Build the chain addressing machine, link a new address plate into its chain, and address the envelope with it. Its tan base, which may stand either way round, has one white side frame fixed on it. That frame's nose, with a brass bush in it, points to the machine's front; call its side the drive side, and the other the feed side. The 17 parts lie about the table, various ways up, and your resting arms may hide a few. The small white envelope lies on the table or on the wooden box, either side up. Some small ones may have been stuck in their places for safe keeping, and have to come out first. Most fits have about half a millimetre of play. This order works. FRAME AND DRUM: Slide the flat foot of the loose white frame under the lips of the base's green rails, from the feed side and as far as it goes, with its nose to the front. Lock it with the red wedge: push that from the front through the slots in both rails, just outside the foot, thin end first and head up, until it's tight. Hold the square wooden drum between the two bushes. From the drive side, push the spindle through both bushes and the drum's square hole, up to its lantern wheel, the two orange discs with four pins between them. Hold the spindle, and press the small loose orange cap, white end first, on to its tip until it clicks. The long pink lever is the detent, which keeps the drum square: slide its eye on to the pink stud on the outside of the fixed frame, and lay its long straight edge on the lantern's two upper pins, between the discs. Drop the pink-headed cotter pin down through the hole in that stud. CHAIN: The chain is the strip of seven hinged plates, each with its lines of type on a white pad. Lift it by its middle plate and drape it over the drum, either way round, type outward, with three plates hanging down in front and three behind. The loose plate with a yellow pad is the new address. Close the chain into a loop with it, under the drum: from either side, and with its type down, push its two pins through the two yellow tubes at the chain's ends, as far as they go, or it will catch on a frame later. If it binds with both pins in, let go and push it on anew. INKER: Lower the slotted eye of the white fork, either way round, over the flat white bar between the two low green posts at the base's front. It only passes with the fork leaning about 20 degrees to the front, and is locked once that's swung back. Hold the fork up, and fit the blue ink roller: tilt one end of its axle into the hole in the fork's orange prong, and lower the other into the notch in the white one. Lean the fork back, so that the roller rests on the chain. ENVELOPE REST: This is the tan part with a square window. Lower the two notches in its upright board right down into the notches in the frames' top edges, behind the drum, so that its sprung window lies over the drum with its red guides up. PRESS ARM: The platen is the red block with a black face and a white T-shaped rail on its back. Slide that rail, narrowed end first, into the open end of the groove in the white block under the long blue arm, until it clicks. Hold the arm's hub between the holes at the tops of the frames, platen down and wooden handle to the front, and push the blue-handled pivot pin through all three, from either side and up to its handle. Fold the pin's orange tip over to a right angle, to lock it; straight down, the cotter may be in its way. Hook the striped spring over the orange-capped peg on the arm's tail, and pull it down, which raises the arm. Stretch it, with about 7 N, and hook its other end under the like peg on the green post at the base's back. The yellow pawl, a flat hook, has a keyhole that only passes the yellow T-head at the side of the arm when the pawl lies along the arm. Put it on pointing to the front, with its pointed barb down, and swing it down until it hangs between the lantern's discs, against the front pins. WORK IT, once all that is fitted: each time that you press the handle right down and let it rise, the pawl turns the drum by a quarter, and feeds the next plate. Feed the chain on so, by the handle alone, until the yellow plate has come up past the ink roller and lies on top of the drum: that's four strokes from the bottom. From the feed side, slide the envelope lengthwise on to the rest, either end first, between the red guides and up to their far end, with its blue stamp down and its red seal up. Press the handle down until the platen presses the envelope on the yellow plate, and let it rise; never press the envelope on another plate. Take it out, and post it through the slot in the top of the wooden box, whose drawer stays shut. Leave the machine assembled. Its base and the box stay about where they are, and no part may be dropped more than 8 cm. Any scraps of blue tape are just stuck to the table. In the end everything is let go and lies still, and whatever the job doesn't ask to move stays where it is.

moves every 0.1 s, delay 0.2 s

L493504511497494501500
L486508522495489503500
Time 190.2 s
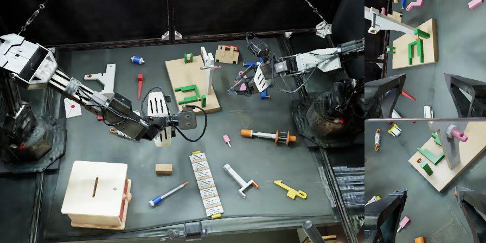C556 R538727435421559516542533585063 L492732413533565568487431572062

L480509533493484504500
L477508540493482504500
L483505531495486502500
L482505529494486502500
L478507528493484502500
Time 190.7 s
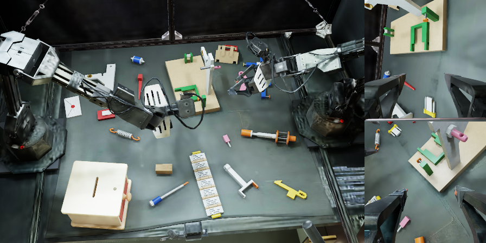C556 R538727435421559516542533585063 L485736423517572568477436573062

L482504524494486502500
L479504526493485502500
L476505526491483502500
L483503521494487500500
L481502522493485500500
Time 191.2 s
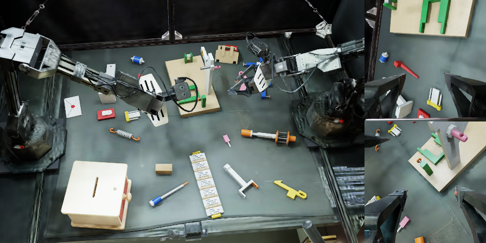C556 R538727435421559516542533585063 L475741434497580561463443573062

L477503521491484500500
L472504523489480500500
L470503525489478500500
L471502521489479499495
L473502518489479498495
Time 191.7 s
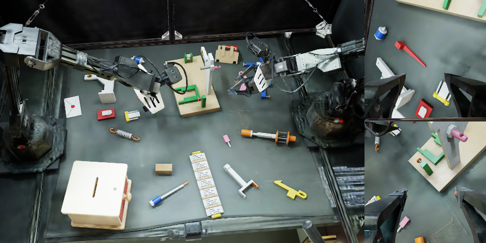C556 R538727435421559516542533585063 L465744441482586548447451569062

L474501516488479497495
L474501514488479497500
L475500512488479497500
L477499511488480496500
L478498509488480495495
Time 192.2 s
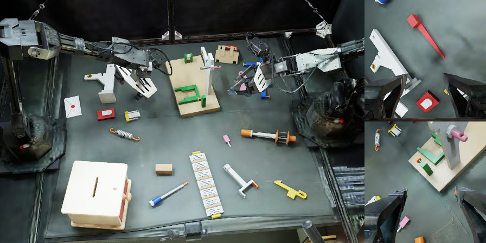C556 R538727435421559516542533585063 L453747446471593524427462557056

L480498509488480494495
L481498508489479494500
L482497507489480494500
L484496506489480493500
L485496505489480492500
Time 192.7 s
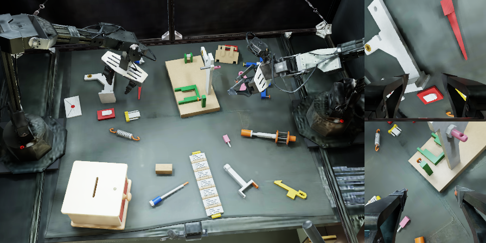C556 R538727435421559516542533585063 L444749449473596498411476539052

L488496505489480491500
L488496506489480491500
L490495506490480490500
L492496506491481490500
L495496505494487492500
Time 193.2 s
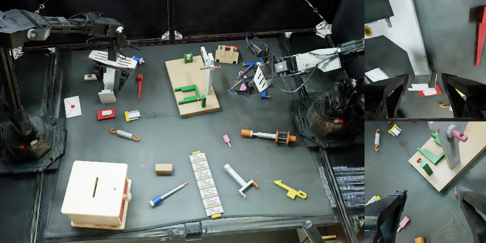C556 R538727435421559516542533585063 L438749450487596474401490513052

L498499503497491494500
L499502501498493495500
L499503501498493495500
L498504502498493496500
L498503502499495497500
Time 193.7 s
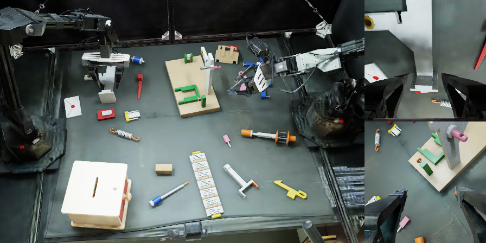C556 R538727435421559516542533585063 L437750451498594466400498499052

L499502502499497497500
hold
L500500502
L500500502
hold
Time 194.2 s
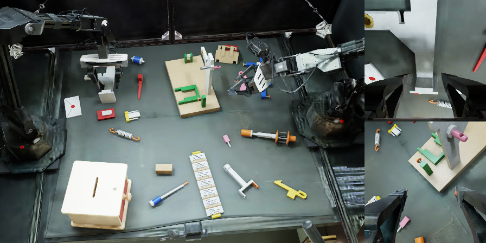C556 R538727435421559516542533585063 L437751451502594465400500496052

L499500502
hold
hold
hold
hold
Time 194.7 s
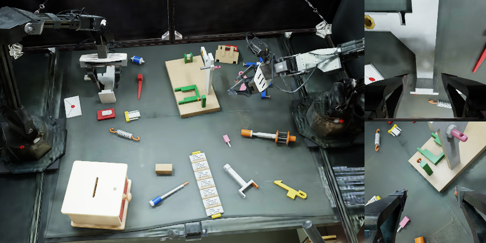C556 R538727435421559516542533585063 L436751451503594465400501495052

L500506498
L500510496
L500511495
L501511495
L501510495
L502507495
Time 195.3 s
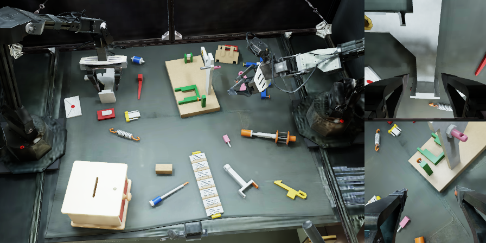C556 R538727435421559516542533585063 L436754450503594465400501494052

L502506495
L502507495
L502507495
L502506495
L502506495
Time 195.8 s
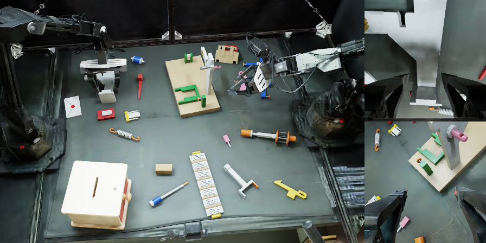C556 R538727435421559516542533585063 L436757450504594465400501493052

L502504496
L502503497
L502502497500501500460
L502502497500501501460
L502501497500501500461
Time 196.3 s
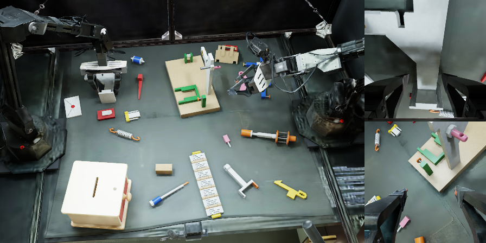C556 R538727435421559516542533585063 L436758449504594465400501493039

L502501497500501500474
L502501497500500500474
L502501498500501500474
L502500498
L501500497
L502501498
L502500498
L502500497
L502500498
L502500498
L502500498
L502500498
L502500498
L502500498
L502500498
L502500498
R495499499506496496500 L503487499502500499490
R490498498512492493500 L504472500504501497490
R485496497515490491500 L505460502509502494490
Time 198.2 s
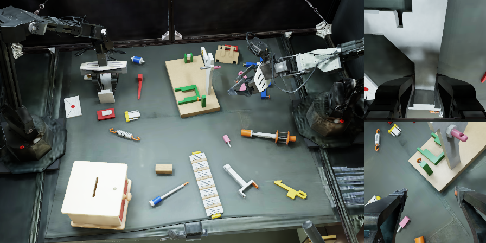C556 R538728436422561516542531585063 L436758449503594465400501494027

R484497497516489491500 L504454505513502492490
R488496498512493494500 L503466505511501494490
R489497499512493494500 L504472503513503493490
R488499499514492492500 L507473501516505492490
R487501500517491491500 L512476501518508490490
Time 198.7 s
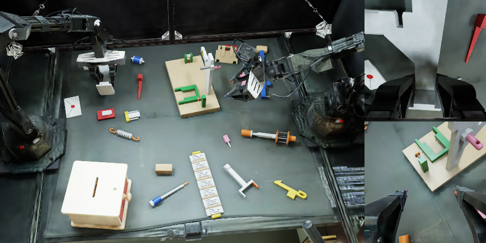C556 R535730435430568520533507594063 L438745449510597477400510498027

R486501500518491491500 L515482499519510490490
R484500501519492492500 L518490499518512491490
R483499502519492492500 L520496497518514492490
R482498502519491492500 L523501497517515493490
R482497501520491493500 L524503496517516493490
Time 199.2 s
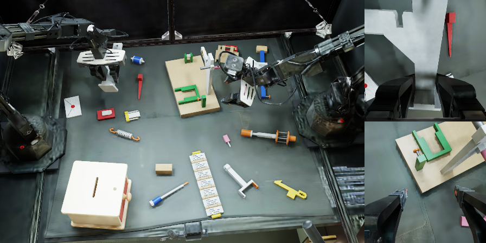C556 R531734435438573530519477595063 L444740447521598500404520518027

R480496500520491494500 L525505496516517493490
R480496499521491495500 L526506495516517492490
R478494497521491496500 L526506495516517492490
R477493496521491497500 L527507494515517492490
R476493494520491498500 L527508493515517492490
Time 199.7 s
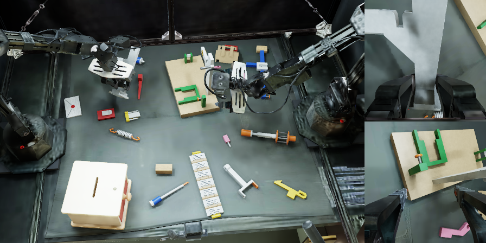C556 R525736436443570544500447585063 L455744443532594515414522546027

R476493493520491498500 L527509492514517492490
R475493490520490499500 L526508493514517491490
R475494488521490500500 L526507493514517491490
R475494486520490500500 L526506493514516490490
R476495484519490501500 L526505493514516489490
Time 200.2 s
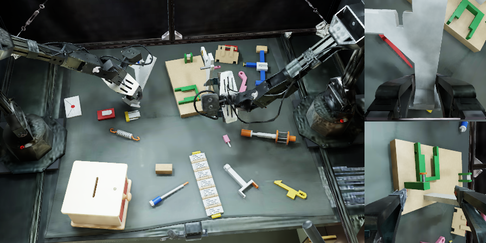C556 R517737433440558555484424563063 L465748439548585523431519570027

R479495485516491501500 L525503495514516488490
R482496486513492502500 L524501497514515487490
R488494492507496503500 L523497500513512486490
R492491495503498503500 L522495502512510484490
R494490497500500504500 L520492505512510483490
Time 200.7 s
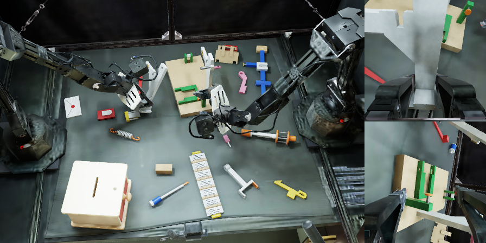C556 R511740428435547559474413542063 L476750437567570525454513588027

R494490497499500504500 L517491507513510483490
R495490497499500504500 L514488512513508482490
R495490497499500504500 L511487515512507481490
R496491497499500503500 L509486516511506481490
R497493498 L508487516510505482490
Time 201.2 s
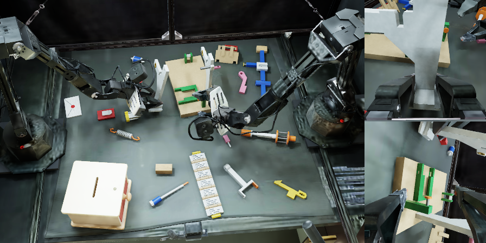C556 R510739428434547559475412541063 L484747438585546524470506595027

R498494500 L505491513507503487490
R499496500 L505496510504501492490
R500498500 L506499509503500495490
L507499509503499496490
L508498509503499496490
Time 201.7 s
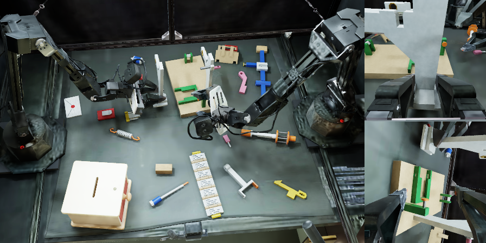C556 R509738427433546559477412542063 L486746440593531522477502597027

L509498509502499496490
L508497509502499496490
L506496507501499497490
L505494506
L503494506
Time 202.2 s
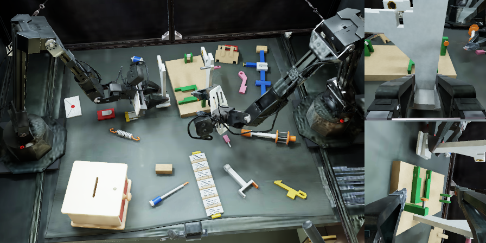C556 R509738427433546559477412542063 L488747442593529522477501597027

L503495506
L503495506
L503494506
L502495505
L501496503
L500498503
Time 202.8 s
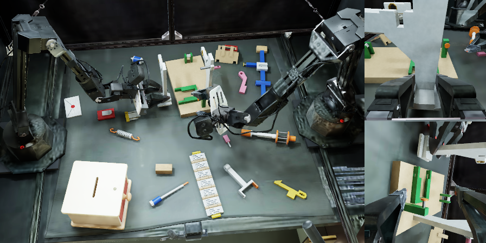C556 R509738427433546559477412542063 L489746442594527523476501597027

L499498502
L499499502
hold
hold
hold
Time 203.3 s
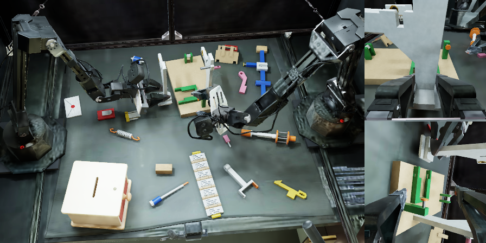C556 R509738427433546559477412542063 L489746443594527523476501597027

hold
L503500501
L505502503499498500490
L507503503
L508506501498498500490
L508506499
L509504497
L509504496
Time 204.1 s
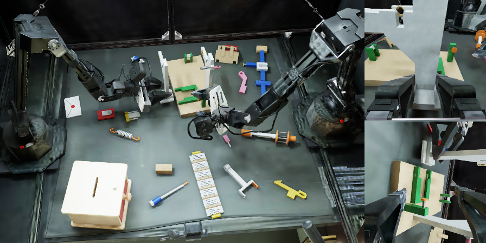C556 R509738427433546559477412542063 L491746446593525527472502596027

L509504496
L509504496
L508504496
L506503495
L506502494
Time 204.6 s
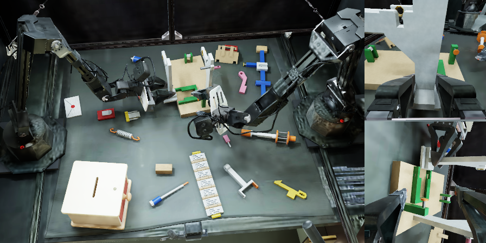C556 R509738427433546559477412542063 L493747447593526527472502596027

L506501495
L506501495
L505501494
L506500494
L504501494
L504500495
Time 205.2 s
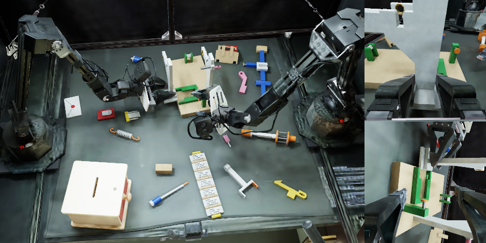C556 R509738427433546559477412542063 L494747447593526527471502596027

L502500495
L502500496
L501500496
L501499497
L501500497
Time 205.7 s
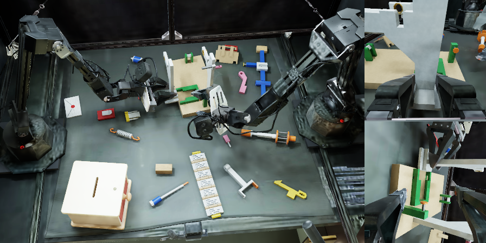C556 R509738427433546559477412542063 L494747446593526527472502596027

L501500498
hold
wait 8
L498500500500498500490
L496500498500497500490
L496500498
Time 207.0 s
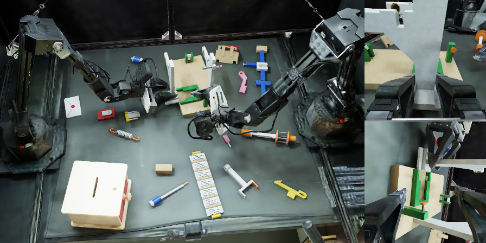C556 R509738427433546559477412542063 L495747445593526527472503596027

L496500498
L494501501
L493501504
L494500504
L496499504
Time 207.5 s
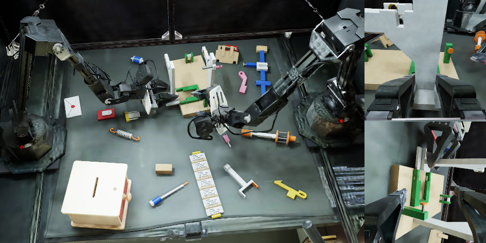C556 R509738427433546559477412542063 L495747443593526527472503596027

L497498504
L498498504
L499499502
hold
hold
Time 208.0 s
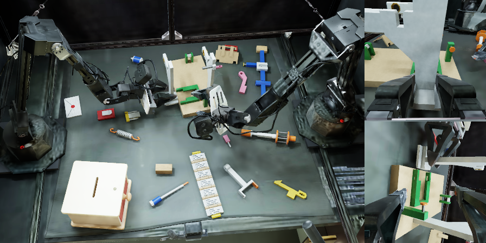C556 R509738427433546559477412542063 L494747444592526528471503596027

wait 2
L501500499
L501499498
L501499497
L501499497
L501501497
L501501497
L501501496
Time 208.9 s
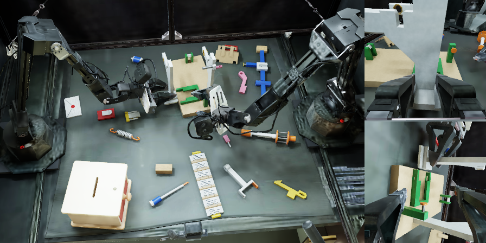C556 R509738427433546559477412542063 L494746445592526528470503595027

L501500497
L501500497
L501501497
L501500498
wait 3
L501500500
L502501501499500500490
L503500502
L505500501
L505500502
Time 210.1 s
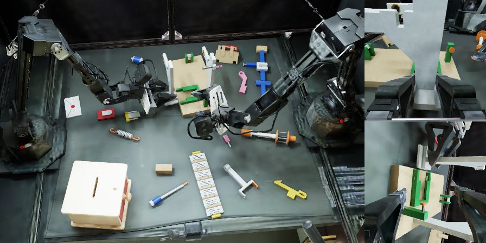C556 R509738427433546559477412542063 L494747444592527528471503596027

L506500502
L507501502
L507501502
L506501501
L504502501
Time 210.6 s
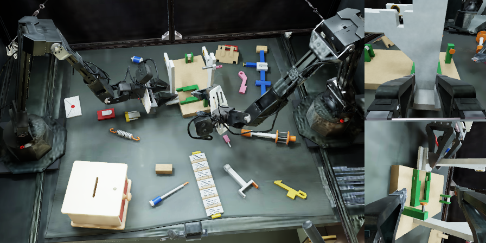C556 R509738427433546559477412542063 L495746444592526528471502596027

L503503501
L503503502
L503503502
L502503501
L501502501
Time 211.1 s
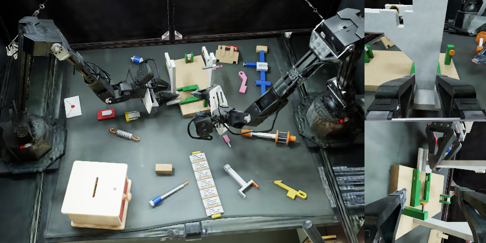C556 R509738427433546559477412542063 L496746444593526528471503596027

hold
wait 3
L502501501
L505501502
L507501502
L507500503
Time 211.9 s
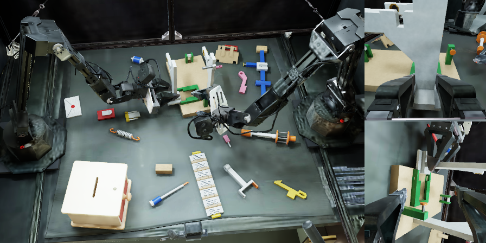C556 R509738427433546559477412542063 L497747445592526527471503596027

L507500502
L507500502
L506500502
L506499502
L506499502
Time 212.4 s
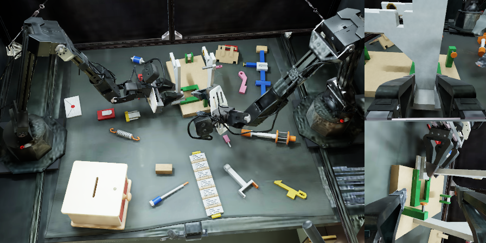C556 R509738427433546559477412542063 L500747445593526527471503596027

L506500502
L504500501
hold
hold
hold
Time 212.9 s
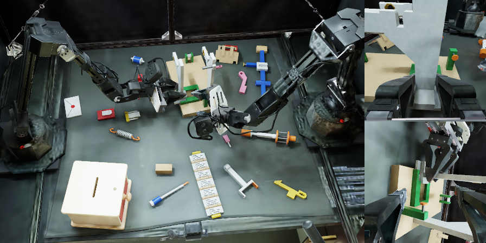C556 R509738427433546559477412542063 L502747446593526527471503596027

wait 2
L504500501
L508500502
L510500503
L511499503
L511500504
L512499504
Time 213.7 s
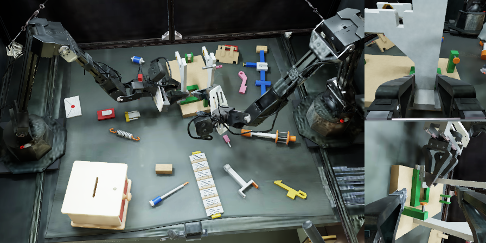C556 R509738427433546559477412542063 L505747447592527527471503596027

L511499503
L509500503
L507500503
L506500502
L504500502
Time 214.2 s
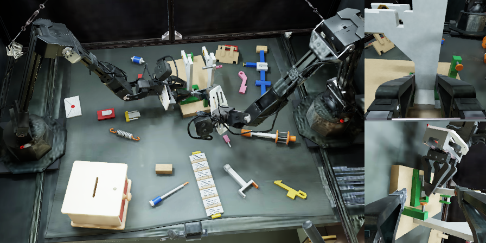C556 R509738427433546559477412542063 L510747448593526527471503596027

L503499502
L504499502
L504499501
L504499502
L503500501
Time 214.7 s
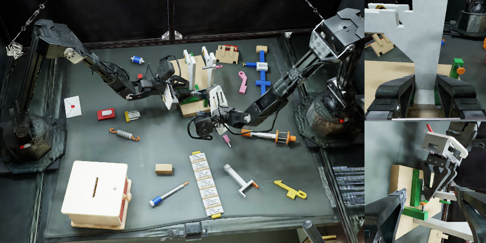C556 R509738427433546559477412542063 L511747448592527527471503596027

L501499501
L502499501
hold
hold
hold
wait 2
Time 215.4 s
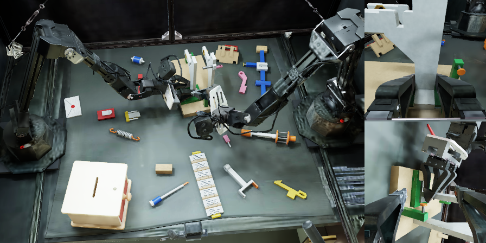C556 R509738427433546559477412542063 L512747449592527527471503596027

L499499501500500499514
L497498502500499499514
L493496500500499499512
L488496498
L479494495
L472489493
L476484493506504500500
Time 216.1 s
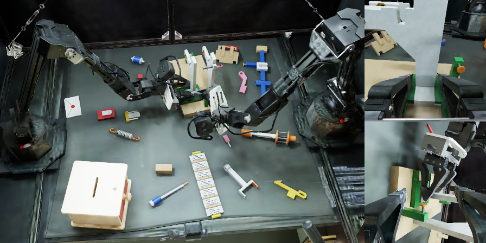C556 R509738427433546559477412542063 L509747447592527528470504595039

L482483496511507501500
L489484498516510501500
L492485499518511502500
L494486499518512502500
L495486498518512502500
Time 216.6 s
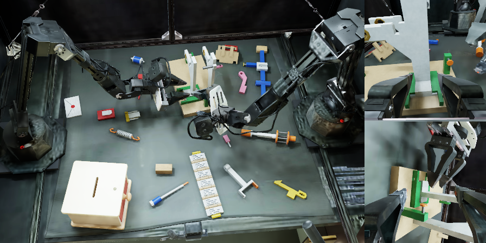C556 R509738427433546559477412542063 L505743445595525521482487598039

L495486499519511502500
L495485499519511502500
L495485500519511501500
L495485502519511501500
L494486502519511500500
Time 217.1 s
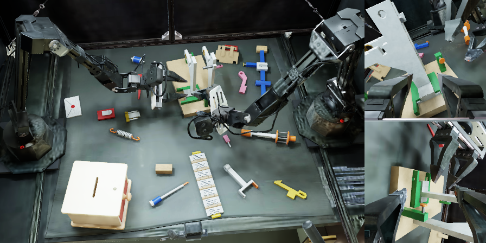C556 R509738427433546559477412542063 L504740443596525509502460591039

L494486502520510500500
L494488503520510501500
L494487502519510500500
L493488504519510501500
L492489504519510501500
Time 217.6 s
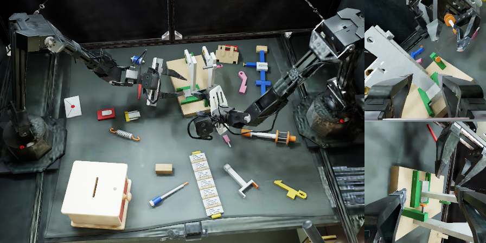C556 R509738427433546559477412542063 L502737442596527499519435573039

L491491504519510501500
L491492504520510501500
L490493505519510501500
L490493505519510501500
L489493506519510501500
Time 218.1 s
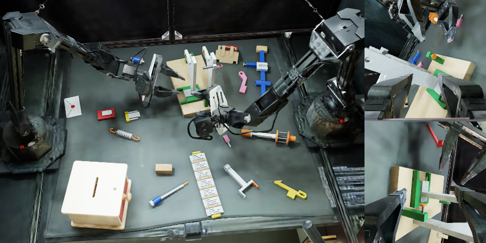C556 R509738427433546559477412542063 L500736442594532490532417546039

L489493506519510501500
L488495507519509501500
L488496508519509501500
L487497508519510501500
L487497508519510502500
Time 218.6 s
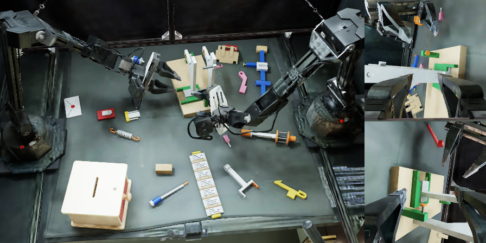C556 R509738427433546559477412542063 L496736443591538484540409513039

L486497509519509502500
L486498510519509502500
L485499511519510502500
L484499510518510502500
L483499511518510502500
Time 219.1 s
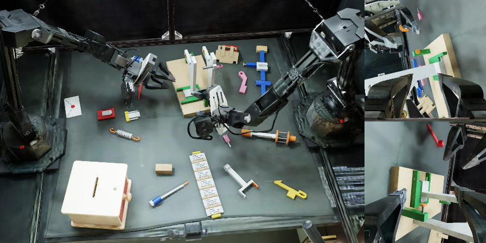C556 R509738427433546559477412542063 L491737445586547480543412479039

L483499512518510502500
L483501513519510503500
L483500513519510503500
L482501514518510503500
L481501514518510503500
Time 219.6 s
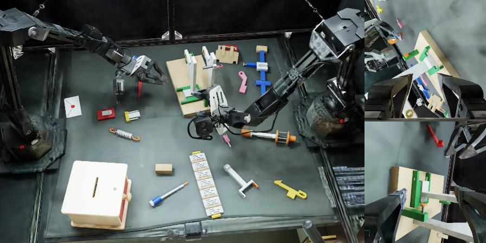C556 R509738427433546559477412542063 L485739448580556479539425447039

L480501516518510504500
L480501515518510504500
L479502516518510504500
L478502517518511505500
L478502518518511505500
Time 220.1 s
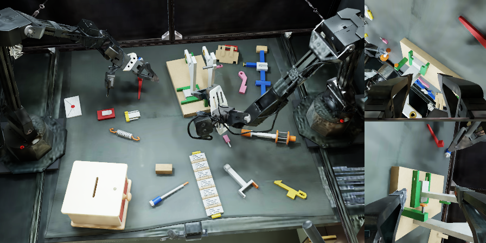C556 R509738427433546559477412542063 L477742454572567482529448420039

L477502519518511505500
L477502520518511505500
L476502520517511506500
L476502520517511506500
L477502521517511506500
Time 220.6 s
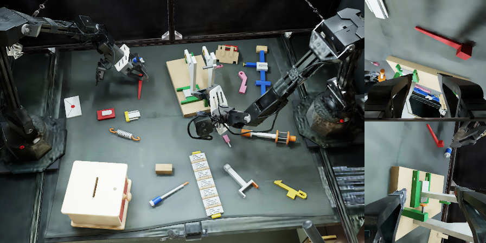C556 R509738427433546559477412542063 L469744459563577486516470406039

L483499516512506504500
L485500514510505504500
L486500513510506504500
L486501514510506503500
L488500512508504502500
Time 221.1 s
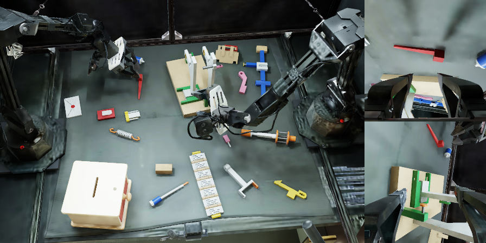C556 R509738427433546559477412542063 L462746465555583492503488401039

L492501509506502502500
L495503508504501502500
L497505507504501501500
L497507506504502501500
L497510505503502502500
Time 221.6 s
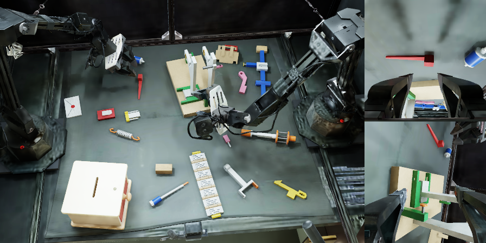C556 R509738427433546559477412542063 L460747468553585496497497400039

L497509503
L497505502
L498502502
L498502501
L498502501
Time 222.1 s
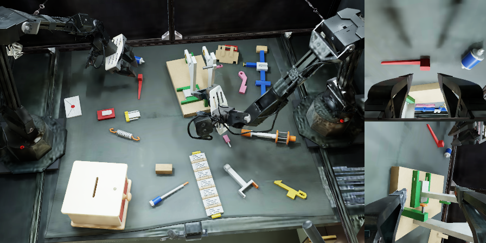C556 R509738427433546559477412542063 L460749469551586498495500400039

L497502501
L498502501
L499502500
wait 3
L503506499500499500500
L506510498499498499500
L507510497
L507510496
L506510495
L505507495
L505506496
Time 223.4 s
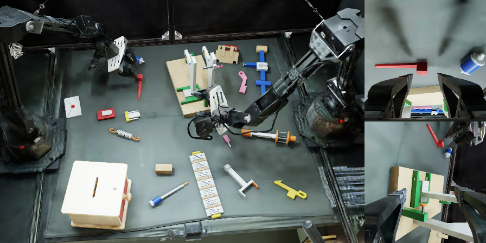C556 R509738427433546559477412542063 L461753470552586499498500400039

L505507496
L505506496
L504505496500502500500
L502506496501503501500
L502505496
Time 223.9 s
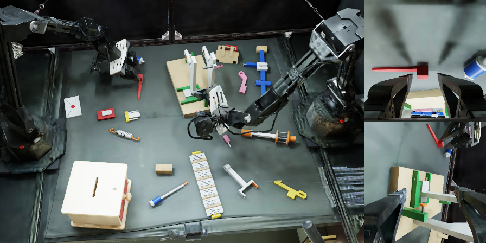C556 R509738427433546559477412542063 L462756470552586499498500400039

L502503496
L502501496500501501460
L502501496499501500460
L503500496499501500474
L502500497500500500483
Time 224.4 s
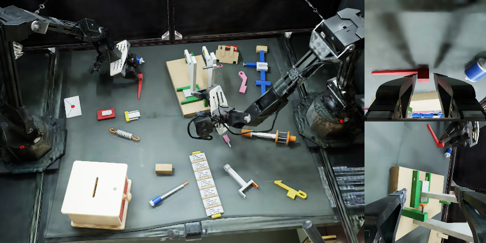C556 R509738427433546559477412542063 L462757470551586499496500400018

L502500498500501500483
L502500498500501500483
L501500498
hold
hold
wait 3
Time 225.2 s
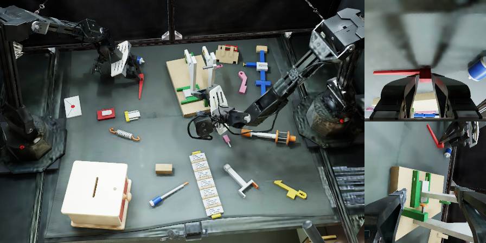C556 R509738427433546559477412542063 L463757469551586498495500400018

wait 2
R495499503499507503500 L504490505500497501490
R491498507498513506500 L510480510500496502490
R486497507497516509500 L522476517502493502490
R484498505498516509500 L533476522503491501490
R487498504499513507500 L531481518503492500490
R488499504499513507500 L533486518503491500490
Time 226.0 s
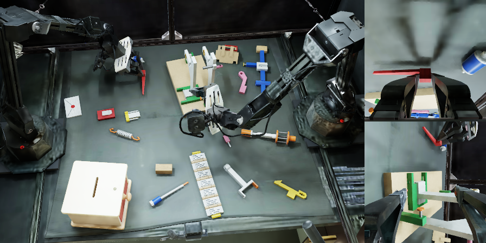C556 R505736430440542568492412547063 L468752473548588501505499400018

R488499504499514508500 L536489519503490500490
R489499503499512508500 L535490518503491499490
R489500503499514509500 L536491514503491498490
R490501503499516509500 L535492512503490497490
R493502502500512507500 L529492509504493497490
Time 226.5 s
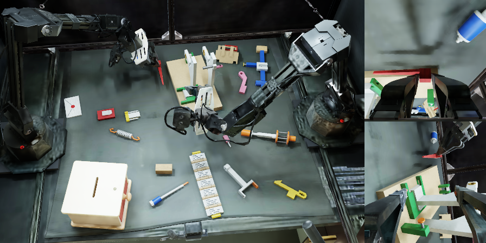C556 R501735431450536578512413548063 L481749479547588509520499402018

R495503502500513507500 L523498500503497498490
R495504500499515507500 L517501496503498498490
R496504500499513506500 L514501495502498498490
R497505499499515507500 L509499496
R498507499499517509500 L504499499
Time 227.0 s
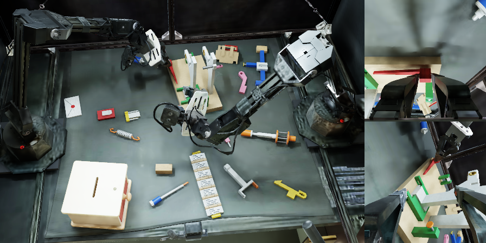C556 R499736432464532587530415544063 L490750479548587515527502404018

R500509498500518509500 L502499501
R501509497500516507500 L501498501
R501508497500514506500 L501497501
R500504497500509505500 L501497501
R501504497500508504500 L501497501
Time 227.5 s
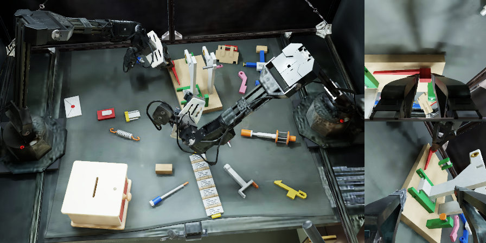C556 R499740432483530594549420535063 L491750479548586515528502404018

R501505497500509504500 L501497500
R501505497500508504500 L501497500
R500502498500505503500
hold
R498500499
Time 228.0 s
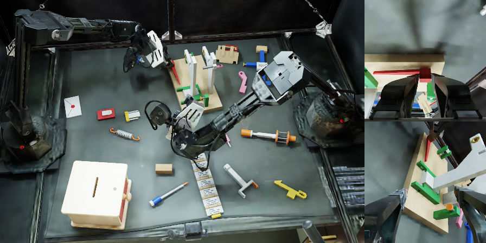C556 R500742431492530595556422529063 L491750479548586516528502404018

R498500500
hold
hold
hold
hold
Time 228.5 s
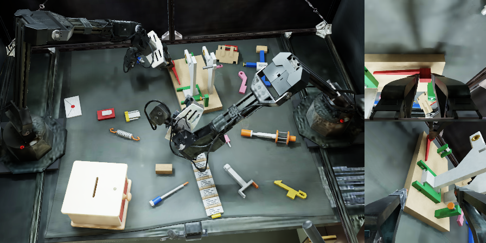C556 R500742430493530595557423528063 L491750479548586516528502404018

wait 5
L501501498
L501504496
L500504496
L500505495
L501505494
L501504495
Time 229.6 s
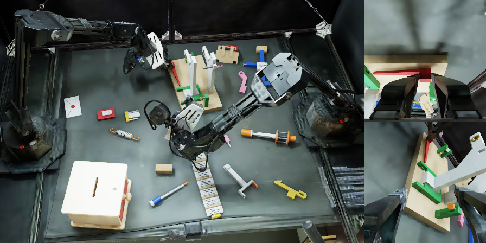C556 R500742430493529595557423528063 L491751477548586516528502404018

L501502497
hold
hold
hold
hold
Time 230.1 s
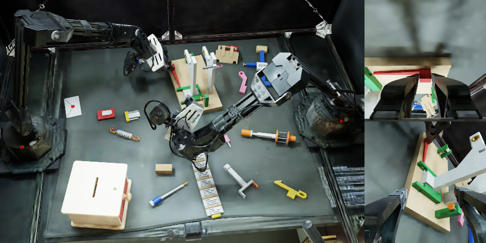C556 R500742430493529595557423528063 L491751476548586516528502404018

L500501498
L500501497499501500490
L501501496
L502500496
L501501496
L501500496
L500500497
L501501496
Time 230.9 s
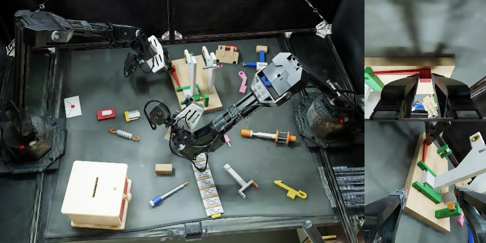C556 R500742430493529595557423528063 L491752475549586515527501404018

L501501496
L501500495
L500501496
L501500498
hold
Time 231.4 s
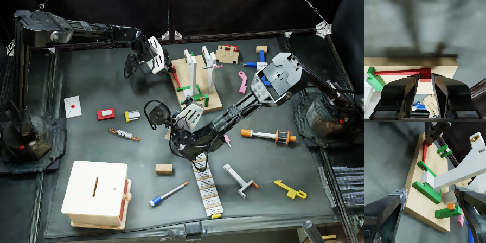C556 R500742430493529595557423528063 L492752473549586515527501404018

hold
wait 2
L501500498
L502500495
L503501494499500499490
L503501494
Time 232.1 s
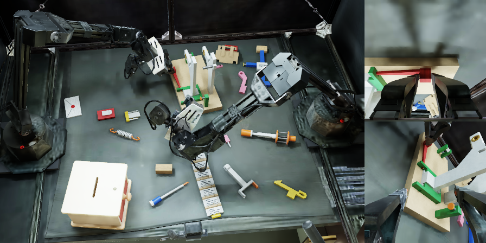C556 R500742430493529595557423528063 L492752473549586515527501404018

L502501494
L503501492
L503500490
L503500490
L503500490
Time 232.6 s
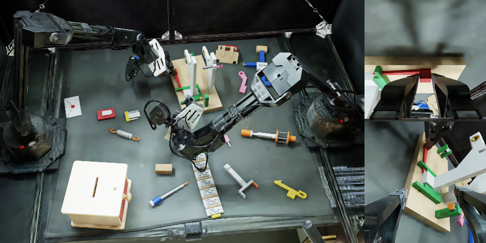C556 R500742430493529595557423528063 L493752470550586515527501404018

L503501489
L503501490
L504501490
L504501490
L504502489
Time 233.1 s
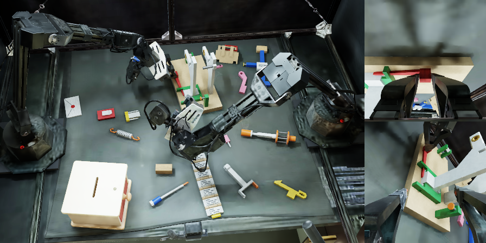C556 R500742430493529595557423528063 L494752467549586515528501404018

L504501488
L504501487
L504501489
L504501490
L503502492
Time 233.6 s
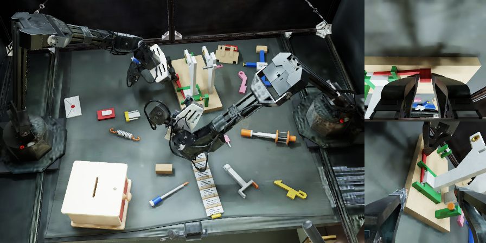C556 R500742430493529595557423528063 L495752464549586515528501404018

L503501493
L503501492
L503502491
L503502491
L503501492
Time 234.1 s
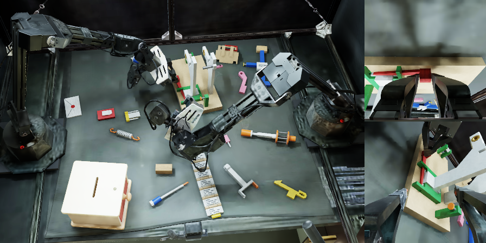C556 R500742430493529595557423528063 L495752462549586515528501404018

L502502494
L502501495
L502501496
L502501496
L502502496
L502501497
L502501496
L502501496
L502501496
L502501497
L502501497
L502501497
L501501497
L501501498
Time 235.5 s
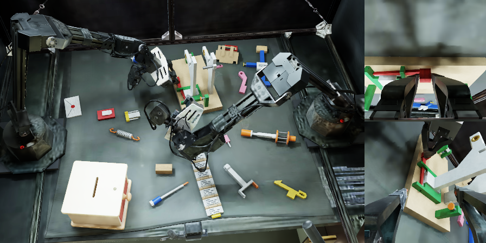C556 R500742430493529595557423528063 L496752461549586515528501404018

L501501498
L501501498
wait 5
L501500499
L501500498499500500490
hold
hold
hold
hold
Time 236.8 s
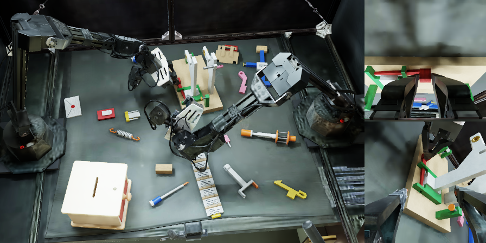C556 R500742430493529595557423528063 L496752460550586514528500404018

L501500499
L501500497
L501501495
L501501494
L501500494
L501501493
L500501494
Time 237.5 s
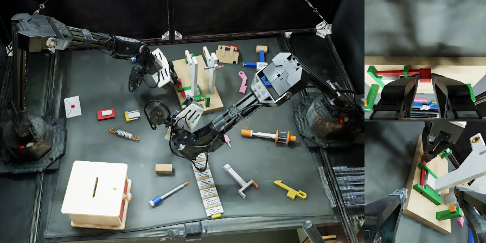C556 R500742430493529595557423528063 L497752459550586514528499404018

L500501494
L499501494
L499501496
L499501496
L498501497
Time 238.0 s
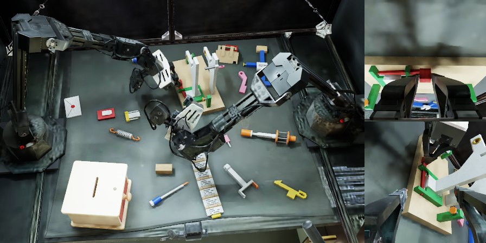C556 R500742430493529595557423528063 L498752458550585514529499404018

L498501496
L498501497
L498501496
L498501496
L499500497
L499500497
L498501496
L498501496
L498501496
L499500497
L499500497
L498501496
L498501496
L498501496
L499500497
R496492498495497495500 L499500497
R491485498490494490500 L498501496
R490479496486492489500 L498501496
R490477496486491489500 L498501496
R494480497487490488500 L498500497
R497482497487489488500 L499500497
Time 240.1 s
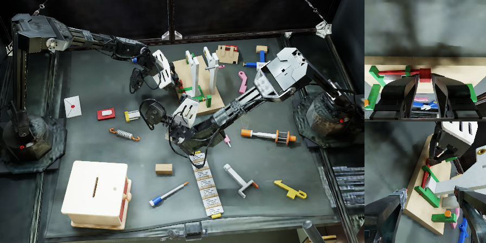C556 R497739429490542590540419543063 L498752458550585514529499404018

R501485497488488487495 L499500497
R506489498490487486495 L498501496
R511494500491487485484 L498501496
R513496501491487485486 L498501496
R516499501492487485479 L498500497
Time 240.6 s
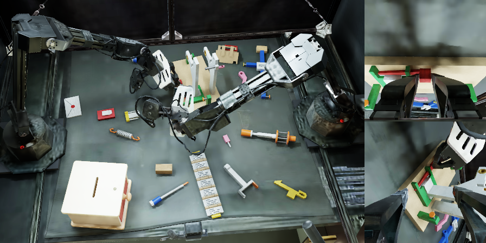C556 R497734427485559579511421561053 L498752458550585514529499404018

R517501503493487485486 L498500497
R520504502493486484479 L499500497
R521506503493486484486 L499500497
R522508504493486485482 L498501496
R522510504493486485488 L498501496
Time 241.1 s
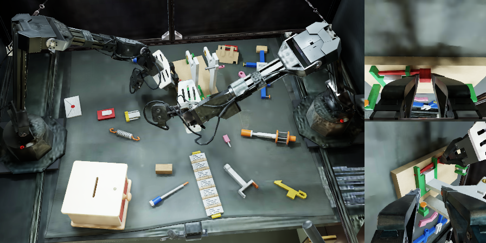C556 R504735427485570569477429567020 L498752458550585514529499404018

R519512505492485485487 L498501497
R518514505491485485494 L498500497
R512514507491485487500 L498501497
R507515508490484488500 L498501496
R500516509491486491500 L498501497
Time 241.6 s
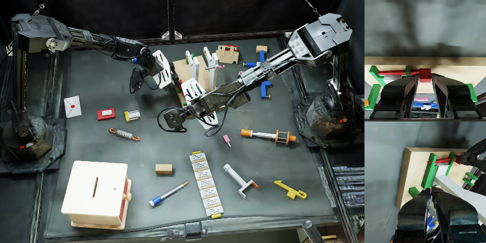C556 R510740429487581558446445564000 L498752458550585514529499404018

R496516509492489494500 L498500497
R495516507493492496500 L498501497
R498514504495495496500 L498501497
R500515502497497497500 L498501497
R501515500 L498501497
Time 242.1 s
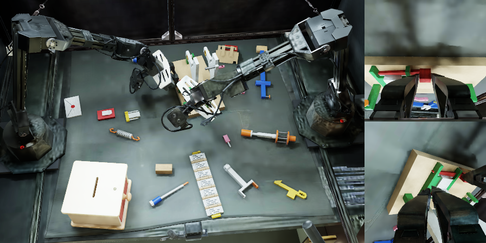C556 R508745432485587547432457559000 L498752458550585514529499404018

R501515500 L498501497
R503516501 L498501497
R504516502 L498501497
R504516502 L498501497
R504514501 L498501497
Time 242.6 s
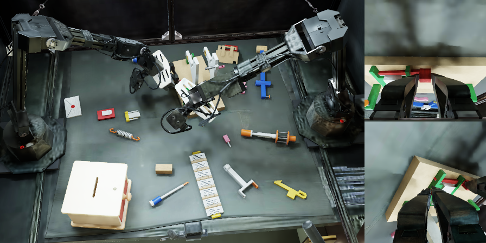C556 R507748432485588546430458558000 L498752458550585514529499404018

R505512501 L498501497
R505509501 L498501497
R505509501 L498501497
R506508501 L498501497
R505507501 L498501497
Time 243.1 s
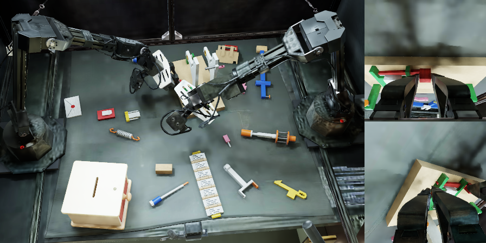C556 R507750432485588546430458558000 L498752458550585514529499404018

R502504501 L498501497
L498501497
L498501497
L498501497
L498501497
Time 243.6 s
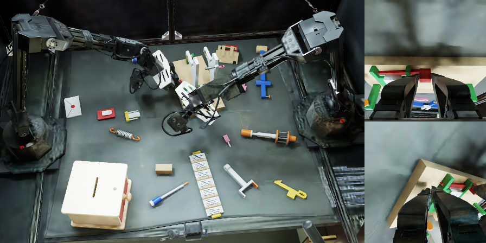C556 R508752433487588545430459559000 L498752458550585514529499404018

L498501497
L498501497
L498501497
R501502500 L499501498500500500490
R500504500 L500501499500499500490
R499505500
R499505500
R499506500
R499508500
R500508500
R501507499 L499502498
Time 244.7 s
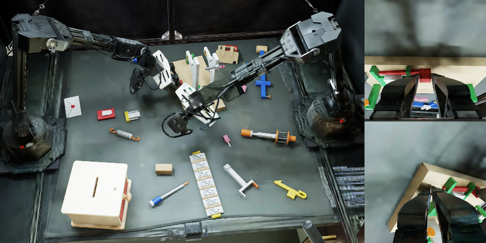C556 R508754433486588546430458558000 L498752458550585514529499404018

R502507499 L499501497
R501507499 L500500496
R501507499 L500501495
R502507499 L501501493
R502507499 L501501492
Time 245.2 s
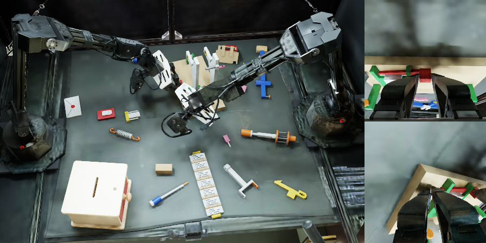C556 R507754433485588546430458558000 L498752458550586515530499404018

R502507499 L501501491
R502507499 L501501490
R502507499 L501501492
R502507499 L500501494
R502507499 L501500494
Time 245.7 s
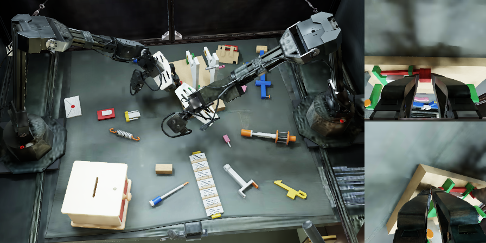C556 R507754433485588546430458558000 L498752457550586515530499405018

R502507499 L501500494
R502507499 L501500494
R502507499 L500500495
R502507499 L500500495
R502507499 L500500495
R502507499 L500501495
R502507499 L500501495
R502507499 L500500495
R502507499 L500501495
R502507499 L500500495
R501500497498500499500 L499500498
R500492495 L498501502500500500490
R501488496 L499500502500500500514
R499483496 L499500502500500500508
R492470496498500504500 L496496502500500500506
R487459497498499507500 L493493502
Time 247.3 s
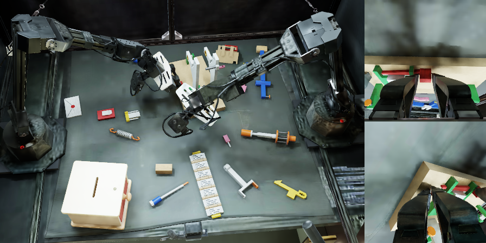C556 R509753432489589545429461559000 L498752456550585514530498405025

R486447499498500511500 L488483501
R486440502497500513500 L482475500
R493431505494501513500 L482466499502499499500
R500426506491501513500 L483460500503499496500
R515430508486501510500 L486453499502497492500
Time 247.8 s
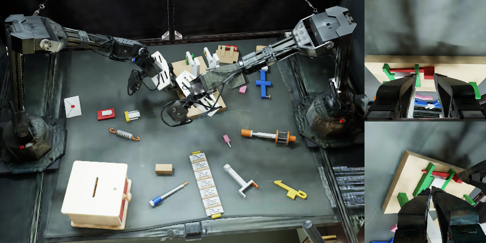C556 R507736432480589541433457561000 L496746451550586511528496404025

R527436508482500507500 L490447496501496488500
R533454505482499504500 L496450494499494486500
R534470500483498501500 L501456493497494485500
R531483495484497499500 L502464497496493486500
R531488491483495499514 L506464499494492485500
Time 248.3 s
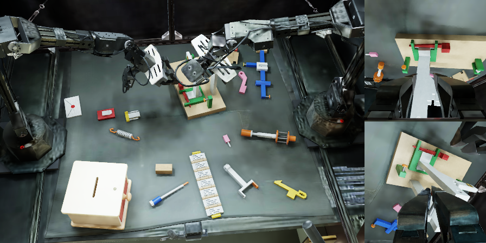C556 R519713436475595517435470570000 L497726441564576509528488405025

R533490489481494499506 L509463500492490484500
R524493490486496500500 L505472505494491488500
R523495488484495501500 L507473507493491488500
R525496484482493501505 L510472507490489486500
R526495482479493503508 L513469508488487484500
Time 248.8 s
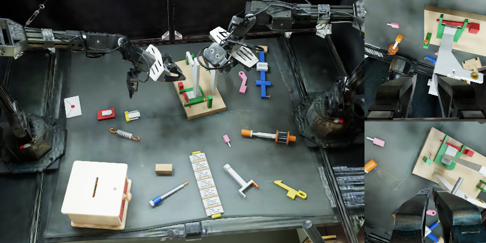C556 R530711433476597495429486569003 L502715434576565505531471409025

R524495481478493504507 L515467510487486484500
R519495481477493506508 L514469514486485485500
R516494481477494507505 L515469517486485486500
R512494484477496509507 L515471521485484487500
R509494485478497510505 L514475522485484488500
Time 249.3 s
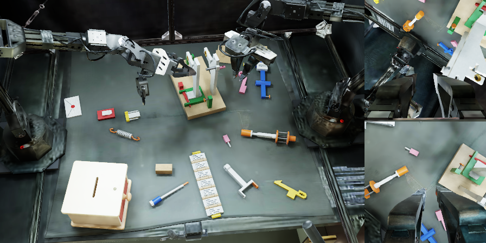C556 R541709426473589462422503563015 L510704430587549504534446424025

R505495490478500511507 L513481524484484489500
R502495493478501512505 L513484526483483490500
R499496500479503512507 L512486527483483491500
R497498505479505511505 L512489527483483492500
R495503511478508510505 L511492528482483493500
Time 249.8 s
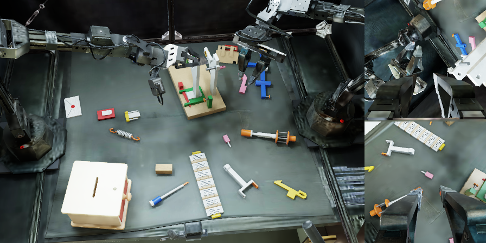C556 R544708424461568438420509560025 L518696431593537510536423447025

R494505515478510509500 L510494528482483494500
R495511520479512507500 L508497528482483495500
R496514524480513505500 L508500527482484495500
R498519526480514502500 L508502527481484496500
R499522527479514500500 L507505527481484497500
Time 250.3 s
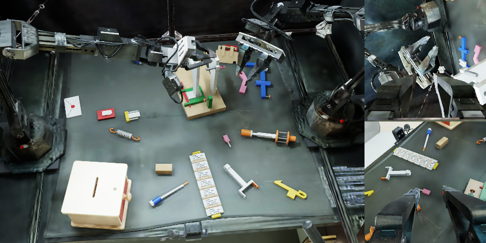C556 R543712431444543429429519568029 L524696434593534517537410479025

R502525524480513498500 L507507525481484497500
R504527522482511497500 L507509524481484498500
R505524517485509497500 L507511523481484498500
R504521513487507497500 L507513521481485499500
R503515507490505498500 L507515519481486500500
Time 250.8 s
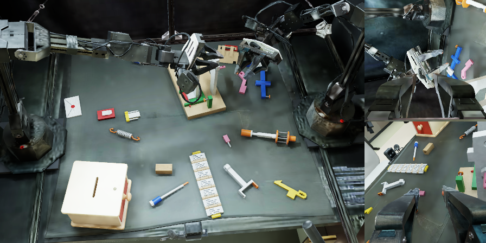C556 R544724443432527432445543572029 L529702435589539523536408518025

R503511504492503498500 L507516518481486501500
R502506502495502499500 L508517516480487501505
R500502501497501501500 L508518514480487501505
L509518512479487501500
L510520510479488502500
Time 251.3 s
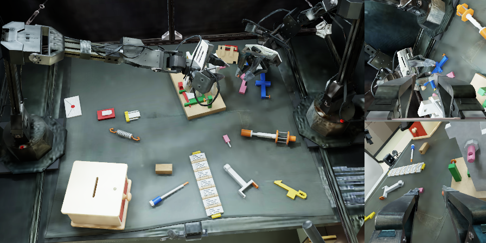C556 R545728444430524433450550570029 L534712432584549522533420551029

L511520507479489502500
L511520507479489502500
L513520504479490502500
L514520504479491502500
L516520501479491502500
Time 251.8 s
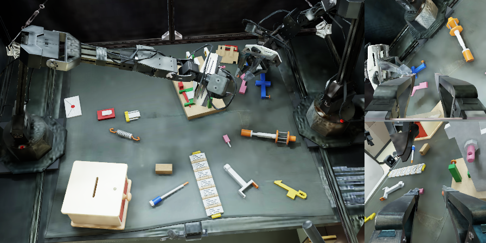C556 R545728444429522433449550570029 L540724425579560513530444577030

L518521500479491502500
L520520500480492501500
L520520500480493501500
L514510509486494500500
L515509509487494500500
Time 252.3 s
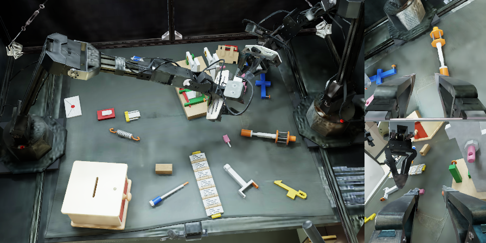C556 R545728444429522433449550570029 L548736415576566499526472592030

L519511508486494499500
L517510509488495499500
L516508509490496499500
L516506511491496499500
L516505513493496499500
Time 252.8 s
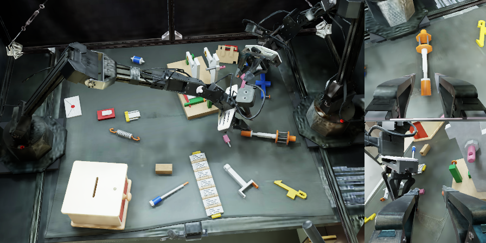C556 R545728444429522433449550570029 L555745407574566487523493597030

L512502517495496499500
L511499520497496498500
L510496522499496498500
L509496524500496498500
L509495524501497498500
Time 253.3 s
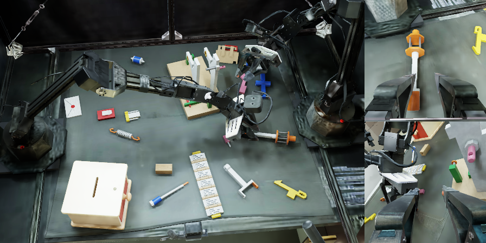C556 R545728444429522433449550570029 L560750403574565482522503598030

L508495524501497498500
L508494525501497498500
L508493525501497498500
L506493525501497498500
L505490527502497498500
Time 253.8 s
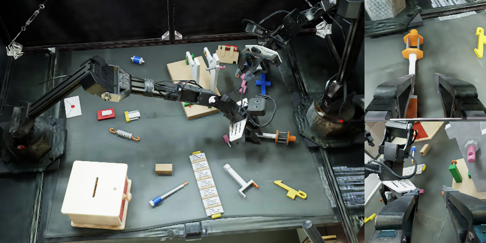C556 R545728444429522433449550570029 L563753402574565480522505597030

L503489527502497498500
L502488528502496498500
L502488527502496498500
L502488528502497497500
L502488525502497498500
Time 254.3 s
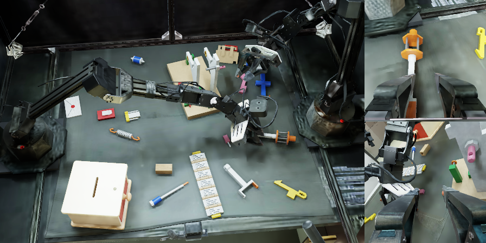C556 R545728444429522433449550570029 L563754402573565480522505597030

L502489522501497498500
L502490514
L501492504
L501493499
L501493497
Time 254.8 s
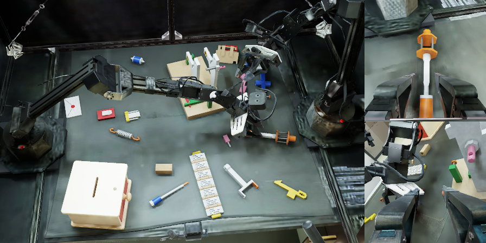C556 R545728444429522433449550570029 L563753409575565484519503598030

L501494497
L501496497
L500498498
L500498498
hold
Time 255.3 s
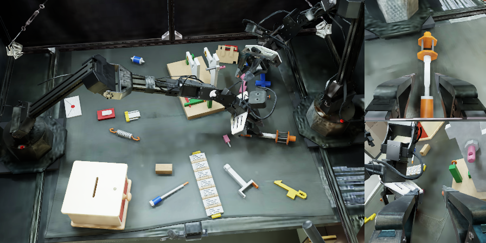C556 R545728444429522433449550570029 L564751409575564484519503598030

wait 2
L500502498
L500501500
L500502498
L500501500
hold
L505505498
L509508496
L509513496
L506522495
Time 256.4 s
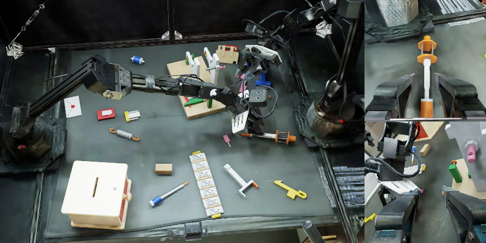C556 R545728444429522433449550570029 L566748408577562484519502598030

L505522498
L503520499
L503519499
L503519499
L502519499
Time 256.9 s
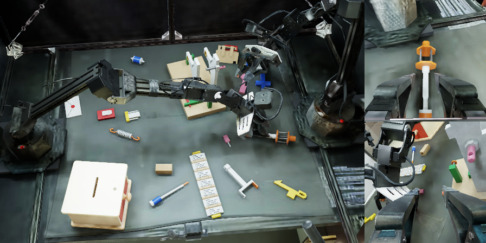C556 R545728444429522433449550570029 L569750407577562484519502598030

L502519499
L502519499
L501517499
L499516500
L499515500500500501470
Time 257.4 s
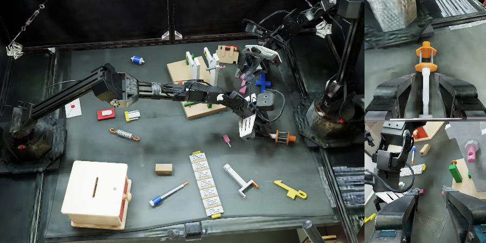C556 R545728444429522433449550570029 L570752407576562484520502598030

L498516500500500502470
L498516500500500502483
L497517500
L498512500
L499508500
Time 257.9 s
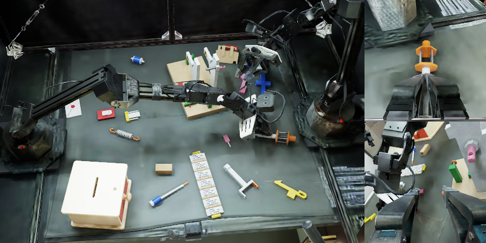C556 R545728444429522433449550570029 L570753407576563484520502598000

L499509500
L498508500
L498508500
L498508500
L498507500
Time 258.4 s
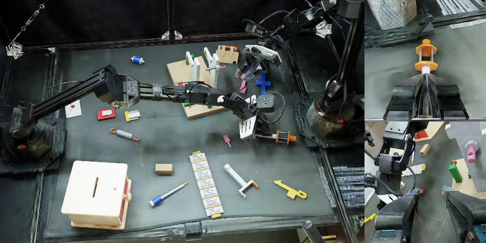C556 R545728444429522433449550570029 L571753407577562484519502598000

L498508500
L498508500
L498506500
L497507500
L498507500
L497507500
L497507500
L497507500
L498507500
L498507500500500501531
L498506500500500501531
L498506501500500501522
L498505501500500501505
L500497500
L504486501
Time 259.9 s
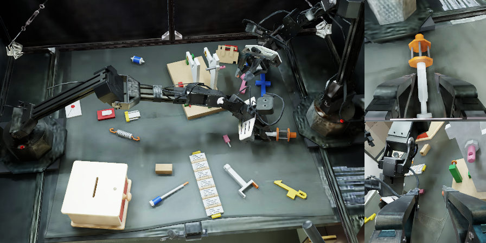C556 R545728444429522433449550570029 L569759407574565483520503598030

L504486501
L497481502
L491475504499499497500
L486472506
L486472507500499498500
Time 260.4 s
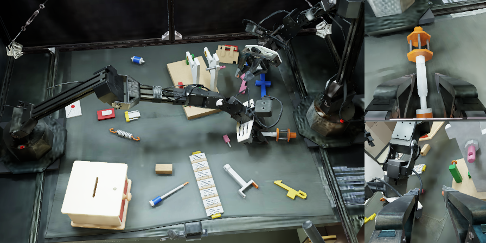C556 R545728444429522433449550570029 L566758406574565483520503598030

L492478507
L497483507
L500487507
L501486508
L502486508
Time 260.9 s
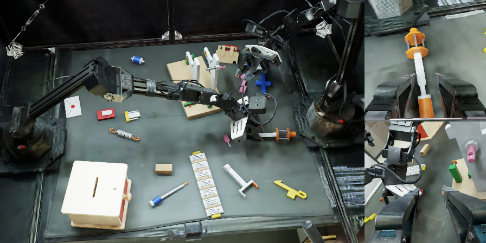C556 R545728444429522433449550570029 L563755406574565483520503598030

L502486508
L502489507
L501494504
L501496501
hold
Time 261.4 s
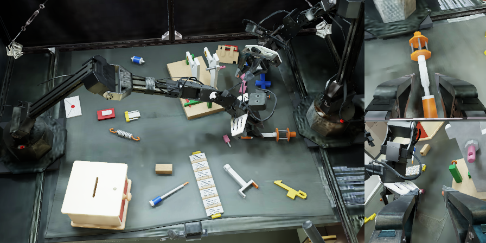C556 R545728444429522433449550570029 L564752408575564484519503598030

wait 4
L501504499501497500500
L502508498502494501500
L503508495502493501500
L503509491502493500500
L504510489502494500500
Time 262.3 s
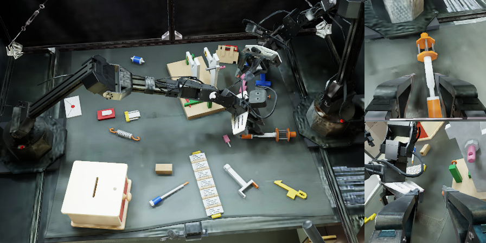C556 R545728444429522433449550570029 L564752410576564490511502599030

L503511489503494500500
L504513490502497501500
L504515492
L505518494
L505521494
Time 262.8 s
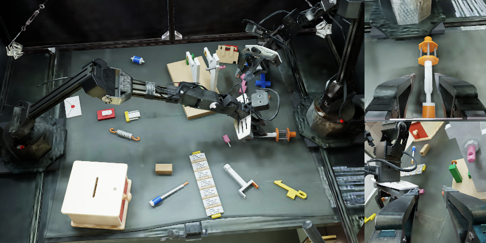C556 R545728444429522433449550570029 L567750409578562498502500600030

L505521494
L504521493
L505519494
L506516494499500501500
L504515493
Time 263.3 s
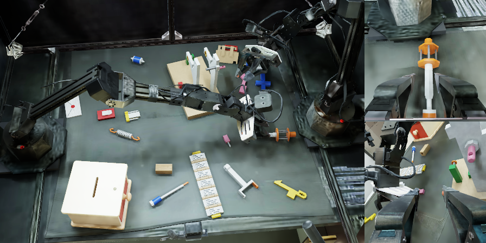C556 R545728444429522433449550570029 L569752409578562498502500600030

L502515494
L500515493
L499516493
L499517493
L500515493
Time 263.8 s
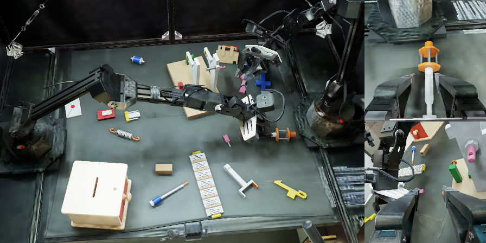C556 R545728444429522433449550570029 L570752409579561498502501600030

L499513494
L500507495
L500502498
hold
hold
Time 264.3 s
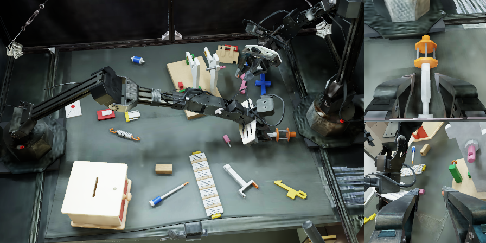C556 R545728444429522433449550570029 L570756407578563498503501600030

hold
L500501501500500500470
L500501500500500500470
L500500499500500500483
L500500500500500500488
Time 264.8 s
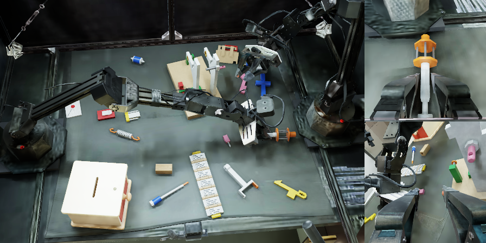C556 R545728444429522433449550570029 L570756407578563498503501600013

L500500500500500500488
L500500499500500500488
hold
L498485501501499501490
L497471502501498501490
L497471502
L490463505502495501490
L481459507503491503490
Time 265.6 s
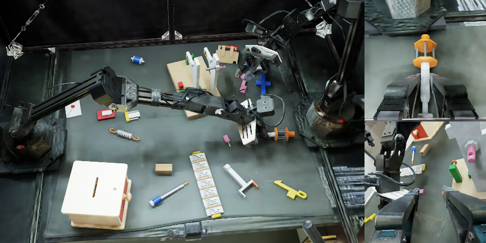C556 R545728444429522433449550570029 L568754408575566500500500600013

L471463510505488505490
L465471511507487506490
R509506500502502501500 L462477514508487506490
R517513501504505502500 L460480517509487505490
R516512502504505501500 L472482513508491502490
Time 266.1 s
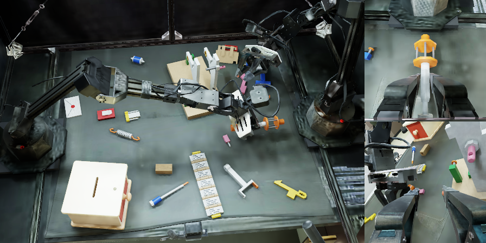C556 R545728444429522433449549570029 L557747413568572517481495598013

R521515497505506502500 L472486513508491502490
R525517492507506504500 L469488513508491502490
R524515493506507504500 L472489512508492501490
R518513489505506503500 L475490511508494501490
R512512485505505503500 L478493509507496501490
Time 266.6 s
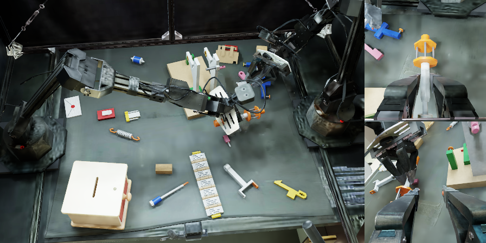C556 R555734444422524443454539579029 L544745419560572534466485593013

R509511484504504502500 L480494508506496501490
R507509487503504502500 L484493507505497500490
R502506490501503501500 L487493505504497500490
R498505491 L490493503503498500490
R496504491 L491494502
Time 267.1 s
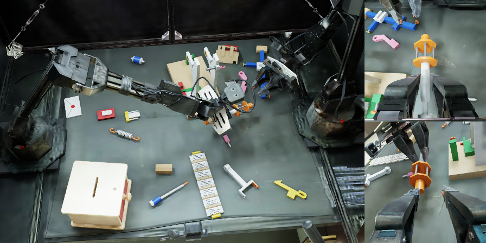C556 R558738439417524450458531585029 L537746422557570543460478589013

R495504489 L491494502503499500490
R495504488500499500500 L491494503503499500490
R495504488 L492493502
R497503490 L493493502
R499502493 L496492501
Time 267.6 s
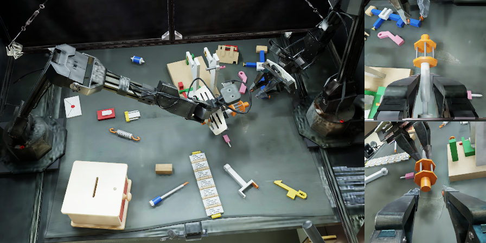C556 R556740438416525452459530586029 L535747423556570545459476588013

R501502494 L497492501
R501501494 L497493501
R501501494 L497493501
R501501494 L498494500
R501501495 L498497500
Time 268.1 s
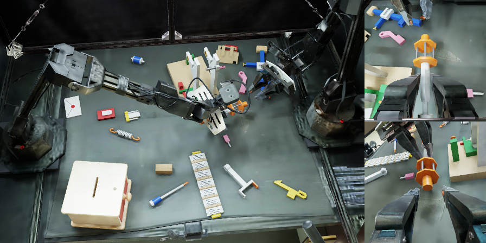C556 R556740437416525452459530586029 L534746423556569546459476588013

R500501497 L499498500
R500501498
hold
hold
hold
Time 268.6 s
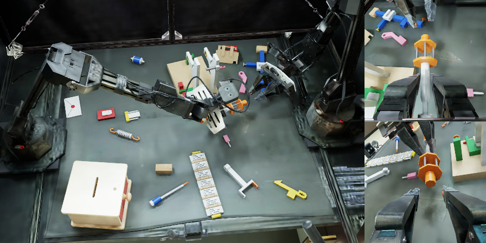C556 R556740436417524451459531585029 L534745423556569546459475588013

hold
R496502498
R493504496500500501500
R491505494501500502500
R490505494
R489504494
R490503495
R493502496
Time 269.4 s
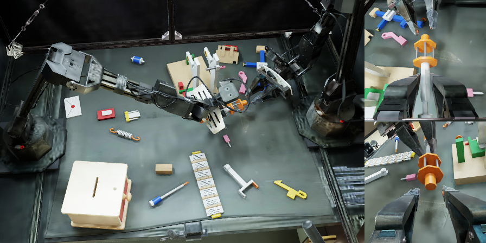C556 R552742433416523450457530586029 L533745423556569546458475588013

R494502497
R494502497
R493502497
R495501498
R496501498
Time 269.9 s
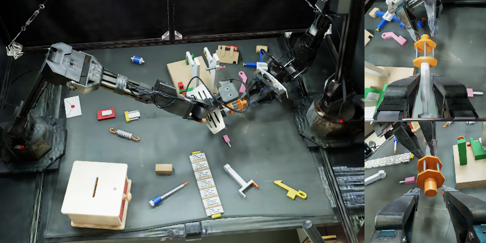C556 R549743432416523451458530586029 L533745423556569546458475588013

R496500499
R497500499
hold
hold
hold
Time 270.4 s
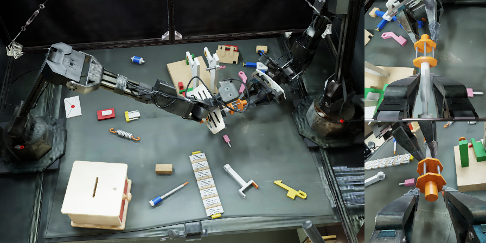C556 R548744431416523451458530586029 L533745423556569546458475588013

R500500500500501500471
R500500500500501500471
R500500500500500500484
R500500500500500500485
R500500501500500500485
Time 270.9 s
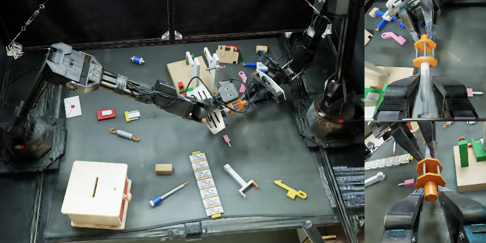C556 R548744431416524451458530586017 L533745423556569546459475588013

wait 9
L500500500500499500525
L500500500500499500525
L500500501500500500519
hold
hold
hold
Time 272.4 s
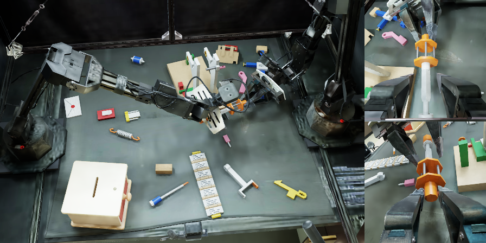C556 R548744431416524451458530586017 L533745423556569546458475587036

hold
L491500496
L482500491
L474501487
L474503486
L480504489
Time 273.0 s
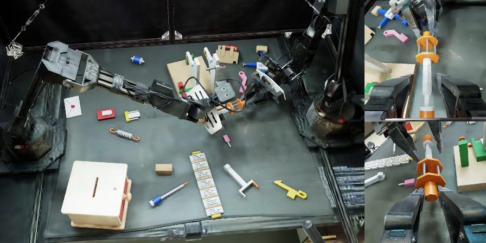C556 R548744431416524451458530586017 L529744421556568546457476587036

L483504492
L483505494
L484505494
L486504494
L489505496
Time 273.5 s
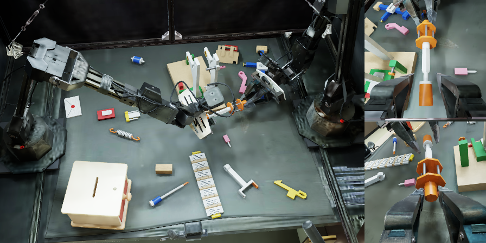C556 R548744431416524451458530586017 L522743418557568546458476587036

L489506497
L489505496
L488505497
L489506496
L492506498
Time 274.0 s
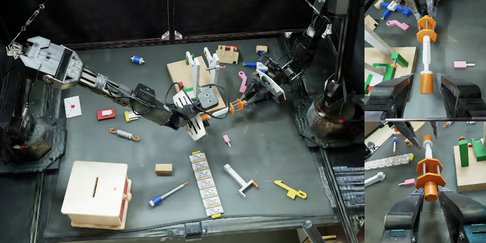C556 R548744431416524451458530586017 L519743416557568546458476587036

L494507499
L496506499
L495507499
L495507500
L497505500
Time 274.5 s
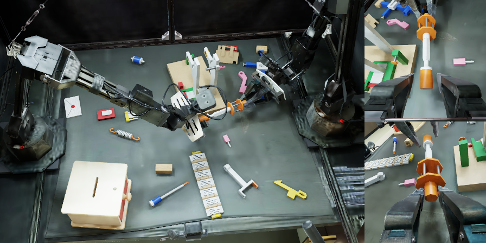C556 R548744431416524451458530586017 L518743416557568546458476587036

L498503500
L499502500
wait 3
L500502499
L500503498
L500503499500499501464
L500503500500499501464
L500504500500500501477
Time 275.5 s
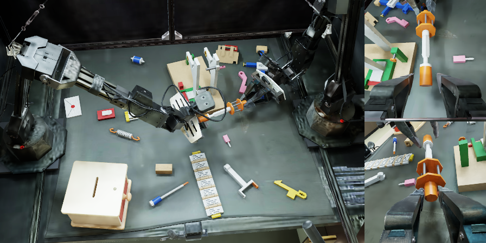C556 R548744431416524451458530586017 L517744415556569546458476587023

L501502500500500500482
L501502500501500500482
L501502501501500500482
L501503501
L501503500
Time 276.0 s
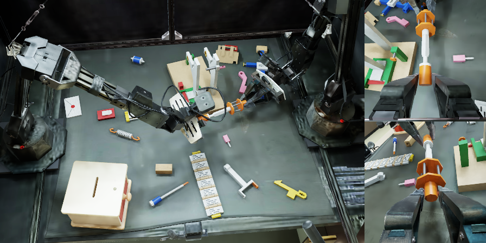C556 R548744431416523451458530586017 L517744415556568547458475587019

L500502500
hold
L499498499
L497496498
L495496497
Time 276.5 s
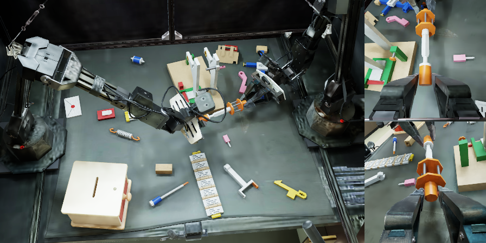C556 R548744431416524451458530586017 L517745415556568547458475587019

L494497497
L492496496
L491496495
L491496494
L492495496
L490494496
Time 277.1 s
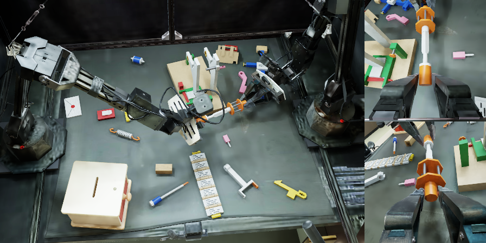C556 R548744431416524451458530586017 L515745414555569547458475587019

L489494496
L489494495
L490492495
L492492497
L493494498
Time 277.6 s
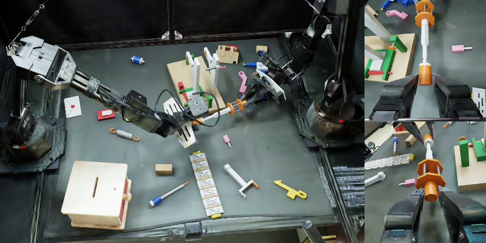C556 R548744431416523451458530586017 L511746412555569547458475587019

L492495498
L492496498
L494495498
L497493498
L497493499
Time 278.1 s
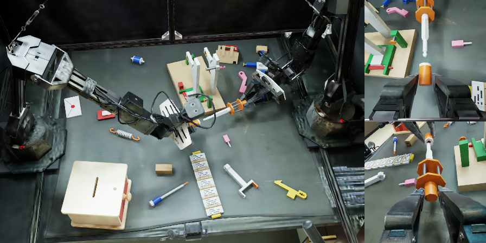C556 R548744431416523451458530586017 L509747411555569547458475587019

L498493499
L498495500
L499497501
hold
hold
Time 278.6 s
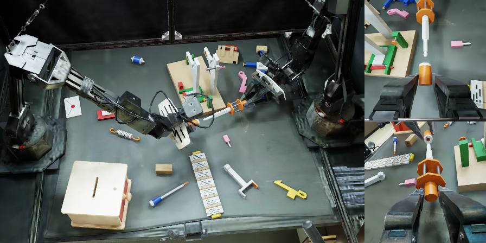C556 R548744431416523451458530586017 L509745411556568547458475587019

hold
L493502497497499498490
L487503495494498496490
L479506491490497494490
L474509489488496493490
L471512490488497494490
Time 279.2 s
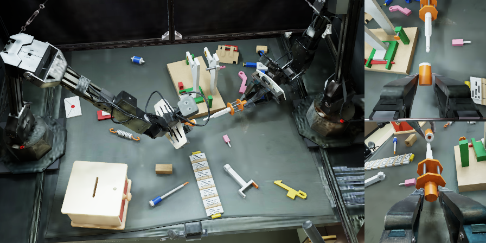C556 R548744431416523451458530586017 L504746410558569544453483587019

L473512491490498496490
L481510494494499498490
L486512495496499499490
L488514495497500500490
L489515496497500500490
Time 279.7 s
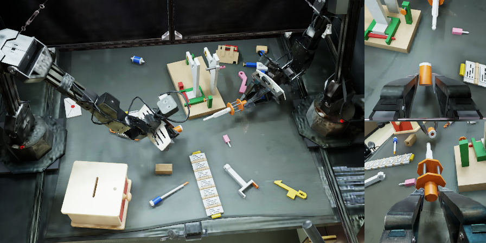C556 R548744431416524451458530586017 L495749406562570537448500585019

L494514498
L497514500
L497513501
L496516501501500503490
L496518501501500503490
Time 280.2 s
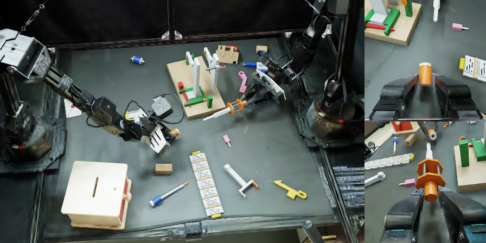C556 R548744431416524451458530586017 L493752405564569535448505585019

L497518501501500503490
L497517501501500503490
L496517502501500503490
L496514502501500503490
L496512502502500503490
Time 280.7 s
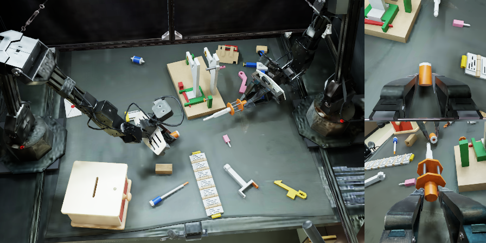C556 R548744431416524451458530586017 L493755405564569535448505585019

L496511502501500503490
L497510502501500503490
L496511501501499503490
L496511502501499503490
L498507501
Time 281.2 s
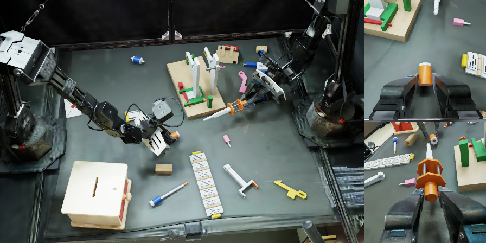C556 R548744431416524451458530586017 L493756405563570535448504585019

L499503501
hold
hold
hold
hold
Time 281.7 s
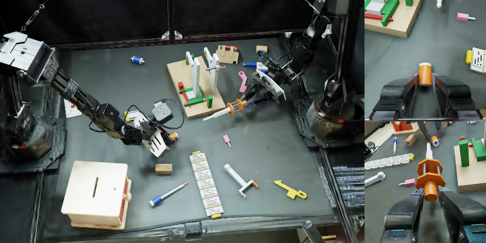C556 R548744431416524451458530586017 L492758406561570536448502585019

hold
L501500500500500500514
L500500499500500500514
L501500499500500500512
hold
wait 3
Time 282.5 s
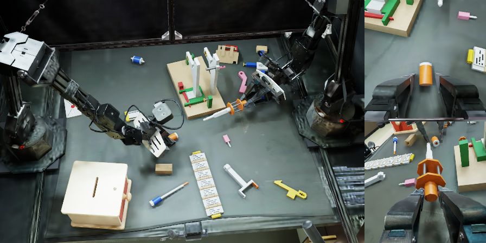C556 R548744431416524451458530586017 L492758406561571536448502585031

L497495498
L493491496499499500500
L487483492
L482477490
L482478492501500502500
L485480496503500505500
L488485498503501509500
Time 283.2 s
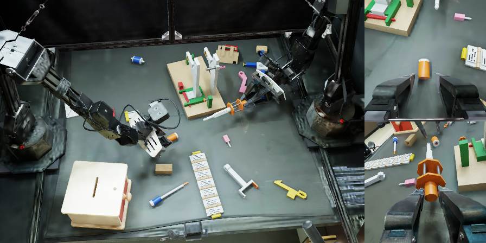C556 R548744431416524451458530586017 L488752402560571536448500585031

L492488498503501511500
L496489494501502512500
L497491491499504512500
L498492486496506512507
L498493483495507512507
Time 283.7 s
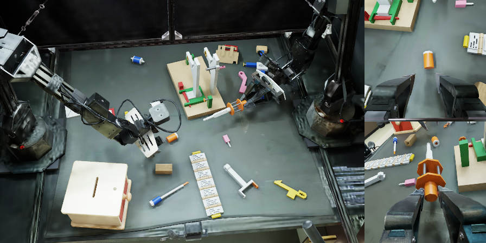C556 R548744431416524451458530586017 L483749401547580538455484588031

L499493479493508512508
L500493475491510512505
L502492471489512511505
L503493469488513510500
L503495480491508506500
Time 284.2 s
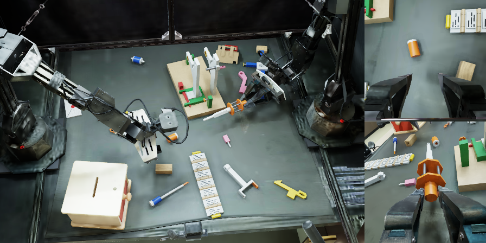C556 R548744431416524451458530586017 L481748391533592524476484596042

L504497482492506503500
L505498483492507503500
L506499483492508503500
L506499488494505502500
L506502493496502500500
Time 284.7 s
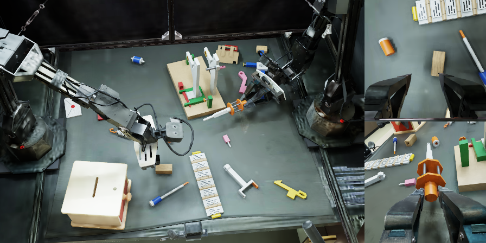C556 R548744431416524451458530586017 L482747381526596506494495600044

L506505497497500499500
L507506499497500499500
L507506498498501499500
L508505499498501499500
L508505499
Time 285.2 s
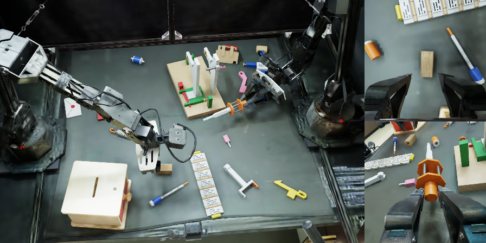C556 R548744431416524451458530586017 L482749378524597502497498600044

L507503500498499499500
L506500502
L506498502
L505498503
L505498503
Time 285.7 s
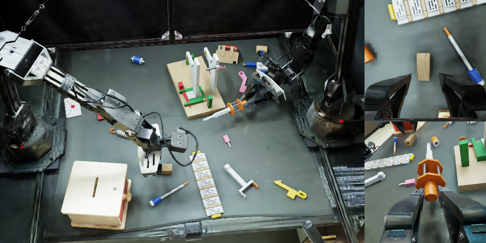C556 R548744431416524451458530586017 L483751377524597501499500600044

L504498503
L504499503
L503499501
hold
hold
hold
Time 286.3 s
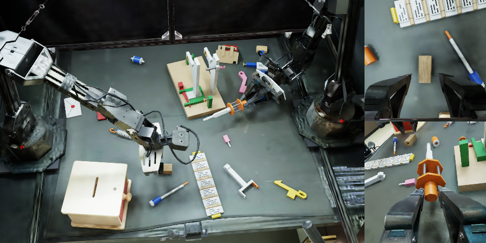C556 R548744431416524451458530586017 L484751378525597500498500600044

hold
L502506501
L503511501500501500500
L503512500
L502511500
L502510500
L501507500
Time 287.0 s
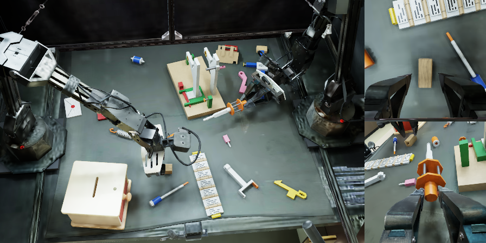C556 R548744431416523451458530586017 L486754378525597500498500600044

L501506500
L502507500
L501506501
L501506501
L501506501
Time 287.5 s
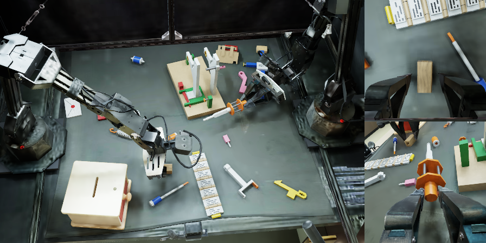C556 R548744431416523451458530586017 L487757378525597500498501600044

L500504501
hold
L499501500500500500460
L499501500500500500460
L499501501500500500469
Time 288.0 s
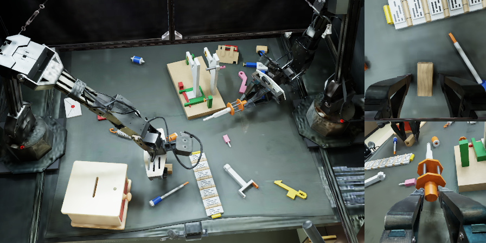C556 R548744431416523451458530586017 L487758378525597500498501600031

L499501501500500500478
L499501501500500500478
L499501500500501500478
hold
L498501500
L498501500
L498501500
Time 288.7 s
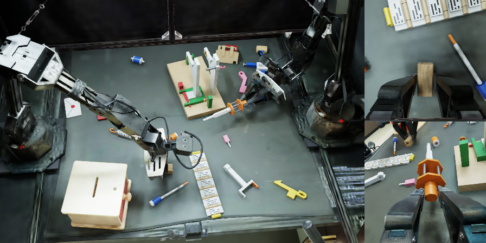C556 R548744431416523451458530586017 L487758378526597500499501600023

hold
L498501500
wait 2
R497488505503501502490
R494476510506500504490
R492467515512500507490
R490463518516500509490
R490461520519500510490
R490460522520500511490
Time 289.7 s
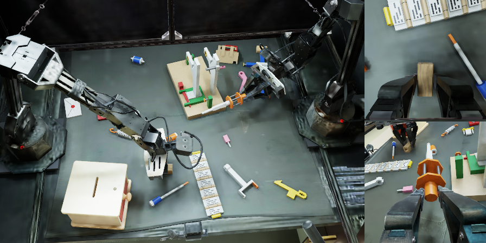C556 R545733435414523454456515589017 L487758378526597499499501600023

R493472516514501508490
R494471516514501508490 L497485504501500501490
R494465518516501509490 L493471509
R493457522520501511490 L489459521502499503490
R494455521520502511490 L487453532501497504490
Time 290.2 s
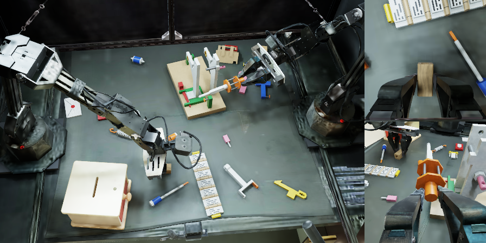C556 R543721439412522458455491589017 L485756379523597500499500600023

R496453521521502511490 L488452542501495506490
R498453521521502510490 L493451547500493506490
R500452525522502509490 L502451551500493505490
R502452529522503508490 L509453553499492505490
R506462535519504506490 L515459549498493503490
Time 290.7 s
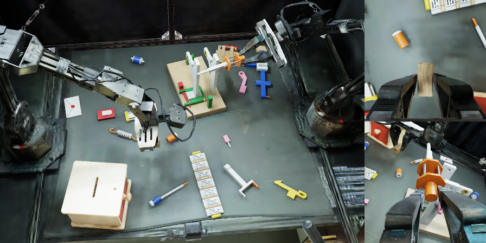C556 R542703446409521465460459582017 L477739396510599503494498600023

R508471538516504503490 L516467542498494502490
R510478540513505502490 L516474537498495502490
R506484530509504501490 L514483525499497501490
R508489532506504500490 L515484527499497500490
R511493537506504499490 L516483530499497500490
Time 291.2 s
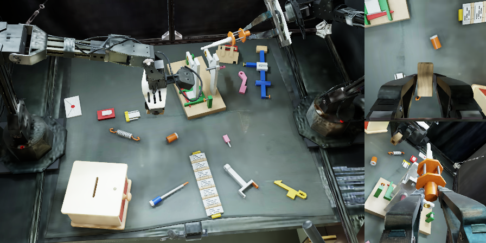C556 R546693460406524475465440572017 L481726414503600500486500599023

R516494544506505498490 L518480538499496500490
R511494533505504499490 L514484529499496499490
R513495531504503499490 L515485529499496498490
R516496534505503498490 L516484532499497498490
R521496542505505498490 L518482539500497498490
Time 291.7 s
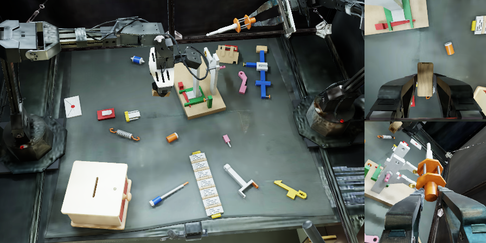C556 R551692471406528479466437570017 L485722425502600498481502598023

R515496532504504499490 L514486530500497498490
R515501528502503499490 L515487529500497497490
R519507529500503498490 L518487532500497496490
R524510534499504497490 L520485539501497495490
R518505527499504498490 L514487531501497496490
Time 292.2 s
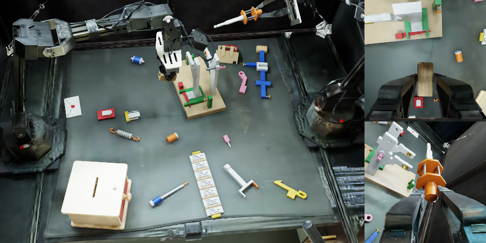C556 R558695483407532483466437570017 L491718438502600496478504597023

R513512518496503499490 L516488530502497495490
R510521513492502500490 L521489531502498494490
R512528513489503500490 L524488537503497493490
R509520510492503500490 L517488529502497494490
R505521503491502501490 L519490528503498493490
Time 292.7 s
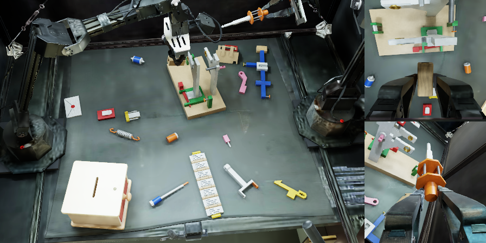C556 R565703490407533483467445577017 L497715452507600498474504597023

R502526498488501501490 L525490530505498491490
R502529497486501501490 L527491531505498490490
R500531492484501501490 L527493530506497489490
R498530489484501501490 L526496527506497489490
R497523491487501501490 L522495520505498491490
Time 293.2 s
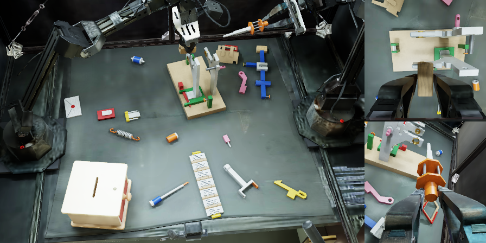C556 R566715489407529478467460586017 L506715464516599502471503596023

R493517492490501501490 L516498510504499493490
R490513492492502501490 L511500502503499495490
R488512491493501501490 L508502499503499496490
R490509493494500501490 L507497498503499496490
R490505496496500500490 L506489497503500495490
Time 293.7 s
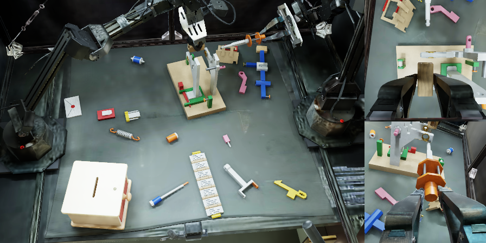C556 R564724484406524475468474591017 L512722468521598505470501595023

R490502498 L505485496502500496490
R489501497 L504484496502500497490
R490500497 L504484496501500497490
R490500498 L504484497502501497490
R490499498 L504483497502501496490
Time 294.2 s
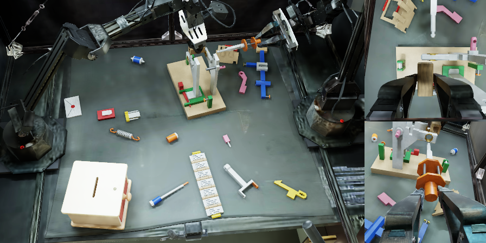C556 R561726482407523473468477592017 L512722468522597506469501595023

R492499499 L504485497502500497490
R495498500 L503486498501500497490
R497497501 L502492499
R498498501 L501494501
R498498501 L501497502
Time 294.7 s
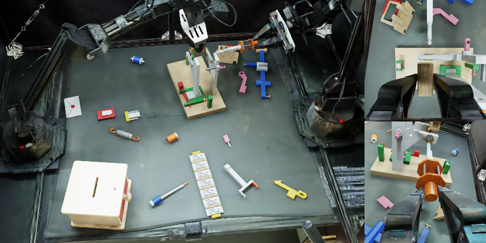C556 R559726481407523473468478592017 L513720467524597507470501595023

R498498501 L500498502
R498498501
R498498500
R499498500
hold
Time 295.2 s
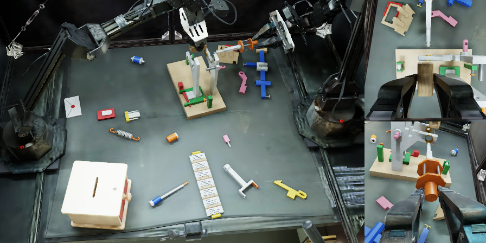C556 R558726481406523473468478592017 L513719467525597507470501595023

hold
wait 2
L500503499
L501505498501499499490
L500509496
L500510496500499499490
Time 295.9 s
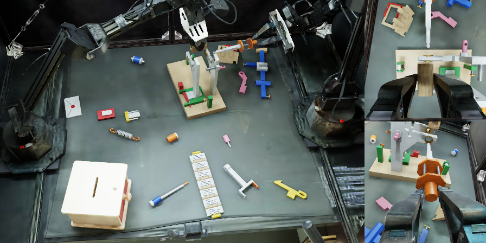C556 R558726481406523474468478592017 L513718467526596508469500595023

L500509495
L500506495
L500505496
L500505496
L500504496
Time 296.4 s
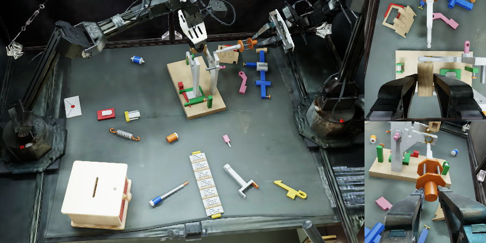C556 R558726481406523474468478592017 L513720467528596509468500595023

L500504496
L500503497
L500502499
hold
hold
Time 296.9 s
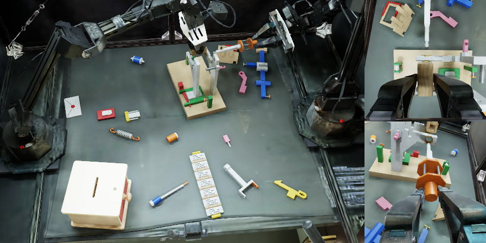C556 R558726481406523474468478592017 L513721466527596508469501595023

hold
L500500500
L500503500
L500504500
L500503500
L500503500
L500502500
L500502499
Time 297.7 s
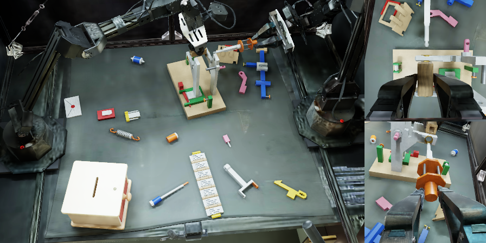C556 R558726481406523474468478592017 L513723466527596508469501595023

L500502499
L500502499
hold
hold
hold
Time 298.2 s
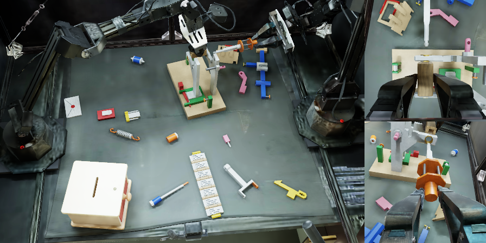C556 R558726481406523474468478592017 L513724466527596508468501595023

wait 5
L500501501
L501503500
L500504501
L500505501
L499505501
L499505501
L500505501
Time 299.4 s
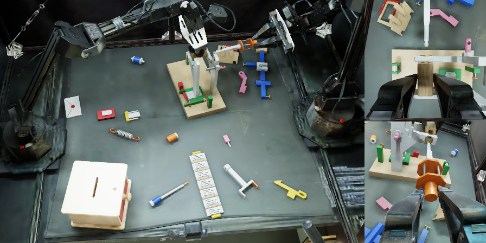C556 R558726481406523473468478592017 L513725466527596508468501595023

L500504501
L499504501
L499504501
L500504501
L500504501
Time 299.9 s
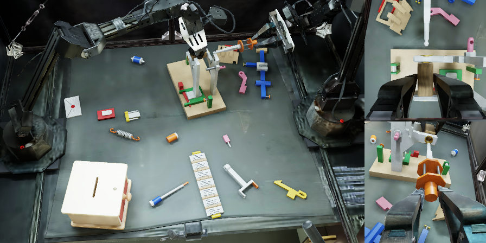C556 R558726481406523473468478592017 L513727466527596508468501595023

L499503501
L499502501
hold
hold
hold
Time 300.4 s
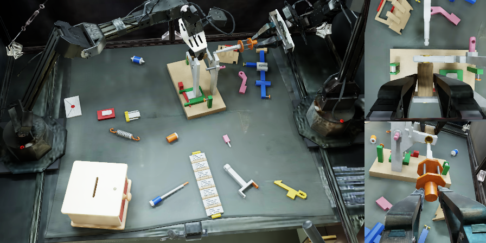C556 R558726481406523473468478592017 L513728466527596508468501595023

R497500499
R495500499499500501490
R493500498
R492500497
R491501496
R491501496
R493501497
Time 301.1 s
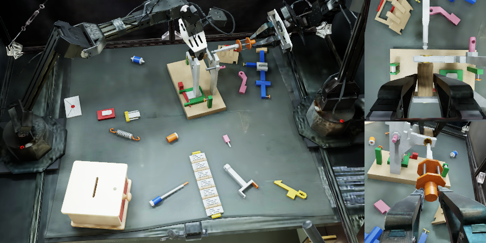C556 R556725481406522474469477592017 L513728466527596508468501595023

R494501497
R493500497
R494500497
R496500497
R498500498
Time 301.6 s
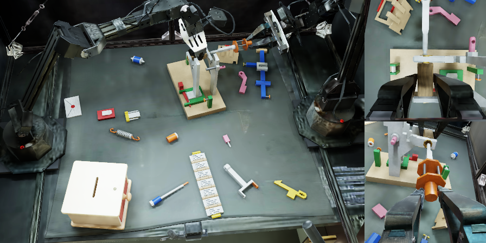C556 R553725480406522473469477592017 L513728466527596508468501595023

R499501498
hold
R497500498
R496500498
R494500498
R494500498
R494500497
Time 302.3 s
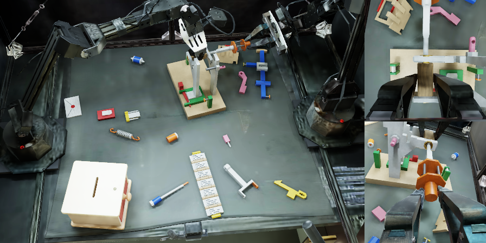C556 R552725479406522474469478592017 L513728466527596508468501595023

R495501497
R495501498
R495500498
R496500498
R498500499
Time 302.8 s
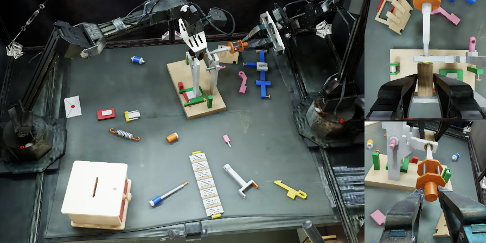C556 R549726478406522473469478592017 L513728466527596508468501595023

hold
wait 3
R496500499
R493500498
R491500497
R491500497
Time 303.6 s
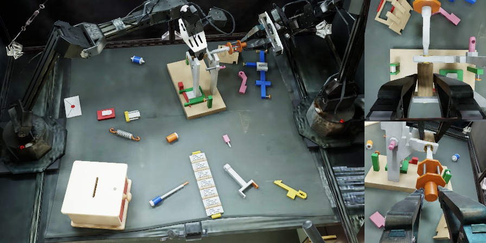C556 R548726478406522473469478592017 L513728466527596508468501595023

R491500497
R491501497
R493500497
R494500498
R494500498
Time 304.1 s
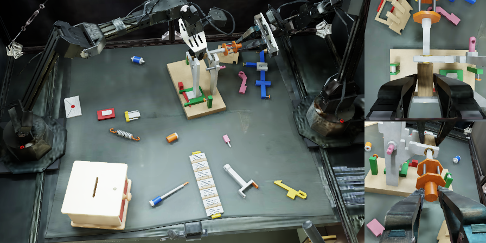C556 R544725477406522473469478592017 L513728466527596508468501595023

R494501498
R494501498
R494501498
R494501497
R494501498
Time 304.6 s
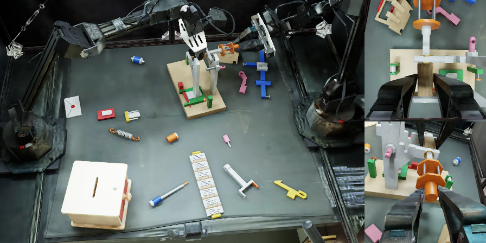C556 R542725476406522474469478592017 L513728466527596508468501595023

R496501498
R498500499
hold
hold
hold
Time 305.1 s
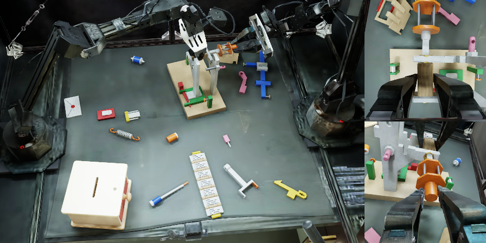C556 R540725476406522474469478593017 L513728466527596508468501595023

R498500499
R496500498
R495501498
R495500498
R495500498
R494500498
R494500498
R494501498
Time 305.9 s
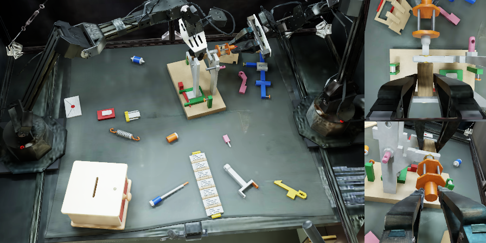C556 R539725475406522474469478592017 L513727466527596508468501595023

R495501498
R496501499
R497500499
R498500499
hold
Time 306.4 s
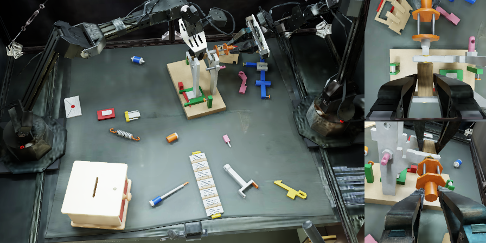C556 R537725475406523474469478593017 L513727466527596508469501595023

R498501499
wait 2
R497500498
R495500498
R493500497
R492500497
R492500497
R491500496
R491500496
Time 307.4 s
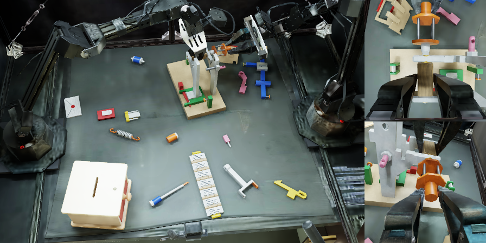C556 R535726474406523474469478593017 L513727466527596508469501595023

R491499496
R491500496
R490500496
R492500497
R495499498
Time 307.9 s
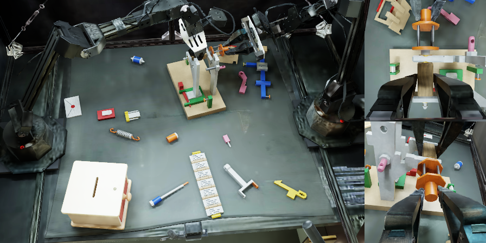C556 R533726473406523475470478593017 L513727466527596508469501595023

R496500498
R497500499
R497500499
R497500499
R498500499
hold
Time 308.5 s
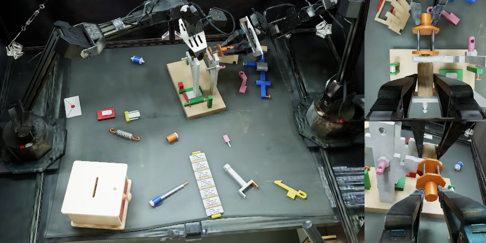C556 R532726473406523474469478593017 L513727466527596508469501595023

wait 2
L500498501
L500497503500500499490
L499497503500500500514
L499497503500499500514
L500497503500499499512
L499499502
L500498501
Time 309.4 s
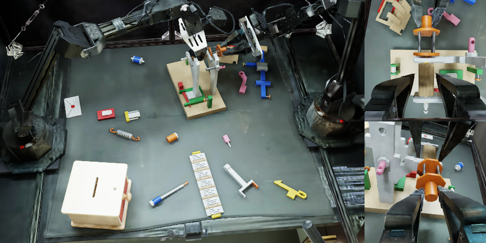C556 R532726473406523474469478593017 L514727466528596509468501595035

hold
hold
L498495500
L497490500
L495480499
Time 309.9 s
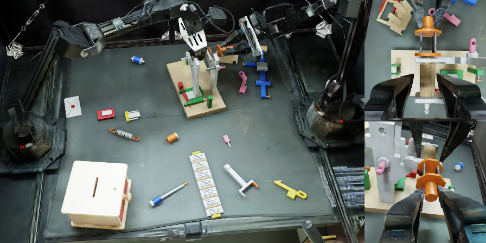C556 R532726473406523474469478593017 L513727466527596508468501595035

L494471498
L490464495
L487462492
L480460482503497498500
L474461472504494498500
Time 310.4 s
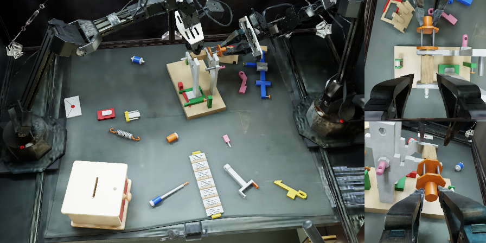C556 R532726473406523474469478593017 L508714465528596509467501594035

L477474463505493497500
L482487456505493497500
L485498456505493498500
L487507458505493497500
L488513459505493496500
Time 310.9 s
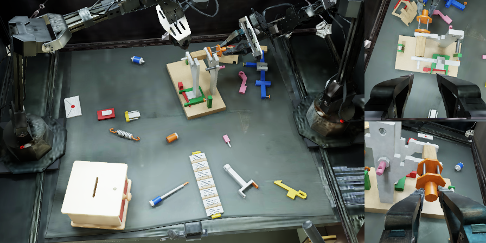C556 R532726473406523474469478593017 L499703452531593519454497589035

L490517458505493495500
L494514471504497498500
L495518472503499498500
L492523470503498496500
L491526464503498494500
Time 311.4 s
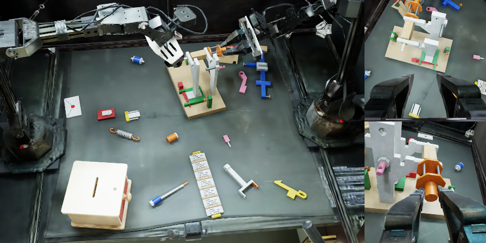C556 R532726473406523474469478593017 L494706438536589528444497583035

L495521470503500497500
L495523471502502498500
L492527470501501497500
L491530465501502496500
L494525472501503498500
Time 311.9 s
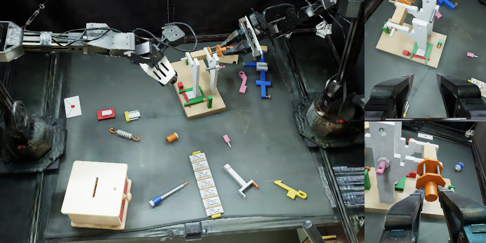C556 R532726473406523474469478593017 L490713424544584532439502580035

L494528473501504500505
L492533473500504501505
L490538468500505501500
L493530475501505501500
L494532477501505503500
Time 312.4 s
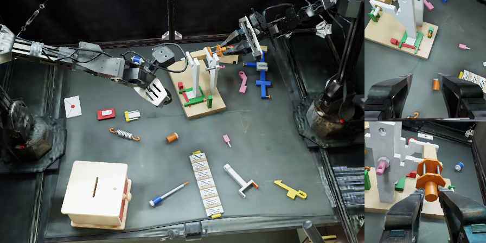C556 R532726473406523474469478593017 L488721414549582530441506580040

L494538478500505505500
L492546475500505507500
L494540481501505507500
L495542485502505508500
L497544489502504508500
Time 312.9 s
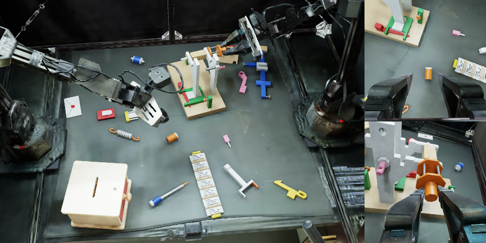C556 R532726473406523474469478593017 L486730406550583526444507583040

L497545490502504509500
L496540491502504508500
L497535494501503507500
L498531496501503506500
L499529498501502506500
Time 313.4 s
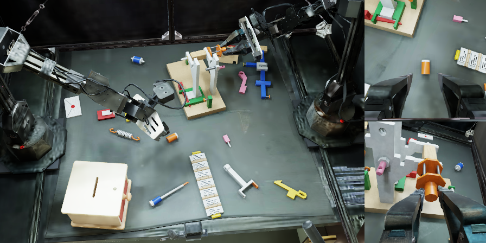C556 R532726473406523474469478593017 L487741403547585525446505584040

L498527499502502505500
L499525500502501505500
L498523501502502505500
L498523501501502505500
L499522501501501504500
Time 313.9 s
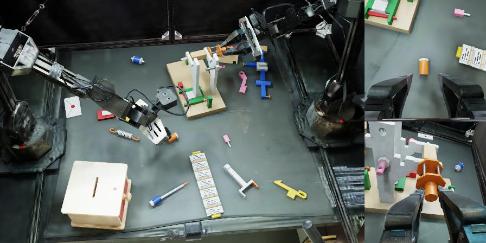C556 R532726473406523474469478593017 L488746403545585525447503585040

L498519502501501504500
L497517501502501504500
L496515501502501504500
L496515501502501504500
L496515501501501505500
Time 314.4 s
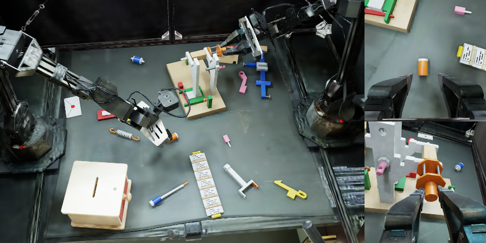C556 R532726473406523474469478593017 L489747403546585525447504585040

L496515501501501505500
L496511501501500503500
L498506500
L499504500
L499502499
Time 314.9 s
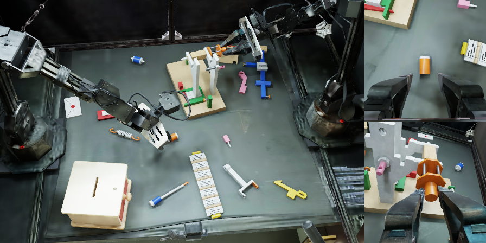C556 R532726473406523474469478593017 L488751403543586526447501585040

hold
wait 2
L502506501
L504511503500499501500
L505511503
L506508504
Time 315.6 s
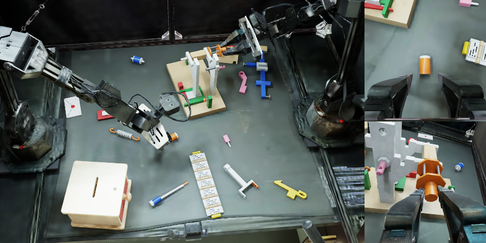C556 R532726473406523474469478593017 L488753403542587526447500585040

L508504504
L507501504
L507501504
L508502505
L508501504
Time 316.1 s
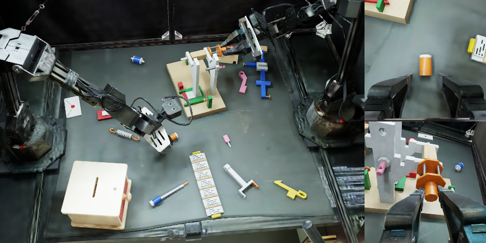C556 R532726473406523474469478593017 L488757404541587526447500585040

L507500504
L507500503
L506499503
L505498503
L505496503500499498460
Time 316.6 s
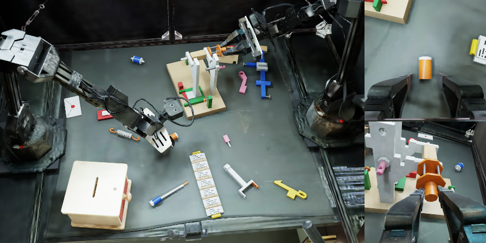C556 R532726473406523474469478593017 L490759404541587526447500585040

L505496503500499498460
L505496503500499499474
L504496503500499499482
L503497502500499499482
L501498501500500500482
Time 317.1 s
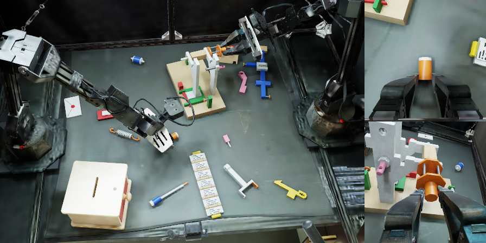C556 R532726473406523474469478592017 L490759405542587526447500585019

L501499500
L501499500
hold
hold
hold
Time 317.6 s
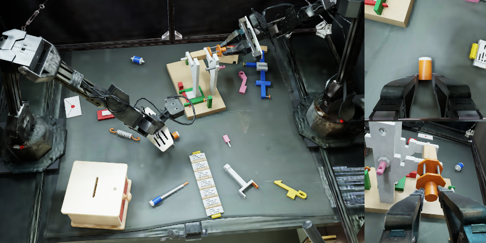C556 R532726473406523474469478592017 L491758405542587526447500585019

L500489507503502500490
L501479514506503500490
L502473526510504501490
L501472534513504502490
L501478528510503501490
L500479529511503502490
L500478533513505503490
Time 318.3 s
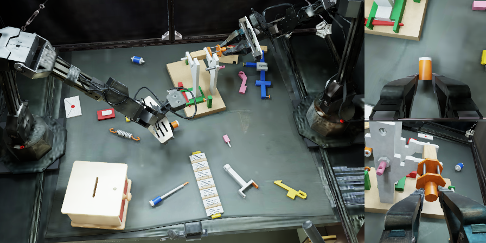C556 R532726473406523474469478592017 L490752415539585535452486587019

L500478533513504503490
L499477535513504503490
L499476536514505503490
L499476533513504503490
L498475534514503504490
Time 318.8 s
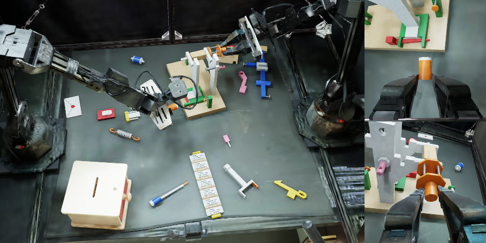C556 R532726473406523474469478592017 L489745429536580548461466586019

L497474535515503504490
L497475533514503504490
L497474534514503504490
L498473534514503504490
L498475530512502504490
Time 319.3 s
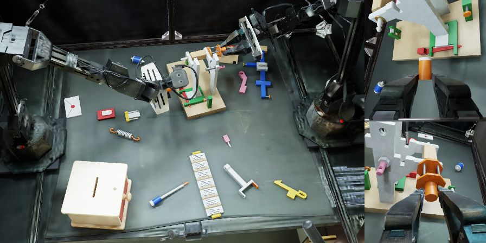C556 R532726473406523474469478592017 L487737443532572562470446579019

L499476530511501504490
L501475531512501504490
L504480523509501502490
L506488514505500501490
L507495507
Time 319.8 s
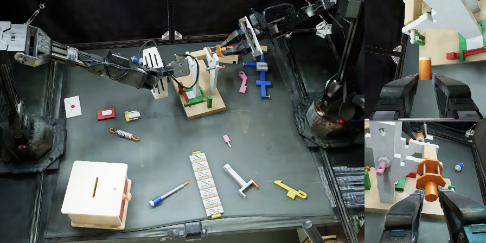C556 R532726473406523474469478592017 L487729456529563572477431569019

L508497506
L507498507502500501490
L505499506
L504498504
L502499502
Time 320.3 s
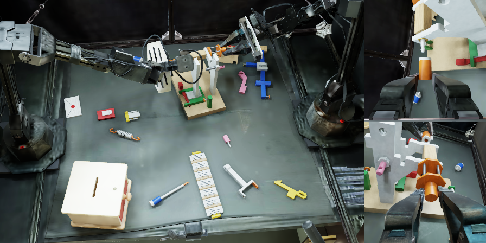C556 R532726473406523474469478592017 L490727459529562573479429568019

L501499501
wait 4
L502499501
L504500502500498499490
L505500503
L505499503500498499490
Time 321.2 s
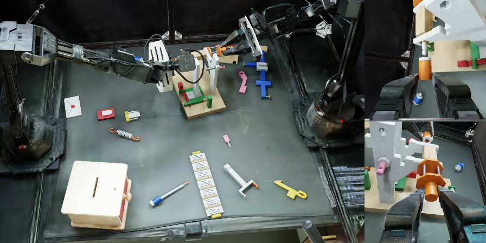C556 R532726473406523474469478592017 L491727459528561574479429567019

L503500502
hold
hold
hold
hold
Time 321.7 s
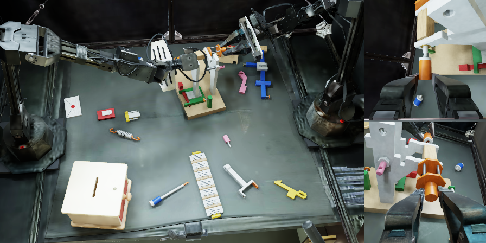C556 R532726473406523474469478592017 L492727460528561575477429566019

L501500501
L503500501
L503500502
L503500501
L504499501
L504499501
L504498502
L504499502
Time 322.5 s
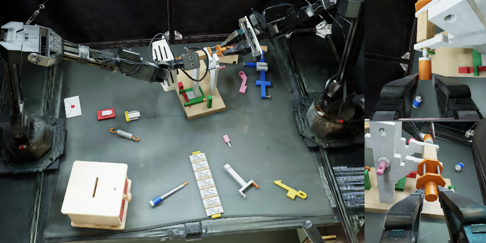C556 R532726473406523474469478592017 L494727461527561574476429567019

L505498501
L504499502
L503499501
L501498500
hold
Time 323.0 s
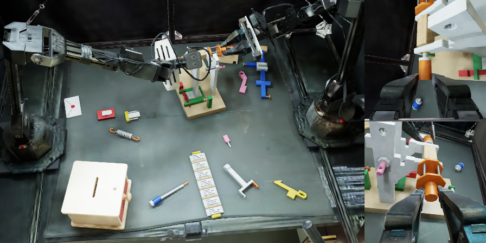C556 R532726473406523474469478592017 L495727461527561574476429567019

L501498500
L502499501
L504499501
L504498502
L504498502
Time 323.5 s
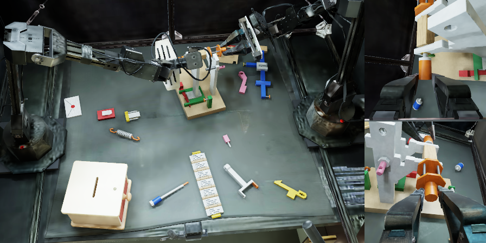C556 R532726473406523474469478592017 L495727461527561575477429566019

L504499502
L505498502
L505498502
L505498502
L506499503
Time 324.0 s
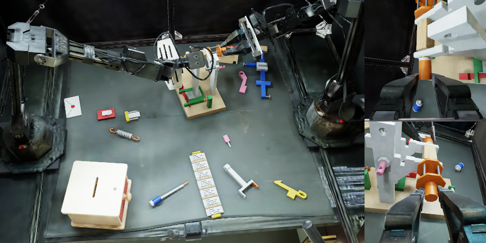C556 R532726473406523474469478592017 L496727462526561575477429566019

L507498503
L508497502
L508498502
L508497502
L507497501
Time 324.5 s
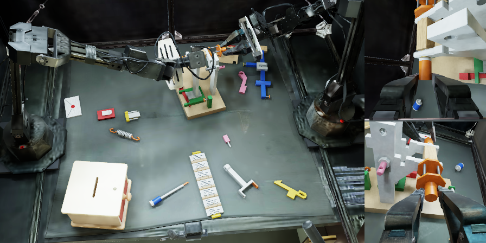C556 R532726473406523474469478592017 L497727462525562575476429566019

L507497501
L507497501
L507497501
L507497501
L507497501
L507497501
L507497501
L507497501
L507497501
R500500501499500500514 L503498500500501500490
R500500501499500500514 L498499499
R506500499500499499511 L498500499500500500514
R513500501 L498499499500500500514
R523497506 L497496496500500500512
R532494510 L496493492
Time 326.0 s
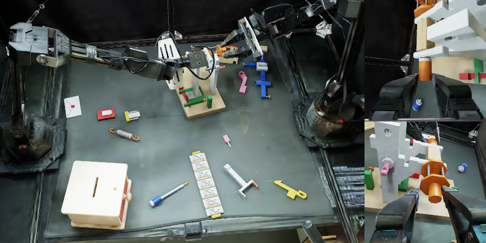C556 R532725471407523471466478591030 L497727462525562575477429567030

R533499508501497496500 L495487484
R529504503502493493500 L494480478
R521508499504489490500 L497483480
R515509501507488489500 L497491486
R514512501508488488500 L497496493
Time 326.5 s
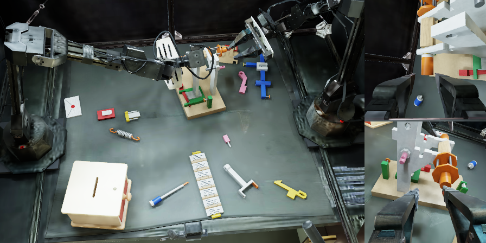C556 R541727469413529460454480586030 L495723458524562575476429566031

R514515499508486488500 L497497495
R515517500509486487500 L498496495
R516518502509486486500 L498496495
R517518505509487485500 L499498495
R517517508510488485500 L499498496
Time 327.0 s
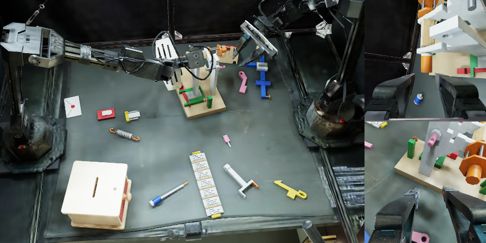C556 R546734464435552444428482567030 L495723457524562575476429566031

R517517511511488486500 L500499498
R517516513512488486500
R517516516512489486500
R517515518513489486500
R516515521513490486500
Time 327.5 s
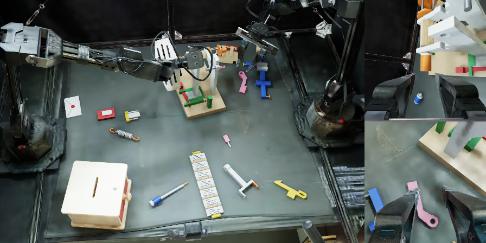C556 R552741465462572442412491546030 L495722457525562575476429567031

R513514521513491488500
R511511519510494491500
R507510514507498495500
R505509511505500498500
R504509508504501498500
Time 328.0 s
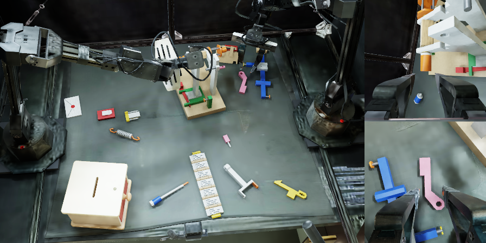C556 R555746468481583448405498532030 L495722457525562575477429567031

R505509506503501498500
R505509505502502498500
R506510504501502498500
R507509504
R507506505
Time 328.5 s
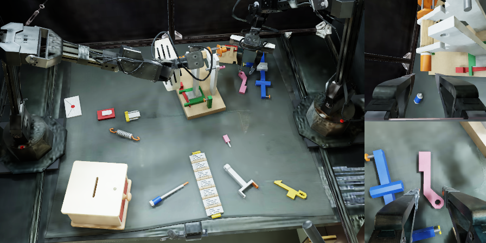C556 R554749469484586452404499530030 L495722457525562575477429567031

R506503506
R506502506
R506502506
R506502506
R505501505
R505501504
R504500503
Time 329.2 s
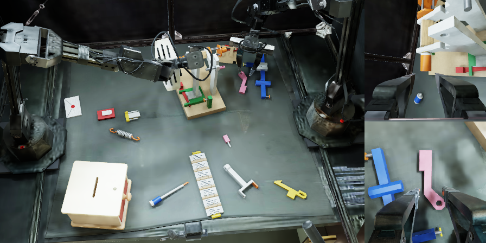C556 R555751469484586452405500530030 L495722457525562575477429567031

R502500501
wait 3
R499501500
R499503499
R499504499
R499506498
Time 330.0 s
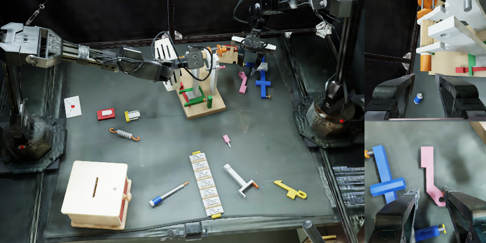C556 R556751470484586452405500532030 L495722457525562575477429567031

R498504498
R498502498
R498501498
R499501499
R499501499
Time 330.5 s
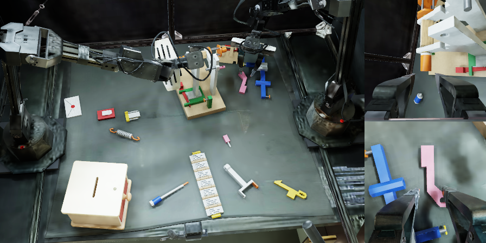C556 R556753469484586452405500532030 L495722457525562575477429567031

R499501498
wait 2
R498504497
R497508495501499501500
R497509494
R497507495
R498507495
R498506495
R498507495
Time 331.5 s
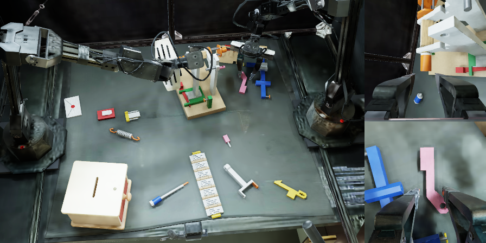C556 R555756468483586453405499532030 L495722457525562575477429567031

R498506496
R498506496500500499500
R498503496
R499501497
R499501498
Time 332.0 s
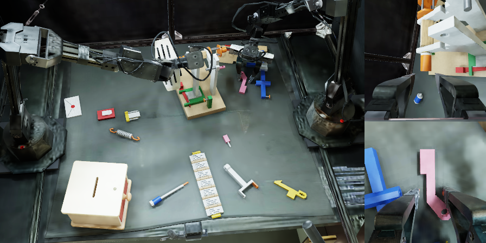C556 R554758467483587453405499532030 L495722457525562575477429567031

R499501498
R499501498
R499501498
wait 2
R500501498
R500501498
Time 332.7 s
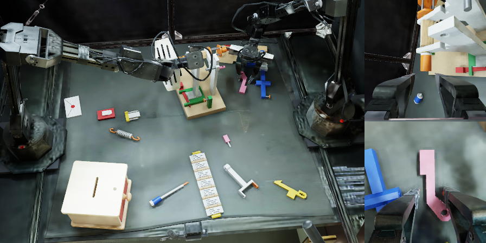C556 R554758467483587453405499532030 L495722457525562575477429567031

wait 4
R500500499500500500471
R500500499500500500471
R500500500500500500484
R500500501500500500490
R500500501500500500490
R501501500500500500490
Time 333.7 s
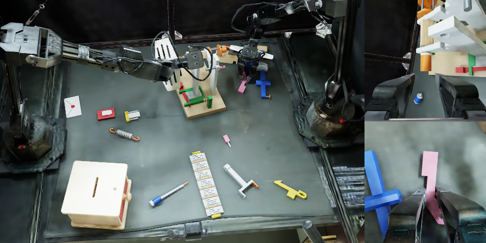C556 R554758466483586453405500532012 L495722457525562575477429567031

R501488498499503501490 L500488501498496496500
R500475496498506502490 L499477502496492492500
R499464488495511504490 L499467500492489489500
R498460482492514506490 L499462498490487487500
R498463479489516507490 L501465497488486488500
R497468478487517508490 L503468495486486488500
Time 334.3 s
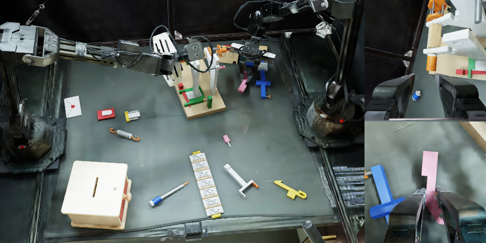C556 R554750461477583449409500541012 L494714456523565572463437568031

R497472478486518507490 L508472493484487489492
R496475479486518507490 L512474493484488489492
R496477481485517506490 L518482492482489491487
R495479482484517505490 L523491492481491493491
R495481483483516505490 L527500491480492494488
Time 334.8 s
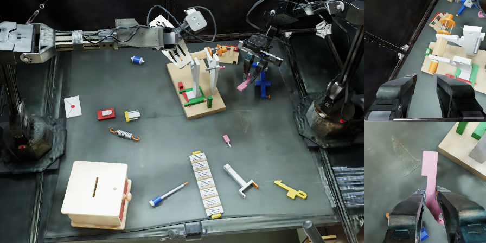C556 R553741450458569441421504561012 L498702452522577560441461571021

R495482485483516505490 L529504492480492495492
R495482487483516505490 L528507491479494496487
R494483489483516504490 L525509492478495497491
R494484491483516504490 L517508494478496497500
R494484493483516504490 L511507496478496498500
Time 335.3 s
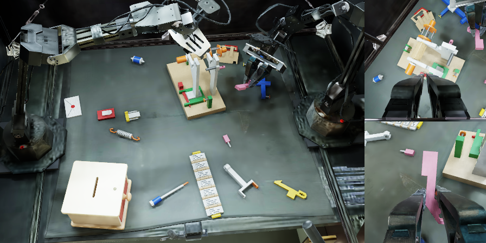C556 R551735442442551436436520574012 L509702447522590537431488571000

R494484495482515504490 L503507498478497499500
R494484496482515504490 L498509499479498499500
R494485498482515504490 L497517501486499499500
R495487500482516503490 L499523501492499499500
R495488502481516503490 L501519500496500500500
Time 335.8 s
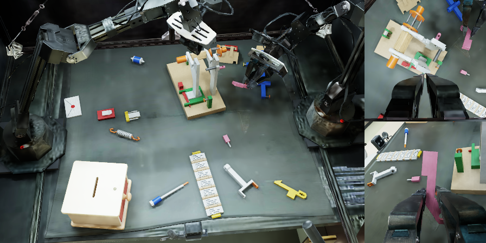C556 R549730438427532439451538579012 L510705446523597510427510568000

R496488503481515503490 L501508499
R496488505481515503490
R496488508482516504490
R497490509482516504490
R498490511482516504490
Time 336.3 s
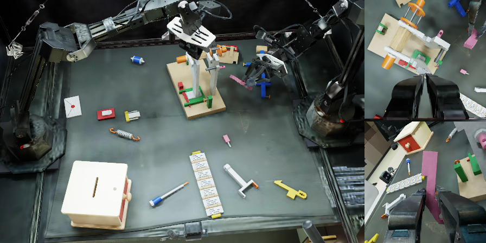C556 R546726439414514451468560573012 L511709445523597508427512567000

R498491513482516503490
R499491514483516503490
R499492516483516504490
R500492518483517504490
R501493520483517504490
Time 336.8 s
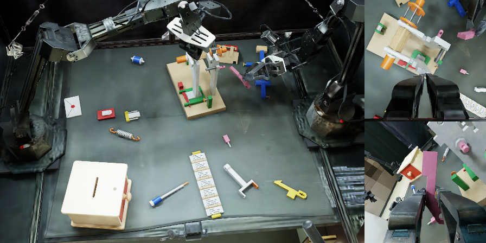C556 R545724443405501470482578560012 L511710446523597507427512568000

R502493522484517504490
R502494525485517505490
R502494527485518505490
R499493532486518507490
R496492533487517508490
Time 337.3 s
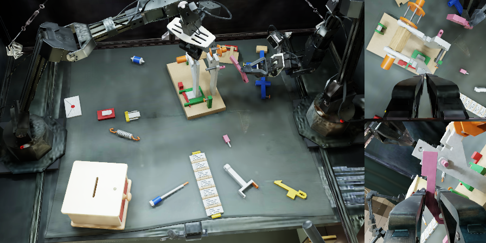C556 R545722452400492496491590542012 L511710446523597507427512568000

R497493523492511506490
R492494517496507505490
R489493516498506505490
R487491515499506506490
R490491513500505506490
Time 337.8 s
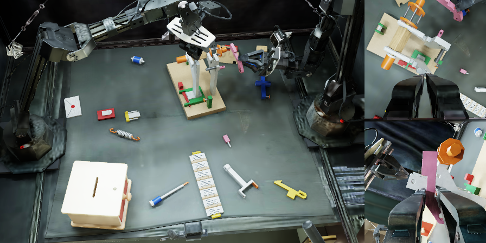C556 R542721460401487511492594532012 L511710446523597507427512568000

R491493509501503504490
R491494505501502503490
R490494502502501503490
R491495501
R491494501502500502490
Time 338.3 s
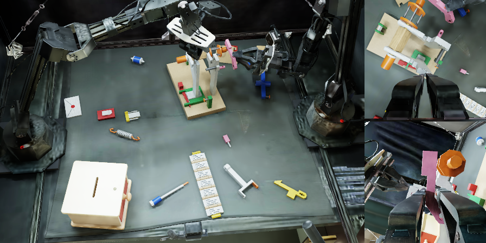C556 R538720462402485516490595531012 L511710446523597507427512568000

R491493502502501502490
R493494502502501502490
R496493502503500503490
R499493503503500503490
R499493504502500503490
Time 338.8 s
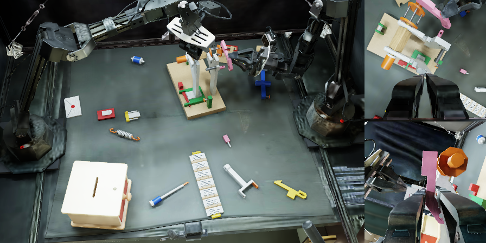C556 R535721462402485516490595530012 L511710446523597507427512568000

R499494504503501502490
R500494504503501502490
R500495503
R500496502
R500497502
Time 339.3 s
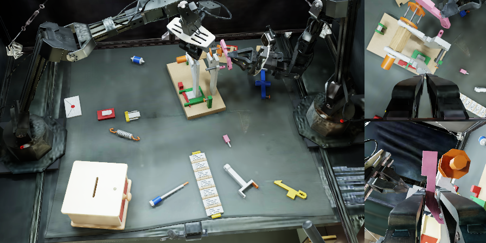C556 R535720462403483516489594531012 L511710446523597507427512568000

R500498501
R501498501
hold
hold
hold
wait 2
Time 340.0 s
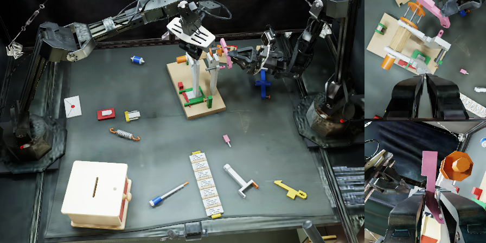C556 R535719463403482516488594533012 L511710446523597507427512568000

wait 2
R498500499 L500502500
R496500498499500500490 L501504499
R495500496 L501505500
R493500494499500501490 L501506499
R494500494 L500507500
R496501495 L500508500
R498503497 L500507499
R498503497 L500507499
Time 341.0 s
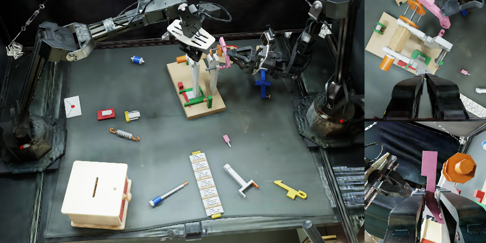C556 R534718462403481518487594533012 L511712446523597507427513568000

R498503497 L500506499
R498503497 L500507499
R498503497 L500507500
R499503498 L500507499
R499502499 L500507499
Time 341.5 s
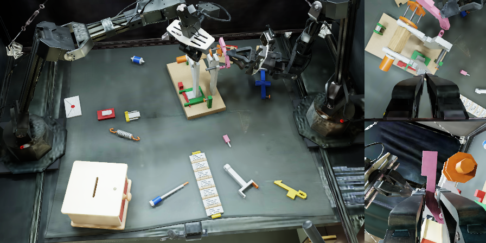C556 R534719462403481517487594532012 L511712446524597507427513568000

L500507499
L500506500
L501506500
L500505499
L500505499
L500505499
L500505499
L500505499
L500505499
L500505499
L500505499
L500505499
R499499500 L500505499
R498499499 L500505499
R497500499 L500505499
R497500499 L500505499
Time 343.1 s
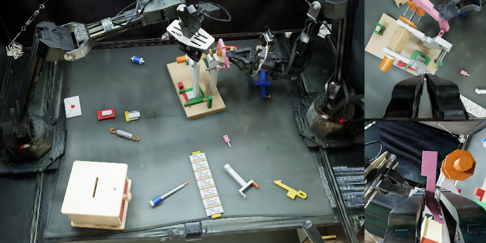C556 R533719462403481517488594532012 L511712446525597507427513568000

R497500500 L500505499
R498501500 L500505500
R498501500 L500505499
R497501500 L500505499
R497500500 L500505499
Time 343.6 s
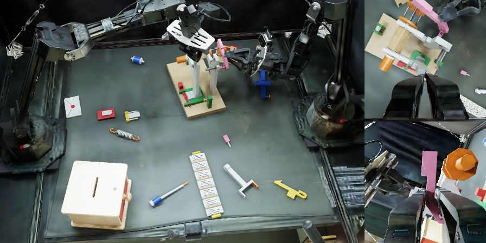C556 R532719461403481517487594532012 L511712446525597507427513568000

R498501500 L500505499
L500505499
L500505499
L500505499
L500505499
L500505499
L500505499
L500505499
L500505499
L500505499
L500505499
L500505499
L500505499
R498500499 L500505499
R496500498 L500505499
R495500498 L500505499
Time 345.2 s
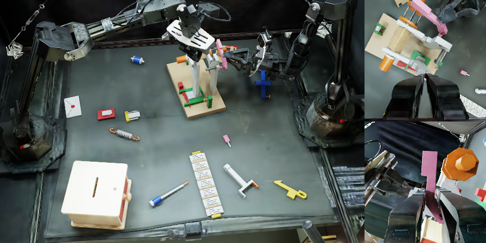C556 R531719461403481517488594532012 L511712446525597507427513568000

R495500498 L500505499
R494500499 L500505499
R494500499 L500505499
R495500498 L500505499
R495500499 L500505499
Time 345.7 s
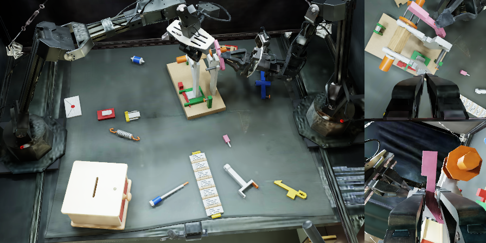C556 R529719460403481517488594532012 L511712446525597507427513568000

R494500498 L500505499
R494499498 L500505499
R497500499 L500505499
L500505499
L500505499
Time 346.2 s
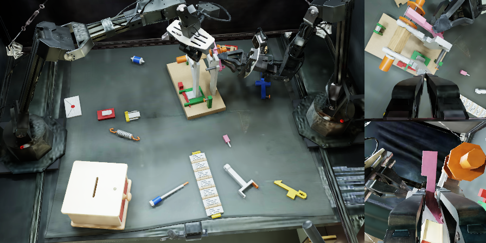C556 R527719460403482517488594532012 L511712446525597507427513568000

L500505499
L500505499
L500505499
L500505499
L500505499
L500505499
L500505499
L500505499
L500505499
L500505499
R500501501498501499490 L500505499
R501500501497503499490 L500505499
R502501501496504499490 L500505499
R503501502496505499490 L500505499
R503501501495503498490 L501504500
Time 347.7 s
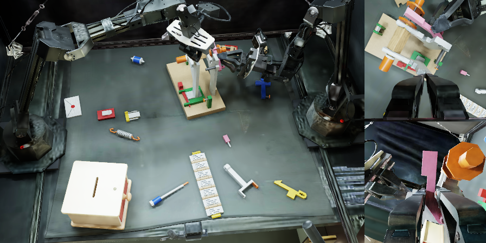C556 R527719460404482520489595529012 L511712446524597507427513568000

R502502501494502497490 L500504499
R502501502494501497490 L500505499
R502501502493501498490 L500505499
R502501502493500498490 L501504500
R502502501494500498490 L500505499
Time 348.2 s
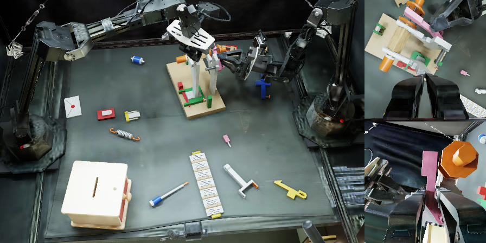C556 R527720461404487524492598520012 L511712446524597507427513568000

R501501501494500498490 L500505499
R502501502494500497490 L500505499
R501501501495499497490 L501504500
R501502501495499498490 L501504500
R501502501495498499490 L500505499
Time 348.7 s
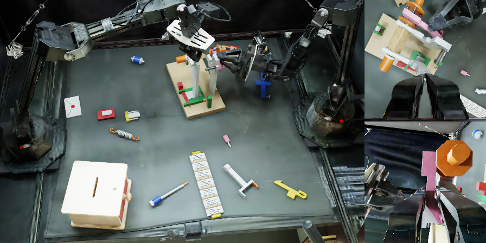C556 R526721461403492524495599513012 L511712446524597507427513568000

R501502501495498499490 L500505499
R501502501496498499490 L501504500
R500502501497499499490 L500505499
R501502501 L500505499
L501504500
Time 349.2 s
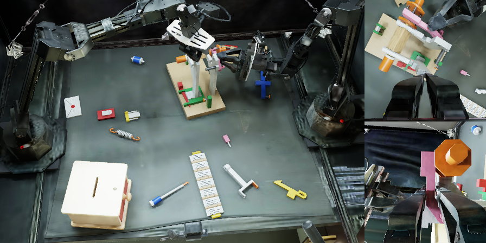C556 R526721461403493522495599509012 L511712446524597507427513568000

R501502501 L500505499
R501502501 L500505499
R501502501 L501504500
L500505499
L500505499
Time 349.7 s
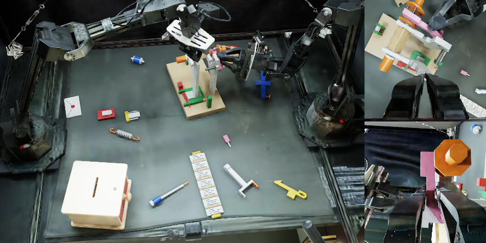C556 R526721461403493522495600508012 L511712446524597507427513568000

L501504500
L500505499
L500505499
L500505499
R502502500500501499514 L501500500
R503503499500500499514 L502494500
R507503498501500499511 L501489500
R512501496 L501484500
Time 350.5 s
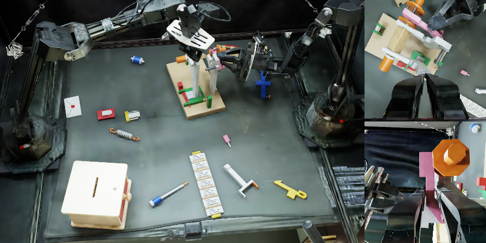C556 R526722461403495522496600506023 L511712446523597507427512568000

R521499495 L502485500
R529499494 L503488500
R528491495505499503500 L503491500
R523480497507498506500 L503492500
R512468502510493509500 L503492500
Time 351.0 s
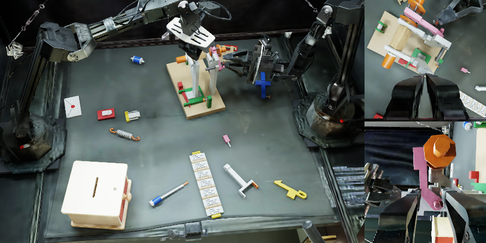C556 R534723460402496521497600505025 L510710445521598506427511568000

R503460505513490511500 L503492500
R498463512514485510500 L503494500
R497470515514482507500 L502496500
R503487522512481501509 L501497500
R508503526509481496509
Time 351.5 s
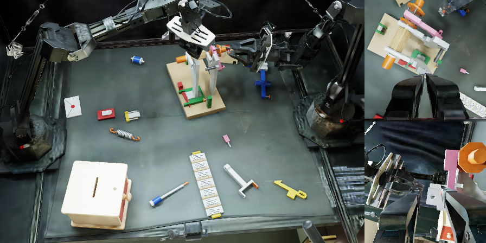C556 R535711463402483502483598514025 L511708446523597507427512568000

R514516526505483493509
R518522524503485492505
R517519518502489494500
R513519515501491495500
R510518511500493496500
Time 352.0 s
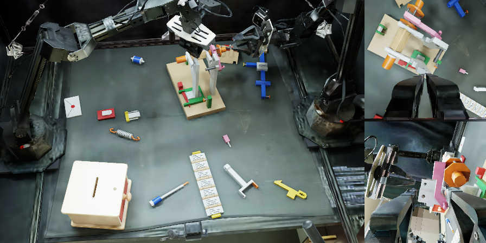C556 R540718473403494478491599514037 L511708446523597507427512568000

R508516509499494497500
R506509507501496498500
R499503503
R493499501
R490497499502499502500
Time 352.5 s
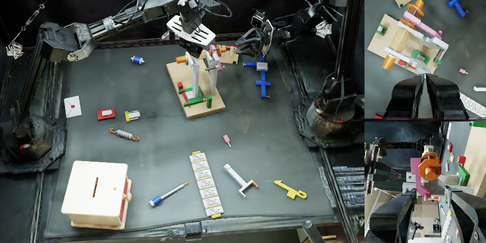C556 R543726476405501470498599510037 L511708446523597507427512568000

R489496498502499502500
R489496497502499502500
R489496498502499502500
R490496498502499503500
R492496498503499503500
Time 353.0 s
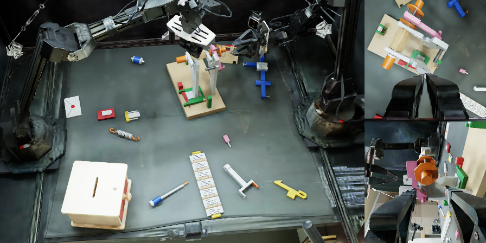C556 R539727475405501469499600509037 L511708446523597507427512568000

R494495499503499503500
R496494500503500503500
R497494499503500503500
R498494499503500503500
R498494499503499503500
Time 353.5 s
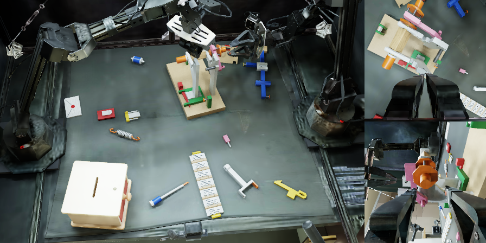C556 R538727475405501470499600508037 L511708446523597507427512568000

R498494498503499502500
R499495499503499502500
R499495499503499502500
R500496501
R500497500
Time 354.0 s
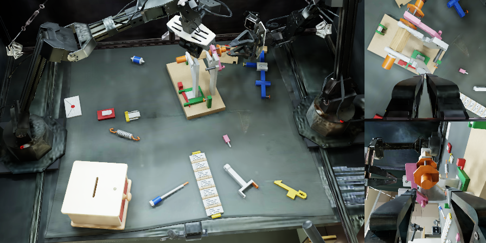C556 R538727475405500469497599510037 L511708446523597507427512568000

R500498501
R500498500
hold
hold
hold
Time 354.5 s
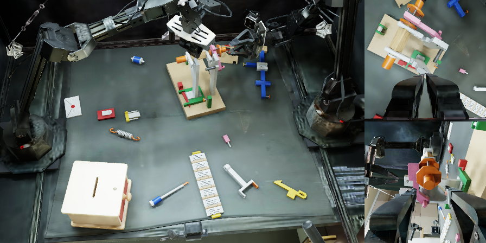C556 R538726475405500469496599511037 L511708446523597507427512568000

hold
R495500498
R491500497501501500500
R490500497
R491501497
R493501498
R493501497
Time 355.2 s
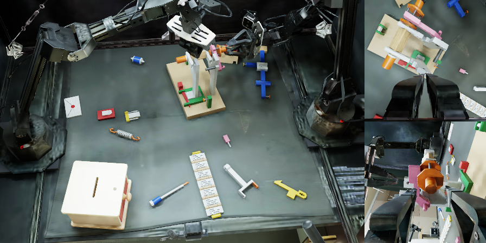C556 R535725474405500469496599512037 L511708446523597507427512568000

R493501497
R493501497
R494501498
R497501499
hold
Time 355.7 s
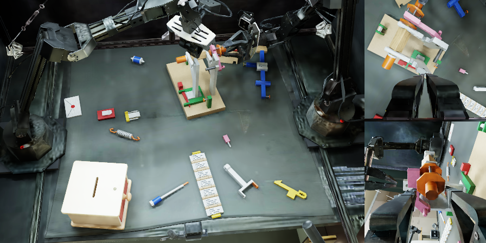C556 R532726473405500469496599512037 L511708446523597507427512568000

R500501501499500500463
R500501500499500499463
R500501500500500499478
R500501501500500500486
R500501500499500500486
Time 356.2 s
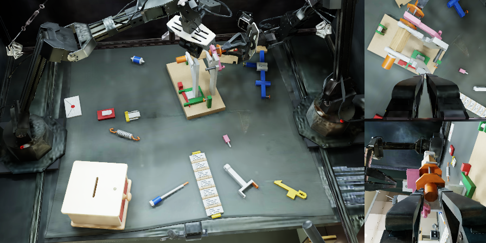C556 R531726473405500469496599512016 L511708446523597507427512568000

R500501500499500500486
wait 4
R500501500507500502490
R500500501515500504490
R500500501520500506490
R500501500520500506490
R500501500521500506490
R500501500521500506490
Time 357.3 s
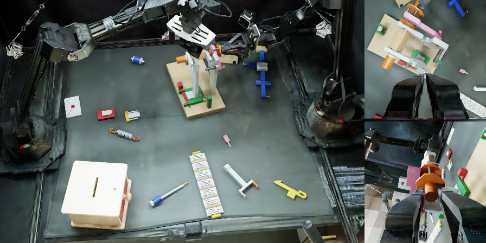C556 R531726473405500469489594531016 L511708446523597507427512568000

R500501500521500506490
R500500500521501506490
R500500500521501506490
R500500500521501506490
R500500501513501504490
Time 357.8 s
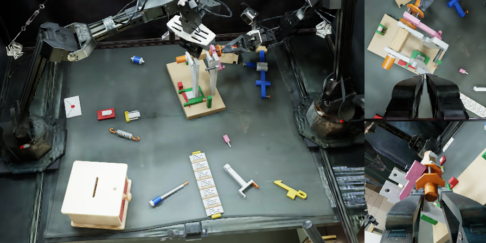C556 R531726473405499469480578559016 L511708446523597507427512568000

R500500501505501501490
hold
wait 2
R501501499501500500514
R502501497502499499514
R507501498501499499511
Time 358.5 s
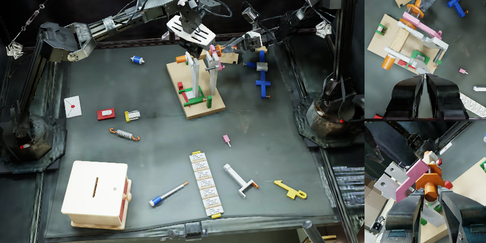C556 R531726473405500469477570567017 L511708446523597507427512568000

R512500500
R521499504
R529499508
R528494499502498500500
R524489487504496499500
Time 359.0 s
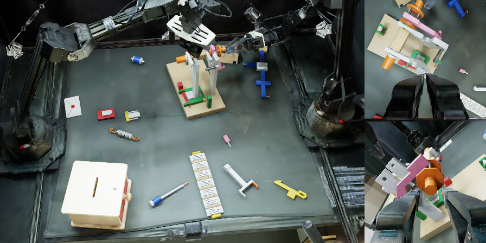C556 R536726474405501467477570568028 L511708446523597507427512568000

R515486471506492498500
R509485463507490497500
R505488466506492497500
R503490462506490497500
R503493458507488496500
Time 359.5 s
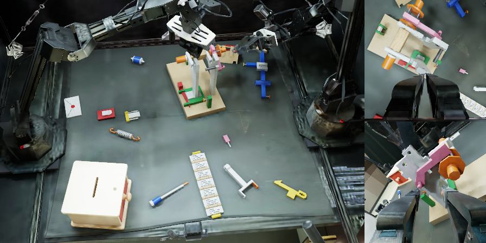C556 R542720465409506459472564572028 L511708446523597507427512568000

R503494458508488496500
R504496457509487496500
R504497456510485496500
R504499465507488496500
R504500466509487496500
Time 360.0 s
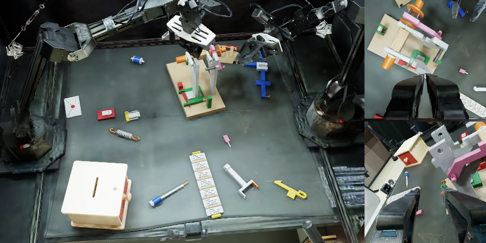C556 R543717448418517445461554575028 L511708446523597507427512568000

R505501465511485496500
R505502462513483496500
R505503465513483496500
R504503470514483496500
R503502474515483497500
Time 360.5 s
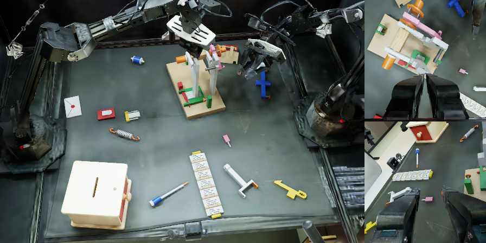C556 R545716433433531433446542573028 L511708446523597507427512568000

R501501478516483498500
R500501481516483499500
R499501483516484499500
R498501485516484499500
R497501486516484500500
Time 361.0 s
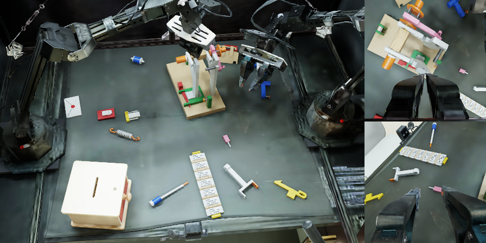C556 R546716423453550427428526564028 L511708446523597507427512568000

R496500487516484501500
R495500489517484501505
R494501490517484501505
R493502491517485501500
R492502491517485502500
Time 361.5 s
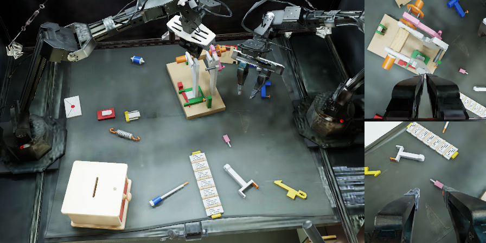C556 R545717416470567432413509548032 L511708446523597507427512568000

R491503492517485502500
R490504492517485502500
R490508494517485501500
R490511494517485501500
R489515496517486500500
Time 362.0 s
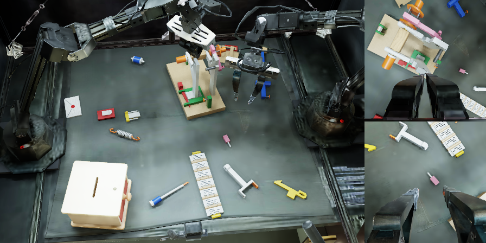C556 R542718412482582445403496525032 L511708446523597507427512568000

R489518496518486499500
R489521497518485499500
R489523497518485499500
R489525499517485499500
R489526499517485499500
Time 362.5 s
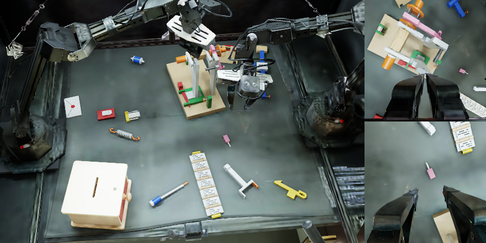C556 R539725409493594466400492499032 L511708446523597507427512568000

R490529499517485499500
R490531499517485499500
R490531499515486499500
R491529499513488500500
R493525499510490500500
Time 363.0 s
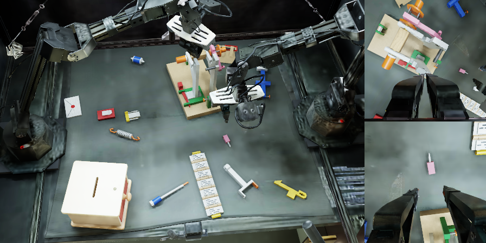C556 R536738408500599489404497474032 L511708446523597507427512568000

R496517500507494500500
R498515501504497499500
R500516502503499499500
R501516501
R502515501
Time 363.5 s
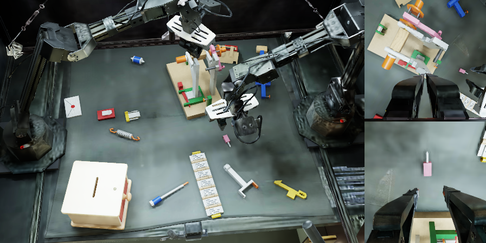C556 R534744408499600498407498464032 L511708446523597507427512568000

R502514501502500498500
R503515501
R503515500502499498500
R503512500
R503509501
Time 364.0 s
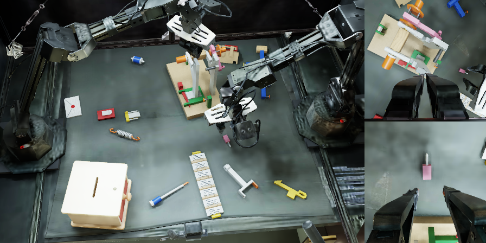C556 R534748407499600499407499463032 L511708446523597507427512568000

R503507502
R503506502
R503505502
R503505502
R503504501
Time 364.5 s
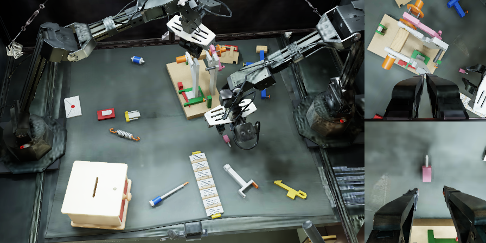C556 R534749407499600499407499463032 L511708446523597507427512568000

R501503500
hold
hold
hold
hold
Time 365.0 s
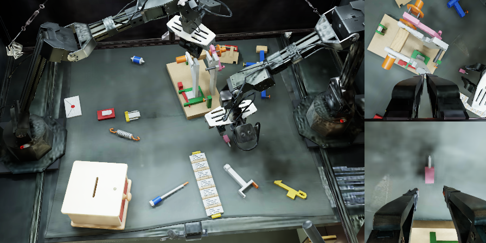C556 R534750408500600500407500463032 L511708446523597507427512568000

R500503500
R500507500
R500510500
R501511500
R500511499
R500510499
R501507500
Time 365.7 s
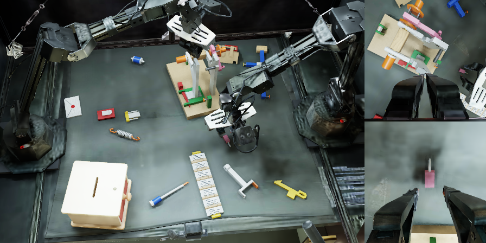C556 R534754408500600500407500463032 L511708446523597507427512568000

R501506501
R501508501
R501507501
R501506501
R501506501
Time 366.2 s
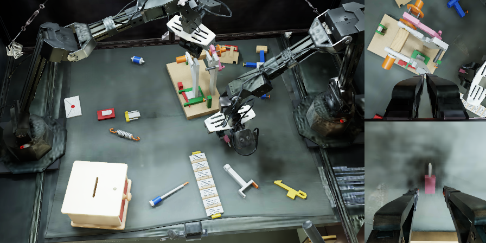C556 R534757407500600500407500463032 L511708446523597507427512568000

R500504501
hold
hold
hold
hold
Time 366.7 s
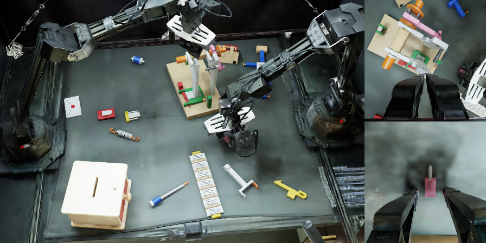C556 R534759407500600500407500463032 L511708446523597507427512568000

R500500501500500500468
R501500501500500500468
R501500501500500500482
R501500500500500500488
R501500501500500500488
R501499500500500500488
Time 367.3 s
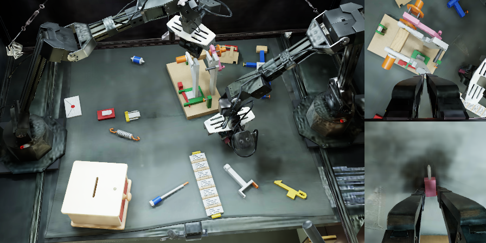C556 R534759407500600500407500463013 L511708446523597507427512568000

R503488497497505500490
R506477494495510500490
R510472493493516500490
R513473494493519500490
R514479497493520499490
R514483498493520498490
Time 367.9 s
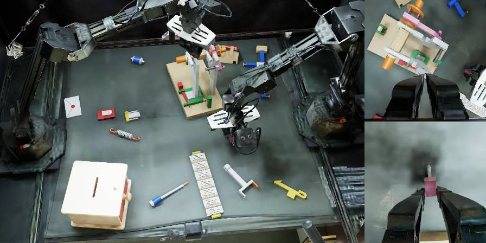C556 R538752405501600494403500478013 L511708446523597507427512568000

R513486498493521498490
R512486497492522498490
R511488497492522497490
R511489498492522496490
R510490498492522496490
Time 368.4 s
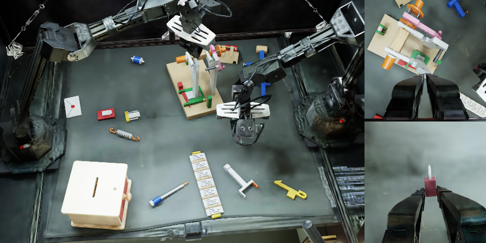C556 R545746404503598482401505512013 L511708446523597507427512568000

R509491498492521496490
R508492498492521496490
R507492499492522496490
R506492499492522495490
R505493499492522495490
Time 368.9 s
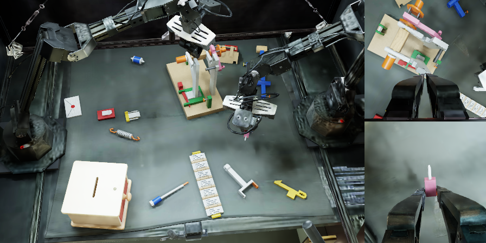C556 R550744403503596472409514539013 L511708446523597507427512568000

R504493499492521495490
R504494500492521494490
R503494500492521494490
R503494500492521494490
R501493500492521494490
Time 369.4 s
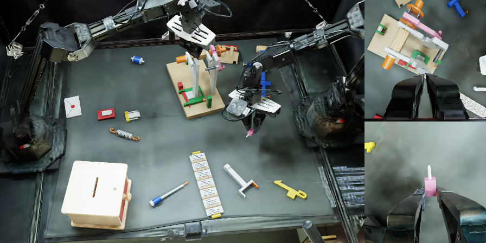C556 R553742403501592461428528563013 L511708446523597507427512568000

R500493501491521494490
R500493501491521494490
R499493502491521494490
R499494501491520493490
R498494502491520493490
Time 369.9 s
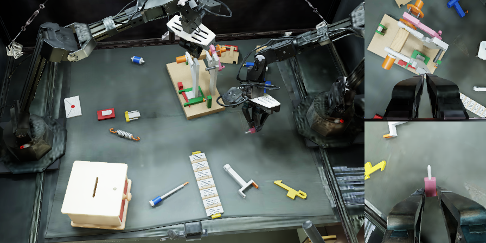C556 R554740404497587450455543578013 L511708446523597507427512568000

R497493502491521493490
R496492503491521494490
R496492503491520494490
R496492504491520494490
R495493504490520493490
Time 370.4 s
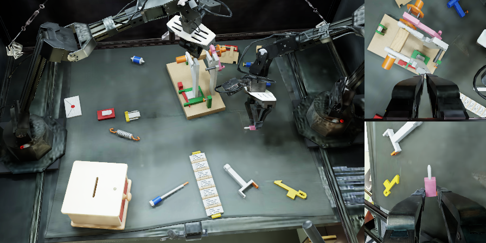C556 R554738404490581442486557581013 L511708446523597507427512568000

R495492504490520494490
R494492505490520494490
R493492505490519494490
R493492506489519494490
R493491507489519494490
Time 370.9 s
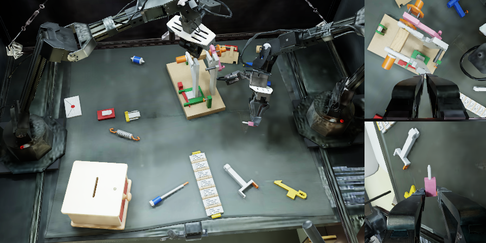C556 R553735406480573435519569570013 L511708446523597507427512568000

R493491508489520493490
R492491508489519494490
R492491508488519494490
R492491509488519494490
R491491510488519494490
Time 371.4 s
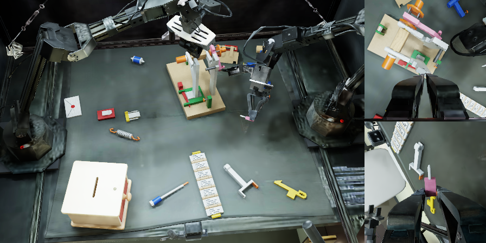C556 R551733409469565431543574551013 L511708446523597507427512568000

R491491511488518495490
R491490512487518495490
R491490513486518495490
R491490513486518495490
R491491514486518495490
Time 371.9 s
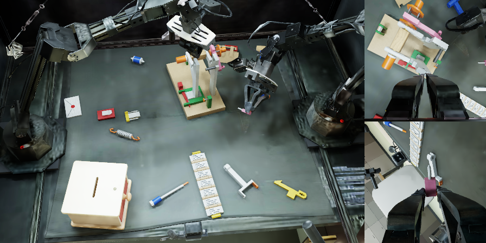C556 R548729413456556430561576522013 L511708446523597507427512568000

R491491515486518495490
R490491516486518496490
R491490517485517496490
R491490518484517496490
R491490519484517496490
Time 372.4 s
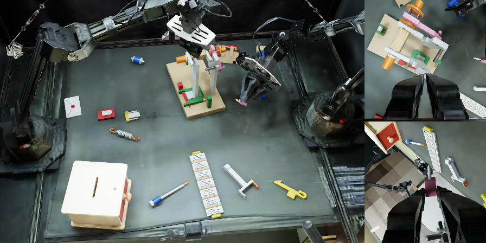C556 R544725419441547434569571489013 L511708446523597507427512568000

R491490519484517497490
R491489520484516498490
R492488521483516498490
R492488522483516498490
R492488522483516498490
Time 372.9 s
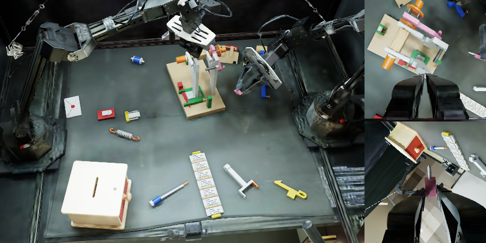C556 R541721427428535440566560456013 L511708446523597507427512568000

R492488523482515499490
R492487524482515499490
R492486525481515500490
R492486526481514501490
R492485526481513501490
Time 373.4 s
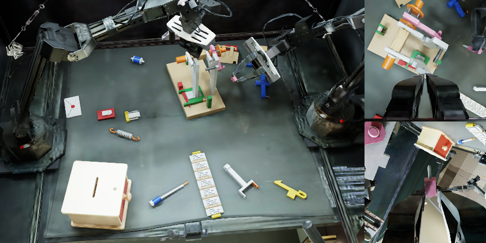C556 R538715437415522452553540425013 L511708446523597507427512568000

R492485528481513502490
R490484528481512503490
R489484528481510503490
R491487522487507503490
R492491520489506503490
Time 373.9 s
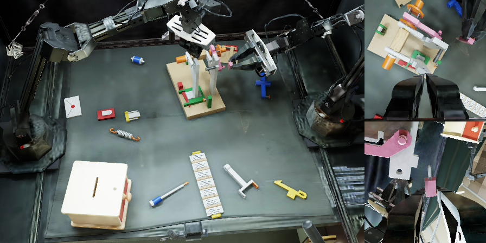C556 R535711445408510461540517410013 L511708446523597507427512568000

R492492520490506504490
R492493520489505504490
R494494516493504503490
R496498511497502502490
R497502509499502502490
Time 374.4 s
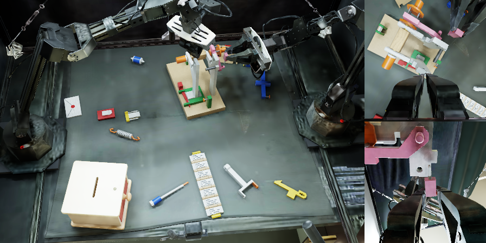C556 R532709451406502467533503406013 L511708446523597507427512568000

R498503508
R498504508499501502490
R498506507
R498504506
R499501506
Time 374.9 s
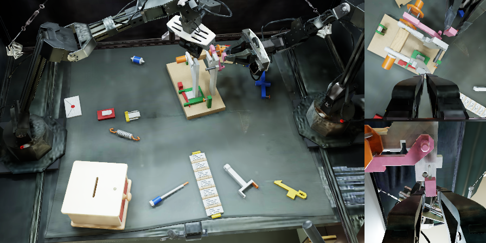C556 R531712452405501468532500405013 L511708446523597507427512568000

R499498505
R499497505
R499497505
R499497505
R499497505
R499498503
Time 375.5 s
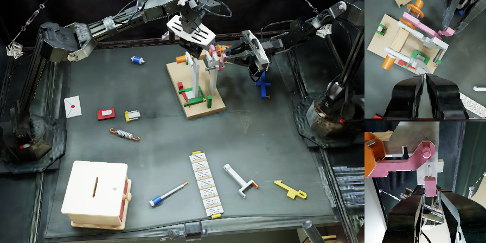C556 R531713453405501468532500405013 L511708446523597507427512568000

hold
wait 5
R500502500498500499490
R500505500497500498490
R500507500496499498490
R500508500495499497490
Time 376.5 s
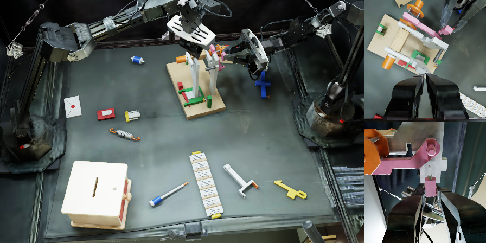C556 R531713454405500469531500405013 L511708446523597507427512568000

R500504500497499498490
R500502500
hold
hold
hold
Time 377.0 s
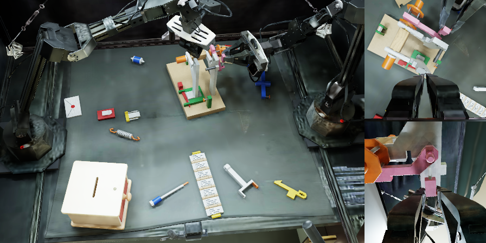C556 R531714454405501468532496405013 L511708446523597507427512568000

R500502500
R500502500
R500503500
R500503500
R500504500
R500503500
R500503499
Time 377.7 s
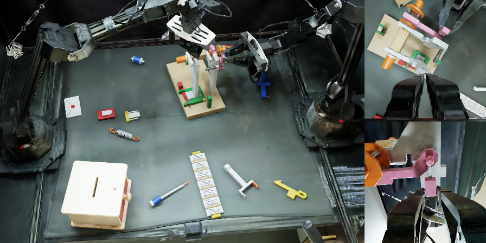C556 R531716454405501468532495406013 L511708446523597507427512568000

R501503499
R501503499
R501503499
R501502499
R501502499
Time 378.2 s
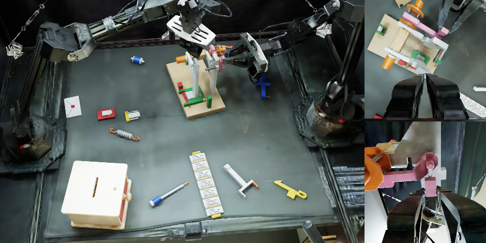C556 R531717454405501467532495406013 L511708446523597507427512568000

hold
hold
hold
hold
hold
hold
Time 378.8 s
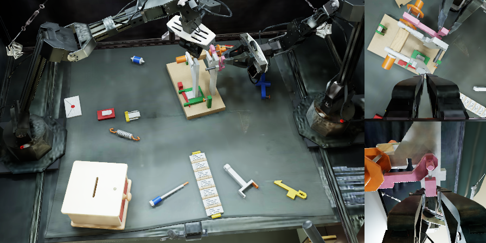C556 R531717454406501467533496406013 L511708446523597507427512568000

R500502500
R500503500
R500504500
R500504500
R500504500
R500503500
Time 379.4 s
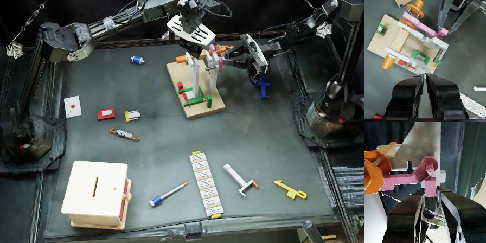C556 R531718454405501467533496406013 L511708446523597507427512568000

R500503500
R500503500
R500504500
R500504500
R500502500
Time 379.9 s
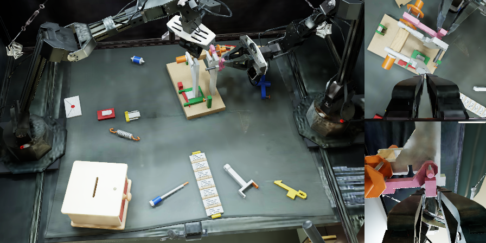C556 R531720454405501467533496406013 L511708446523597507427512568000

hold
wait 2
R501500498500498500514 L494501514506495499500
R502500496501497500510 L487500528511491498500
R506499498501498500507 L481500537515489497500
R509499500 L478500542516489496500
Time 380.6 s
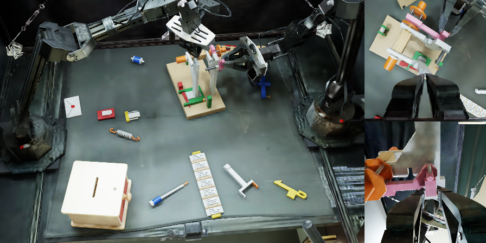C556 R532720453406502466534496406023 L509709450523596516424508564000

R508499500 L483500532511493497500
R513498502 L481499531512494498500
R519498503 L477500533514494498500
R519498504 L478498530513494497500
R515492507504499501500 L474499531515496496514
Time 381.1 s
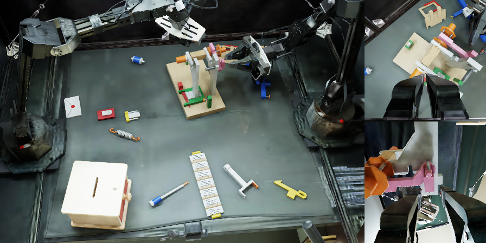C556 R536721455406502466534496406023 L502709462525590535418501557000

R511487510506499502500 L470500532517497497506
R508487510506499502500 L474500527515498497500
R504478515511499503500 L469503523516502497505
R500469518516497504500 L464506520518505497509
R499473515514498503500 L472505515514505498506
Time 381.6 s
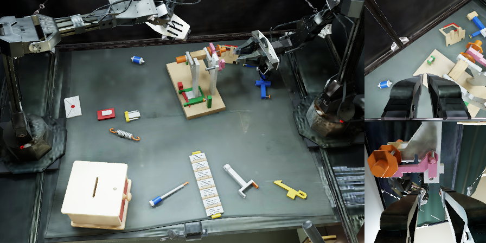C556 R541717460406502467533502406023 L492709473529579554416494553006

R496473508514495501500 L472511505512508499513
R492470502516492500500 L469518497511512499512
R492474500514492500500 L475516496509510499507
R490478493512491498500 L477521490506511500512
R489481488512490497500 L477526483504513501512
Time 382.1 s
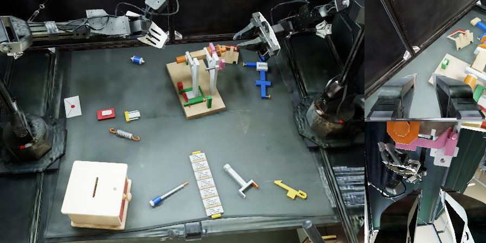C556 R540707464408507462538522410023 L480712475541565564423487562022

R487480485513488497500 L476529479503514501507
R487482482512488496500 L476531477501513502513
R488485480510488495500 L477532474499513502512
R488487479510488494500 L478533472498513502507
R490490485508491496500 L483526481498509502500
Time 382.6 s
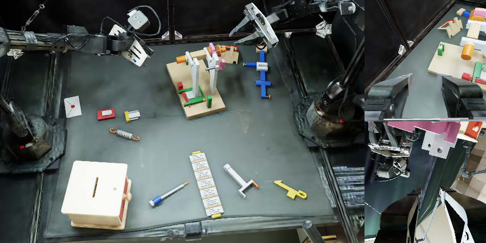C556 R536701458415518450553530420023 L471721465554562557436485576044

R491492483508491496500 L483527480498508503512
R491493480508491494500 L481530477497509504512
R490494477509489493500 L479533472496511504507
R492494482507491496500 L483527479497507504500
R492495482507491496507 L483527478496506503500
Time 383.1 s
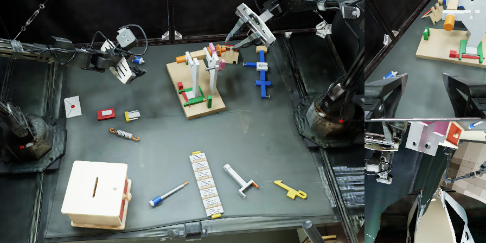C556 R533701450426531441567530432023 L464730453563563546450487586056

R492496480508491494507 L482529474496508503500
R491497476508490493500 L480533469495510503500
R493496482507492495500 L483527479496506502500
R494497482507492495505 L483527479495504501500
R493498480509491494506 L481529474493504501500
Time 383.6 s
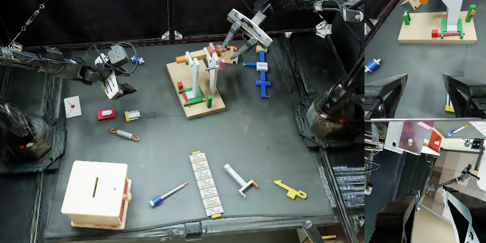C556 R531702442436541435577527442029 L459737443566567534463489592056

R493499475510490493500 L479531469491505501500
R493500470511488492506 L479531467491506502500
R493502468513487490506 L478532467492507503500
R494499476510490493500 L483525476494505503500
R494500476512490494506 L489524484496502503500
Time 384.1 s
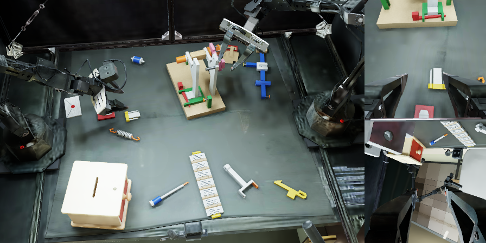C556 R530705432454556432588520457039 L453746431570568522473497596056

R495503474514490493505 L493526489497501503500
R494505466517488492509 L494523491496500503500
R493505464518487492506 L494517493496499503500
R493504466519487493509 L493515495496500504500
R492505466520487494506 L494513495497500504500
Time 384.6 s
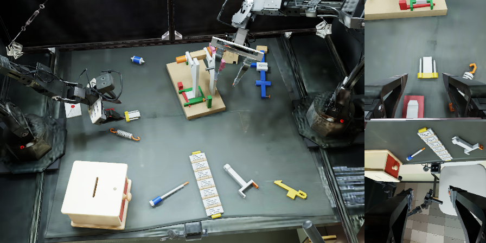C556 R530710419475574438596512475049 L452750428571568520475498597056

R490507465520488496509 L494513496497500504500
R489507464521488498506 L494512496497500504500
R487506463521489500505 L494510497498500503500
R486506462520489501500 L497506498
R488502473514492502500 L498503499
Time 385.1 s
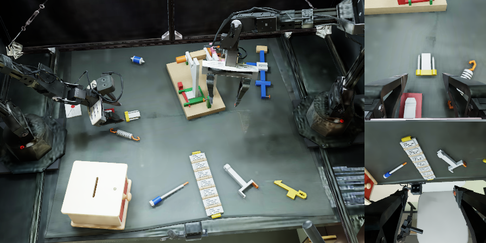C556 R528715404493591458600506494061 L451753426569570517476500597056

R486503473513492504500
R484505472514493504500
R484506467513492505500
R485509464512492505500
R483512465511493504500
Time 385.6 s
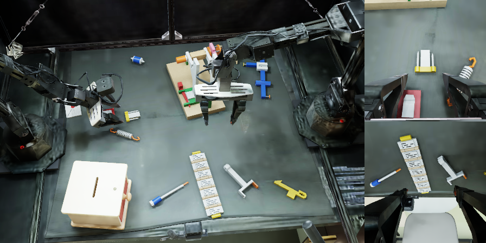C556 R525720391497597477600505508062 L450753426569571517476500597056

R483514464511492504500
R487506474507494504500
R488510476506495504500
R486516476506496503500
R486522471506495502500
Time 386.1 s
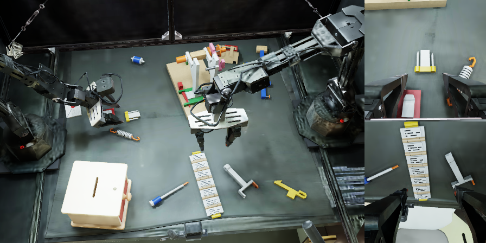C556 R521728380499600490598503517062 L450754426569571517476500597056

R490513477504495502500
R491512481503496503500
R490514484503497503500
R490516484503498502500
R492512484502498502500
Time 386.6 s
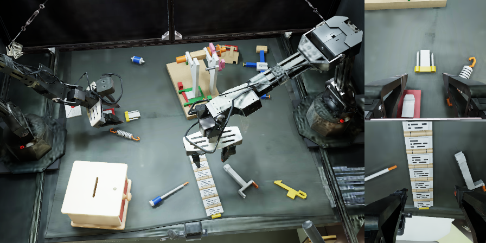C556 R519740373502600497597499522062 L450754426569571517476500597056

R492508488501498503500
R493505490501498504500
R493503492500498504500
R494501492500499504500
R496501492500499504500
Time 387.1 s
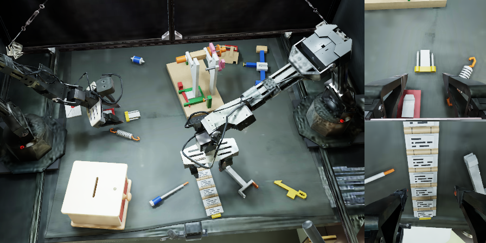C556 R519747370503600500597497524062 L450754426569571517476500597056

R497502493500499503500
R497502494501499503500
R498503494
R498499494500499503500
R499497494
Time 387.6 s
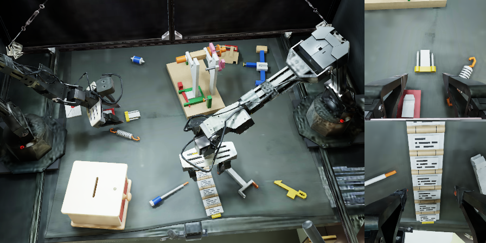C556 R518750370502600500597498524062 L450754426569571517476500597056

R498495494
R498494494
R499494495
R499494495
R498495496
R498495497
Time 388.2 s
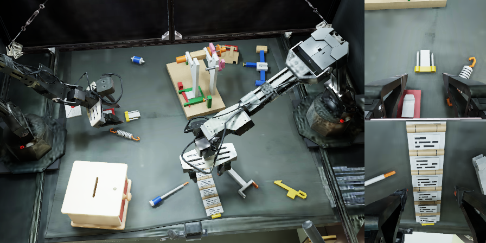C556 R518751369502600500597498524062 L450754426569571517476500597056

R498495498
R498495499
R498495499
R499496499
R499498499
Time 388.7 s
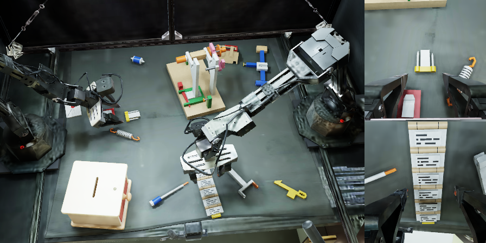C556 R518750368501600500597499525062 L450754426569571517476500597056

R499498499
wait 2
R499503500
R499507500
R499511500
R501515501
R503519502
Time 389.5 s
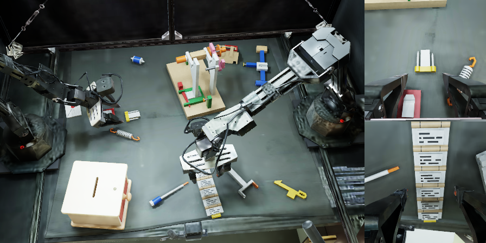C556 R517750368498600499597502525062 L450754426569571517476500597056

R504521503502499497500
R505519504502500497500
R505519504502500497500
R506520503502499497500
R506519503502499497500
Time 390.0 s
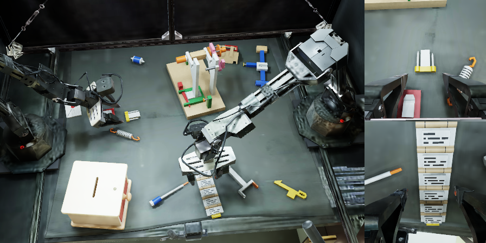C556 R516752367497600499597503525062 L450754426569571517476500597056

R506518503502500497500
R506518503501500497500
R506516504501500497500
R506514504502500497500
R506513504502500496500
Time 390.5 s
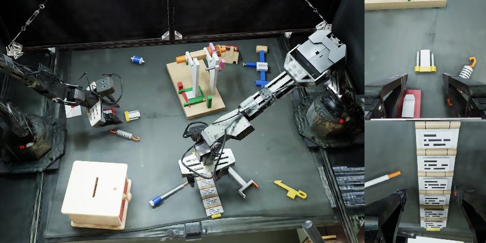C556 R516755367497600499597503525062 L450754426569571517476500597056

R506512503502500497500
R505511503501500497500
R505510503
R504509503
R503506502
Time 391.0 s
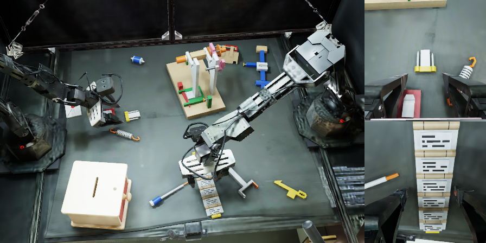C556 R517757368499600499597502525062 L450754426569571517476500597056

R502503502
R501501502
R500501501
hold
R499500500500500500460
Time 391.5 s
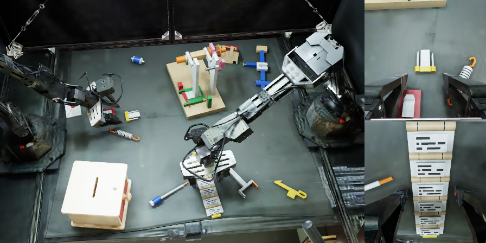C556 R517758368500600500597500525062 L450754426569571517476500597056

R499500501500500500460
R499500501500500500460
R499500500500500500460
R500500500500500500460
R499500500500500500460
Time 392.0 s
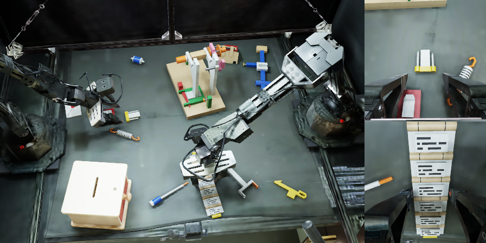C556 R517758368500600500597500525048 L450754426569571517476500597056

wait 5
L506503502
L510505504501500499500
L512504504
L513502503
L511502502
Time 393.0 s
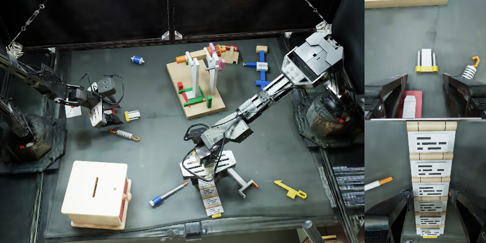C556 R517758368500600500597500525048 L451756427568571518476499597056

L511502501
L511503500
L509504499
L506504498500500500500
L505502498
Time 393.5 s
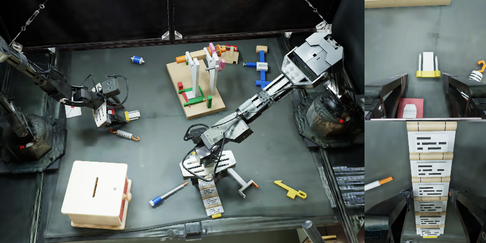C556 R517758368500600500597500525048 L453758428568571518475499597056

L505499498
L504499498
L504498499
L505498499
L505497499
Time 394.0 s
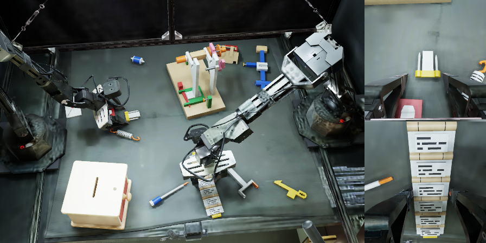C556 R517758368500600500597500525048 L454759428568571519474500597056

L503498499
L501499499
hold
L501499500500501499460
L501499500500501499460
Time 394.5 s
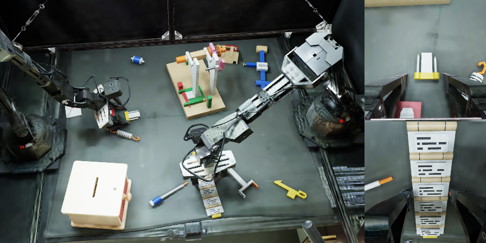C556 R517758368500600500597500525048 L455759428568571518475499597050

L500499501500500500460
L500500501499499500461
L499500501499499500461
L500499501500500500461
hold
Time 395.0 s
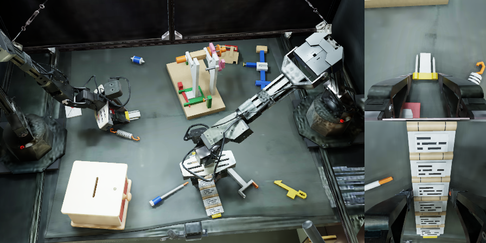C556 R517758368500600500597500525048 L455759427569571517476500597040

hold
hold
hold
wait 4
R499486499 L501498500
R497474499500500502490 L502497500
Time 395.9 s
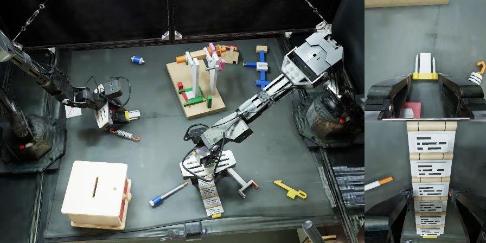C556 R517758368500600500597500525048 L455758428568571517476500597040

R497461498 L507496503
R497451497499500503490 L511495506
R498448497499500503490 L516495510
R499449498 L519496513
R499448498498500503490 L521500515
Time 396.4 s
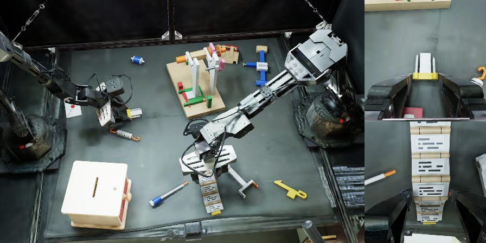C556 R518749369502600501597498525048 L458756430569570518476500597040

R500447498 L522501516
R494450507498500504490 L520502514
R487452516497500506490 L518503512
R487461517497501506490 L514504509
R487461520497501506490 L511504507
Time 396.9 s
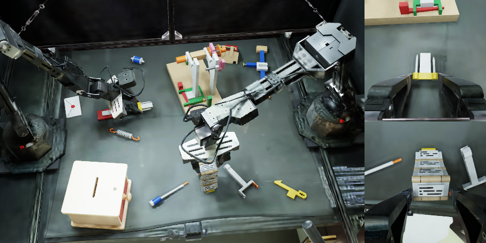C556 R516733372501600501597499525048 L467756436569570518476499597040

R487460521498501507490 L510504506
R489462518498501507490 L508504505
R489461520498501507490 L506504504
R489459523498500507490 L505504503
R491463521498500507490 L504503503
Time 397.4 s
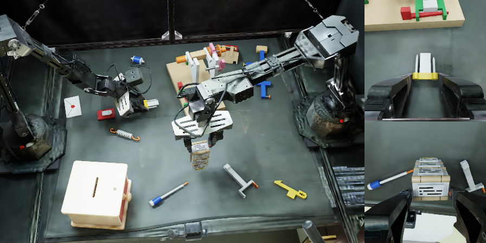C556 R511724381498600499597502524048 L470757438569571517476499597040

R492463523498501507490 L503503501
R492460525498501507490 L502503501
R493463522498501507490 L502503501
R494463524499501507490 L502502501
R494462526499501507490
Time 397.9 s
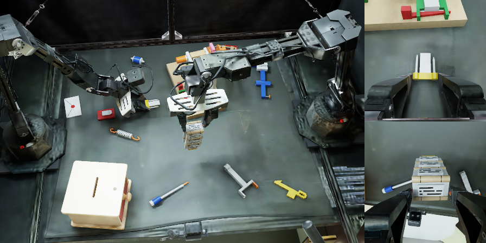C556 R507715392493600498597507522048 L471758439568571517476500597040

R495465522499501507490
R496464526500502507490 L501501500500500500514
R496464528500501507490 L501501500500500500514
R497466524500501507490 L501500500500500500512
R497466528500502507490 L501500499501500495500
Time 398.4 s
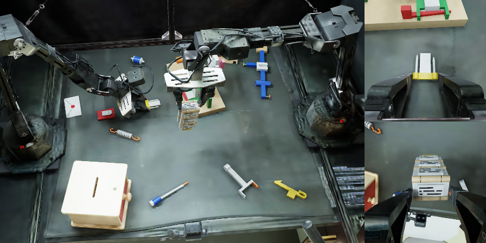C556 R504706404489599498597511520048 L471758439568571518475500597050

R497466530500502507490 L500499499502500490500
R498468526500501506490 L497501499501499491500
R498470528501502506490 L495502499501498490500
R498470530501502506490 L495503499502499489500
R498473527501502505490 L495503498501499491500
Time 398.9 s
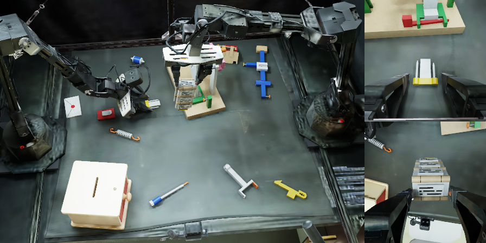C556 R502699417486599499598514517048 L473757440577561519476499597052

R497477531501502504490 L494503498501499491500
R496482533501502503490 L494503497502499489500
R496486529501502503490 L494503498501499491500
R496490530501502502490 L494502498501499490500
R495492533502502500490 L494503497501500490500
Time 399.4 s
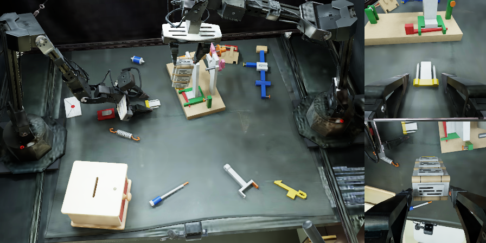C556 R501694432483599501598517513048 L473757440586546522476499597052

R496494529 L494502497501500491500
R499495531501501499490 L494502496500500496500
R501496534501499499490 L494503495
R502495529 L493504495
R508493530501498498490 L493504495
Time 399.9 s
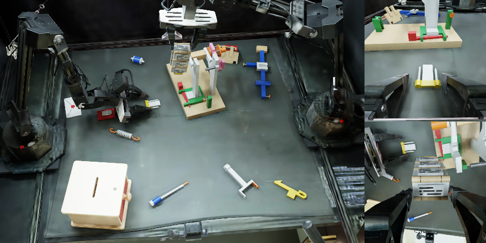C556 R499695446487599503598513513048 L473756441591535524475499597052

R512491531500495496490 L494504495
R511491526500495497490 L496503496
R516490524500494497490 L498502498
R519488518500492497490 L499501498
R519487515500492497490
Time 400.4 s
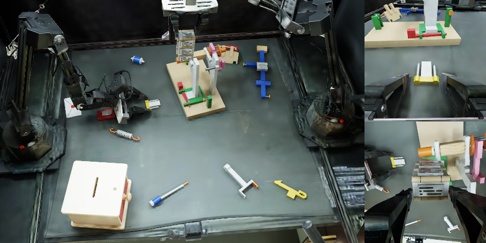C556 R505695461495600502598505520048 L472757440590536523475500597052

R516491513499493497490
R514495508499494498490
R511497505500495499490
R510497502500496499490
R507496500
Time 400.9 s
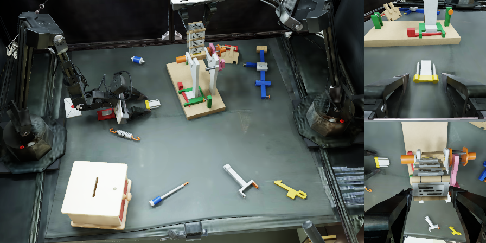C556 R510695466501600499596500529048 L472757440590536523475500597052

R505497498
R504497498
R504496497501499503490
R504493497501499503490
R504490497501499503490
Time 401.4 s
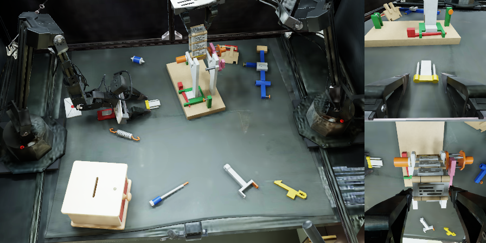C556 R511700467503600498595498531048 L472757440590536523475500597052

R503488496501499503490
R503486496501500503490
R503485496502500503490
R503485496502500503490
R502489496
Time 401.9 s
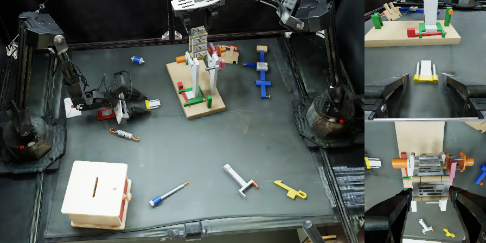C556 R512700467502600499595498531048 L472757440590536523475500597052

R501495497
hold
hold
hold
hold
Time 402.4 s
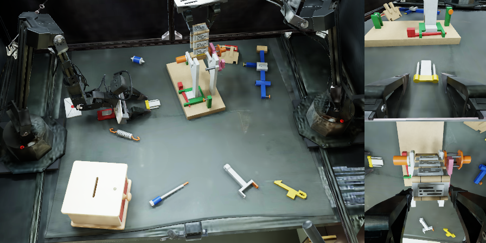C556 R513697467501600500595500531048 L472757440590537523475500597052

hold
hold
hold
hold
hold
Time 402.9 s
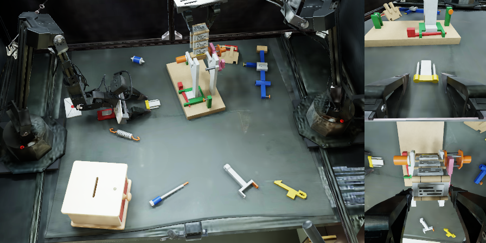C556 R512697466500600500595500531048 L472757440590537523475500597052

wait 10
R499501500 L500500500
R499503501 L499501501500501499500
R499503499
R499504500
R499504500499499500490 L499501502
R499504500 L499501502
R499503500 L499501502
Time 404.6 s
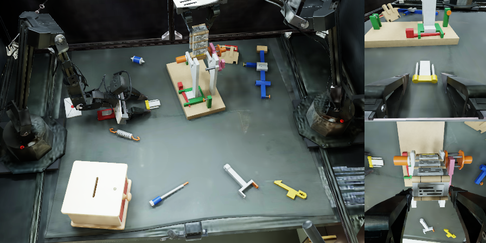C556 R512698466500600500595500531048 L472757439591536522477500597052

R499502500
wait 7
R500503501
R500505501
R500507501
R501507501
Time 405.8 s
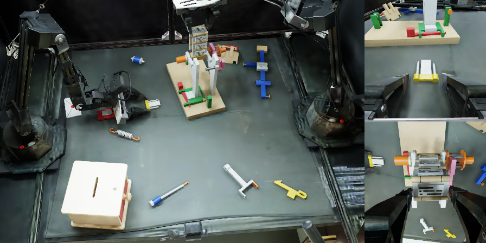C556 R512699466500600499595500532048 L471758439591536522476500597052

R501506501
R501505501
R501505501
R502506501
R502508500 L500501500500500500460
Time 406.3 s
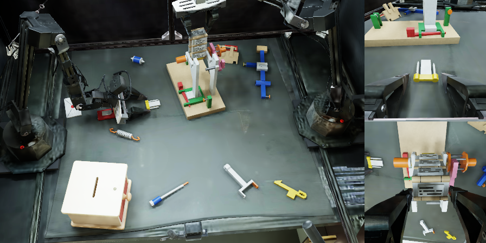C556 R512702466501600499595500532048 L471758439591536522476500597052

R501509500 L500500500500500500460
R501510500 L500500500500500500461
R501510501 L500501500500500501462
R502509500 L500501500500500501462
R502510500 L500501500500500501462
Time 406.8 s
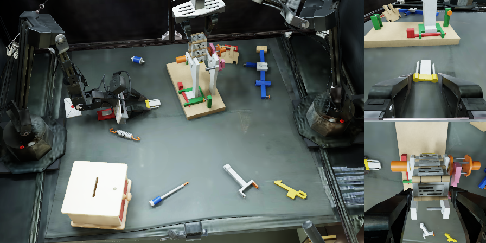C556 R512708466501600499595499532048 L472757439591535522476500597038

R502510500
R501510500
R501510501
R501510501
R501510500
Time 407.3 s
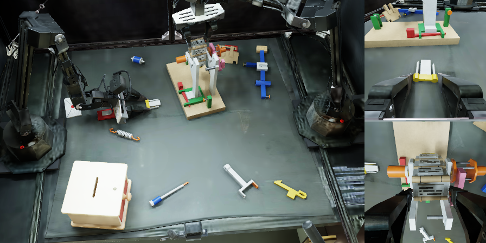C556 R512713466501600499595499532048 L472757439591536522476500597038

R502510500
R501509500
R501508501
R501506500
R501504500
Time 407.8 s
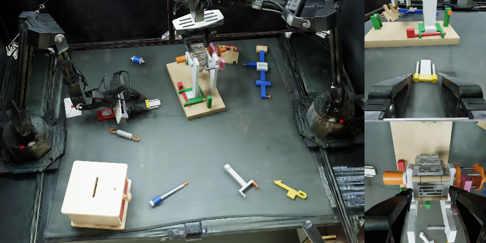C556 R512718466501600499595500532048 L472757439591536522476500597038

R501503500
R502503500
R502504500
R501503500
R501503501
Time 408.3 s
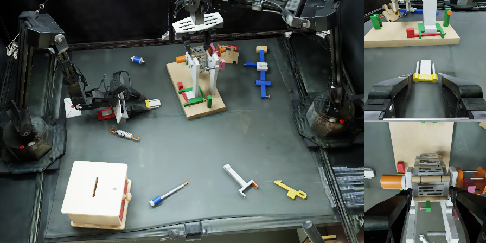C556 R512721466501600499595500532048 L472757439591536522476500597038

hold
hold
hold
hold
hold
hold
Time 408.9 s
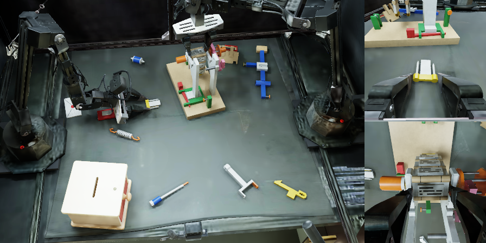C556 R512722466500600499595500532048 L472757439591536522476500597038

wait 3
R499498500 L502486502500500499490
R498496499 L505472504501500497490
R498496500500500501514 L512460509503500494490
R497497501500500501511 L516456513505500492490
R496497501500500501509 L516460513506500493490
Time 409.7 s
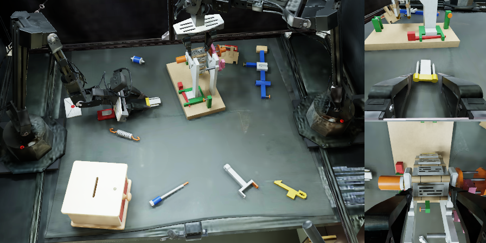C556 R512722466501600499595499532053 L473751441591535522476499597038

R496493501 L520463519505498493490
R496490502 L524463523504498493490
R496489502 L527463526504498493490
R496482501 L530475529501497496490
R496476501 L530489532499496500490
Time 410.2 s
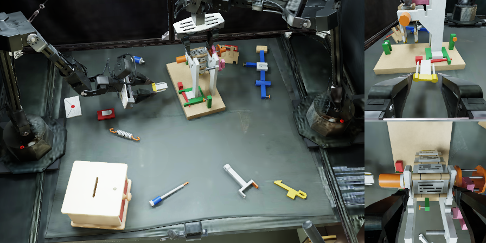C556 R512719466501600499595499532057 L481740449592530526474496596038

R496477501 L526496527498496501490
R502475498498503503500 L523507521497497502490
R507472495496506505500 L523515518496498503490
R511468492491511506500 L527511515497499502490
R515469489487515506500 L530502512
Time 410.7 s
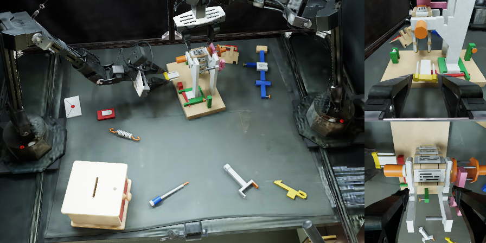C556 R514710464499600495596502529057 L490744459588537529469500595038

R514475487484517505500 L524494506
R512479486483517505500 L516492501501501497490
R508483485483516504500 L510491500501501496490
R506485485482516503500 L508491500501501496490
R504487486482515502500 L508490501501501496490
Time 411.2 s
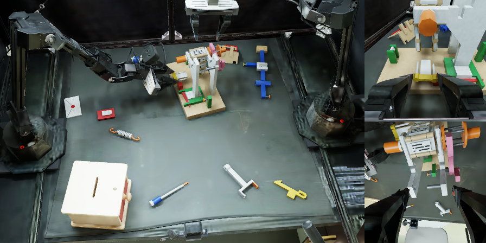C556 R519700458489596474599512503057 L495746461587539529468500595038

R503487487481515502500 L508489500501501497490
R502486488481515502500 L506492500
R501486489481515502500 L504494499
R500486490481514501500 L502496500
R499486491480514501500 L501496500
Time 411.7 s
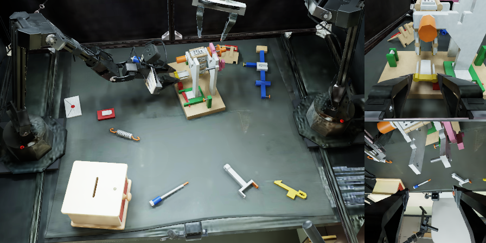C556 R520695454480587454597512479057 L496745461588537529469500595038

R498485493480513501500 L500497500
R497485495479513500500 L500497500
R497484497479513500500 L500497500
R497486498479512499500 L500498500
R496487501478512499500 L500498500
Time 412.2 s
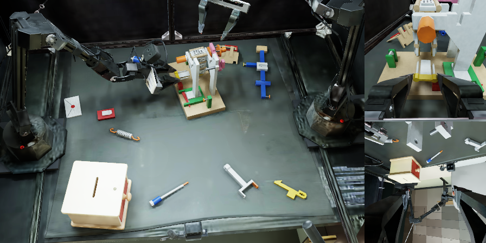C556 R520689450469571437591502458057 L496745461588537529469500595038

R496488502478512498500 L500498500
R495490505477511498500
R495492507477511497500
R494495510476510497500
R494496513476510497500
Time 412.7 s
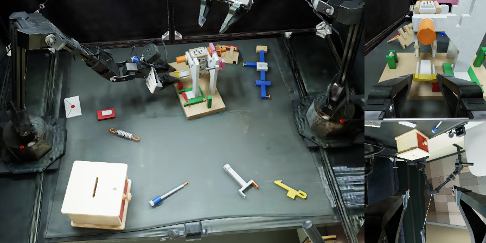C556 R519683451458551425582485444057 L497744461589537529469500595038

R494498515476510496500
R494499517476510496500
R495502518476509496505
R495504521476509496505
R495508523475508495500
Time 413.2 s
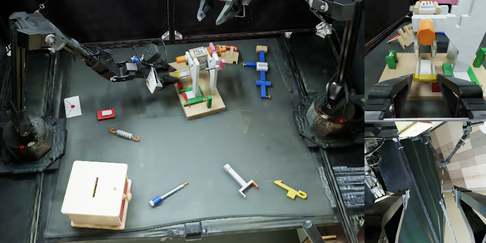C556 R517680456448528419572463441059 L497744461589536529469500595038

R495510525475508495500
R496514526475508494500
R496518526475508494500
R496524527475508493500
R496528527476507493500
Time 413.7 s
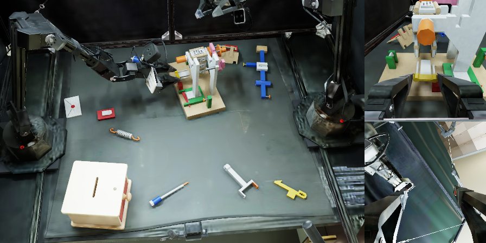C556 R515685466439504421560437451061 L497744461589536529469500595038

R497533525476507493500
R497537524476506492500
R498528517483504494500
R499529515484504494500
R498535513483504493500
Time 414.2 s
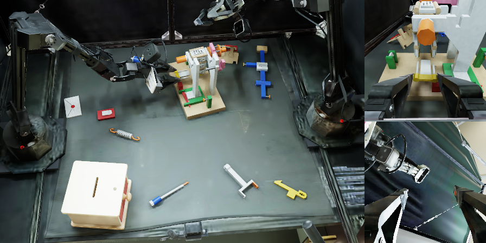C556 R514697474433490426550420466061 L497744461589536529469500595038

R498534512483504493500
R498536511483504493500
R498536508484503493500
R498534506485503493500
R497529503487502494500
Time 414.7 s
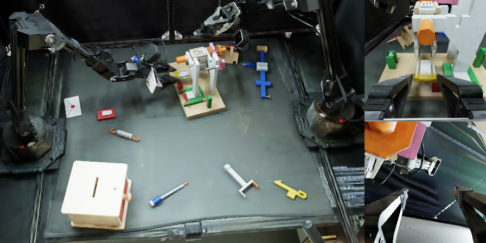C556 R513710477429483432541411480061 L497744461589536529469500595038

R496525501489502494500
R496522499490502495500
R496518499491501496500
R496514498493500497500
R496511496494500497500
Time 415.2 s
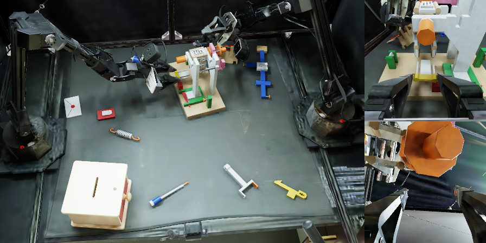C556 R512719478425480437534406489061 L497744461589536529469500595038

R494509494494500498500
R494510493494500498500
R493510493494500498500
R494510494494500497500
R495508495495500498500
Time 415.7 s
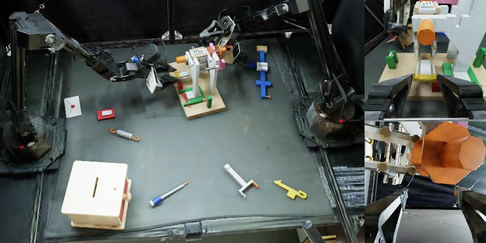C556 R511722476424480438532406492061 L497744461589536529469500595038

R497506496496499498500
R498505497496499499500
R498505498496499499500
R498505498497499499500
R498504498497499499500
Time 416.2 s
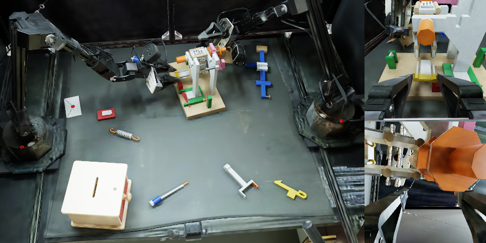C556 R510723476424480438531405493061 L497744461589536529469500595038

R499502498
hold
hold
hold
hold
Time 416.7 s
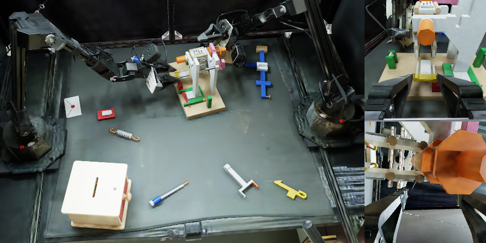C556 R510724475424479438530405496061 L497744461589536529469500595038

hold
L502500501
L503500502499500499490
L504500503497499499490
L504500505497499499490
L504502504
L504503504
L505505503
L505506504
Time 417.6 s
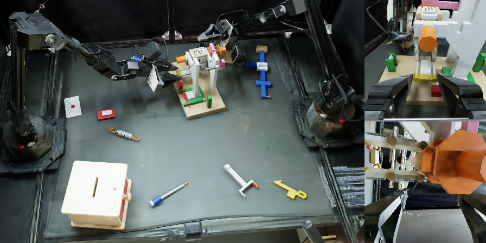C556 R510724475424479438530405496061 L498742461589535528469503595038

L504506502
L502506502
L501506501
L501506501
L501506500
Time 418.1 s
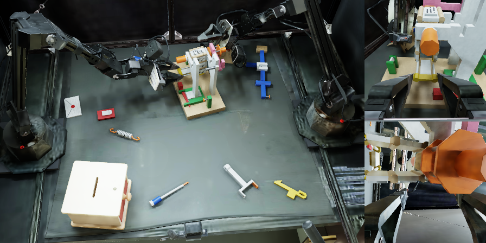C556 R510724475424479438530405496061 L499742462589535529468503595038

L502506501
L501505501
L500503500
hold
hold
hold
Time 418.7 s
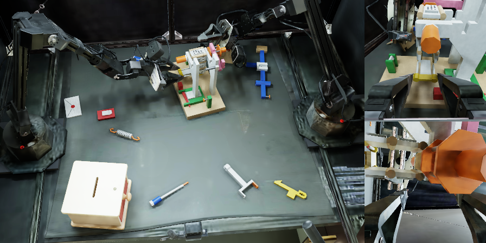C556 R510724475424479438530405496061 L499743463589536528468503595038

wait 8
L501500499499500499490
L501502498
L501502498
L501501498
hold
hold
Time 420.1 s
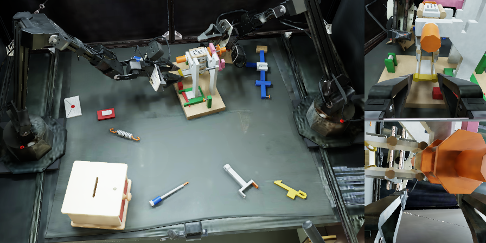C556 R510724475424479438530405496061 L500744462589536528468504595038

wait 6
L500501501
L501501501
L503501501
L503499502
L504498502
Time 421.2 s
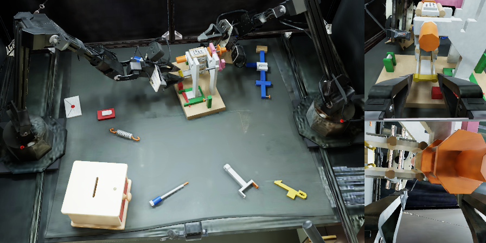C556 R510724475424479438530405496061 L500744462589536528469505595038

L504498502499500500490
L504498501
L504498500
L503498500
L502499501
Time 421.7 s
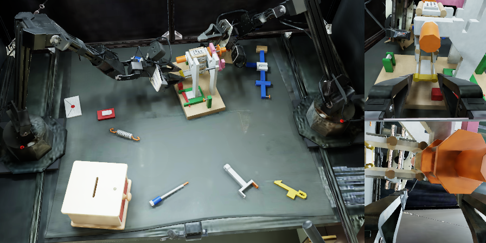C556 R510724475424479438530405496061 L501745462589536527469506595038

L502498501
L502498502
L502498502
L501498501
hold
hold
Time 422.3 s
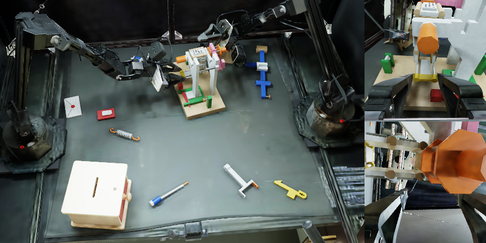C556 R510724475424479438530405496061 L501744462589536527469505595038

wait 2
L500499501
L500498502
L500498502
L500498501
L500499501
L500499501
L500499501
L499499501
hold
L501499501
L502499502
L502499502
L503500501
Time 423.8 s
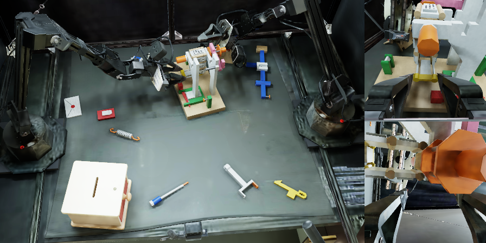C556 R510724475424479438530405496062 L502744462589536527469505595038

L503501501
L503502501
L503502500
L502502500
L501502499
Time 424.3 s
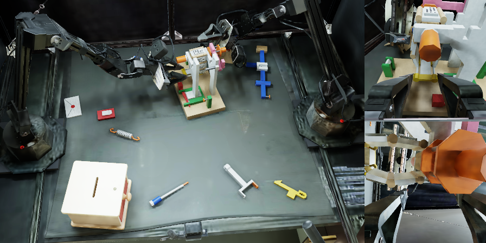C556 R510724475424479438530405496062 L503743463589536528468505595038

L501503499
L501503499
L501503499
hold
hold
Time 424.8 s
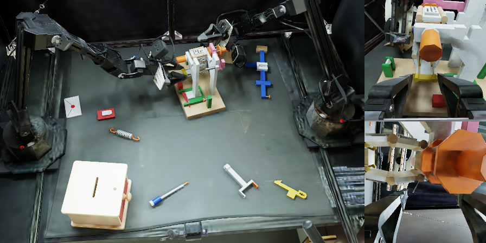C556 R510724475424479438530405496062 L503744463589536528468505595038

hold
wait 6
L501500500
L503501500
L504501501
L505502501
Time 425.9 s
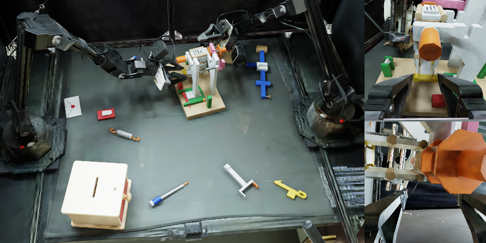C556 R510724475424479438530405496062 L504744463589536527469506595038

L504502502
L503502501
L502502501
L502501501
L503502501
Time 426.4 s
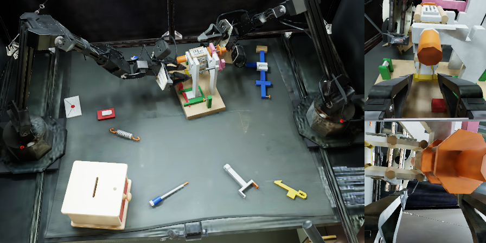C556 R510724475424479438530405496062 L505744464589536527469505595038

L504501501
L504501501
L504501501
L504502501
L504502501
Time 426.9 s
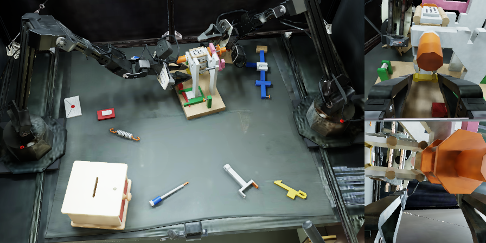C556 R510724475424479438530405496062 L507744464589536527469505595038

L502502501
hold
hold
hold
hold
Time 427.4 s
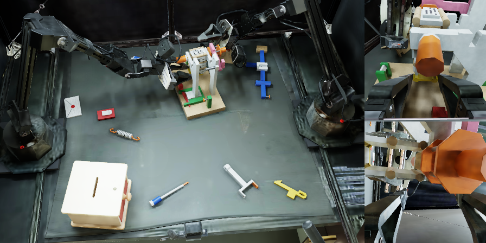C556 R510724475424479438530405496062 L508744464589536528468506595038

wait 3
L502501500
L503501500
L504500501
L505500501
L505501501
L505500501
L504501500
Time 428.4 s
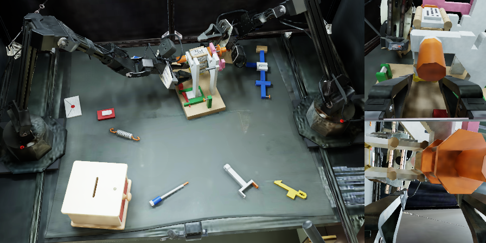C556 R510724475424479438530405496062 L509744465589536528468505595038

L503501499
L502500499
L500501498
L499501497
L498500497
L499500497
L499501497
L498501497
L499500497
L498501497
L498501498
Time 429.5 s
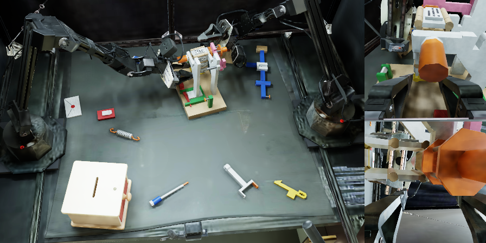C556 R510724475424479438530405496062 L510744465589536528468505595038

L498501499
hold
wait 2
L499499500501499500514
L500499501501499500511
L500499501500500500509
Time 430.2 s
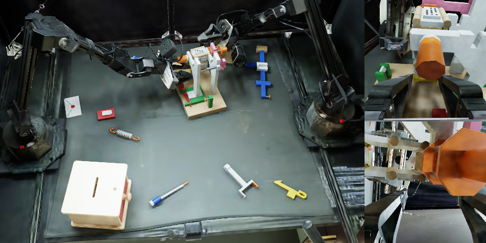C556 R510724475424479438530405496062 L509744465589536528468506595039

L501497501
L501497502
L501496503
L499497502502500500500
L497498501503500500500
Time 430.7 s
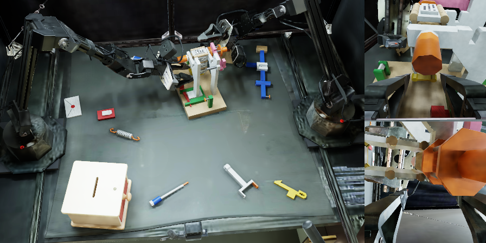C556 R510724475424479438530405496062 L509745464589537527468506595048

L496498501504500500500
L494498500503500500500
L496498499
L498497499
L499496501
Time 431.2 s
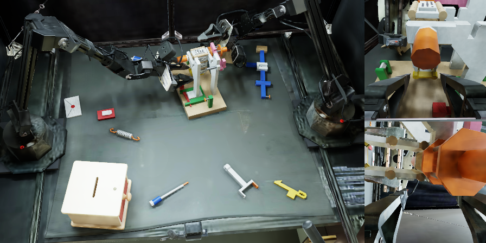C556 R510724475424479438530405496062 L508746464588537528469502595048

L499497500
L499497500
L499497499
L499498500
L500498501
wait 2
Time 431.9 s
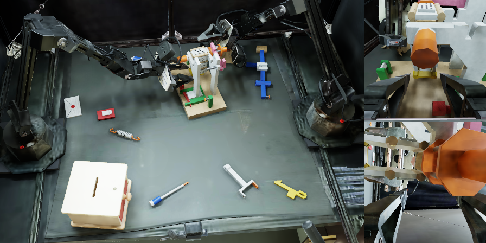C556 R510724475424479438530405496062 L508745464589536529469501595048

L500500500501500497500
L500500500502500495500
L499502500502500494500
L497508500501500494500
L496512501
L496512502
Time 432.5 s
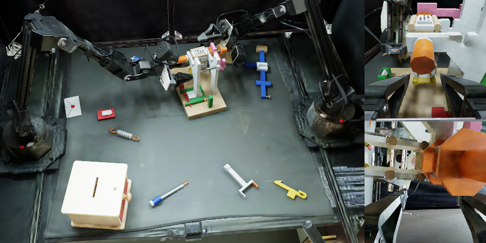C556 R510724475424479438530405496062 L508742464592527529470500595048

L496513503498499502460
L497512502498500502460
L497512502499500502465
L497512502499499502472
L497511502498499502472
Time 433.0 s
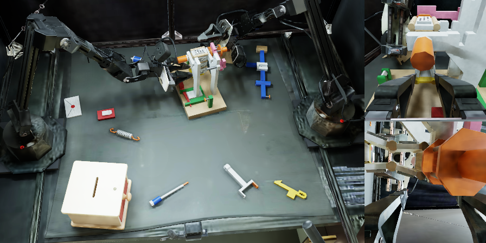C556 R510724475424479438530405496062 L508742464592525529470501595028

L497511502499499503472
L498510501499500503490
L498510501
L497510501498499503490
L497510502498499503490
L497511502498499503490
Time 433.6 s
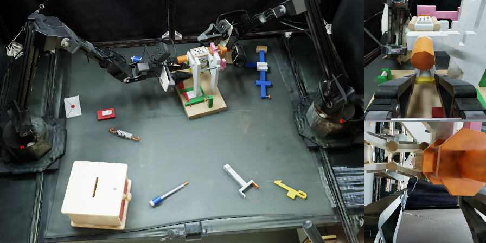C556 R510724475424479438530405496062 L508742464593524529470501595028

L497510502
L497510502498499502490
L497511501498499502490
L497510502498499502490
L497511501498499503490
L497510501498499503490
L497511501498499503490
L497511501498499503490
L498506501499500502490
L499502501500500500490
L499502501500500500522
L499502501500500501522
L499503501499500501519
hold
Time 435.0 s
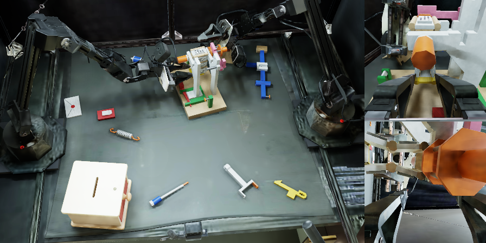C556 R510724475424479438530405496062 L508742464592525529470501595046

hold
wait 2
L500500500
L500502500
L500503500500499500500
L499504500
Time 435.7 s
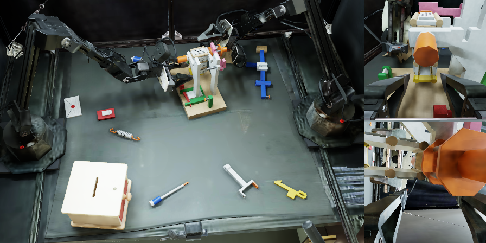C556 R510724475424479438530405496062 L508743464592526529470501595049

L499504499500500501500
L499504498
L499504499
L499503499
hold
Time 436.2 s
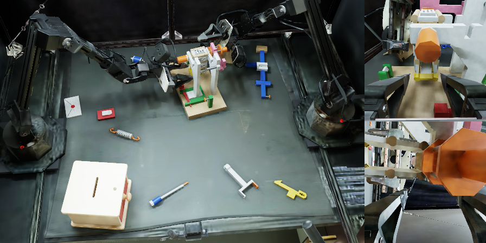C556 R510724475424479438530405496062 L508744464592526529470501595049

hold
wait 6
L500500500500499501460
L500500500500499501460
L501499499500500500461
L501499498500501500461
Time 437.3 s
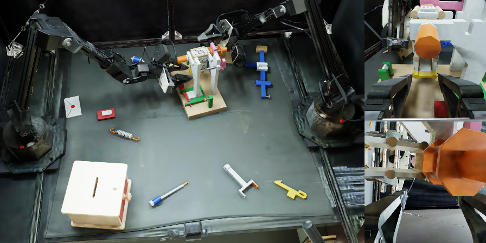C556 R510724475424479438530405496062 L507745465592527530469501595040

L501499498500501500461
hold
hold
hold
hold
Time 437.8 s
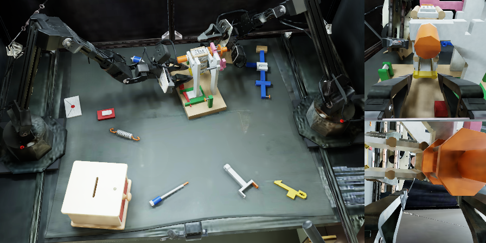C556 R510724475424479438530405496062 L507745464592527529469501595040

hold
L503495499
L506491497500502500490
L506491498
L505492498501501501490
L505491500
L505491499501501501490
L505491499
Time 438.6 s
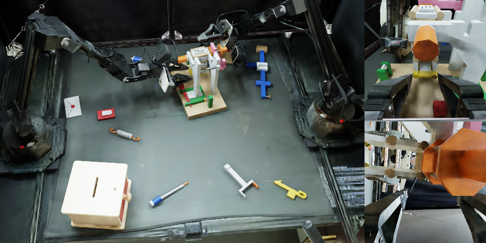C556 R510724475424479438530405496062 L507745464591530528470501595040

L505491500500500500490
L504493501500499501490
L503494501
L502497501500499501490
L501498501499499502490
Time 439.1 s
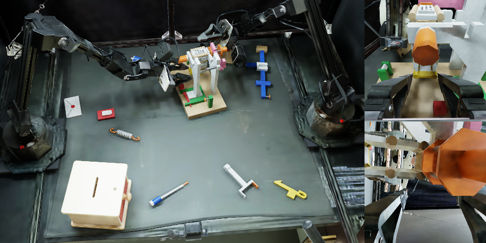C556 R510724475424479438530405496062 L507745464590534529469501595040

L502498501
L502498500
L502498500
L503499499
L503498499
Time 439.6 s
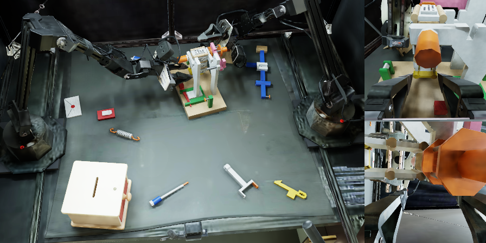C556 R510724475424479438530405496062 L507744464589536529468501595040

L503498499
L502499500
hold
hold
L502499499
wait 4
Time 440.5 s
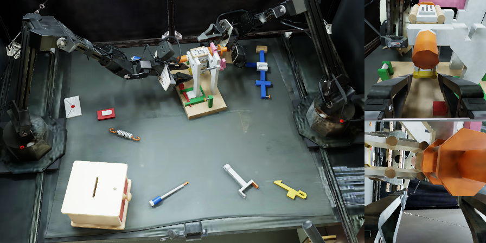C556 R510724475424479438530405496062 L507744464589536529469501595040

L501502501
L501504501
L503504501
L502503502
L502502501
L502501501
L503500501
L503500500
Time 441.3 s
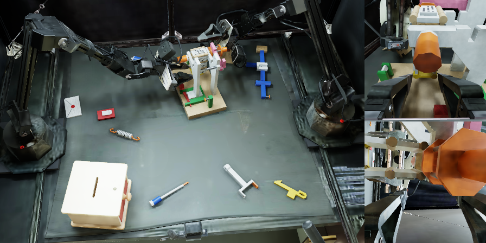C556 R510724475424479438530405496062 L509744465589535529468501595040

L502500500
L502499499
hold
hold
hold
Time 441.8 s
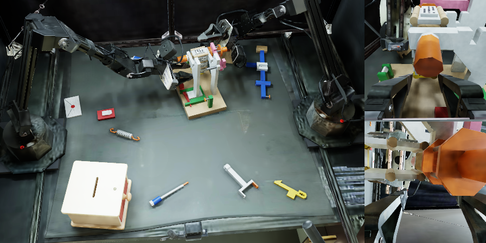C556 R510724475424479438530405496062 L509744465589536529468501595040

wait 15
L500500500500500500514
L500500500500500500511
L500500500500500500509
L499502501
L498502501
L498502501
L494500501501500500500
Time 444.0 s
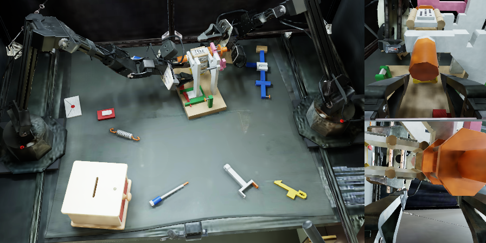C556 R510724475424479438530405496062 L510744465589535529469501595049

L490499500
L488500499
L487499499
L486495500
L485493501
L485494501
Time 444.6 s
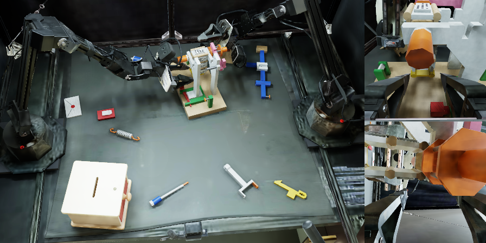C556 R510724475424479438530405496062 L507745463589536528470501595049

L487495501
L488495501
L488496500
L488496500
L489496501
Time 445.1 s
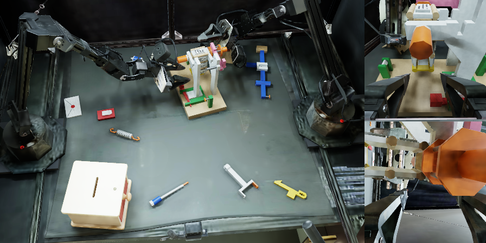C556 R510724475424479438530405496062 L504744462589536528470501595049

L491496502
L493496503
L494496503
L494497503
L494497503
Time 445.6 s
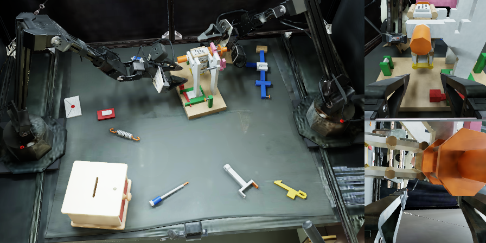C556 R510724475424479438530405496062 L502744461589535528470501595049

L496498503
L498499502
hold
hold
hold
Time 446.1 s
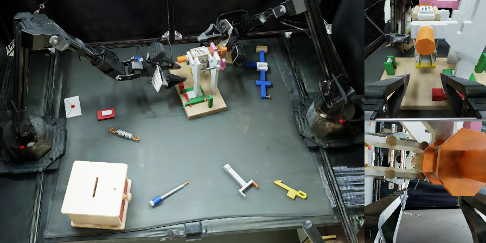C556 R510724475424479438530405496062 L501743462589535529469500595049

hold
L504501500499500500460
L507504501500500500460
L508505502500500500463
L509508502500500500482
L510510501
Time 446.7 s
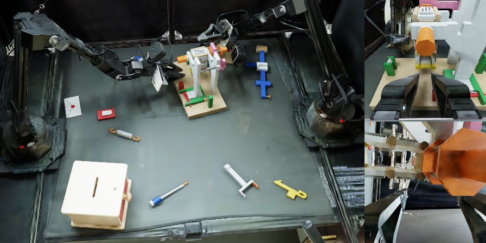C556 R510724475424479438530405496062 L502743463589535529469500595002

L510510500
L511508499
L510507499
L509505499
L508505498
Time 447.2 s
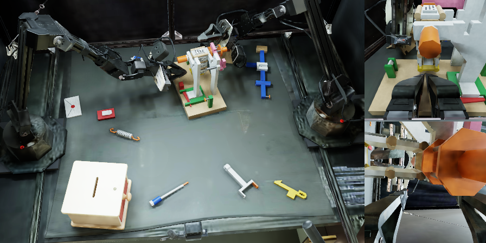C556 R510724475424479438530405496062 L504744464589534530468499595000

L506505498
L505506498
L505506497
L505506496
L504505497
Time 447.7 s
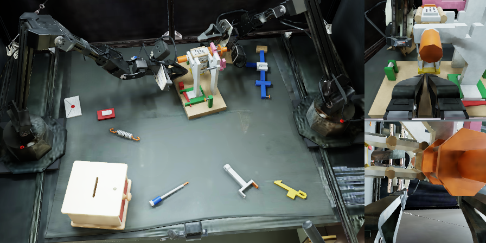C556 R510724475424479438530405496062 L505744465589534530468499595000

L502503498
hold
hold
hold
hold
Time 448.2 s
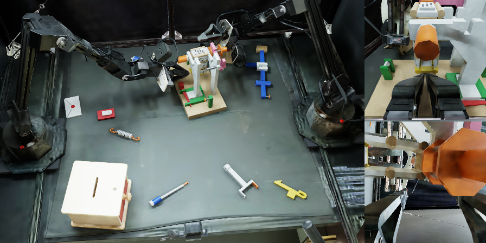C556 R510724475424479438530405496062 L506745464589535529469500595000

L502500500
L502500501
L502500501
L502500501
L502501501
L502500501
L502500501
L503499501
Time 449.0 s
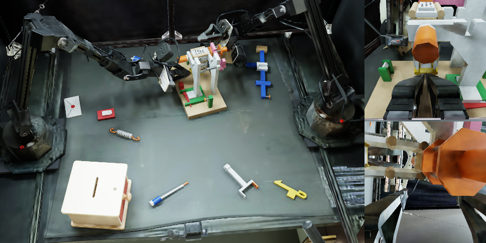C556 R510724475424479438530405496062 L507745464589535529469500595000

L503498501
L503498501
L502499500
L502500501
L503499501
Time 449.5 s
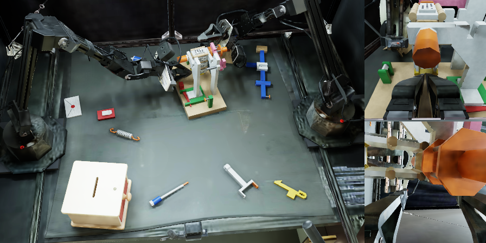C556 R510724475424479438530405496062 L508745465589535529469500595000

L503499501
hold
hold
hold
hold
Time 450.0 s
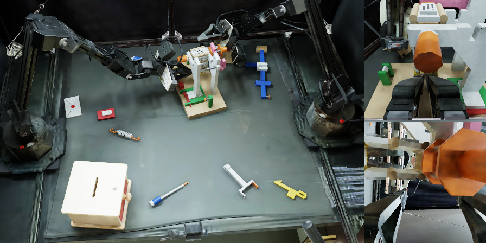C556 R510724475424479438530405496062 L509745465589535529469500595000

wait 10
L499500499
L498499499
L497500498
L496500498
L495500498
L493500497
L493500498
L493499498
L492497499
L490497499
L490495499
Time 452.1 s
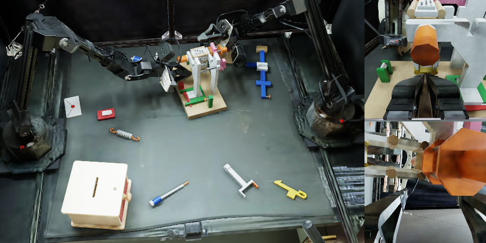C556 R510724475424479438530405496062 L507746464589536529469500595000

L490492500
L487492499
L485491499
L484491500
L487492502
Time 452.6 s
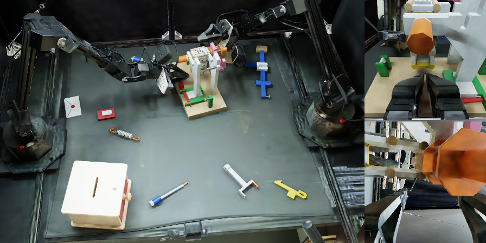C556 R510724475424479438530405496062 L504746461589536528470501595000

L488492504
L487493504
L486492503
L486492502
L487493503
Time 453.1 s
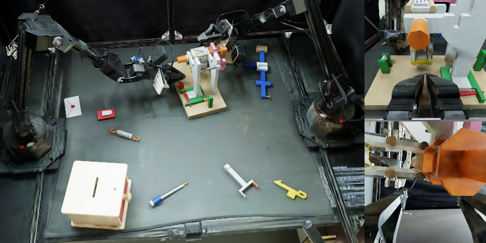C556 R510724475424479438530405496062 L502745460589536528470501595000

L490494504
L492495505
L493495505
L493495505
L493496505
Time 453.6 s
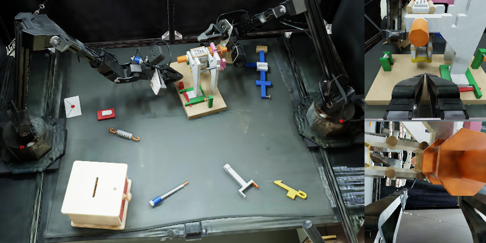C556 R510724475424479438530405496062 L500745460589536528470501595000

L494496505
L497497503
hold
hold
hold
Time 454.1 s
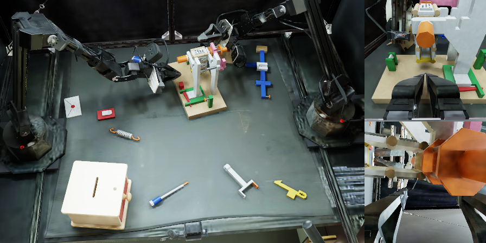C556 R510724475424479438530405496062 L498744461589535529469500595000

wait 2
R503486503507503505500
R506472505513505509500
R509463506517507511500
R511462507518507511500
R512464506518507511500
R512463505518507511500
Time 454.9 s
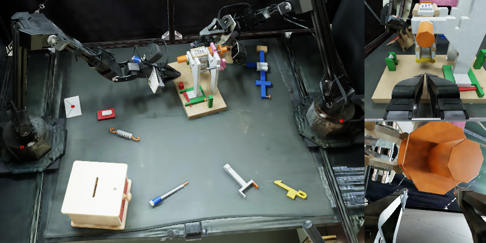C556 R511714476424480439541411478062 L498744461589535529469500595000

R511464503518507511500
R511465501518507512500
R511465500519507512500
R510465500519507512500
R509466498519507512500
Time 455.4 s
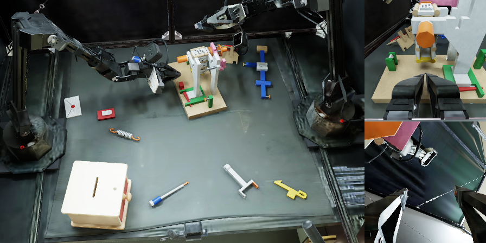C556 R515698476422483440552430452062 L498744461589535529469500595000

R510467497519507512500
R510468496519506512500
R509468495519506512500
R508470494518506512500
R508470493518506512500
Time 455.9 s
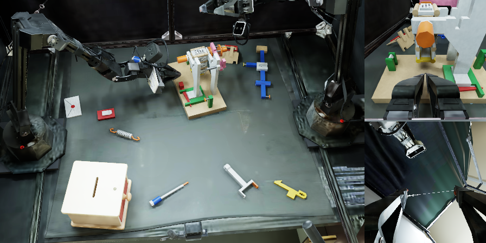C556 R519684473420485441559458431062 L498744461589535529469500595000

R508471492519506513500
R508471492519505513500
R507473490519505513500
R507474490519505513500
R506475488519505512500
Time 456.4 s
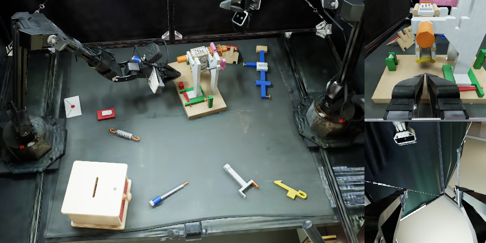C556 R521671467420487442559492420062 L498744461589535529469500595000

R505475487519504512500
R505476486519504513500
R504478485519503513500
R503479483518502513500
R503480482518502513500
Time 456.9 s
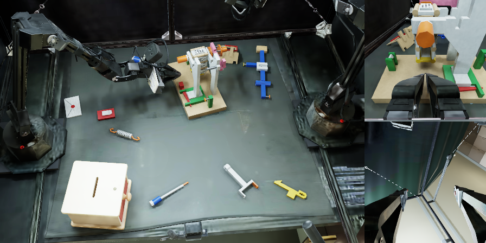C556 R525659461419488443552530420062 L498744461589535529469500595000

R503481482519502513500
R502482482519502513500
R502484482519501513500
R501485481519501513500
R501486481519500513500
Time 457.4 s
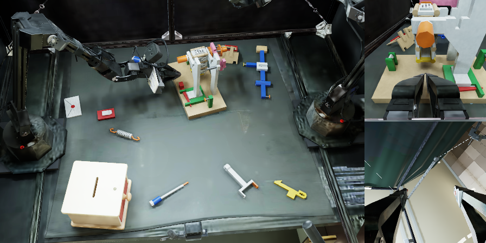C556 R527651453420489441543558431062 L498744461589535529469500595000

R501487481520500513500
R501489482520500513500
R500490482520500513500
R499492483520499513500
R499493483521499513500
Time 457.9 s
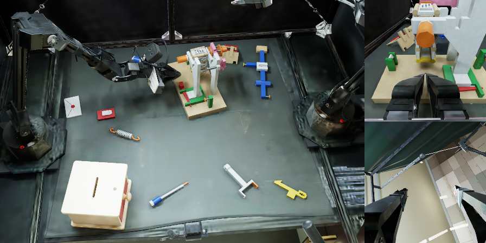C556 R528646443422491438529582451062 L498744461589535529469500595000

R498496484521499512500
R498498484521499512500
R497501485521498512496
R496503486521497512500
R495506487521496511500
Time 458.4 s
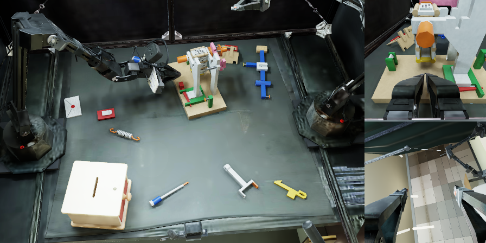C556 R529645435425497434514597480061 L498744461589535529469500595000

R495508487522496511500
R494511488522495510500
R494513489521494510500
R494515490521494510495
R493518492521493509495
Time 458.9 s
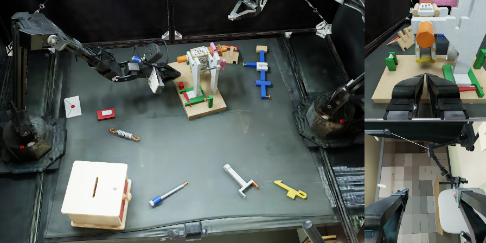C556 R528649428430507429499599511059 L498744461589535529469500595000

R492521493520492509500
R491523493520491508500
R490525494519490508500
R490527494519490508500
R491527495517490507500
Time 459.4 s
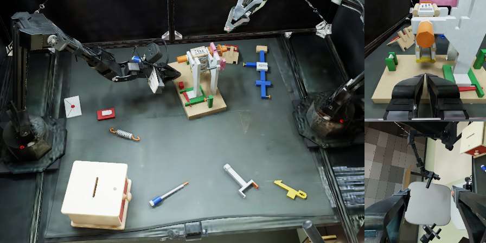C556 R527658423437521425482590540054 L498744461589535529469500595000

R492524496515490506500
R492521498512492504500
R493513500507495503500
R494510501506496503494
R494510501506496503494
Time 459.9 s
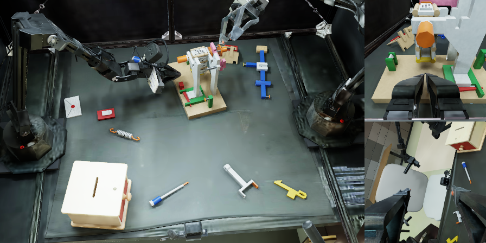C556 R526667420445532422470579554054 L498744461589535529469500595000

R494511501506495503500
R493511501505495503500
R493510501505495502500
R494510500505496502500
R494508500505496503500
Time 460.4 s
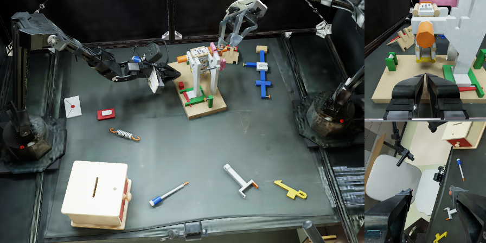C556 R526671419449536422464573558049 L498744461589535529469500595000

R494505501503498502500
R494504503
R494503503
R494502503
R494502503
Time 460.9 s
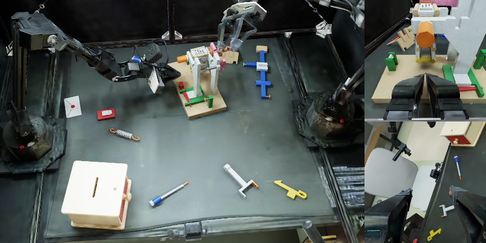C556 R526672418451539422461571559049 L498744461589535529469500595000

R496501502
R497500502
hold
hold
hold
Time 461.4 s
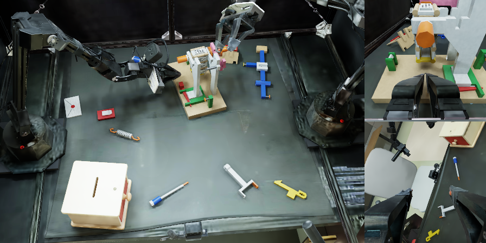C556 R525673419451539422461570559049 L498744461589535529469500595000

R500510497505494503500
R499521494511489505500
R500529492514485505500
R501530491514484505500
R502529492513483505500
R502528492513482505500
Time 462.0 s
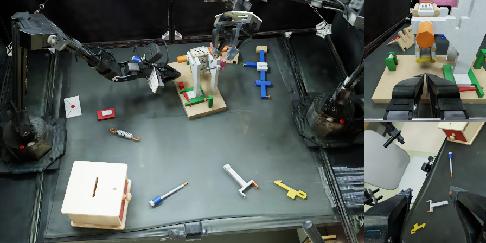C556 R524681417460547421445557561049 L498744461589535529469500595000

R502528492512482505495
R503527491512482505495
R503526492511482506495
R504525492510481506500
R504525492509481505500
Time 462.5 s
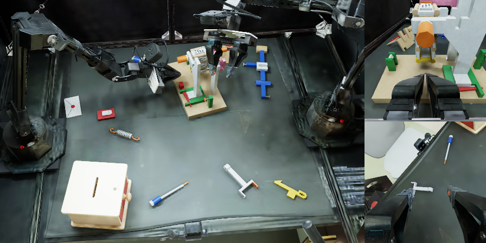C556 R524694412479559422422538550043 L498744461589535529469500595000

R504524492509480505500
R505523491508480505500
R504522490508480506500
R505522491507480506500
R505521491506479505500
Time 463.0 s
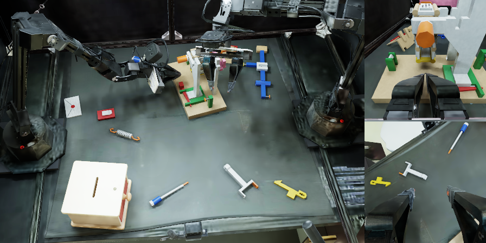C556 R526705408496567426406523527043 L498744461589535529469500595000

R505520491505479505495
R505520491505480505495
R505519490505480505495
R505519490504479505500
R505518489503479505500
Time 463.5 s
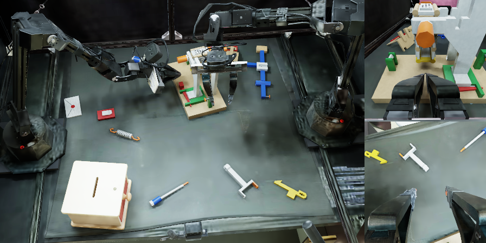C556 R527713404510572432401513499037 L498744461589535529469500595000

R506518489503479505500
R506517489503479505500
R506516489502478505500
R505516489501478504500
R505515489501478504500
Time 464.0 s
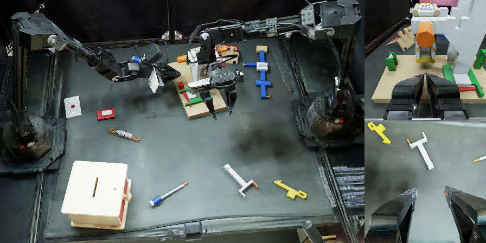C556 R528721399524576440406503466036 L498744461589535529469500595000

R506515489501479504500
R507514488500479504500
R507515488500479504500
R506514487500478504500
R507514487499478503500
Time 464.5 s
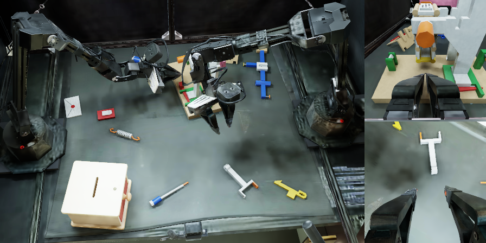C556 R530729392538578451425494434036 L498744461589535529469500595000

R507513486499478503500
R507512486499478503500
R507512486498479503500
R508512485498478503500
R508512485498479503500
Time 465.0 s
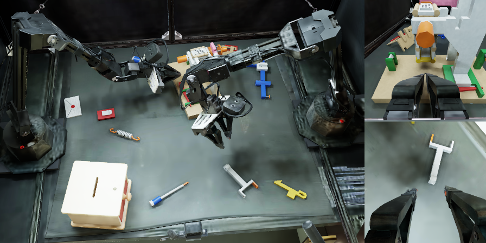C556 R532735386547579461450487414036 L498744461589535529469500595000

R509513484498478502500
R509513484497478502500
R511517482497479502500
R512518482497482501500
R509513487498488500500
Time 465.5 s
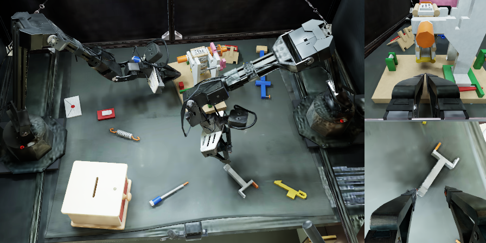C556 R535742378554580473483479404036 L498744461589535529469500595000

R506511495501502498500
R503511500503514496500
R503510504505521494500
R503509508505523493500
R502506511505524492500
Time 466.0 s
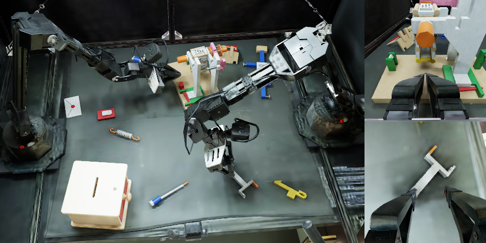C556 R537748372555578471480479404036 L498744461589535529469500595000

R501504512505524492500
R501502512505524492500
R501500512505524492500
R500498512505523492500
R500497512504523493500
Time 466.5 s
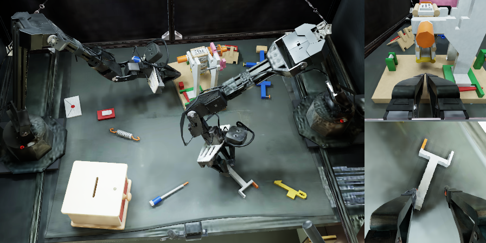C556 R536751375551575458447489416036 L498744461589535529469500595000

R499495511504521494500
R499495511504520494500
R501494509502513496500
R502494507501506498500
R503493505501503499500
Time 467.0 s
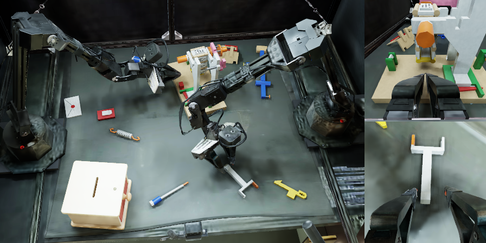C556 R534752377545573449426498433036 L498744461589535529469500595000

R504494504501503499500
R504494505
R504494505
R502495504
R502497503
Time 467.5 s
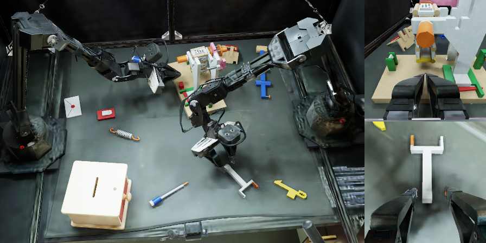C556 R534751378544573448424499435036 L498744461589535529469500595000

R502499502
hold
hold
hold
hold
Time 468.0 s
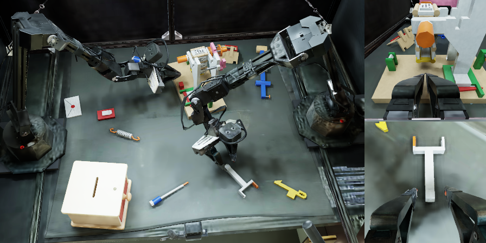C556 R535751379544573448424500435036 L498743461589535529469500595000

R502505497
R504509494499499500500
R505511492
R505510493
R506510492
R506511492
R506510492
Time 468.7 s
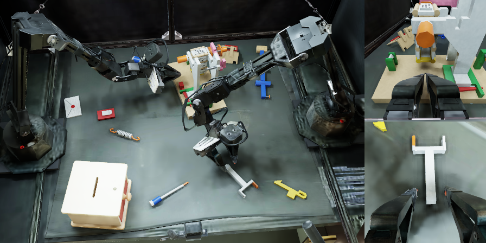C556 R536753378543573447423499436036 L498744461589535529469500595000

R506511492
R507511492
R506510492
R505509493
R504508494500499498500
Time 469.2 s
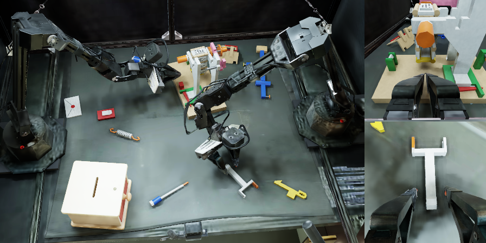C556 R537754376542574447423499436036 L498744461589535529469500595000

R504507495
R503507495
R504507495500499499465
R504506495500499499465
R503505497500499499479
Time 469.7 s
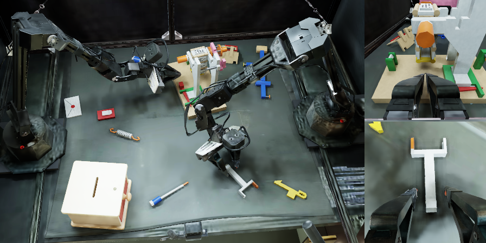C556 R537755376543573447423499436022 L498743461589535529469500595000

R502503498500499499488
R502503499501499499488
R502503499501499499488
R502503499
R501503499
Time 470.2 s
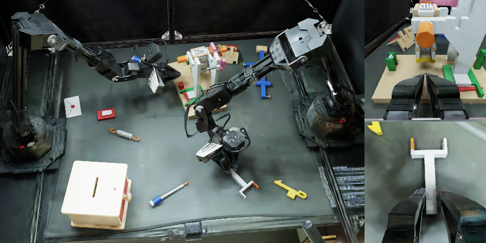C556 R538756375543573447423499436013 L498743461589535529469500595000

R501503499
R501503499
R501503499
R501503499
R501503499
R501503499
R501503499
R501503499
R501503499
R501503499
R501503499
R495495499500504502490 L498497494505504500500
R488488499499508504490 L496494489509509501500
R480485499498514507490 L497492484513513501500
R473482501497518510490 L498490483516514501500
R468483505496520511490 L500490482517515500500
R467484508496521511490 L501490481516516500500
R467484511497522511490 L501491481516516499500
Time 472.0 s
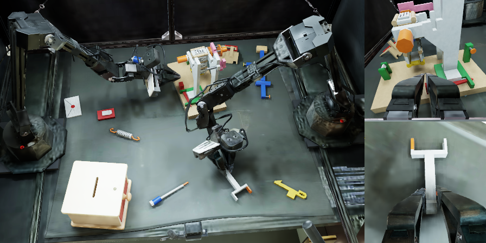C556 R531753373528574439413491451013 L498740455593531519487481597000

R467483513498522511490 L500492481516515499500
R467483516498523510490 L499493480516515499514
R467483518498523509490 L499493479516516499505
R468483522498523509490 L499494479516516499500
R469482524498523509490 L498494479516515499500
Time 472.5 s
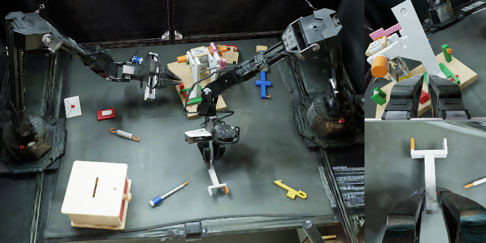C556 R519749377498574432405478479013 L500737446596528502510457589006

R471482528499524508490 L498494479516516498508
R472482530499524508490 L498495479515516498509
R474483532499524508490 L497496478515516497509
R475483534499524507490 L496495479515516497505
R478484537500523507490 L496495479515516496507
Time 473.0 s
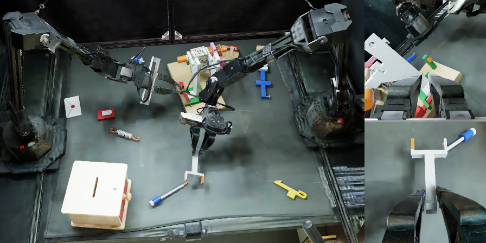C556 R507745388466571438406468514013 L499735435595527483531434568010

R480484538500523506490 L495496479515516496505
R483485537500521506490 L494496480515516496507
R486486534500519505490 L494496480514516496505
R490488528500515504490 L493497479514516496507
R493489523500512503490 L493498479514517496505
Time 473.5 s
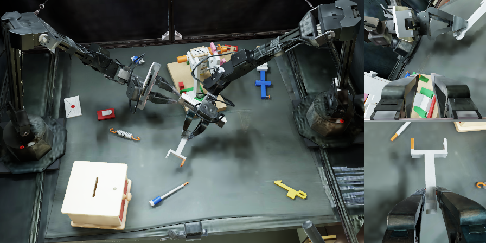C556 R501742400447569450415463538013 L497735426590528467541420544020

R495491516500508503490 L492499479514517495500
R496491511500505502490 L491500478514517495500
R497492508500503502490 L490500478513518495500
R497491508 L489500478512518495500
R497491507 L489502477512518495500
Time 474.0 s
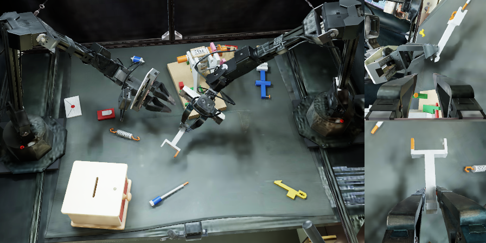C556 R500742404442568455420462546013 L492735417581531451543411514024

R497491507 L488503477512518495500
R498494505 L493502483508512497500
R498497503 L495502484506511497500
R499498501 L496502485506510497500
L496503484506510497500
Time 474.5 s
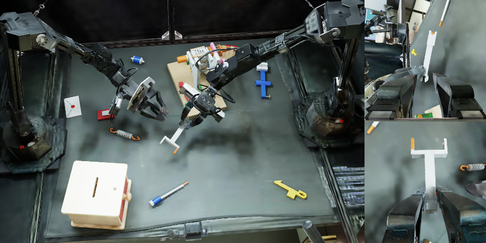C556 R499740405441567456421461547013 L488736409571535439538408491024

L498503488504507498500
L502502491502505499500
L504503491501503499500
L505504491
L505506490500502500500
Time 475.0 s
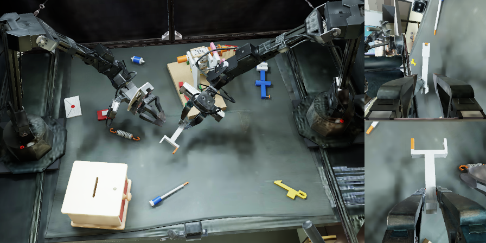C556 R499740405440567456421461547013 L487737404566537434532407480024

L505508491
L504507493
L503506495
L502506497
L502506497
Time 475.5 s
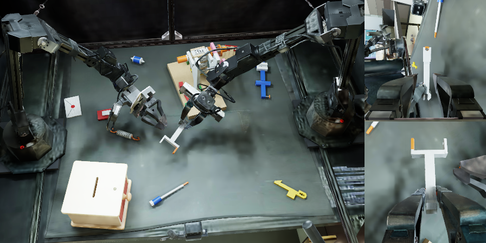C556 R499740405440567456421461547013 L488737402565537433531407479024

L502505498
L502505498
L501503498
hold
hold
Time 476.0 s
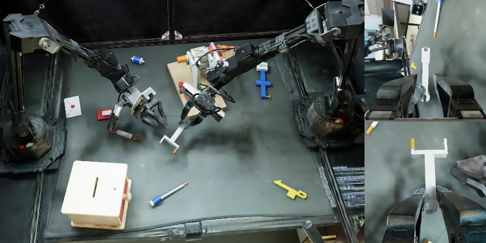C556 R499740405440567456421461547013 L488738402565537433532407480024

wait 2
L503502497
L505504493
L507504491500501500500
L507504490499502500500
L508504492
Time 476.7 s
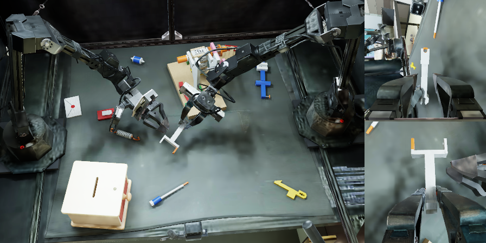C556 R499740405440567456421461547013 L490739400564537433533408480024

L507504492
L506503495
L505502495
L505502495
L505502494
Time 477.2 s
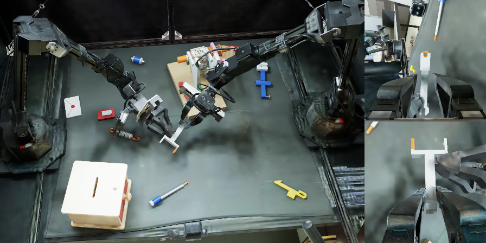C556 R499740405440567456421461547013 L493741397563536432533407481024

L503501496
L503501498
L503501497
L502501498
hold
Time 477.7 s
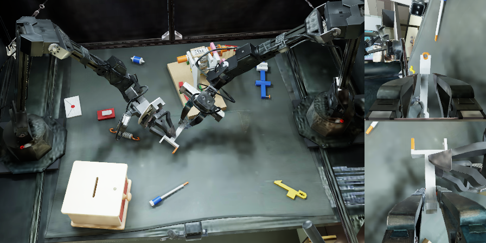C556 R499740405440567456421461547013 L494742395564536432533407481024

hold
hold
hold
L500499500501500499476
L500499501501500500476
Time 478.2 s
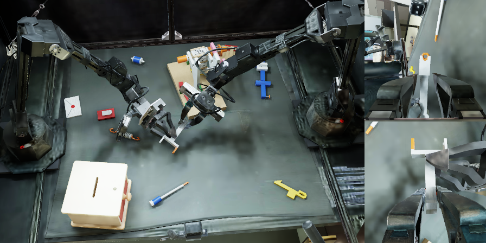C556 R499740405440567456421461547013 L494742394563536432533407481024

L500500500500500500488
L500500500500500500489
L500499500500500500489
L500499500500500500489
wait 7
R500500501500500500516
R500501501500500500516
R500500500500500500513
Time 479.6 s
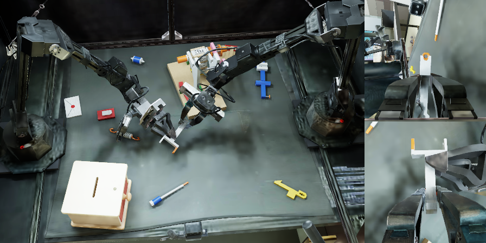C556 R499740405440567456421461547015 L495742394564537432532407481011

hold
hold
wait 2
R505497504502499500500
R511492508502498500500
R515488509
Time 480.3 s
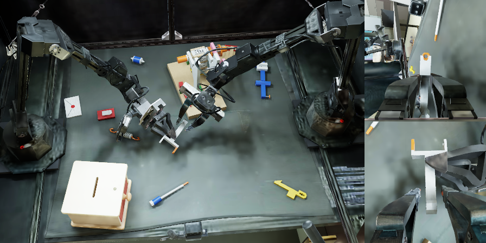C556 R499739406440567456421460546028 L495742395564537432533408481011

R518489510
R518488509
R518487508498501498500
R513494505498502498500
R508500502
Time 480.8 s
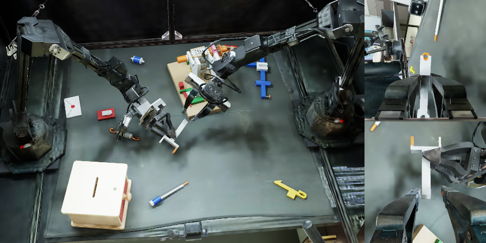C556 R504731410440567456421459546028 L495742395564537432533407481011

R506505499
R505505499
R505505499
R504505499
R503504499
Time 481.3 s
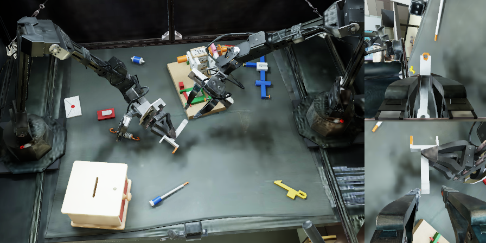C556 R505731411440567456421459547028 L495742395564537432533407481011

R502502499
R501502499
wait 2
R498490508499502500500
R496479516499504500500
R485473525498507499500
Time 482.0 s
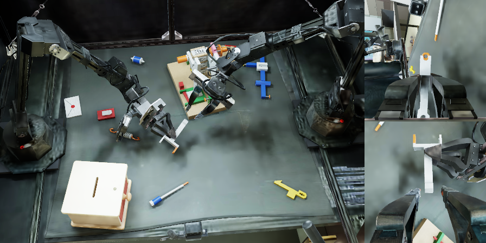C556 R506731411441568456421462548028 L495742395564537432533407481011

R475472528497510498500
R477481522498508498500
R474488523498509497500
R470490526497510496500
R469490528496511496500
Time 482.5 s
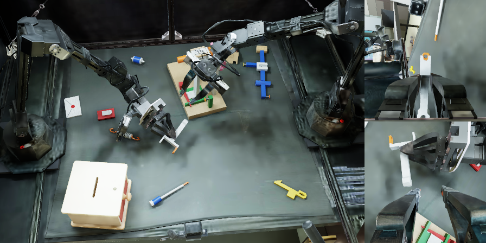C556 R500723420438568461427469560028 L495742395564537432533407481011

R469492531496513495500
R468494532496514495500
R472494529498512496500
R473496530498512496500
R472498533497514496500
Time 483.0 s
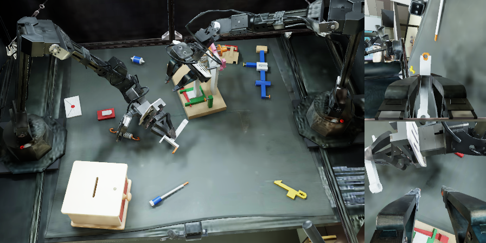C556 R487721433438572469440482578028 L495742395564537432533407481011

R477498529498511497500
R478499531498512497508
R476500534498515496507
R480499529499512497500
R481500531499512498500
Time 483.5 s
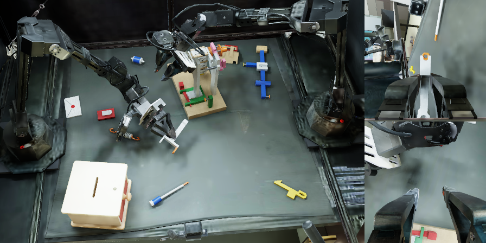C556 R479723444439576476455492589034 L495742395564537432533407481011

R480502535498515497500
R483501530498513498500
R484502531499513498507
R483503535499515498507
R486501529500512499505
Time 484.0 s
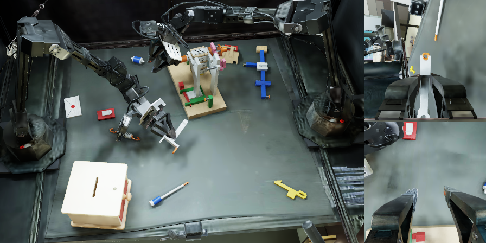C556 R472726457441580486477500597039 L495742395564537432533407481011

R487502532500513499505
R486505535499515498500
R488502529499512499500
R491504531500513499500
R490506535500516499500
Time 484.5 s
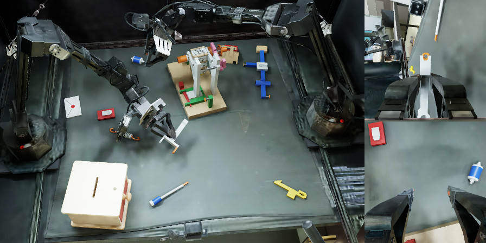C556 R468731468444583494497505600045 L495742395564537432533407481011

R491504528500512499500
R493506530500512499500
R493510533500515499500
R494507528500512500500
R494508525501510500500
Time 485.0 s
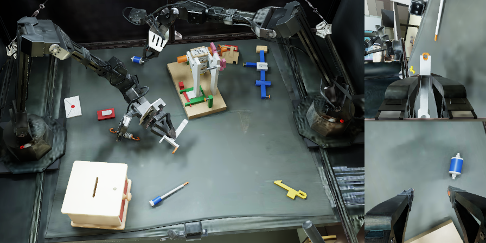C556 R466738479448586503520508598045 L495742395564537432533407481011

R493507522502509500500
R492509520502508500500
R492503516502505501500
R492501512502503502500
R491499510502501502500
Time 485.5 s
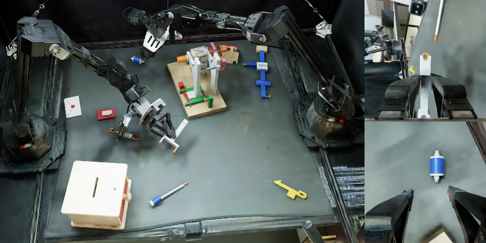C556 R465746487453588509533509594045 L495742395564537432533407481011

R491499509502501502500
R491498508503501503500
R492497507503500503500
R491495507503500503500
R491497507502500503500
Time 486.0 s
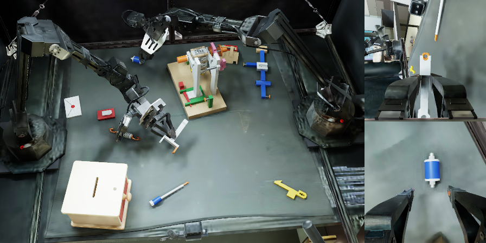C556 R464750488453588509536509593045 L495742395564537432532407481011

R491494506502500503500
R493491505502500503500
R494489505503500503500
R494489505503500503500
R494489505503499503500
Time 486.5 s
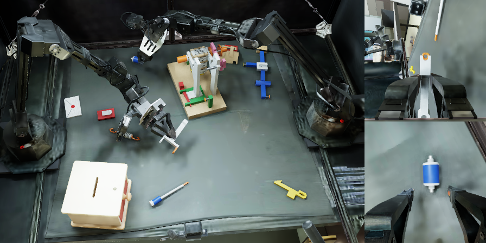C556 R463752489453588510536509593045 L495742395564537432532407481011

R495489504502499502500
R496491503
R498494502
R499498501
hold
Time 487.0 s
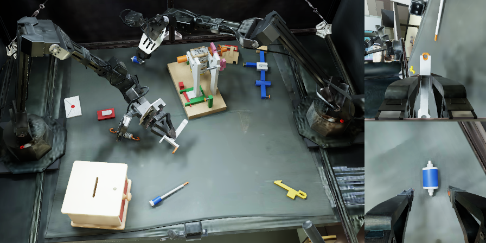C556 R462750490452587511536508593045 L495742395564537432532407481011

hold
hold
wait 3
R497505501
R496510501499499501500
R496512501
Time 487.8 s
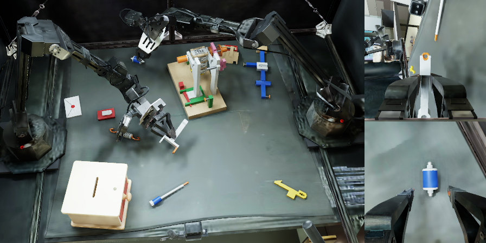C556 R461750490451587511536508593045 L495742395564537432532407481011

R495508501
R495507502
R496504502
R497505501
R497505501
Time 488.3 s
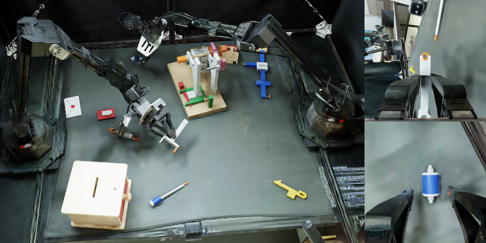C556 R459754491451587510534509593045 L495742395564537432532407481011

R497504500
R497504500
R497504500
R498503500
hold
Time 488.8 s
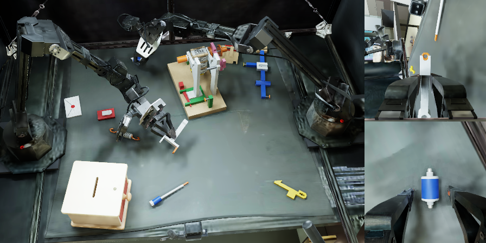C556 R458756491451587510534509594045 L495742395564537432532407481011

hold
hold
hold
R499500499500500500460
R499499499500500500460
R500500499500500500470
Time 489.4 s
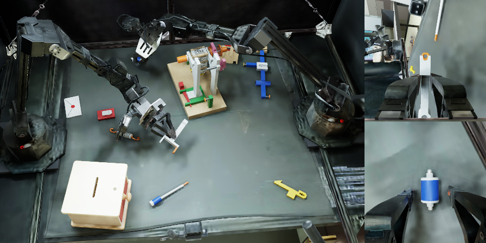C556 R458756491451586510534509594027 L495742395564537432532407481011

R500500499500501500478
R500500499500500500478
R500500499500500500478
hold
hold
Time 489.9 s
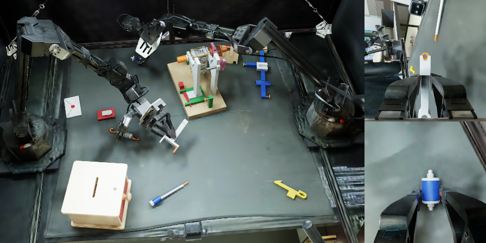C556 R458756491451586510535509593023 L495742395564537432532407481011

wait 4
R506488498499500499490 L498488496495496501490
R512476496499499498490 L495475493490493503490
R524465494499498497490 L495463491486490503490
R532455495499497497490 L497458492484489503490
R537458498499498498490 L499461497484489502490
R540466503499499498490 L500464500485490501490
R539475505498499499490 L500470503487491501490
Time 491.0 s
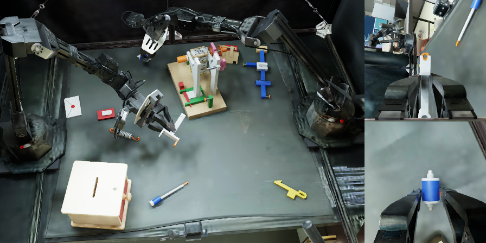C556 R468747487456590506532509594023 L495727392572526436536407503011

R539478506498500499490 L502470505487491500490
R540481507 L504470508487491499490
R539481507499501499490 L505470510487491499490
R540484507 L506469514487491499490
R541486508 L508468518487491498490
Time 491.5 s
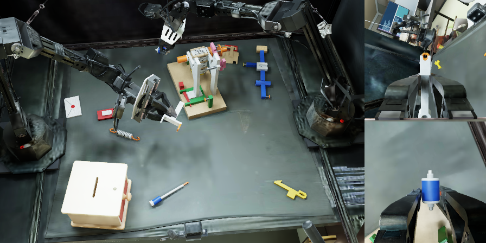C556 R487739488459591503531511595023 L497711395581512443532409528011

R541488509499501500490 L509468521487491497490
R540490509 L511466527488491496490
R540492509498502500490 L513466532488491495490
R539492509 L513465533489491495490
R528494507 L509475525492493496490
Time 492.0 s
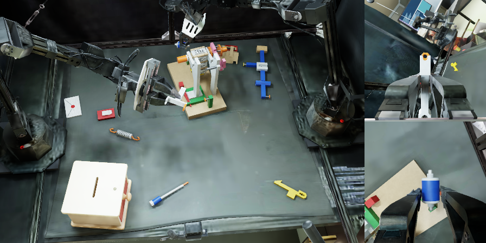C556 R502736490460592502531512594023 L500698402587499451525415546011

R528495507499502501490 L509477527492493496490
R531495507500502501490 L511476531491493496490
R537495510500503502490 L512473537490492495490
R528497510500503501490 L509481530493494497490
R526497513500503502490 L510486532492494497490
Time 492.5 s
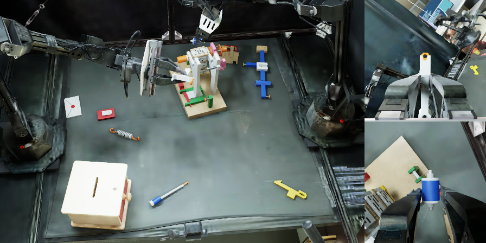C556 R516734493459591502533513594023 L504686412591487460515420559011

R526496516501502503490 L512486536490493497490
R529495519501502504490 L513484543489492497490
R523497516501503503490 L509490534492494498490
R514496517501502503490 L509493536491494498490
R507496519502501503490 L510494541488494498490
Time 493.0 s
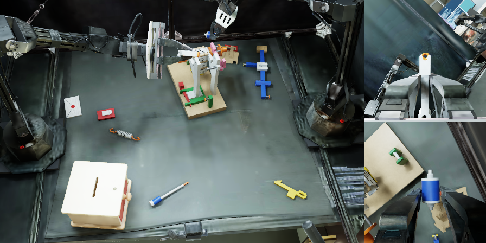C556 R527732499456590505535512593023 L507678424593478469506428569011

R506495522503501504490 L510492548486493497490
R504496519503501503490 L506497536491494498490
R500496518502501503490 L506501536490494499490
R497496518502501502490 L506504540487495499490
R497497518502501502490 L506505543486495499490
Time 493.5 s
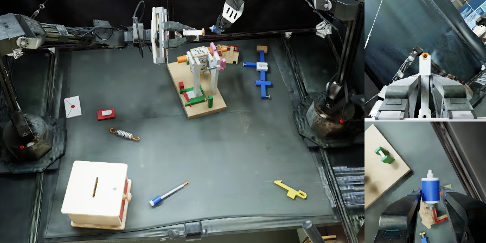C556 R529730505452587508534510593023 L511675439593470481498441581011

R499501513 L504508546485494499490
R499502509 L504513547484494499490
R499503507 L503513541486494500490
R499503507 L502516541486494500490
R499504507 L501520542484495500490
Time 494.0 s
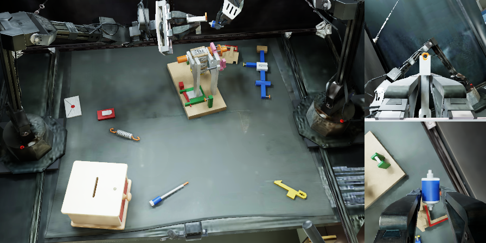C556 R529728507451587510534508593023 L512677453594466493492459591011

R499504507 L500520538486495500490
R500502505 L499522538486495499490
R500501503 L498525538485495499490
L498525535486495500490
L496526535486495500490
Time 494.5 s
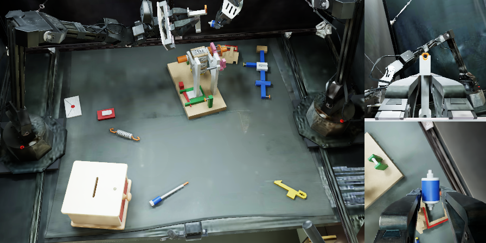C556 R529729509451587510535509593023 L513686467594465506487482597011

L495530535485495500490
L495529532486495500490
L493531532486495499490
L493533531486495499490
L492534530487495500490
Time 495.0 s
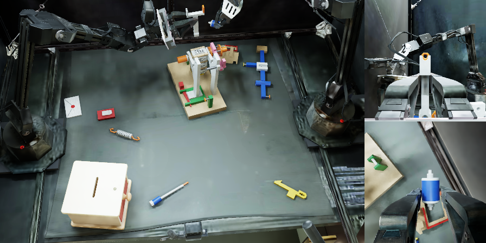C556 R529729509451587510535509593023 L511697479593468519481504598011

L491534529487494500490
L490535528487494499490
L491531524489495499490
L492528520491496499490
L493523516493496500490
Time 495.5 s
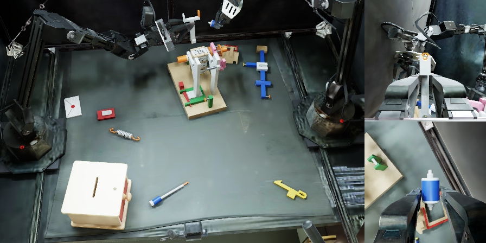C556 R529729509451587510535509593023 L509711488591472532475525594011

L494520514494497500490
L494517512496497500490
L495512509
L496510507
L497511505499499500490
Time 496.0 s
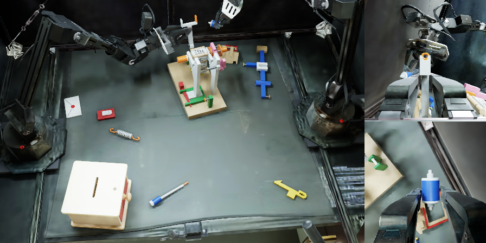C556 R529729509451587510535509593023 L507719492589475537472534590011

L497511505
L497510504
L497511504
L498510503500499500490
L498508504
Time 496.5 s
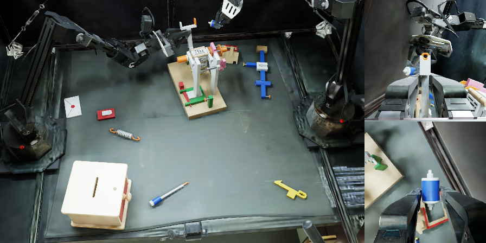C556 R529729509451587510535509593023 L507723492589475538472536589011

L498505504
L499503503
L499502502
L499502502
L499502502
L499501502
L499501503
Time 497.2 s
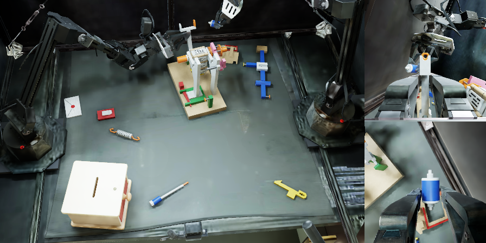C556 R529729509451587510535509593023 L507724492589475539472536589011

L499501502
L499501502
L498500502
hold
hold
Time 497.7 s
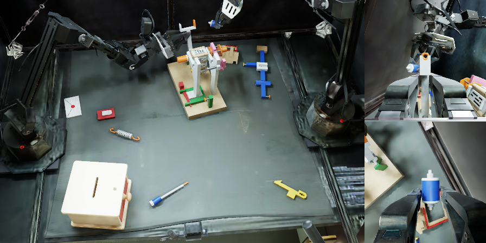C556 R529729509451587510535509593023 L506724493589475539471536589011

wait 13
R497504495500493499490
R494507491500485498490
R493511488499480498490
R492512487499479499490
R492511486499478499490
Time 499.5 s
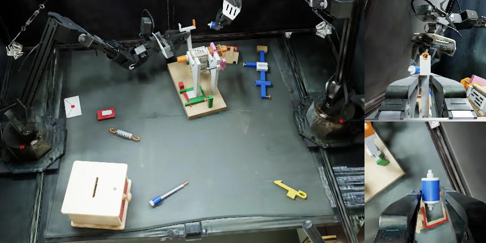C556 R528731507452588503521508597023 L506724493589475539471536589011

R492510486499478500490
R491510485499478501490
R490509485499477502490
R490509484499477503490
R490509483499477503490
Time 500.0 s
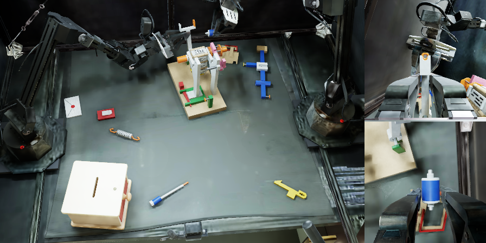C556 R525735502453587486484507598023 L506724493589475539471536589011

R490508482499477504490
R490506482498479505490
R492505486498485503490
R493504488498488503490
R493503488499487504490
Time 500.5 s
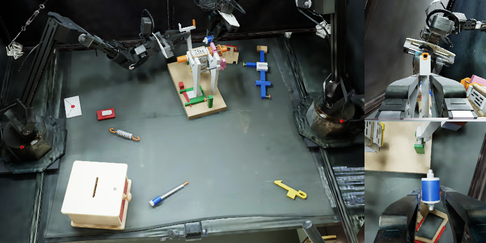C556 R523738497454584473458506590023 L506724493589475539471536589011

R493503487499486504490
R493502489499489503490
R494502489499489503490
R493502488499488504490
R494502489498490504490
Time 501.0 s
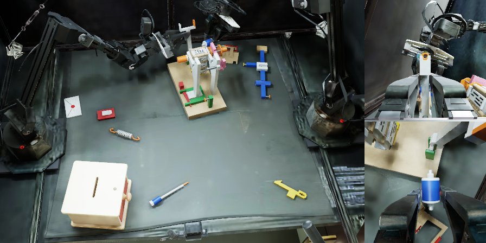C556 R522739494455582465442503581023 L506724493589475539471536589011

R495501492498494502490
R497501494499497501490
R497501495
R497501495
R497501495
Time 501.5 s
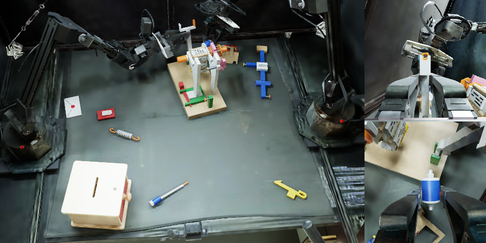C556 R521739493455581462437502578023 L506724493589475539471536589011

R498501495
R498500496
R500501498
hold
hold
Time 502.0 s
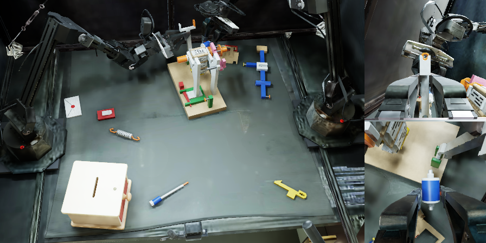C556 R520739492455580461436502577023 L506724493589475539471536589011

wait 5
L501501499
L501502499
L501504499501500501490
L501505498
L501506498
L501507498
L501508498
L501506499
L501506499
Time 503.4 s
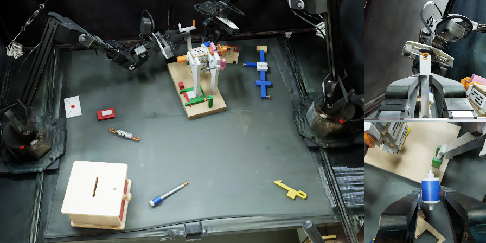C556 R520739492455580460436502577023 L506725493589475539471535589011

L501506498
L501505499
L501503499
L501502499
L501501498
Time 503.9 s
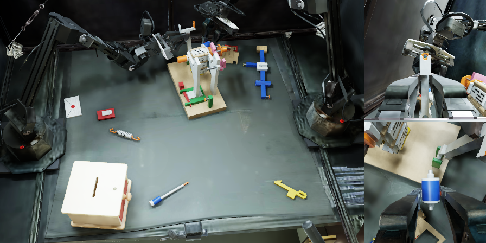C556 R520739492455580460436502577023 L506726493589476539471535589011

hold
L501500498
hold
hold
hold
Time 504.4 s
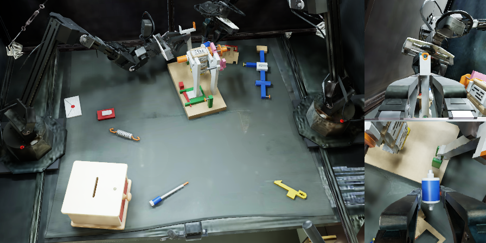C556 R520739492455580460436502577023 L506726492589475539471534589011

L500501500
L501502500501500501490
L501503500
L501502499
L501502499
L501502500
L501502499
L500503499
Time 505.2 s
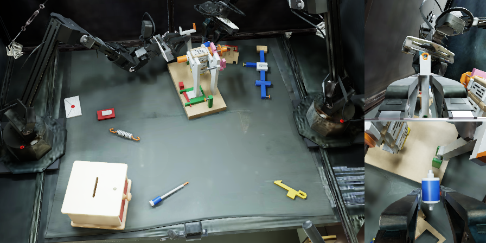C556 R520739492455580460436502577023 L507728492589476538470534589011

L501502499
L501502500
L500502500
L500502500
hold
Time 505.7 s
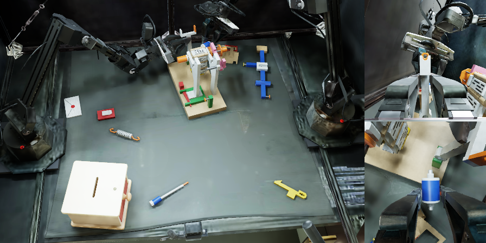C556 R520739492455580460436502577023 L507729491589476538471534589011

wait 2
L499499502
L499499502
hold
L500500501
L500502500
L500503500
L500503500
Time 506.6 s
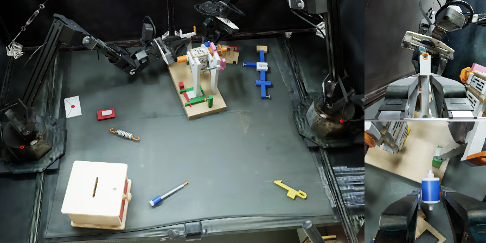C556 R520739492455580460436502577023 L507730491589476538471534590011

L501503500
L500504500
hold
hold
hold
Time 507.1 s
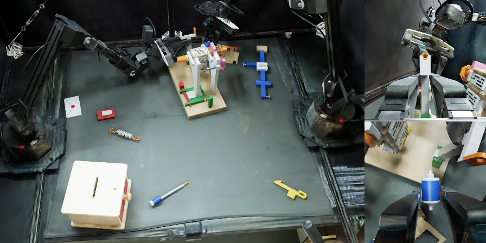C556 R520739492455580460436502577023 L507731491589476538471534589011

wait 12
L502501496503501502490
L503501492506502503490
L503500493505502502490
L502500493505502502490
L502500493506502503490
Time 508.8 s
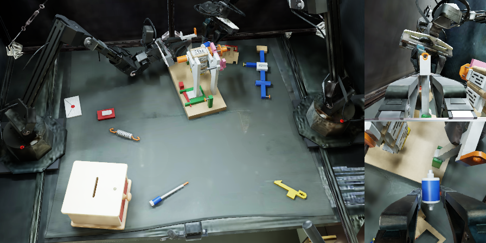C556 R520739492455580460436502577023 L507731490590475537470528591011

L503500492508501503490
L502500492509501503490
L503500492509501503490
L502500492509501503490
L502500493508500503490
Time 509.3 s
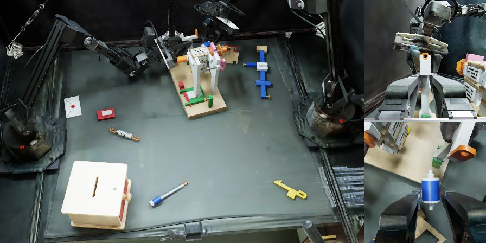C556 R520739492455580460436502577023 L508730488591474533470515594011

L501500494508500503490
L501500495508499503490
L500500496508499503490
L499500498504499502490
hold
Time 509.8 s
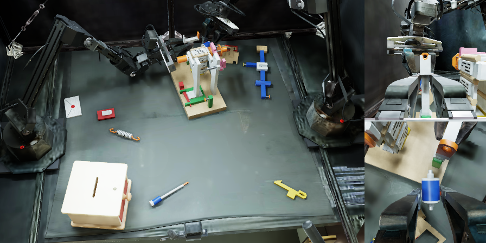C556 R520739492455580460436502577023 L509730486592474530469500595011

hold
hold
L498500499
hold
hold
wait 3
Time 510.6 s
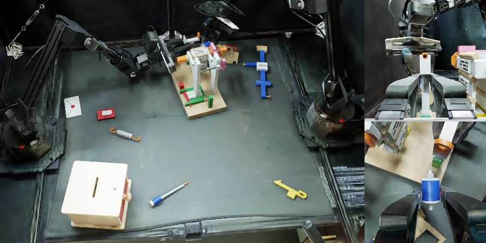C556 R520739492455580460436502577023 L509730486592474530468499595011

hold
R504488502502502501490
R507477503503503503490
R505459503506505506490
R504447504507507508490
R494442497505511510490
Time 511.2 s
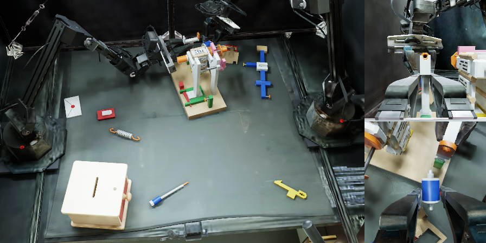C556 R521735491453580463437499577023 L509730486592474530468499595011

R486442491502514512490
R477453484498514511490
R471464479495512510490
R472475480494510508490
R470480483493510508490
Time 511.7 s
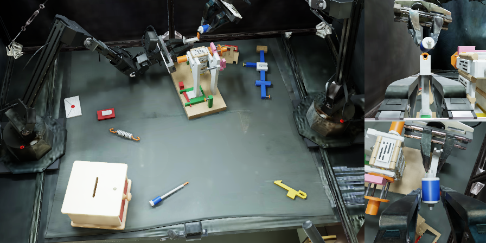C556 R514714486436572473454492588023 L509730486592474530468499595011

R470483487492510507490
R477486490493508506490
R483496499495506504490
R488504507497505503490
R490509511497504502490
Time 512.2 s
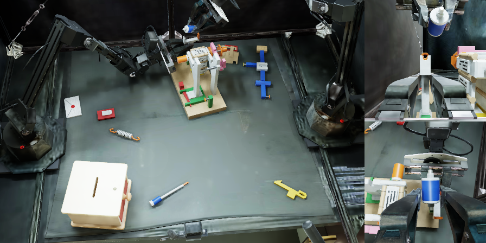C556 R504710481428564474464497593023 L509730486592474530468499595011

R492508509498503501490
R496506508
R499503508
R501504507
R502506507
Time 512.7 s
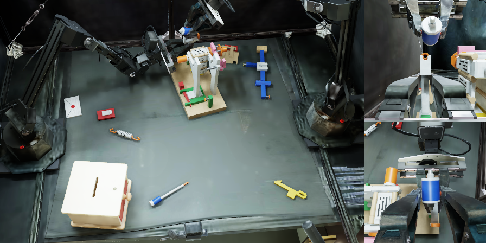C556 R502714483427563474467500594023 L509730486592474530468499595011

R503509506
R505509507
R504507507
R503503507
R502502506
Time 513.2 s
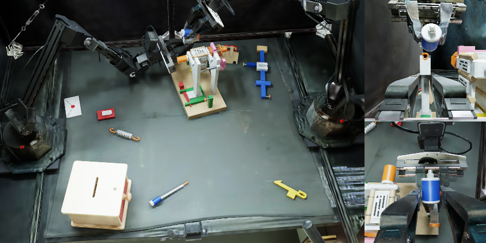C556 R503717483427563474466499594023 L509730486592474530468499595011

R502501506
R502501506
R502501506
R502501505
R501501503
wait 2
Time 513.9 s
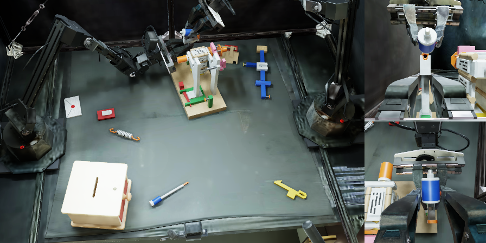C556 R503717485426563475467499595023 L509730486592475530468499595011

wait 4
R500501500500501500490
R501502501
R501502502499501500490
R502503502
R503504503
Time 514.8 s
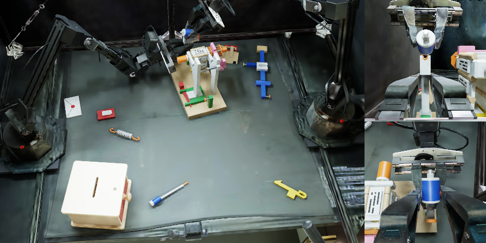C556 R503718485426563475468500595023 L509730486592475530468499595011

R503503502
R502503501
R502502501
R502503501
R503503501
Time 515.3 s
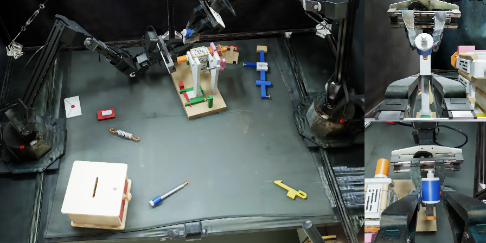C556 R504719486426563475468500595023 L509730486592475530468499595011

R502502501
hold
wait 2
R502502500500501500490
R502502500
R502501500
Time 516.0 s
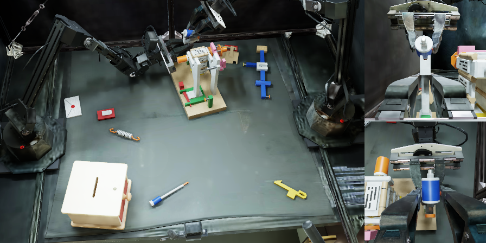C556 R505720486426563475469500595023 L509730486592475530468499595011

R502500501
R502500501
R503500502
R504500502
R504500502
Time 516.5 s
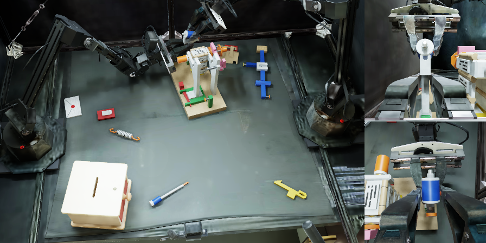C556 R505720486426562475469501595023 L509730486592475530468500595011

R505500502
R506501502
R504499502
R503498501
R503499502
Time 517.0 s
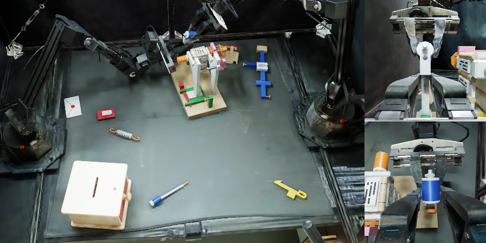C556 R506721486426562475469501595023 L509730486592475530468500595011

R503498501
R503498502
R503498502
R503498502
R502498501
R502497502
R502499502
R502499502
R501499502
hold
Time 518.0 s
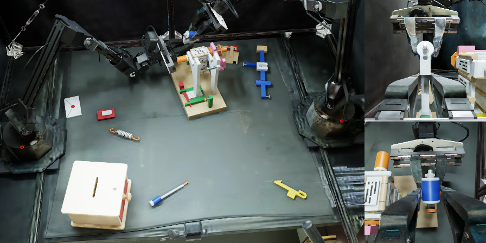C556 R506721486426563476469500595023 L509730486592475530468499595011

hold
hold
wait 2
R499504501501500496490
R499506501502500493490
R499506501503500491490
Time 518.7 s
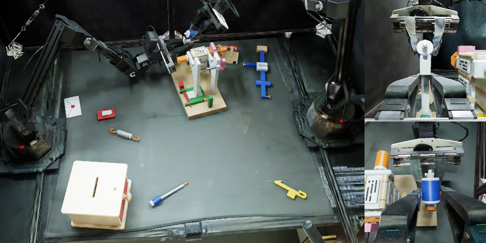C556 R507720486426563476470501595023 L509730486592475530468499595011

R499506501503499491490
R499505501503499492490
R499503501503499493490
R499503500502499493490
R499502500502499494490
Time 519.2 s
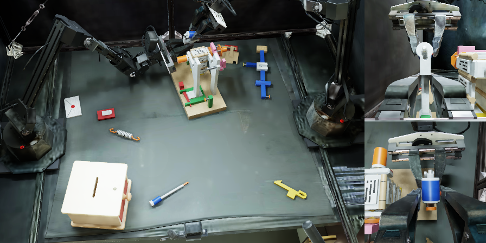C556 R507721486434572479470500595023 L509730486592475530468499595011

R499501500502499496490
hold
R498501500
R498501500
hold
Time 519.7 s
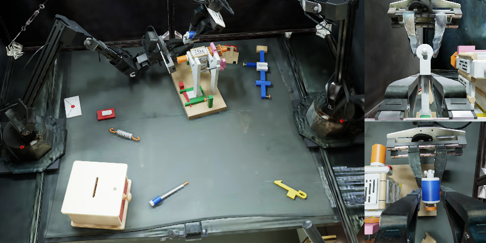C556 R507721486437575480470500595023 L509730485592475530469499595011

hold
hold
hold
hold
hold
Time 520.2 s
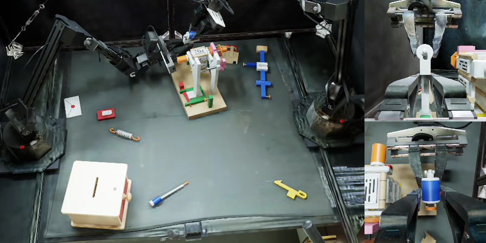C556 R507722486438576480469500595023 L509730486592475530468500595011

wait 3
R500501499500500498490
R500502499501500495490
R500502498501500494490
R500502498502500493490
R500502498502500494490
R500502498502499494490
R500502498502499494490
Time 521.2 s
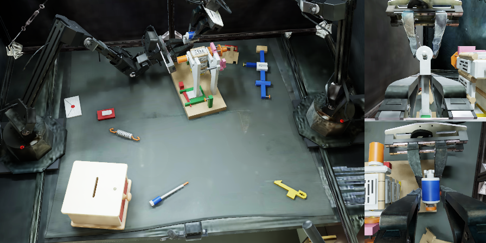C556 R507722486444581482470500596023 L509730486592475530468500595011

R499502498502500493490
R500502499502500493490
R500503498502500493490
R500502498501499496490
R500501498
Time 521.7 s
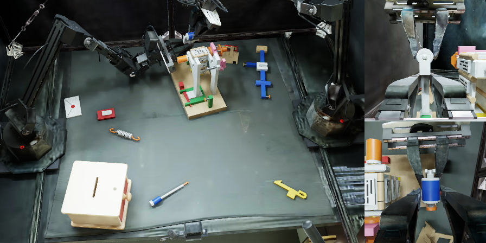C556 R507723486451586485470500595023 L509730486592475530468500595011

R500501498
R499501498
R500501498
R500501498
R500501498
R500501498
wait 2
R500501499500500499514
R500501500500500500511
R500500499500500500508
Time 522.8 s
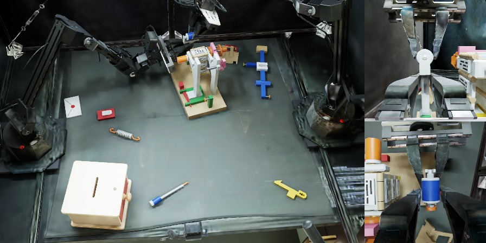C556 R507723486453587485470500595024 L509730486592475530468500595011

R499497498
R499497498
R499497499
R501492500
R504488501
R504486501
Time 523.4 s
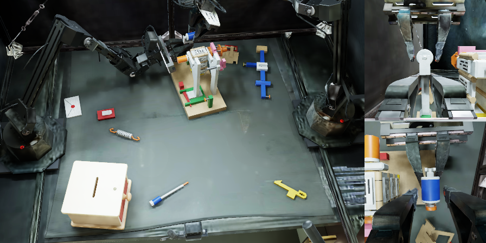C556 R507724487454587485470501595033 L509730486592475530468499595011

R504483503
R506479505502501502500
R508475507502501502500
R510472507502501502500
R511472508
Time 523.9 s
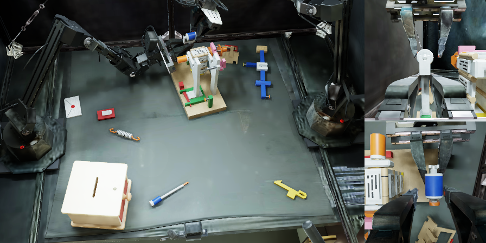C556 R509720486455588483469502595033 L509730486592475530468499595011

R512476509499506500500
R514481510496511498500
R513490509493515496500 L500500499504500501490
R512496509492517495500 L501499497507499501490
R510499508492518494500 L502500494510499503490
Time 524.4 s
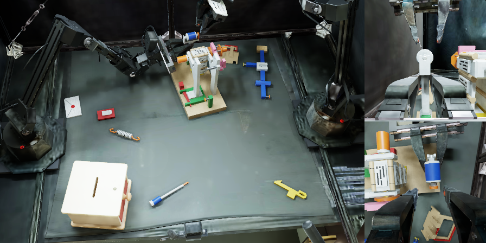C556 R514716488456588483480509597033 L509730485592475530468498595011

R509502509491518494500 L502500493512499503490
R508505508491519493500 L502501493514499504490
R508507509491519493500 L502501491515499504490
R507508508491519493500 L501501492514499504490
R507507508492519494500 L501502493513499504490
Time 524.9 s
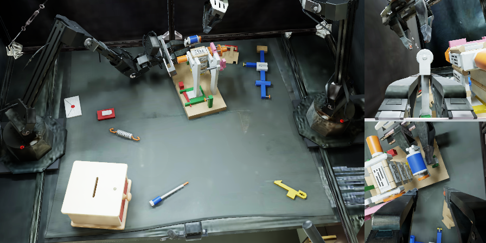C556 R518718489461590481510525596033 L510731482593475526468477592011

R507507509492519494500 L502502493512500503490
R507507508492519493500 L501501495511500502490
R508507507491519493500 L501502496509500502490
R507504507492519494500 L500502496508500502490
R506502508492520494500 L500502497507500502490
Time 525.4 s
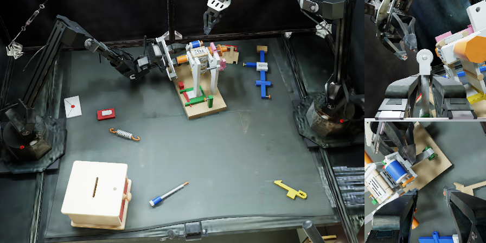C556 R521721490465591479541535584033 L511732479595476522469459586011

R506503508492520494500 L500502497506500501490
R505502508493520494500 L500501499503500500490
R505502507493519494500
R504501507493520494500
R505501507493520494500
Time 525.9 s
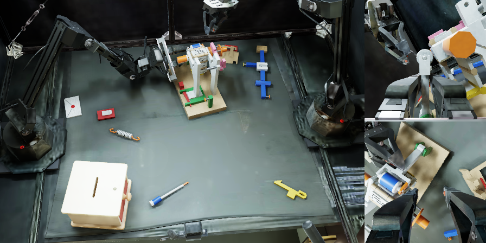C556 R523723491468592477568539562033 L511732478595477520471451582011

R505501508493520494500
R504501507493519494500
R504501507493519494500
R504500507494520494500
R504500507494520493500
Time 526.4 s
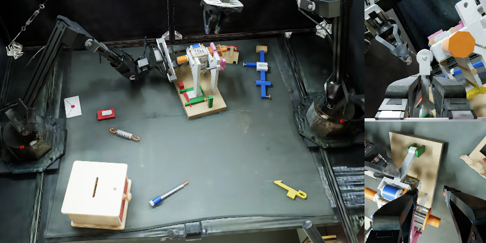C556 R524724491470592475588537529033 L511732478595476520471452582011

R504501507494520493500
R504502506494519493500
R504502506494519493500
R504502507494520492500
R504502506494520492500
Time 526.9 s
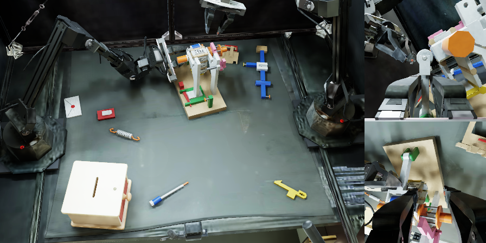C556 R525724491472593474596528499033 L511732478595476520470452582011

R505503506495520492500
R505503506495519492500
R506504507495519492500
R506504507494520492500
R506504508494520492500
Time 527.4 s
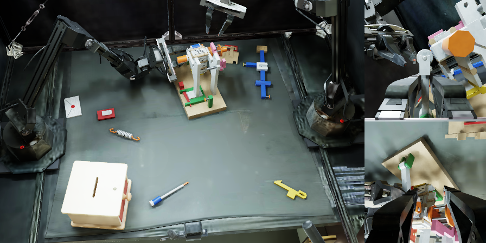C556 R526726491476593472593514467033 L511732478595476520470452582011

R507504508494520493500
R507504508495520493500
R508504508494520493500
R509506508493520492500
R510507509493520492500
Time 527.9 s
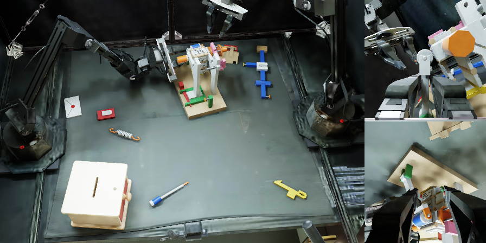C556 R528728493477593470579500439033 L511732478595476520470452582011

R510505510493520493500
R509505510493520494500
R510504511493520494500
R511505511492520494500
R511505510492520494500
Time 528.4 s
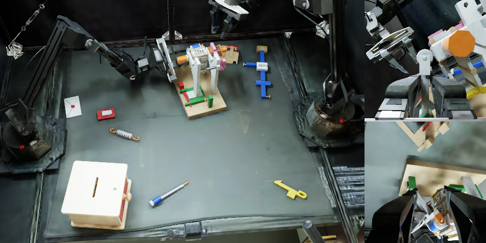C556 R531730495478591466555483418033 L511732478595476520471452582011

R512505510492520494500
R512506510492520494500
R513507509491520494500
R514509508490521494500
R514510507489521494500
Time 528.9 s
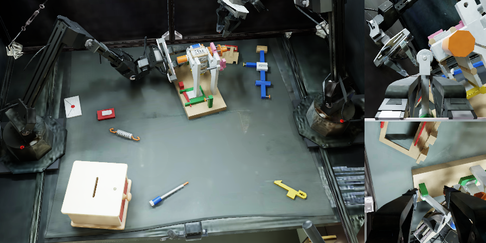C556 R535732499474589463526469409033 L511732478595476520471452582011

R514512506489520494500
R513513505490518495500
R510511503493513496500
R507510501495508497500
R504510499496506498500
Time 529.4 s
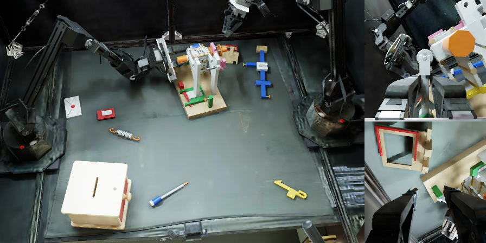C556 R539735501469586459498456410033 L511732478595476520471452582011

R504512498496506498500
R505512499496506497500
R505512499496506497500
R505509499497504498500
R505506499498502498500
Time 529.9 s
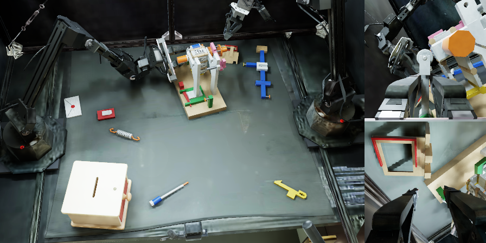C556 R538738501467585458490453412033 L511732478595476520471452582011

R504504501
R504504501
R504504501
R504503501
R504502501
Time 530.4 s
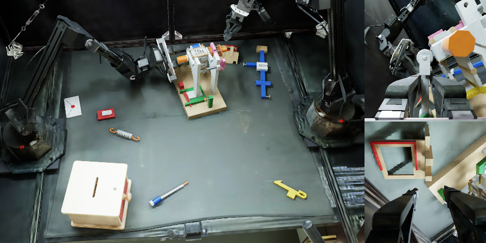C556 R539739500467584457489452413033 L511732478595476520471452582011

R503501500
hold
hold
hold
hold
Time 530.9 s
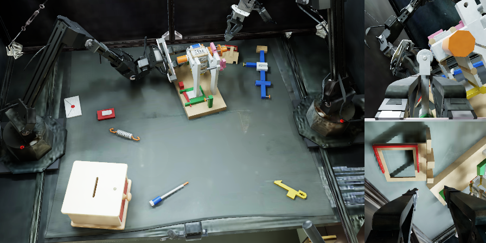C556 R539740501468584457488451413033 L511732478595476520471452582011

R498506496
R496510494
R494510493
R494509493
R492508493
R493506494
R493506494
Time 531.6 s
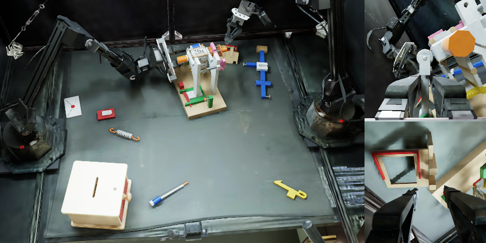C556 R539743499468585458486451414033 L511732478595476520471452582011

R493507493
R494506494
R494505495
R495505495
R495504495
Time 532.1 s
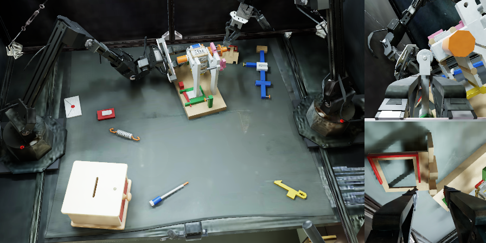C556 R539746498468585458485451414033 L511732478595476520471452582011

R495502495
R495501496501498501467
R495501496501498501467
R495500497501498501482
R496500497500498500492
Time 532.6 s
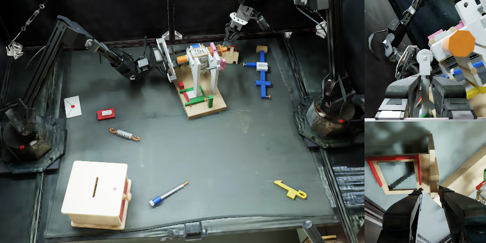C556 R538747498467585458486451414010 L511732478595476520471452582011

R497500498500499500492
R497500498500499500492
hold
hold
hold
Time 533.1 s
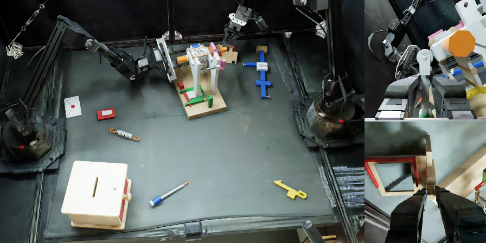C556 R537747497468584457487451414010 L511732478595476520471452582011

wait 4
R499486501503499499492 L500500500500500500514
R498472500506499498492 L500500499500500500514
R490462494510498498492 L496499499500500500511
R483458490514497499492 L493499497
R484465490512497499492 L493499496
R484466489512498499492 L488499495
R484464492513499499492 L484500493
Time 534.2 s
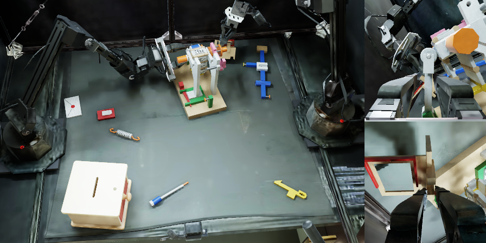C556 R532736492474590466490462408010 L509733479595476521470452582023

R481458492515499499492 L480500492
R486467495511499500492 L487497493
R489466498510500501492 L486496491501501500500
R490460500511501501492 L484496489500501502500
R487453500513501501492 L479497489
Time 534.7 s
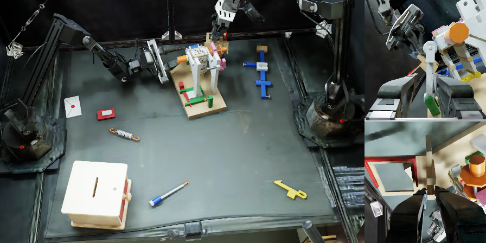C556 R525725487478595478492476403010 L502735478595477522469452582023

R489463498510501501492 L484496491499501502500
R490464495510498502492 L487491488497501505500
R491461493511496503492 L488487484494501508500
R488454488513495503492 L487486482492501510500
R492465492510497503492 L491490486495501507500
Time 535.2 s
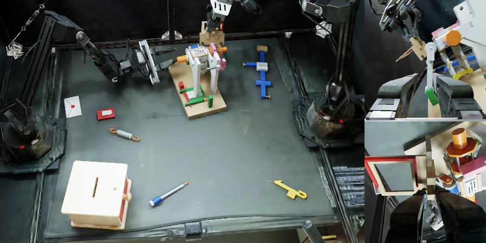C556 R521713485478597489495488401010 L495733476596483524471454584023

R493473484507494503492 L493492486494500508500
R494477477506491503492 L494491484492499510500
R492475468506488503492 L495489480491499511500
R495481477504491503492 L498493482494500508500
R498488476503491502492 L500497478493501509500
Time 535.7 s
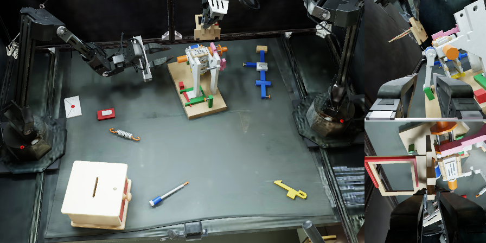C556 R515703473476597495509497400010 L491728472596500528475460588023

R499492472502490502492 L500498474490500511500
R499493472502490502492 L500497474491500510500
R499497469501490502492 L502501469489500512500
R500501470500490501492 L502506466487499514500
R501506476501492501492 L505510459486499517500
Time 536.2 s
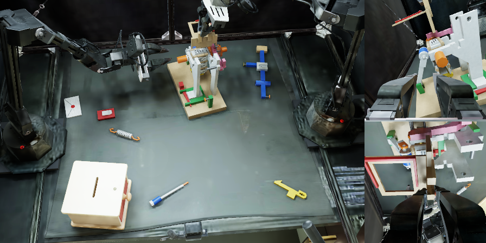C556 R514701461476597493524498403010 L490727465594519530477469592023

R502511483501494501492 L507513454485499517500
R503507493501497501492 L508516452486500517500
R503502499 L508516452487500517500
R503498502 L506513462491501513500
R503497503 L507508462492501510506
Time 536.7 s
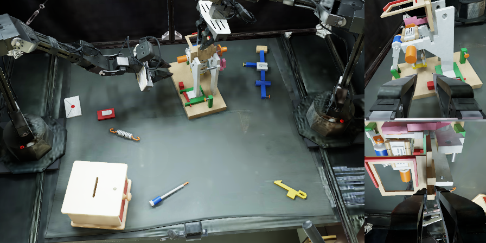C556 R514705454477597490531498405010 L492732450585545526479484596023

R503496503 L508507460492500511506
R502497503 L508506459492500511500
R502499503 L508505455493501511500
R501499502 L505505455493500511500
R501500502 L504505453492500511500
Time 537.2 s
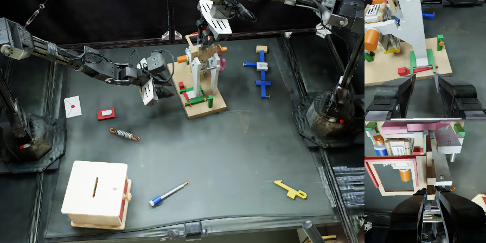C556 R514704454476597491531499405010 L493737435575562521478493597028

R501500502 L503502466495500507500
R501500502 L502501466496500507500
L500501463496500508500
L499501454496501510500
L500500464497502507500
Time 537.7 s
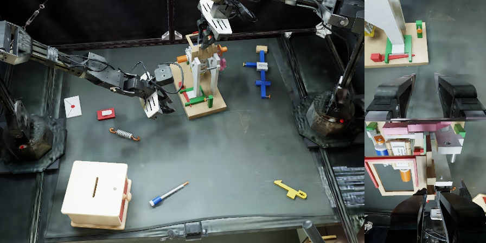C556 R514704455476597491531499405010 L493740421565574516474501597028

L497499465496501507506
L495499463495498509506
L493499455494498511500
L492500452494498512500
L491500453494497513500
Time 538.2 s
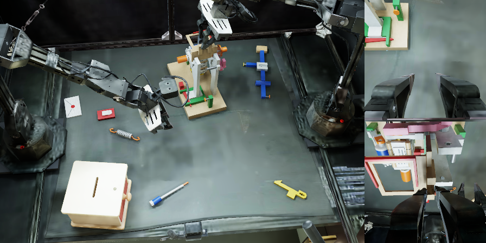C556 R514704455476597491531499405010 L490741406553584512471505595034

L491501458495497512500
L492503457495497513500
L492503455495496514500
L493504460496497513500
L494504459496497513500
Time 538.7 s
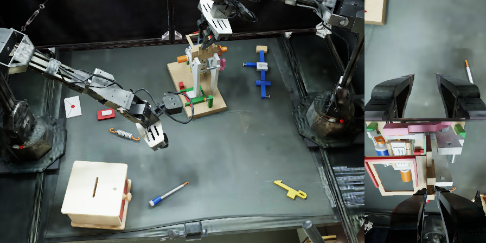C556 R514704455476597491531499405010 L486740388536593506461509592034

L494504457496495514500
L495504460497496513500
L495506458497497513500
L496508457497496513500
L495508461497496512500
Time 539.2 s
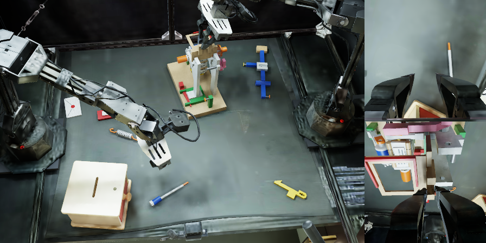C556 R514704455476597491531499405010 L484741371515599500450507586034

L495509464498498510500
L496510470499499509500
L496510474500499508500
L496509478500500506500
L496509483500501504500
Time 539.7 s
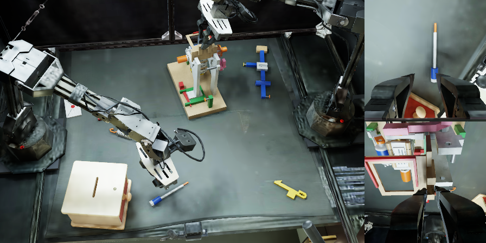C556 R514704455476597491531499405010 L483745359501600497444503583034

L496510487500501503500
L496510489
L497509490501501502500
L497509490
L497509490501502502500
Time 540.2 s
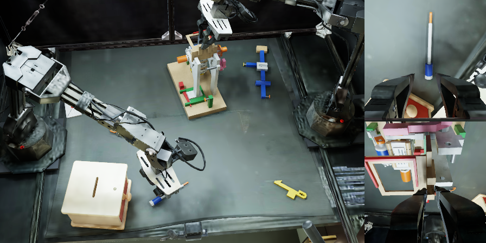C556 R514704455476597491531499405010 L483748356498600496442502582034

L497508491
L498505492
L498502493
L498501494
L497502494
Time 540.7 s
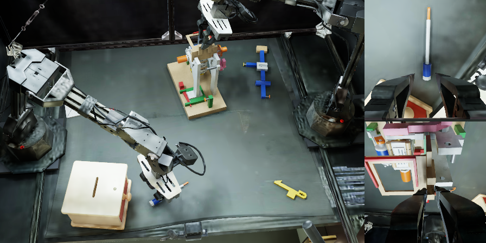C556 R514704455476597491531499405010 L482750354496600496442502582034

L497502494
L497502494
L498501496
hold
hold
hold
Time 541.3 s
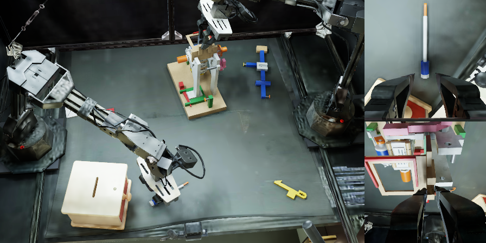C556 R514704455476597491531499405010 L482750353496600496444501583034

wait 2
R499501500
R500504500
R499505500
R499507500
R500507501
R500507500
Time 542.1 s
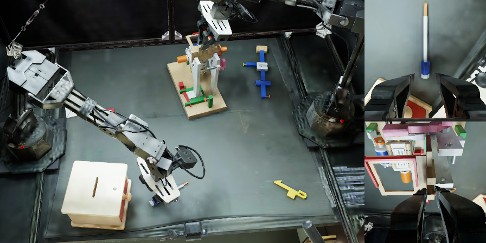C556 R514706455476597491531499405010 L482750353496600497444501583034

R500508500
R499506500
R499504500
R500503500
R500502500
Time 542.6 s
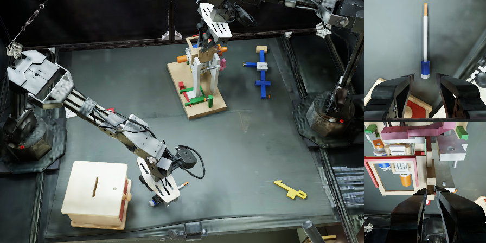C556 R514708455475597492531500405010 L482750353496600497444501583034

R500502500
hold
hold
hold
hold
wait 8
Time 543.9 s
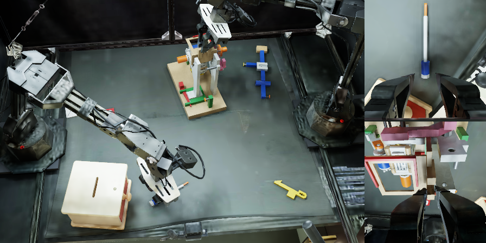C556 R514708455476597491531499405010 L482750353496600497444501583034

R500501500
R500502500
R500504499
R500504500501500501492
R500504500
R500503499
R501502499
R500502499
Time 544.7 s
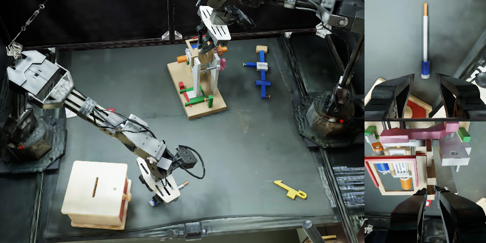C556 R514711455475597492530500405010 L482750353496600497444501583034

R500502499
R500502498
R500502499
R500502499
R500503499
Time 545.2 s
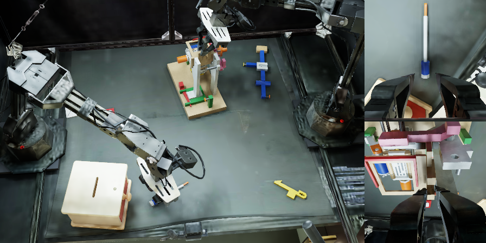C556 R514712455475597492530500405010 L482750353496600497444501583034

R500503499
hold
hold
hold
hold
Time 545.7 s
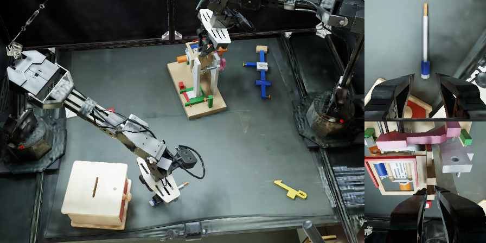C556 R514713455475596492530500405010 L482750353496600497444501583034

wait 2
R500501500
R500502500
R500503500
R500503500
R500504500
R500504500
R499504500
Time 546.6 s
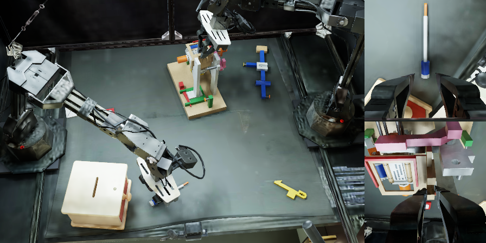C556 R514715455475597492531500405010 L482750353496600497444501583034

R499504500
R500503500
R500502500
R500503500
R500502500
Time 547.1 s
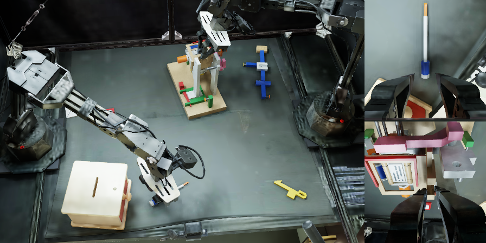C556 R514715455474596492531501405010 L482750353496600497444501583034

R500502500
R500502500
R500502500
R500502500
R500502500
R500502500
R500502500
R500502500
R500502500
R500502500 L499507501
R500502500 L498513501501499501500
R500502500 L496516502
R500502500 L495512502
R500502500 L495511501
R500502500 L496511501
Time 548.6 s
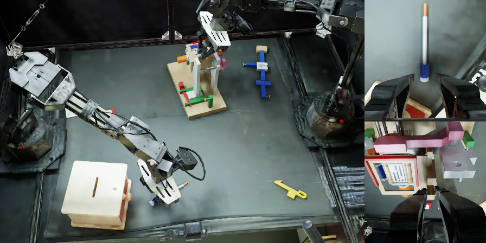C556 R514715455474596493531501405010 L482753353496600497443501582034

R500502500 L496510501
R500502500 L496510501
R500502500 L496510501
R500502500 L496510501
R500502500 L497508500
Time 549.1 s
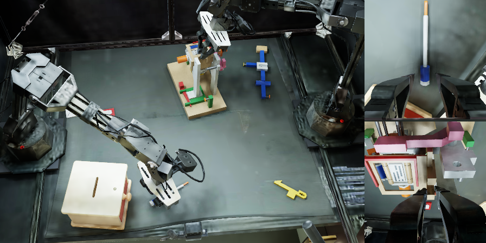C556 R514715455474596493531501405010 L482756353496600497443501582034

R500502500 L499506499
R501502500 L499504499
R500502500 L499503499
hold
hold
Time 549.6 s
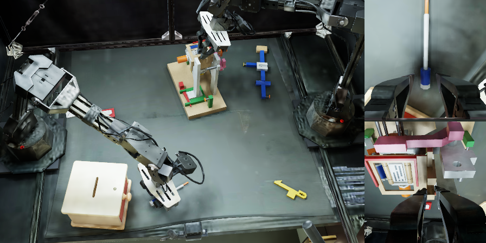C556 R514715455474596493531501405010 L481758353495600497443500582034

R501502500
R501502500
R501502500
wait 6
L500500500499500499466
L500500500499500499466
L499500501499500500479
L498499501500500500486
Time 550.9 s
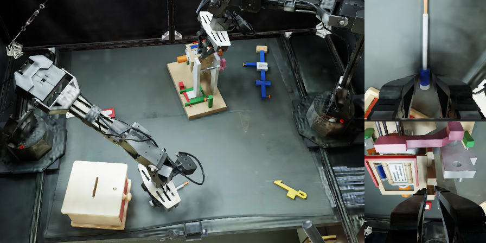C556 R514715455474596493531501405010 L482759352496600497443500582015

L498499501500500500486
L498500502500500500486
L499499502
hold
hold
hold
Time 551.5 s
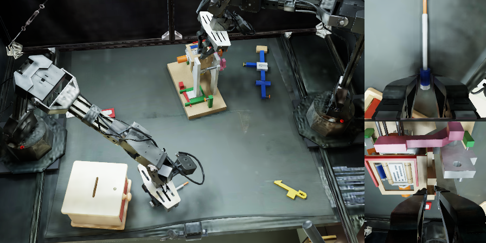C556 R514715455474596493531501405009 L482759352496600497443501582015

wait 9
R499498501500500500492 L505487503500503500490
R499494502501501502492 L510473507500506499490
R499494502500501501514 L521478518501511498490
R499494502500501501512 L529489528501514498490
R498494501500500501509 L525497525501509499490
R499491502 L525503526501508500490
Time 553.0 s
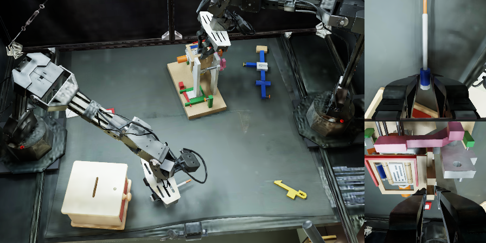C556 R514715455474596493531501405020 L485753357496600498456500590015

R500488502 L527503527500511499490
R500485502 L531503532500513499490
R502478503 L533501535500513499490
R504471504501501503500 L533499534500513498490
R504469503501501503500 L530497529500512498490
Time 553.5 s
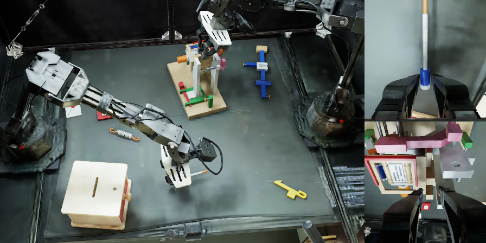C556 R515714455476597492532500405020 L495752369496600499474500597015

R509470503502499502500 L529496528500513498490
R515473503503498501500 L531495530501515497490
R514477503503498501500 L526496526501512497490
R521490502504494499500 L524498525501509497490
R530502500504490497500 L524498526500510497490
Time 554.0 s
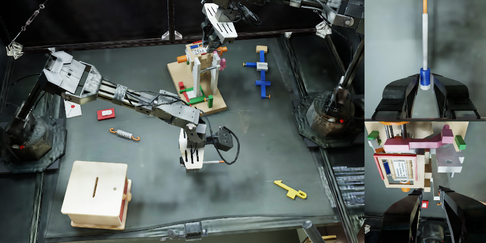C556 R519707456477597493534502406020 L506750381499600499497501600015

R528505500504492497500 L520499521500508498490
R529509501504492497500 L515506517500504498490
R532514500505490496500 L513511512500502498490
R532515501505490496500 L512514509500503498490
R532517502505489496500 L509512507
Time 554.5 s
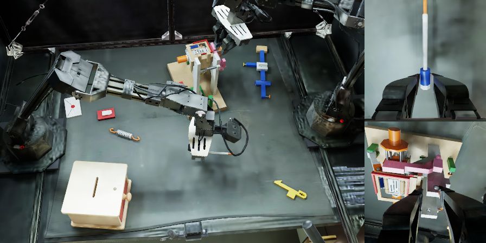C556 R532712456483599496549505413020 L512750389501600500509500600015

R533520503505487496500 L507511505
R528517504505489496500 L506509504
R528518506505489496506 L504511503
R529520507506487495506 L503513503
R523515507504490496500 L502511503
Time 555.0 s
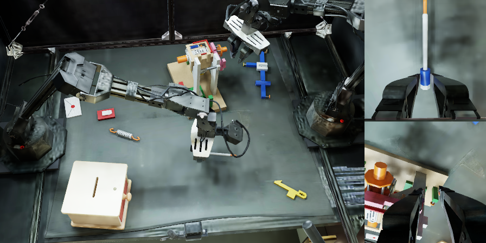C556 R544722457491600500566507425022 L514754390503600500511500599015

R522515510505489496500 L501510504
R525518513506487495500 L501509504
R521514512505490496500 L502508503
R523515512505490496508 L501508504
R526517514506488496508 L501508504
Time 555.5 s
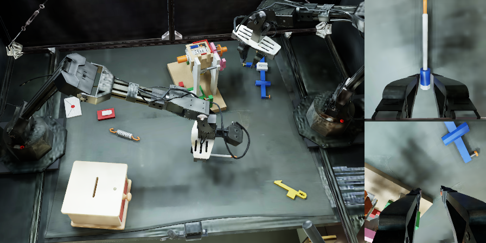C556 R556731461498600507582506442027 L514756390503600499511500599015

R523515512505490496500 L501507503
R523515513505489496500 L501507503
R524516513506485495500 L501507503
R518511510505490497500 L501506503
R514508508505489497500 L501506503
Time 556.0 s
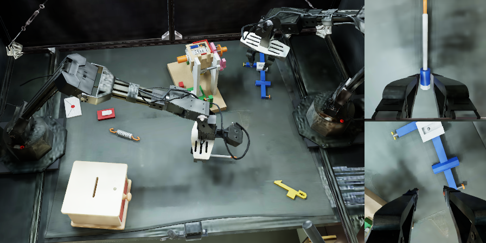C556 R566739466502599515592504461032 L514756390503600500511500599015

R513508509505486496500 L501506503
R511512511506483496500 L501503503
R508512511506485497500 L501502503
R505510509504489498500
R503510507502494498500
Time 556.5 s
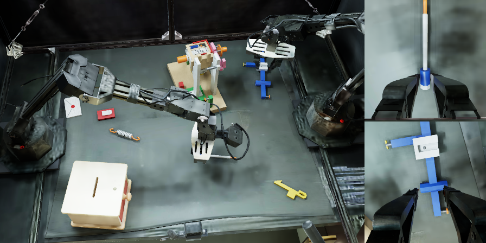C556 R570744469503597522598502482032 L514758390502600500510500599015

R502509505501497499500
R502509504
R502509504500499499500
R502509504500499499500 L501498499
R502509504500499499500
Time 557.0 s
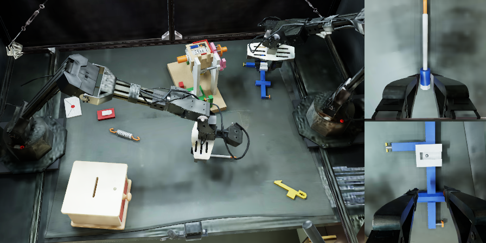C556 R571748471502597524600500490032 L514758391502600500510500599015

R502507503
R502504502
R502502501
hold
hold
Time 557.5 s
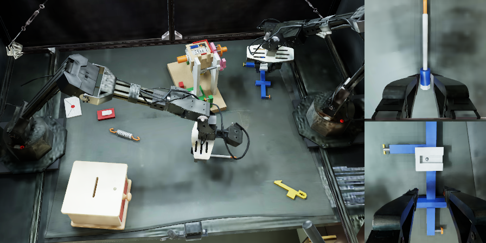C556 R571750472502597525600500492032 L514758391502600500510500599015

R501506503
R501511504
R501511504
R501510503
R501509502
R501507501
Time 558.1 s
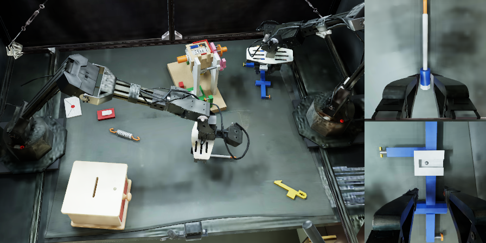C556 R571754473502597525600500492032 L514758391502600500510500599015

R501506502
R501507502
R501506502
R501505501
R501505501
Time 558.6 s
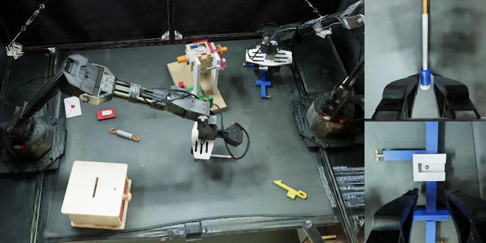C556 R572757474502597525600500492032 L514758391502600500510500599015

R500503501
hold
hold
hold
hold
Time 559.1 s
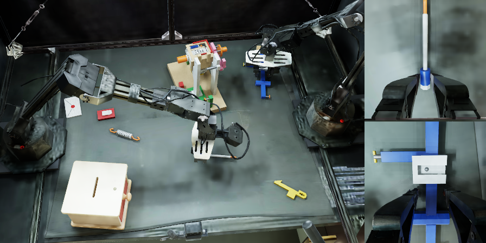C556 R572758474503597524600499492032 L514758391502600500510500599015

R501500500500501500468
R501500500500500499468
R501500500500500500482
R500500500500500500488
R499500500500500500488
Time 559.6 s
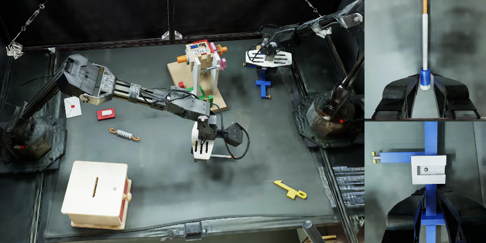C556 R572758474503597525600499491014 L514758391502600500510500599015

R500500500500500500488
L500501500500500500514
L501500500500500500514
L500501500500500500511
hold
hold
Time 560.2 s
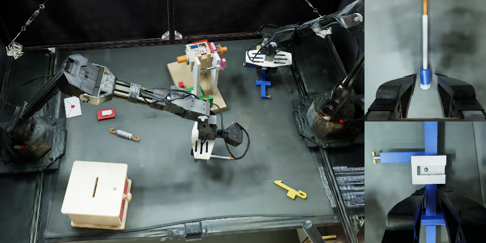C556 R572758474503597525600499491014 L514758391502600500510500599027

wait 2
L501492500
L502485500500500499500
L502474500
L502467500
L495464501498496500500
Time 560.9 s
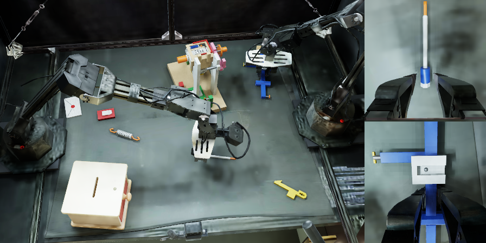C556 R572758474503597525600499491014 L514756391501600500510500599027

L489466503496493501500
L477476505493488505500
L468485509492484508500
L464491510491481509500
L464492509491481509500
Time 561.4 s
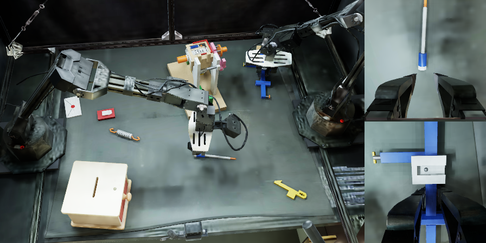C556 R572758474503597525600499491014 L507748390495600493498507600027

R496486500501498500490 L467491507491482509500
R492471500502497501490 L470491506491482508500
R490471502502497502490 L479492504493487505500
R487465501504492501490 L482492505494487505500
R487460499506489498490 L482492505494485506500
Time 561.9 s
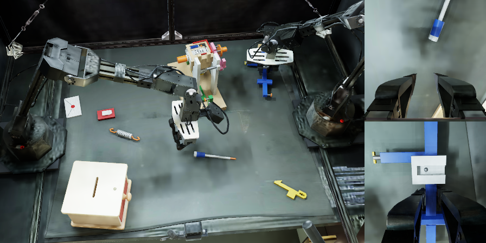C556 R572753474504597524600498492014 L495747393486597479471516594027

R487462499506489498490 L484492504495487505500
R486461497507487499490 L486492506495487505500
R485457496507485498490 L485493505494486505500
R484457495508485499490 L485493505494486505500
R483456493508485499490 L486491506494486505500
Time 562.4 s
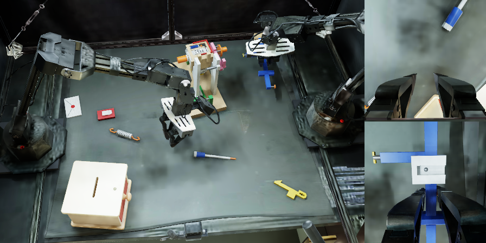C556 R570739472504595531600493507014 L489746394483593469452520586027

R483455492509484499490 L487491505494486506500
R483458492509485499490 L488491505494487505500
R482458490509485499490 L488491506494486505500
R480457488509485500490 L488491506494486506500
R480458487509485500490 L489491506494486506500
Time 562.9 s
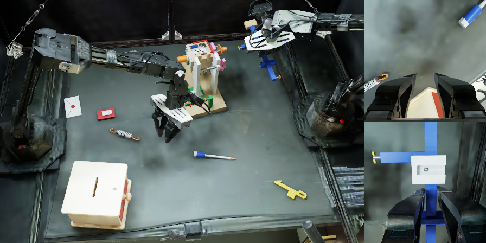C556 R565724469501591541596487526014 L485744396483589458435521573027

R476460485509485500490 L489491505494487506500
R473462483508485500490 L488491505494487506500
R470463481508485501490 L488491505494486506500
R478473487506490501490 L490492504496491504500
R474478486507490500490 L491492504496491504500
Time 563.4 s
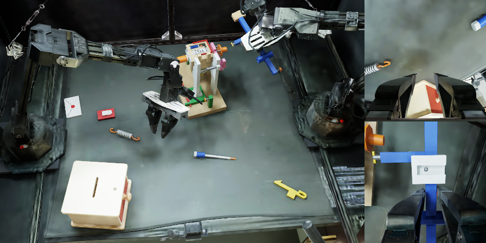C556 R557710462494586550588481544014 L481742399484584448420519556027

R468481484508489499490 L490491504495489505500
R462480480509487499490 L489491505494487506500
R459482481512486497490 L488490508492484507500
R458484483515486495490 L487489509491482508500
R458487483517486494490 L487487511491480509500
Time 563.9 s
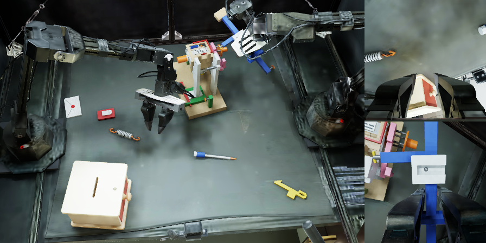C556 R544704454489580560577469556014 L478740401487578439409515538027

R459489482518486494490 L488487511491480509500
R460491478518486495490 L489488512491480509500
R460491475518485496490 L491489512491480509500
R462492471517486497490 L492490512491481509500
R464493469516486497490 L492491512491482509500
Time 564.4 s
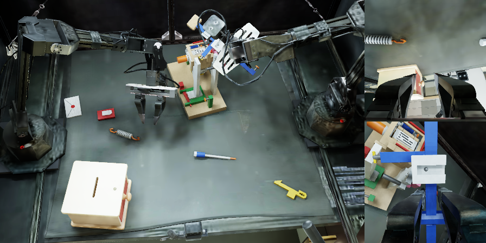C556 R529703447484566574561448560014 L475736406496570429401506511027

R473493474512490499490 L493492508493486506500
R473494474511490499490 L494493507494487506500
R471496472512489499490 L495494507493486507500
R473496473511490499490 L496494506493487506500
R472499471512490498490 L496497503494489505500
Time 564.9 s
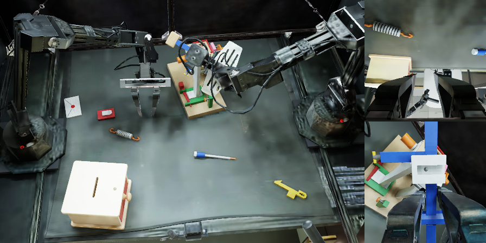C556 R518704437476552582547432557014 L473734411506564423401495489027

R470501471513490498490 L497500498495490505500
R471502472512490498490 L497501496495491504500
R471504472511490498490 L497500497497494502500
R470506472512491498490 L497498499498497501500
R472507474512491498490 L497497499
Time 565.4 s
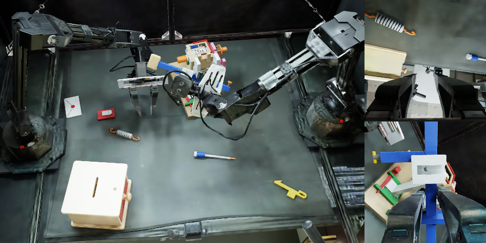C556 R507709426468539586534420549014 L473735411512560421403489477027

R472510473512491497490 L497498499
R472512474512491497490 L497498499
R473512474512492497490 L498498500
R474514475512492498490 L499498500
R476514476511492498490
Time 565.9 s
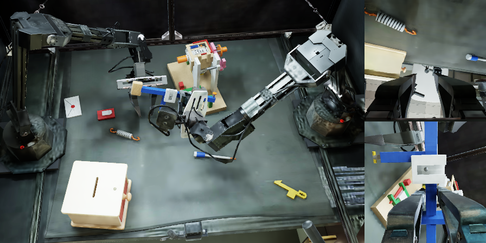C556 R496719418461526588520409536014 L472735411513560421404488476027

R479512479509493498490
R483508482507494499490
R486504484506495501490
R488502485505496501490
R490499486504496501490
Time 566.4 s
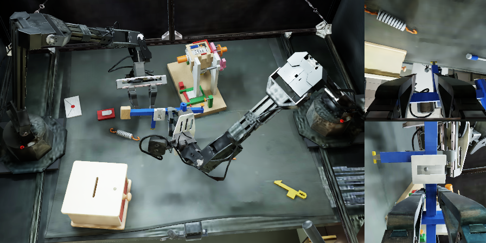C556 R489730412455517588511404525014 L472734411513559420404488476027

R491496487503496502490
R492494488503497502490
R493494489502497503490
R493494489502497503490
R493493488502497503490
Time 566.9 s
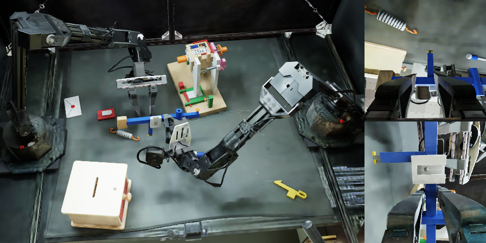C556 R486735410453514587507402519014 L472734411513559420404488476027

R493493488501497502490
R495491489501498503490
R496489490500498503490
R497487491500498504490
R497486491500498504490
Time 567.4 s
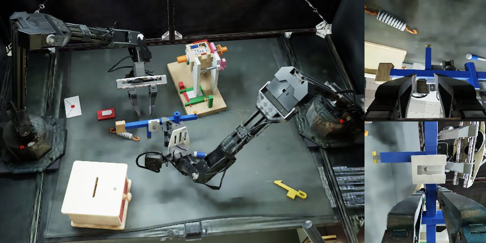C556 R485737410452512587505402517014 L472734411513559420404488476027

R497487491499498504490
R497487491499499504490
R498487493499499503490
R498490495
R499492499
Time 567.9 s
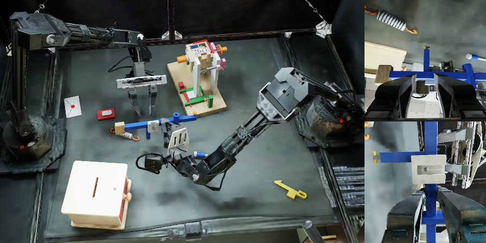C556 R484736408451511586506402517014 L472734411513559420404488476027

R499492500
R499494500
R499496500
R500498500
hold
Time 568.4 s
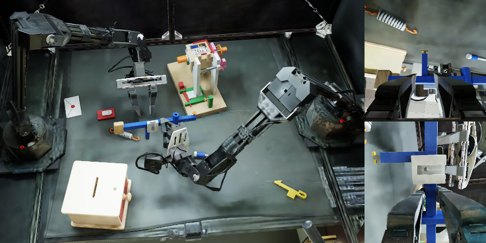C556 R484734407450511586508402517014 L472734411513559420404488476027

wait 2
L501503495
L501507490500501499500
L501509486
L501510484
L501509485
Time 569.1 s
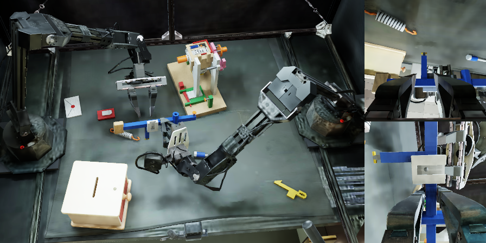C556 R484734407450511586508402517014 L472736409513559421404488475027

L501509487
L501508488
L501508489
L500506491
L501506492
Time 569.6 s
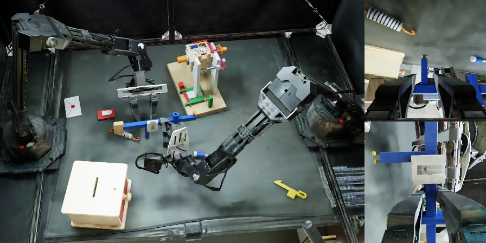C556 R484734407450511586508402517014 L473739405513559421404489475027

L501507492
L500507492
L500507491499500501500
L500508493
L500506494
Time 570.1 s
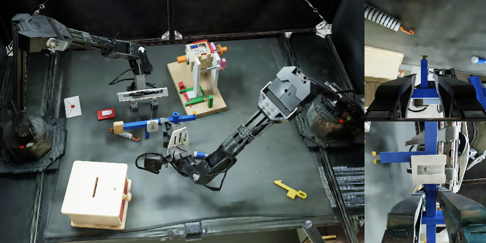C556 R484734407450511586508402517014 L474740403514560421404489475027

L499505496
L499505497
L499505496
L499505496
L499503497
L499502499
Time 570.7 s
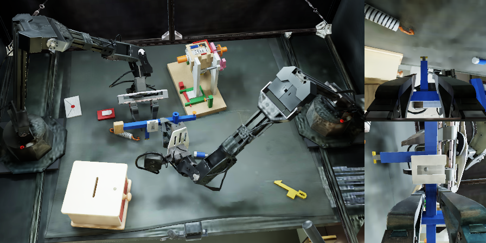C556 R484734407450511586508402517014 L474741402514559421404489475027

hold
L499501500499500501472
L500500500499500500472
L500500500500500500485
L500500500500499500489
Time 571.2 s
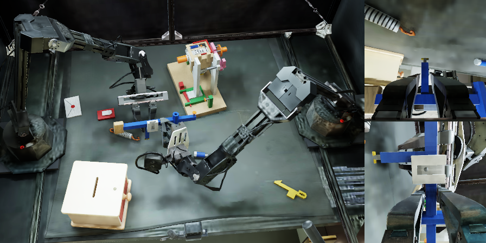C556 R484734407450511586508402517014 L473742401513559420404488475012

L500500500500499500489
L500499500500500500489
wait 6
R500500500500500500515
R500499501500500500515
R500500500500500500512
hold
hold
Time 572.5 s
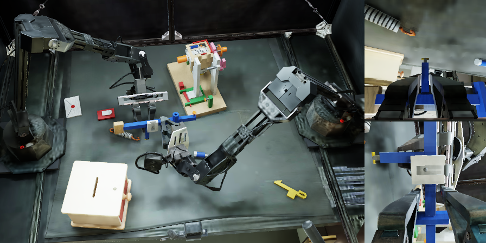C556 R484734407450511586508402517027 L473742401513559420404488475011

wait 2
R506502495499501500500
R511503488498502499500
R515501478
R517498469
R517497469497501499500
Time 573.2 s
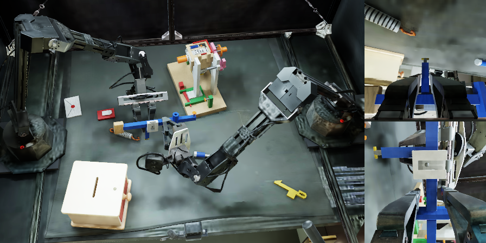C556 R487735405452513587507402518027 L473742401513559420404488475012

R517498473495502497500
R515502483490506494500 L500487508502501499490
R514505491487508492500 L500475516505502498490
R508503496491506495500 L502477515505501497490
R508504498490507495500 L503477519508503493490
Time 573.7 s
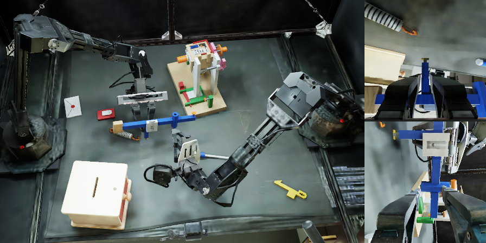C556 R494735396459524588502404527027 L473739402511560421403487477012

R509508499487508492500 L503477522511505490490
R509509501484510491500 L504477523514508487490
R509509502483511491500 L506481523516509485490
R507508503482512491500 L507485524517509485490
R507507502482511491500 L508487525517509485490
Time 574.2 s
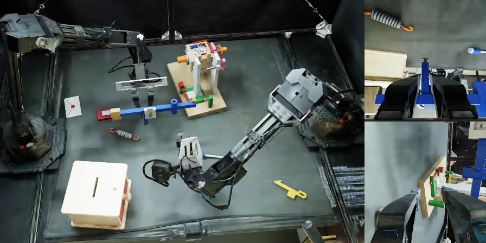C556 R499739394476547585494412547027 L473731410513571431401505487012

R506505501482511491500 L509488526517510486490
R505504500482511491500 L510488527518510486490
R503503500482510491506 L511488528518510486490
R503503500482510491506 L513488528518511486490
R502502499481510491505 L513489529518511487490
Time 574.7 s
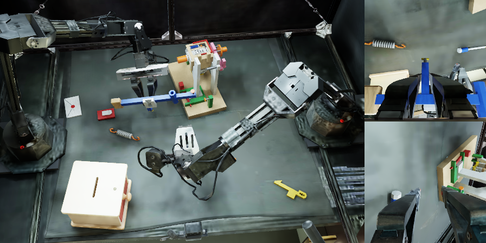C556 R502742394495568574491426567029 L475728418516582445403522504012

R501501500481510492500 L514488530518512486490
R500502500481509492500 L516487531518512486490
R500503500481509492500 L516486532518512487490
R501504500481509491500 L517484533518512487490
R501505500481508491500 L517483534518512487490
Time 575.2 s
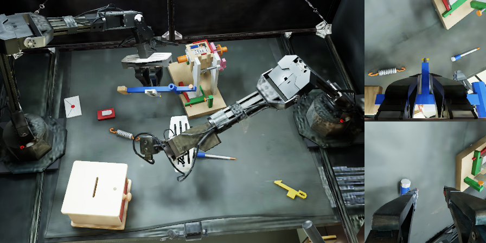C556 R504742394516585549495451587034 L480725430523590463412535532012

R502507499481508491500 L519481535518512487490
R503510499481508490500 L518481536519511487490
R504512498481508489500 L519480537519511488490
R504512498481508489500 L520479536519511488490
R506513497480507489500 L520477536519511488490
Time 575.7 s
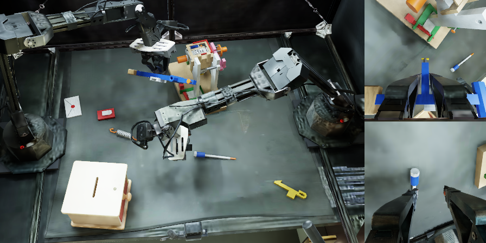C556 R505742394531592524501474597034 L486720440532592479425538555012

R508515496480507490500 L521477535518511489490
R510522495484506492500 L523477535519510489490
R514529496488504493500 L525477535519510489490
R511524497493501495500 L528477534519510489490
R506514498496500497500 L529478533519510489490
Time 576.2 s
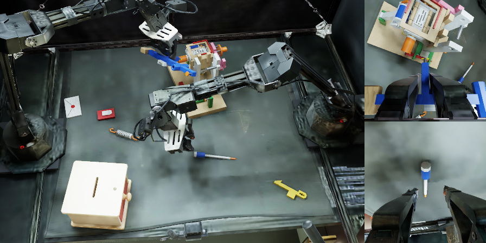C556 R508747393543590499510497599034 L495711452544590495443532576012

R503508499 L533479533520509489490
R502507500 L535480532520509489490
R502506500 L526485524514506492490
R502506500 L527487521513505492490
R502505500 L529487520514506492490
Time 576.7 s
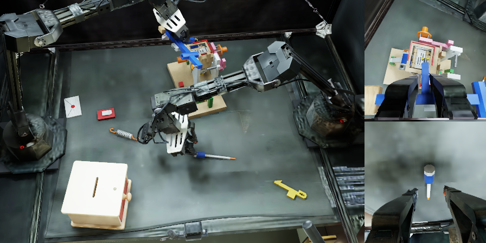C556 R510749392544590496510499600034 L506704463555583510458518589012

R501505501 L529488518513506492490
R501505501 L526490515512505492490
R501503500 L523493513510504493490
R500502500 L521495511509503494490
L518494509508502495490
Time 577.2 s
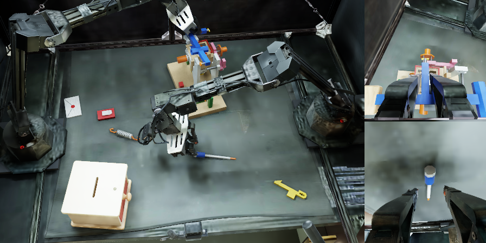C556 R510750392545589495510500600034 L515703469563576517465508593012

L513493506506502496490
L511495505505502496490
L509497505505501496490
L509500505504501497490
L508504504504501498490
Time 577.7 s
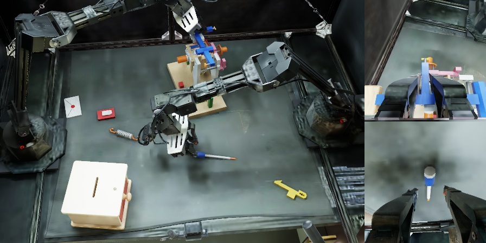C556 R510750392545589495510500600034 L519703472566572520467503594012

L508506503504501498490
L506503503503501498490
L504501502
L504500501
L503500502
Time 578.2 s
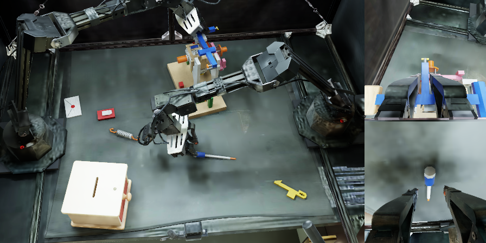C556 R510750392545589495510500600034 L520705472567571521468502595012

L503499502
L503499502
L503499501
L502499501
L501498500
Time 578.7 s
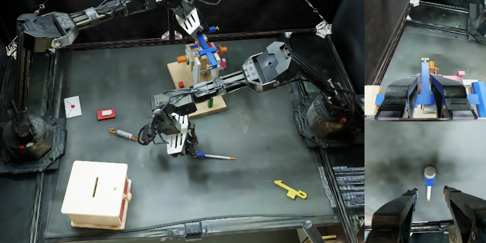C556 R510750392545589495510500600034 L521705473568570522468501595012

hold
hold
R503506499
R505510499500499501500
R507512498
R508509498
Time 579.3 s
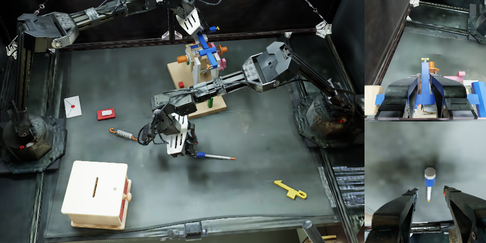C556 R510752392545589495510500600034 L521705472568570522468501595012

R507506498
R506502498
R505501497
R506502497
R505501497
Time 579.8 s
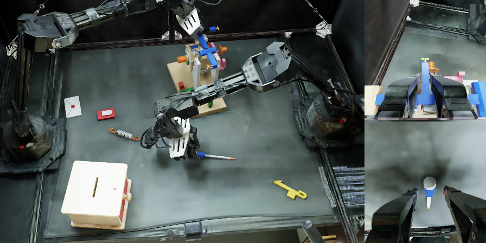C556 R512756392545589495510500599034 L521705472568570522468501595012

R505501497
R505499498
R505498498
R504497497
R503495497
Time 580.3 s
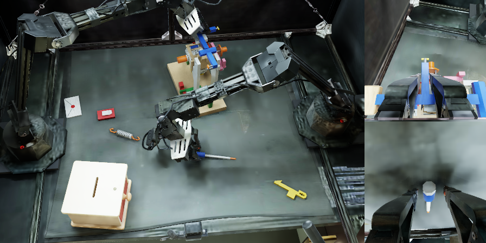C556 R513758392545589495510500599034 L521705472568570522468501595012

R503495497
R503495497
R503495497
R502495497
R501497498
R500498499
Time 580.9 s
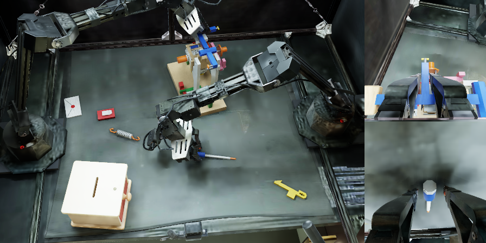C556 R513758392545589495509500600034 L521705473568570522468501595012

hold
R500499501500501500466
R500500500500501500466
R500500501501500500480
R500500501501500500486
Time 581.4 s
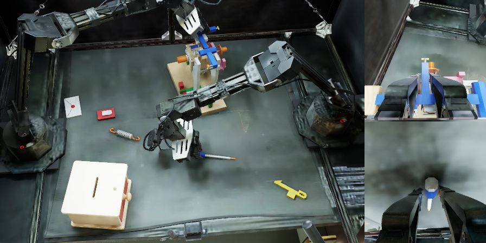C556 R513757392545589495509500600016 L521705473568570522468501595012

R500500500500501500486
R500500500500501500486
hold
R504487502501503499490
R507472504501505498490
R518463506500510495490
R528462509500513493490
R534469511500516491490
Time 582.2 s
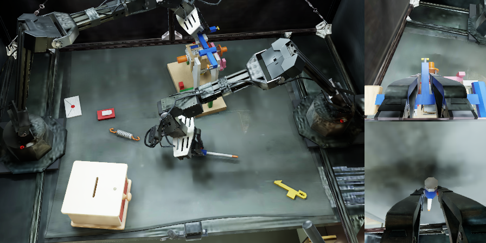C556 R516750392546588495514499599016 L521705473568570522468501595012

R536476512500518490490
R527486509500514492490
R528489507500515492490
R534489506501517491490
R537489506501520490490
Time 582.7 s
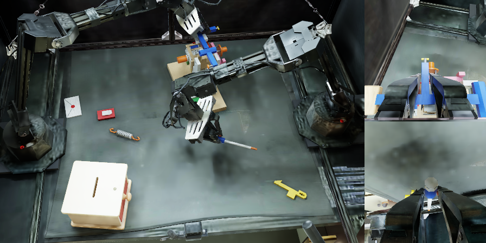C556 R530739395554583484535495593016 L521705473568570522468501595012

R536490505502521489490
R533491504502521489490
R532492502502521489490
R528493501503521490490
R524494501503522490490
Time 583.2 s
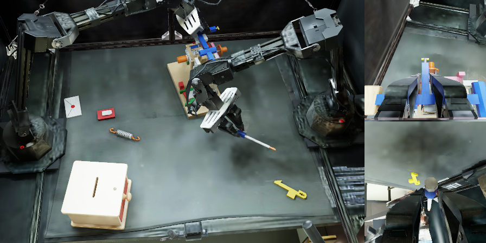C556 R545734397558576470560484578016 L521705473568570522468501595012

R519494500503522490490
R516494500503522490490
R513494499504521491490
R510494499504521491490
R506493500503522491490
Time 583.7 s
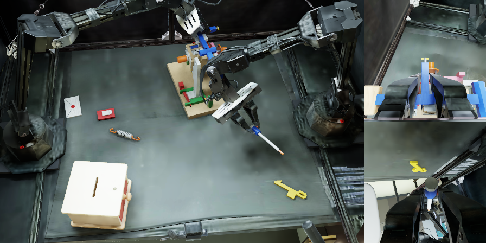C556 R554729396555571457579471554016 L521705473568570522468501595012

R504493501503522491490
R502492503503523491490
R501492505503523491490
R501491508502523491490
R501490510502522491490
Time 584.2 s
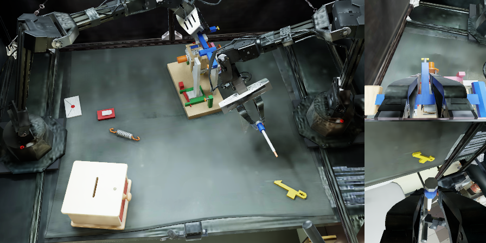C556 R556724397546569445588459523016 L521705473568570522468501595012

R502489513501523492490
R504489516500523491490
R506488521499523491490
R506487524499522490490
R505487529499522489490
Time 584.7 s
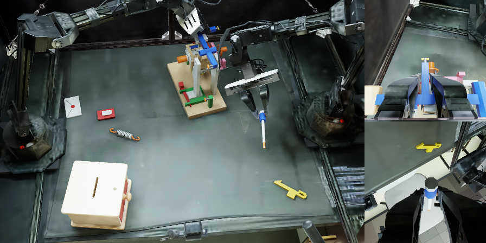C556 R557717404530568433586450489016 L521705473568570522468501595012

R505486533499521488490
R503489538498521488490
R500490541498520488490
R497494532498515491490
R495498533498514493490
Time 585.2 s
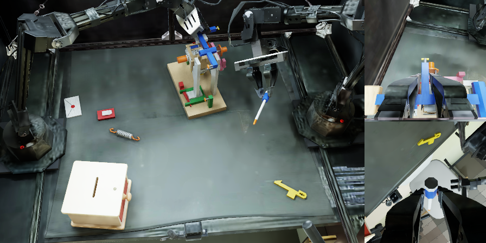C556 R559710418518565426571440464016 L521705473568570522468501595012

R495501537498516493490
R495501535498515494490
R496503537497516494490
R497504540497517494490
R497505537497515495490
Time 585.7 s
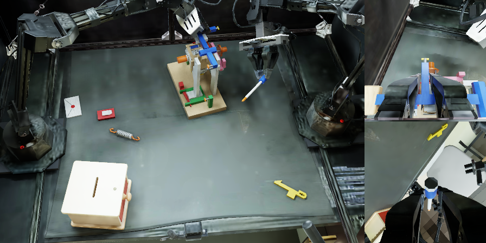C556 R558709429507564424560436452016 L521705473568570522468501595012

R499505539497516496490
R501507541497517496490
R501507537497516496490
R502508537497516496490
R501508534496515497490
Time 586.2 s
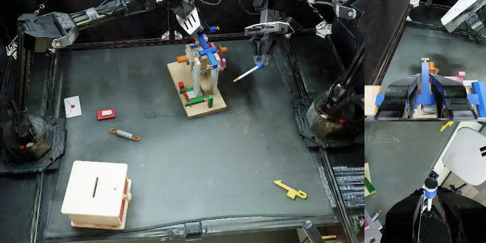C556 R559710446490564424543433439016 L521705473568570522468501595012

R502509534496514498490
R501507524497510498490
R500507520497508498490
R499507519497508498490
R499508520497508499490
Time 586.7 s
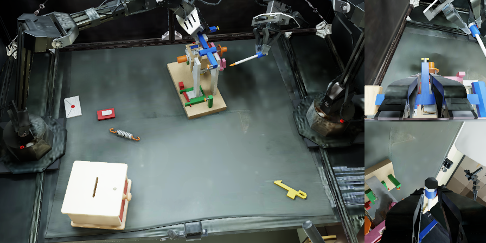C556 R560711455480563425533432434016 L521705473568570522468501595012

R499508518497508499490
R499507515497506499490
R497507513497506498490
R494508512497505498490
R492508511497505499490
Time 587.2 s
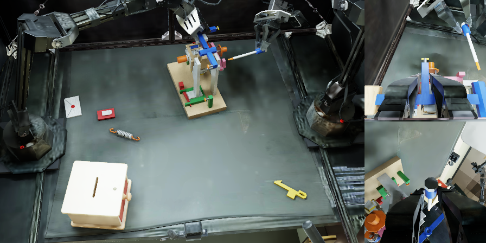C556 R560712459474563427527432432016 L521705473568570522468501595012

R493508510497505499490
R495507508497504499490
R497506507497503499490
R498505506497502499490
R499505506497502499490
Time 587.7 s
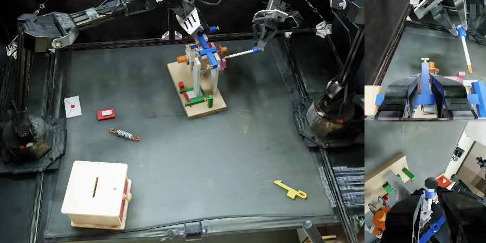C556 R558713461471563428524432431016 L521705473568570522468501595012

R499505506497501499490
R499504505
R499502503
hold
hold
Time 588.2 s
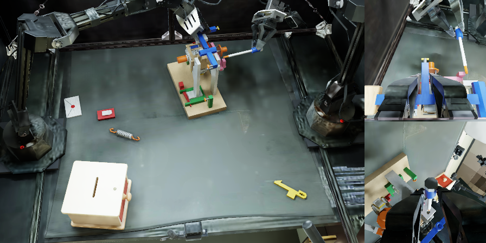C556 R558714462471562427522430432016 L521705473568570522468501595012

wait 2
L501502499
L501505499
L500506500
L500508499
L499510499
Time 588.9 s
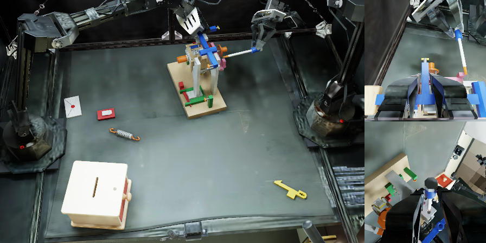C556 R558714462471561426522430433016 L521704473568570522468501595012

L499510498
L499511498500501502490
L500511498
L500509498
L500509498
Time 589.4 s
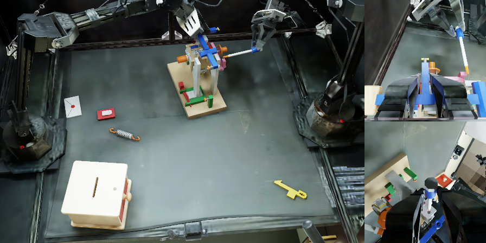C556 R558714462471561426522430433016 L521706473568570523468500595012

L500509498
L500509498
L500509498
L501507498
L500505499
L500503500
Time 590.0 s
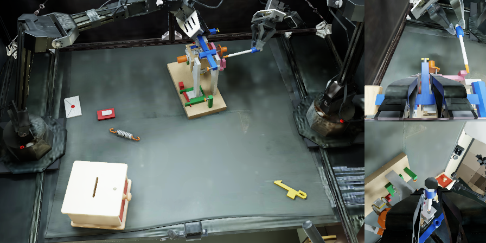C556 R558714462471561426522430433016 L521707472568570522469500595012

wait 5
L500502500
L500503500
L500503500
L500504500
L500504500
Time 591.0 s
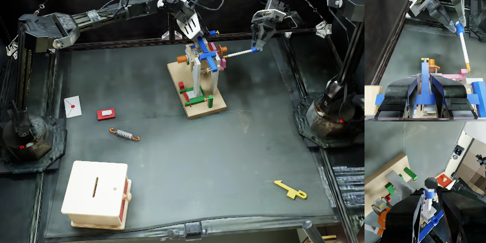C556 R558714462471561426522430433016 L521709472567571522469500595012

L500504500
L500503500
L500504500
L500504500
hold
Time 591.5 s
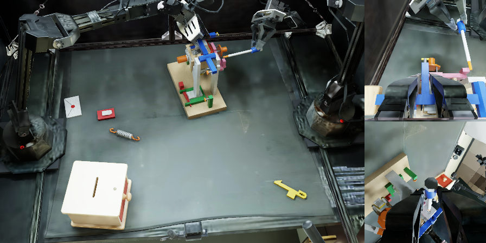C556 R558714462471561426522430433016 L521711472567571522469500595012

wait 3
L500501500
L500501500
L500504500
L500503500
L500504500
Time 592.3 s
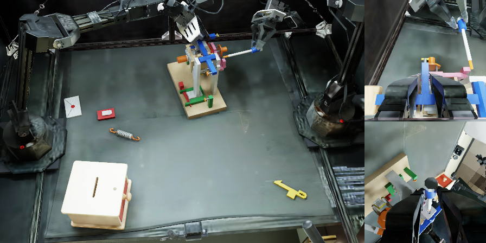C556 R558714463471561426522430433016 L521712472567571522469500595012

L500504499
L500504499
L500504499500500501490
L500502500
hold
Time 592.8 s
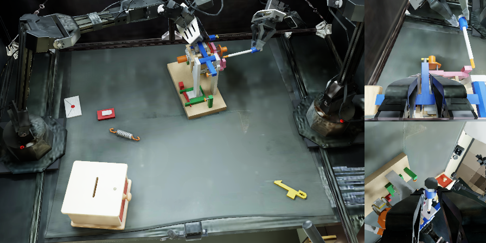C556 R558714463471561426522430433016 L521714472567571522469500595012

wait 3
R499499499
R497500498 L501498500
R495499498 L501498500
R494499498 L501498500
R493499497 L501498500
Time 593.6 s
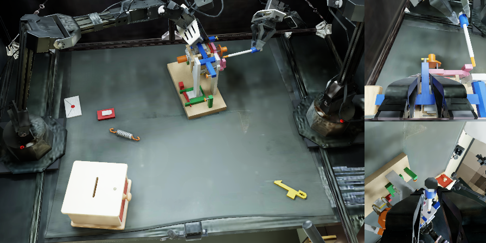C556 R557714463471561427522430432016 L521714472566572522469500595012

R493499498 L501498500
R493499498501500500490 L501498501
R493500498
R495500498
R496499499
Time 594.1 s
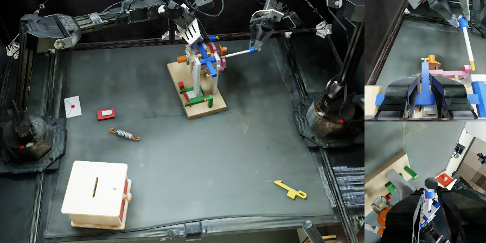C556 R556714462471562427521430432016 L521714472567571522469500595012

R497499499
R497499499
R497499499
R498499499
hold
hold
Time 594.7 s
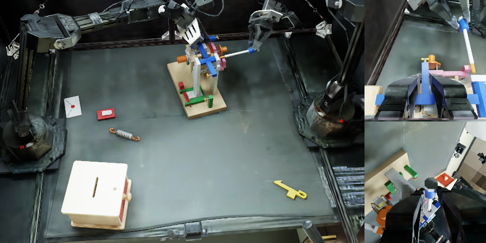C556 R555714462471562427521430432016 L521714472567571522469500595012

hold
R499500499 L499500500
R498500498
R497500498
R497501499
R497501499
R498500499
R498501499
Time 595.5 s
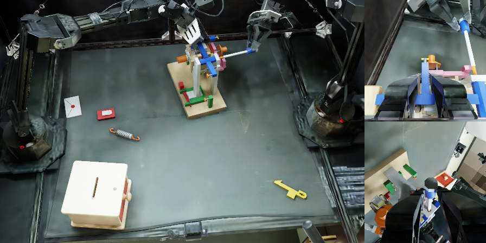C556 R554714461471562427522430432016 L521714472567571522469500595012

R498501499
R497500499
R497500499
R498501499
hold
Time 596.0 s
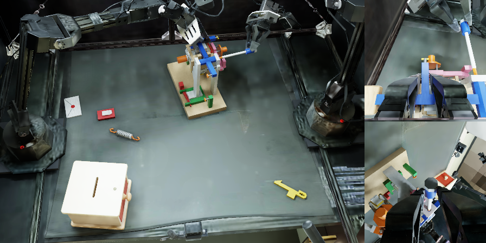C556 R553714461471562427522430432016 L521714472567571522469500595012

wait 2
R499501500
R498501500499501500490
R497500499
R497500500
R497500500
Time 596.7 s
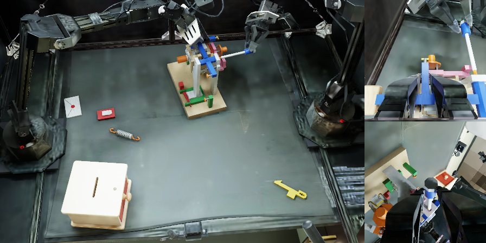C556 R552714461470562427521430432016 L521714472567571522469500595012

R497501499
R496501499
R496500499
R496500499
R496500499
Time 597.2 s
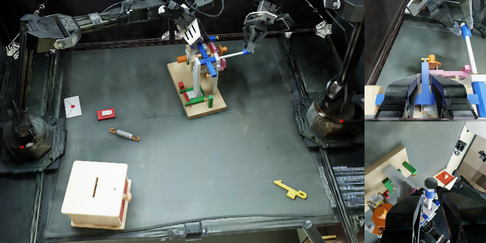C556 R550714460470561427521429432016 L521714472567571522469500595012

R496500500
R496500499
R496500499
R495500499
R496500500
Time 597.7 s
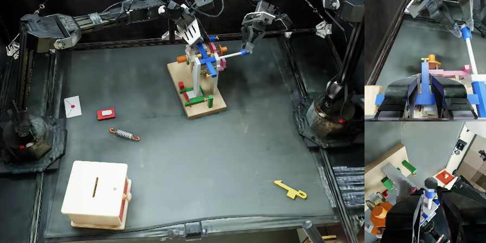C556 R549714460471561427521429432016 L521714472566571522469500595012

hold
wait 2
R498500500
R497500500
R496500499
R495500499
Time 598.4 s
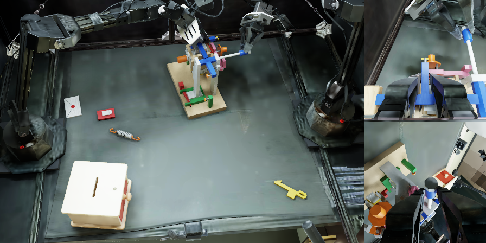C556 R548714459471561427521429433016 L521714472566571522469500595012

R495500499
R495500499
R495500499
R495500499
R497500500
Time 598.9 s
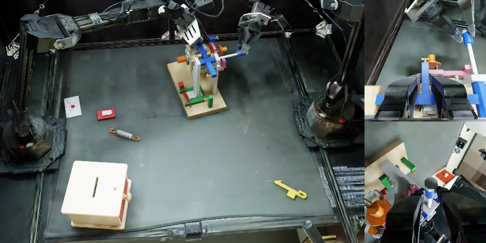C556 R545714458471561427521429433015 L521714472566571522469500595012

hold
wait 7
R497500499
R495500499
R493500498
R492500498
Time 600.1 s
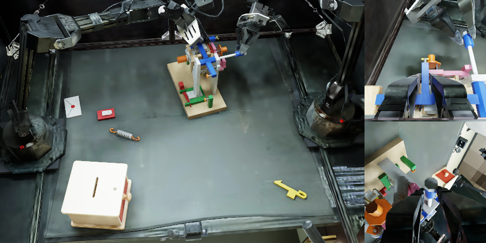C556 R544714458471561427521430432015 L521714472566571522469500595012

R492500498
R493500498
R493500499
R493500499
R494500499
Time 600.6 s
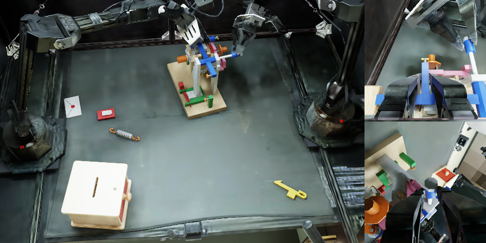C556 R541714457471561427522429432015 L521714472566571522469500595012

R495500499
R495500499
R495500499
R495500499
R496500499
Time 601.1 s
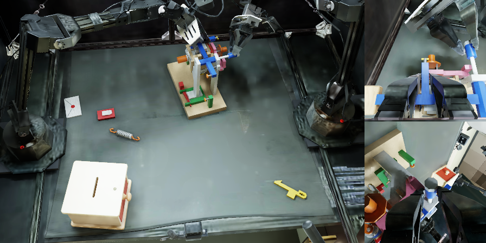C556 R538714456471561427521429432015 L521714472566571522469500595012

R496500500
R496500499
R497500500
hold
hold
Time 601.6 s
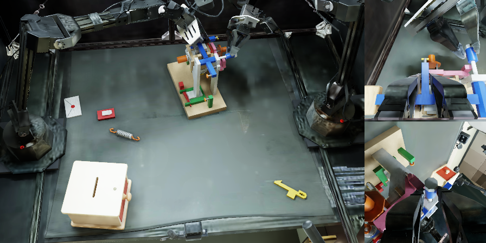C556 R537714456471561427521429432015 L521714472566571522469500595012

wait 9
R498500499
R497500499
R495500499
R494500499
R494500498
R494501499
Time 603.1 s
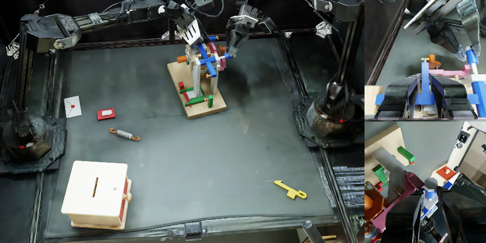C556 R535714455471561427521429433015 L521714472566571522469500595012

R494501499
R495501499
R495500499
R495500499
R495500499
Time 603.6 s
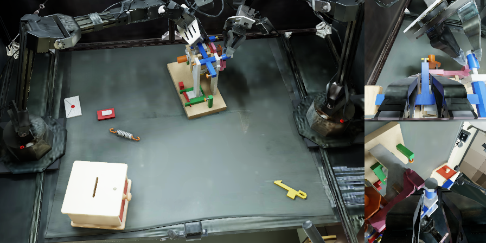C556 R533714455471561427521429433015 L521714472566571522469500595012

R495501499
R495500499
R495501499
R495500499
R495500498
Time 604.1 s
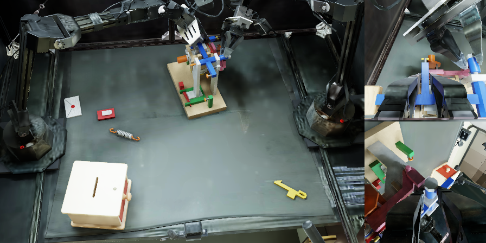C556 R532714454471561427521429433015 L521714472566571522469500595012

R497500499
hold
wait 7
R499500500 L501501500499501500514
R498500500 L501501500499501500514
L496495501500500500511
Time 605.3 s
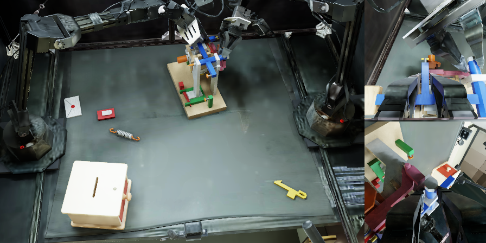C556 R531714454471561427521429432015 L521714472567571522469500595013

L492489501
L486482499
L480481497
L476488492502502502500
L475495487503504504500
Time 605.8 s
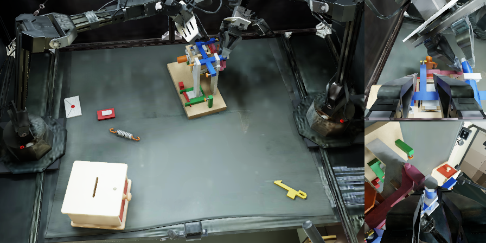C556 R531714454471561427521429433015 L518708470568571521470501595024

L475505478506509507500
L475513471508513510500
L484514476506510508500
L485516474507511508500
L482518473509514509500
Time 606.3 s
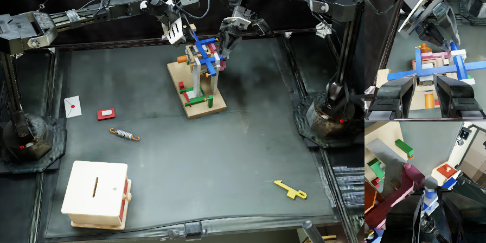C556 R531714454471561427521429433015 L508706462565573520481490598024

L481519471511517510500
L482519471511517510500
L484518474512517509500
L486518476512517509500
L489517480512517508500
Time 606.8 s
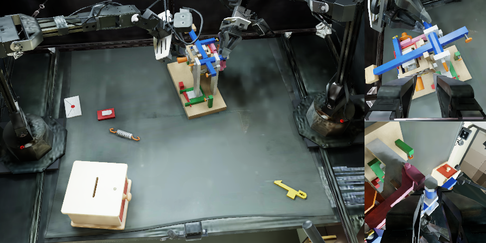C556 R531714454471561427521429433015 L501710451561577518507472596024

L490516482512517508500
L492514485513517508492
L494514486513517508492
L496513487513517508491
L497513487513517508495
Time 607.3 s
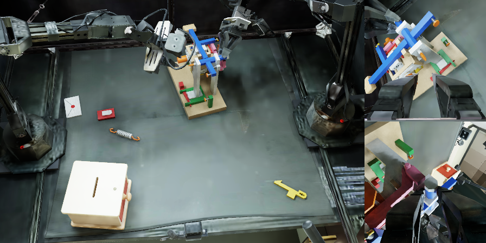C556 R531714454471561427521429433015 L497712444558579519534455583017

L496514488513517508494
L495514489513517509500
L494514489513516510500
L493514489512516510500
L494514490512516512500
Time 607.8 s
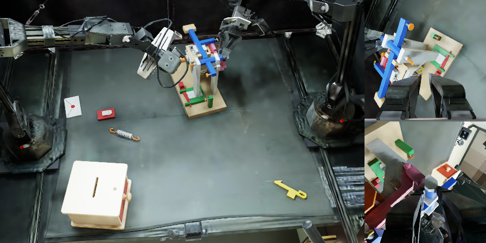C556 R531714454471561427521429433015 L496713440556580522557443559009

L494515492512515513500
L497513495512515513491
L502510497513515513491
L508507500513515513500
L512509502513514514500
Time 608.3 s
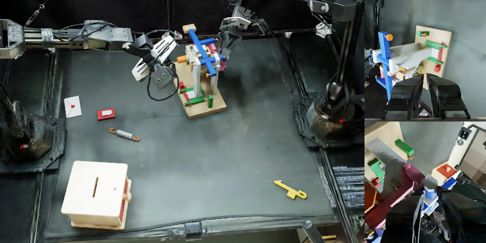C556 R531714454471561427521429433015 L494714438550583526577444531000

L516508504513514514500
L518508505513514514500
L513509503508509510500
L512512504507507509500
L513513504508507509500
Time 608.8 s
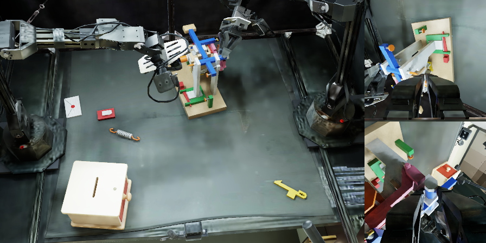C556 R531714454471561427521429433015 L500712439543584532588453505000

L513514503508507510500
L510514502505505508500
L507516501503503506500
L505518501502502505500
L505521500502502506500
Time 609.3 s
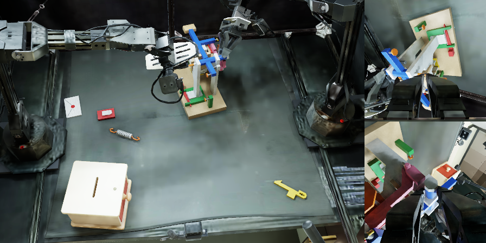C556 R531714454471561427521429433015 L503712441540584537591460494000

L506521501503503505500
L505519500502502505500
L503516500501502504500
L502514499500501504500
L502513499500501503500
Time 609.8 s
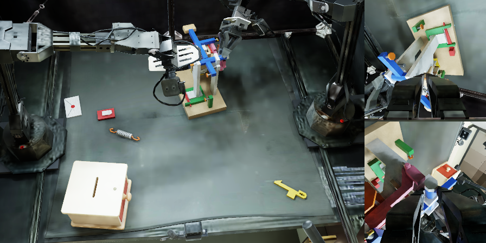C556 R531714454471561427521429433015 L505715442539584538592462490000

L502513499500500503500
L502513499500500503500
L501510499
L500505500
L500503500
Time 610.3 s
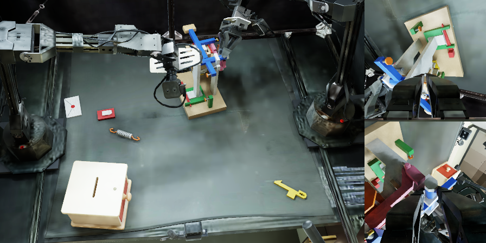C556 R531714454471561427521429433015 L505717441537585538593464490000

hold
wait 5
L500502498499500500500
L500505498498500500500
L500505500
L499505502
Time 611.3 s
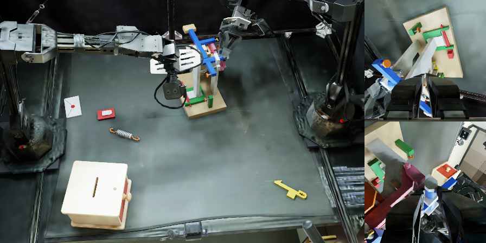C556 R531714454471561427521429433015 L505718441537585538593464490000

L498503505
L497503506
L496503508
L496502510
L496502511
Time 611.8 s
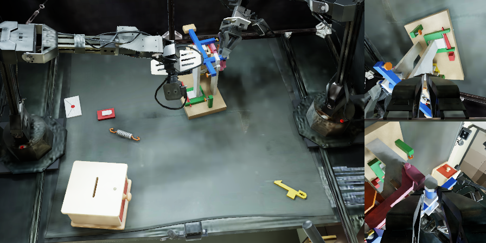C556 R531714454471561427521429433015 L506718441537585537593464490000

L496503511
L497502510
L497502509
L498501510
L499500510
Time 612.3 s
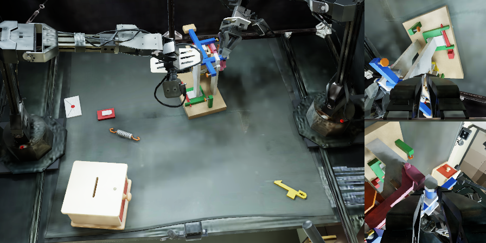C556 R531714454471561427521429433015 L505719443537585537593464490000

L500500512
L500500512
L500500512
L499500512
L500499512
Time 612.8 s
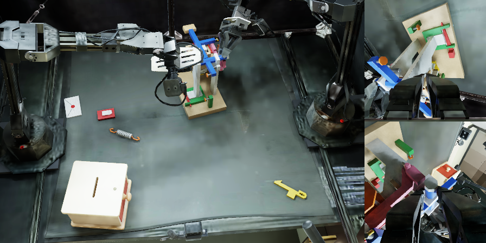C556 R531714454471561427521429433015 L506719444537586536593465489000

L500499512
L500499513
L501498516502499500500
L500497516
L498498515
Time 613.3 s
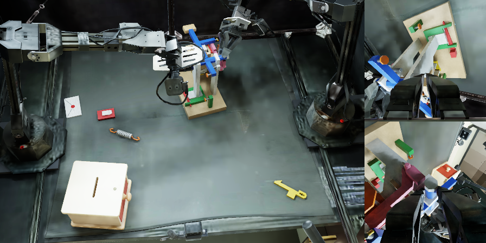C556 R531714454471561427521429433015 L507719445537586536593465489000

L498497514
L498497514
L498497514
L498497514
L498497512
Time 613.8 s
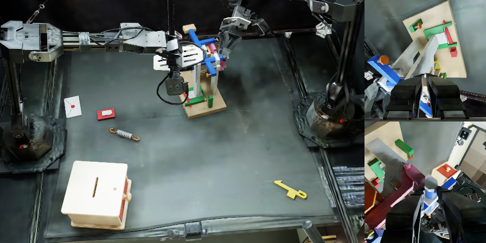C556 R531714454471561427521429433015 L507719446536586537593465488000

L499497511
L500499503
L501500496
L501501495
L501501495
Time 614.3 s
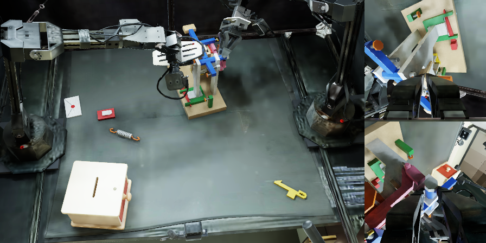C556 R531714454471561427521429433015 L507718450537585539593464490000

L501501496
L500502496
L500502497
L501501497
L501501497
L500500498
L500500498
hold
L496499497
L492497494
L489494494
L486489498
L481484500
L477484499
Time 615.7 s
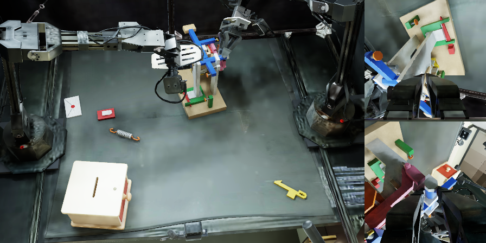C556 R531714454471561427521429433015 L505719447536585537593466488000

L482486500
L482489500
L482489499
L482489500
L487491500
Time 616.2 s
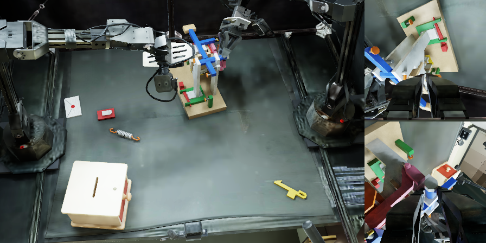C556 R531714454471561427521429433015 L498715445537585538593465488000

L484490500
L479488499
L483489500
L490494502
L494498503
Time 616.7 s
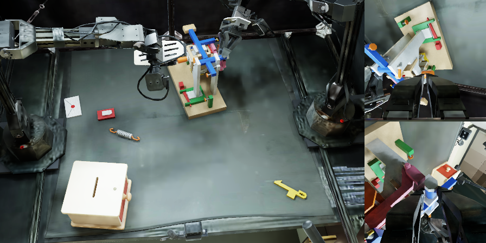C556 R531714454471561427521429433015 L493711444537585538593465489000

L494498503
L495498503
L495498503
L496499503
L497499502
L498500503
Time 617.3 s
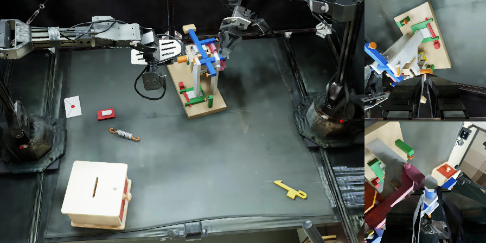C556 R531714454471561427521429433015 L492711443537585538593465489000

L499499503
L499500502
L499500502
hold
hold
hold
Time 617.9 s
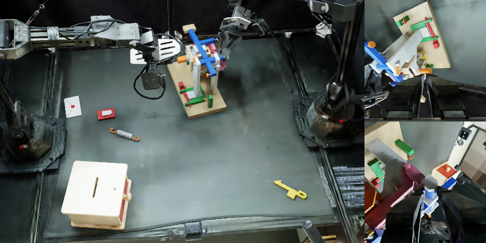C556 R531714454471561427521429433015 L492711444537585538593465489000

hold
R499500500500500501514 L495507496497496501500
R499500500500500501514 L490514491494492501500
R501497504500500501511 L483522485491488502500
R505493506 L480527480489486502500
R508487513 L479528477488485502500
R511483519 L479527474487484502500
R510487514 L480525474487483502514
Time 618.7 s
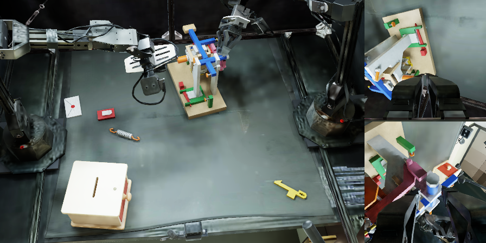C556 R530713456470561427522430432028 L484719440528590533594467512000

R507494506 L480524475487483502508
R504498500 L481522474488483502511
R504499499 L480522474488482503506
R504499499 L481522473488482503513
R503499500 L480521473488482503509
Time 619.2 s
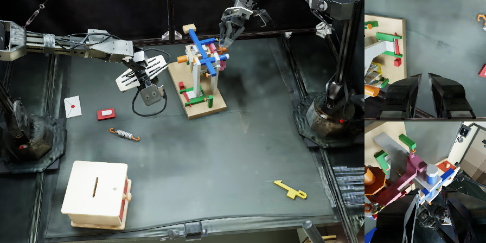C556 R532710460470561427522430432028 L474729431517596523586474544013

L480520473489482503514
L480518474489482504510
L480517475490482504512
L479516476490481504507
L479516476490481504500
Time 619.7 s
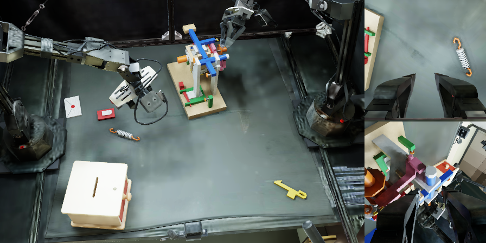C556 R532710460470561427522429433028 L465738421507599510567488574034

L479516477491482505500
L482517479492483505500
L485516482493486505500
L488514485495490504500
L492511489496494503500
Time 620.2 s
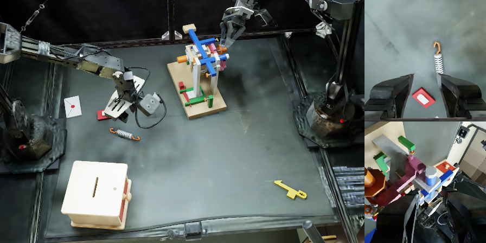C556 R532710460470561427522429433028 L457743414501600500546500589036

L494512491497496502500
L496513492498497502500
L496513493499498502500
L496514493499499503500
L496514493498499503500
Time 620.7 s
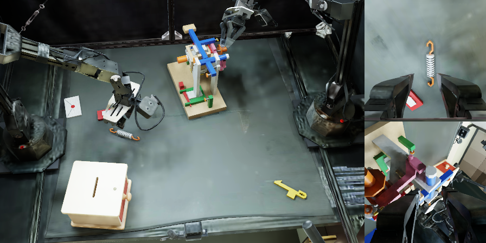C556 R532710460470561427522429433028 L455746412501600497538503592036

L496514493498499503500
L496513494499499503500
L497510495
L497508495
L497507495
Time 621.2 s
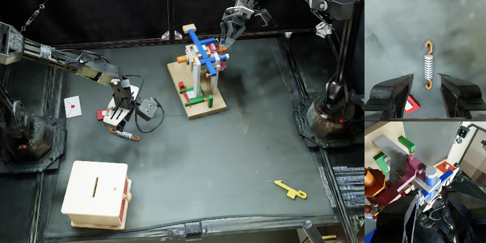C556 R532710460470561427522429433028 L454749411500600496536504593036

L498507495
L498507495
L498507495
L498505496
L499503498
hold
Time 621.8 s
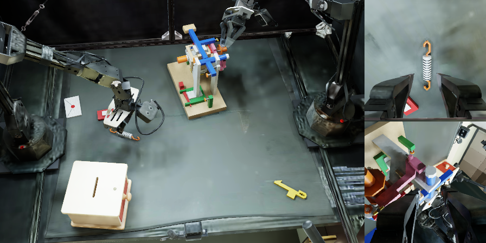C556 R532709460470561427522430432028 L454750410498600496537505593036

hold
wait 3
L500504500
L500507499
L500510499
L500511500500499500500
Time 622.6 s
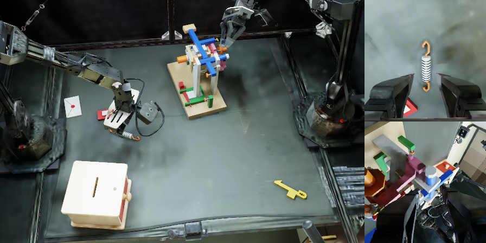C556 R532709460470561427522430433028 L454752410498600496537505593036

L500512499
L500510500
L499507500
L499506500
L499507499
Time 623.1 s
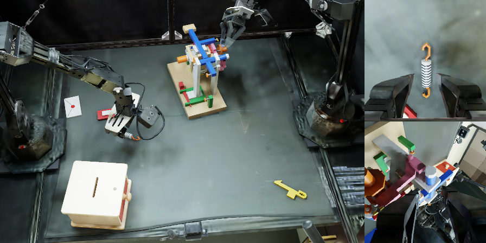C556 R533710460470561427522430433028 L454756410498600496536505593036

L499507499
L500506499
L500506500
L499504500
L499502500
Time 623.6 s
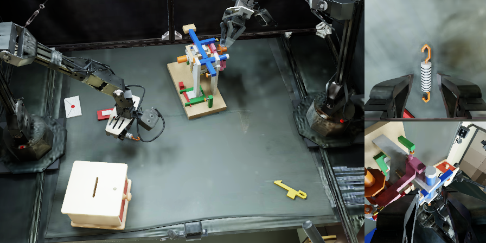C556 R533710460470561427522430433028 L454759409498600496536505593036

hold
hold
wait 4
L499500500500500500464
L499501500499500500464
L499500500500500500477
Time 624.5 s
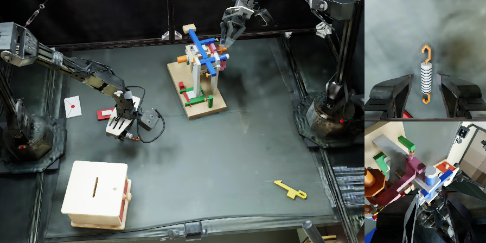C556 R533710460470561427522430433028 L454759409498600496536505593019

L500500500500500500486
L500500500500500500486
L500500500500500500486
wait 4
R497493493497507503500 L508489502500499496490
R494486485493514506500 L516479503500498492490
R494484483491518506500 L528476506501495486490
R495485485491520506500 L538478508502493482490
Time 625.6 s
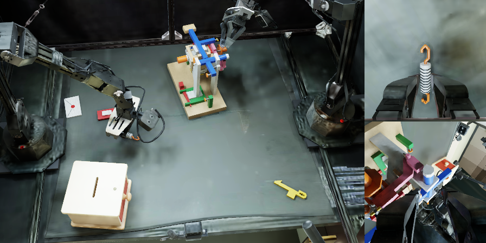C556 R532707457463558427519428434028 L454758409500600495535505593014

R497488487491520505500 L544481511502492479490
R497489488491520504500 L546483512502491478490
R497490489491520504500 L547481515502490477490
R497491490490520504500 L548480516502490477490
R497492491489520504500 L548479517502490477490
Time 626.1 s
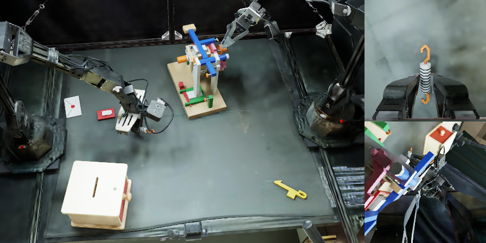C556 R530701451439545435506421439028 L470753411525597499525495597014

R497493493489520504500 L547479517501490477490
R498495494488520504509 L545480518501490477490
R499496495488521503509 L544479519501490477490
R500499496487521503511 L543476519502490477490
R499500497487520503507 L542475519501490477490
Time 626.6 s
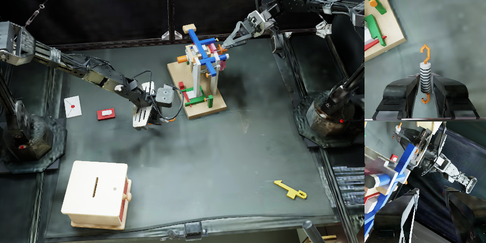C556 R530697447419532451495413451036 L487747416554584505510487599014

R499502496486519502510 L540474517501492477490
R499503494485519502507 L538472516501492476490
R498504492485519502509 L536471516501492476490
R497506491485519501506 L535469515501492476490
R497511488486518499509 L532470513500492476490
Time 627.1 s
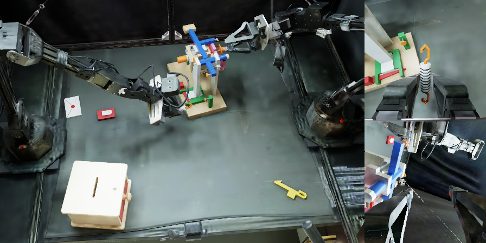C556 R531696445405520477487405472051 L503739422578561515491487599014

R498516486486519498507 L530470511500492476490
R499524486484517496507 L528470508501493476490
R500532486482516494500 L526470505501494476490
R499539489480513493500 L523472504501495476490
R498543489479511493500 L520473503501496475490
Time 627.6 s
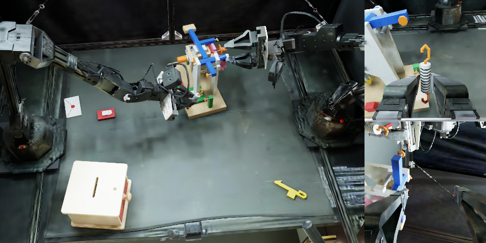C556 R531700441402519498481402494062 L513732426590536524477491597014

R498543493479510493500 L518476504501496477490
R498541495481508493500 L516478504502497480490
R498535497484506493500 L513480504502498483490
R499530498488505494500 L512483505501499488490
R499527498491504495500 L512485506501500491490
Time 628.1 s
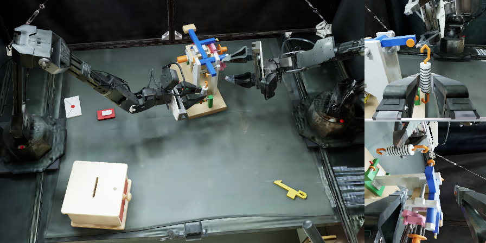C556 R530714438404526506476406522062 L519726428595510531469498595014

R499524498492504495500 L511487507501500493490
R499521497493503496500 L509488508501500494490
R500518497495502496500 L508488509501499495490
R500517497496501496500 L505488509501499496490
R500517498496501496500 L504488507501499497490
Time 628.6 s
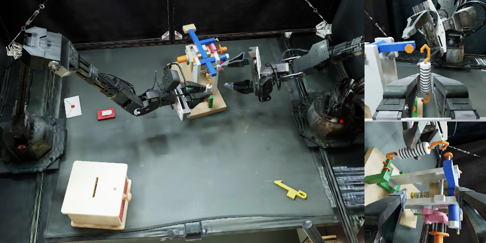C556 R530720439405530511475409534062 L522725429595504530470500595014

R500517498496502496500 L503488506501499497490
R500516497497501497500 L503489506501499497490
R500513495498500497500 L503489506501499497490
R500511495499499497500 L503490506501499497490
R500509495499498497500 L502491505
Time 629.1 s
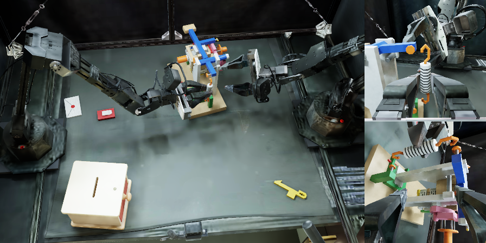C556 R531723440406532513475411538062 L522725429595503530470500595014

R500509496499498497500 L501493503
R500509496499499497500 L500496501
R500507498 L500496500
R500505498 L500497500
R500503499 L500497500
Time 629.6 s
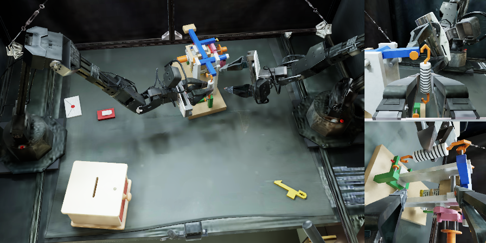C556 R531724439407534512473412538062 L523723431595501531469500595014

R500502499 L500497500
L500497500
hold
hold
hold
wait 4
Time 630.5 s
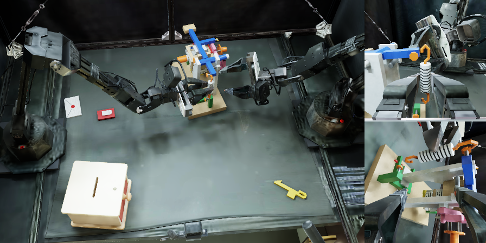C556 R531725439407535512472412538062 L523723431595501531469500595014

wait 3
L499501502
L499501504500501501490
L498501506501502501490
L497501507
L497502506
L497502505500502501490
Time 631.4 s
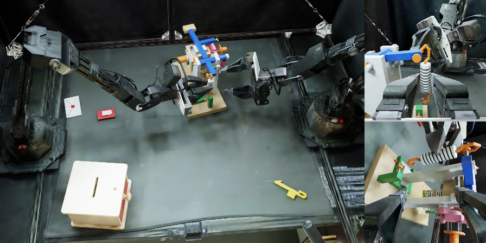C556 R531725439407535512472412538062 L523722433595501530470498595014

L496502505
L496502506500502501490
L497504504
L497505501
L497507500498500500490
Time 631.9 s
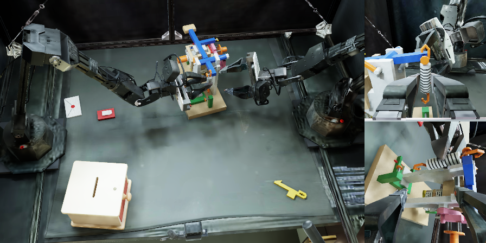C556 R531725439407535512472412538062 L522721435596500527473496596014

L497510500496500500490
L497512500496499500490
L498515499496499501490
L498518499495499500490
L499521498493500500490
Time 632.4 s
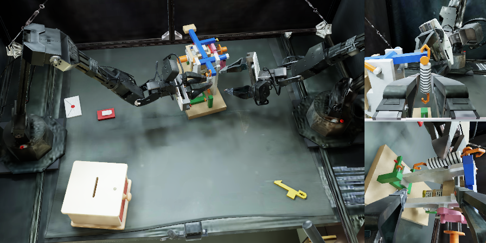C556 R531725439407535512472412538062 L522721434596499527473499596014

L499524497493500501490
L499523496493500501490
L499524497493500501490
L499524498493500501490
L498524499492500501490
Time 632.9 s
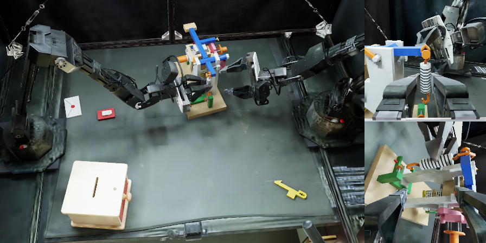C556 R531725439407535512472412538062 L522725434596498527473508596014

L498523500492500501490
L498520500494500501490
L498518500497500502490
L498518501
L499519500
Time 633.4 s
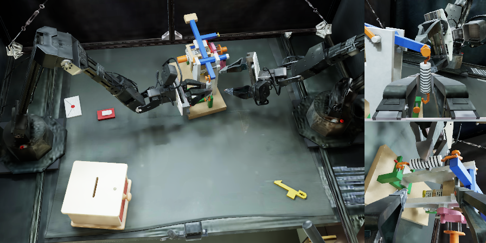C556 R531725439407535512472412538062 L522728433596498526474515595014

L498520500
L498520500
L499519499
L499517498
L499515498
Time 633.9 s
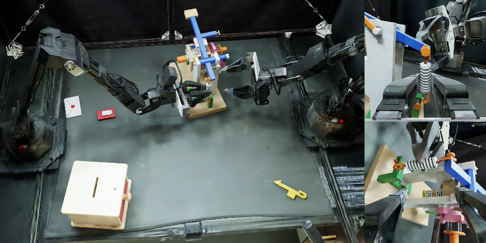C556 R531725439407535512472412538062 L522731434596498527474515595014

L499514497
L499514497
L499514497
L499514497
L499512497
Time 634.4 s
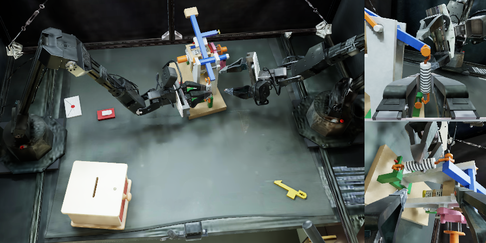C556 R531725439407535512472412538062 L523731434596498527473515595014

L498511499
L498510499
L498508499
L499507499
L499504500
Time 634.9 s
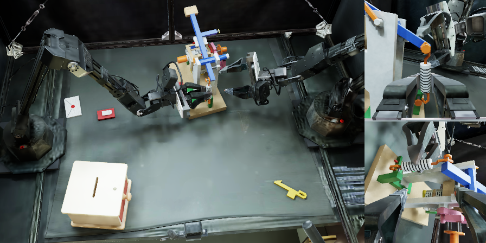C556 R531725439407535512472412538062 L523733434596499527473516595014

L499503500
hold
hold
hold
hold
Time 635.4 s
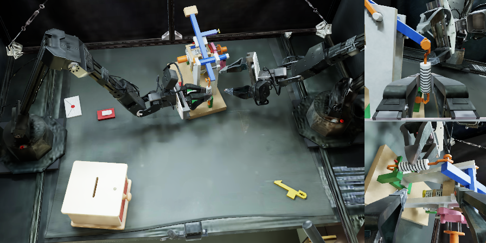C556 R531725439407535512472412538062 L522734433596500527473516595014

L497501498501501500490
L496502495503502501490
L496501497505502502490
L498500499506501502490
L498499501507501502490
L498499501508501502490
L498498502508501502490
L499497502508501502490
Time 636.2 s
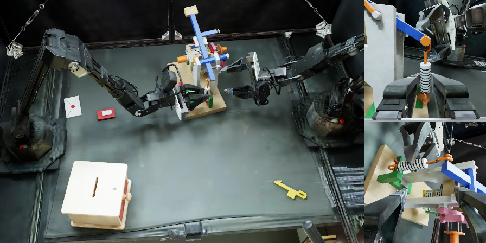C556 R531725439407535512472412538062 L521735434596501526474508596014

L499496501508501502490
L499496502508501502490
L499496501506500501490
L499496501504500500490
L499494501503500500490
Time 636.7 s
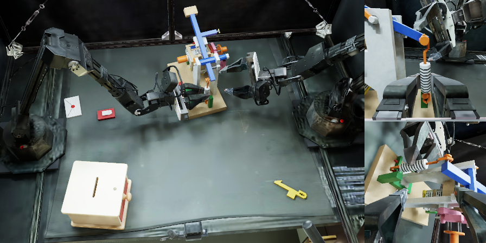C556 R531725439407535512472412538062 L521735435597502526474500597014

L499492501
L500491501502500499490
L500490502501499499490
L501488503500499498490
L501486503499499498490
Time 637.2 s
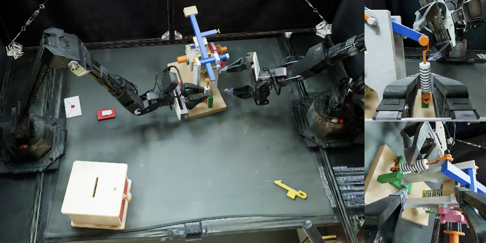C556 R531725439407535512472412538062 L521735435597502526474499597014

L501487503
L501488502
L501488503501499497490
L501489503501499497490
L501489502
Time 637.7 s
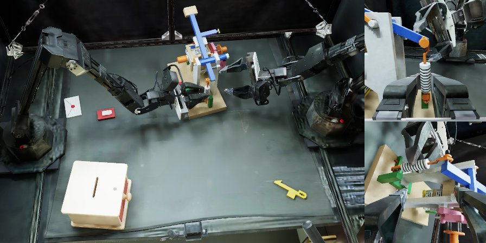C556 R531725439407535512472412538062 L521734435596503526474500597014

L501490503
L501491503
L501492502
L501493502
L500496502
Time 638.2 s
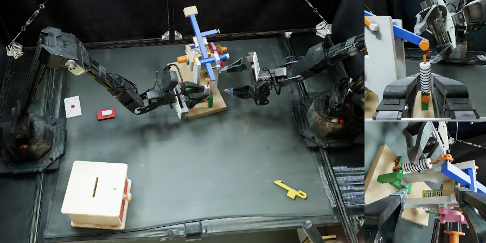C556 R531725439407535512472412538062 L521733435596502527473500596014

L500496502
L500497502
L500498501
hold
hold
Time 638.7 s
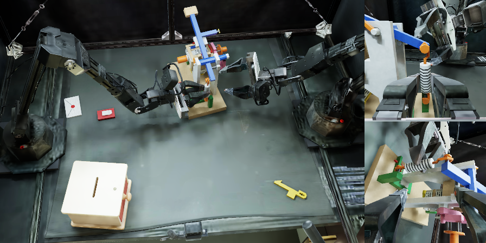C556 R531725439407535512472412538062 L521732435596501527473500596014

hold
L500500500500500500514
L500501501500500500512
L500501500500500500509
hold
L501501497
L501500497
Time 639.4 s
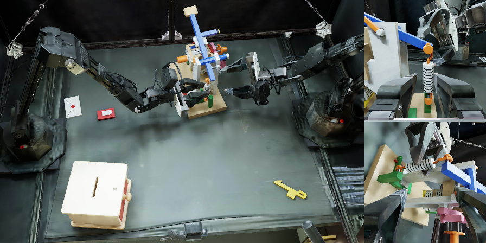C556 R531725439407535512472412538062 L521732436596501528472500596025

L495502495
L490502493500501501500
L480502492
L473499490
L471497491500500503500
L472499491500500506500
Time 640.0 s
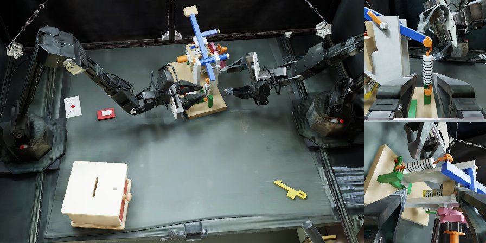C556 R531725439407535512472412538062 L515734434596503528472500596025

L473504492499500513500
L474508494499500518500
L473510495498500521500
L470512497498499523500
L466511498498499523506
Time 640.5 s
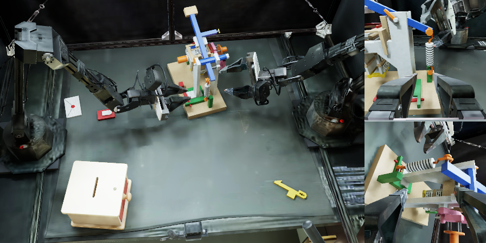C556 R531725439407535512472412538062 L503736432593522528472497596025

L462510500497499523506
L458507502496499522511
L455506505496499522508
L467506504498499516500
L467506503497500515508
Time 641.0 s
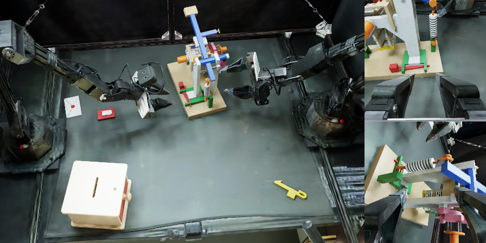C556 R531725439407535512472412538062 L487739432580553527473492596036

L462507501496500516508
L463507502497500515505
L462508501497500515508
L459509500496500516507
L458509500496500516505
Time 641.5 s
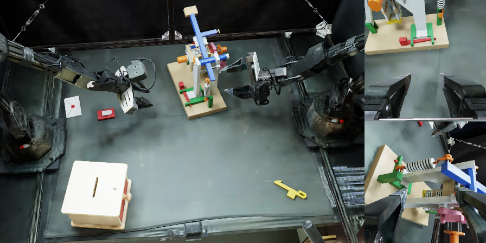C556 R531725439407535512472412538062 L471741432566571524474492596049

L458508500496501515506
L457509500495501515506
L455509499494500516500
L455509498494500516500
L455508496494501516500
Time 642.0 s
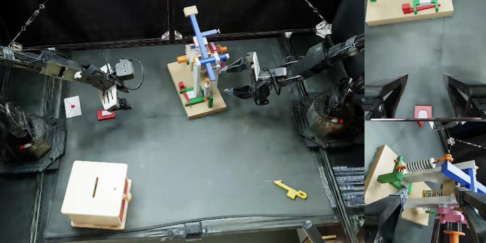C556 R531725439407535512472412538062 L454742432551584519477493597056

L457509496494501515500
L462510495494500513500
L468510495494500511500
L474509495495501509500
L479508496496501507500
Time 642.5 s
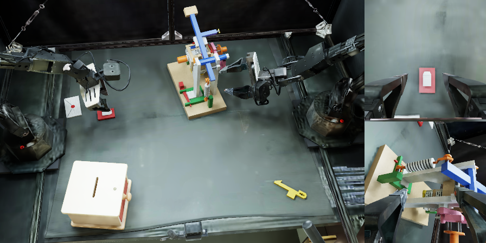C556 R531725439407535512472412538062 L438745430535593511479496598056

L486507497497500505500
L490509497497500504500
L492511497497500504500
L492512498497500504500
L493513498497500504500
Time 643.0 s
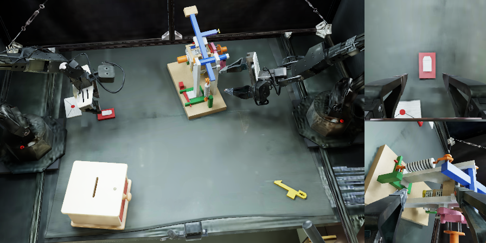C556 R531725439407535512472412538062 L432747429530595508480498598056

L493514498497500504500
L493514497497500505500
L493512497498500504500
L495509498498500503500
L496507498498500503500
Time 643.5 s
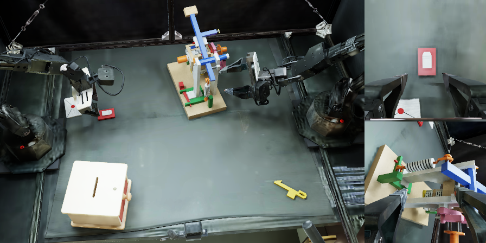C556 R531725439407535512472412538062 L431749429527596507479499598056

L497506498498500503500
L497505499498500502500
L497505498498500502500
L497504499
L498503499
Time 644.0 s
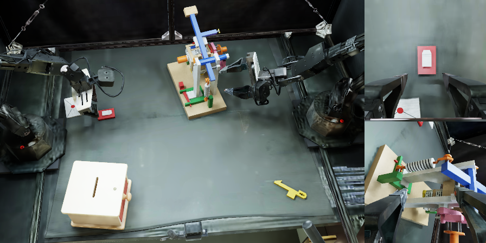C556 R531725439407535512472412538062 L430750429526596506479499598056

L499502499
hold
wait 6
L501503500
L502507500
L503510500
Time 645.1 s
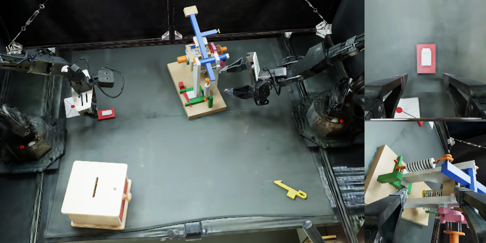C556 R531725439407535512472412538062 L430751429525597505479500598056

L503511499
L504510499
L504510499
L503507498
L503506498
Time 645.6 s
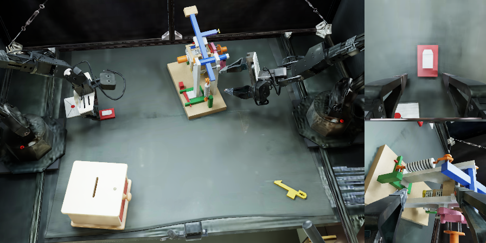C556 R531725439407535512472412538062 L431756429525597506478500598056

L503507497
L503506497
L503506498
L502506498
L502504498
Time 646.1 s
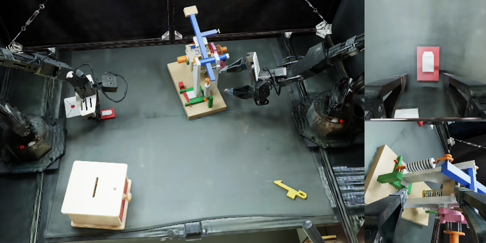C556 R531725439407535512472412538062 L431758429525597506478500598056

L501502498
L501500498
L501500498
L501500498
L501500498
L501500498
hold
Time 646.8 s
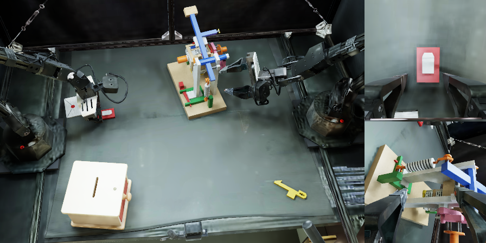C556 R531725439407535512472412538062 L432759429525597506479500598056

hold
hold
hold
L500500500500500500460
L500500500500499500460
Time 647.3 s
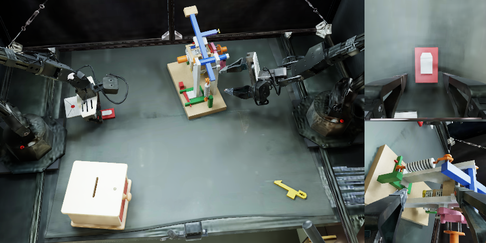C556 R531725439407535512472412538062 L432759429525597505479500598056

L500500500500500500460
L500500500500500500466
L500500500500500500466
L500500500500500500466
hold
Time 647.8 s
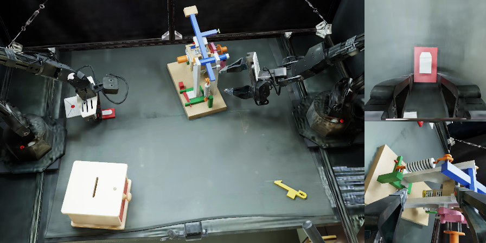C556 R531725439407535512472412538062 L432759429525597505479500598035

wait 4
R510492502503498502500
R519485504505497502500
R524481511512497503500
R522481514518497503500
R517483514521497503500
R513485513521497502500
R509487510521497502500 L505487505502500500490
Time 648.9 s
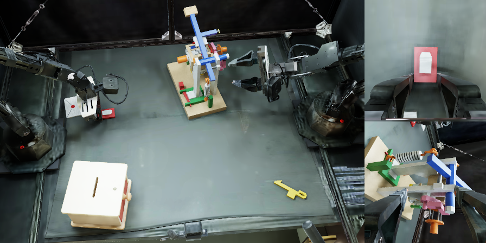C556 R538717442404527512475405519062 L432759429525597505479500598035

R507488509522497501500 L511473510504501499490
R505493506514498501500 L512474510504501498490
R505493507514498500500 L519474513505502497490
R505492508517497500500 L526474515506502497490
R504490509521497500500 L533471516506503496490
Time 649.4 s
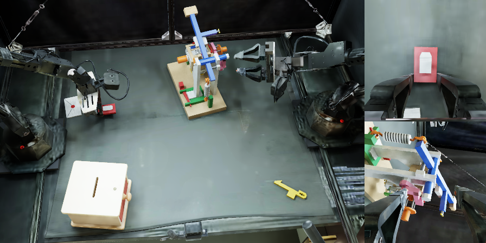C556 R540712444403521513478403491062 L434753431525597508480497598035

R503489510522497501500 L535472516506504497490
R502489510522496500500 L535472517507503498490
R501489510522496500500 L535471517507503498490
R500489511522496499494 L534468517507503498490
R499491511521496499494 L533466517507502498490
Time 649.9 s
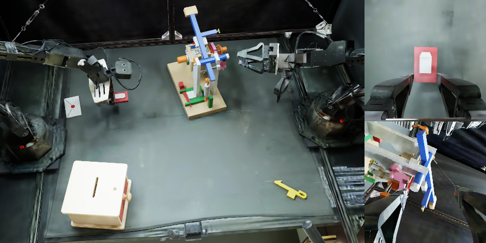C556 R542708447402516512480413455061 L448742437528595515485489598035

R498492512522495499494 L532464517508501499490
R497492513522495499500 L531464516508501499490
R496493513521495499495 L531462516509501499490
R495493513521494498500 L530462516509500498490
R495493513521494498495 L530461516509499498490
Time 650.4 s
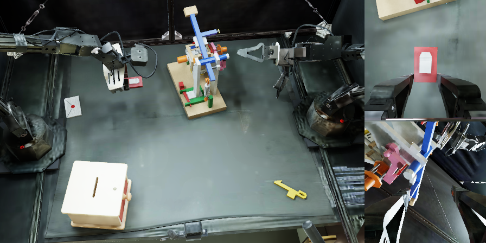C556 R541705451401515508484433427053 L460729443528593524486479597035

R495493513522494499500 L531461516508498498490
R495493513522494499500 L532462516508497498490
R494493513521493499500 L533463518508495498490
R494493514521493499494 L534469519508494500490
R494493514522493499494 L537473520507493501490
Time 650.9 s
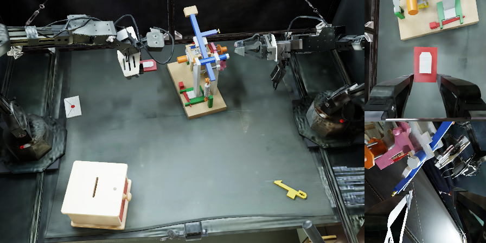C556 R538704454401515502492457410049 L471718449526590534483470594035

R494493515522493499500 L539480521506492502490
R494493515522493500500 L540486522506492502490
R495494517521492500500 L538492521505492502490
R495494517522492500500 L537495519504493502490
R495495519522492500500 L532494516503495500490
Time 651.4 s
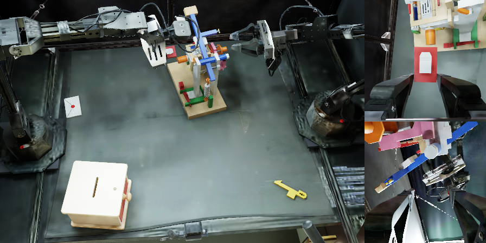C556 R535702459402517493506491401044 L488715457515589543475462589035

R495496520522492500500 L528491514503496499490
R496496523522491500500 L518488509503498498490
R497498524522491500500 L510487505503499497490
R496500526521491500500 L505486503502499496490
R495502526521491501500 L503486503502499496490
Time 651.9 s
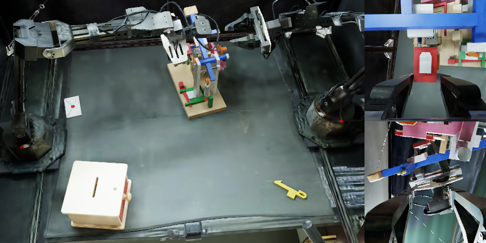C556 R533702465403521485519519404044 L495717461511589544473460587035

R490503521517492501500 L503486503502499497490
R485504516514494501500 L503487503502499497490
R483503509509497501500 L502488502502500497490
R482501502505498501500 L501492501
R487498500503499501500 L501493501
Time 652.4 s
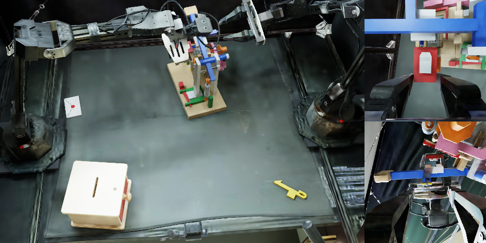C556 R528705472405524479529538412044 L496715461512588546471459587035

R489497500503500501500 L500493500
R490496501504501501500 L500494500
R489497501503501502500 L500494500
R491496501503500502500 L500497500
R492496501503500502500 L500498500
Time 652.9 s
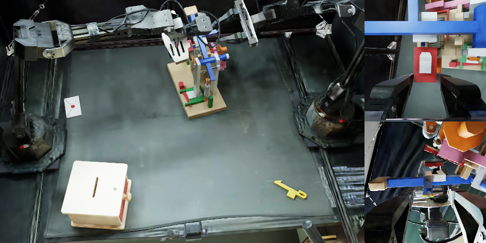C556 R524707471405525479529538412044 L496714462513588546471459586035

R492496501504500501500
R492496501503500501500
R492496501503500501500
R494495501503500502500
R496495502503500502500
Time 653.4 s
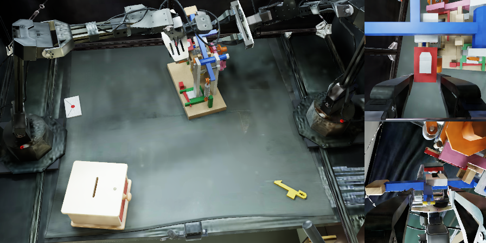C556 R521707471405525479530538412044 L496713462513588546471459586035

R498494503503500502500
R498494503503500501500
R498494502503500501500
R498495502503500501500
R499495501
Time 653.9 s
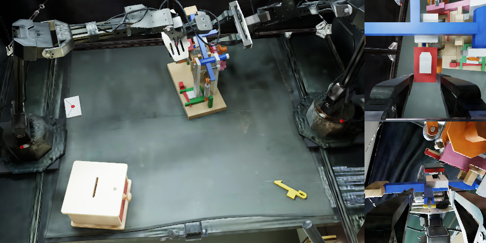C556 R520707471405524479529539413044 L496713462514588546471459586035

R500496500
R500496500
R500497501
R500497500
hold
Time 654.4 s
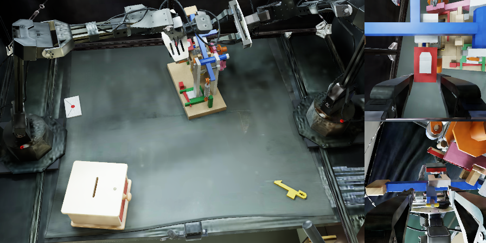C556 R520707471405524479529540413044 L496713462514588546471459586035

hold
hold
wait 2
R500500499500500500491
R500500498500500500491
R500500498500500500485 L501500500
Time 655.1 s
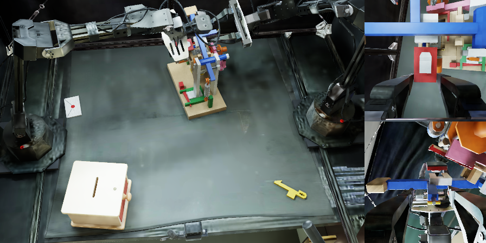C556 R520706471405524479529541414040 L496713462514588546471459586035

R500501499500500500489 L502500500500499501490
R500501499500500500487 L503499500
R500502499500500500492 L504501501
R500502499500500500488 L505503501
R500502500499500500491 L505506501
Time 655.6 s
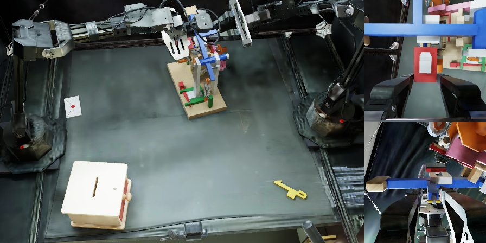C556 R520706471405524479529542414019 L497711462514587547470459586035

R500502500499500499486 L504507501
R501501501499501500489 L505508501
R501501501499501500489 L505507500
R501502501499501500489 L504507500
L505506500
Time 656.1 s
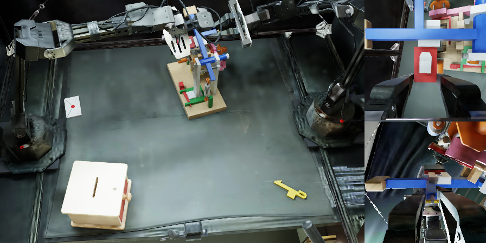C556 R520706471405524479529542414012 L497711462513587547470459586035

L506506500
L506505500
L505505500
L505505499
L505505500
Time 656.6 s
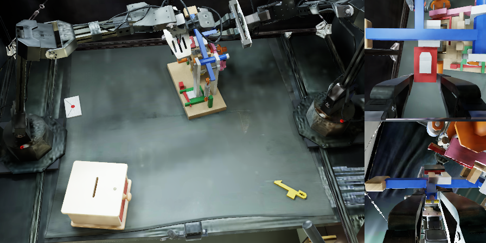C556 R520706471405524480529541414012 L497711462512588547470459586035

L505505500
L504505500
L504504500
L504504499
L504504499
L504504500
L504504499
L504504499
L504504499
L504504499
L504504499
L504504499
L504503499
L504504499
L502504499
L500504499499501499490
L499505498
L498505498
L498504498
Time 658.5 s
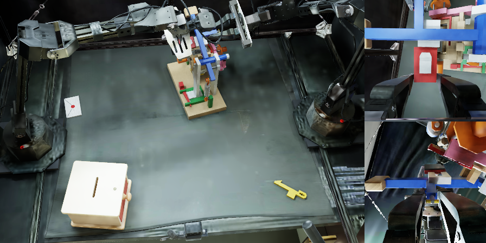C556 R520706471405524480529541413012 L498712462512588546470459586035

L497503499
L495502500
L494502500
L495502501
L496501501
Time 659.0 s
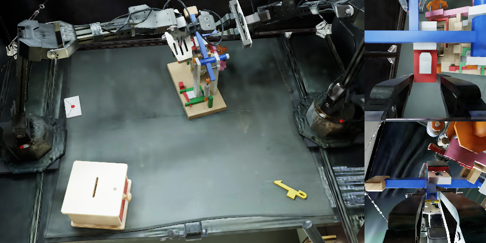C556 R520706471405523480529541414012 L499714462514588546471459586035

L496500501
L497500501
L498500502
L499500502
L498501502
L497502501
L496502501
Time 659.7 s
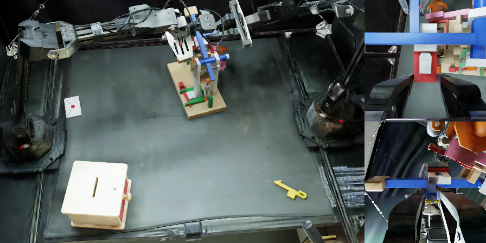C556 R520706471405523480529541414012 L500713462514588546471459586035

L497502501
L497502502
L497502502
L498500501
L498501501
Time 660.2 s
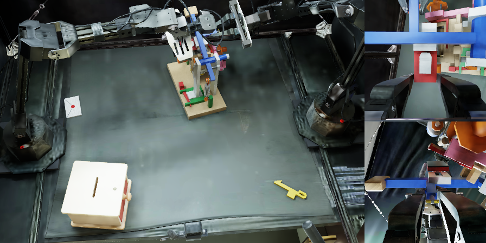C556 R520706471405524480529541414012 L499714462513588546471459587035

L499500501
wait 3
L500499500499499500490
L500498500499499501490
L500497500
L501496501499499501490
L501497501
L500498501
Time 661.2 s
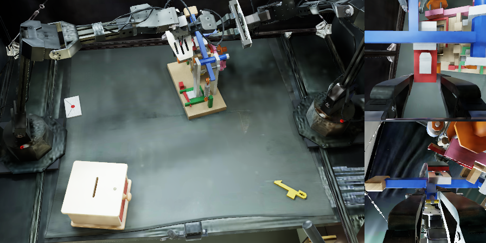C556 R520706471405524480529541414012 L499713462512589545471460587035

L500498501
hold
L501499501
L502499501
L502499501
L502498501
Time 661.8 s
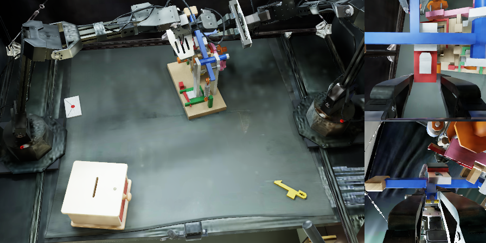C556 R520706471405524480529541414012 L499713462511589544470460587035

L502499501
L503499501
L504499501
L504500501
L504499501
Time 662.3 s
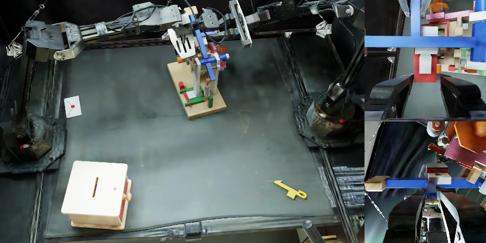C556 R520706471405524480529541414012 L500713463511589544470460587035

L504499501
L502499501
hold
hold
hold
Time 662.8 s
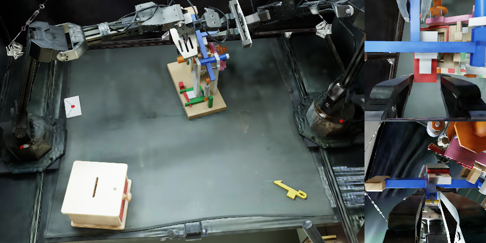C556 R520706471405524480529541414012 L502713463511589544470460587035

L502499501
L504499502
L505500502
L505500502
L505500502
L505500502
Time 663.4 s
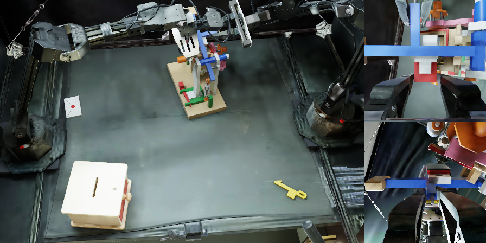C556 R520706471405524480529541414012 L503713463511589544470460587035

L504500502
L504500502
L505501502
L505500502
L504500502
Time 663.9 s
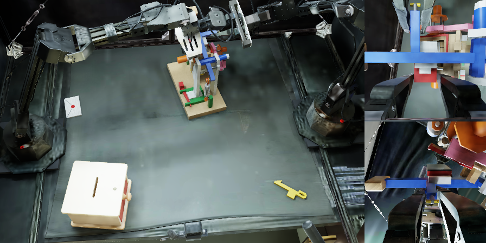C556 R520706471405524480529541414012 L505713464511589544470460587035

L504500502
L504500502
R499500499 L504501501
L504501501
L504502501
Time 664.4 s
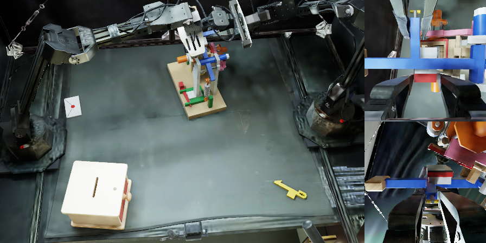C556 R520706471405524480529541414012 L507713465511589544470460587035

R498500499 L505502501
R498500499 L507502501
R498499499 L507501501
R498499499 L506500501
R498498498 L506501501
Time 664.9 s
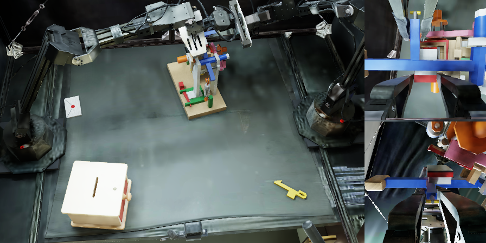C556 R520706471405524480529541413012 L507713465509589544470460587035

R498498498 L506501501
R498498498 L506501501
R498498498 L506501501
R498498498 L506501501
R498498498 L506501501
R498498498 L506501501
R498498498 L506501501
R498499499 L506501501
R498498498 L506501501
R498498498 L506501500
R498498498 L506501501
R499498499 L503500501
R500498499 L500499501
R500498499 L499499501
R500498499 L498499500
R501498499 L497499500
R501498499 L496499500
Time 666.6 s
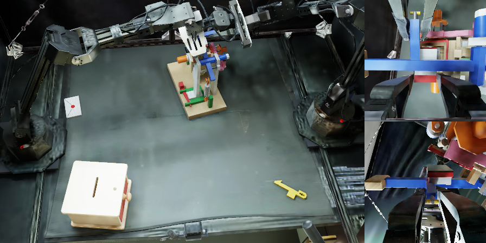C556 R520706471405524480529541413012 L507713465510589544470460587035

L496499500
L496499500
L496499500
L496499500
L496499500
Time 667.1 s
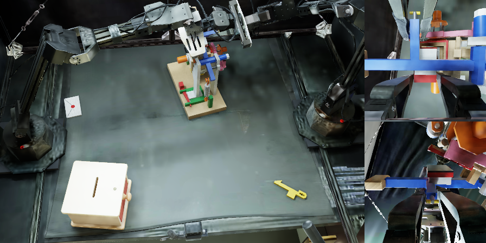C556 R520706471405524480529541414012 L507713465512589544471460587035

L496498500
L497499500
L497499500
L498499501
hold
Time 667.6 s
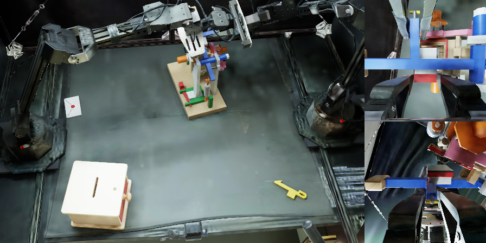C556 R520706471405524480529541414012 L507713465512589544471460587035

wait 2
L501500501
R499500499 L503500501
L506500501
R498500499 L508501502
R497500499 L510502503
R497500499 L511502502
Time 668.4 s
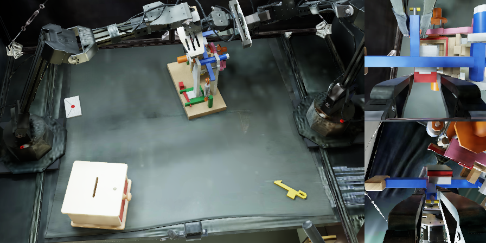C556 R520706471405524480529541414012 L506713464510589544470460587035

R496500499 L511503502
R496500498 L511503502
R496500498 L511503501
R496500498 L510503501
R496500498 L510503502
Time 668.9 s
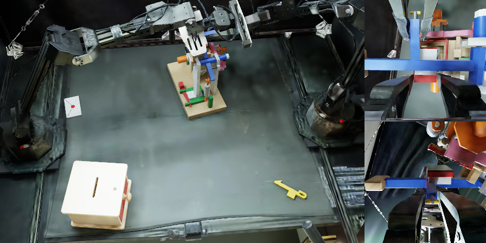C556 R520706471405524480529541413012 L507713465509589544470460587035

R496500498 L510502501
R496500498 L510502501
R496500498 L510502502
R496500498 L510502502
R496500498 L510503501
R496500498 L510502501501502498490
R496500498 L510503501
R496500498 L510502501501502498490
R496500498 L510502501501502498490
R496500498 L510502501501502498490
R496500498 L510502502
R496500498 L510502501501502498490
R496500498 L510502502
R495500498 L512502503
R495500498 L514502503501502498490
R494500497 L515502503501502498490
R493500497 L517503503501502497490
R493499497 L516502503502503496490
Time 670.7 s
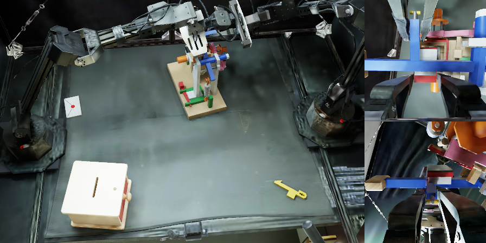C556 R520706471405524480528541413012 L507713465507590543470460587035

R493499496 L516502502502503496490
R493499496 L516502501502503496490
R493499496 L516502501502503496490
R493499496 L516502501502503496490
R493499496 L516502501502503496490
R493499496 L516501501502503496490
R493499496 L516501501502503496490
R493499496 L516502501502503496490
R493499495 L516502501502503496490
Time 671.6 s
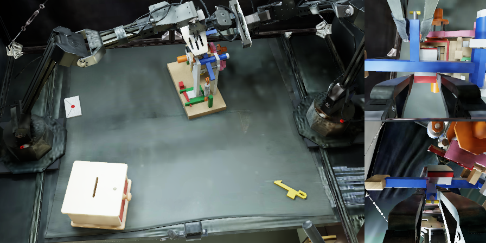C556 R520706471405524481528541413012 L507713465506590543470460587035

R493499496 L516502501502503496490
R493499495 L516502501502503496490
R493499496 L516502501502503496490
R495499497 L511501501501502497490
R496500498 L507500501501501498490
R497500500500500500490 L505500501500501499490
R499500501 L502499502500500500490
L503500501
L504500502
L505500502501501499514
L505500502501501499513
L504500502501501499511
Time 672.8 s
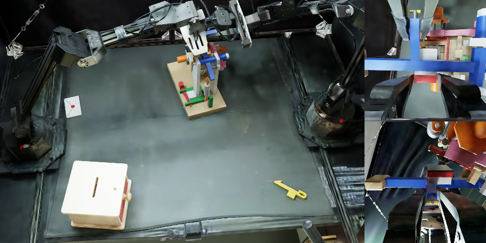C556 R520706471405524481528541413012 L507713465505590543470460587036

L505501499
L504498496
L502495494
L501491492
L501489491
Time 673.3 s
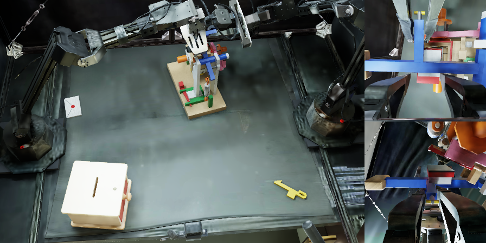C556 R520706471405524480528541413012 L507713467505590544469460586046

L501485489
L500483488
L500481488
L501482489
L501482489501502498500
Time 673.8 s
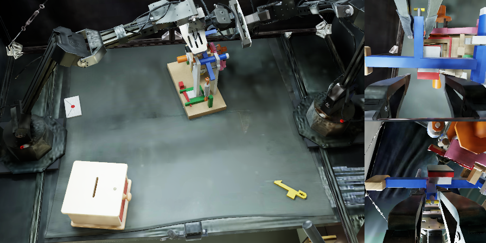C556 R520706471405524480528541413012 L506711465503590543469460586046

L500482490500502498500
L500480489501502497500
L500481489501502497500
L501482489500502497500
L501487489
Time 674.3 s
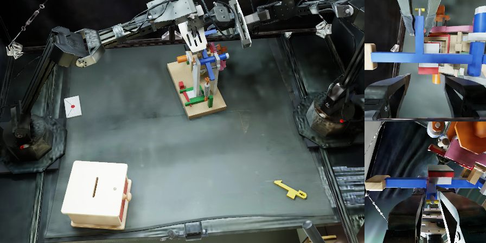C556 R520706471405524480528541413012 L505707464504590544469460586046

L501490491
L502489492
L502489492
L502489492
L502489492
L502492494
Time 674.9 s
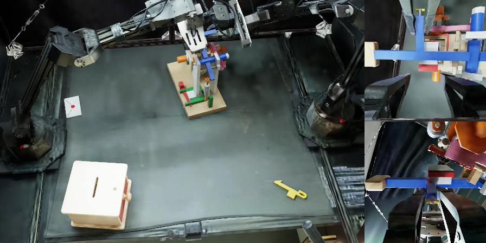C556 R520706471405524480528541413012 L505706463505590543469460586046

L501497496
hold
hold
hold
hold
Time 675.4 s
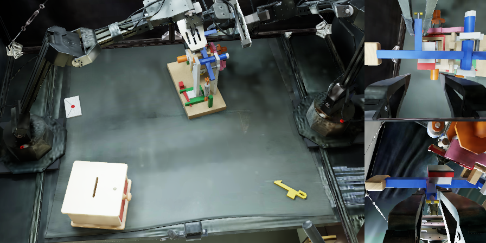C556 R520706471405524480528541413012 L505704461507590543470460587046

hold
R501500501500500500519 L490503497497496501500
R500500500500500500519 L482504494494493501500
R504500500500500500515 L471510497492489502500
R508500499499500499500 L463514503492486502500
R508499499 L469513507495489502500
R510499499 L468514509495489501500
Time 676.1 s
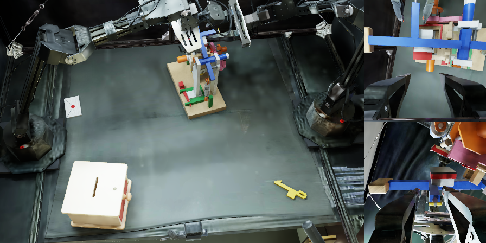C556 R520706472405524481527541413030 L498706458502593537462467586046

R511498498 L466518506494488502500
R511499498 L464519506493487502500
R515498498 L462520506493486502500
R518498498 L460521503492485502500
R520497499 L460521501492485501500
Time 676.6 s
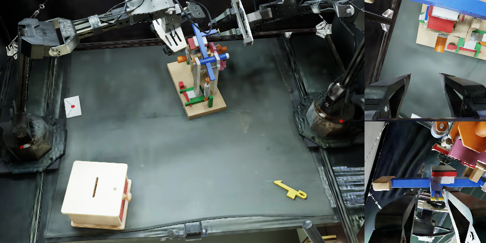C556 R522705473405524482527541413030 L484712459495596528449473582046

R521498499 L459520501492485501500
R521497499 L458519501492485501500
R520498499 L461518500492486501500
R520500492501497500500 L461518500492485500505
R520501484503494500500 L459517499491484500505
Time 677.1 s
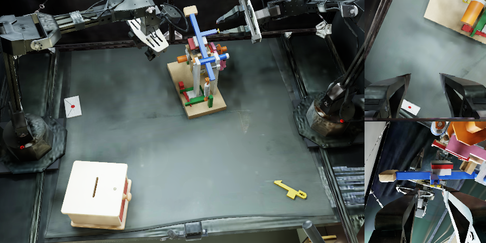C556 R529703475405524482527541413030 L467718458490598516433482572046

R519502482503493500500 L462516500492486500500
R517504474505490501500 L461516499492485500500
R516507465507488501500 L461518499492484499500
R513507466507488501500 L466516499493485499500
R512507462507487502500 L465518499493484500506
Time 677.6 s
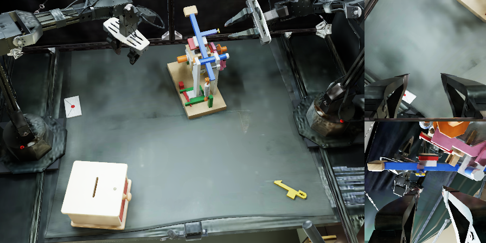C556 R535704467407523472536549421030 L450723457491600503418491556051

R512508457508485503500 L463520498492483500506
R510507461506487502500 L468519499493485500500
R509507459506485503500 L467519499493484500500
R510508455508484503500 L465521498493483500500
R509507461506486503500 L470519498494485500500
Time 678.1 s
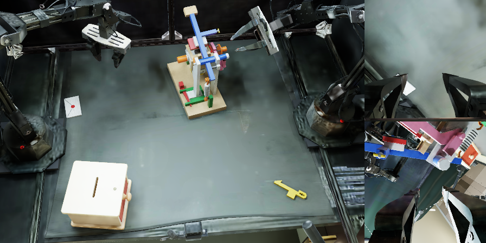C556 R539705455411523460545559433030 L438728456494600494408497540056

R510506460507485504500 L468520498493484501506
R512507457508483505500 L465521496493482501506
R511506464506487503500 L472518497494485501500
R512507463506486503500 L470519496493484501500
R513508459507483505500 L467521494492481501500
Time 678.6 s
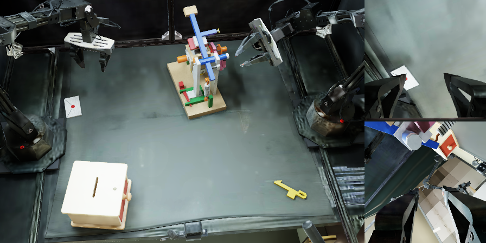C556 R542707440419523446552570452030 L424734456498599488402500518061

R511506467505486504500 L474517495493485501500
R512506466505486504500 L473519494493484501500
R514507464508484506500 L470522490493482501500
R516508458509481507500 L466527488492479501500
R517508458509480507500 L467528487492478501500
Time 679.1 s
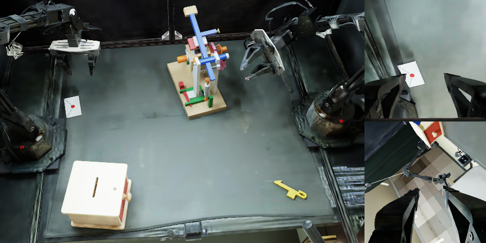C556 R545709426431524432553581474030 L412740453503598481400501492061

R518509460509480507500 L476530486493484500500
R518509462509480508500 L483532485494488500500
R518509463509480508500 L490524489494493501500
R518509465509480508500 L494516491494496501500
R519510467509480508500 L497511493494498501500
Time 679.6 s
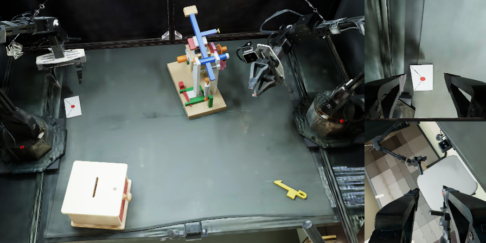C556 R550711413446527420545589499030 L405748450507598479403502475061

R519510469509480508500 L497510494495498501500
R519511471509480508500 L497510494495498501500
R519511473509480508500 L497510494495498501500
R519511475509480508500 L497507495496498501500
R518511476510480508500 L499504497
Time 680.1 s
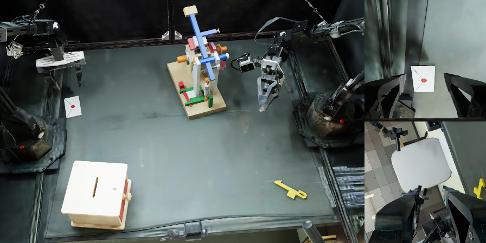C556 R555714401465533412528593524030 L404750449507597477404501473061

R517512478510480509506 L499502498
R516511480509480510506
R516511482509480510500
R515512482509480509500
R515512483509480509500
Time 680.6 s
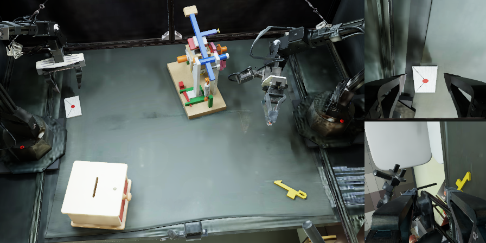C556 R561719392485542411504591542035 L404751449507597475404500472061

R515513485508480509500
R515513486508480509500
R515513487508479509500
R514514488508479509506
R514514489508479509505
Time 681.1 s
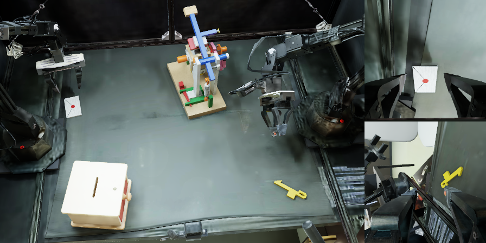C556 R566723386502552415476583550035 L404751449507597475404500472061

R514514490508479509500
R514514490507479509500
R513514491507479509500
R513514492507479509500
R512514493507479509505
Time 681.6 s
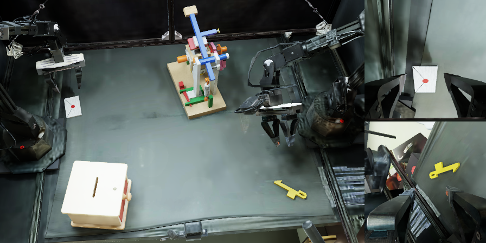C556 R571728381517563424449572547040 L404751449507597475404500472061

R512514493507479509505
R512513494506479509500
R511513494506479509500
R510513495506479509500
R510512495507479509500
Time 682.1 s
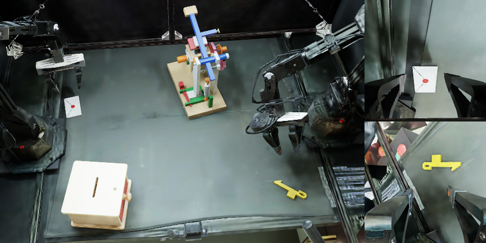C556 R574733377528573437426558534044 L404751449507597475404500472061

R509512496507478509500
R509512496506478509500
R508511496506478509500
R507511497506479509500
R507510497506479509500
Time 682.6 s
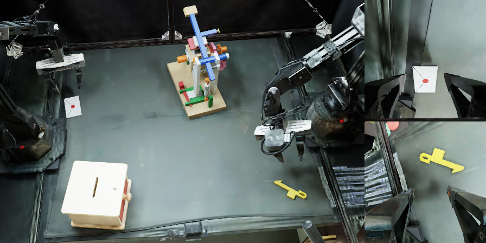C556 R577738374533582453410543512044 L404751449507597475404500472061

R506510497506479509500
R505509497506478509500
R505508497506478509500
R504508497505478509500
R504508497505478509500
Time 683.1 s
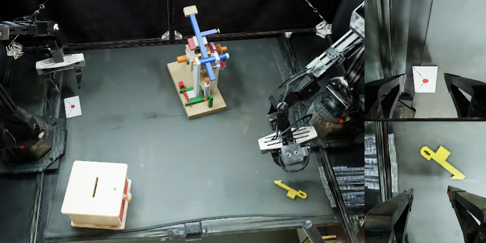C556 R579741372532589469405529485044 L404751449507597475404500472061

R502507497506479510500
R502506496506479510500
R501506495505478510500
R501506495505478510500
R500506494505479511500
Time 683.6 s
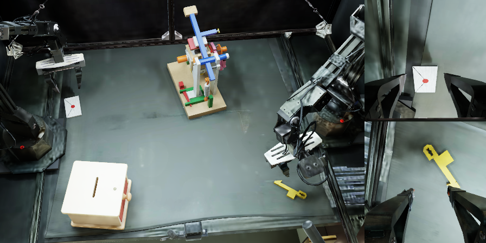C556 R580743369526595484411517457044 L404751449507597475404500472061

R500505493505479511500
R499505492505479511500
R498505492505479511500
R498506490504479511500
R499506490504481510500
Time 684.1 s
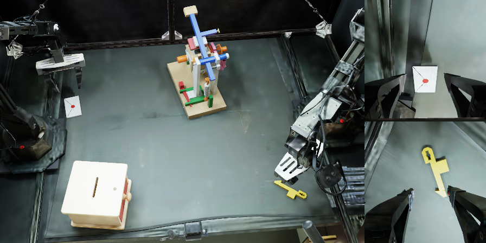C556 R580745364513599495427506432044 L404751449507597475404500472061

R499505493503486508500
R499506496503490505500
R498507499502493504500
R499508499502493504500
R500509499502493504500
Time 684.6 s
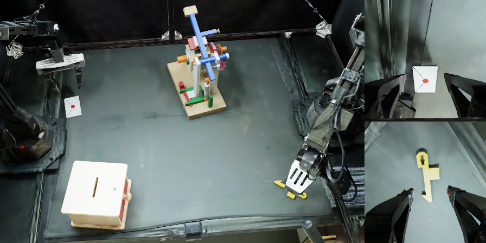C556 R579747360504600498440501420044 L404751449507597475404500472061

R501510500502493503500
R501508503503496502500
R501506506503498501500
R502504506
R502504506
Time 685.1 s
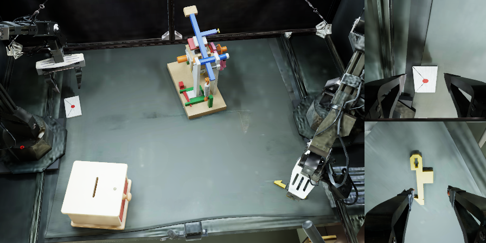C556 R579749358500600498446499416044 L404751449507597475404500472061

R502504506
R502504506
R503503506
R502502504
R501502503
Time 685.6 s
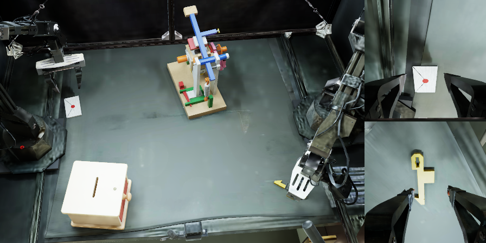C556 R579750359500600500447500415044 L404751449507597475404500472061

hold
hold
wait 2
R500504500 L501504499
R500508500 L501507498
R500510500 L501510497
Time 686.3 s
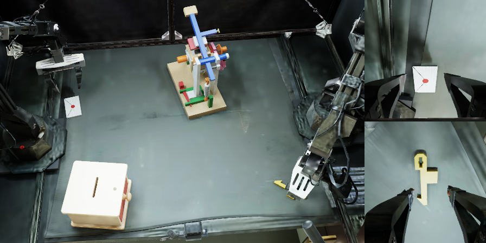C556 R579750360500600501447500415044 L404751449507597475404499472061

R500511500 L501511496
R500511500 L502511496
R500510500 L502510496
R500507500 L502507497
R500506500 L502507496
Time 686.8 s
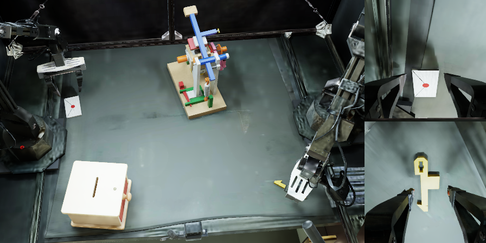C556 R580755360500600501447501416044 L404755448507597475404499471061

R500507500 L502507496
R500507500 L502507496
R500506500 L503507496
R500506500 L502507496
R500504500 L502504497
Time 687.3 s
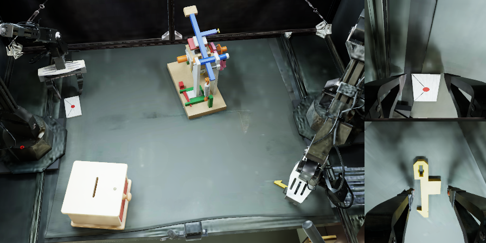C556 R580758360500600501447500416044 L404758447507597475405499470061

L502502497
L502501498
L502502498
L502501498
L502502497
L502502497
L502501498
L502501498
L502502498
L502502497
L502502497
L502501498
L503500497
L503499495
L503500495
L503499496
L503500496
L503501496
R500500500500500500460 L503501496500502500460
R500500500500500500460 L503501496500502500460
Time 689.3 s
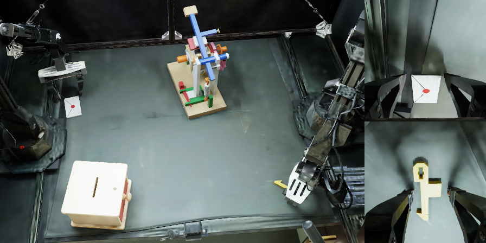C556 R580759360500600501446500416044 L404759447507597475404499470061

R500500500500500500470 L501501497500502500460
R500500500500500500475 L501501497500502500460
R500500500500500500475 L501501497500502500460
R500500500500500500475 L501501496
L501501497
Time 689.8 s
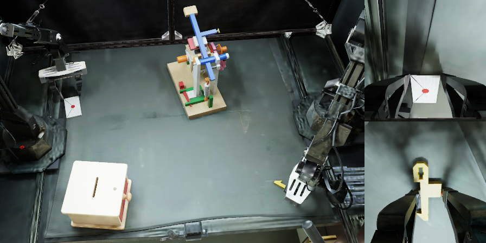C556 R580759360500600500446500416027 L404759447507597475404500471049

L501501497
L501501497
L501501497
L501501497
L501501497
L501501497
L501501497
L501501497
L501501497
L501501497
L501501497
L501501497
R492491505499500502490 L502497499
R484482510498501505490 L502494501501502500490
R473477516497502510490 L502493501
R466478520497503513490 L502492502
R470483517497503511490 L502492503
R469484519497503512490 L503490504
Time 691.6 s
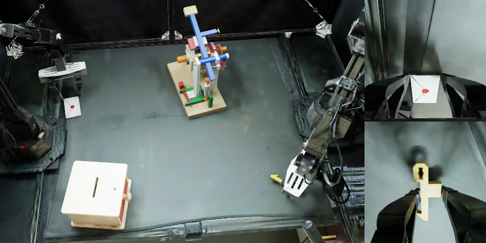C556 R574754365491600499446495416027 L404758446507596474404499472049

R468483522497503513490 L503488504
R465482525496504514490 L503486505
R465481526496504515490 L503486504
R466481528497505515490 L502487503
R467481528497504516490 L502488502501500500490
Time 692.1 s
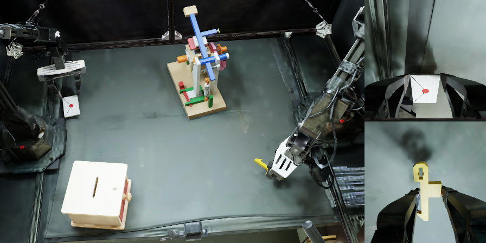C556 R561748374474596496445482418027 L404755445507596474404499472049

R478487519498503511490 L502490503
R479486520498503511490 L502493504
R477483524498503513490 L503495505
R473481531498504515490 L503495505
R473479532498503516490 L503495505
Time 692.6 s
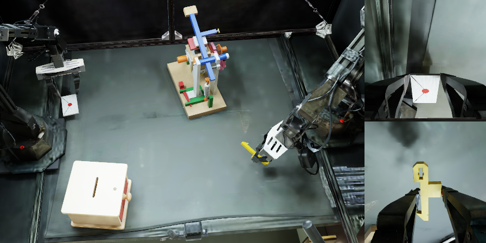C556 R550741385455589495447468422027 L404753445506596473404498472049

R475479533498503516490 L503496506
R477478532498503516490 L502497505
R480478532499503516490 L501498503
R482477533499503516490
R484478531499503515490
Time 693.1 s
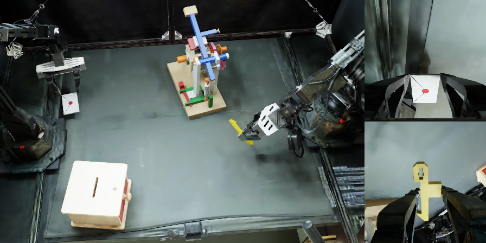C556 R542734397438578495452456424027 L404752446507596474404499472049

R485477532499504516490
R486475533499503516490
R488477531499503515490
R490475532499503515490
R492474532498503515490
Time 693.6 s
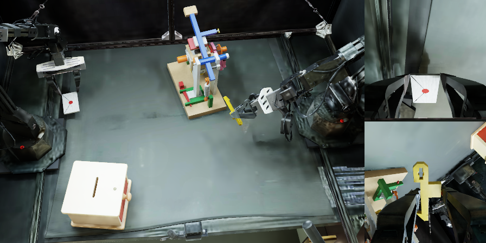C556 R536725411421562497459444428027 L404752446507596475404499472049

R493475531498503514490
R493474532497503514490
R494473532496502514490
R495473531496503513490
R496474532496503511490
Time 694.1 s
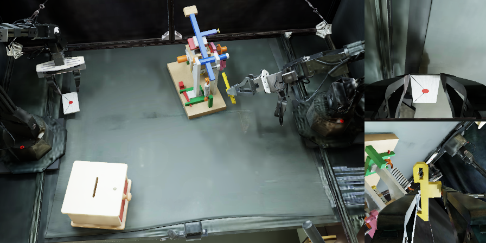C556 R533715424410543498470433432027 L404752446507596475404499472049

R497472532495502511490
R497472533495502511490
R496470535496501510490
R497471536496501509490
R498471539496501509490
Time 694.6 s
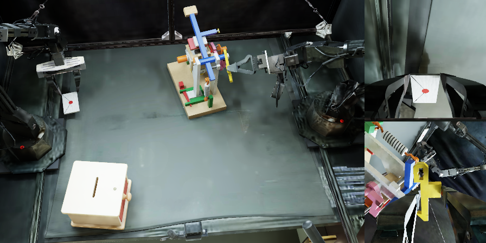C556 R533706437404530498478425438027 L404752446507596475404499472049

R500473541496500508490
R501475543496499508490
R503476544496498508490
R501483530498499505490
R502487530497497505490
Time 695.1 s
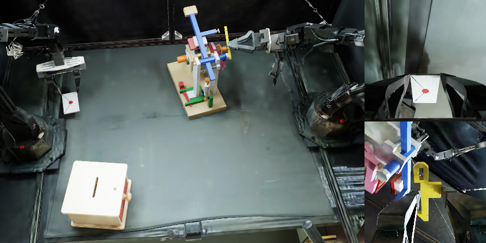C556 R533697453402519496486418444027 L404752446507596475404499472049

R501489534496494505490
R504489545495493506490
R504495545494491507490
R503500539494490507490
R502501533495491506490
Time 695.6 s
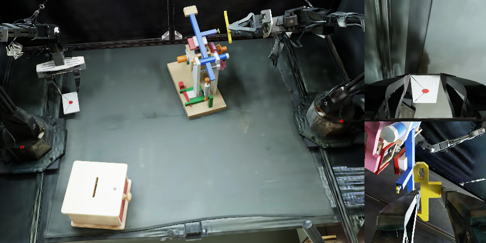C556 R534695467402512486496413450027 L404752446507596475404499472049

R500502527496492505490
R498503521497493505490
R498503517497495504490
R498501515498496504490
R499497512500498503490
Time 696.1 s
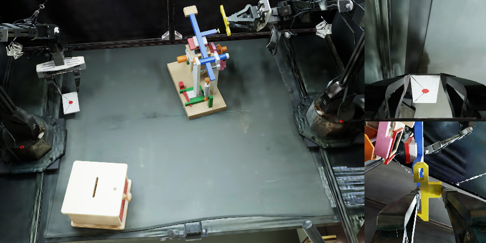C556 R533700477404504472508409459027 L404752446507596475404499472049

R498496509
R496495507501500502490
R494496505501499502490
R492496505501499503490
R491496503501498503490
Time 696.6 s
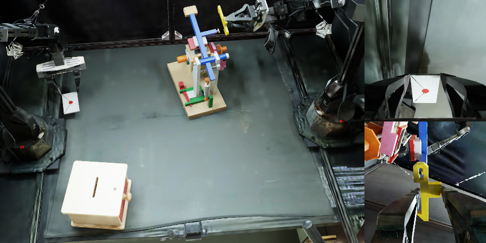C556 R532701479405503470509408461027 L404752446507596475404499472049

R494494503
R497493503
R498492503
R499492503
R499493502
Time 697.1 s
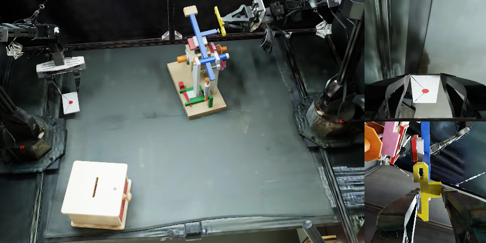C556 R530702479405502469511408461027 L404752446507596475404499472049

R499495501
R499497501
R499497500
R500499500
hold
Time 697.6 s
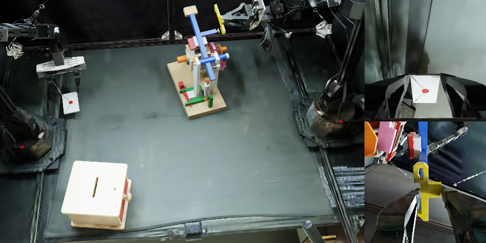C556 R530700480405501469512409461027 L404752446507596475404499472049

hold
R499499499
R497499498
R496499498
R495499497
R497499499
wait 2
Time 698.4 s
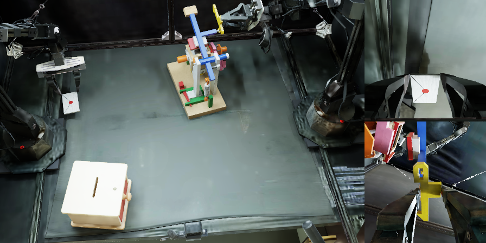C556 R528700479405501468513409461027 L404752446507596475404499472049

hold
R499499500499501500490
hold
R498499498
R498500497
R498500497
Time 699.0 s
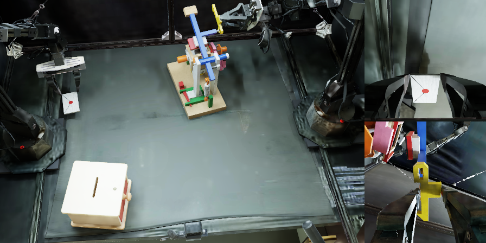C556 R528700479405500469512409461027 L404752446507596475404499472049

R498501498
R498501498
R497501498
R497501497
R497500497
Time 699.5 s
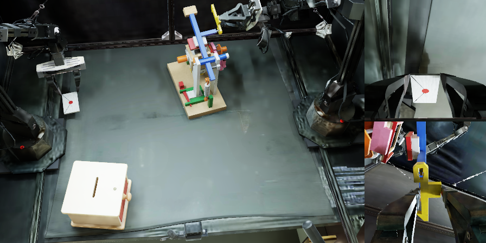C556 R527700479405500469512409461027 L404752446507596475404499472049

R498500498
R498500498
R498500498
R498500498
R498500497
R499500498
R499500497
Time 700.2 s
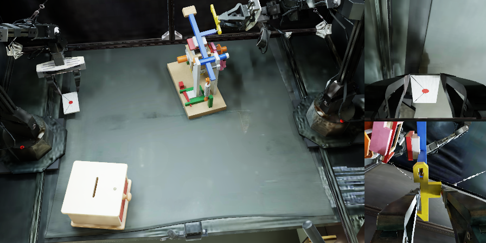C556 R527700479405501470512409461027 L404752446507596475404499472049

R499500497
R499501498
R502501501
R502501501
R502501501
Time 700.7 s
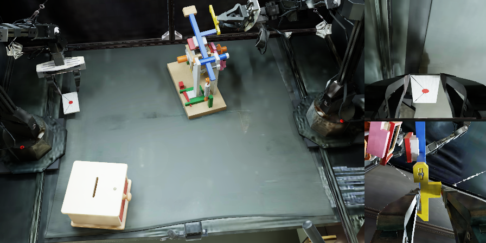C556 R526700478405500469512409461027 L404752446507596475404499472049

R502501501
R502501501
R502501501
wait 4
R499500500
R498500499499499500490
R497500500
R496500499
R495500499499498500490
R494500499
R494500499
R494500499499499499490
R495501500493499497490
R494501501488499496490
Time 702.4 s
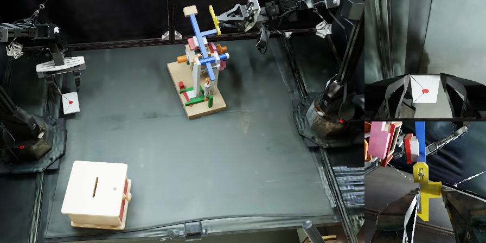C556 R526700478405500468512408463027 L404752446507596475404499472049

R495502502485499495490
R496502502482499495490
R495502502481500495490
R496501501481500495490
R496501501481500495490
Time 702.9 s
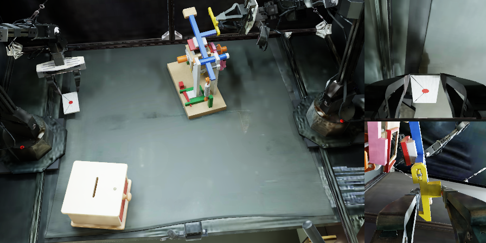C556 R525702479405501468504402483027 L404752446507596475404499472049

R496501501481499495490
R496501501481499495490
R496500501481499495490
R497500500480500495490
R497499500480500495490
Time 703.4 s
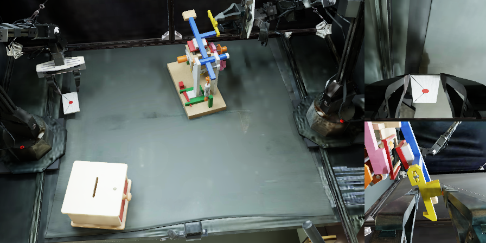C556 R525704480405502468495401510030 L404752446507596475404499472049

R497500500480500495490
R497500500479500495490
R497500499479499495490
R497501498480499495490
R497501497480499495490
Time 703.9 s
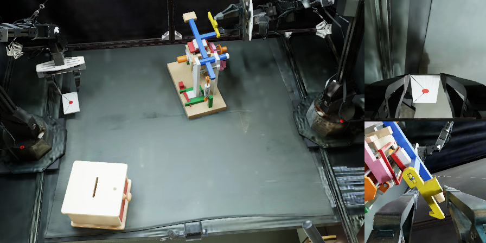C556 R525705481405502469487407534032 L404752446507596475404499472049

R497502497480499495490
R498503496480499495490
R497504495480498494490
R498505494480498494490
R498506494482499494477
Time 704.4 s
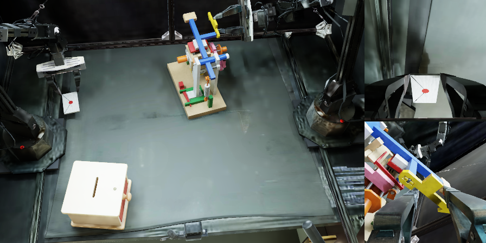C556 R525706481405501470480422559024 L404752446507596475404499472049

R498507496482499494500
R498508495482499494500
R500500500500500500500
R500500500500500500500
hold
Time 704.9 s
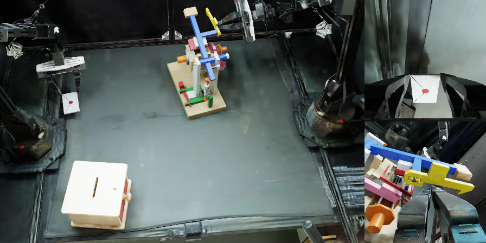C556 R525707480405500468475438574000 L404752446507596475404499472049

hold
hold
hold
R503503501501500499500
R506505501502499499500
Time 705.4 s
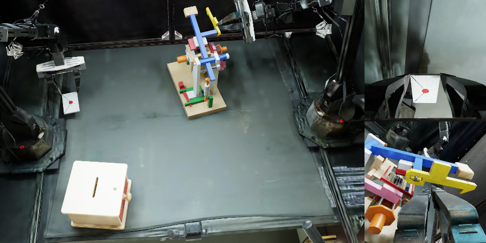C556 R525707480405500468474438574000 L404752446507596475404499472049

R507505501
R508504504
R509504504
R509503503
R509503502
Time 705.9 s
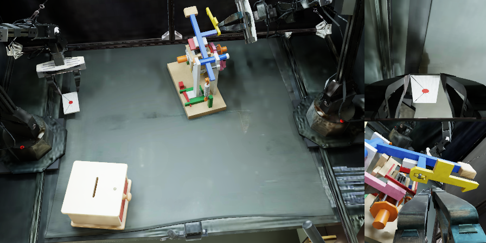C556 R527708480406501466473437573000 L404752446507596475404499472049

R510503501
R508502500508500503514
R506500499515499505508
R504499498519499507510
R503498498520499507500
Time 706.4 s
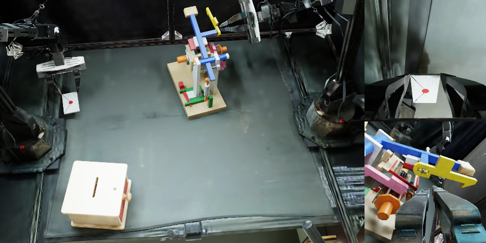C556 R530708480406502465474431567010 L404752446507596475404499472049

R503497499520499508510
R503496498520499508507
R503495499520499508510
R503496499520499508507
R503496499520499508511
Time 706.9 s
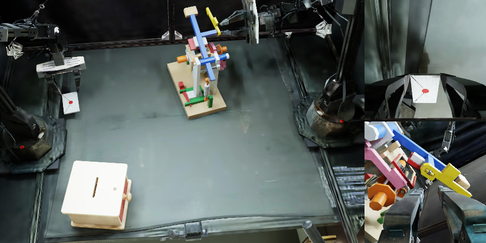C556 R530708479407501463483411542022 L404752446507596475404499472049

R503496498521499508508
R503496498521499508500
R503497497521498507500
R503496498521498507500
R503496498521499507500
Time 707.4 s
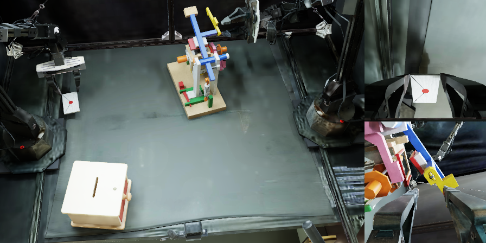C556 R531707477408502461495401509032 L404752446507596475404499472049

R503496499522499508500
R503497498522499508500
R503497498521498507500
R503497498521498507500
R501497499514499505500
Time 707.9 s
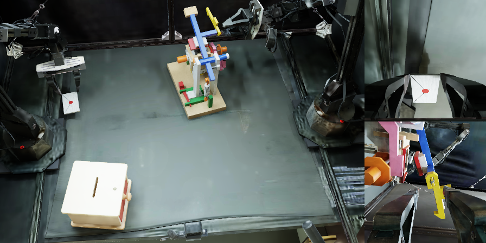C556 R531706476409503459505402480032 L404752446507596475404499472049

R499497500507500503500
R497497500503501501500
R496498499
R496498498
R497498497
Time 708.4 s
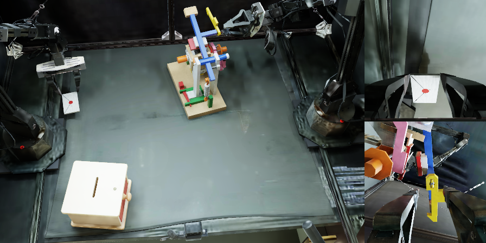C556 R531706476409505459509405469032 L404752446507596475404499472049

R498498498
R499498498
R499499498
hold
hold
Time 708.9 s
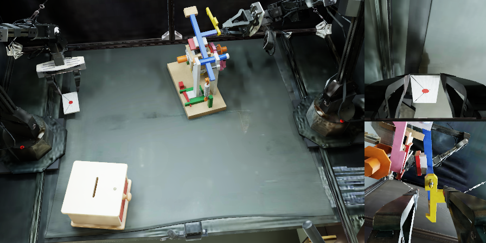C556 R531706475409505459510406468032 L404752446507596475404499472049

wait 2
R498500498
R495500496501499500500
R495500497
R496500498
R497499499
R497500500
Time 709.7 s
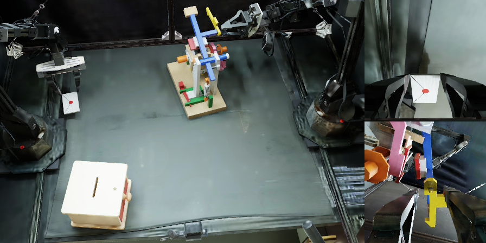C556 R529706474409505458510406467032 L404752446507596475404499472049

R496499500
R496500499
R496500499
R497500500
hold
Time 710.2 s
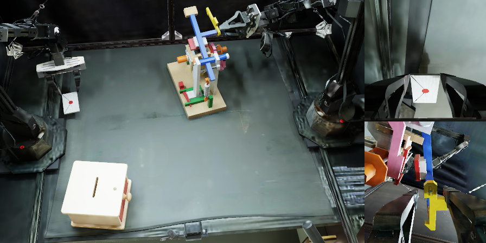C556 R527706473409505458510406467032 L404752446507596475404499472049

hold
hold
R500500501500500501468
R500500501500500501468
R500500501499500500482
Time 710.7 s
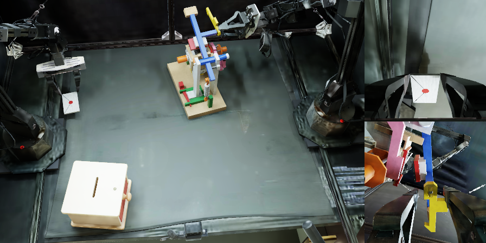C556 R527706473409505459510406467019 L404752446507596475404499472049

R500500501499500500484
R500500501499500500484
R500500501500500500484
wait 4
R501500499
R501500498500502501490
R501500498
R501499499501504501490
R501499498502504501490
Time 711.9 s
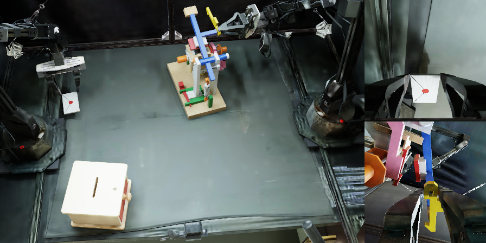C556 R527706473409504459511406468018 L404752446507596475404499472049

R501499498502504502490
R501499498502503502490
R500499498502503501490
R500498498502504501490
R501498498502504501490
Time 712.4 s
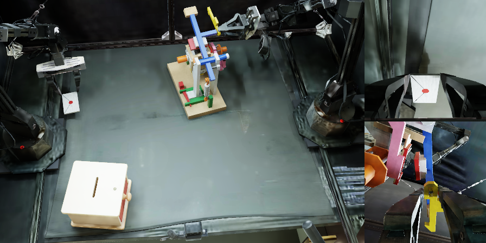C556 R527706473407503463511406466018 L404752446507596475404499472049

R500498497502503502490
R499499497502502501490
R499499498
R498499498502502501490
R498499498
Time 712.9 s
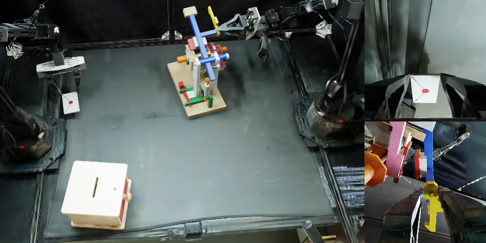C556 R527706473406502467510407465018 L404752446507596475404499472049

R497499498
R498499499
hold
hold
hold
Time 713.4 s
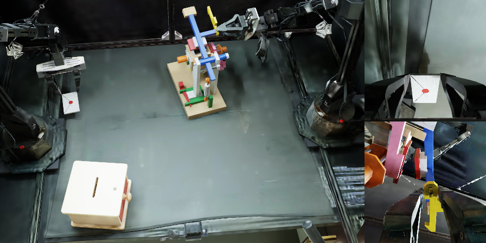C556 R526706473405501468511407464018 L404752446507596475404499472049

hold
R500499500496501499490
R500499500490501497490
R501499500485501495490
R501498500484501495490
R500499500484501494490
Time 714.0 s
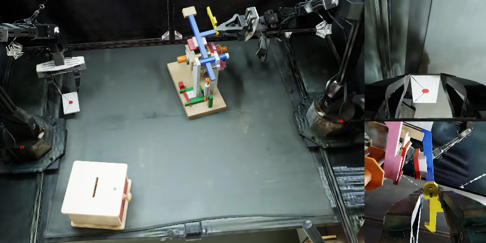C556 R526706473405502468507404473018 L404752446507596475404499472049

R500500500484501494490
R500499500490500496490
R500500500496500499490
hold
hold
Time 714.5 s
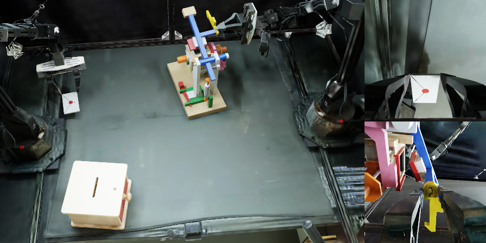C556 R526706473405502469501400491018 L404752446507596475404499472049

R501500500492500497490
R501499500484500495490
R501499500480500493490
R501499500480500493490
R501499500480499493490
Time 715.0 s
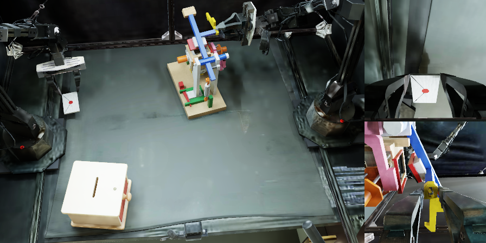C556 R526706473405502468495400508018 L404752446507596475404499472049

R501499501480499493490
R501499501480499493490
R502499501480499493490
R501499501480499494490
R501500501480499493490
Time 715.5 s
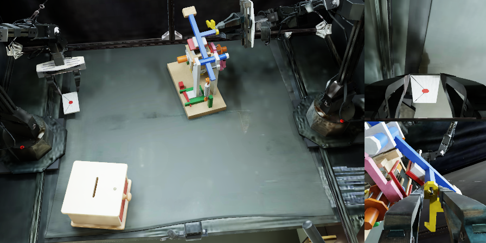C556 R526705473405502468485409540018 L404752446507596475404499472049

R501500501480499493490
R501501502480500493490
R501501502479500493490
R501500502479499493490
R501500502479499493490
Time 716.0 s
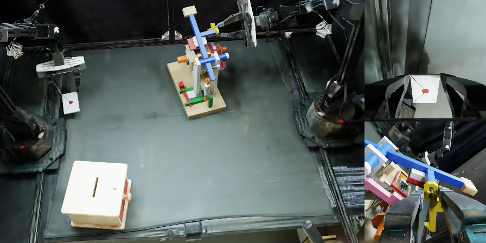C556 R526705473406502467476429566018 L404752446507596475404499472049

R501501502480499494490
R501501502480499494490
R500500502479499493490
R501501502479500493490
R501501502480500493490
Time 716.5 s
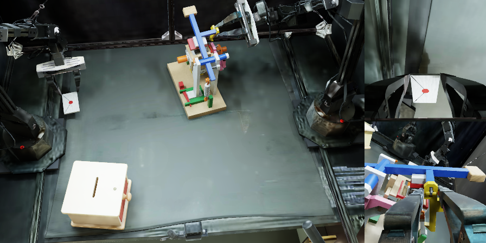C556 R526705473406501466469458585018 L404752446507596475404499472049

R501501502487500496490
R501502502495499498490
R501501502
R501500502
R500501502
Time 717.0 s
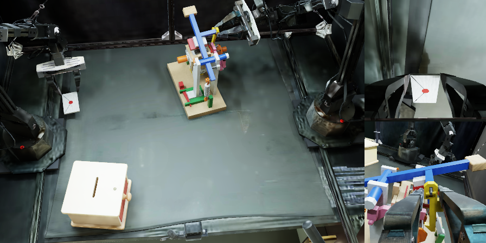C556 R526705473406500466467475591018 L404752446507596475404499472049

R500501502
R501501502
hold
hold
hold
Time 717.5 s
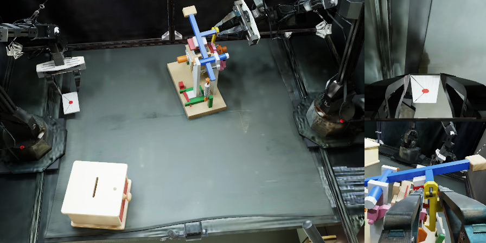C556 R526705473406501465466475591018 L404752446507596475404499472049

R501503499499500499515 L505491501501497500490
R502506496499499498515 L511481502501493500490
R504505497500499498512 L521477504502486500490
R507504499 L529479506503482500490
R508503501 L535483507503479499490
R509502501 L536485507502479499490
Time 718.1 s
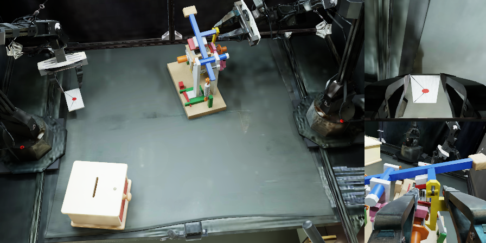C556 R527706473407502464465476590031 L412745446510597477411498454049

R517501503 L538484509502478499490
R526501506 L540483509502479500490
R521502505 L527488507502487500490
R516501502503499501500 L527487506502488499490
R513499498509497502500 L530484507502484499490
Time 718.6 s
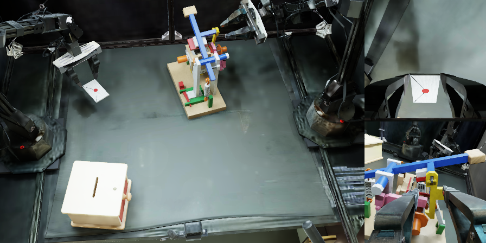C556 R534706476406502465465476591031 L425740448515597482427499432049

R511499499509497502500 L528485506502487499490
R508497501512497503500 L530483505502488499490
R505494499516496504500 L533481506502485499490
R503494499515496504500 L530483505501487499490
R502494499515496504500 L530484503501487499490
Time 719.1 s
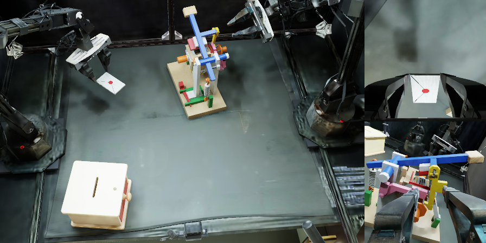C556 R537706476409505460462460583031 L439732451519598489447501415049

R501493498517495505500 L533483503501485499490
R501494498515496504500 L530485503501488499490
R500494497516495504500 L532484502501487498490
R500494496518494504500 L533484502501484497490
R500495496515495504500 L529486501501488497490
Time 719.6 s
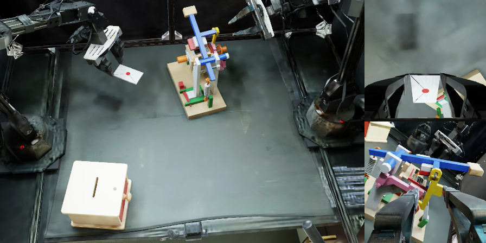C556 R538705476411508456460443571031 L450726451522597494465502406049

R499495494516494504500 L530487501500486498490
R498495494519493505500 L534485503500482497490
R497495492522491505500 L536485503500479497490
R497495492522491505500 L535487504500479498490
R497494492522490505500 L533489507500479499490
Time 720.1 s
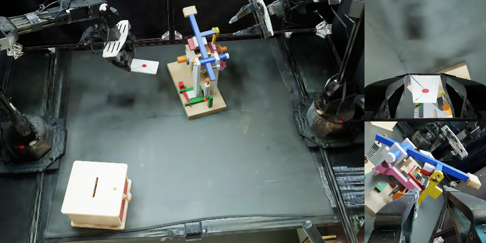C556 R538705475414514451459424550031 L464720451526596500493502400049

R496494493522490505500 L532491509499479499490
R496495493522490505500 L531494510500481499490
R496495493522490506500 L530496511500483499490
R496495495522490506500 L528496510500488499490
R496495495522489505500 L525497510500492500490
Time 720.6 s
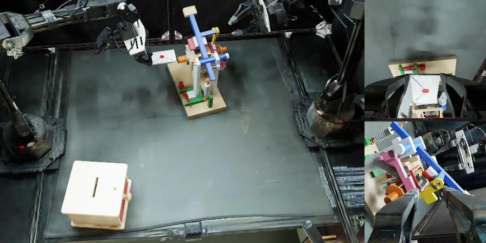C556 R537704474420525446462409514031 L478717455526596508527500404049

R496494495522489505500 L516498506501497500490
R496494495522489506500 L508498503
R496494496521489506495 L504498502
R496495496521489505495 L502497503
R496494496521489506494 L502497502
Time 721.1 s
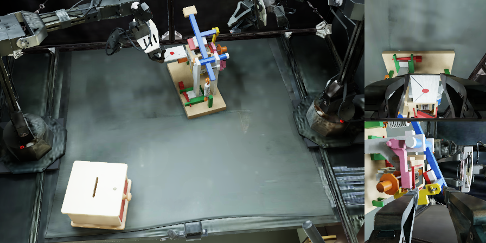C556 R537703473426536443470407480028 L483717456525596509531501405049

R496494497522488506500 L502498502
R496493497522488506495 L501499502
R496493497521488505500 L501499501
R496493497521488505495
R496493497521487506500
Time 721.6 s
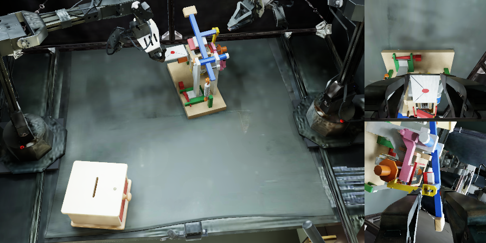C556 R536702473432546443482414452021 L483716457525596509531501405049

R496493498521487506495
R497493498521487506500
R497492498521486506495
R497492498521486505500
R496492499521486505500
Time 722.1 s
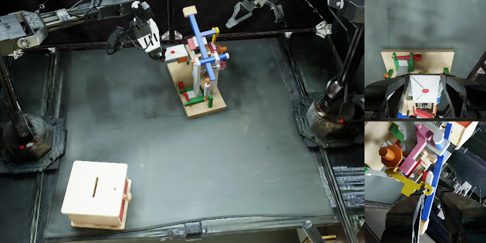C556 R535702474438557446500431427014 L483716457525596509531501405049

R496491499521486505500
R496491500521485505500
R496491500520485506500
R495491501520485505495
R495491502521485505495
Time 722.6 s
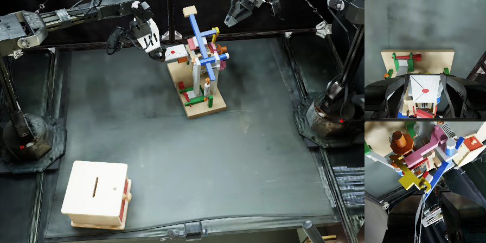C556 R534700475445568451523457413011 L483716457525596509531501405049

R494490502521485505500
R493489502521485506500
R491489503520485506495
R491489504521484505495
R490489504521484505500
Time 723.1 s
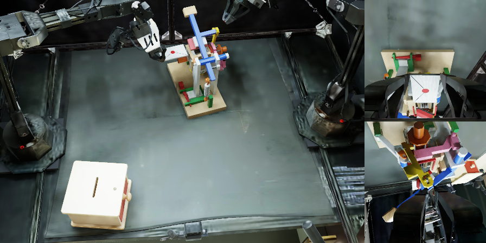C556 R532699477449576459543481412000 L483716457525596509531501405049

R488490504520484505500
R487490506520485505500
R485491506520484505500
R483492506520484504500
R482492507520484504500
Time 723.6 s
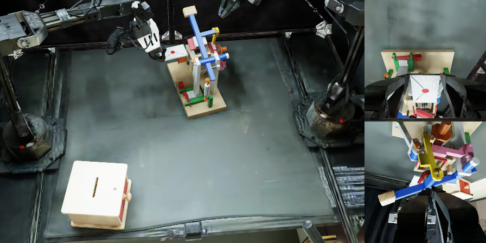C556 R528695480452582470562508422000 L483716457525596509531501405049

R481492507520484504500
R480491507520484505500
R479491506519484505500
R477490506520484505500
R476491505520484505500
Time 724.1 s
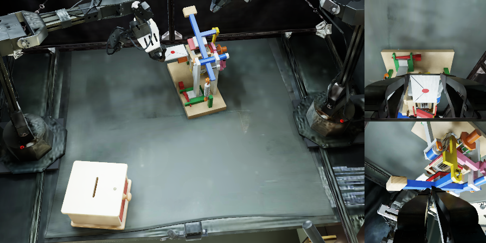C556 R521693483452586482576531443000 L483716457525596509531501405049

R476491505519485505500
R482493503514489503500
R484494502512491503500
R485495502512491503500
R485494501512491503500
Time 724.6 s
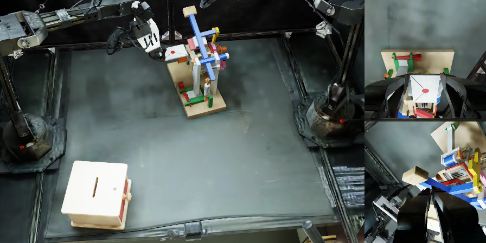C556 R514691485450586491583544465000 L483716457525596509531501405049

R487495501510492503500
R489498500508493503500
R490500500507494503500
R491502500507495502500
R492504499506495501500
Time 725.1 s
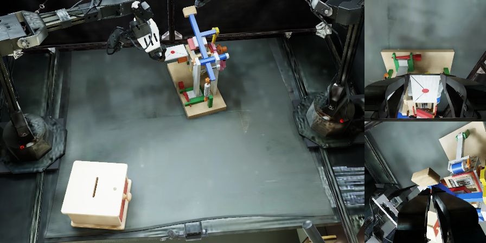C556 R510691486448585496584550478000 L483716457525596509531501405049

R495503498505496501500
R497503497503497500500
R498501497502498500500
R498500496
R498500496502498500500
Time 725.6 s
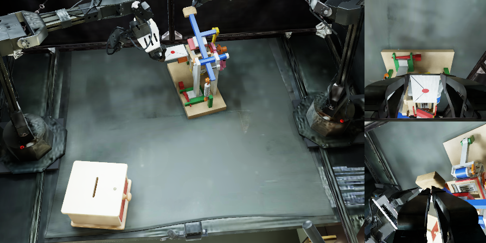C556 R508692487447585498584551482000 L483716457525596509531501405049

R498500496502498500500
R498499497
R499500498
hold
hold
R501498500
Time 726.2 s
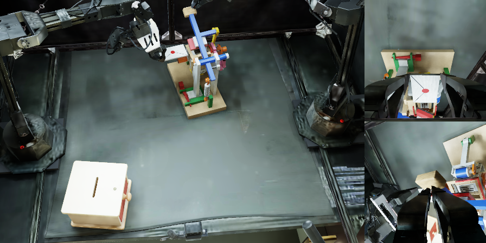C556 R508693486448585498584551483000 L483716457525596509531501405049

R501498499
R501497500
R501496500
R500497499
hold
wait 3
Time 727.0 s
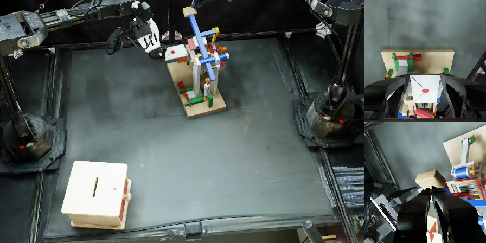C556 R508692486447585499584552484000 L483716457525596509531501405049

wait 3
R499505503
R498511506
R498518508
R498523509
R499528511
R499533513
R500537512
R501538511
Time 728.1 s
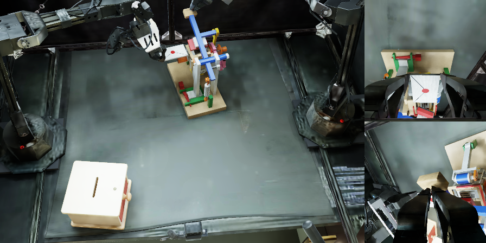C556 R506697487446584500583554486000 L483716457525596509531501405049

R501540509498501498500
R502541507498500497500
R502536505498500497500
R502532504498501497500
R502524502497501498500
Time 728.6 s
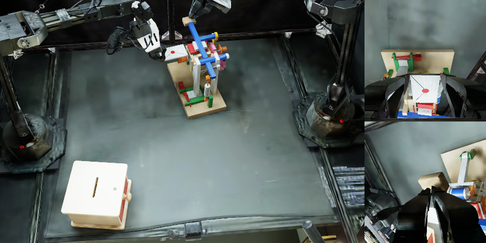C556 R506708490446584500583554486000 L483716457525596509531501405049

R503518502497500498500
R503509502498500498500
R503503502498501498500
R503495502498501498500
R502486502
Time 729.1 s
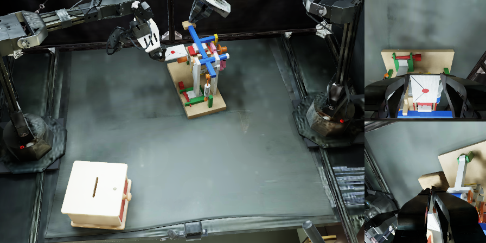C556 R506710490446584499584553486000 L483716457525596509531501405049

R502482502
R502479502
R502479501
R502478500
R502478499
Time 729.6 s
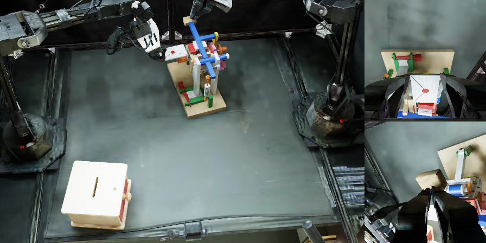C556 R507703489448585498585551485000 L483716457525596509531501405049

R501479497
R501481496
R501482495
R500483495
R500483495
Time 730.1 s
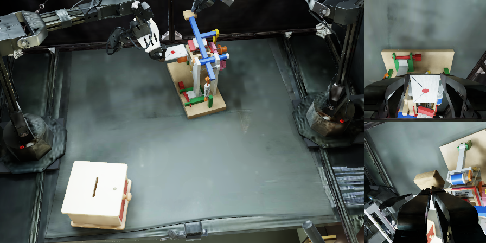C556 R508697487448585498585551484000 L483716457525596509531501405049

R500488497
R499493499
R499496501
R499497501
R499497501
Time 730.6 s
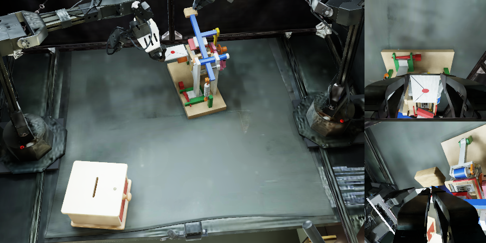C556 R509694486448585498585551485000 L483716457525596509531501405049

R499497501
R499497501
R499498501
hold
hold
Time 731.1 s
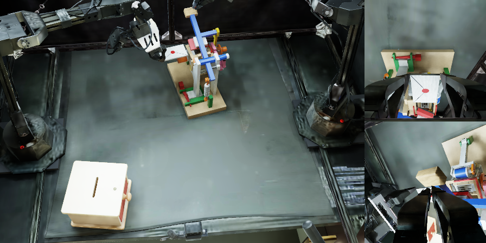C556 R508693486447585499584552484000 L483716457525596509531501405049

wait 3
R500510503
R499519506499500498500
R500524508
R500529509
R500532509
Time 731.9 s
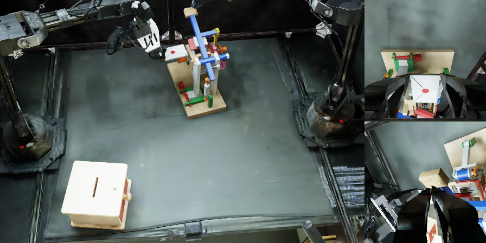C556 R507694487447585499584552485000 L483716457525596509531501405049

R501535510
R502537510
R502537509498500498500
R502538507
R502537505498501499500
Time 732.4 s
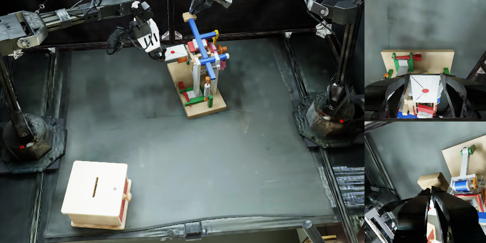C556 R506704490446584499584553486000 L483716457525596509531501405049

R503533504
R504530503498501498500
R504523502498500497500
R504519501498500497500
R504510501498500498500
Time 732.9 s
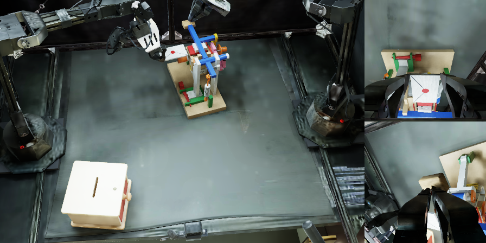C556 R505710490446584500583554486000 L483716457525596509531501405049

R504503500498500498500
R504495500498500498500
R504486500
R504483500
R504481499
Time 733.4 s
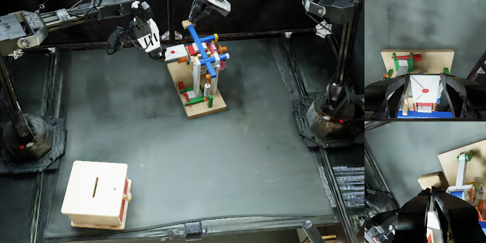C556 R506708490447585498584552485000 L483716457525596509531501405049

R504479498
R504479498
R504480497
R504480496
R503482495
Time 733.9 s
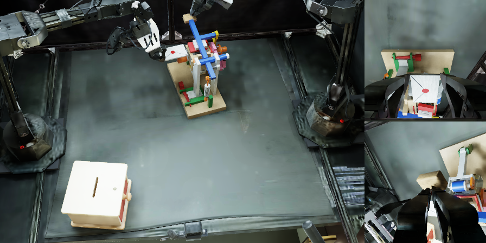C556 R507700489448585498584551484000 L483716457525596509531501405049

R503483494
R502483493
R502484493
R500495497
R499505501
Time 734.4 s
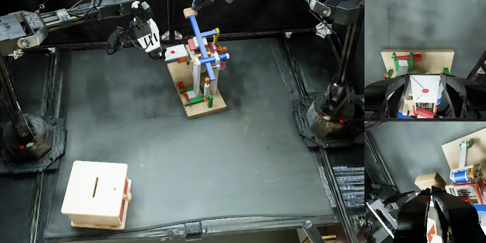C556 R508694487448585498584551484000 L483716457525596509531501405049

R498512505
R498518506
R500527508
R500533509
R500537509498501498500
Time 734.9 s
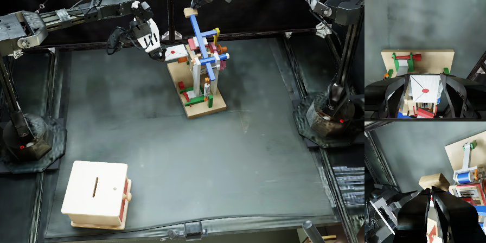C556 R507695488446584500583554486000 L483716457525596509531501405049

R502540509498501497500
R502541507498501497500
R503541505498500497500
R503537503497500497500
R504533501497500497500
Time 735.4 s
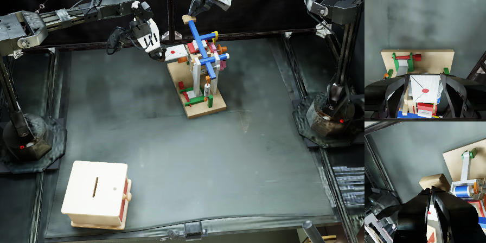C556 R505705490445584501583554486000 L483716457525596509531501405049

R504526500497500497500
R505519500498500497500
R505511500498500497500
R505503500498500497500
R505495500498500498500
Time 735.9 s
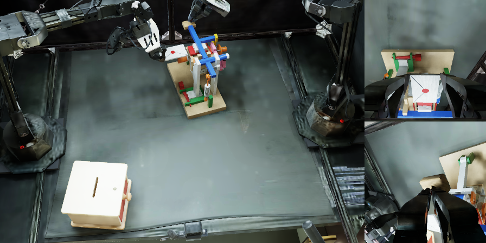C556 R505710491446584500583554485000 L483716457525596509531501405049

R504487500
R503483499
R504480499
R504479498
R504479497
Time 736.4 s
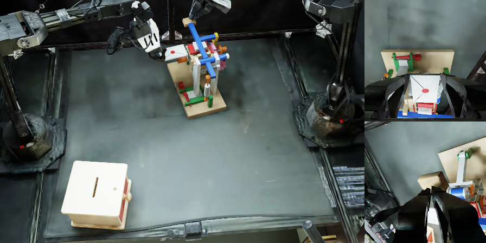C556 R506705490447585498584552485000 L483716457525596509531501405049

R504479496
R503480495
R503481495
R502483494
R502484492
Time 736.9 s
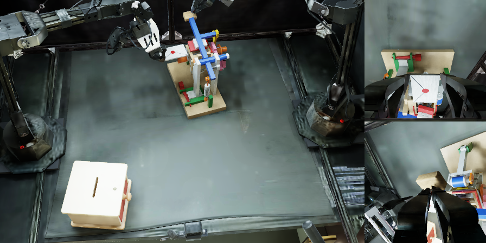C556 R508697488448585499584551484000 L483716457525596509531501405049

R502484492
R501489495
R501493497
R501497499
R501497499
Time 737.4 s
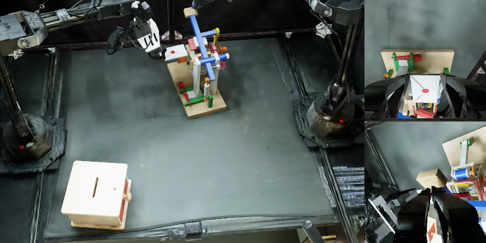C556 R508693486448585499584552484000 L483716457525596509531501405049

R500497499
R500497499
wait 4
R500509503500500499500
R499517507
R499523509
R499529508
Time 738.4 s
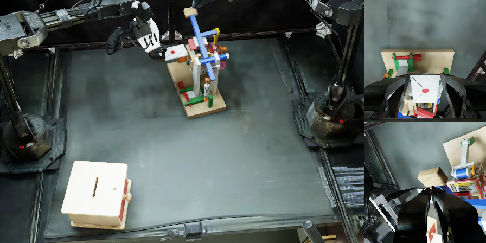C556 R508693487447585500584553485000 L483716457525596509531501405049

R500534510498500497500
R500537510497500497500
R501540510497500497500
R502541510498501497500
R502540507498501498500
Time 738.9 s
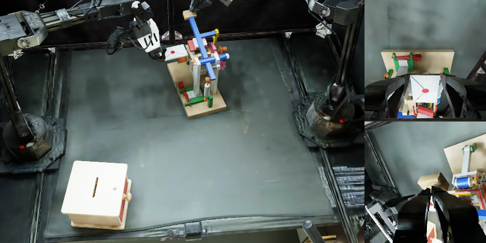C556 R506700489446584500583553486000 L483716457525596509531501405049

R502540506498501498500
R503536505497500497500
R504532503497500497500
R504526502497501497500
R504522502497501497500
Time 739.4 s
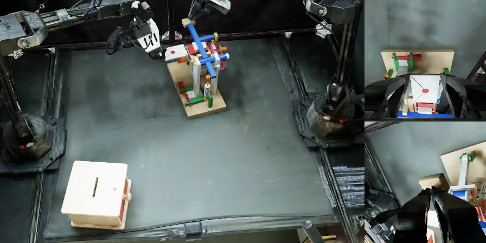C556 R505708490445584500583554486000 L483716457525596509531501405049

R504512501498500497500
R504505501498500497500
R504497500498500497500
R504490501
R504487500
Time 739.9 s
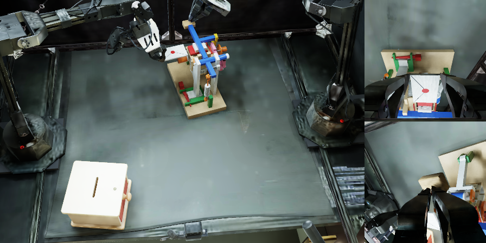C556 R506708490447585499584553485000 L483716457525596509531501405049

R503484499
R504483498
R503482497
R503482496
R503483495
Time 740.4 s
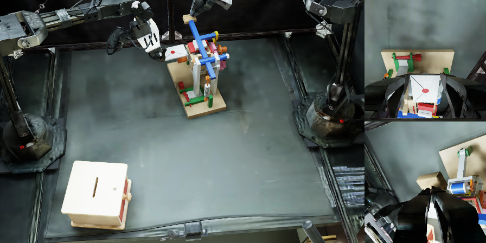C556 R507701489448585499585551484000 L483716457525596509531501405049

R502484494
R501486493
R502486493
R502486494
R501491495
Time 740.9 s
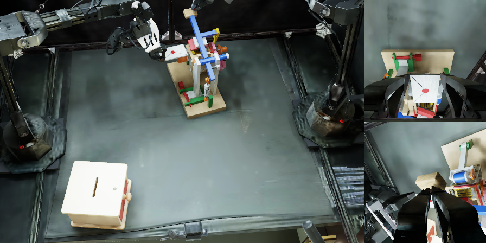C556 R508695487448585499584551484000 L483716457525596509531501405049

R501497498
hold
hold
hold
hold
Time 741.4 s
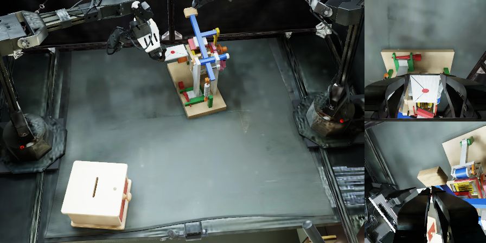C556 R508693486448585499584551485000 L483716457525596509531501405049

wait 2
L501501501499499500490
L503501500
L504502501498499500490
L506501502
L507500502
L508500502
L509499503
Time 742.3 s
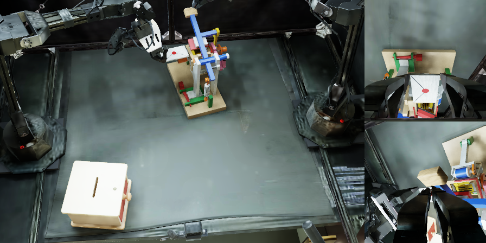C556 R508693486448585499584551485000 L484717457525597508531499405049

L509499503
L508499503
L508499502
L508500501
L508500501
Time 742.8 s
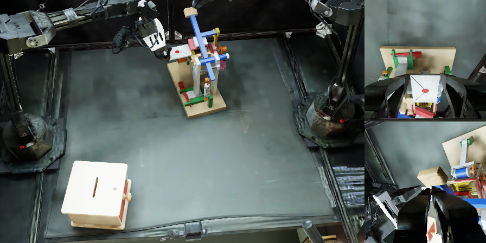C556 R508693486448585499584551485000 L487717458525597508532499405049

L508499500
L509499500
L507499500
L505499499
L503499499
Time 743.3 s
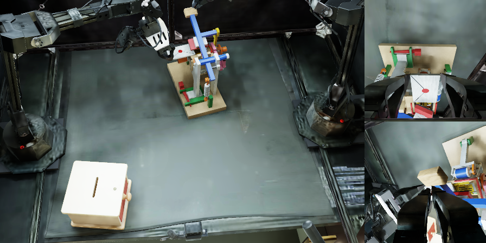C556 R508693486448585499584551485000 L489718459525597508532499405049

L502499499
L502499499
L502499499
L502499499
L502499499
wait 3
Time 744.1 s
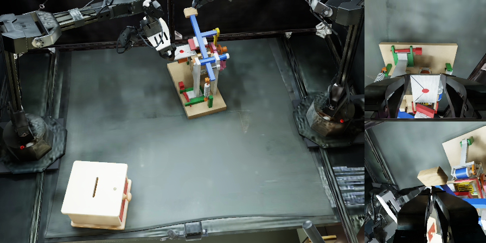C556 R508693486448585499584551485000 L490718459525596508532499405049

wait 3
L501500501
L503500502
L504500502
L505500502
L505500502
L505499501
L507499502
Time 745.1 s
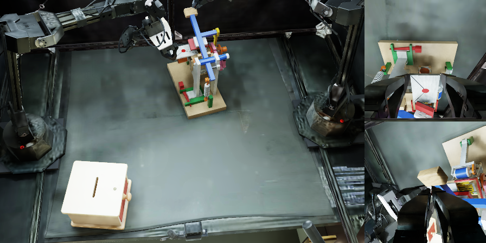C556 R508693486448585499584551485000 L492718460525596508532499405049

L509500502
L509500503
L510499503
L510499503
L510499503
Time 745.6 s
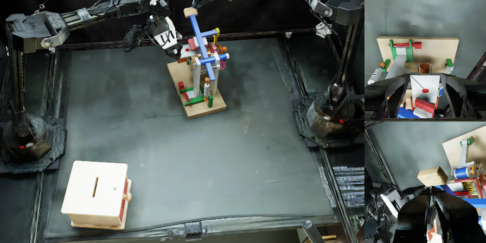C556 R508693486448585499584551485000 L495718461525596508532499405049

L509499502
L508499502
L507499502
L507499502
L505499501
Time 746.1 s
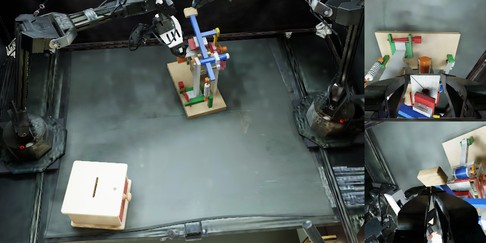C556 R508693486448585499584551485000 L499718462525596508532499405049

L505499501
L504499501
L505499501
L503499500
hold
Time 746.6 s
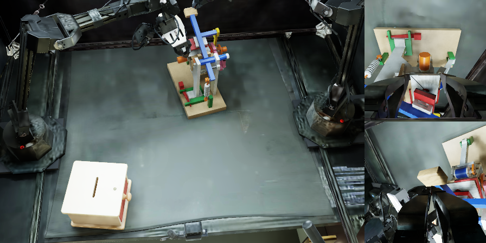C556 R508693486448585499584551485000 L502718463525596508532499405049

hold
hold
L501498499
L501498499
hold
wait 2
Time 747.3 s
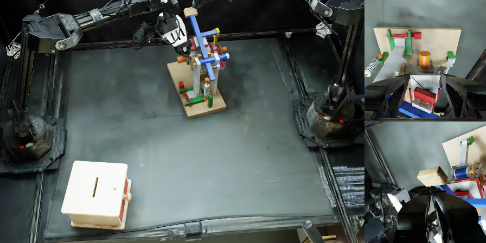C556 R508693486448585499584551485000 L502718463525597508532499405049

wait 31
L500500500499500499514
L499501500499500500513
L500500500500500500511
L498501502
L498500502
L498500502
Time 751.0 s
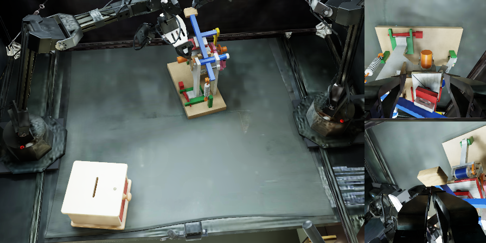C556 R508693486448585499584551485000 L502718462526596507532499405060

L499500502
L499500502
L498501502
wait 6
R499508503
R499516507499500499500
R499522508
R499526509
R499530510
R499533510
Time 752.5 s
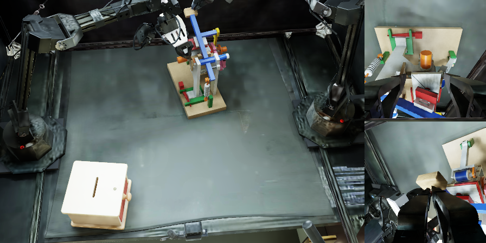C556 R507696487447585499584552485000 L502718462525596507532499405060

R499534509
R500532508
R500525506
R500522504499500499500
R501522503
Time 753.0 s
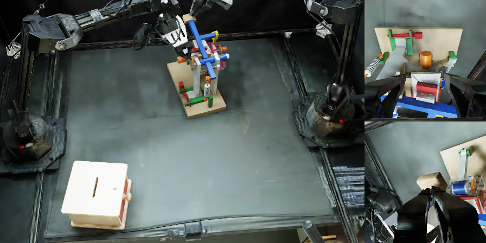C556 R506704490447585499584552484000 L502718462525596507532499405060

R501521504
R501520503
R501520503
R501520502
R501519502
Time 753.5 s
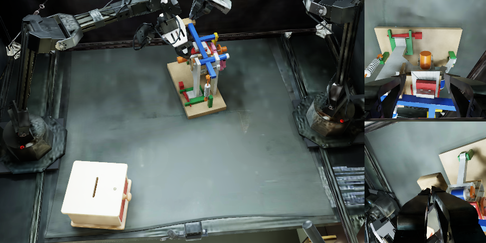C556 R506708490446584499583553484000 L502718462525596507532499405060

R502516502
R502516502
R502515502
R502515501
R502515502
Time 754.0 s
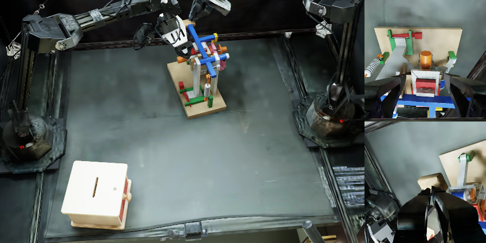C556 R506709490446584499583554484000 L502718462525596507532499405060

R503515502
R502514501
R502514501
R502514501
R502513502
R502513502
R502514501
R502514501
R502514501
R502513502
R502513502
R502514501
R503505502500500497500
R504497503501500497500
R504492502501500497500
R503487502
R501481500
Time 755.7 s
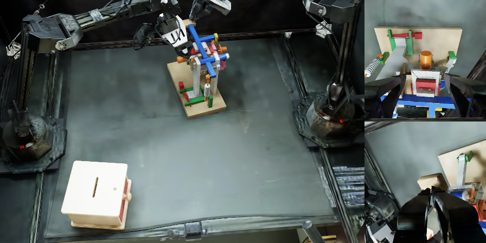C556 R507708491448585499584552485000 L502718462525596507532499405060

R500477498
R501476497
R501474496
R500473494
R499473493
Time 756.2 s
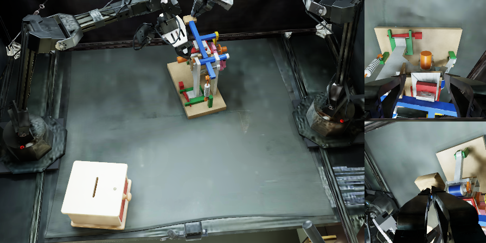C556 R508703490450586499585550484000 L502718462525596507532499405060

R499475492501500502500
R498476491
R498478490501499503500
R498478489501498503500
R498482491
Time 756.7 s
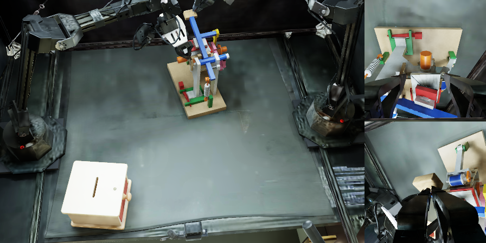C556 R509697488449586499585550483000 L502718462525596507532499405060

R498486494
R497488495
R497489496
R496490496
R496490496
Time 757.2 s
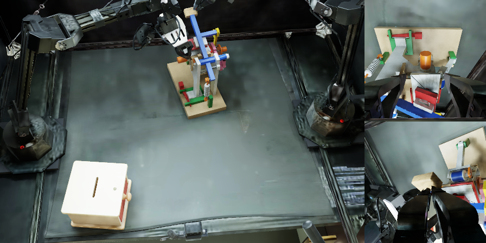C556 R509695487449586498585550484000 L502718462525596507532499405060

R497491497
R499494498
R500497500
hold
hold
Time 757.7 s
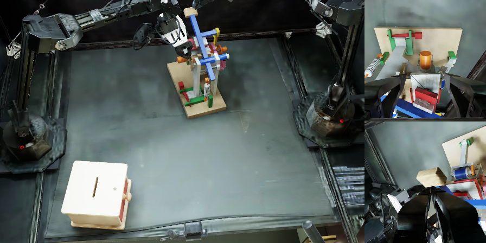C556 R508693486447585499584552485000 L502718462525596507532499405060

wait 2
L501500500
L502502500
L502503500
L503504500
L502504500
L502504500
L502504500
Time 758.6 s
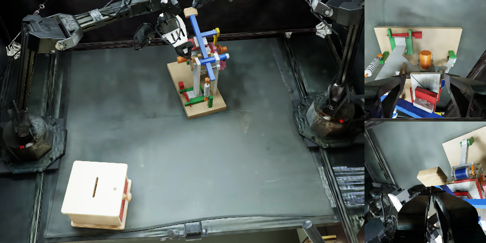C556 R508693486447585499584552485000 L502718463526596508532499405060

L501504499
L501504499499500500460
L501504499499500500460
L501504499499500501460
L501504500499499501460
L501503500499500500460
hold
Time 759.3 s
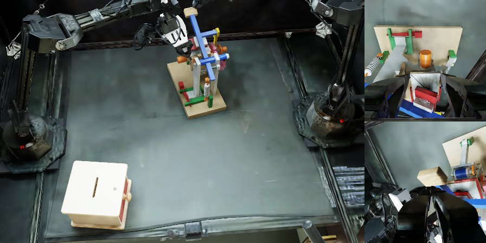C556 R508693486447585499584552485000 L502719463526596507532499405049

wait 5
L497498500
L494497500
L491496498
L487496496
L481492494
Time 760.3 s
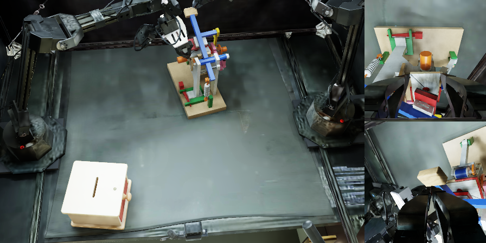C556 R508692486447585499584552485000 L502720462526596506532497405049

L477492494
L473493492
L471493492
L470493491
L469493490
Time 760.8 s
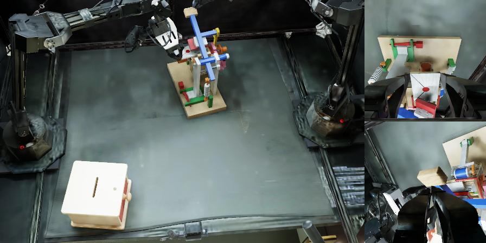C556 R508692486447585499584552485000 L493718460526596506532497405049

L470491484503503501490
L471489478505506502490
L477487470509512503490
L482489462511517505490
L487491459512519505490
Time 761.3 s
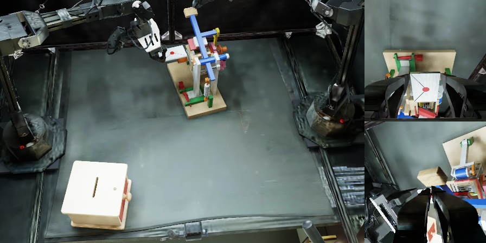C556 R508692486447585499584552485000 L481715454524596510527503404049

L489494461513520505490
L489495464513520505490
L489496467514520505490
L490496468514520505490
L490496470514520505490
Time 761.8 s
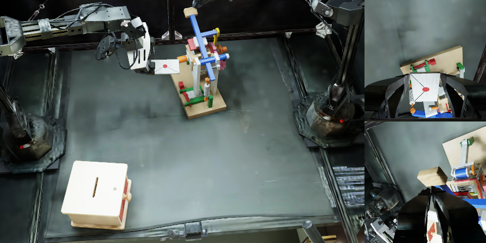C556 R508692486447585499584552485000 L477712437522595522496523403049

L489496471514520505490
L488497473514520505490
L487498474514520505490
L487498475514520505490
L487499476514520504490
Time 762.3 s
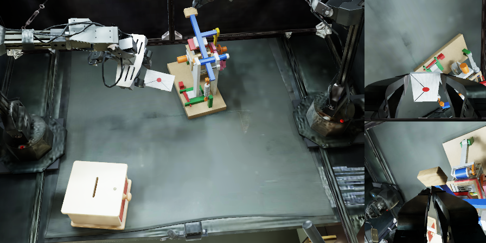C556 R508692486447585499584552485000 L473709425525591533468540414049

L487499478514520504490
L487500479515520504490
L488499479515520504490
L488500480515520505490
L488500481515520504490
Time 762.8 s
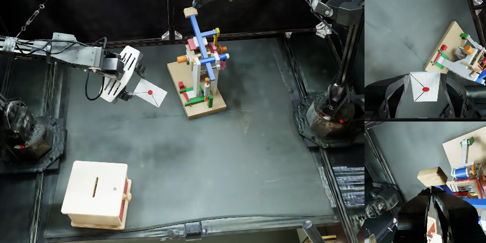C556 R508692486447585499584552485000 L469708416532585541446552434049

L488501482516520504490
L489501482516521504490
L490501482516521504490
L491501483516520503490
R495496492498498499500 L492501483516520502490
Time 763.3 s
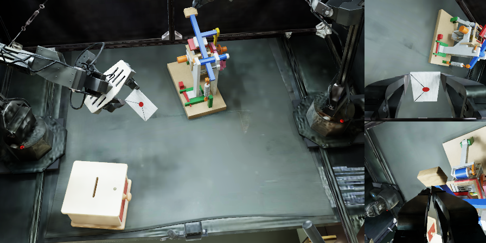C556 R508692486447585499584552485000 L464706407543577547428561466049

R491492485498496498500 L492501483517520502490
R485498472497493498500 L493501484516518502490
R481504463497491499500 L494501484515517502490
R482507465497491499500 L496501488512514502490
R483511464497491499500 L497501489512513502490
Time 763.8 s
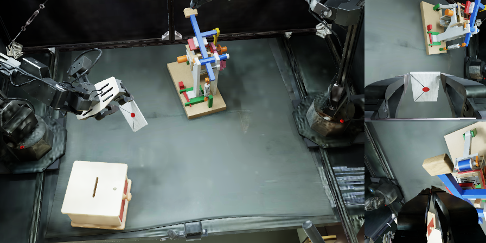C556 R505690479448585494585551489000 L462706400554569549423563495049

R484515463497491499500 L497501489512513501490
R484518460497490499500 L496501487512514501490
R489515470497492498500 L497503491509510501490
R489515470497492499500 L497502491510510501490
R488517468497492499500 L497502490511511501490
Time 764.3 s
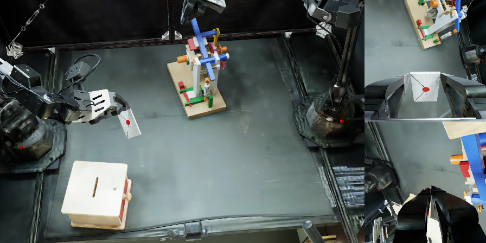C556 R498693464449585485586551497000 L460705394562564546424563515049

R485520460497490499500 L497502487512513501490
R489517469498492499500 L498502491510510501490
R489515469498492499500 L498502490510510501490
R488516467497491500500 L497502489511511500490
R485517459497489500500 L497502486512513500490
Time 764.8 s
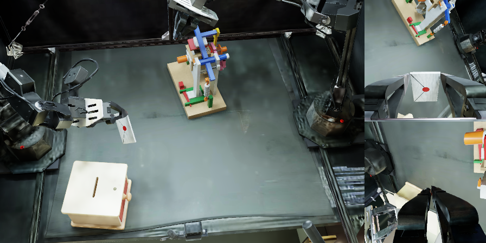C556 R493696453450584478585552504000 L460704390567559544426560531049

R489515468497492500500 L498502490510510500490
R490514469497492500500 L498502491510510500490
R488513467497492501500 L497502488511511500490
R485515459497490501500 L496501485513513500490
R490512467498492500500 L497502489510510500490
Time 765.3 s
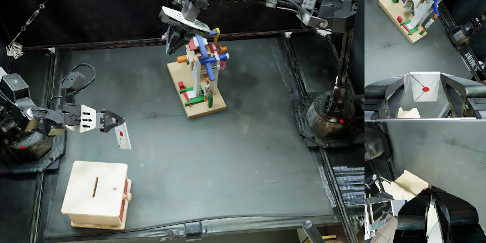C556 R488699440451581469583555512000 L458704385574555540433556548049

R490511468498493501500 L497501490510510500490
R488509467498492502500 L497501488511511500490
R485511459497490502500 L496502484513513499490
R489509468497493502500 L497502489510509499490
R489507468498493502500 L496502489511510499490
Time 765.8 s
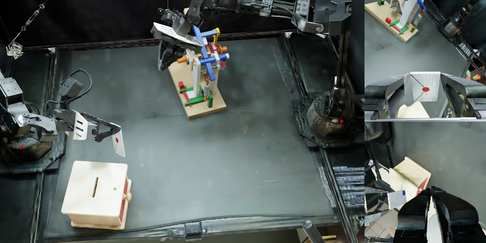C556 R483702425453579461580557519000 L457704379580550534441550563049

R488507466498492503500 L496502488512511499490
R487508458497491503500 L495502484513513499490
R490506468498493503500 L496502489510509499490
R491506468498493503500 L496502489510510499490
R490507465497493503500 L495503487512511498490
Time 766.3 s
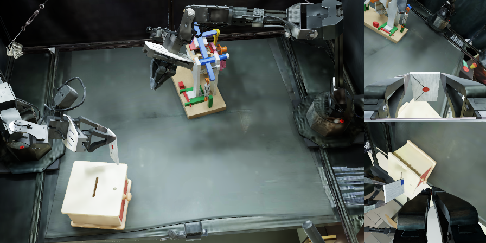C556 R478705411454576454575561525000 L455704374584546528451544576049

R489509458497491503500 L494503484513513498490
R492507467498493502500 L495503488510510499490
R492507468498494502500 L495503488510509498490
R490508466498494503500 L495503487511511498490
R488509459498492503500 L493503483513513497490
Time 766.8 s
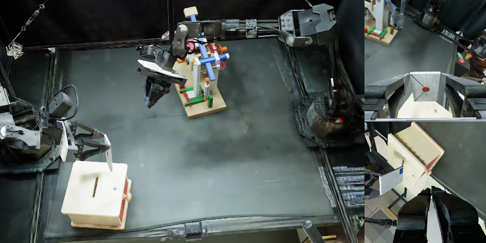C556 R475708398456572447571564528000 L453704369588543521462536585049

R492507467498493502500 L495503488511510498490
R491507468498494503500 L494503488511510498490
R487506467498494505500 L493504486512511497490
R485508459498493505500 L491505483513512497490
R490505468498494504500 L494504488510509497490
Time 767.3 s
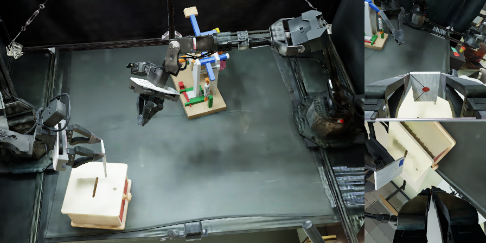C556 R470711385457569442566568532000 L450704364591539513476526593049

R489504467498494504500 L494505488510509497490
R485504467498495505500 L492506487512511497490
R483506460498494506500 L490507483513513496490
R489504469498495505500 L493506488511509497490
R489502469498495506500 L493508488511509496490
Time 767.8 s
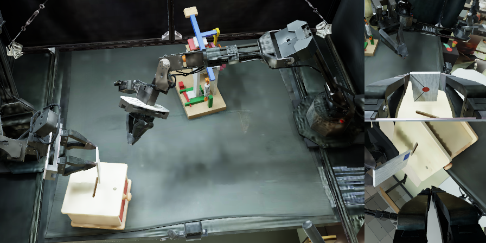C556 R464714371457565437560573534000 L447705358594535504490516598049

R486502471498496506500 L492510488511510496490
R486502470498495506500 L491511487511511496490
R492501475499496505500 L494508491509508497490
R493499479499496505500 L496509493507506497490
R493499482499497504500 L496511495507505497490
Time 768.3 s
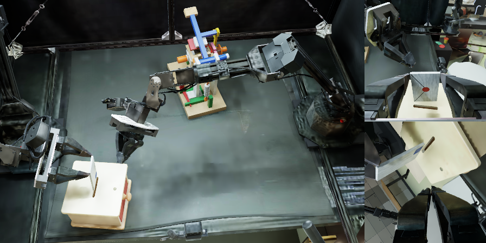C556 R459717360457560433553577535000 L444707353595532496501507600049

R494499483499497504500 L496511495506504498490
R495499483499497504500 L497510496505503498490
R497498485499497503500 L498509497505503498490
R498498487499498503500 L498507498504503498490
R498497488500498503500 L499505498504503498490
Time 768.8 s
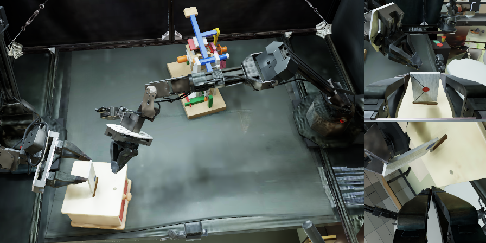C556 R456718355456558431549580535000 L443710352595532495505503600049

R498498487500498503500 L499503498504502498490
R498498487500498503500 L499503498504502498490
R499497489499498503500 L499503498503502498490
R500497493 L499503499503502498490
R500497495 L499502499
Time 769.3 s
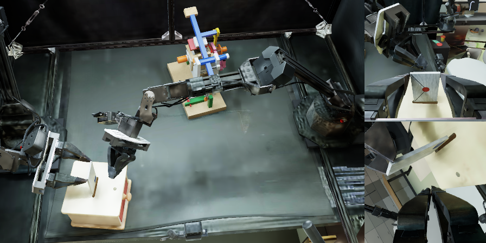C556 R454718352456556430547581535000 L443710352595531494506502600049

R501497496
R501497496
R502497496
R502497496
R502497496
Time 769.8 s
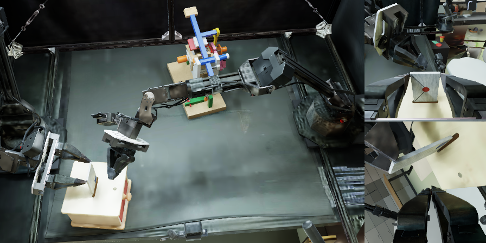C556 R454718352455555430546582535000 L443711352595530493507500600049

R501498498
R500498500
R500498501
R500498501
R500498501
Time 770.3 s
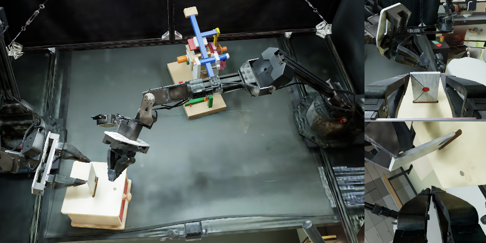C556 R455718351456555429545582536000 L443711352595530493507500600049

R500498501
R500498501
R500498501
R500498501
R500498501
hold
L499501500
L499502499500500499490
L499503499500501498490
L498504500
L499504501
L500504501
L500505501
L500506501
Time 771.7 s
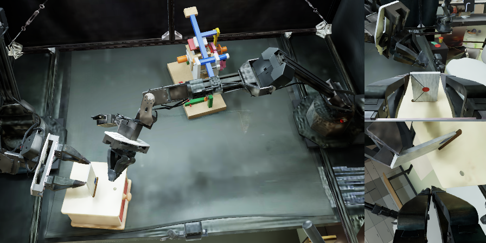C556 R455718351456555429545582536000 L442712351596528492508500600049

L500506501
L500506501
L499507501
L499507501
L500506501
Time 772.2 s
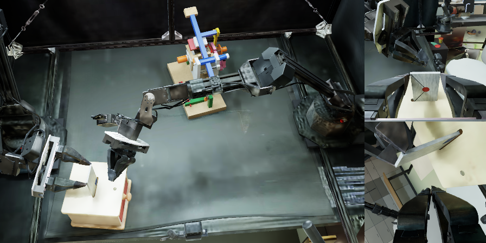C556 R455718351456555429545582536000 L443714351596528492508500600049

L499504501
L499503501
L500502502
L499502501
L500502501
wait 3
L500508500
L500515500
L500518500
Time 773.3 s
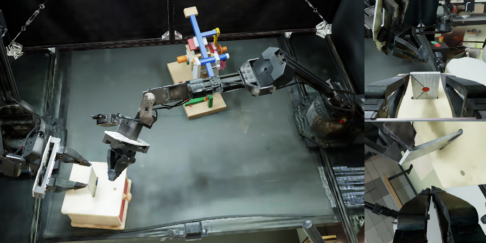C556 R455718351456555429545582536000 L442717351596528492508500600049

L500518500
L500511500
L500510500
L500510499
L500510499
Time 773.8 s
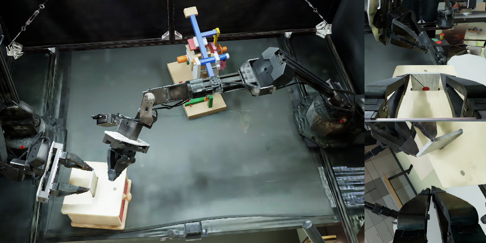C556 R455718351456555429545582536000 L442723352596529493508500600049

L500507500
L500506500
L500507499
L500504499
L500505500
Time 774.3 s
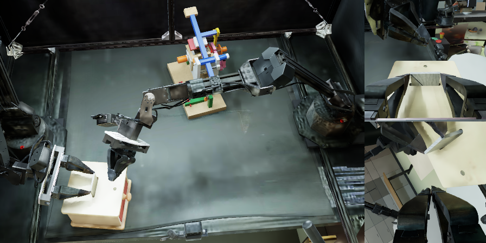C556 R455718351456555429545582536000 L442726351596528493508500600049

L500506500
L500505500
hold
hold
hold
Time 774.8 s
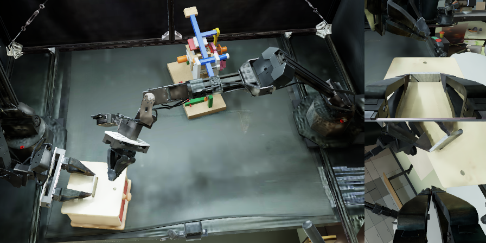C556 R455718351456555429545582536000 L442729351596528492508500600049

hold
L500499500500500499514
L500499500500500499513
L500499500500500499511
hold
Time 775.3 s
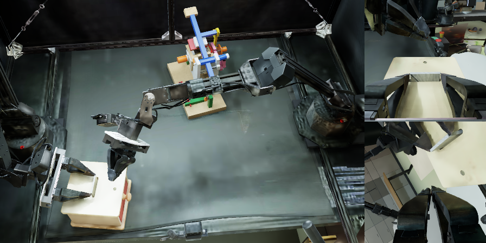C556 R455718351456555429545582536000 L442729351596528492508500600059

hold
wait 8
R508494504500500499530 L500492501500499501500
R516487508500500499530 L500485502499498501500
R528478513500500500540 L497475501
R534473517500501500536 L494469499
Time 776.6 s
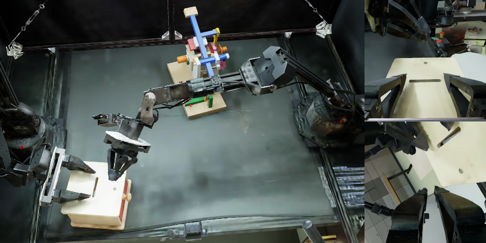C556 R457717351457556429546581536026 L442727352596528493508498600060

R537472519500501500525 L492466498
R538474518500501500509 L492466497498501500500
R539476519 L492466497
R539475519 L492466497
R539476519 L492465497
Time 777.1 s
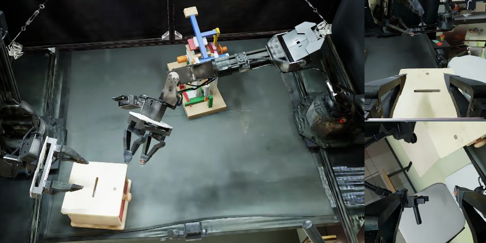C556 R474703358456555429544582536062 L439715353596528493508498600060

R539477519 L492465497
R531485515 L495476497
R521493511 L497486497
R513500508 L499493498
R510502506 L500495497
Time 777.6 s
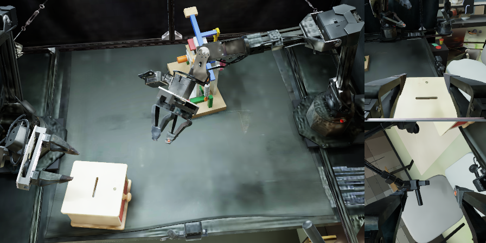C556 R488691365455555429544582536062 L436704353596528493508498600060

R507503506 L500496497
R505503505 L500496497
R505504505 L500497497
R505505506 L500498498
R505505506
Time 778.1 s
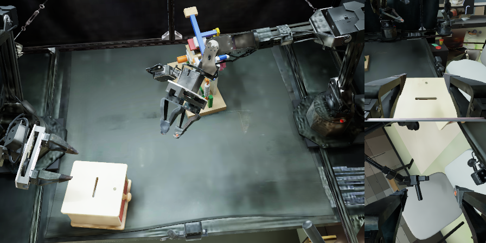C556 R493688366455554429543583536062 L436703352596528493508500600060

R502506505
R500508503
R498509502
R498510502500500497500
R498510502500500497500
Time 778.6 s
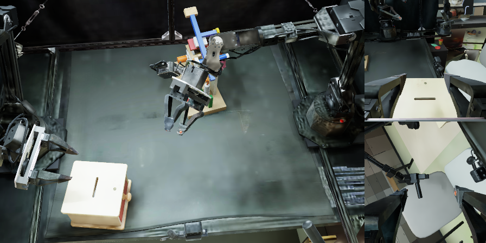C556 R494687367455555429543583536062 L436703352596528492508500600060

R498509502
R498509501
R498508500
R498508500
R499505500
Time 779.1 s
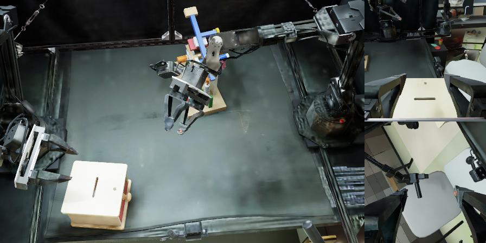C556 R494688367456555429544582536062 L436703352596528492508500600060

R499503500
hold
hold
hold
hold
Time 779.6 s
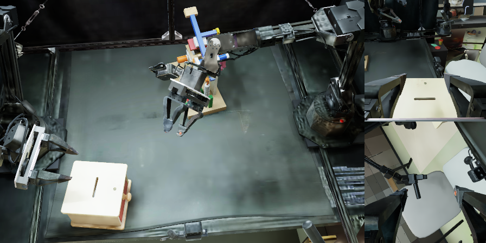C556 R494690367456556429545582536062 L436703352596528492508500600060

hold
hold
hold
hold
hold
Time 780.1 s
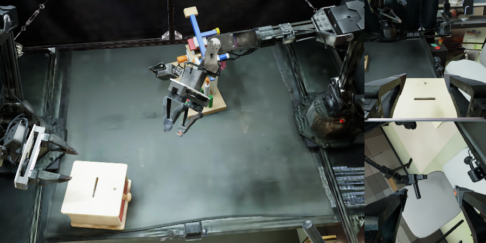C556 R494690367456556429545582536062 L436703352596528492508500600060

hold
hold
hold
hold
hold
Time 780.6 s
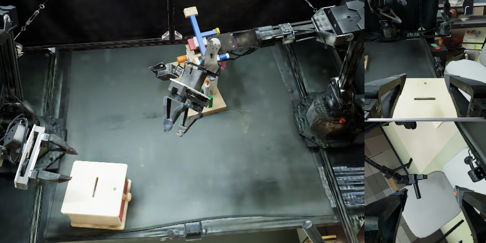C556 R494690367456556429545582536062 L436703352596528492508500600060

done
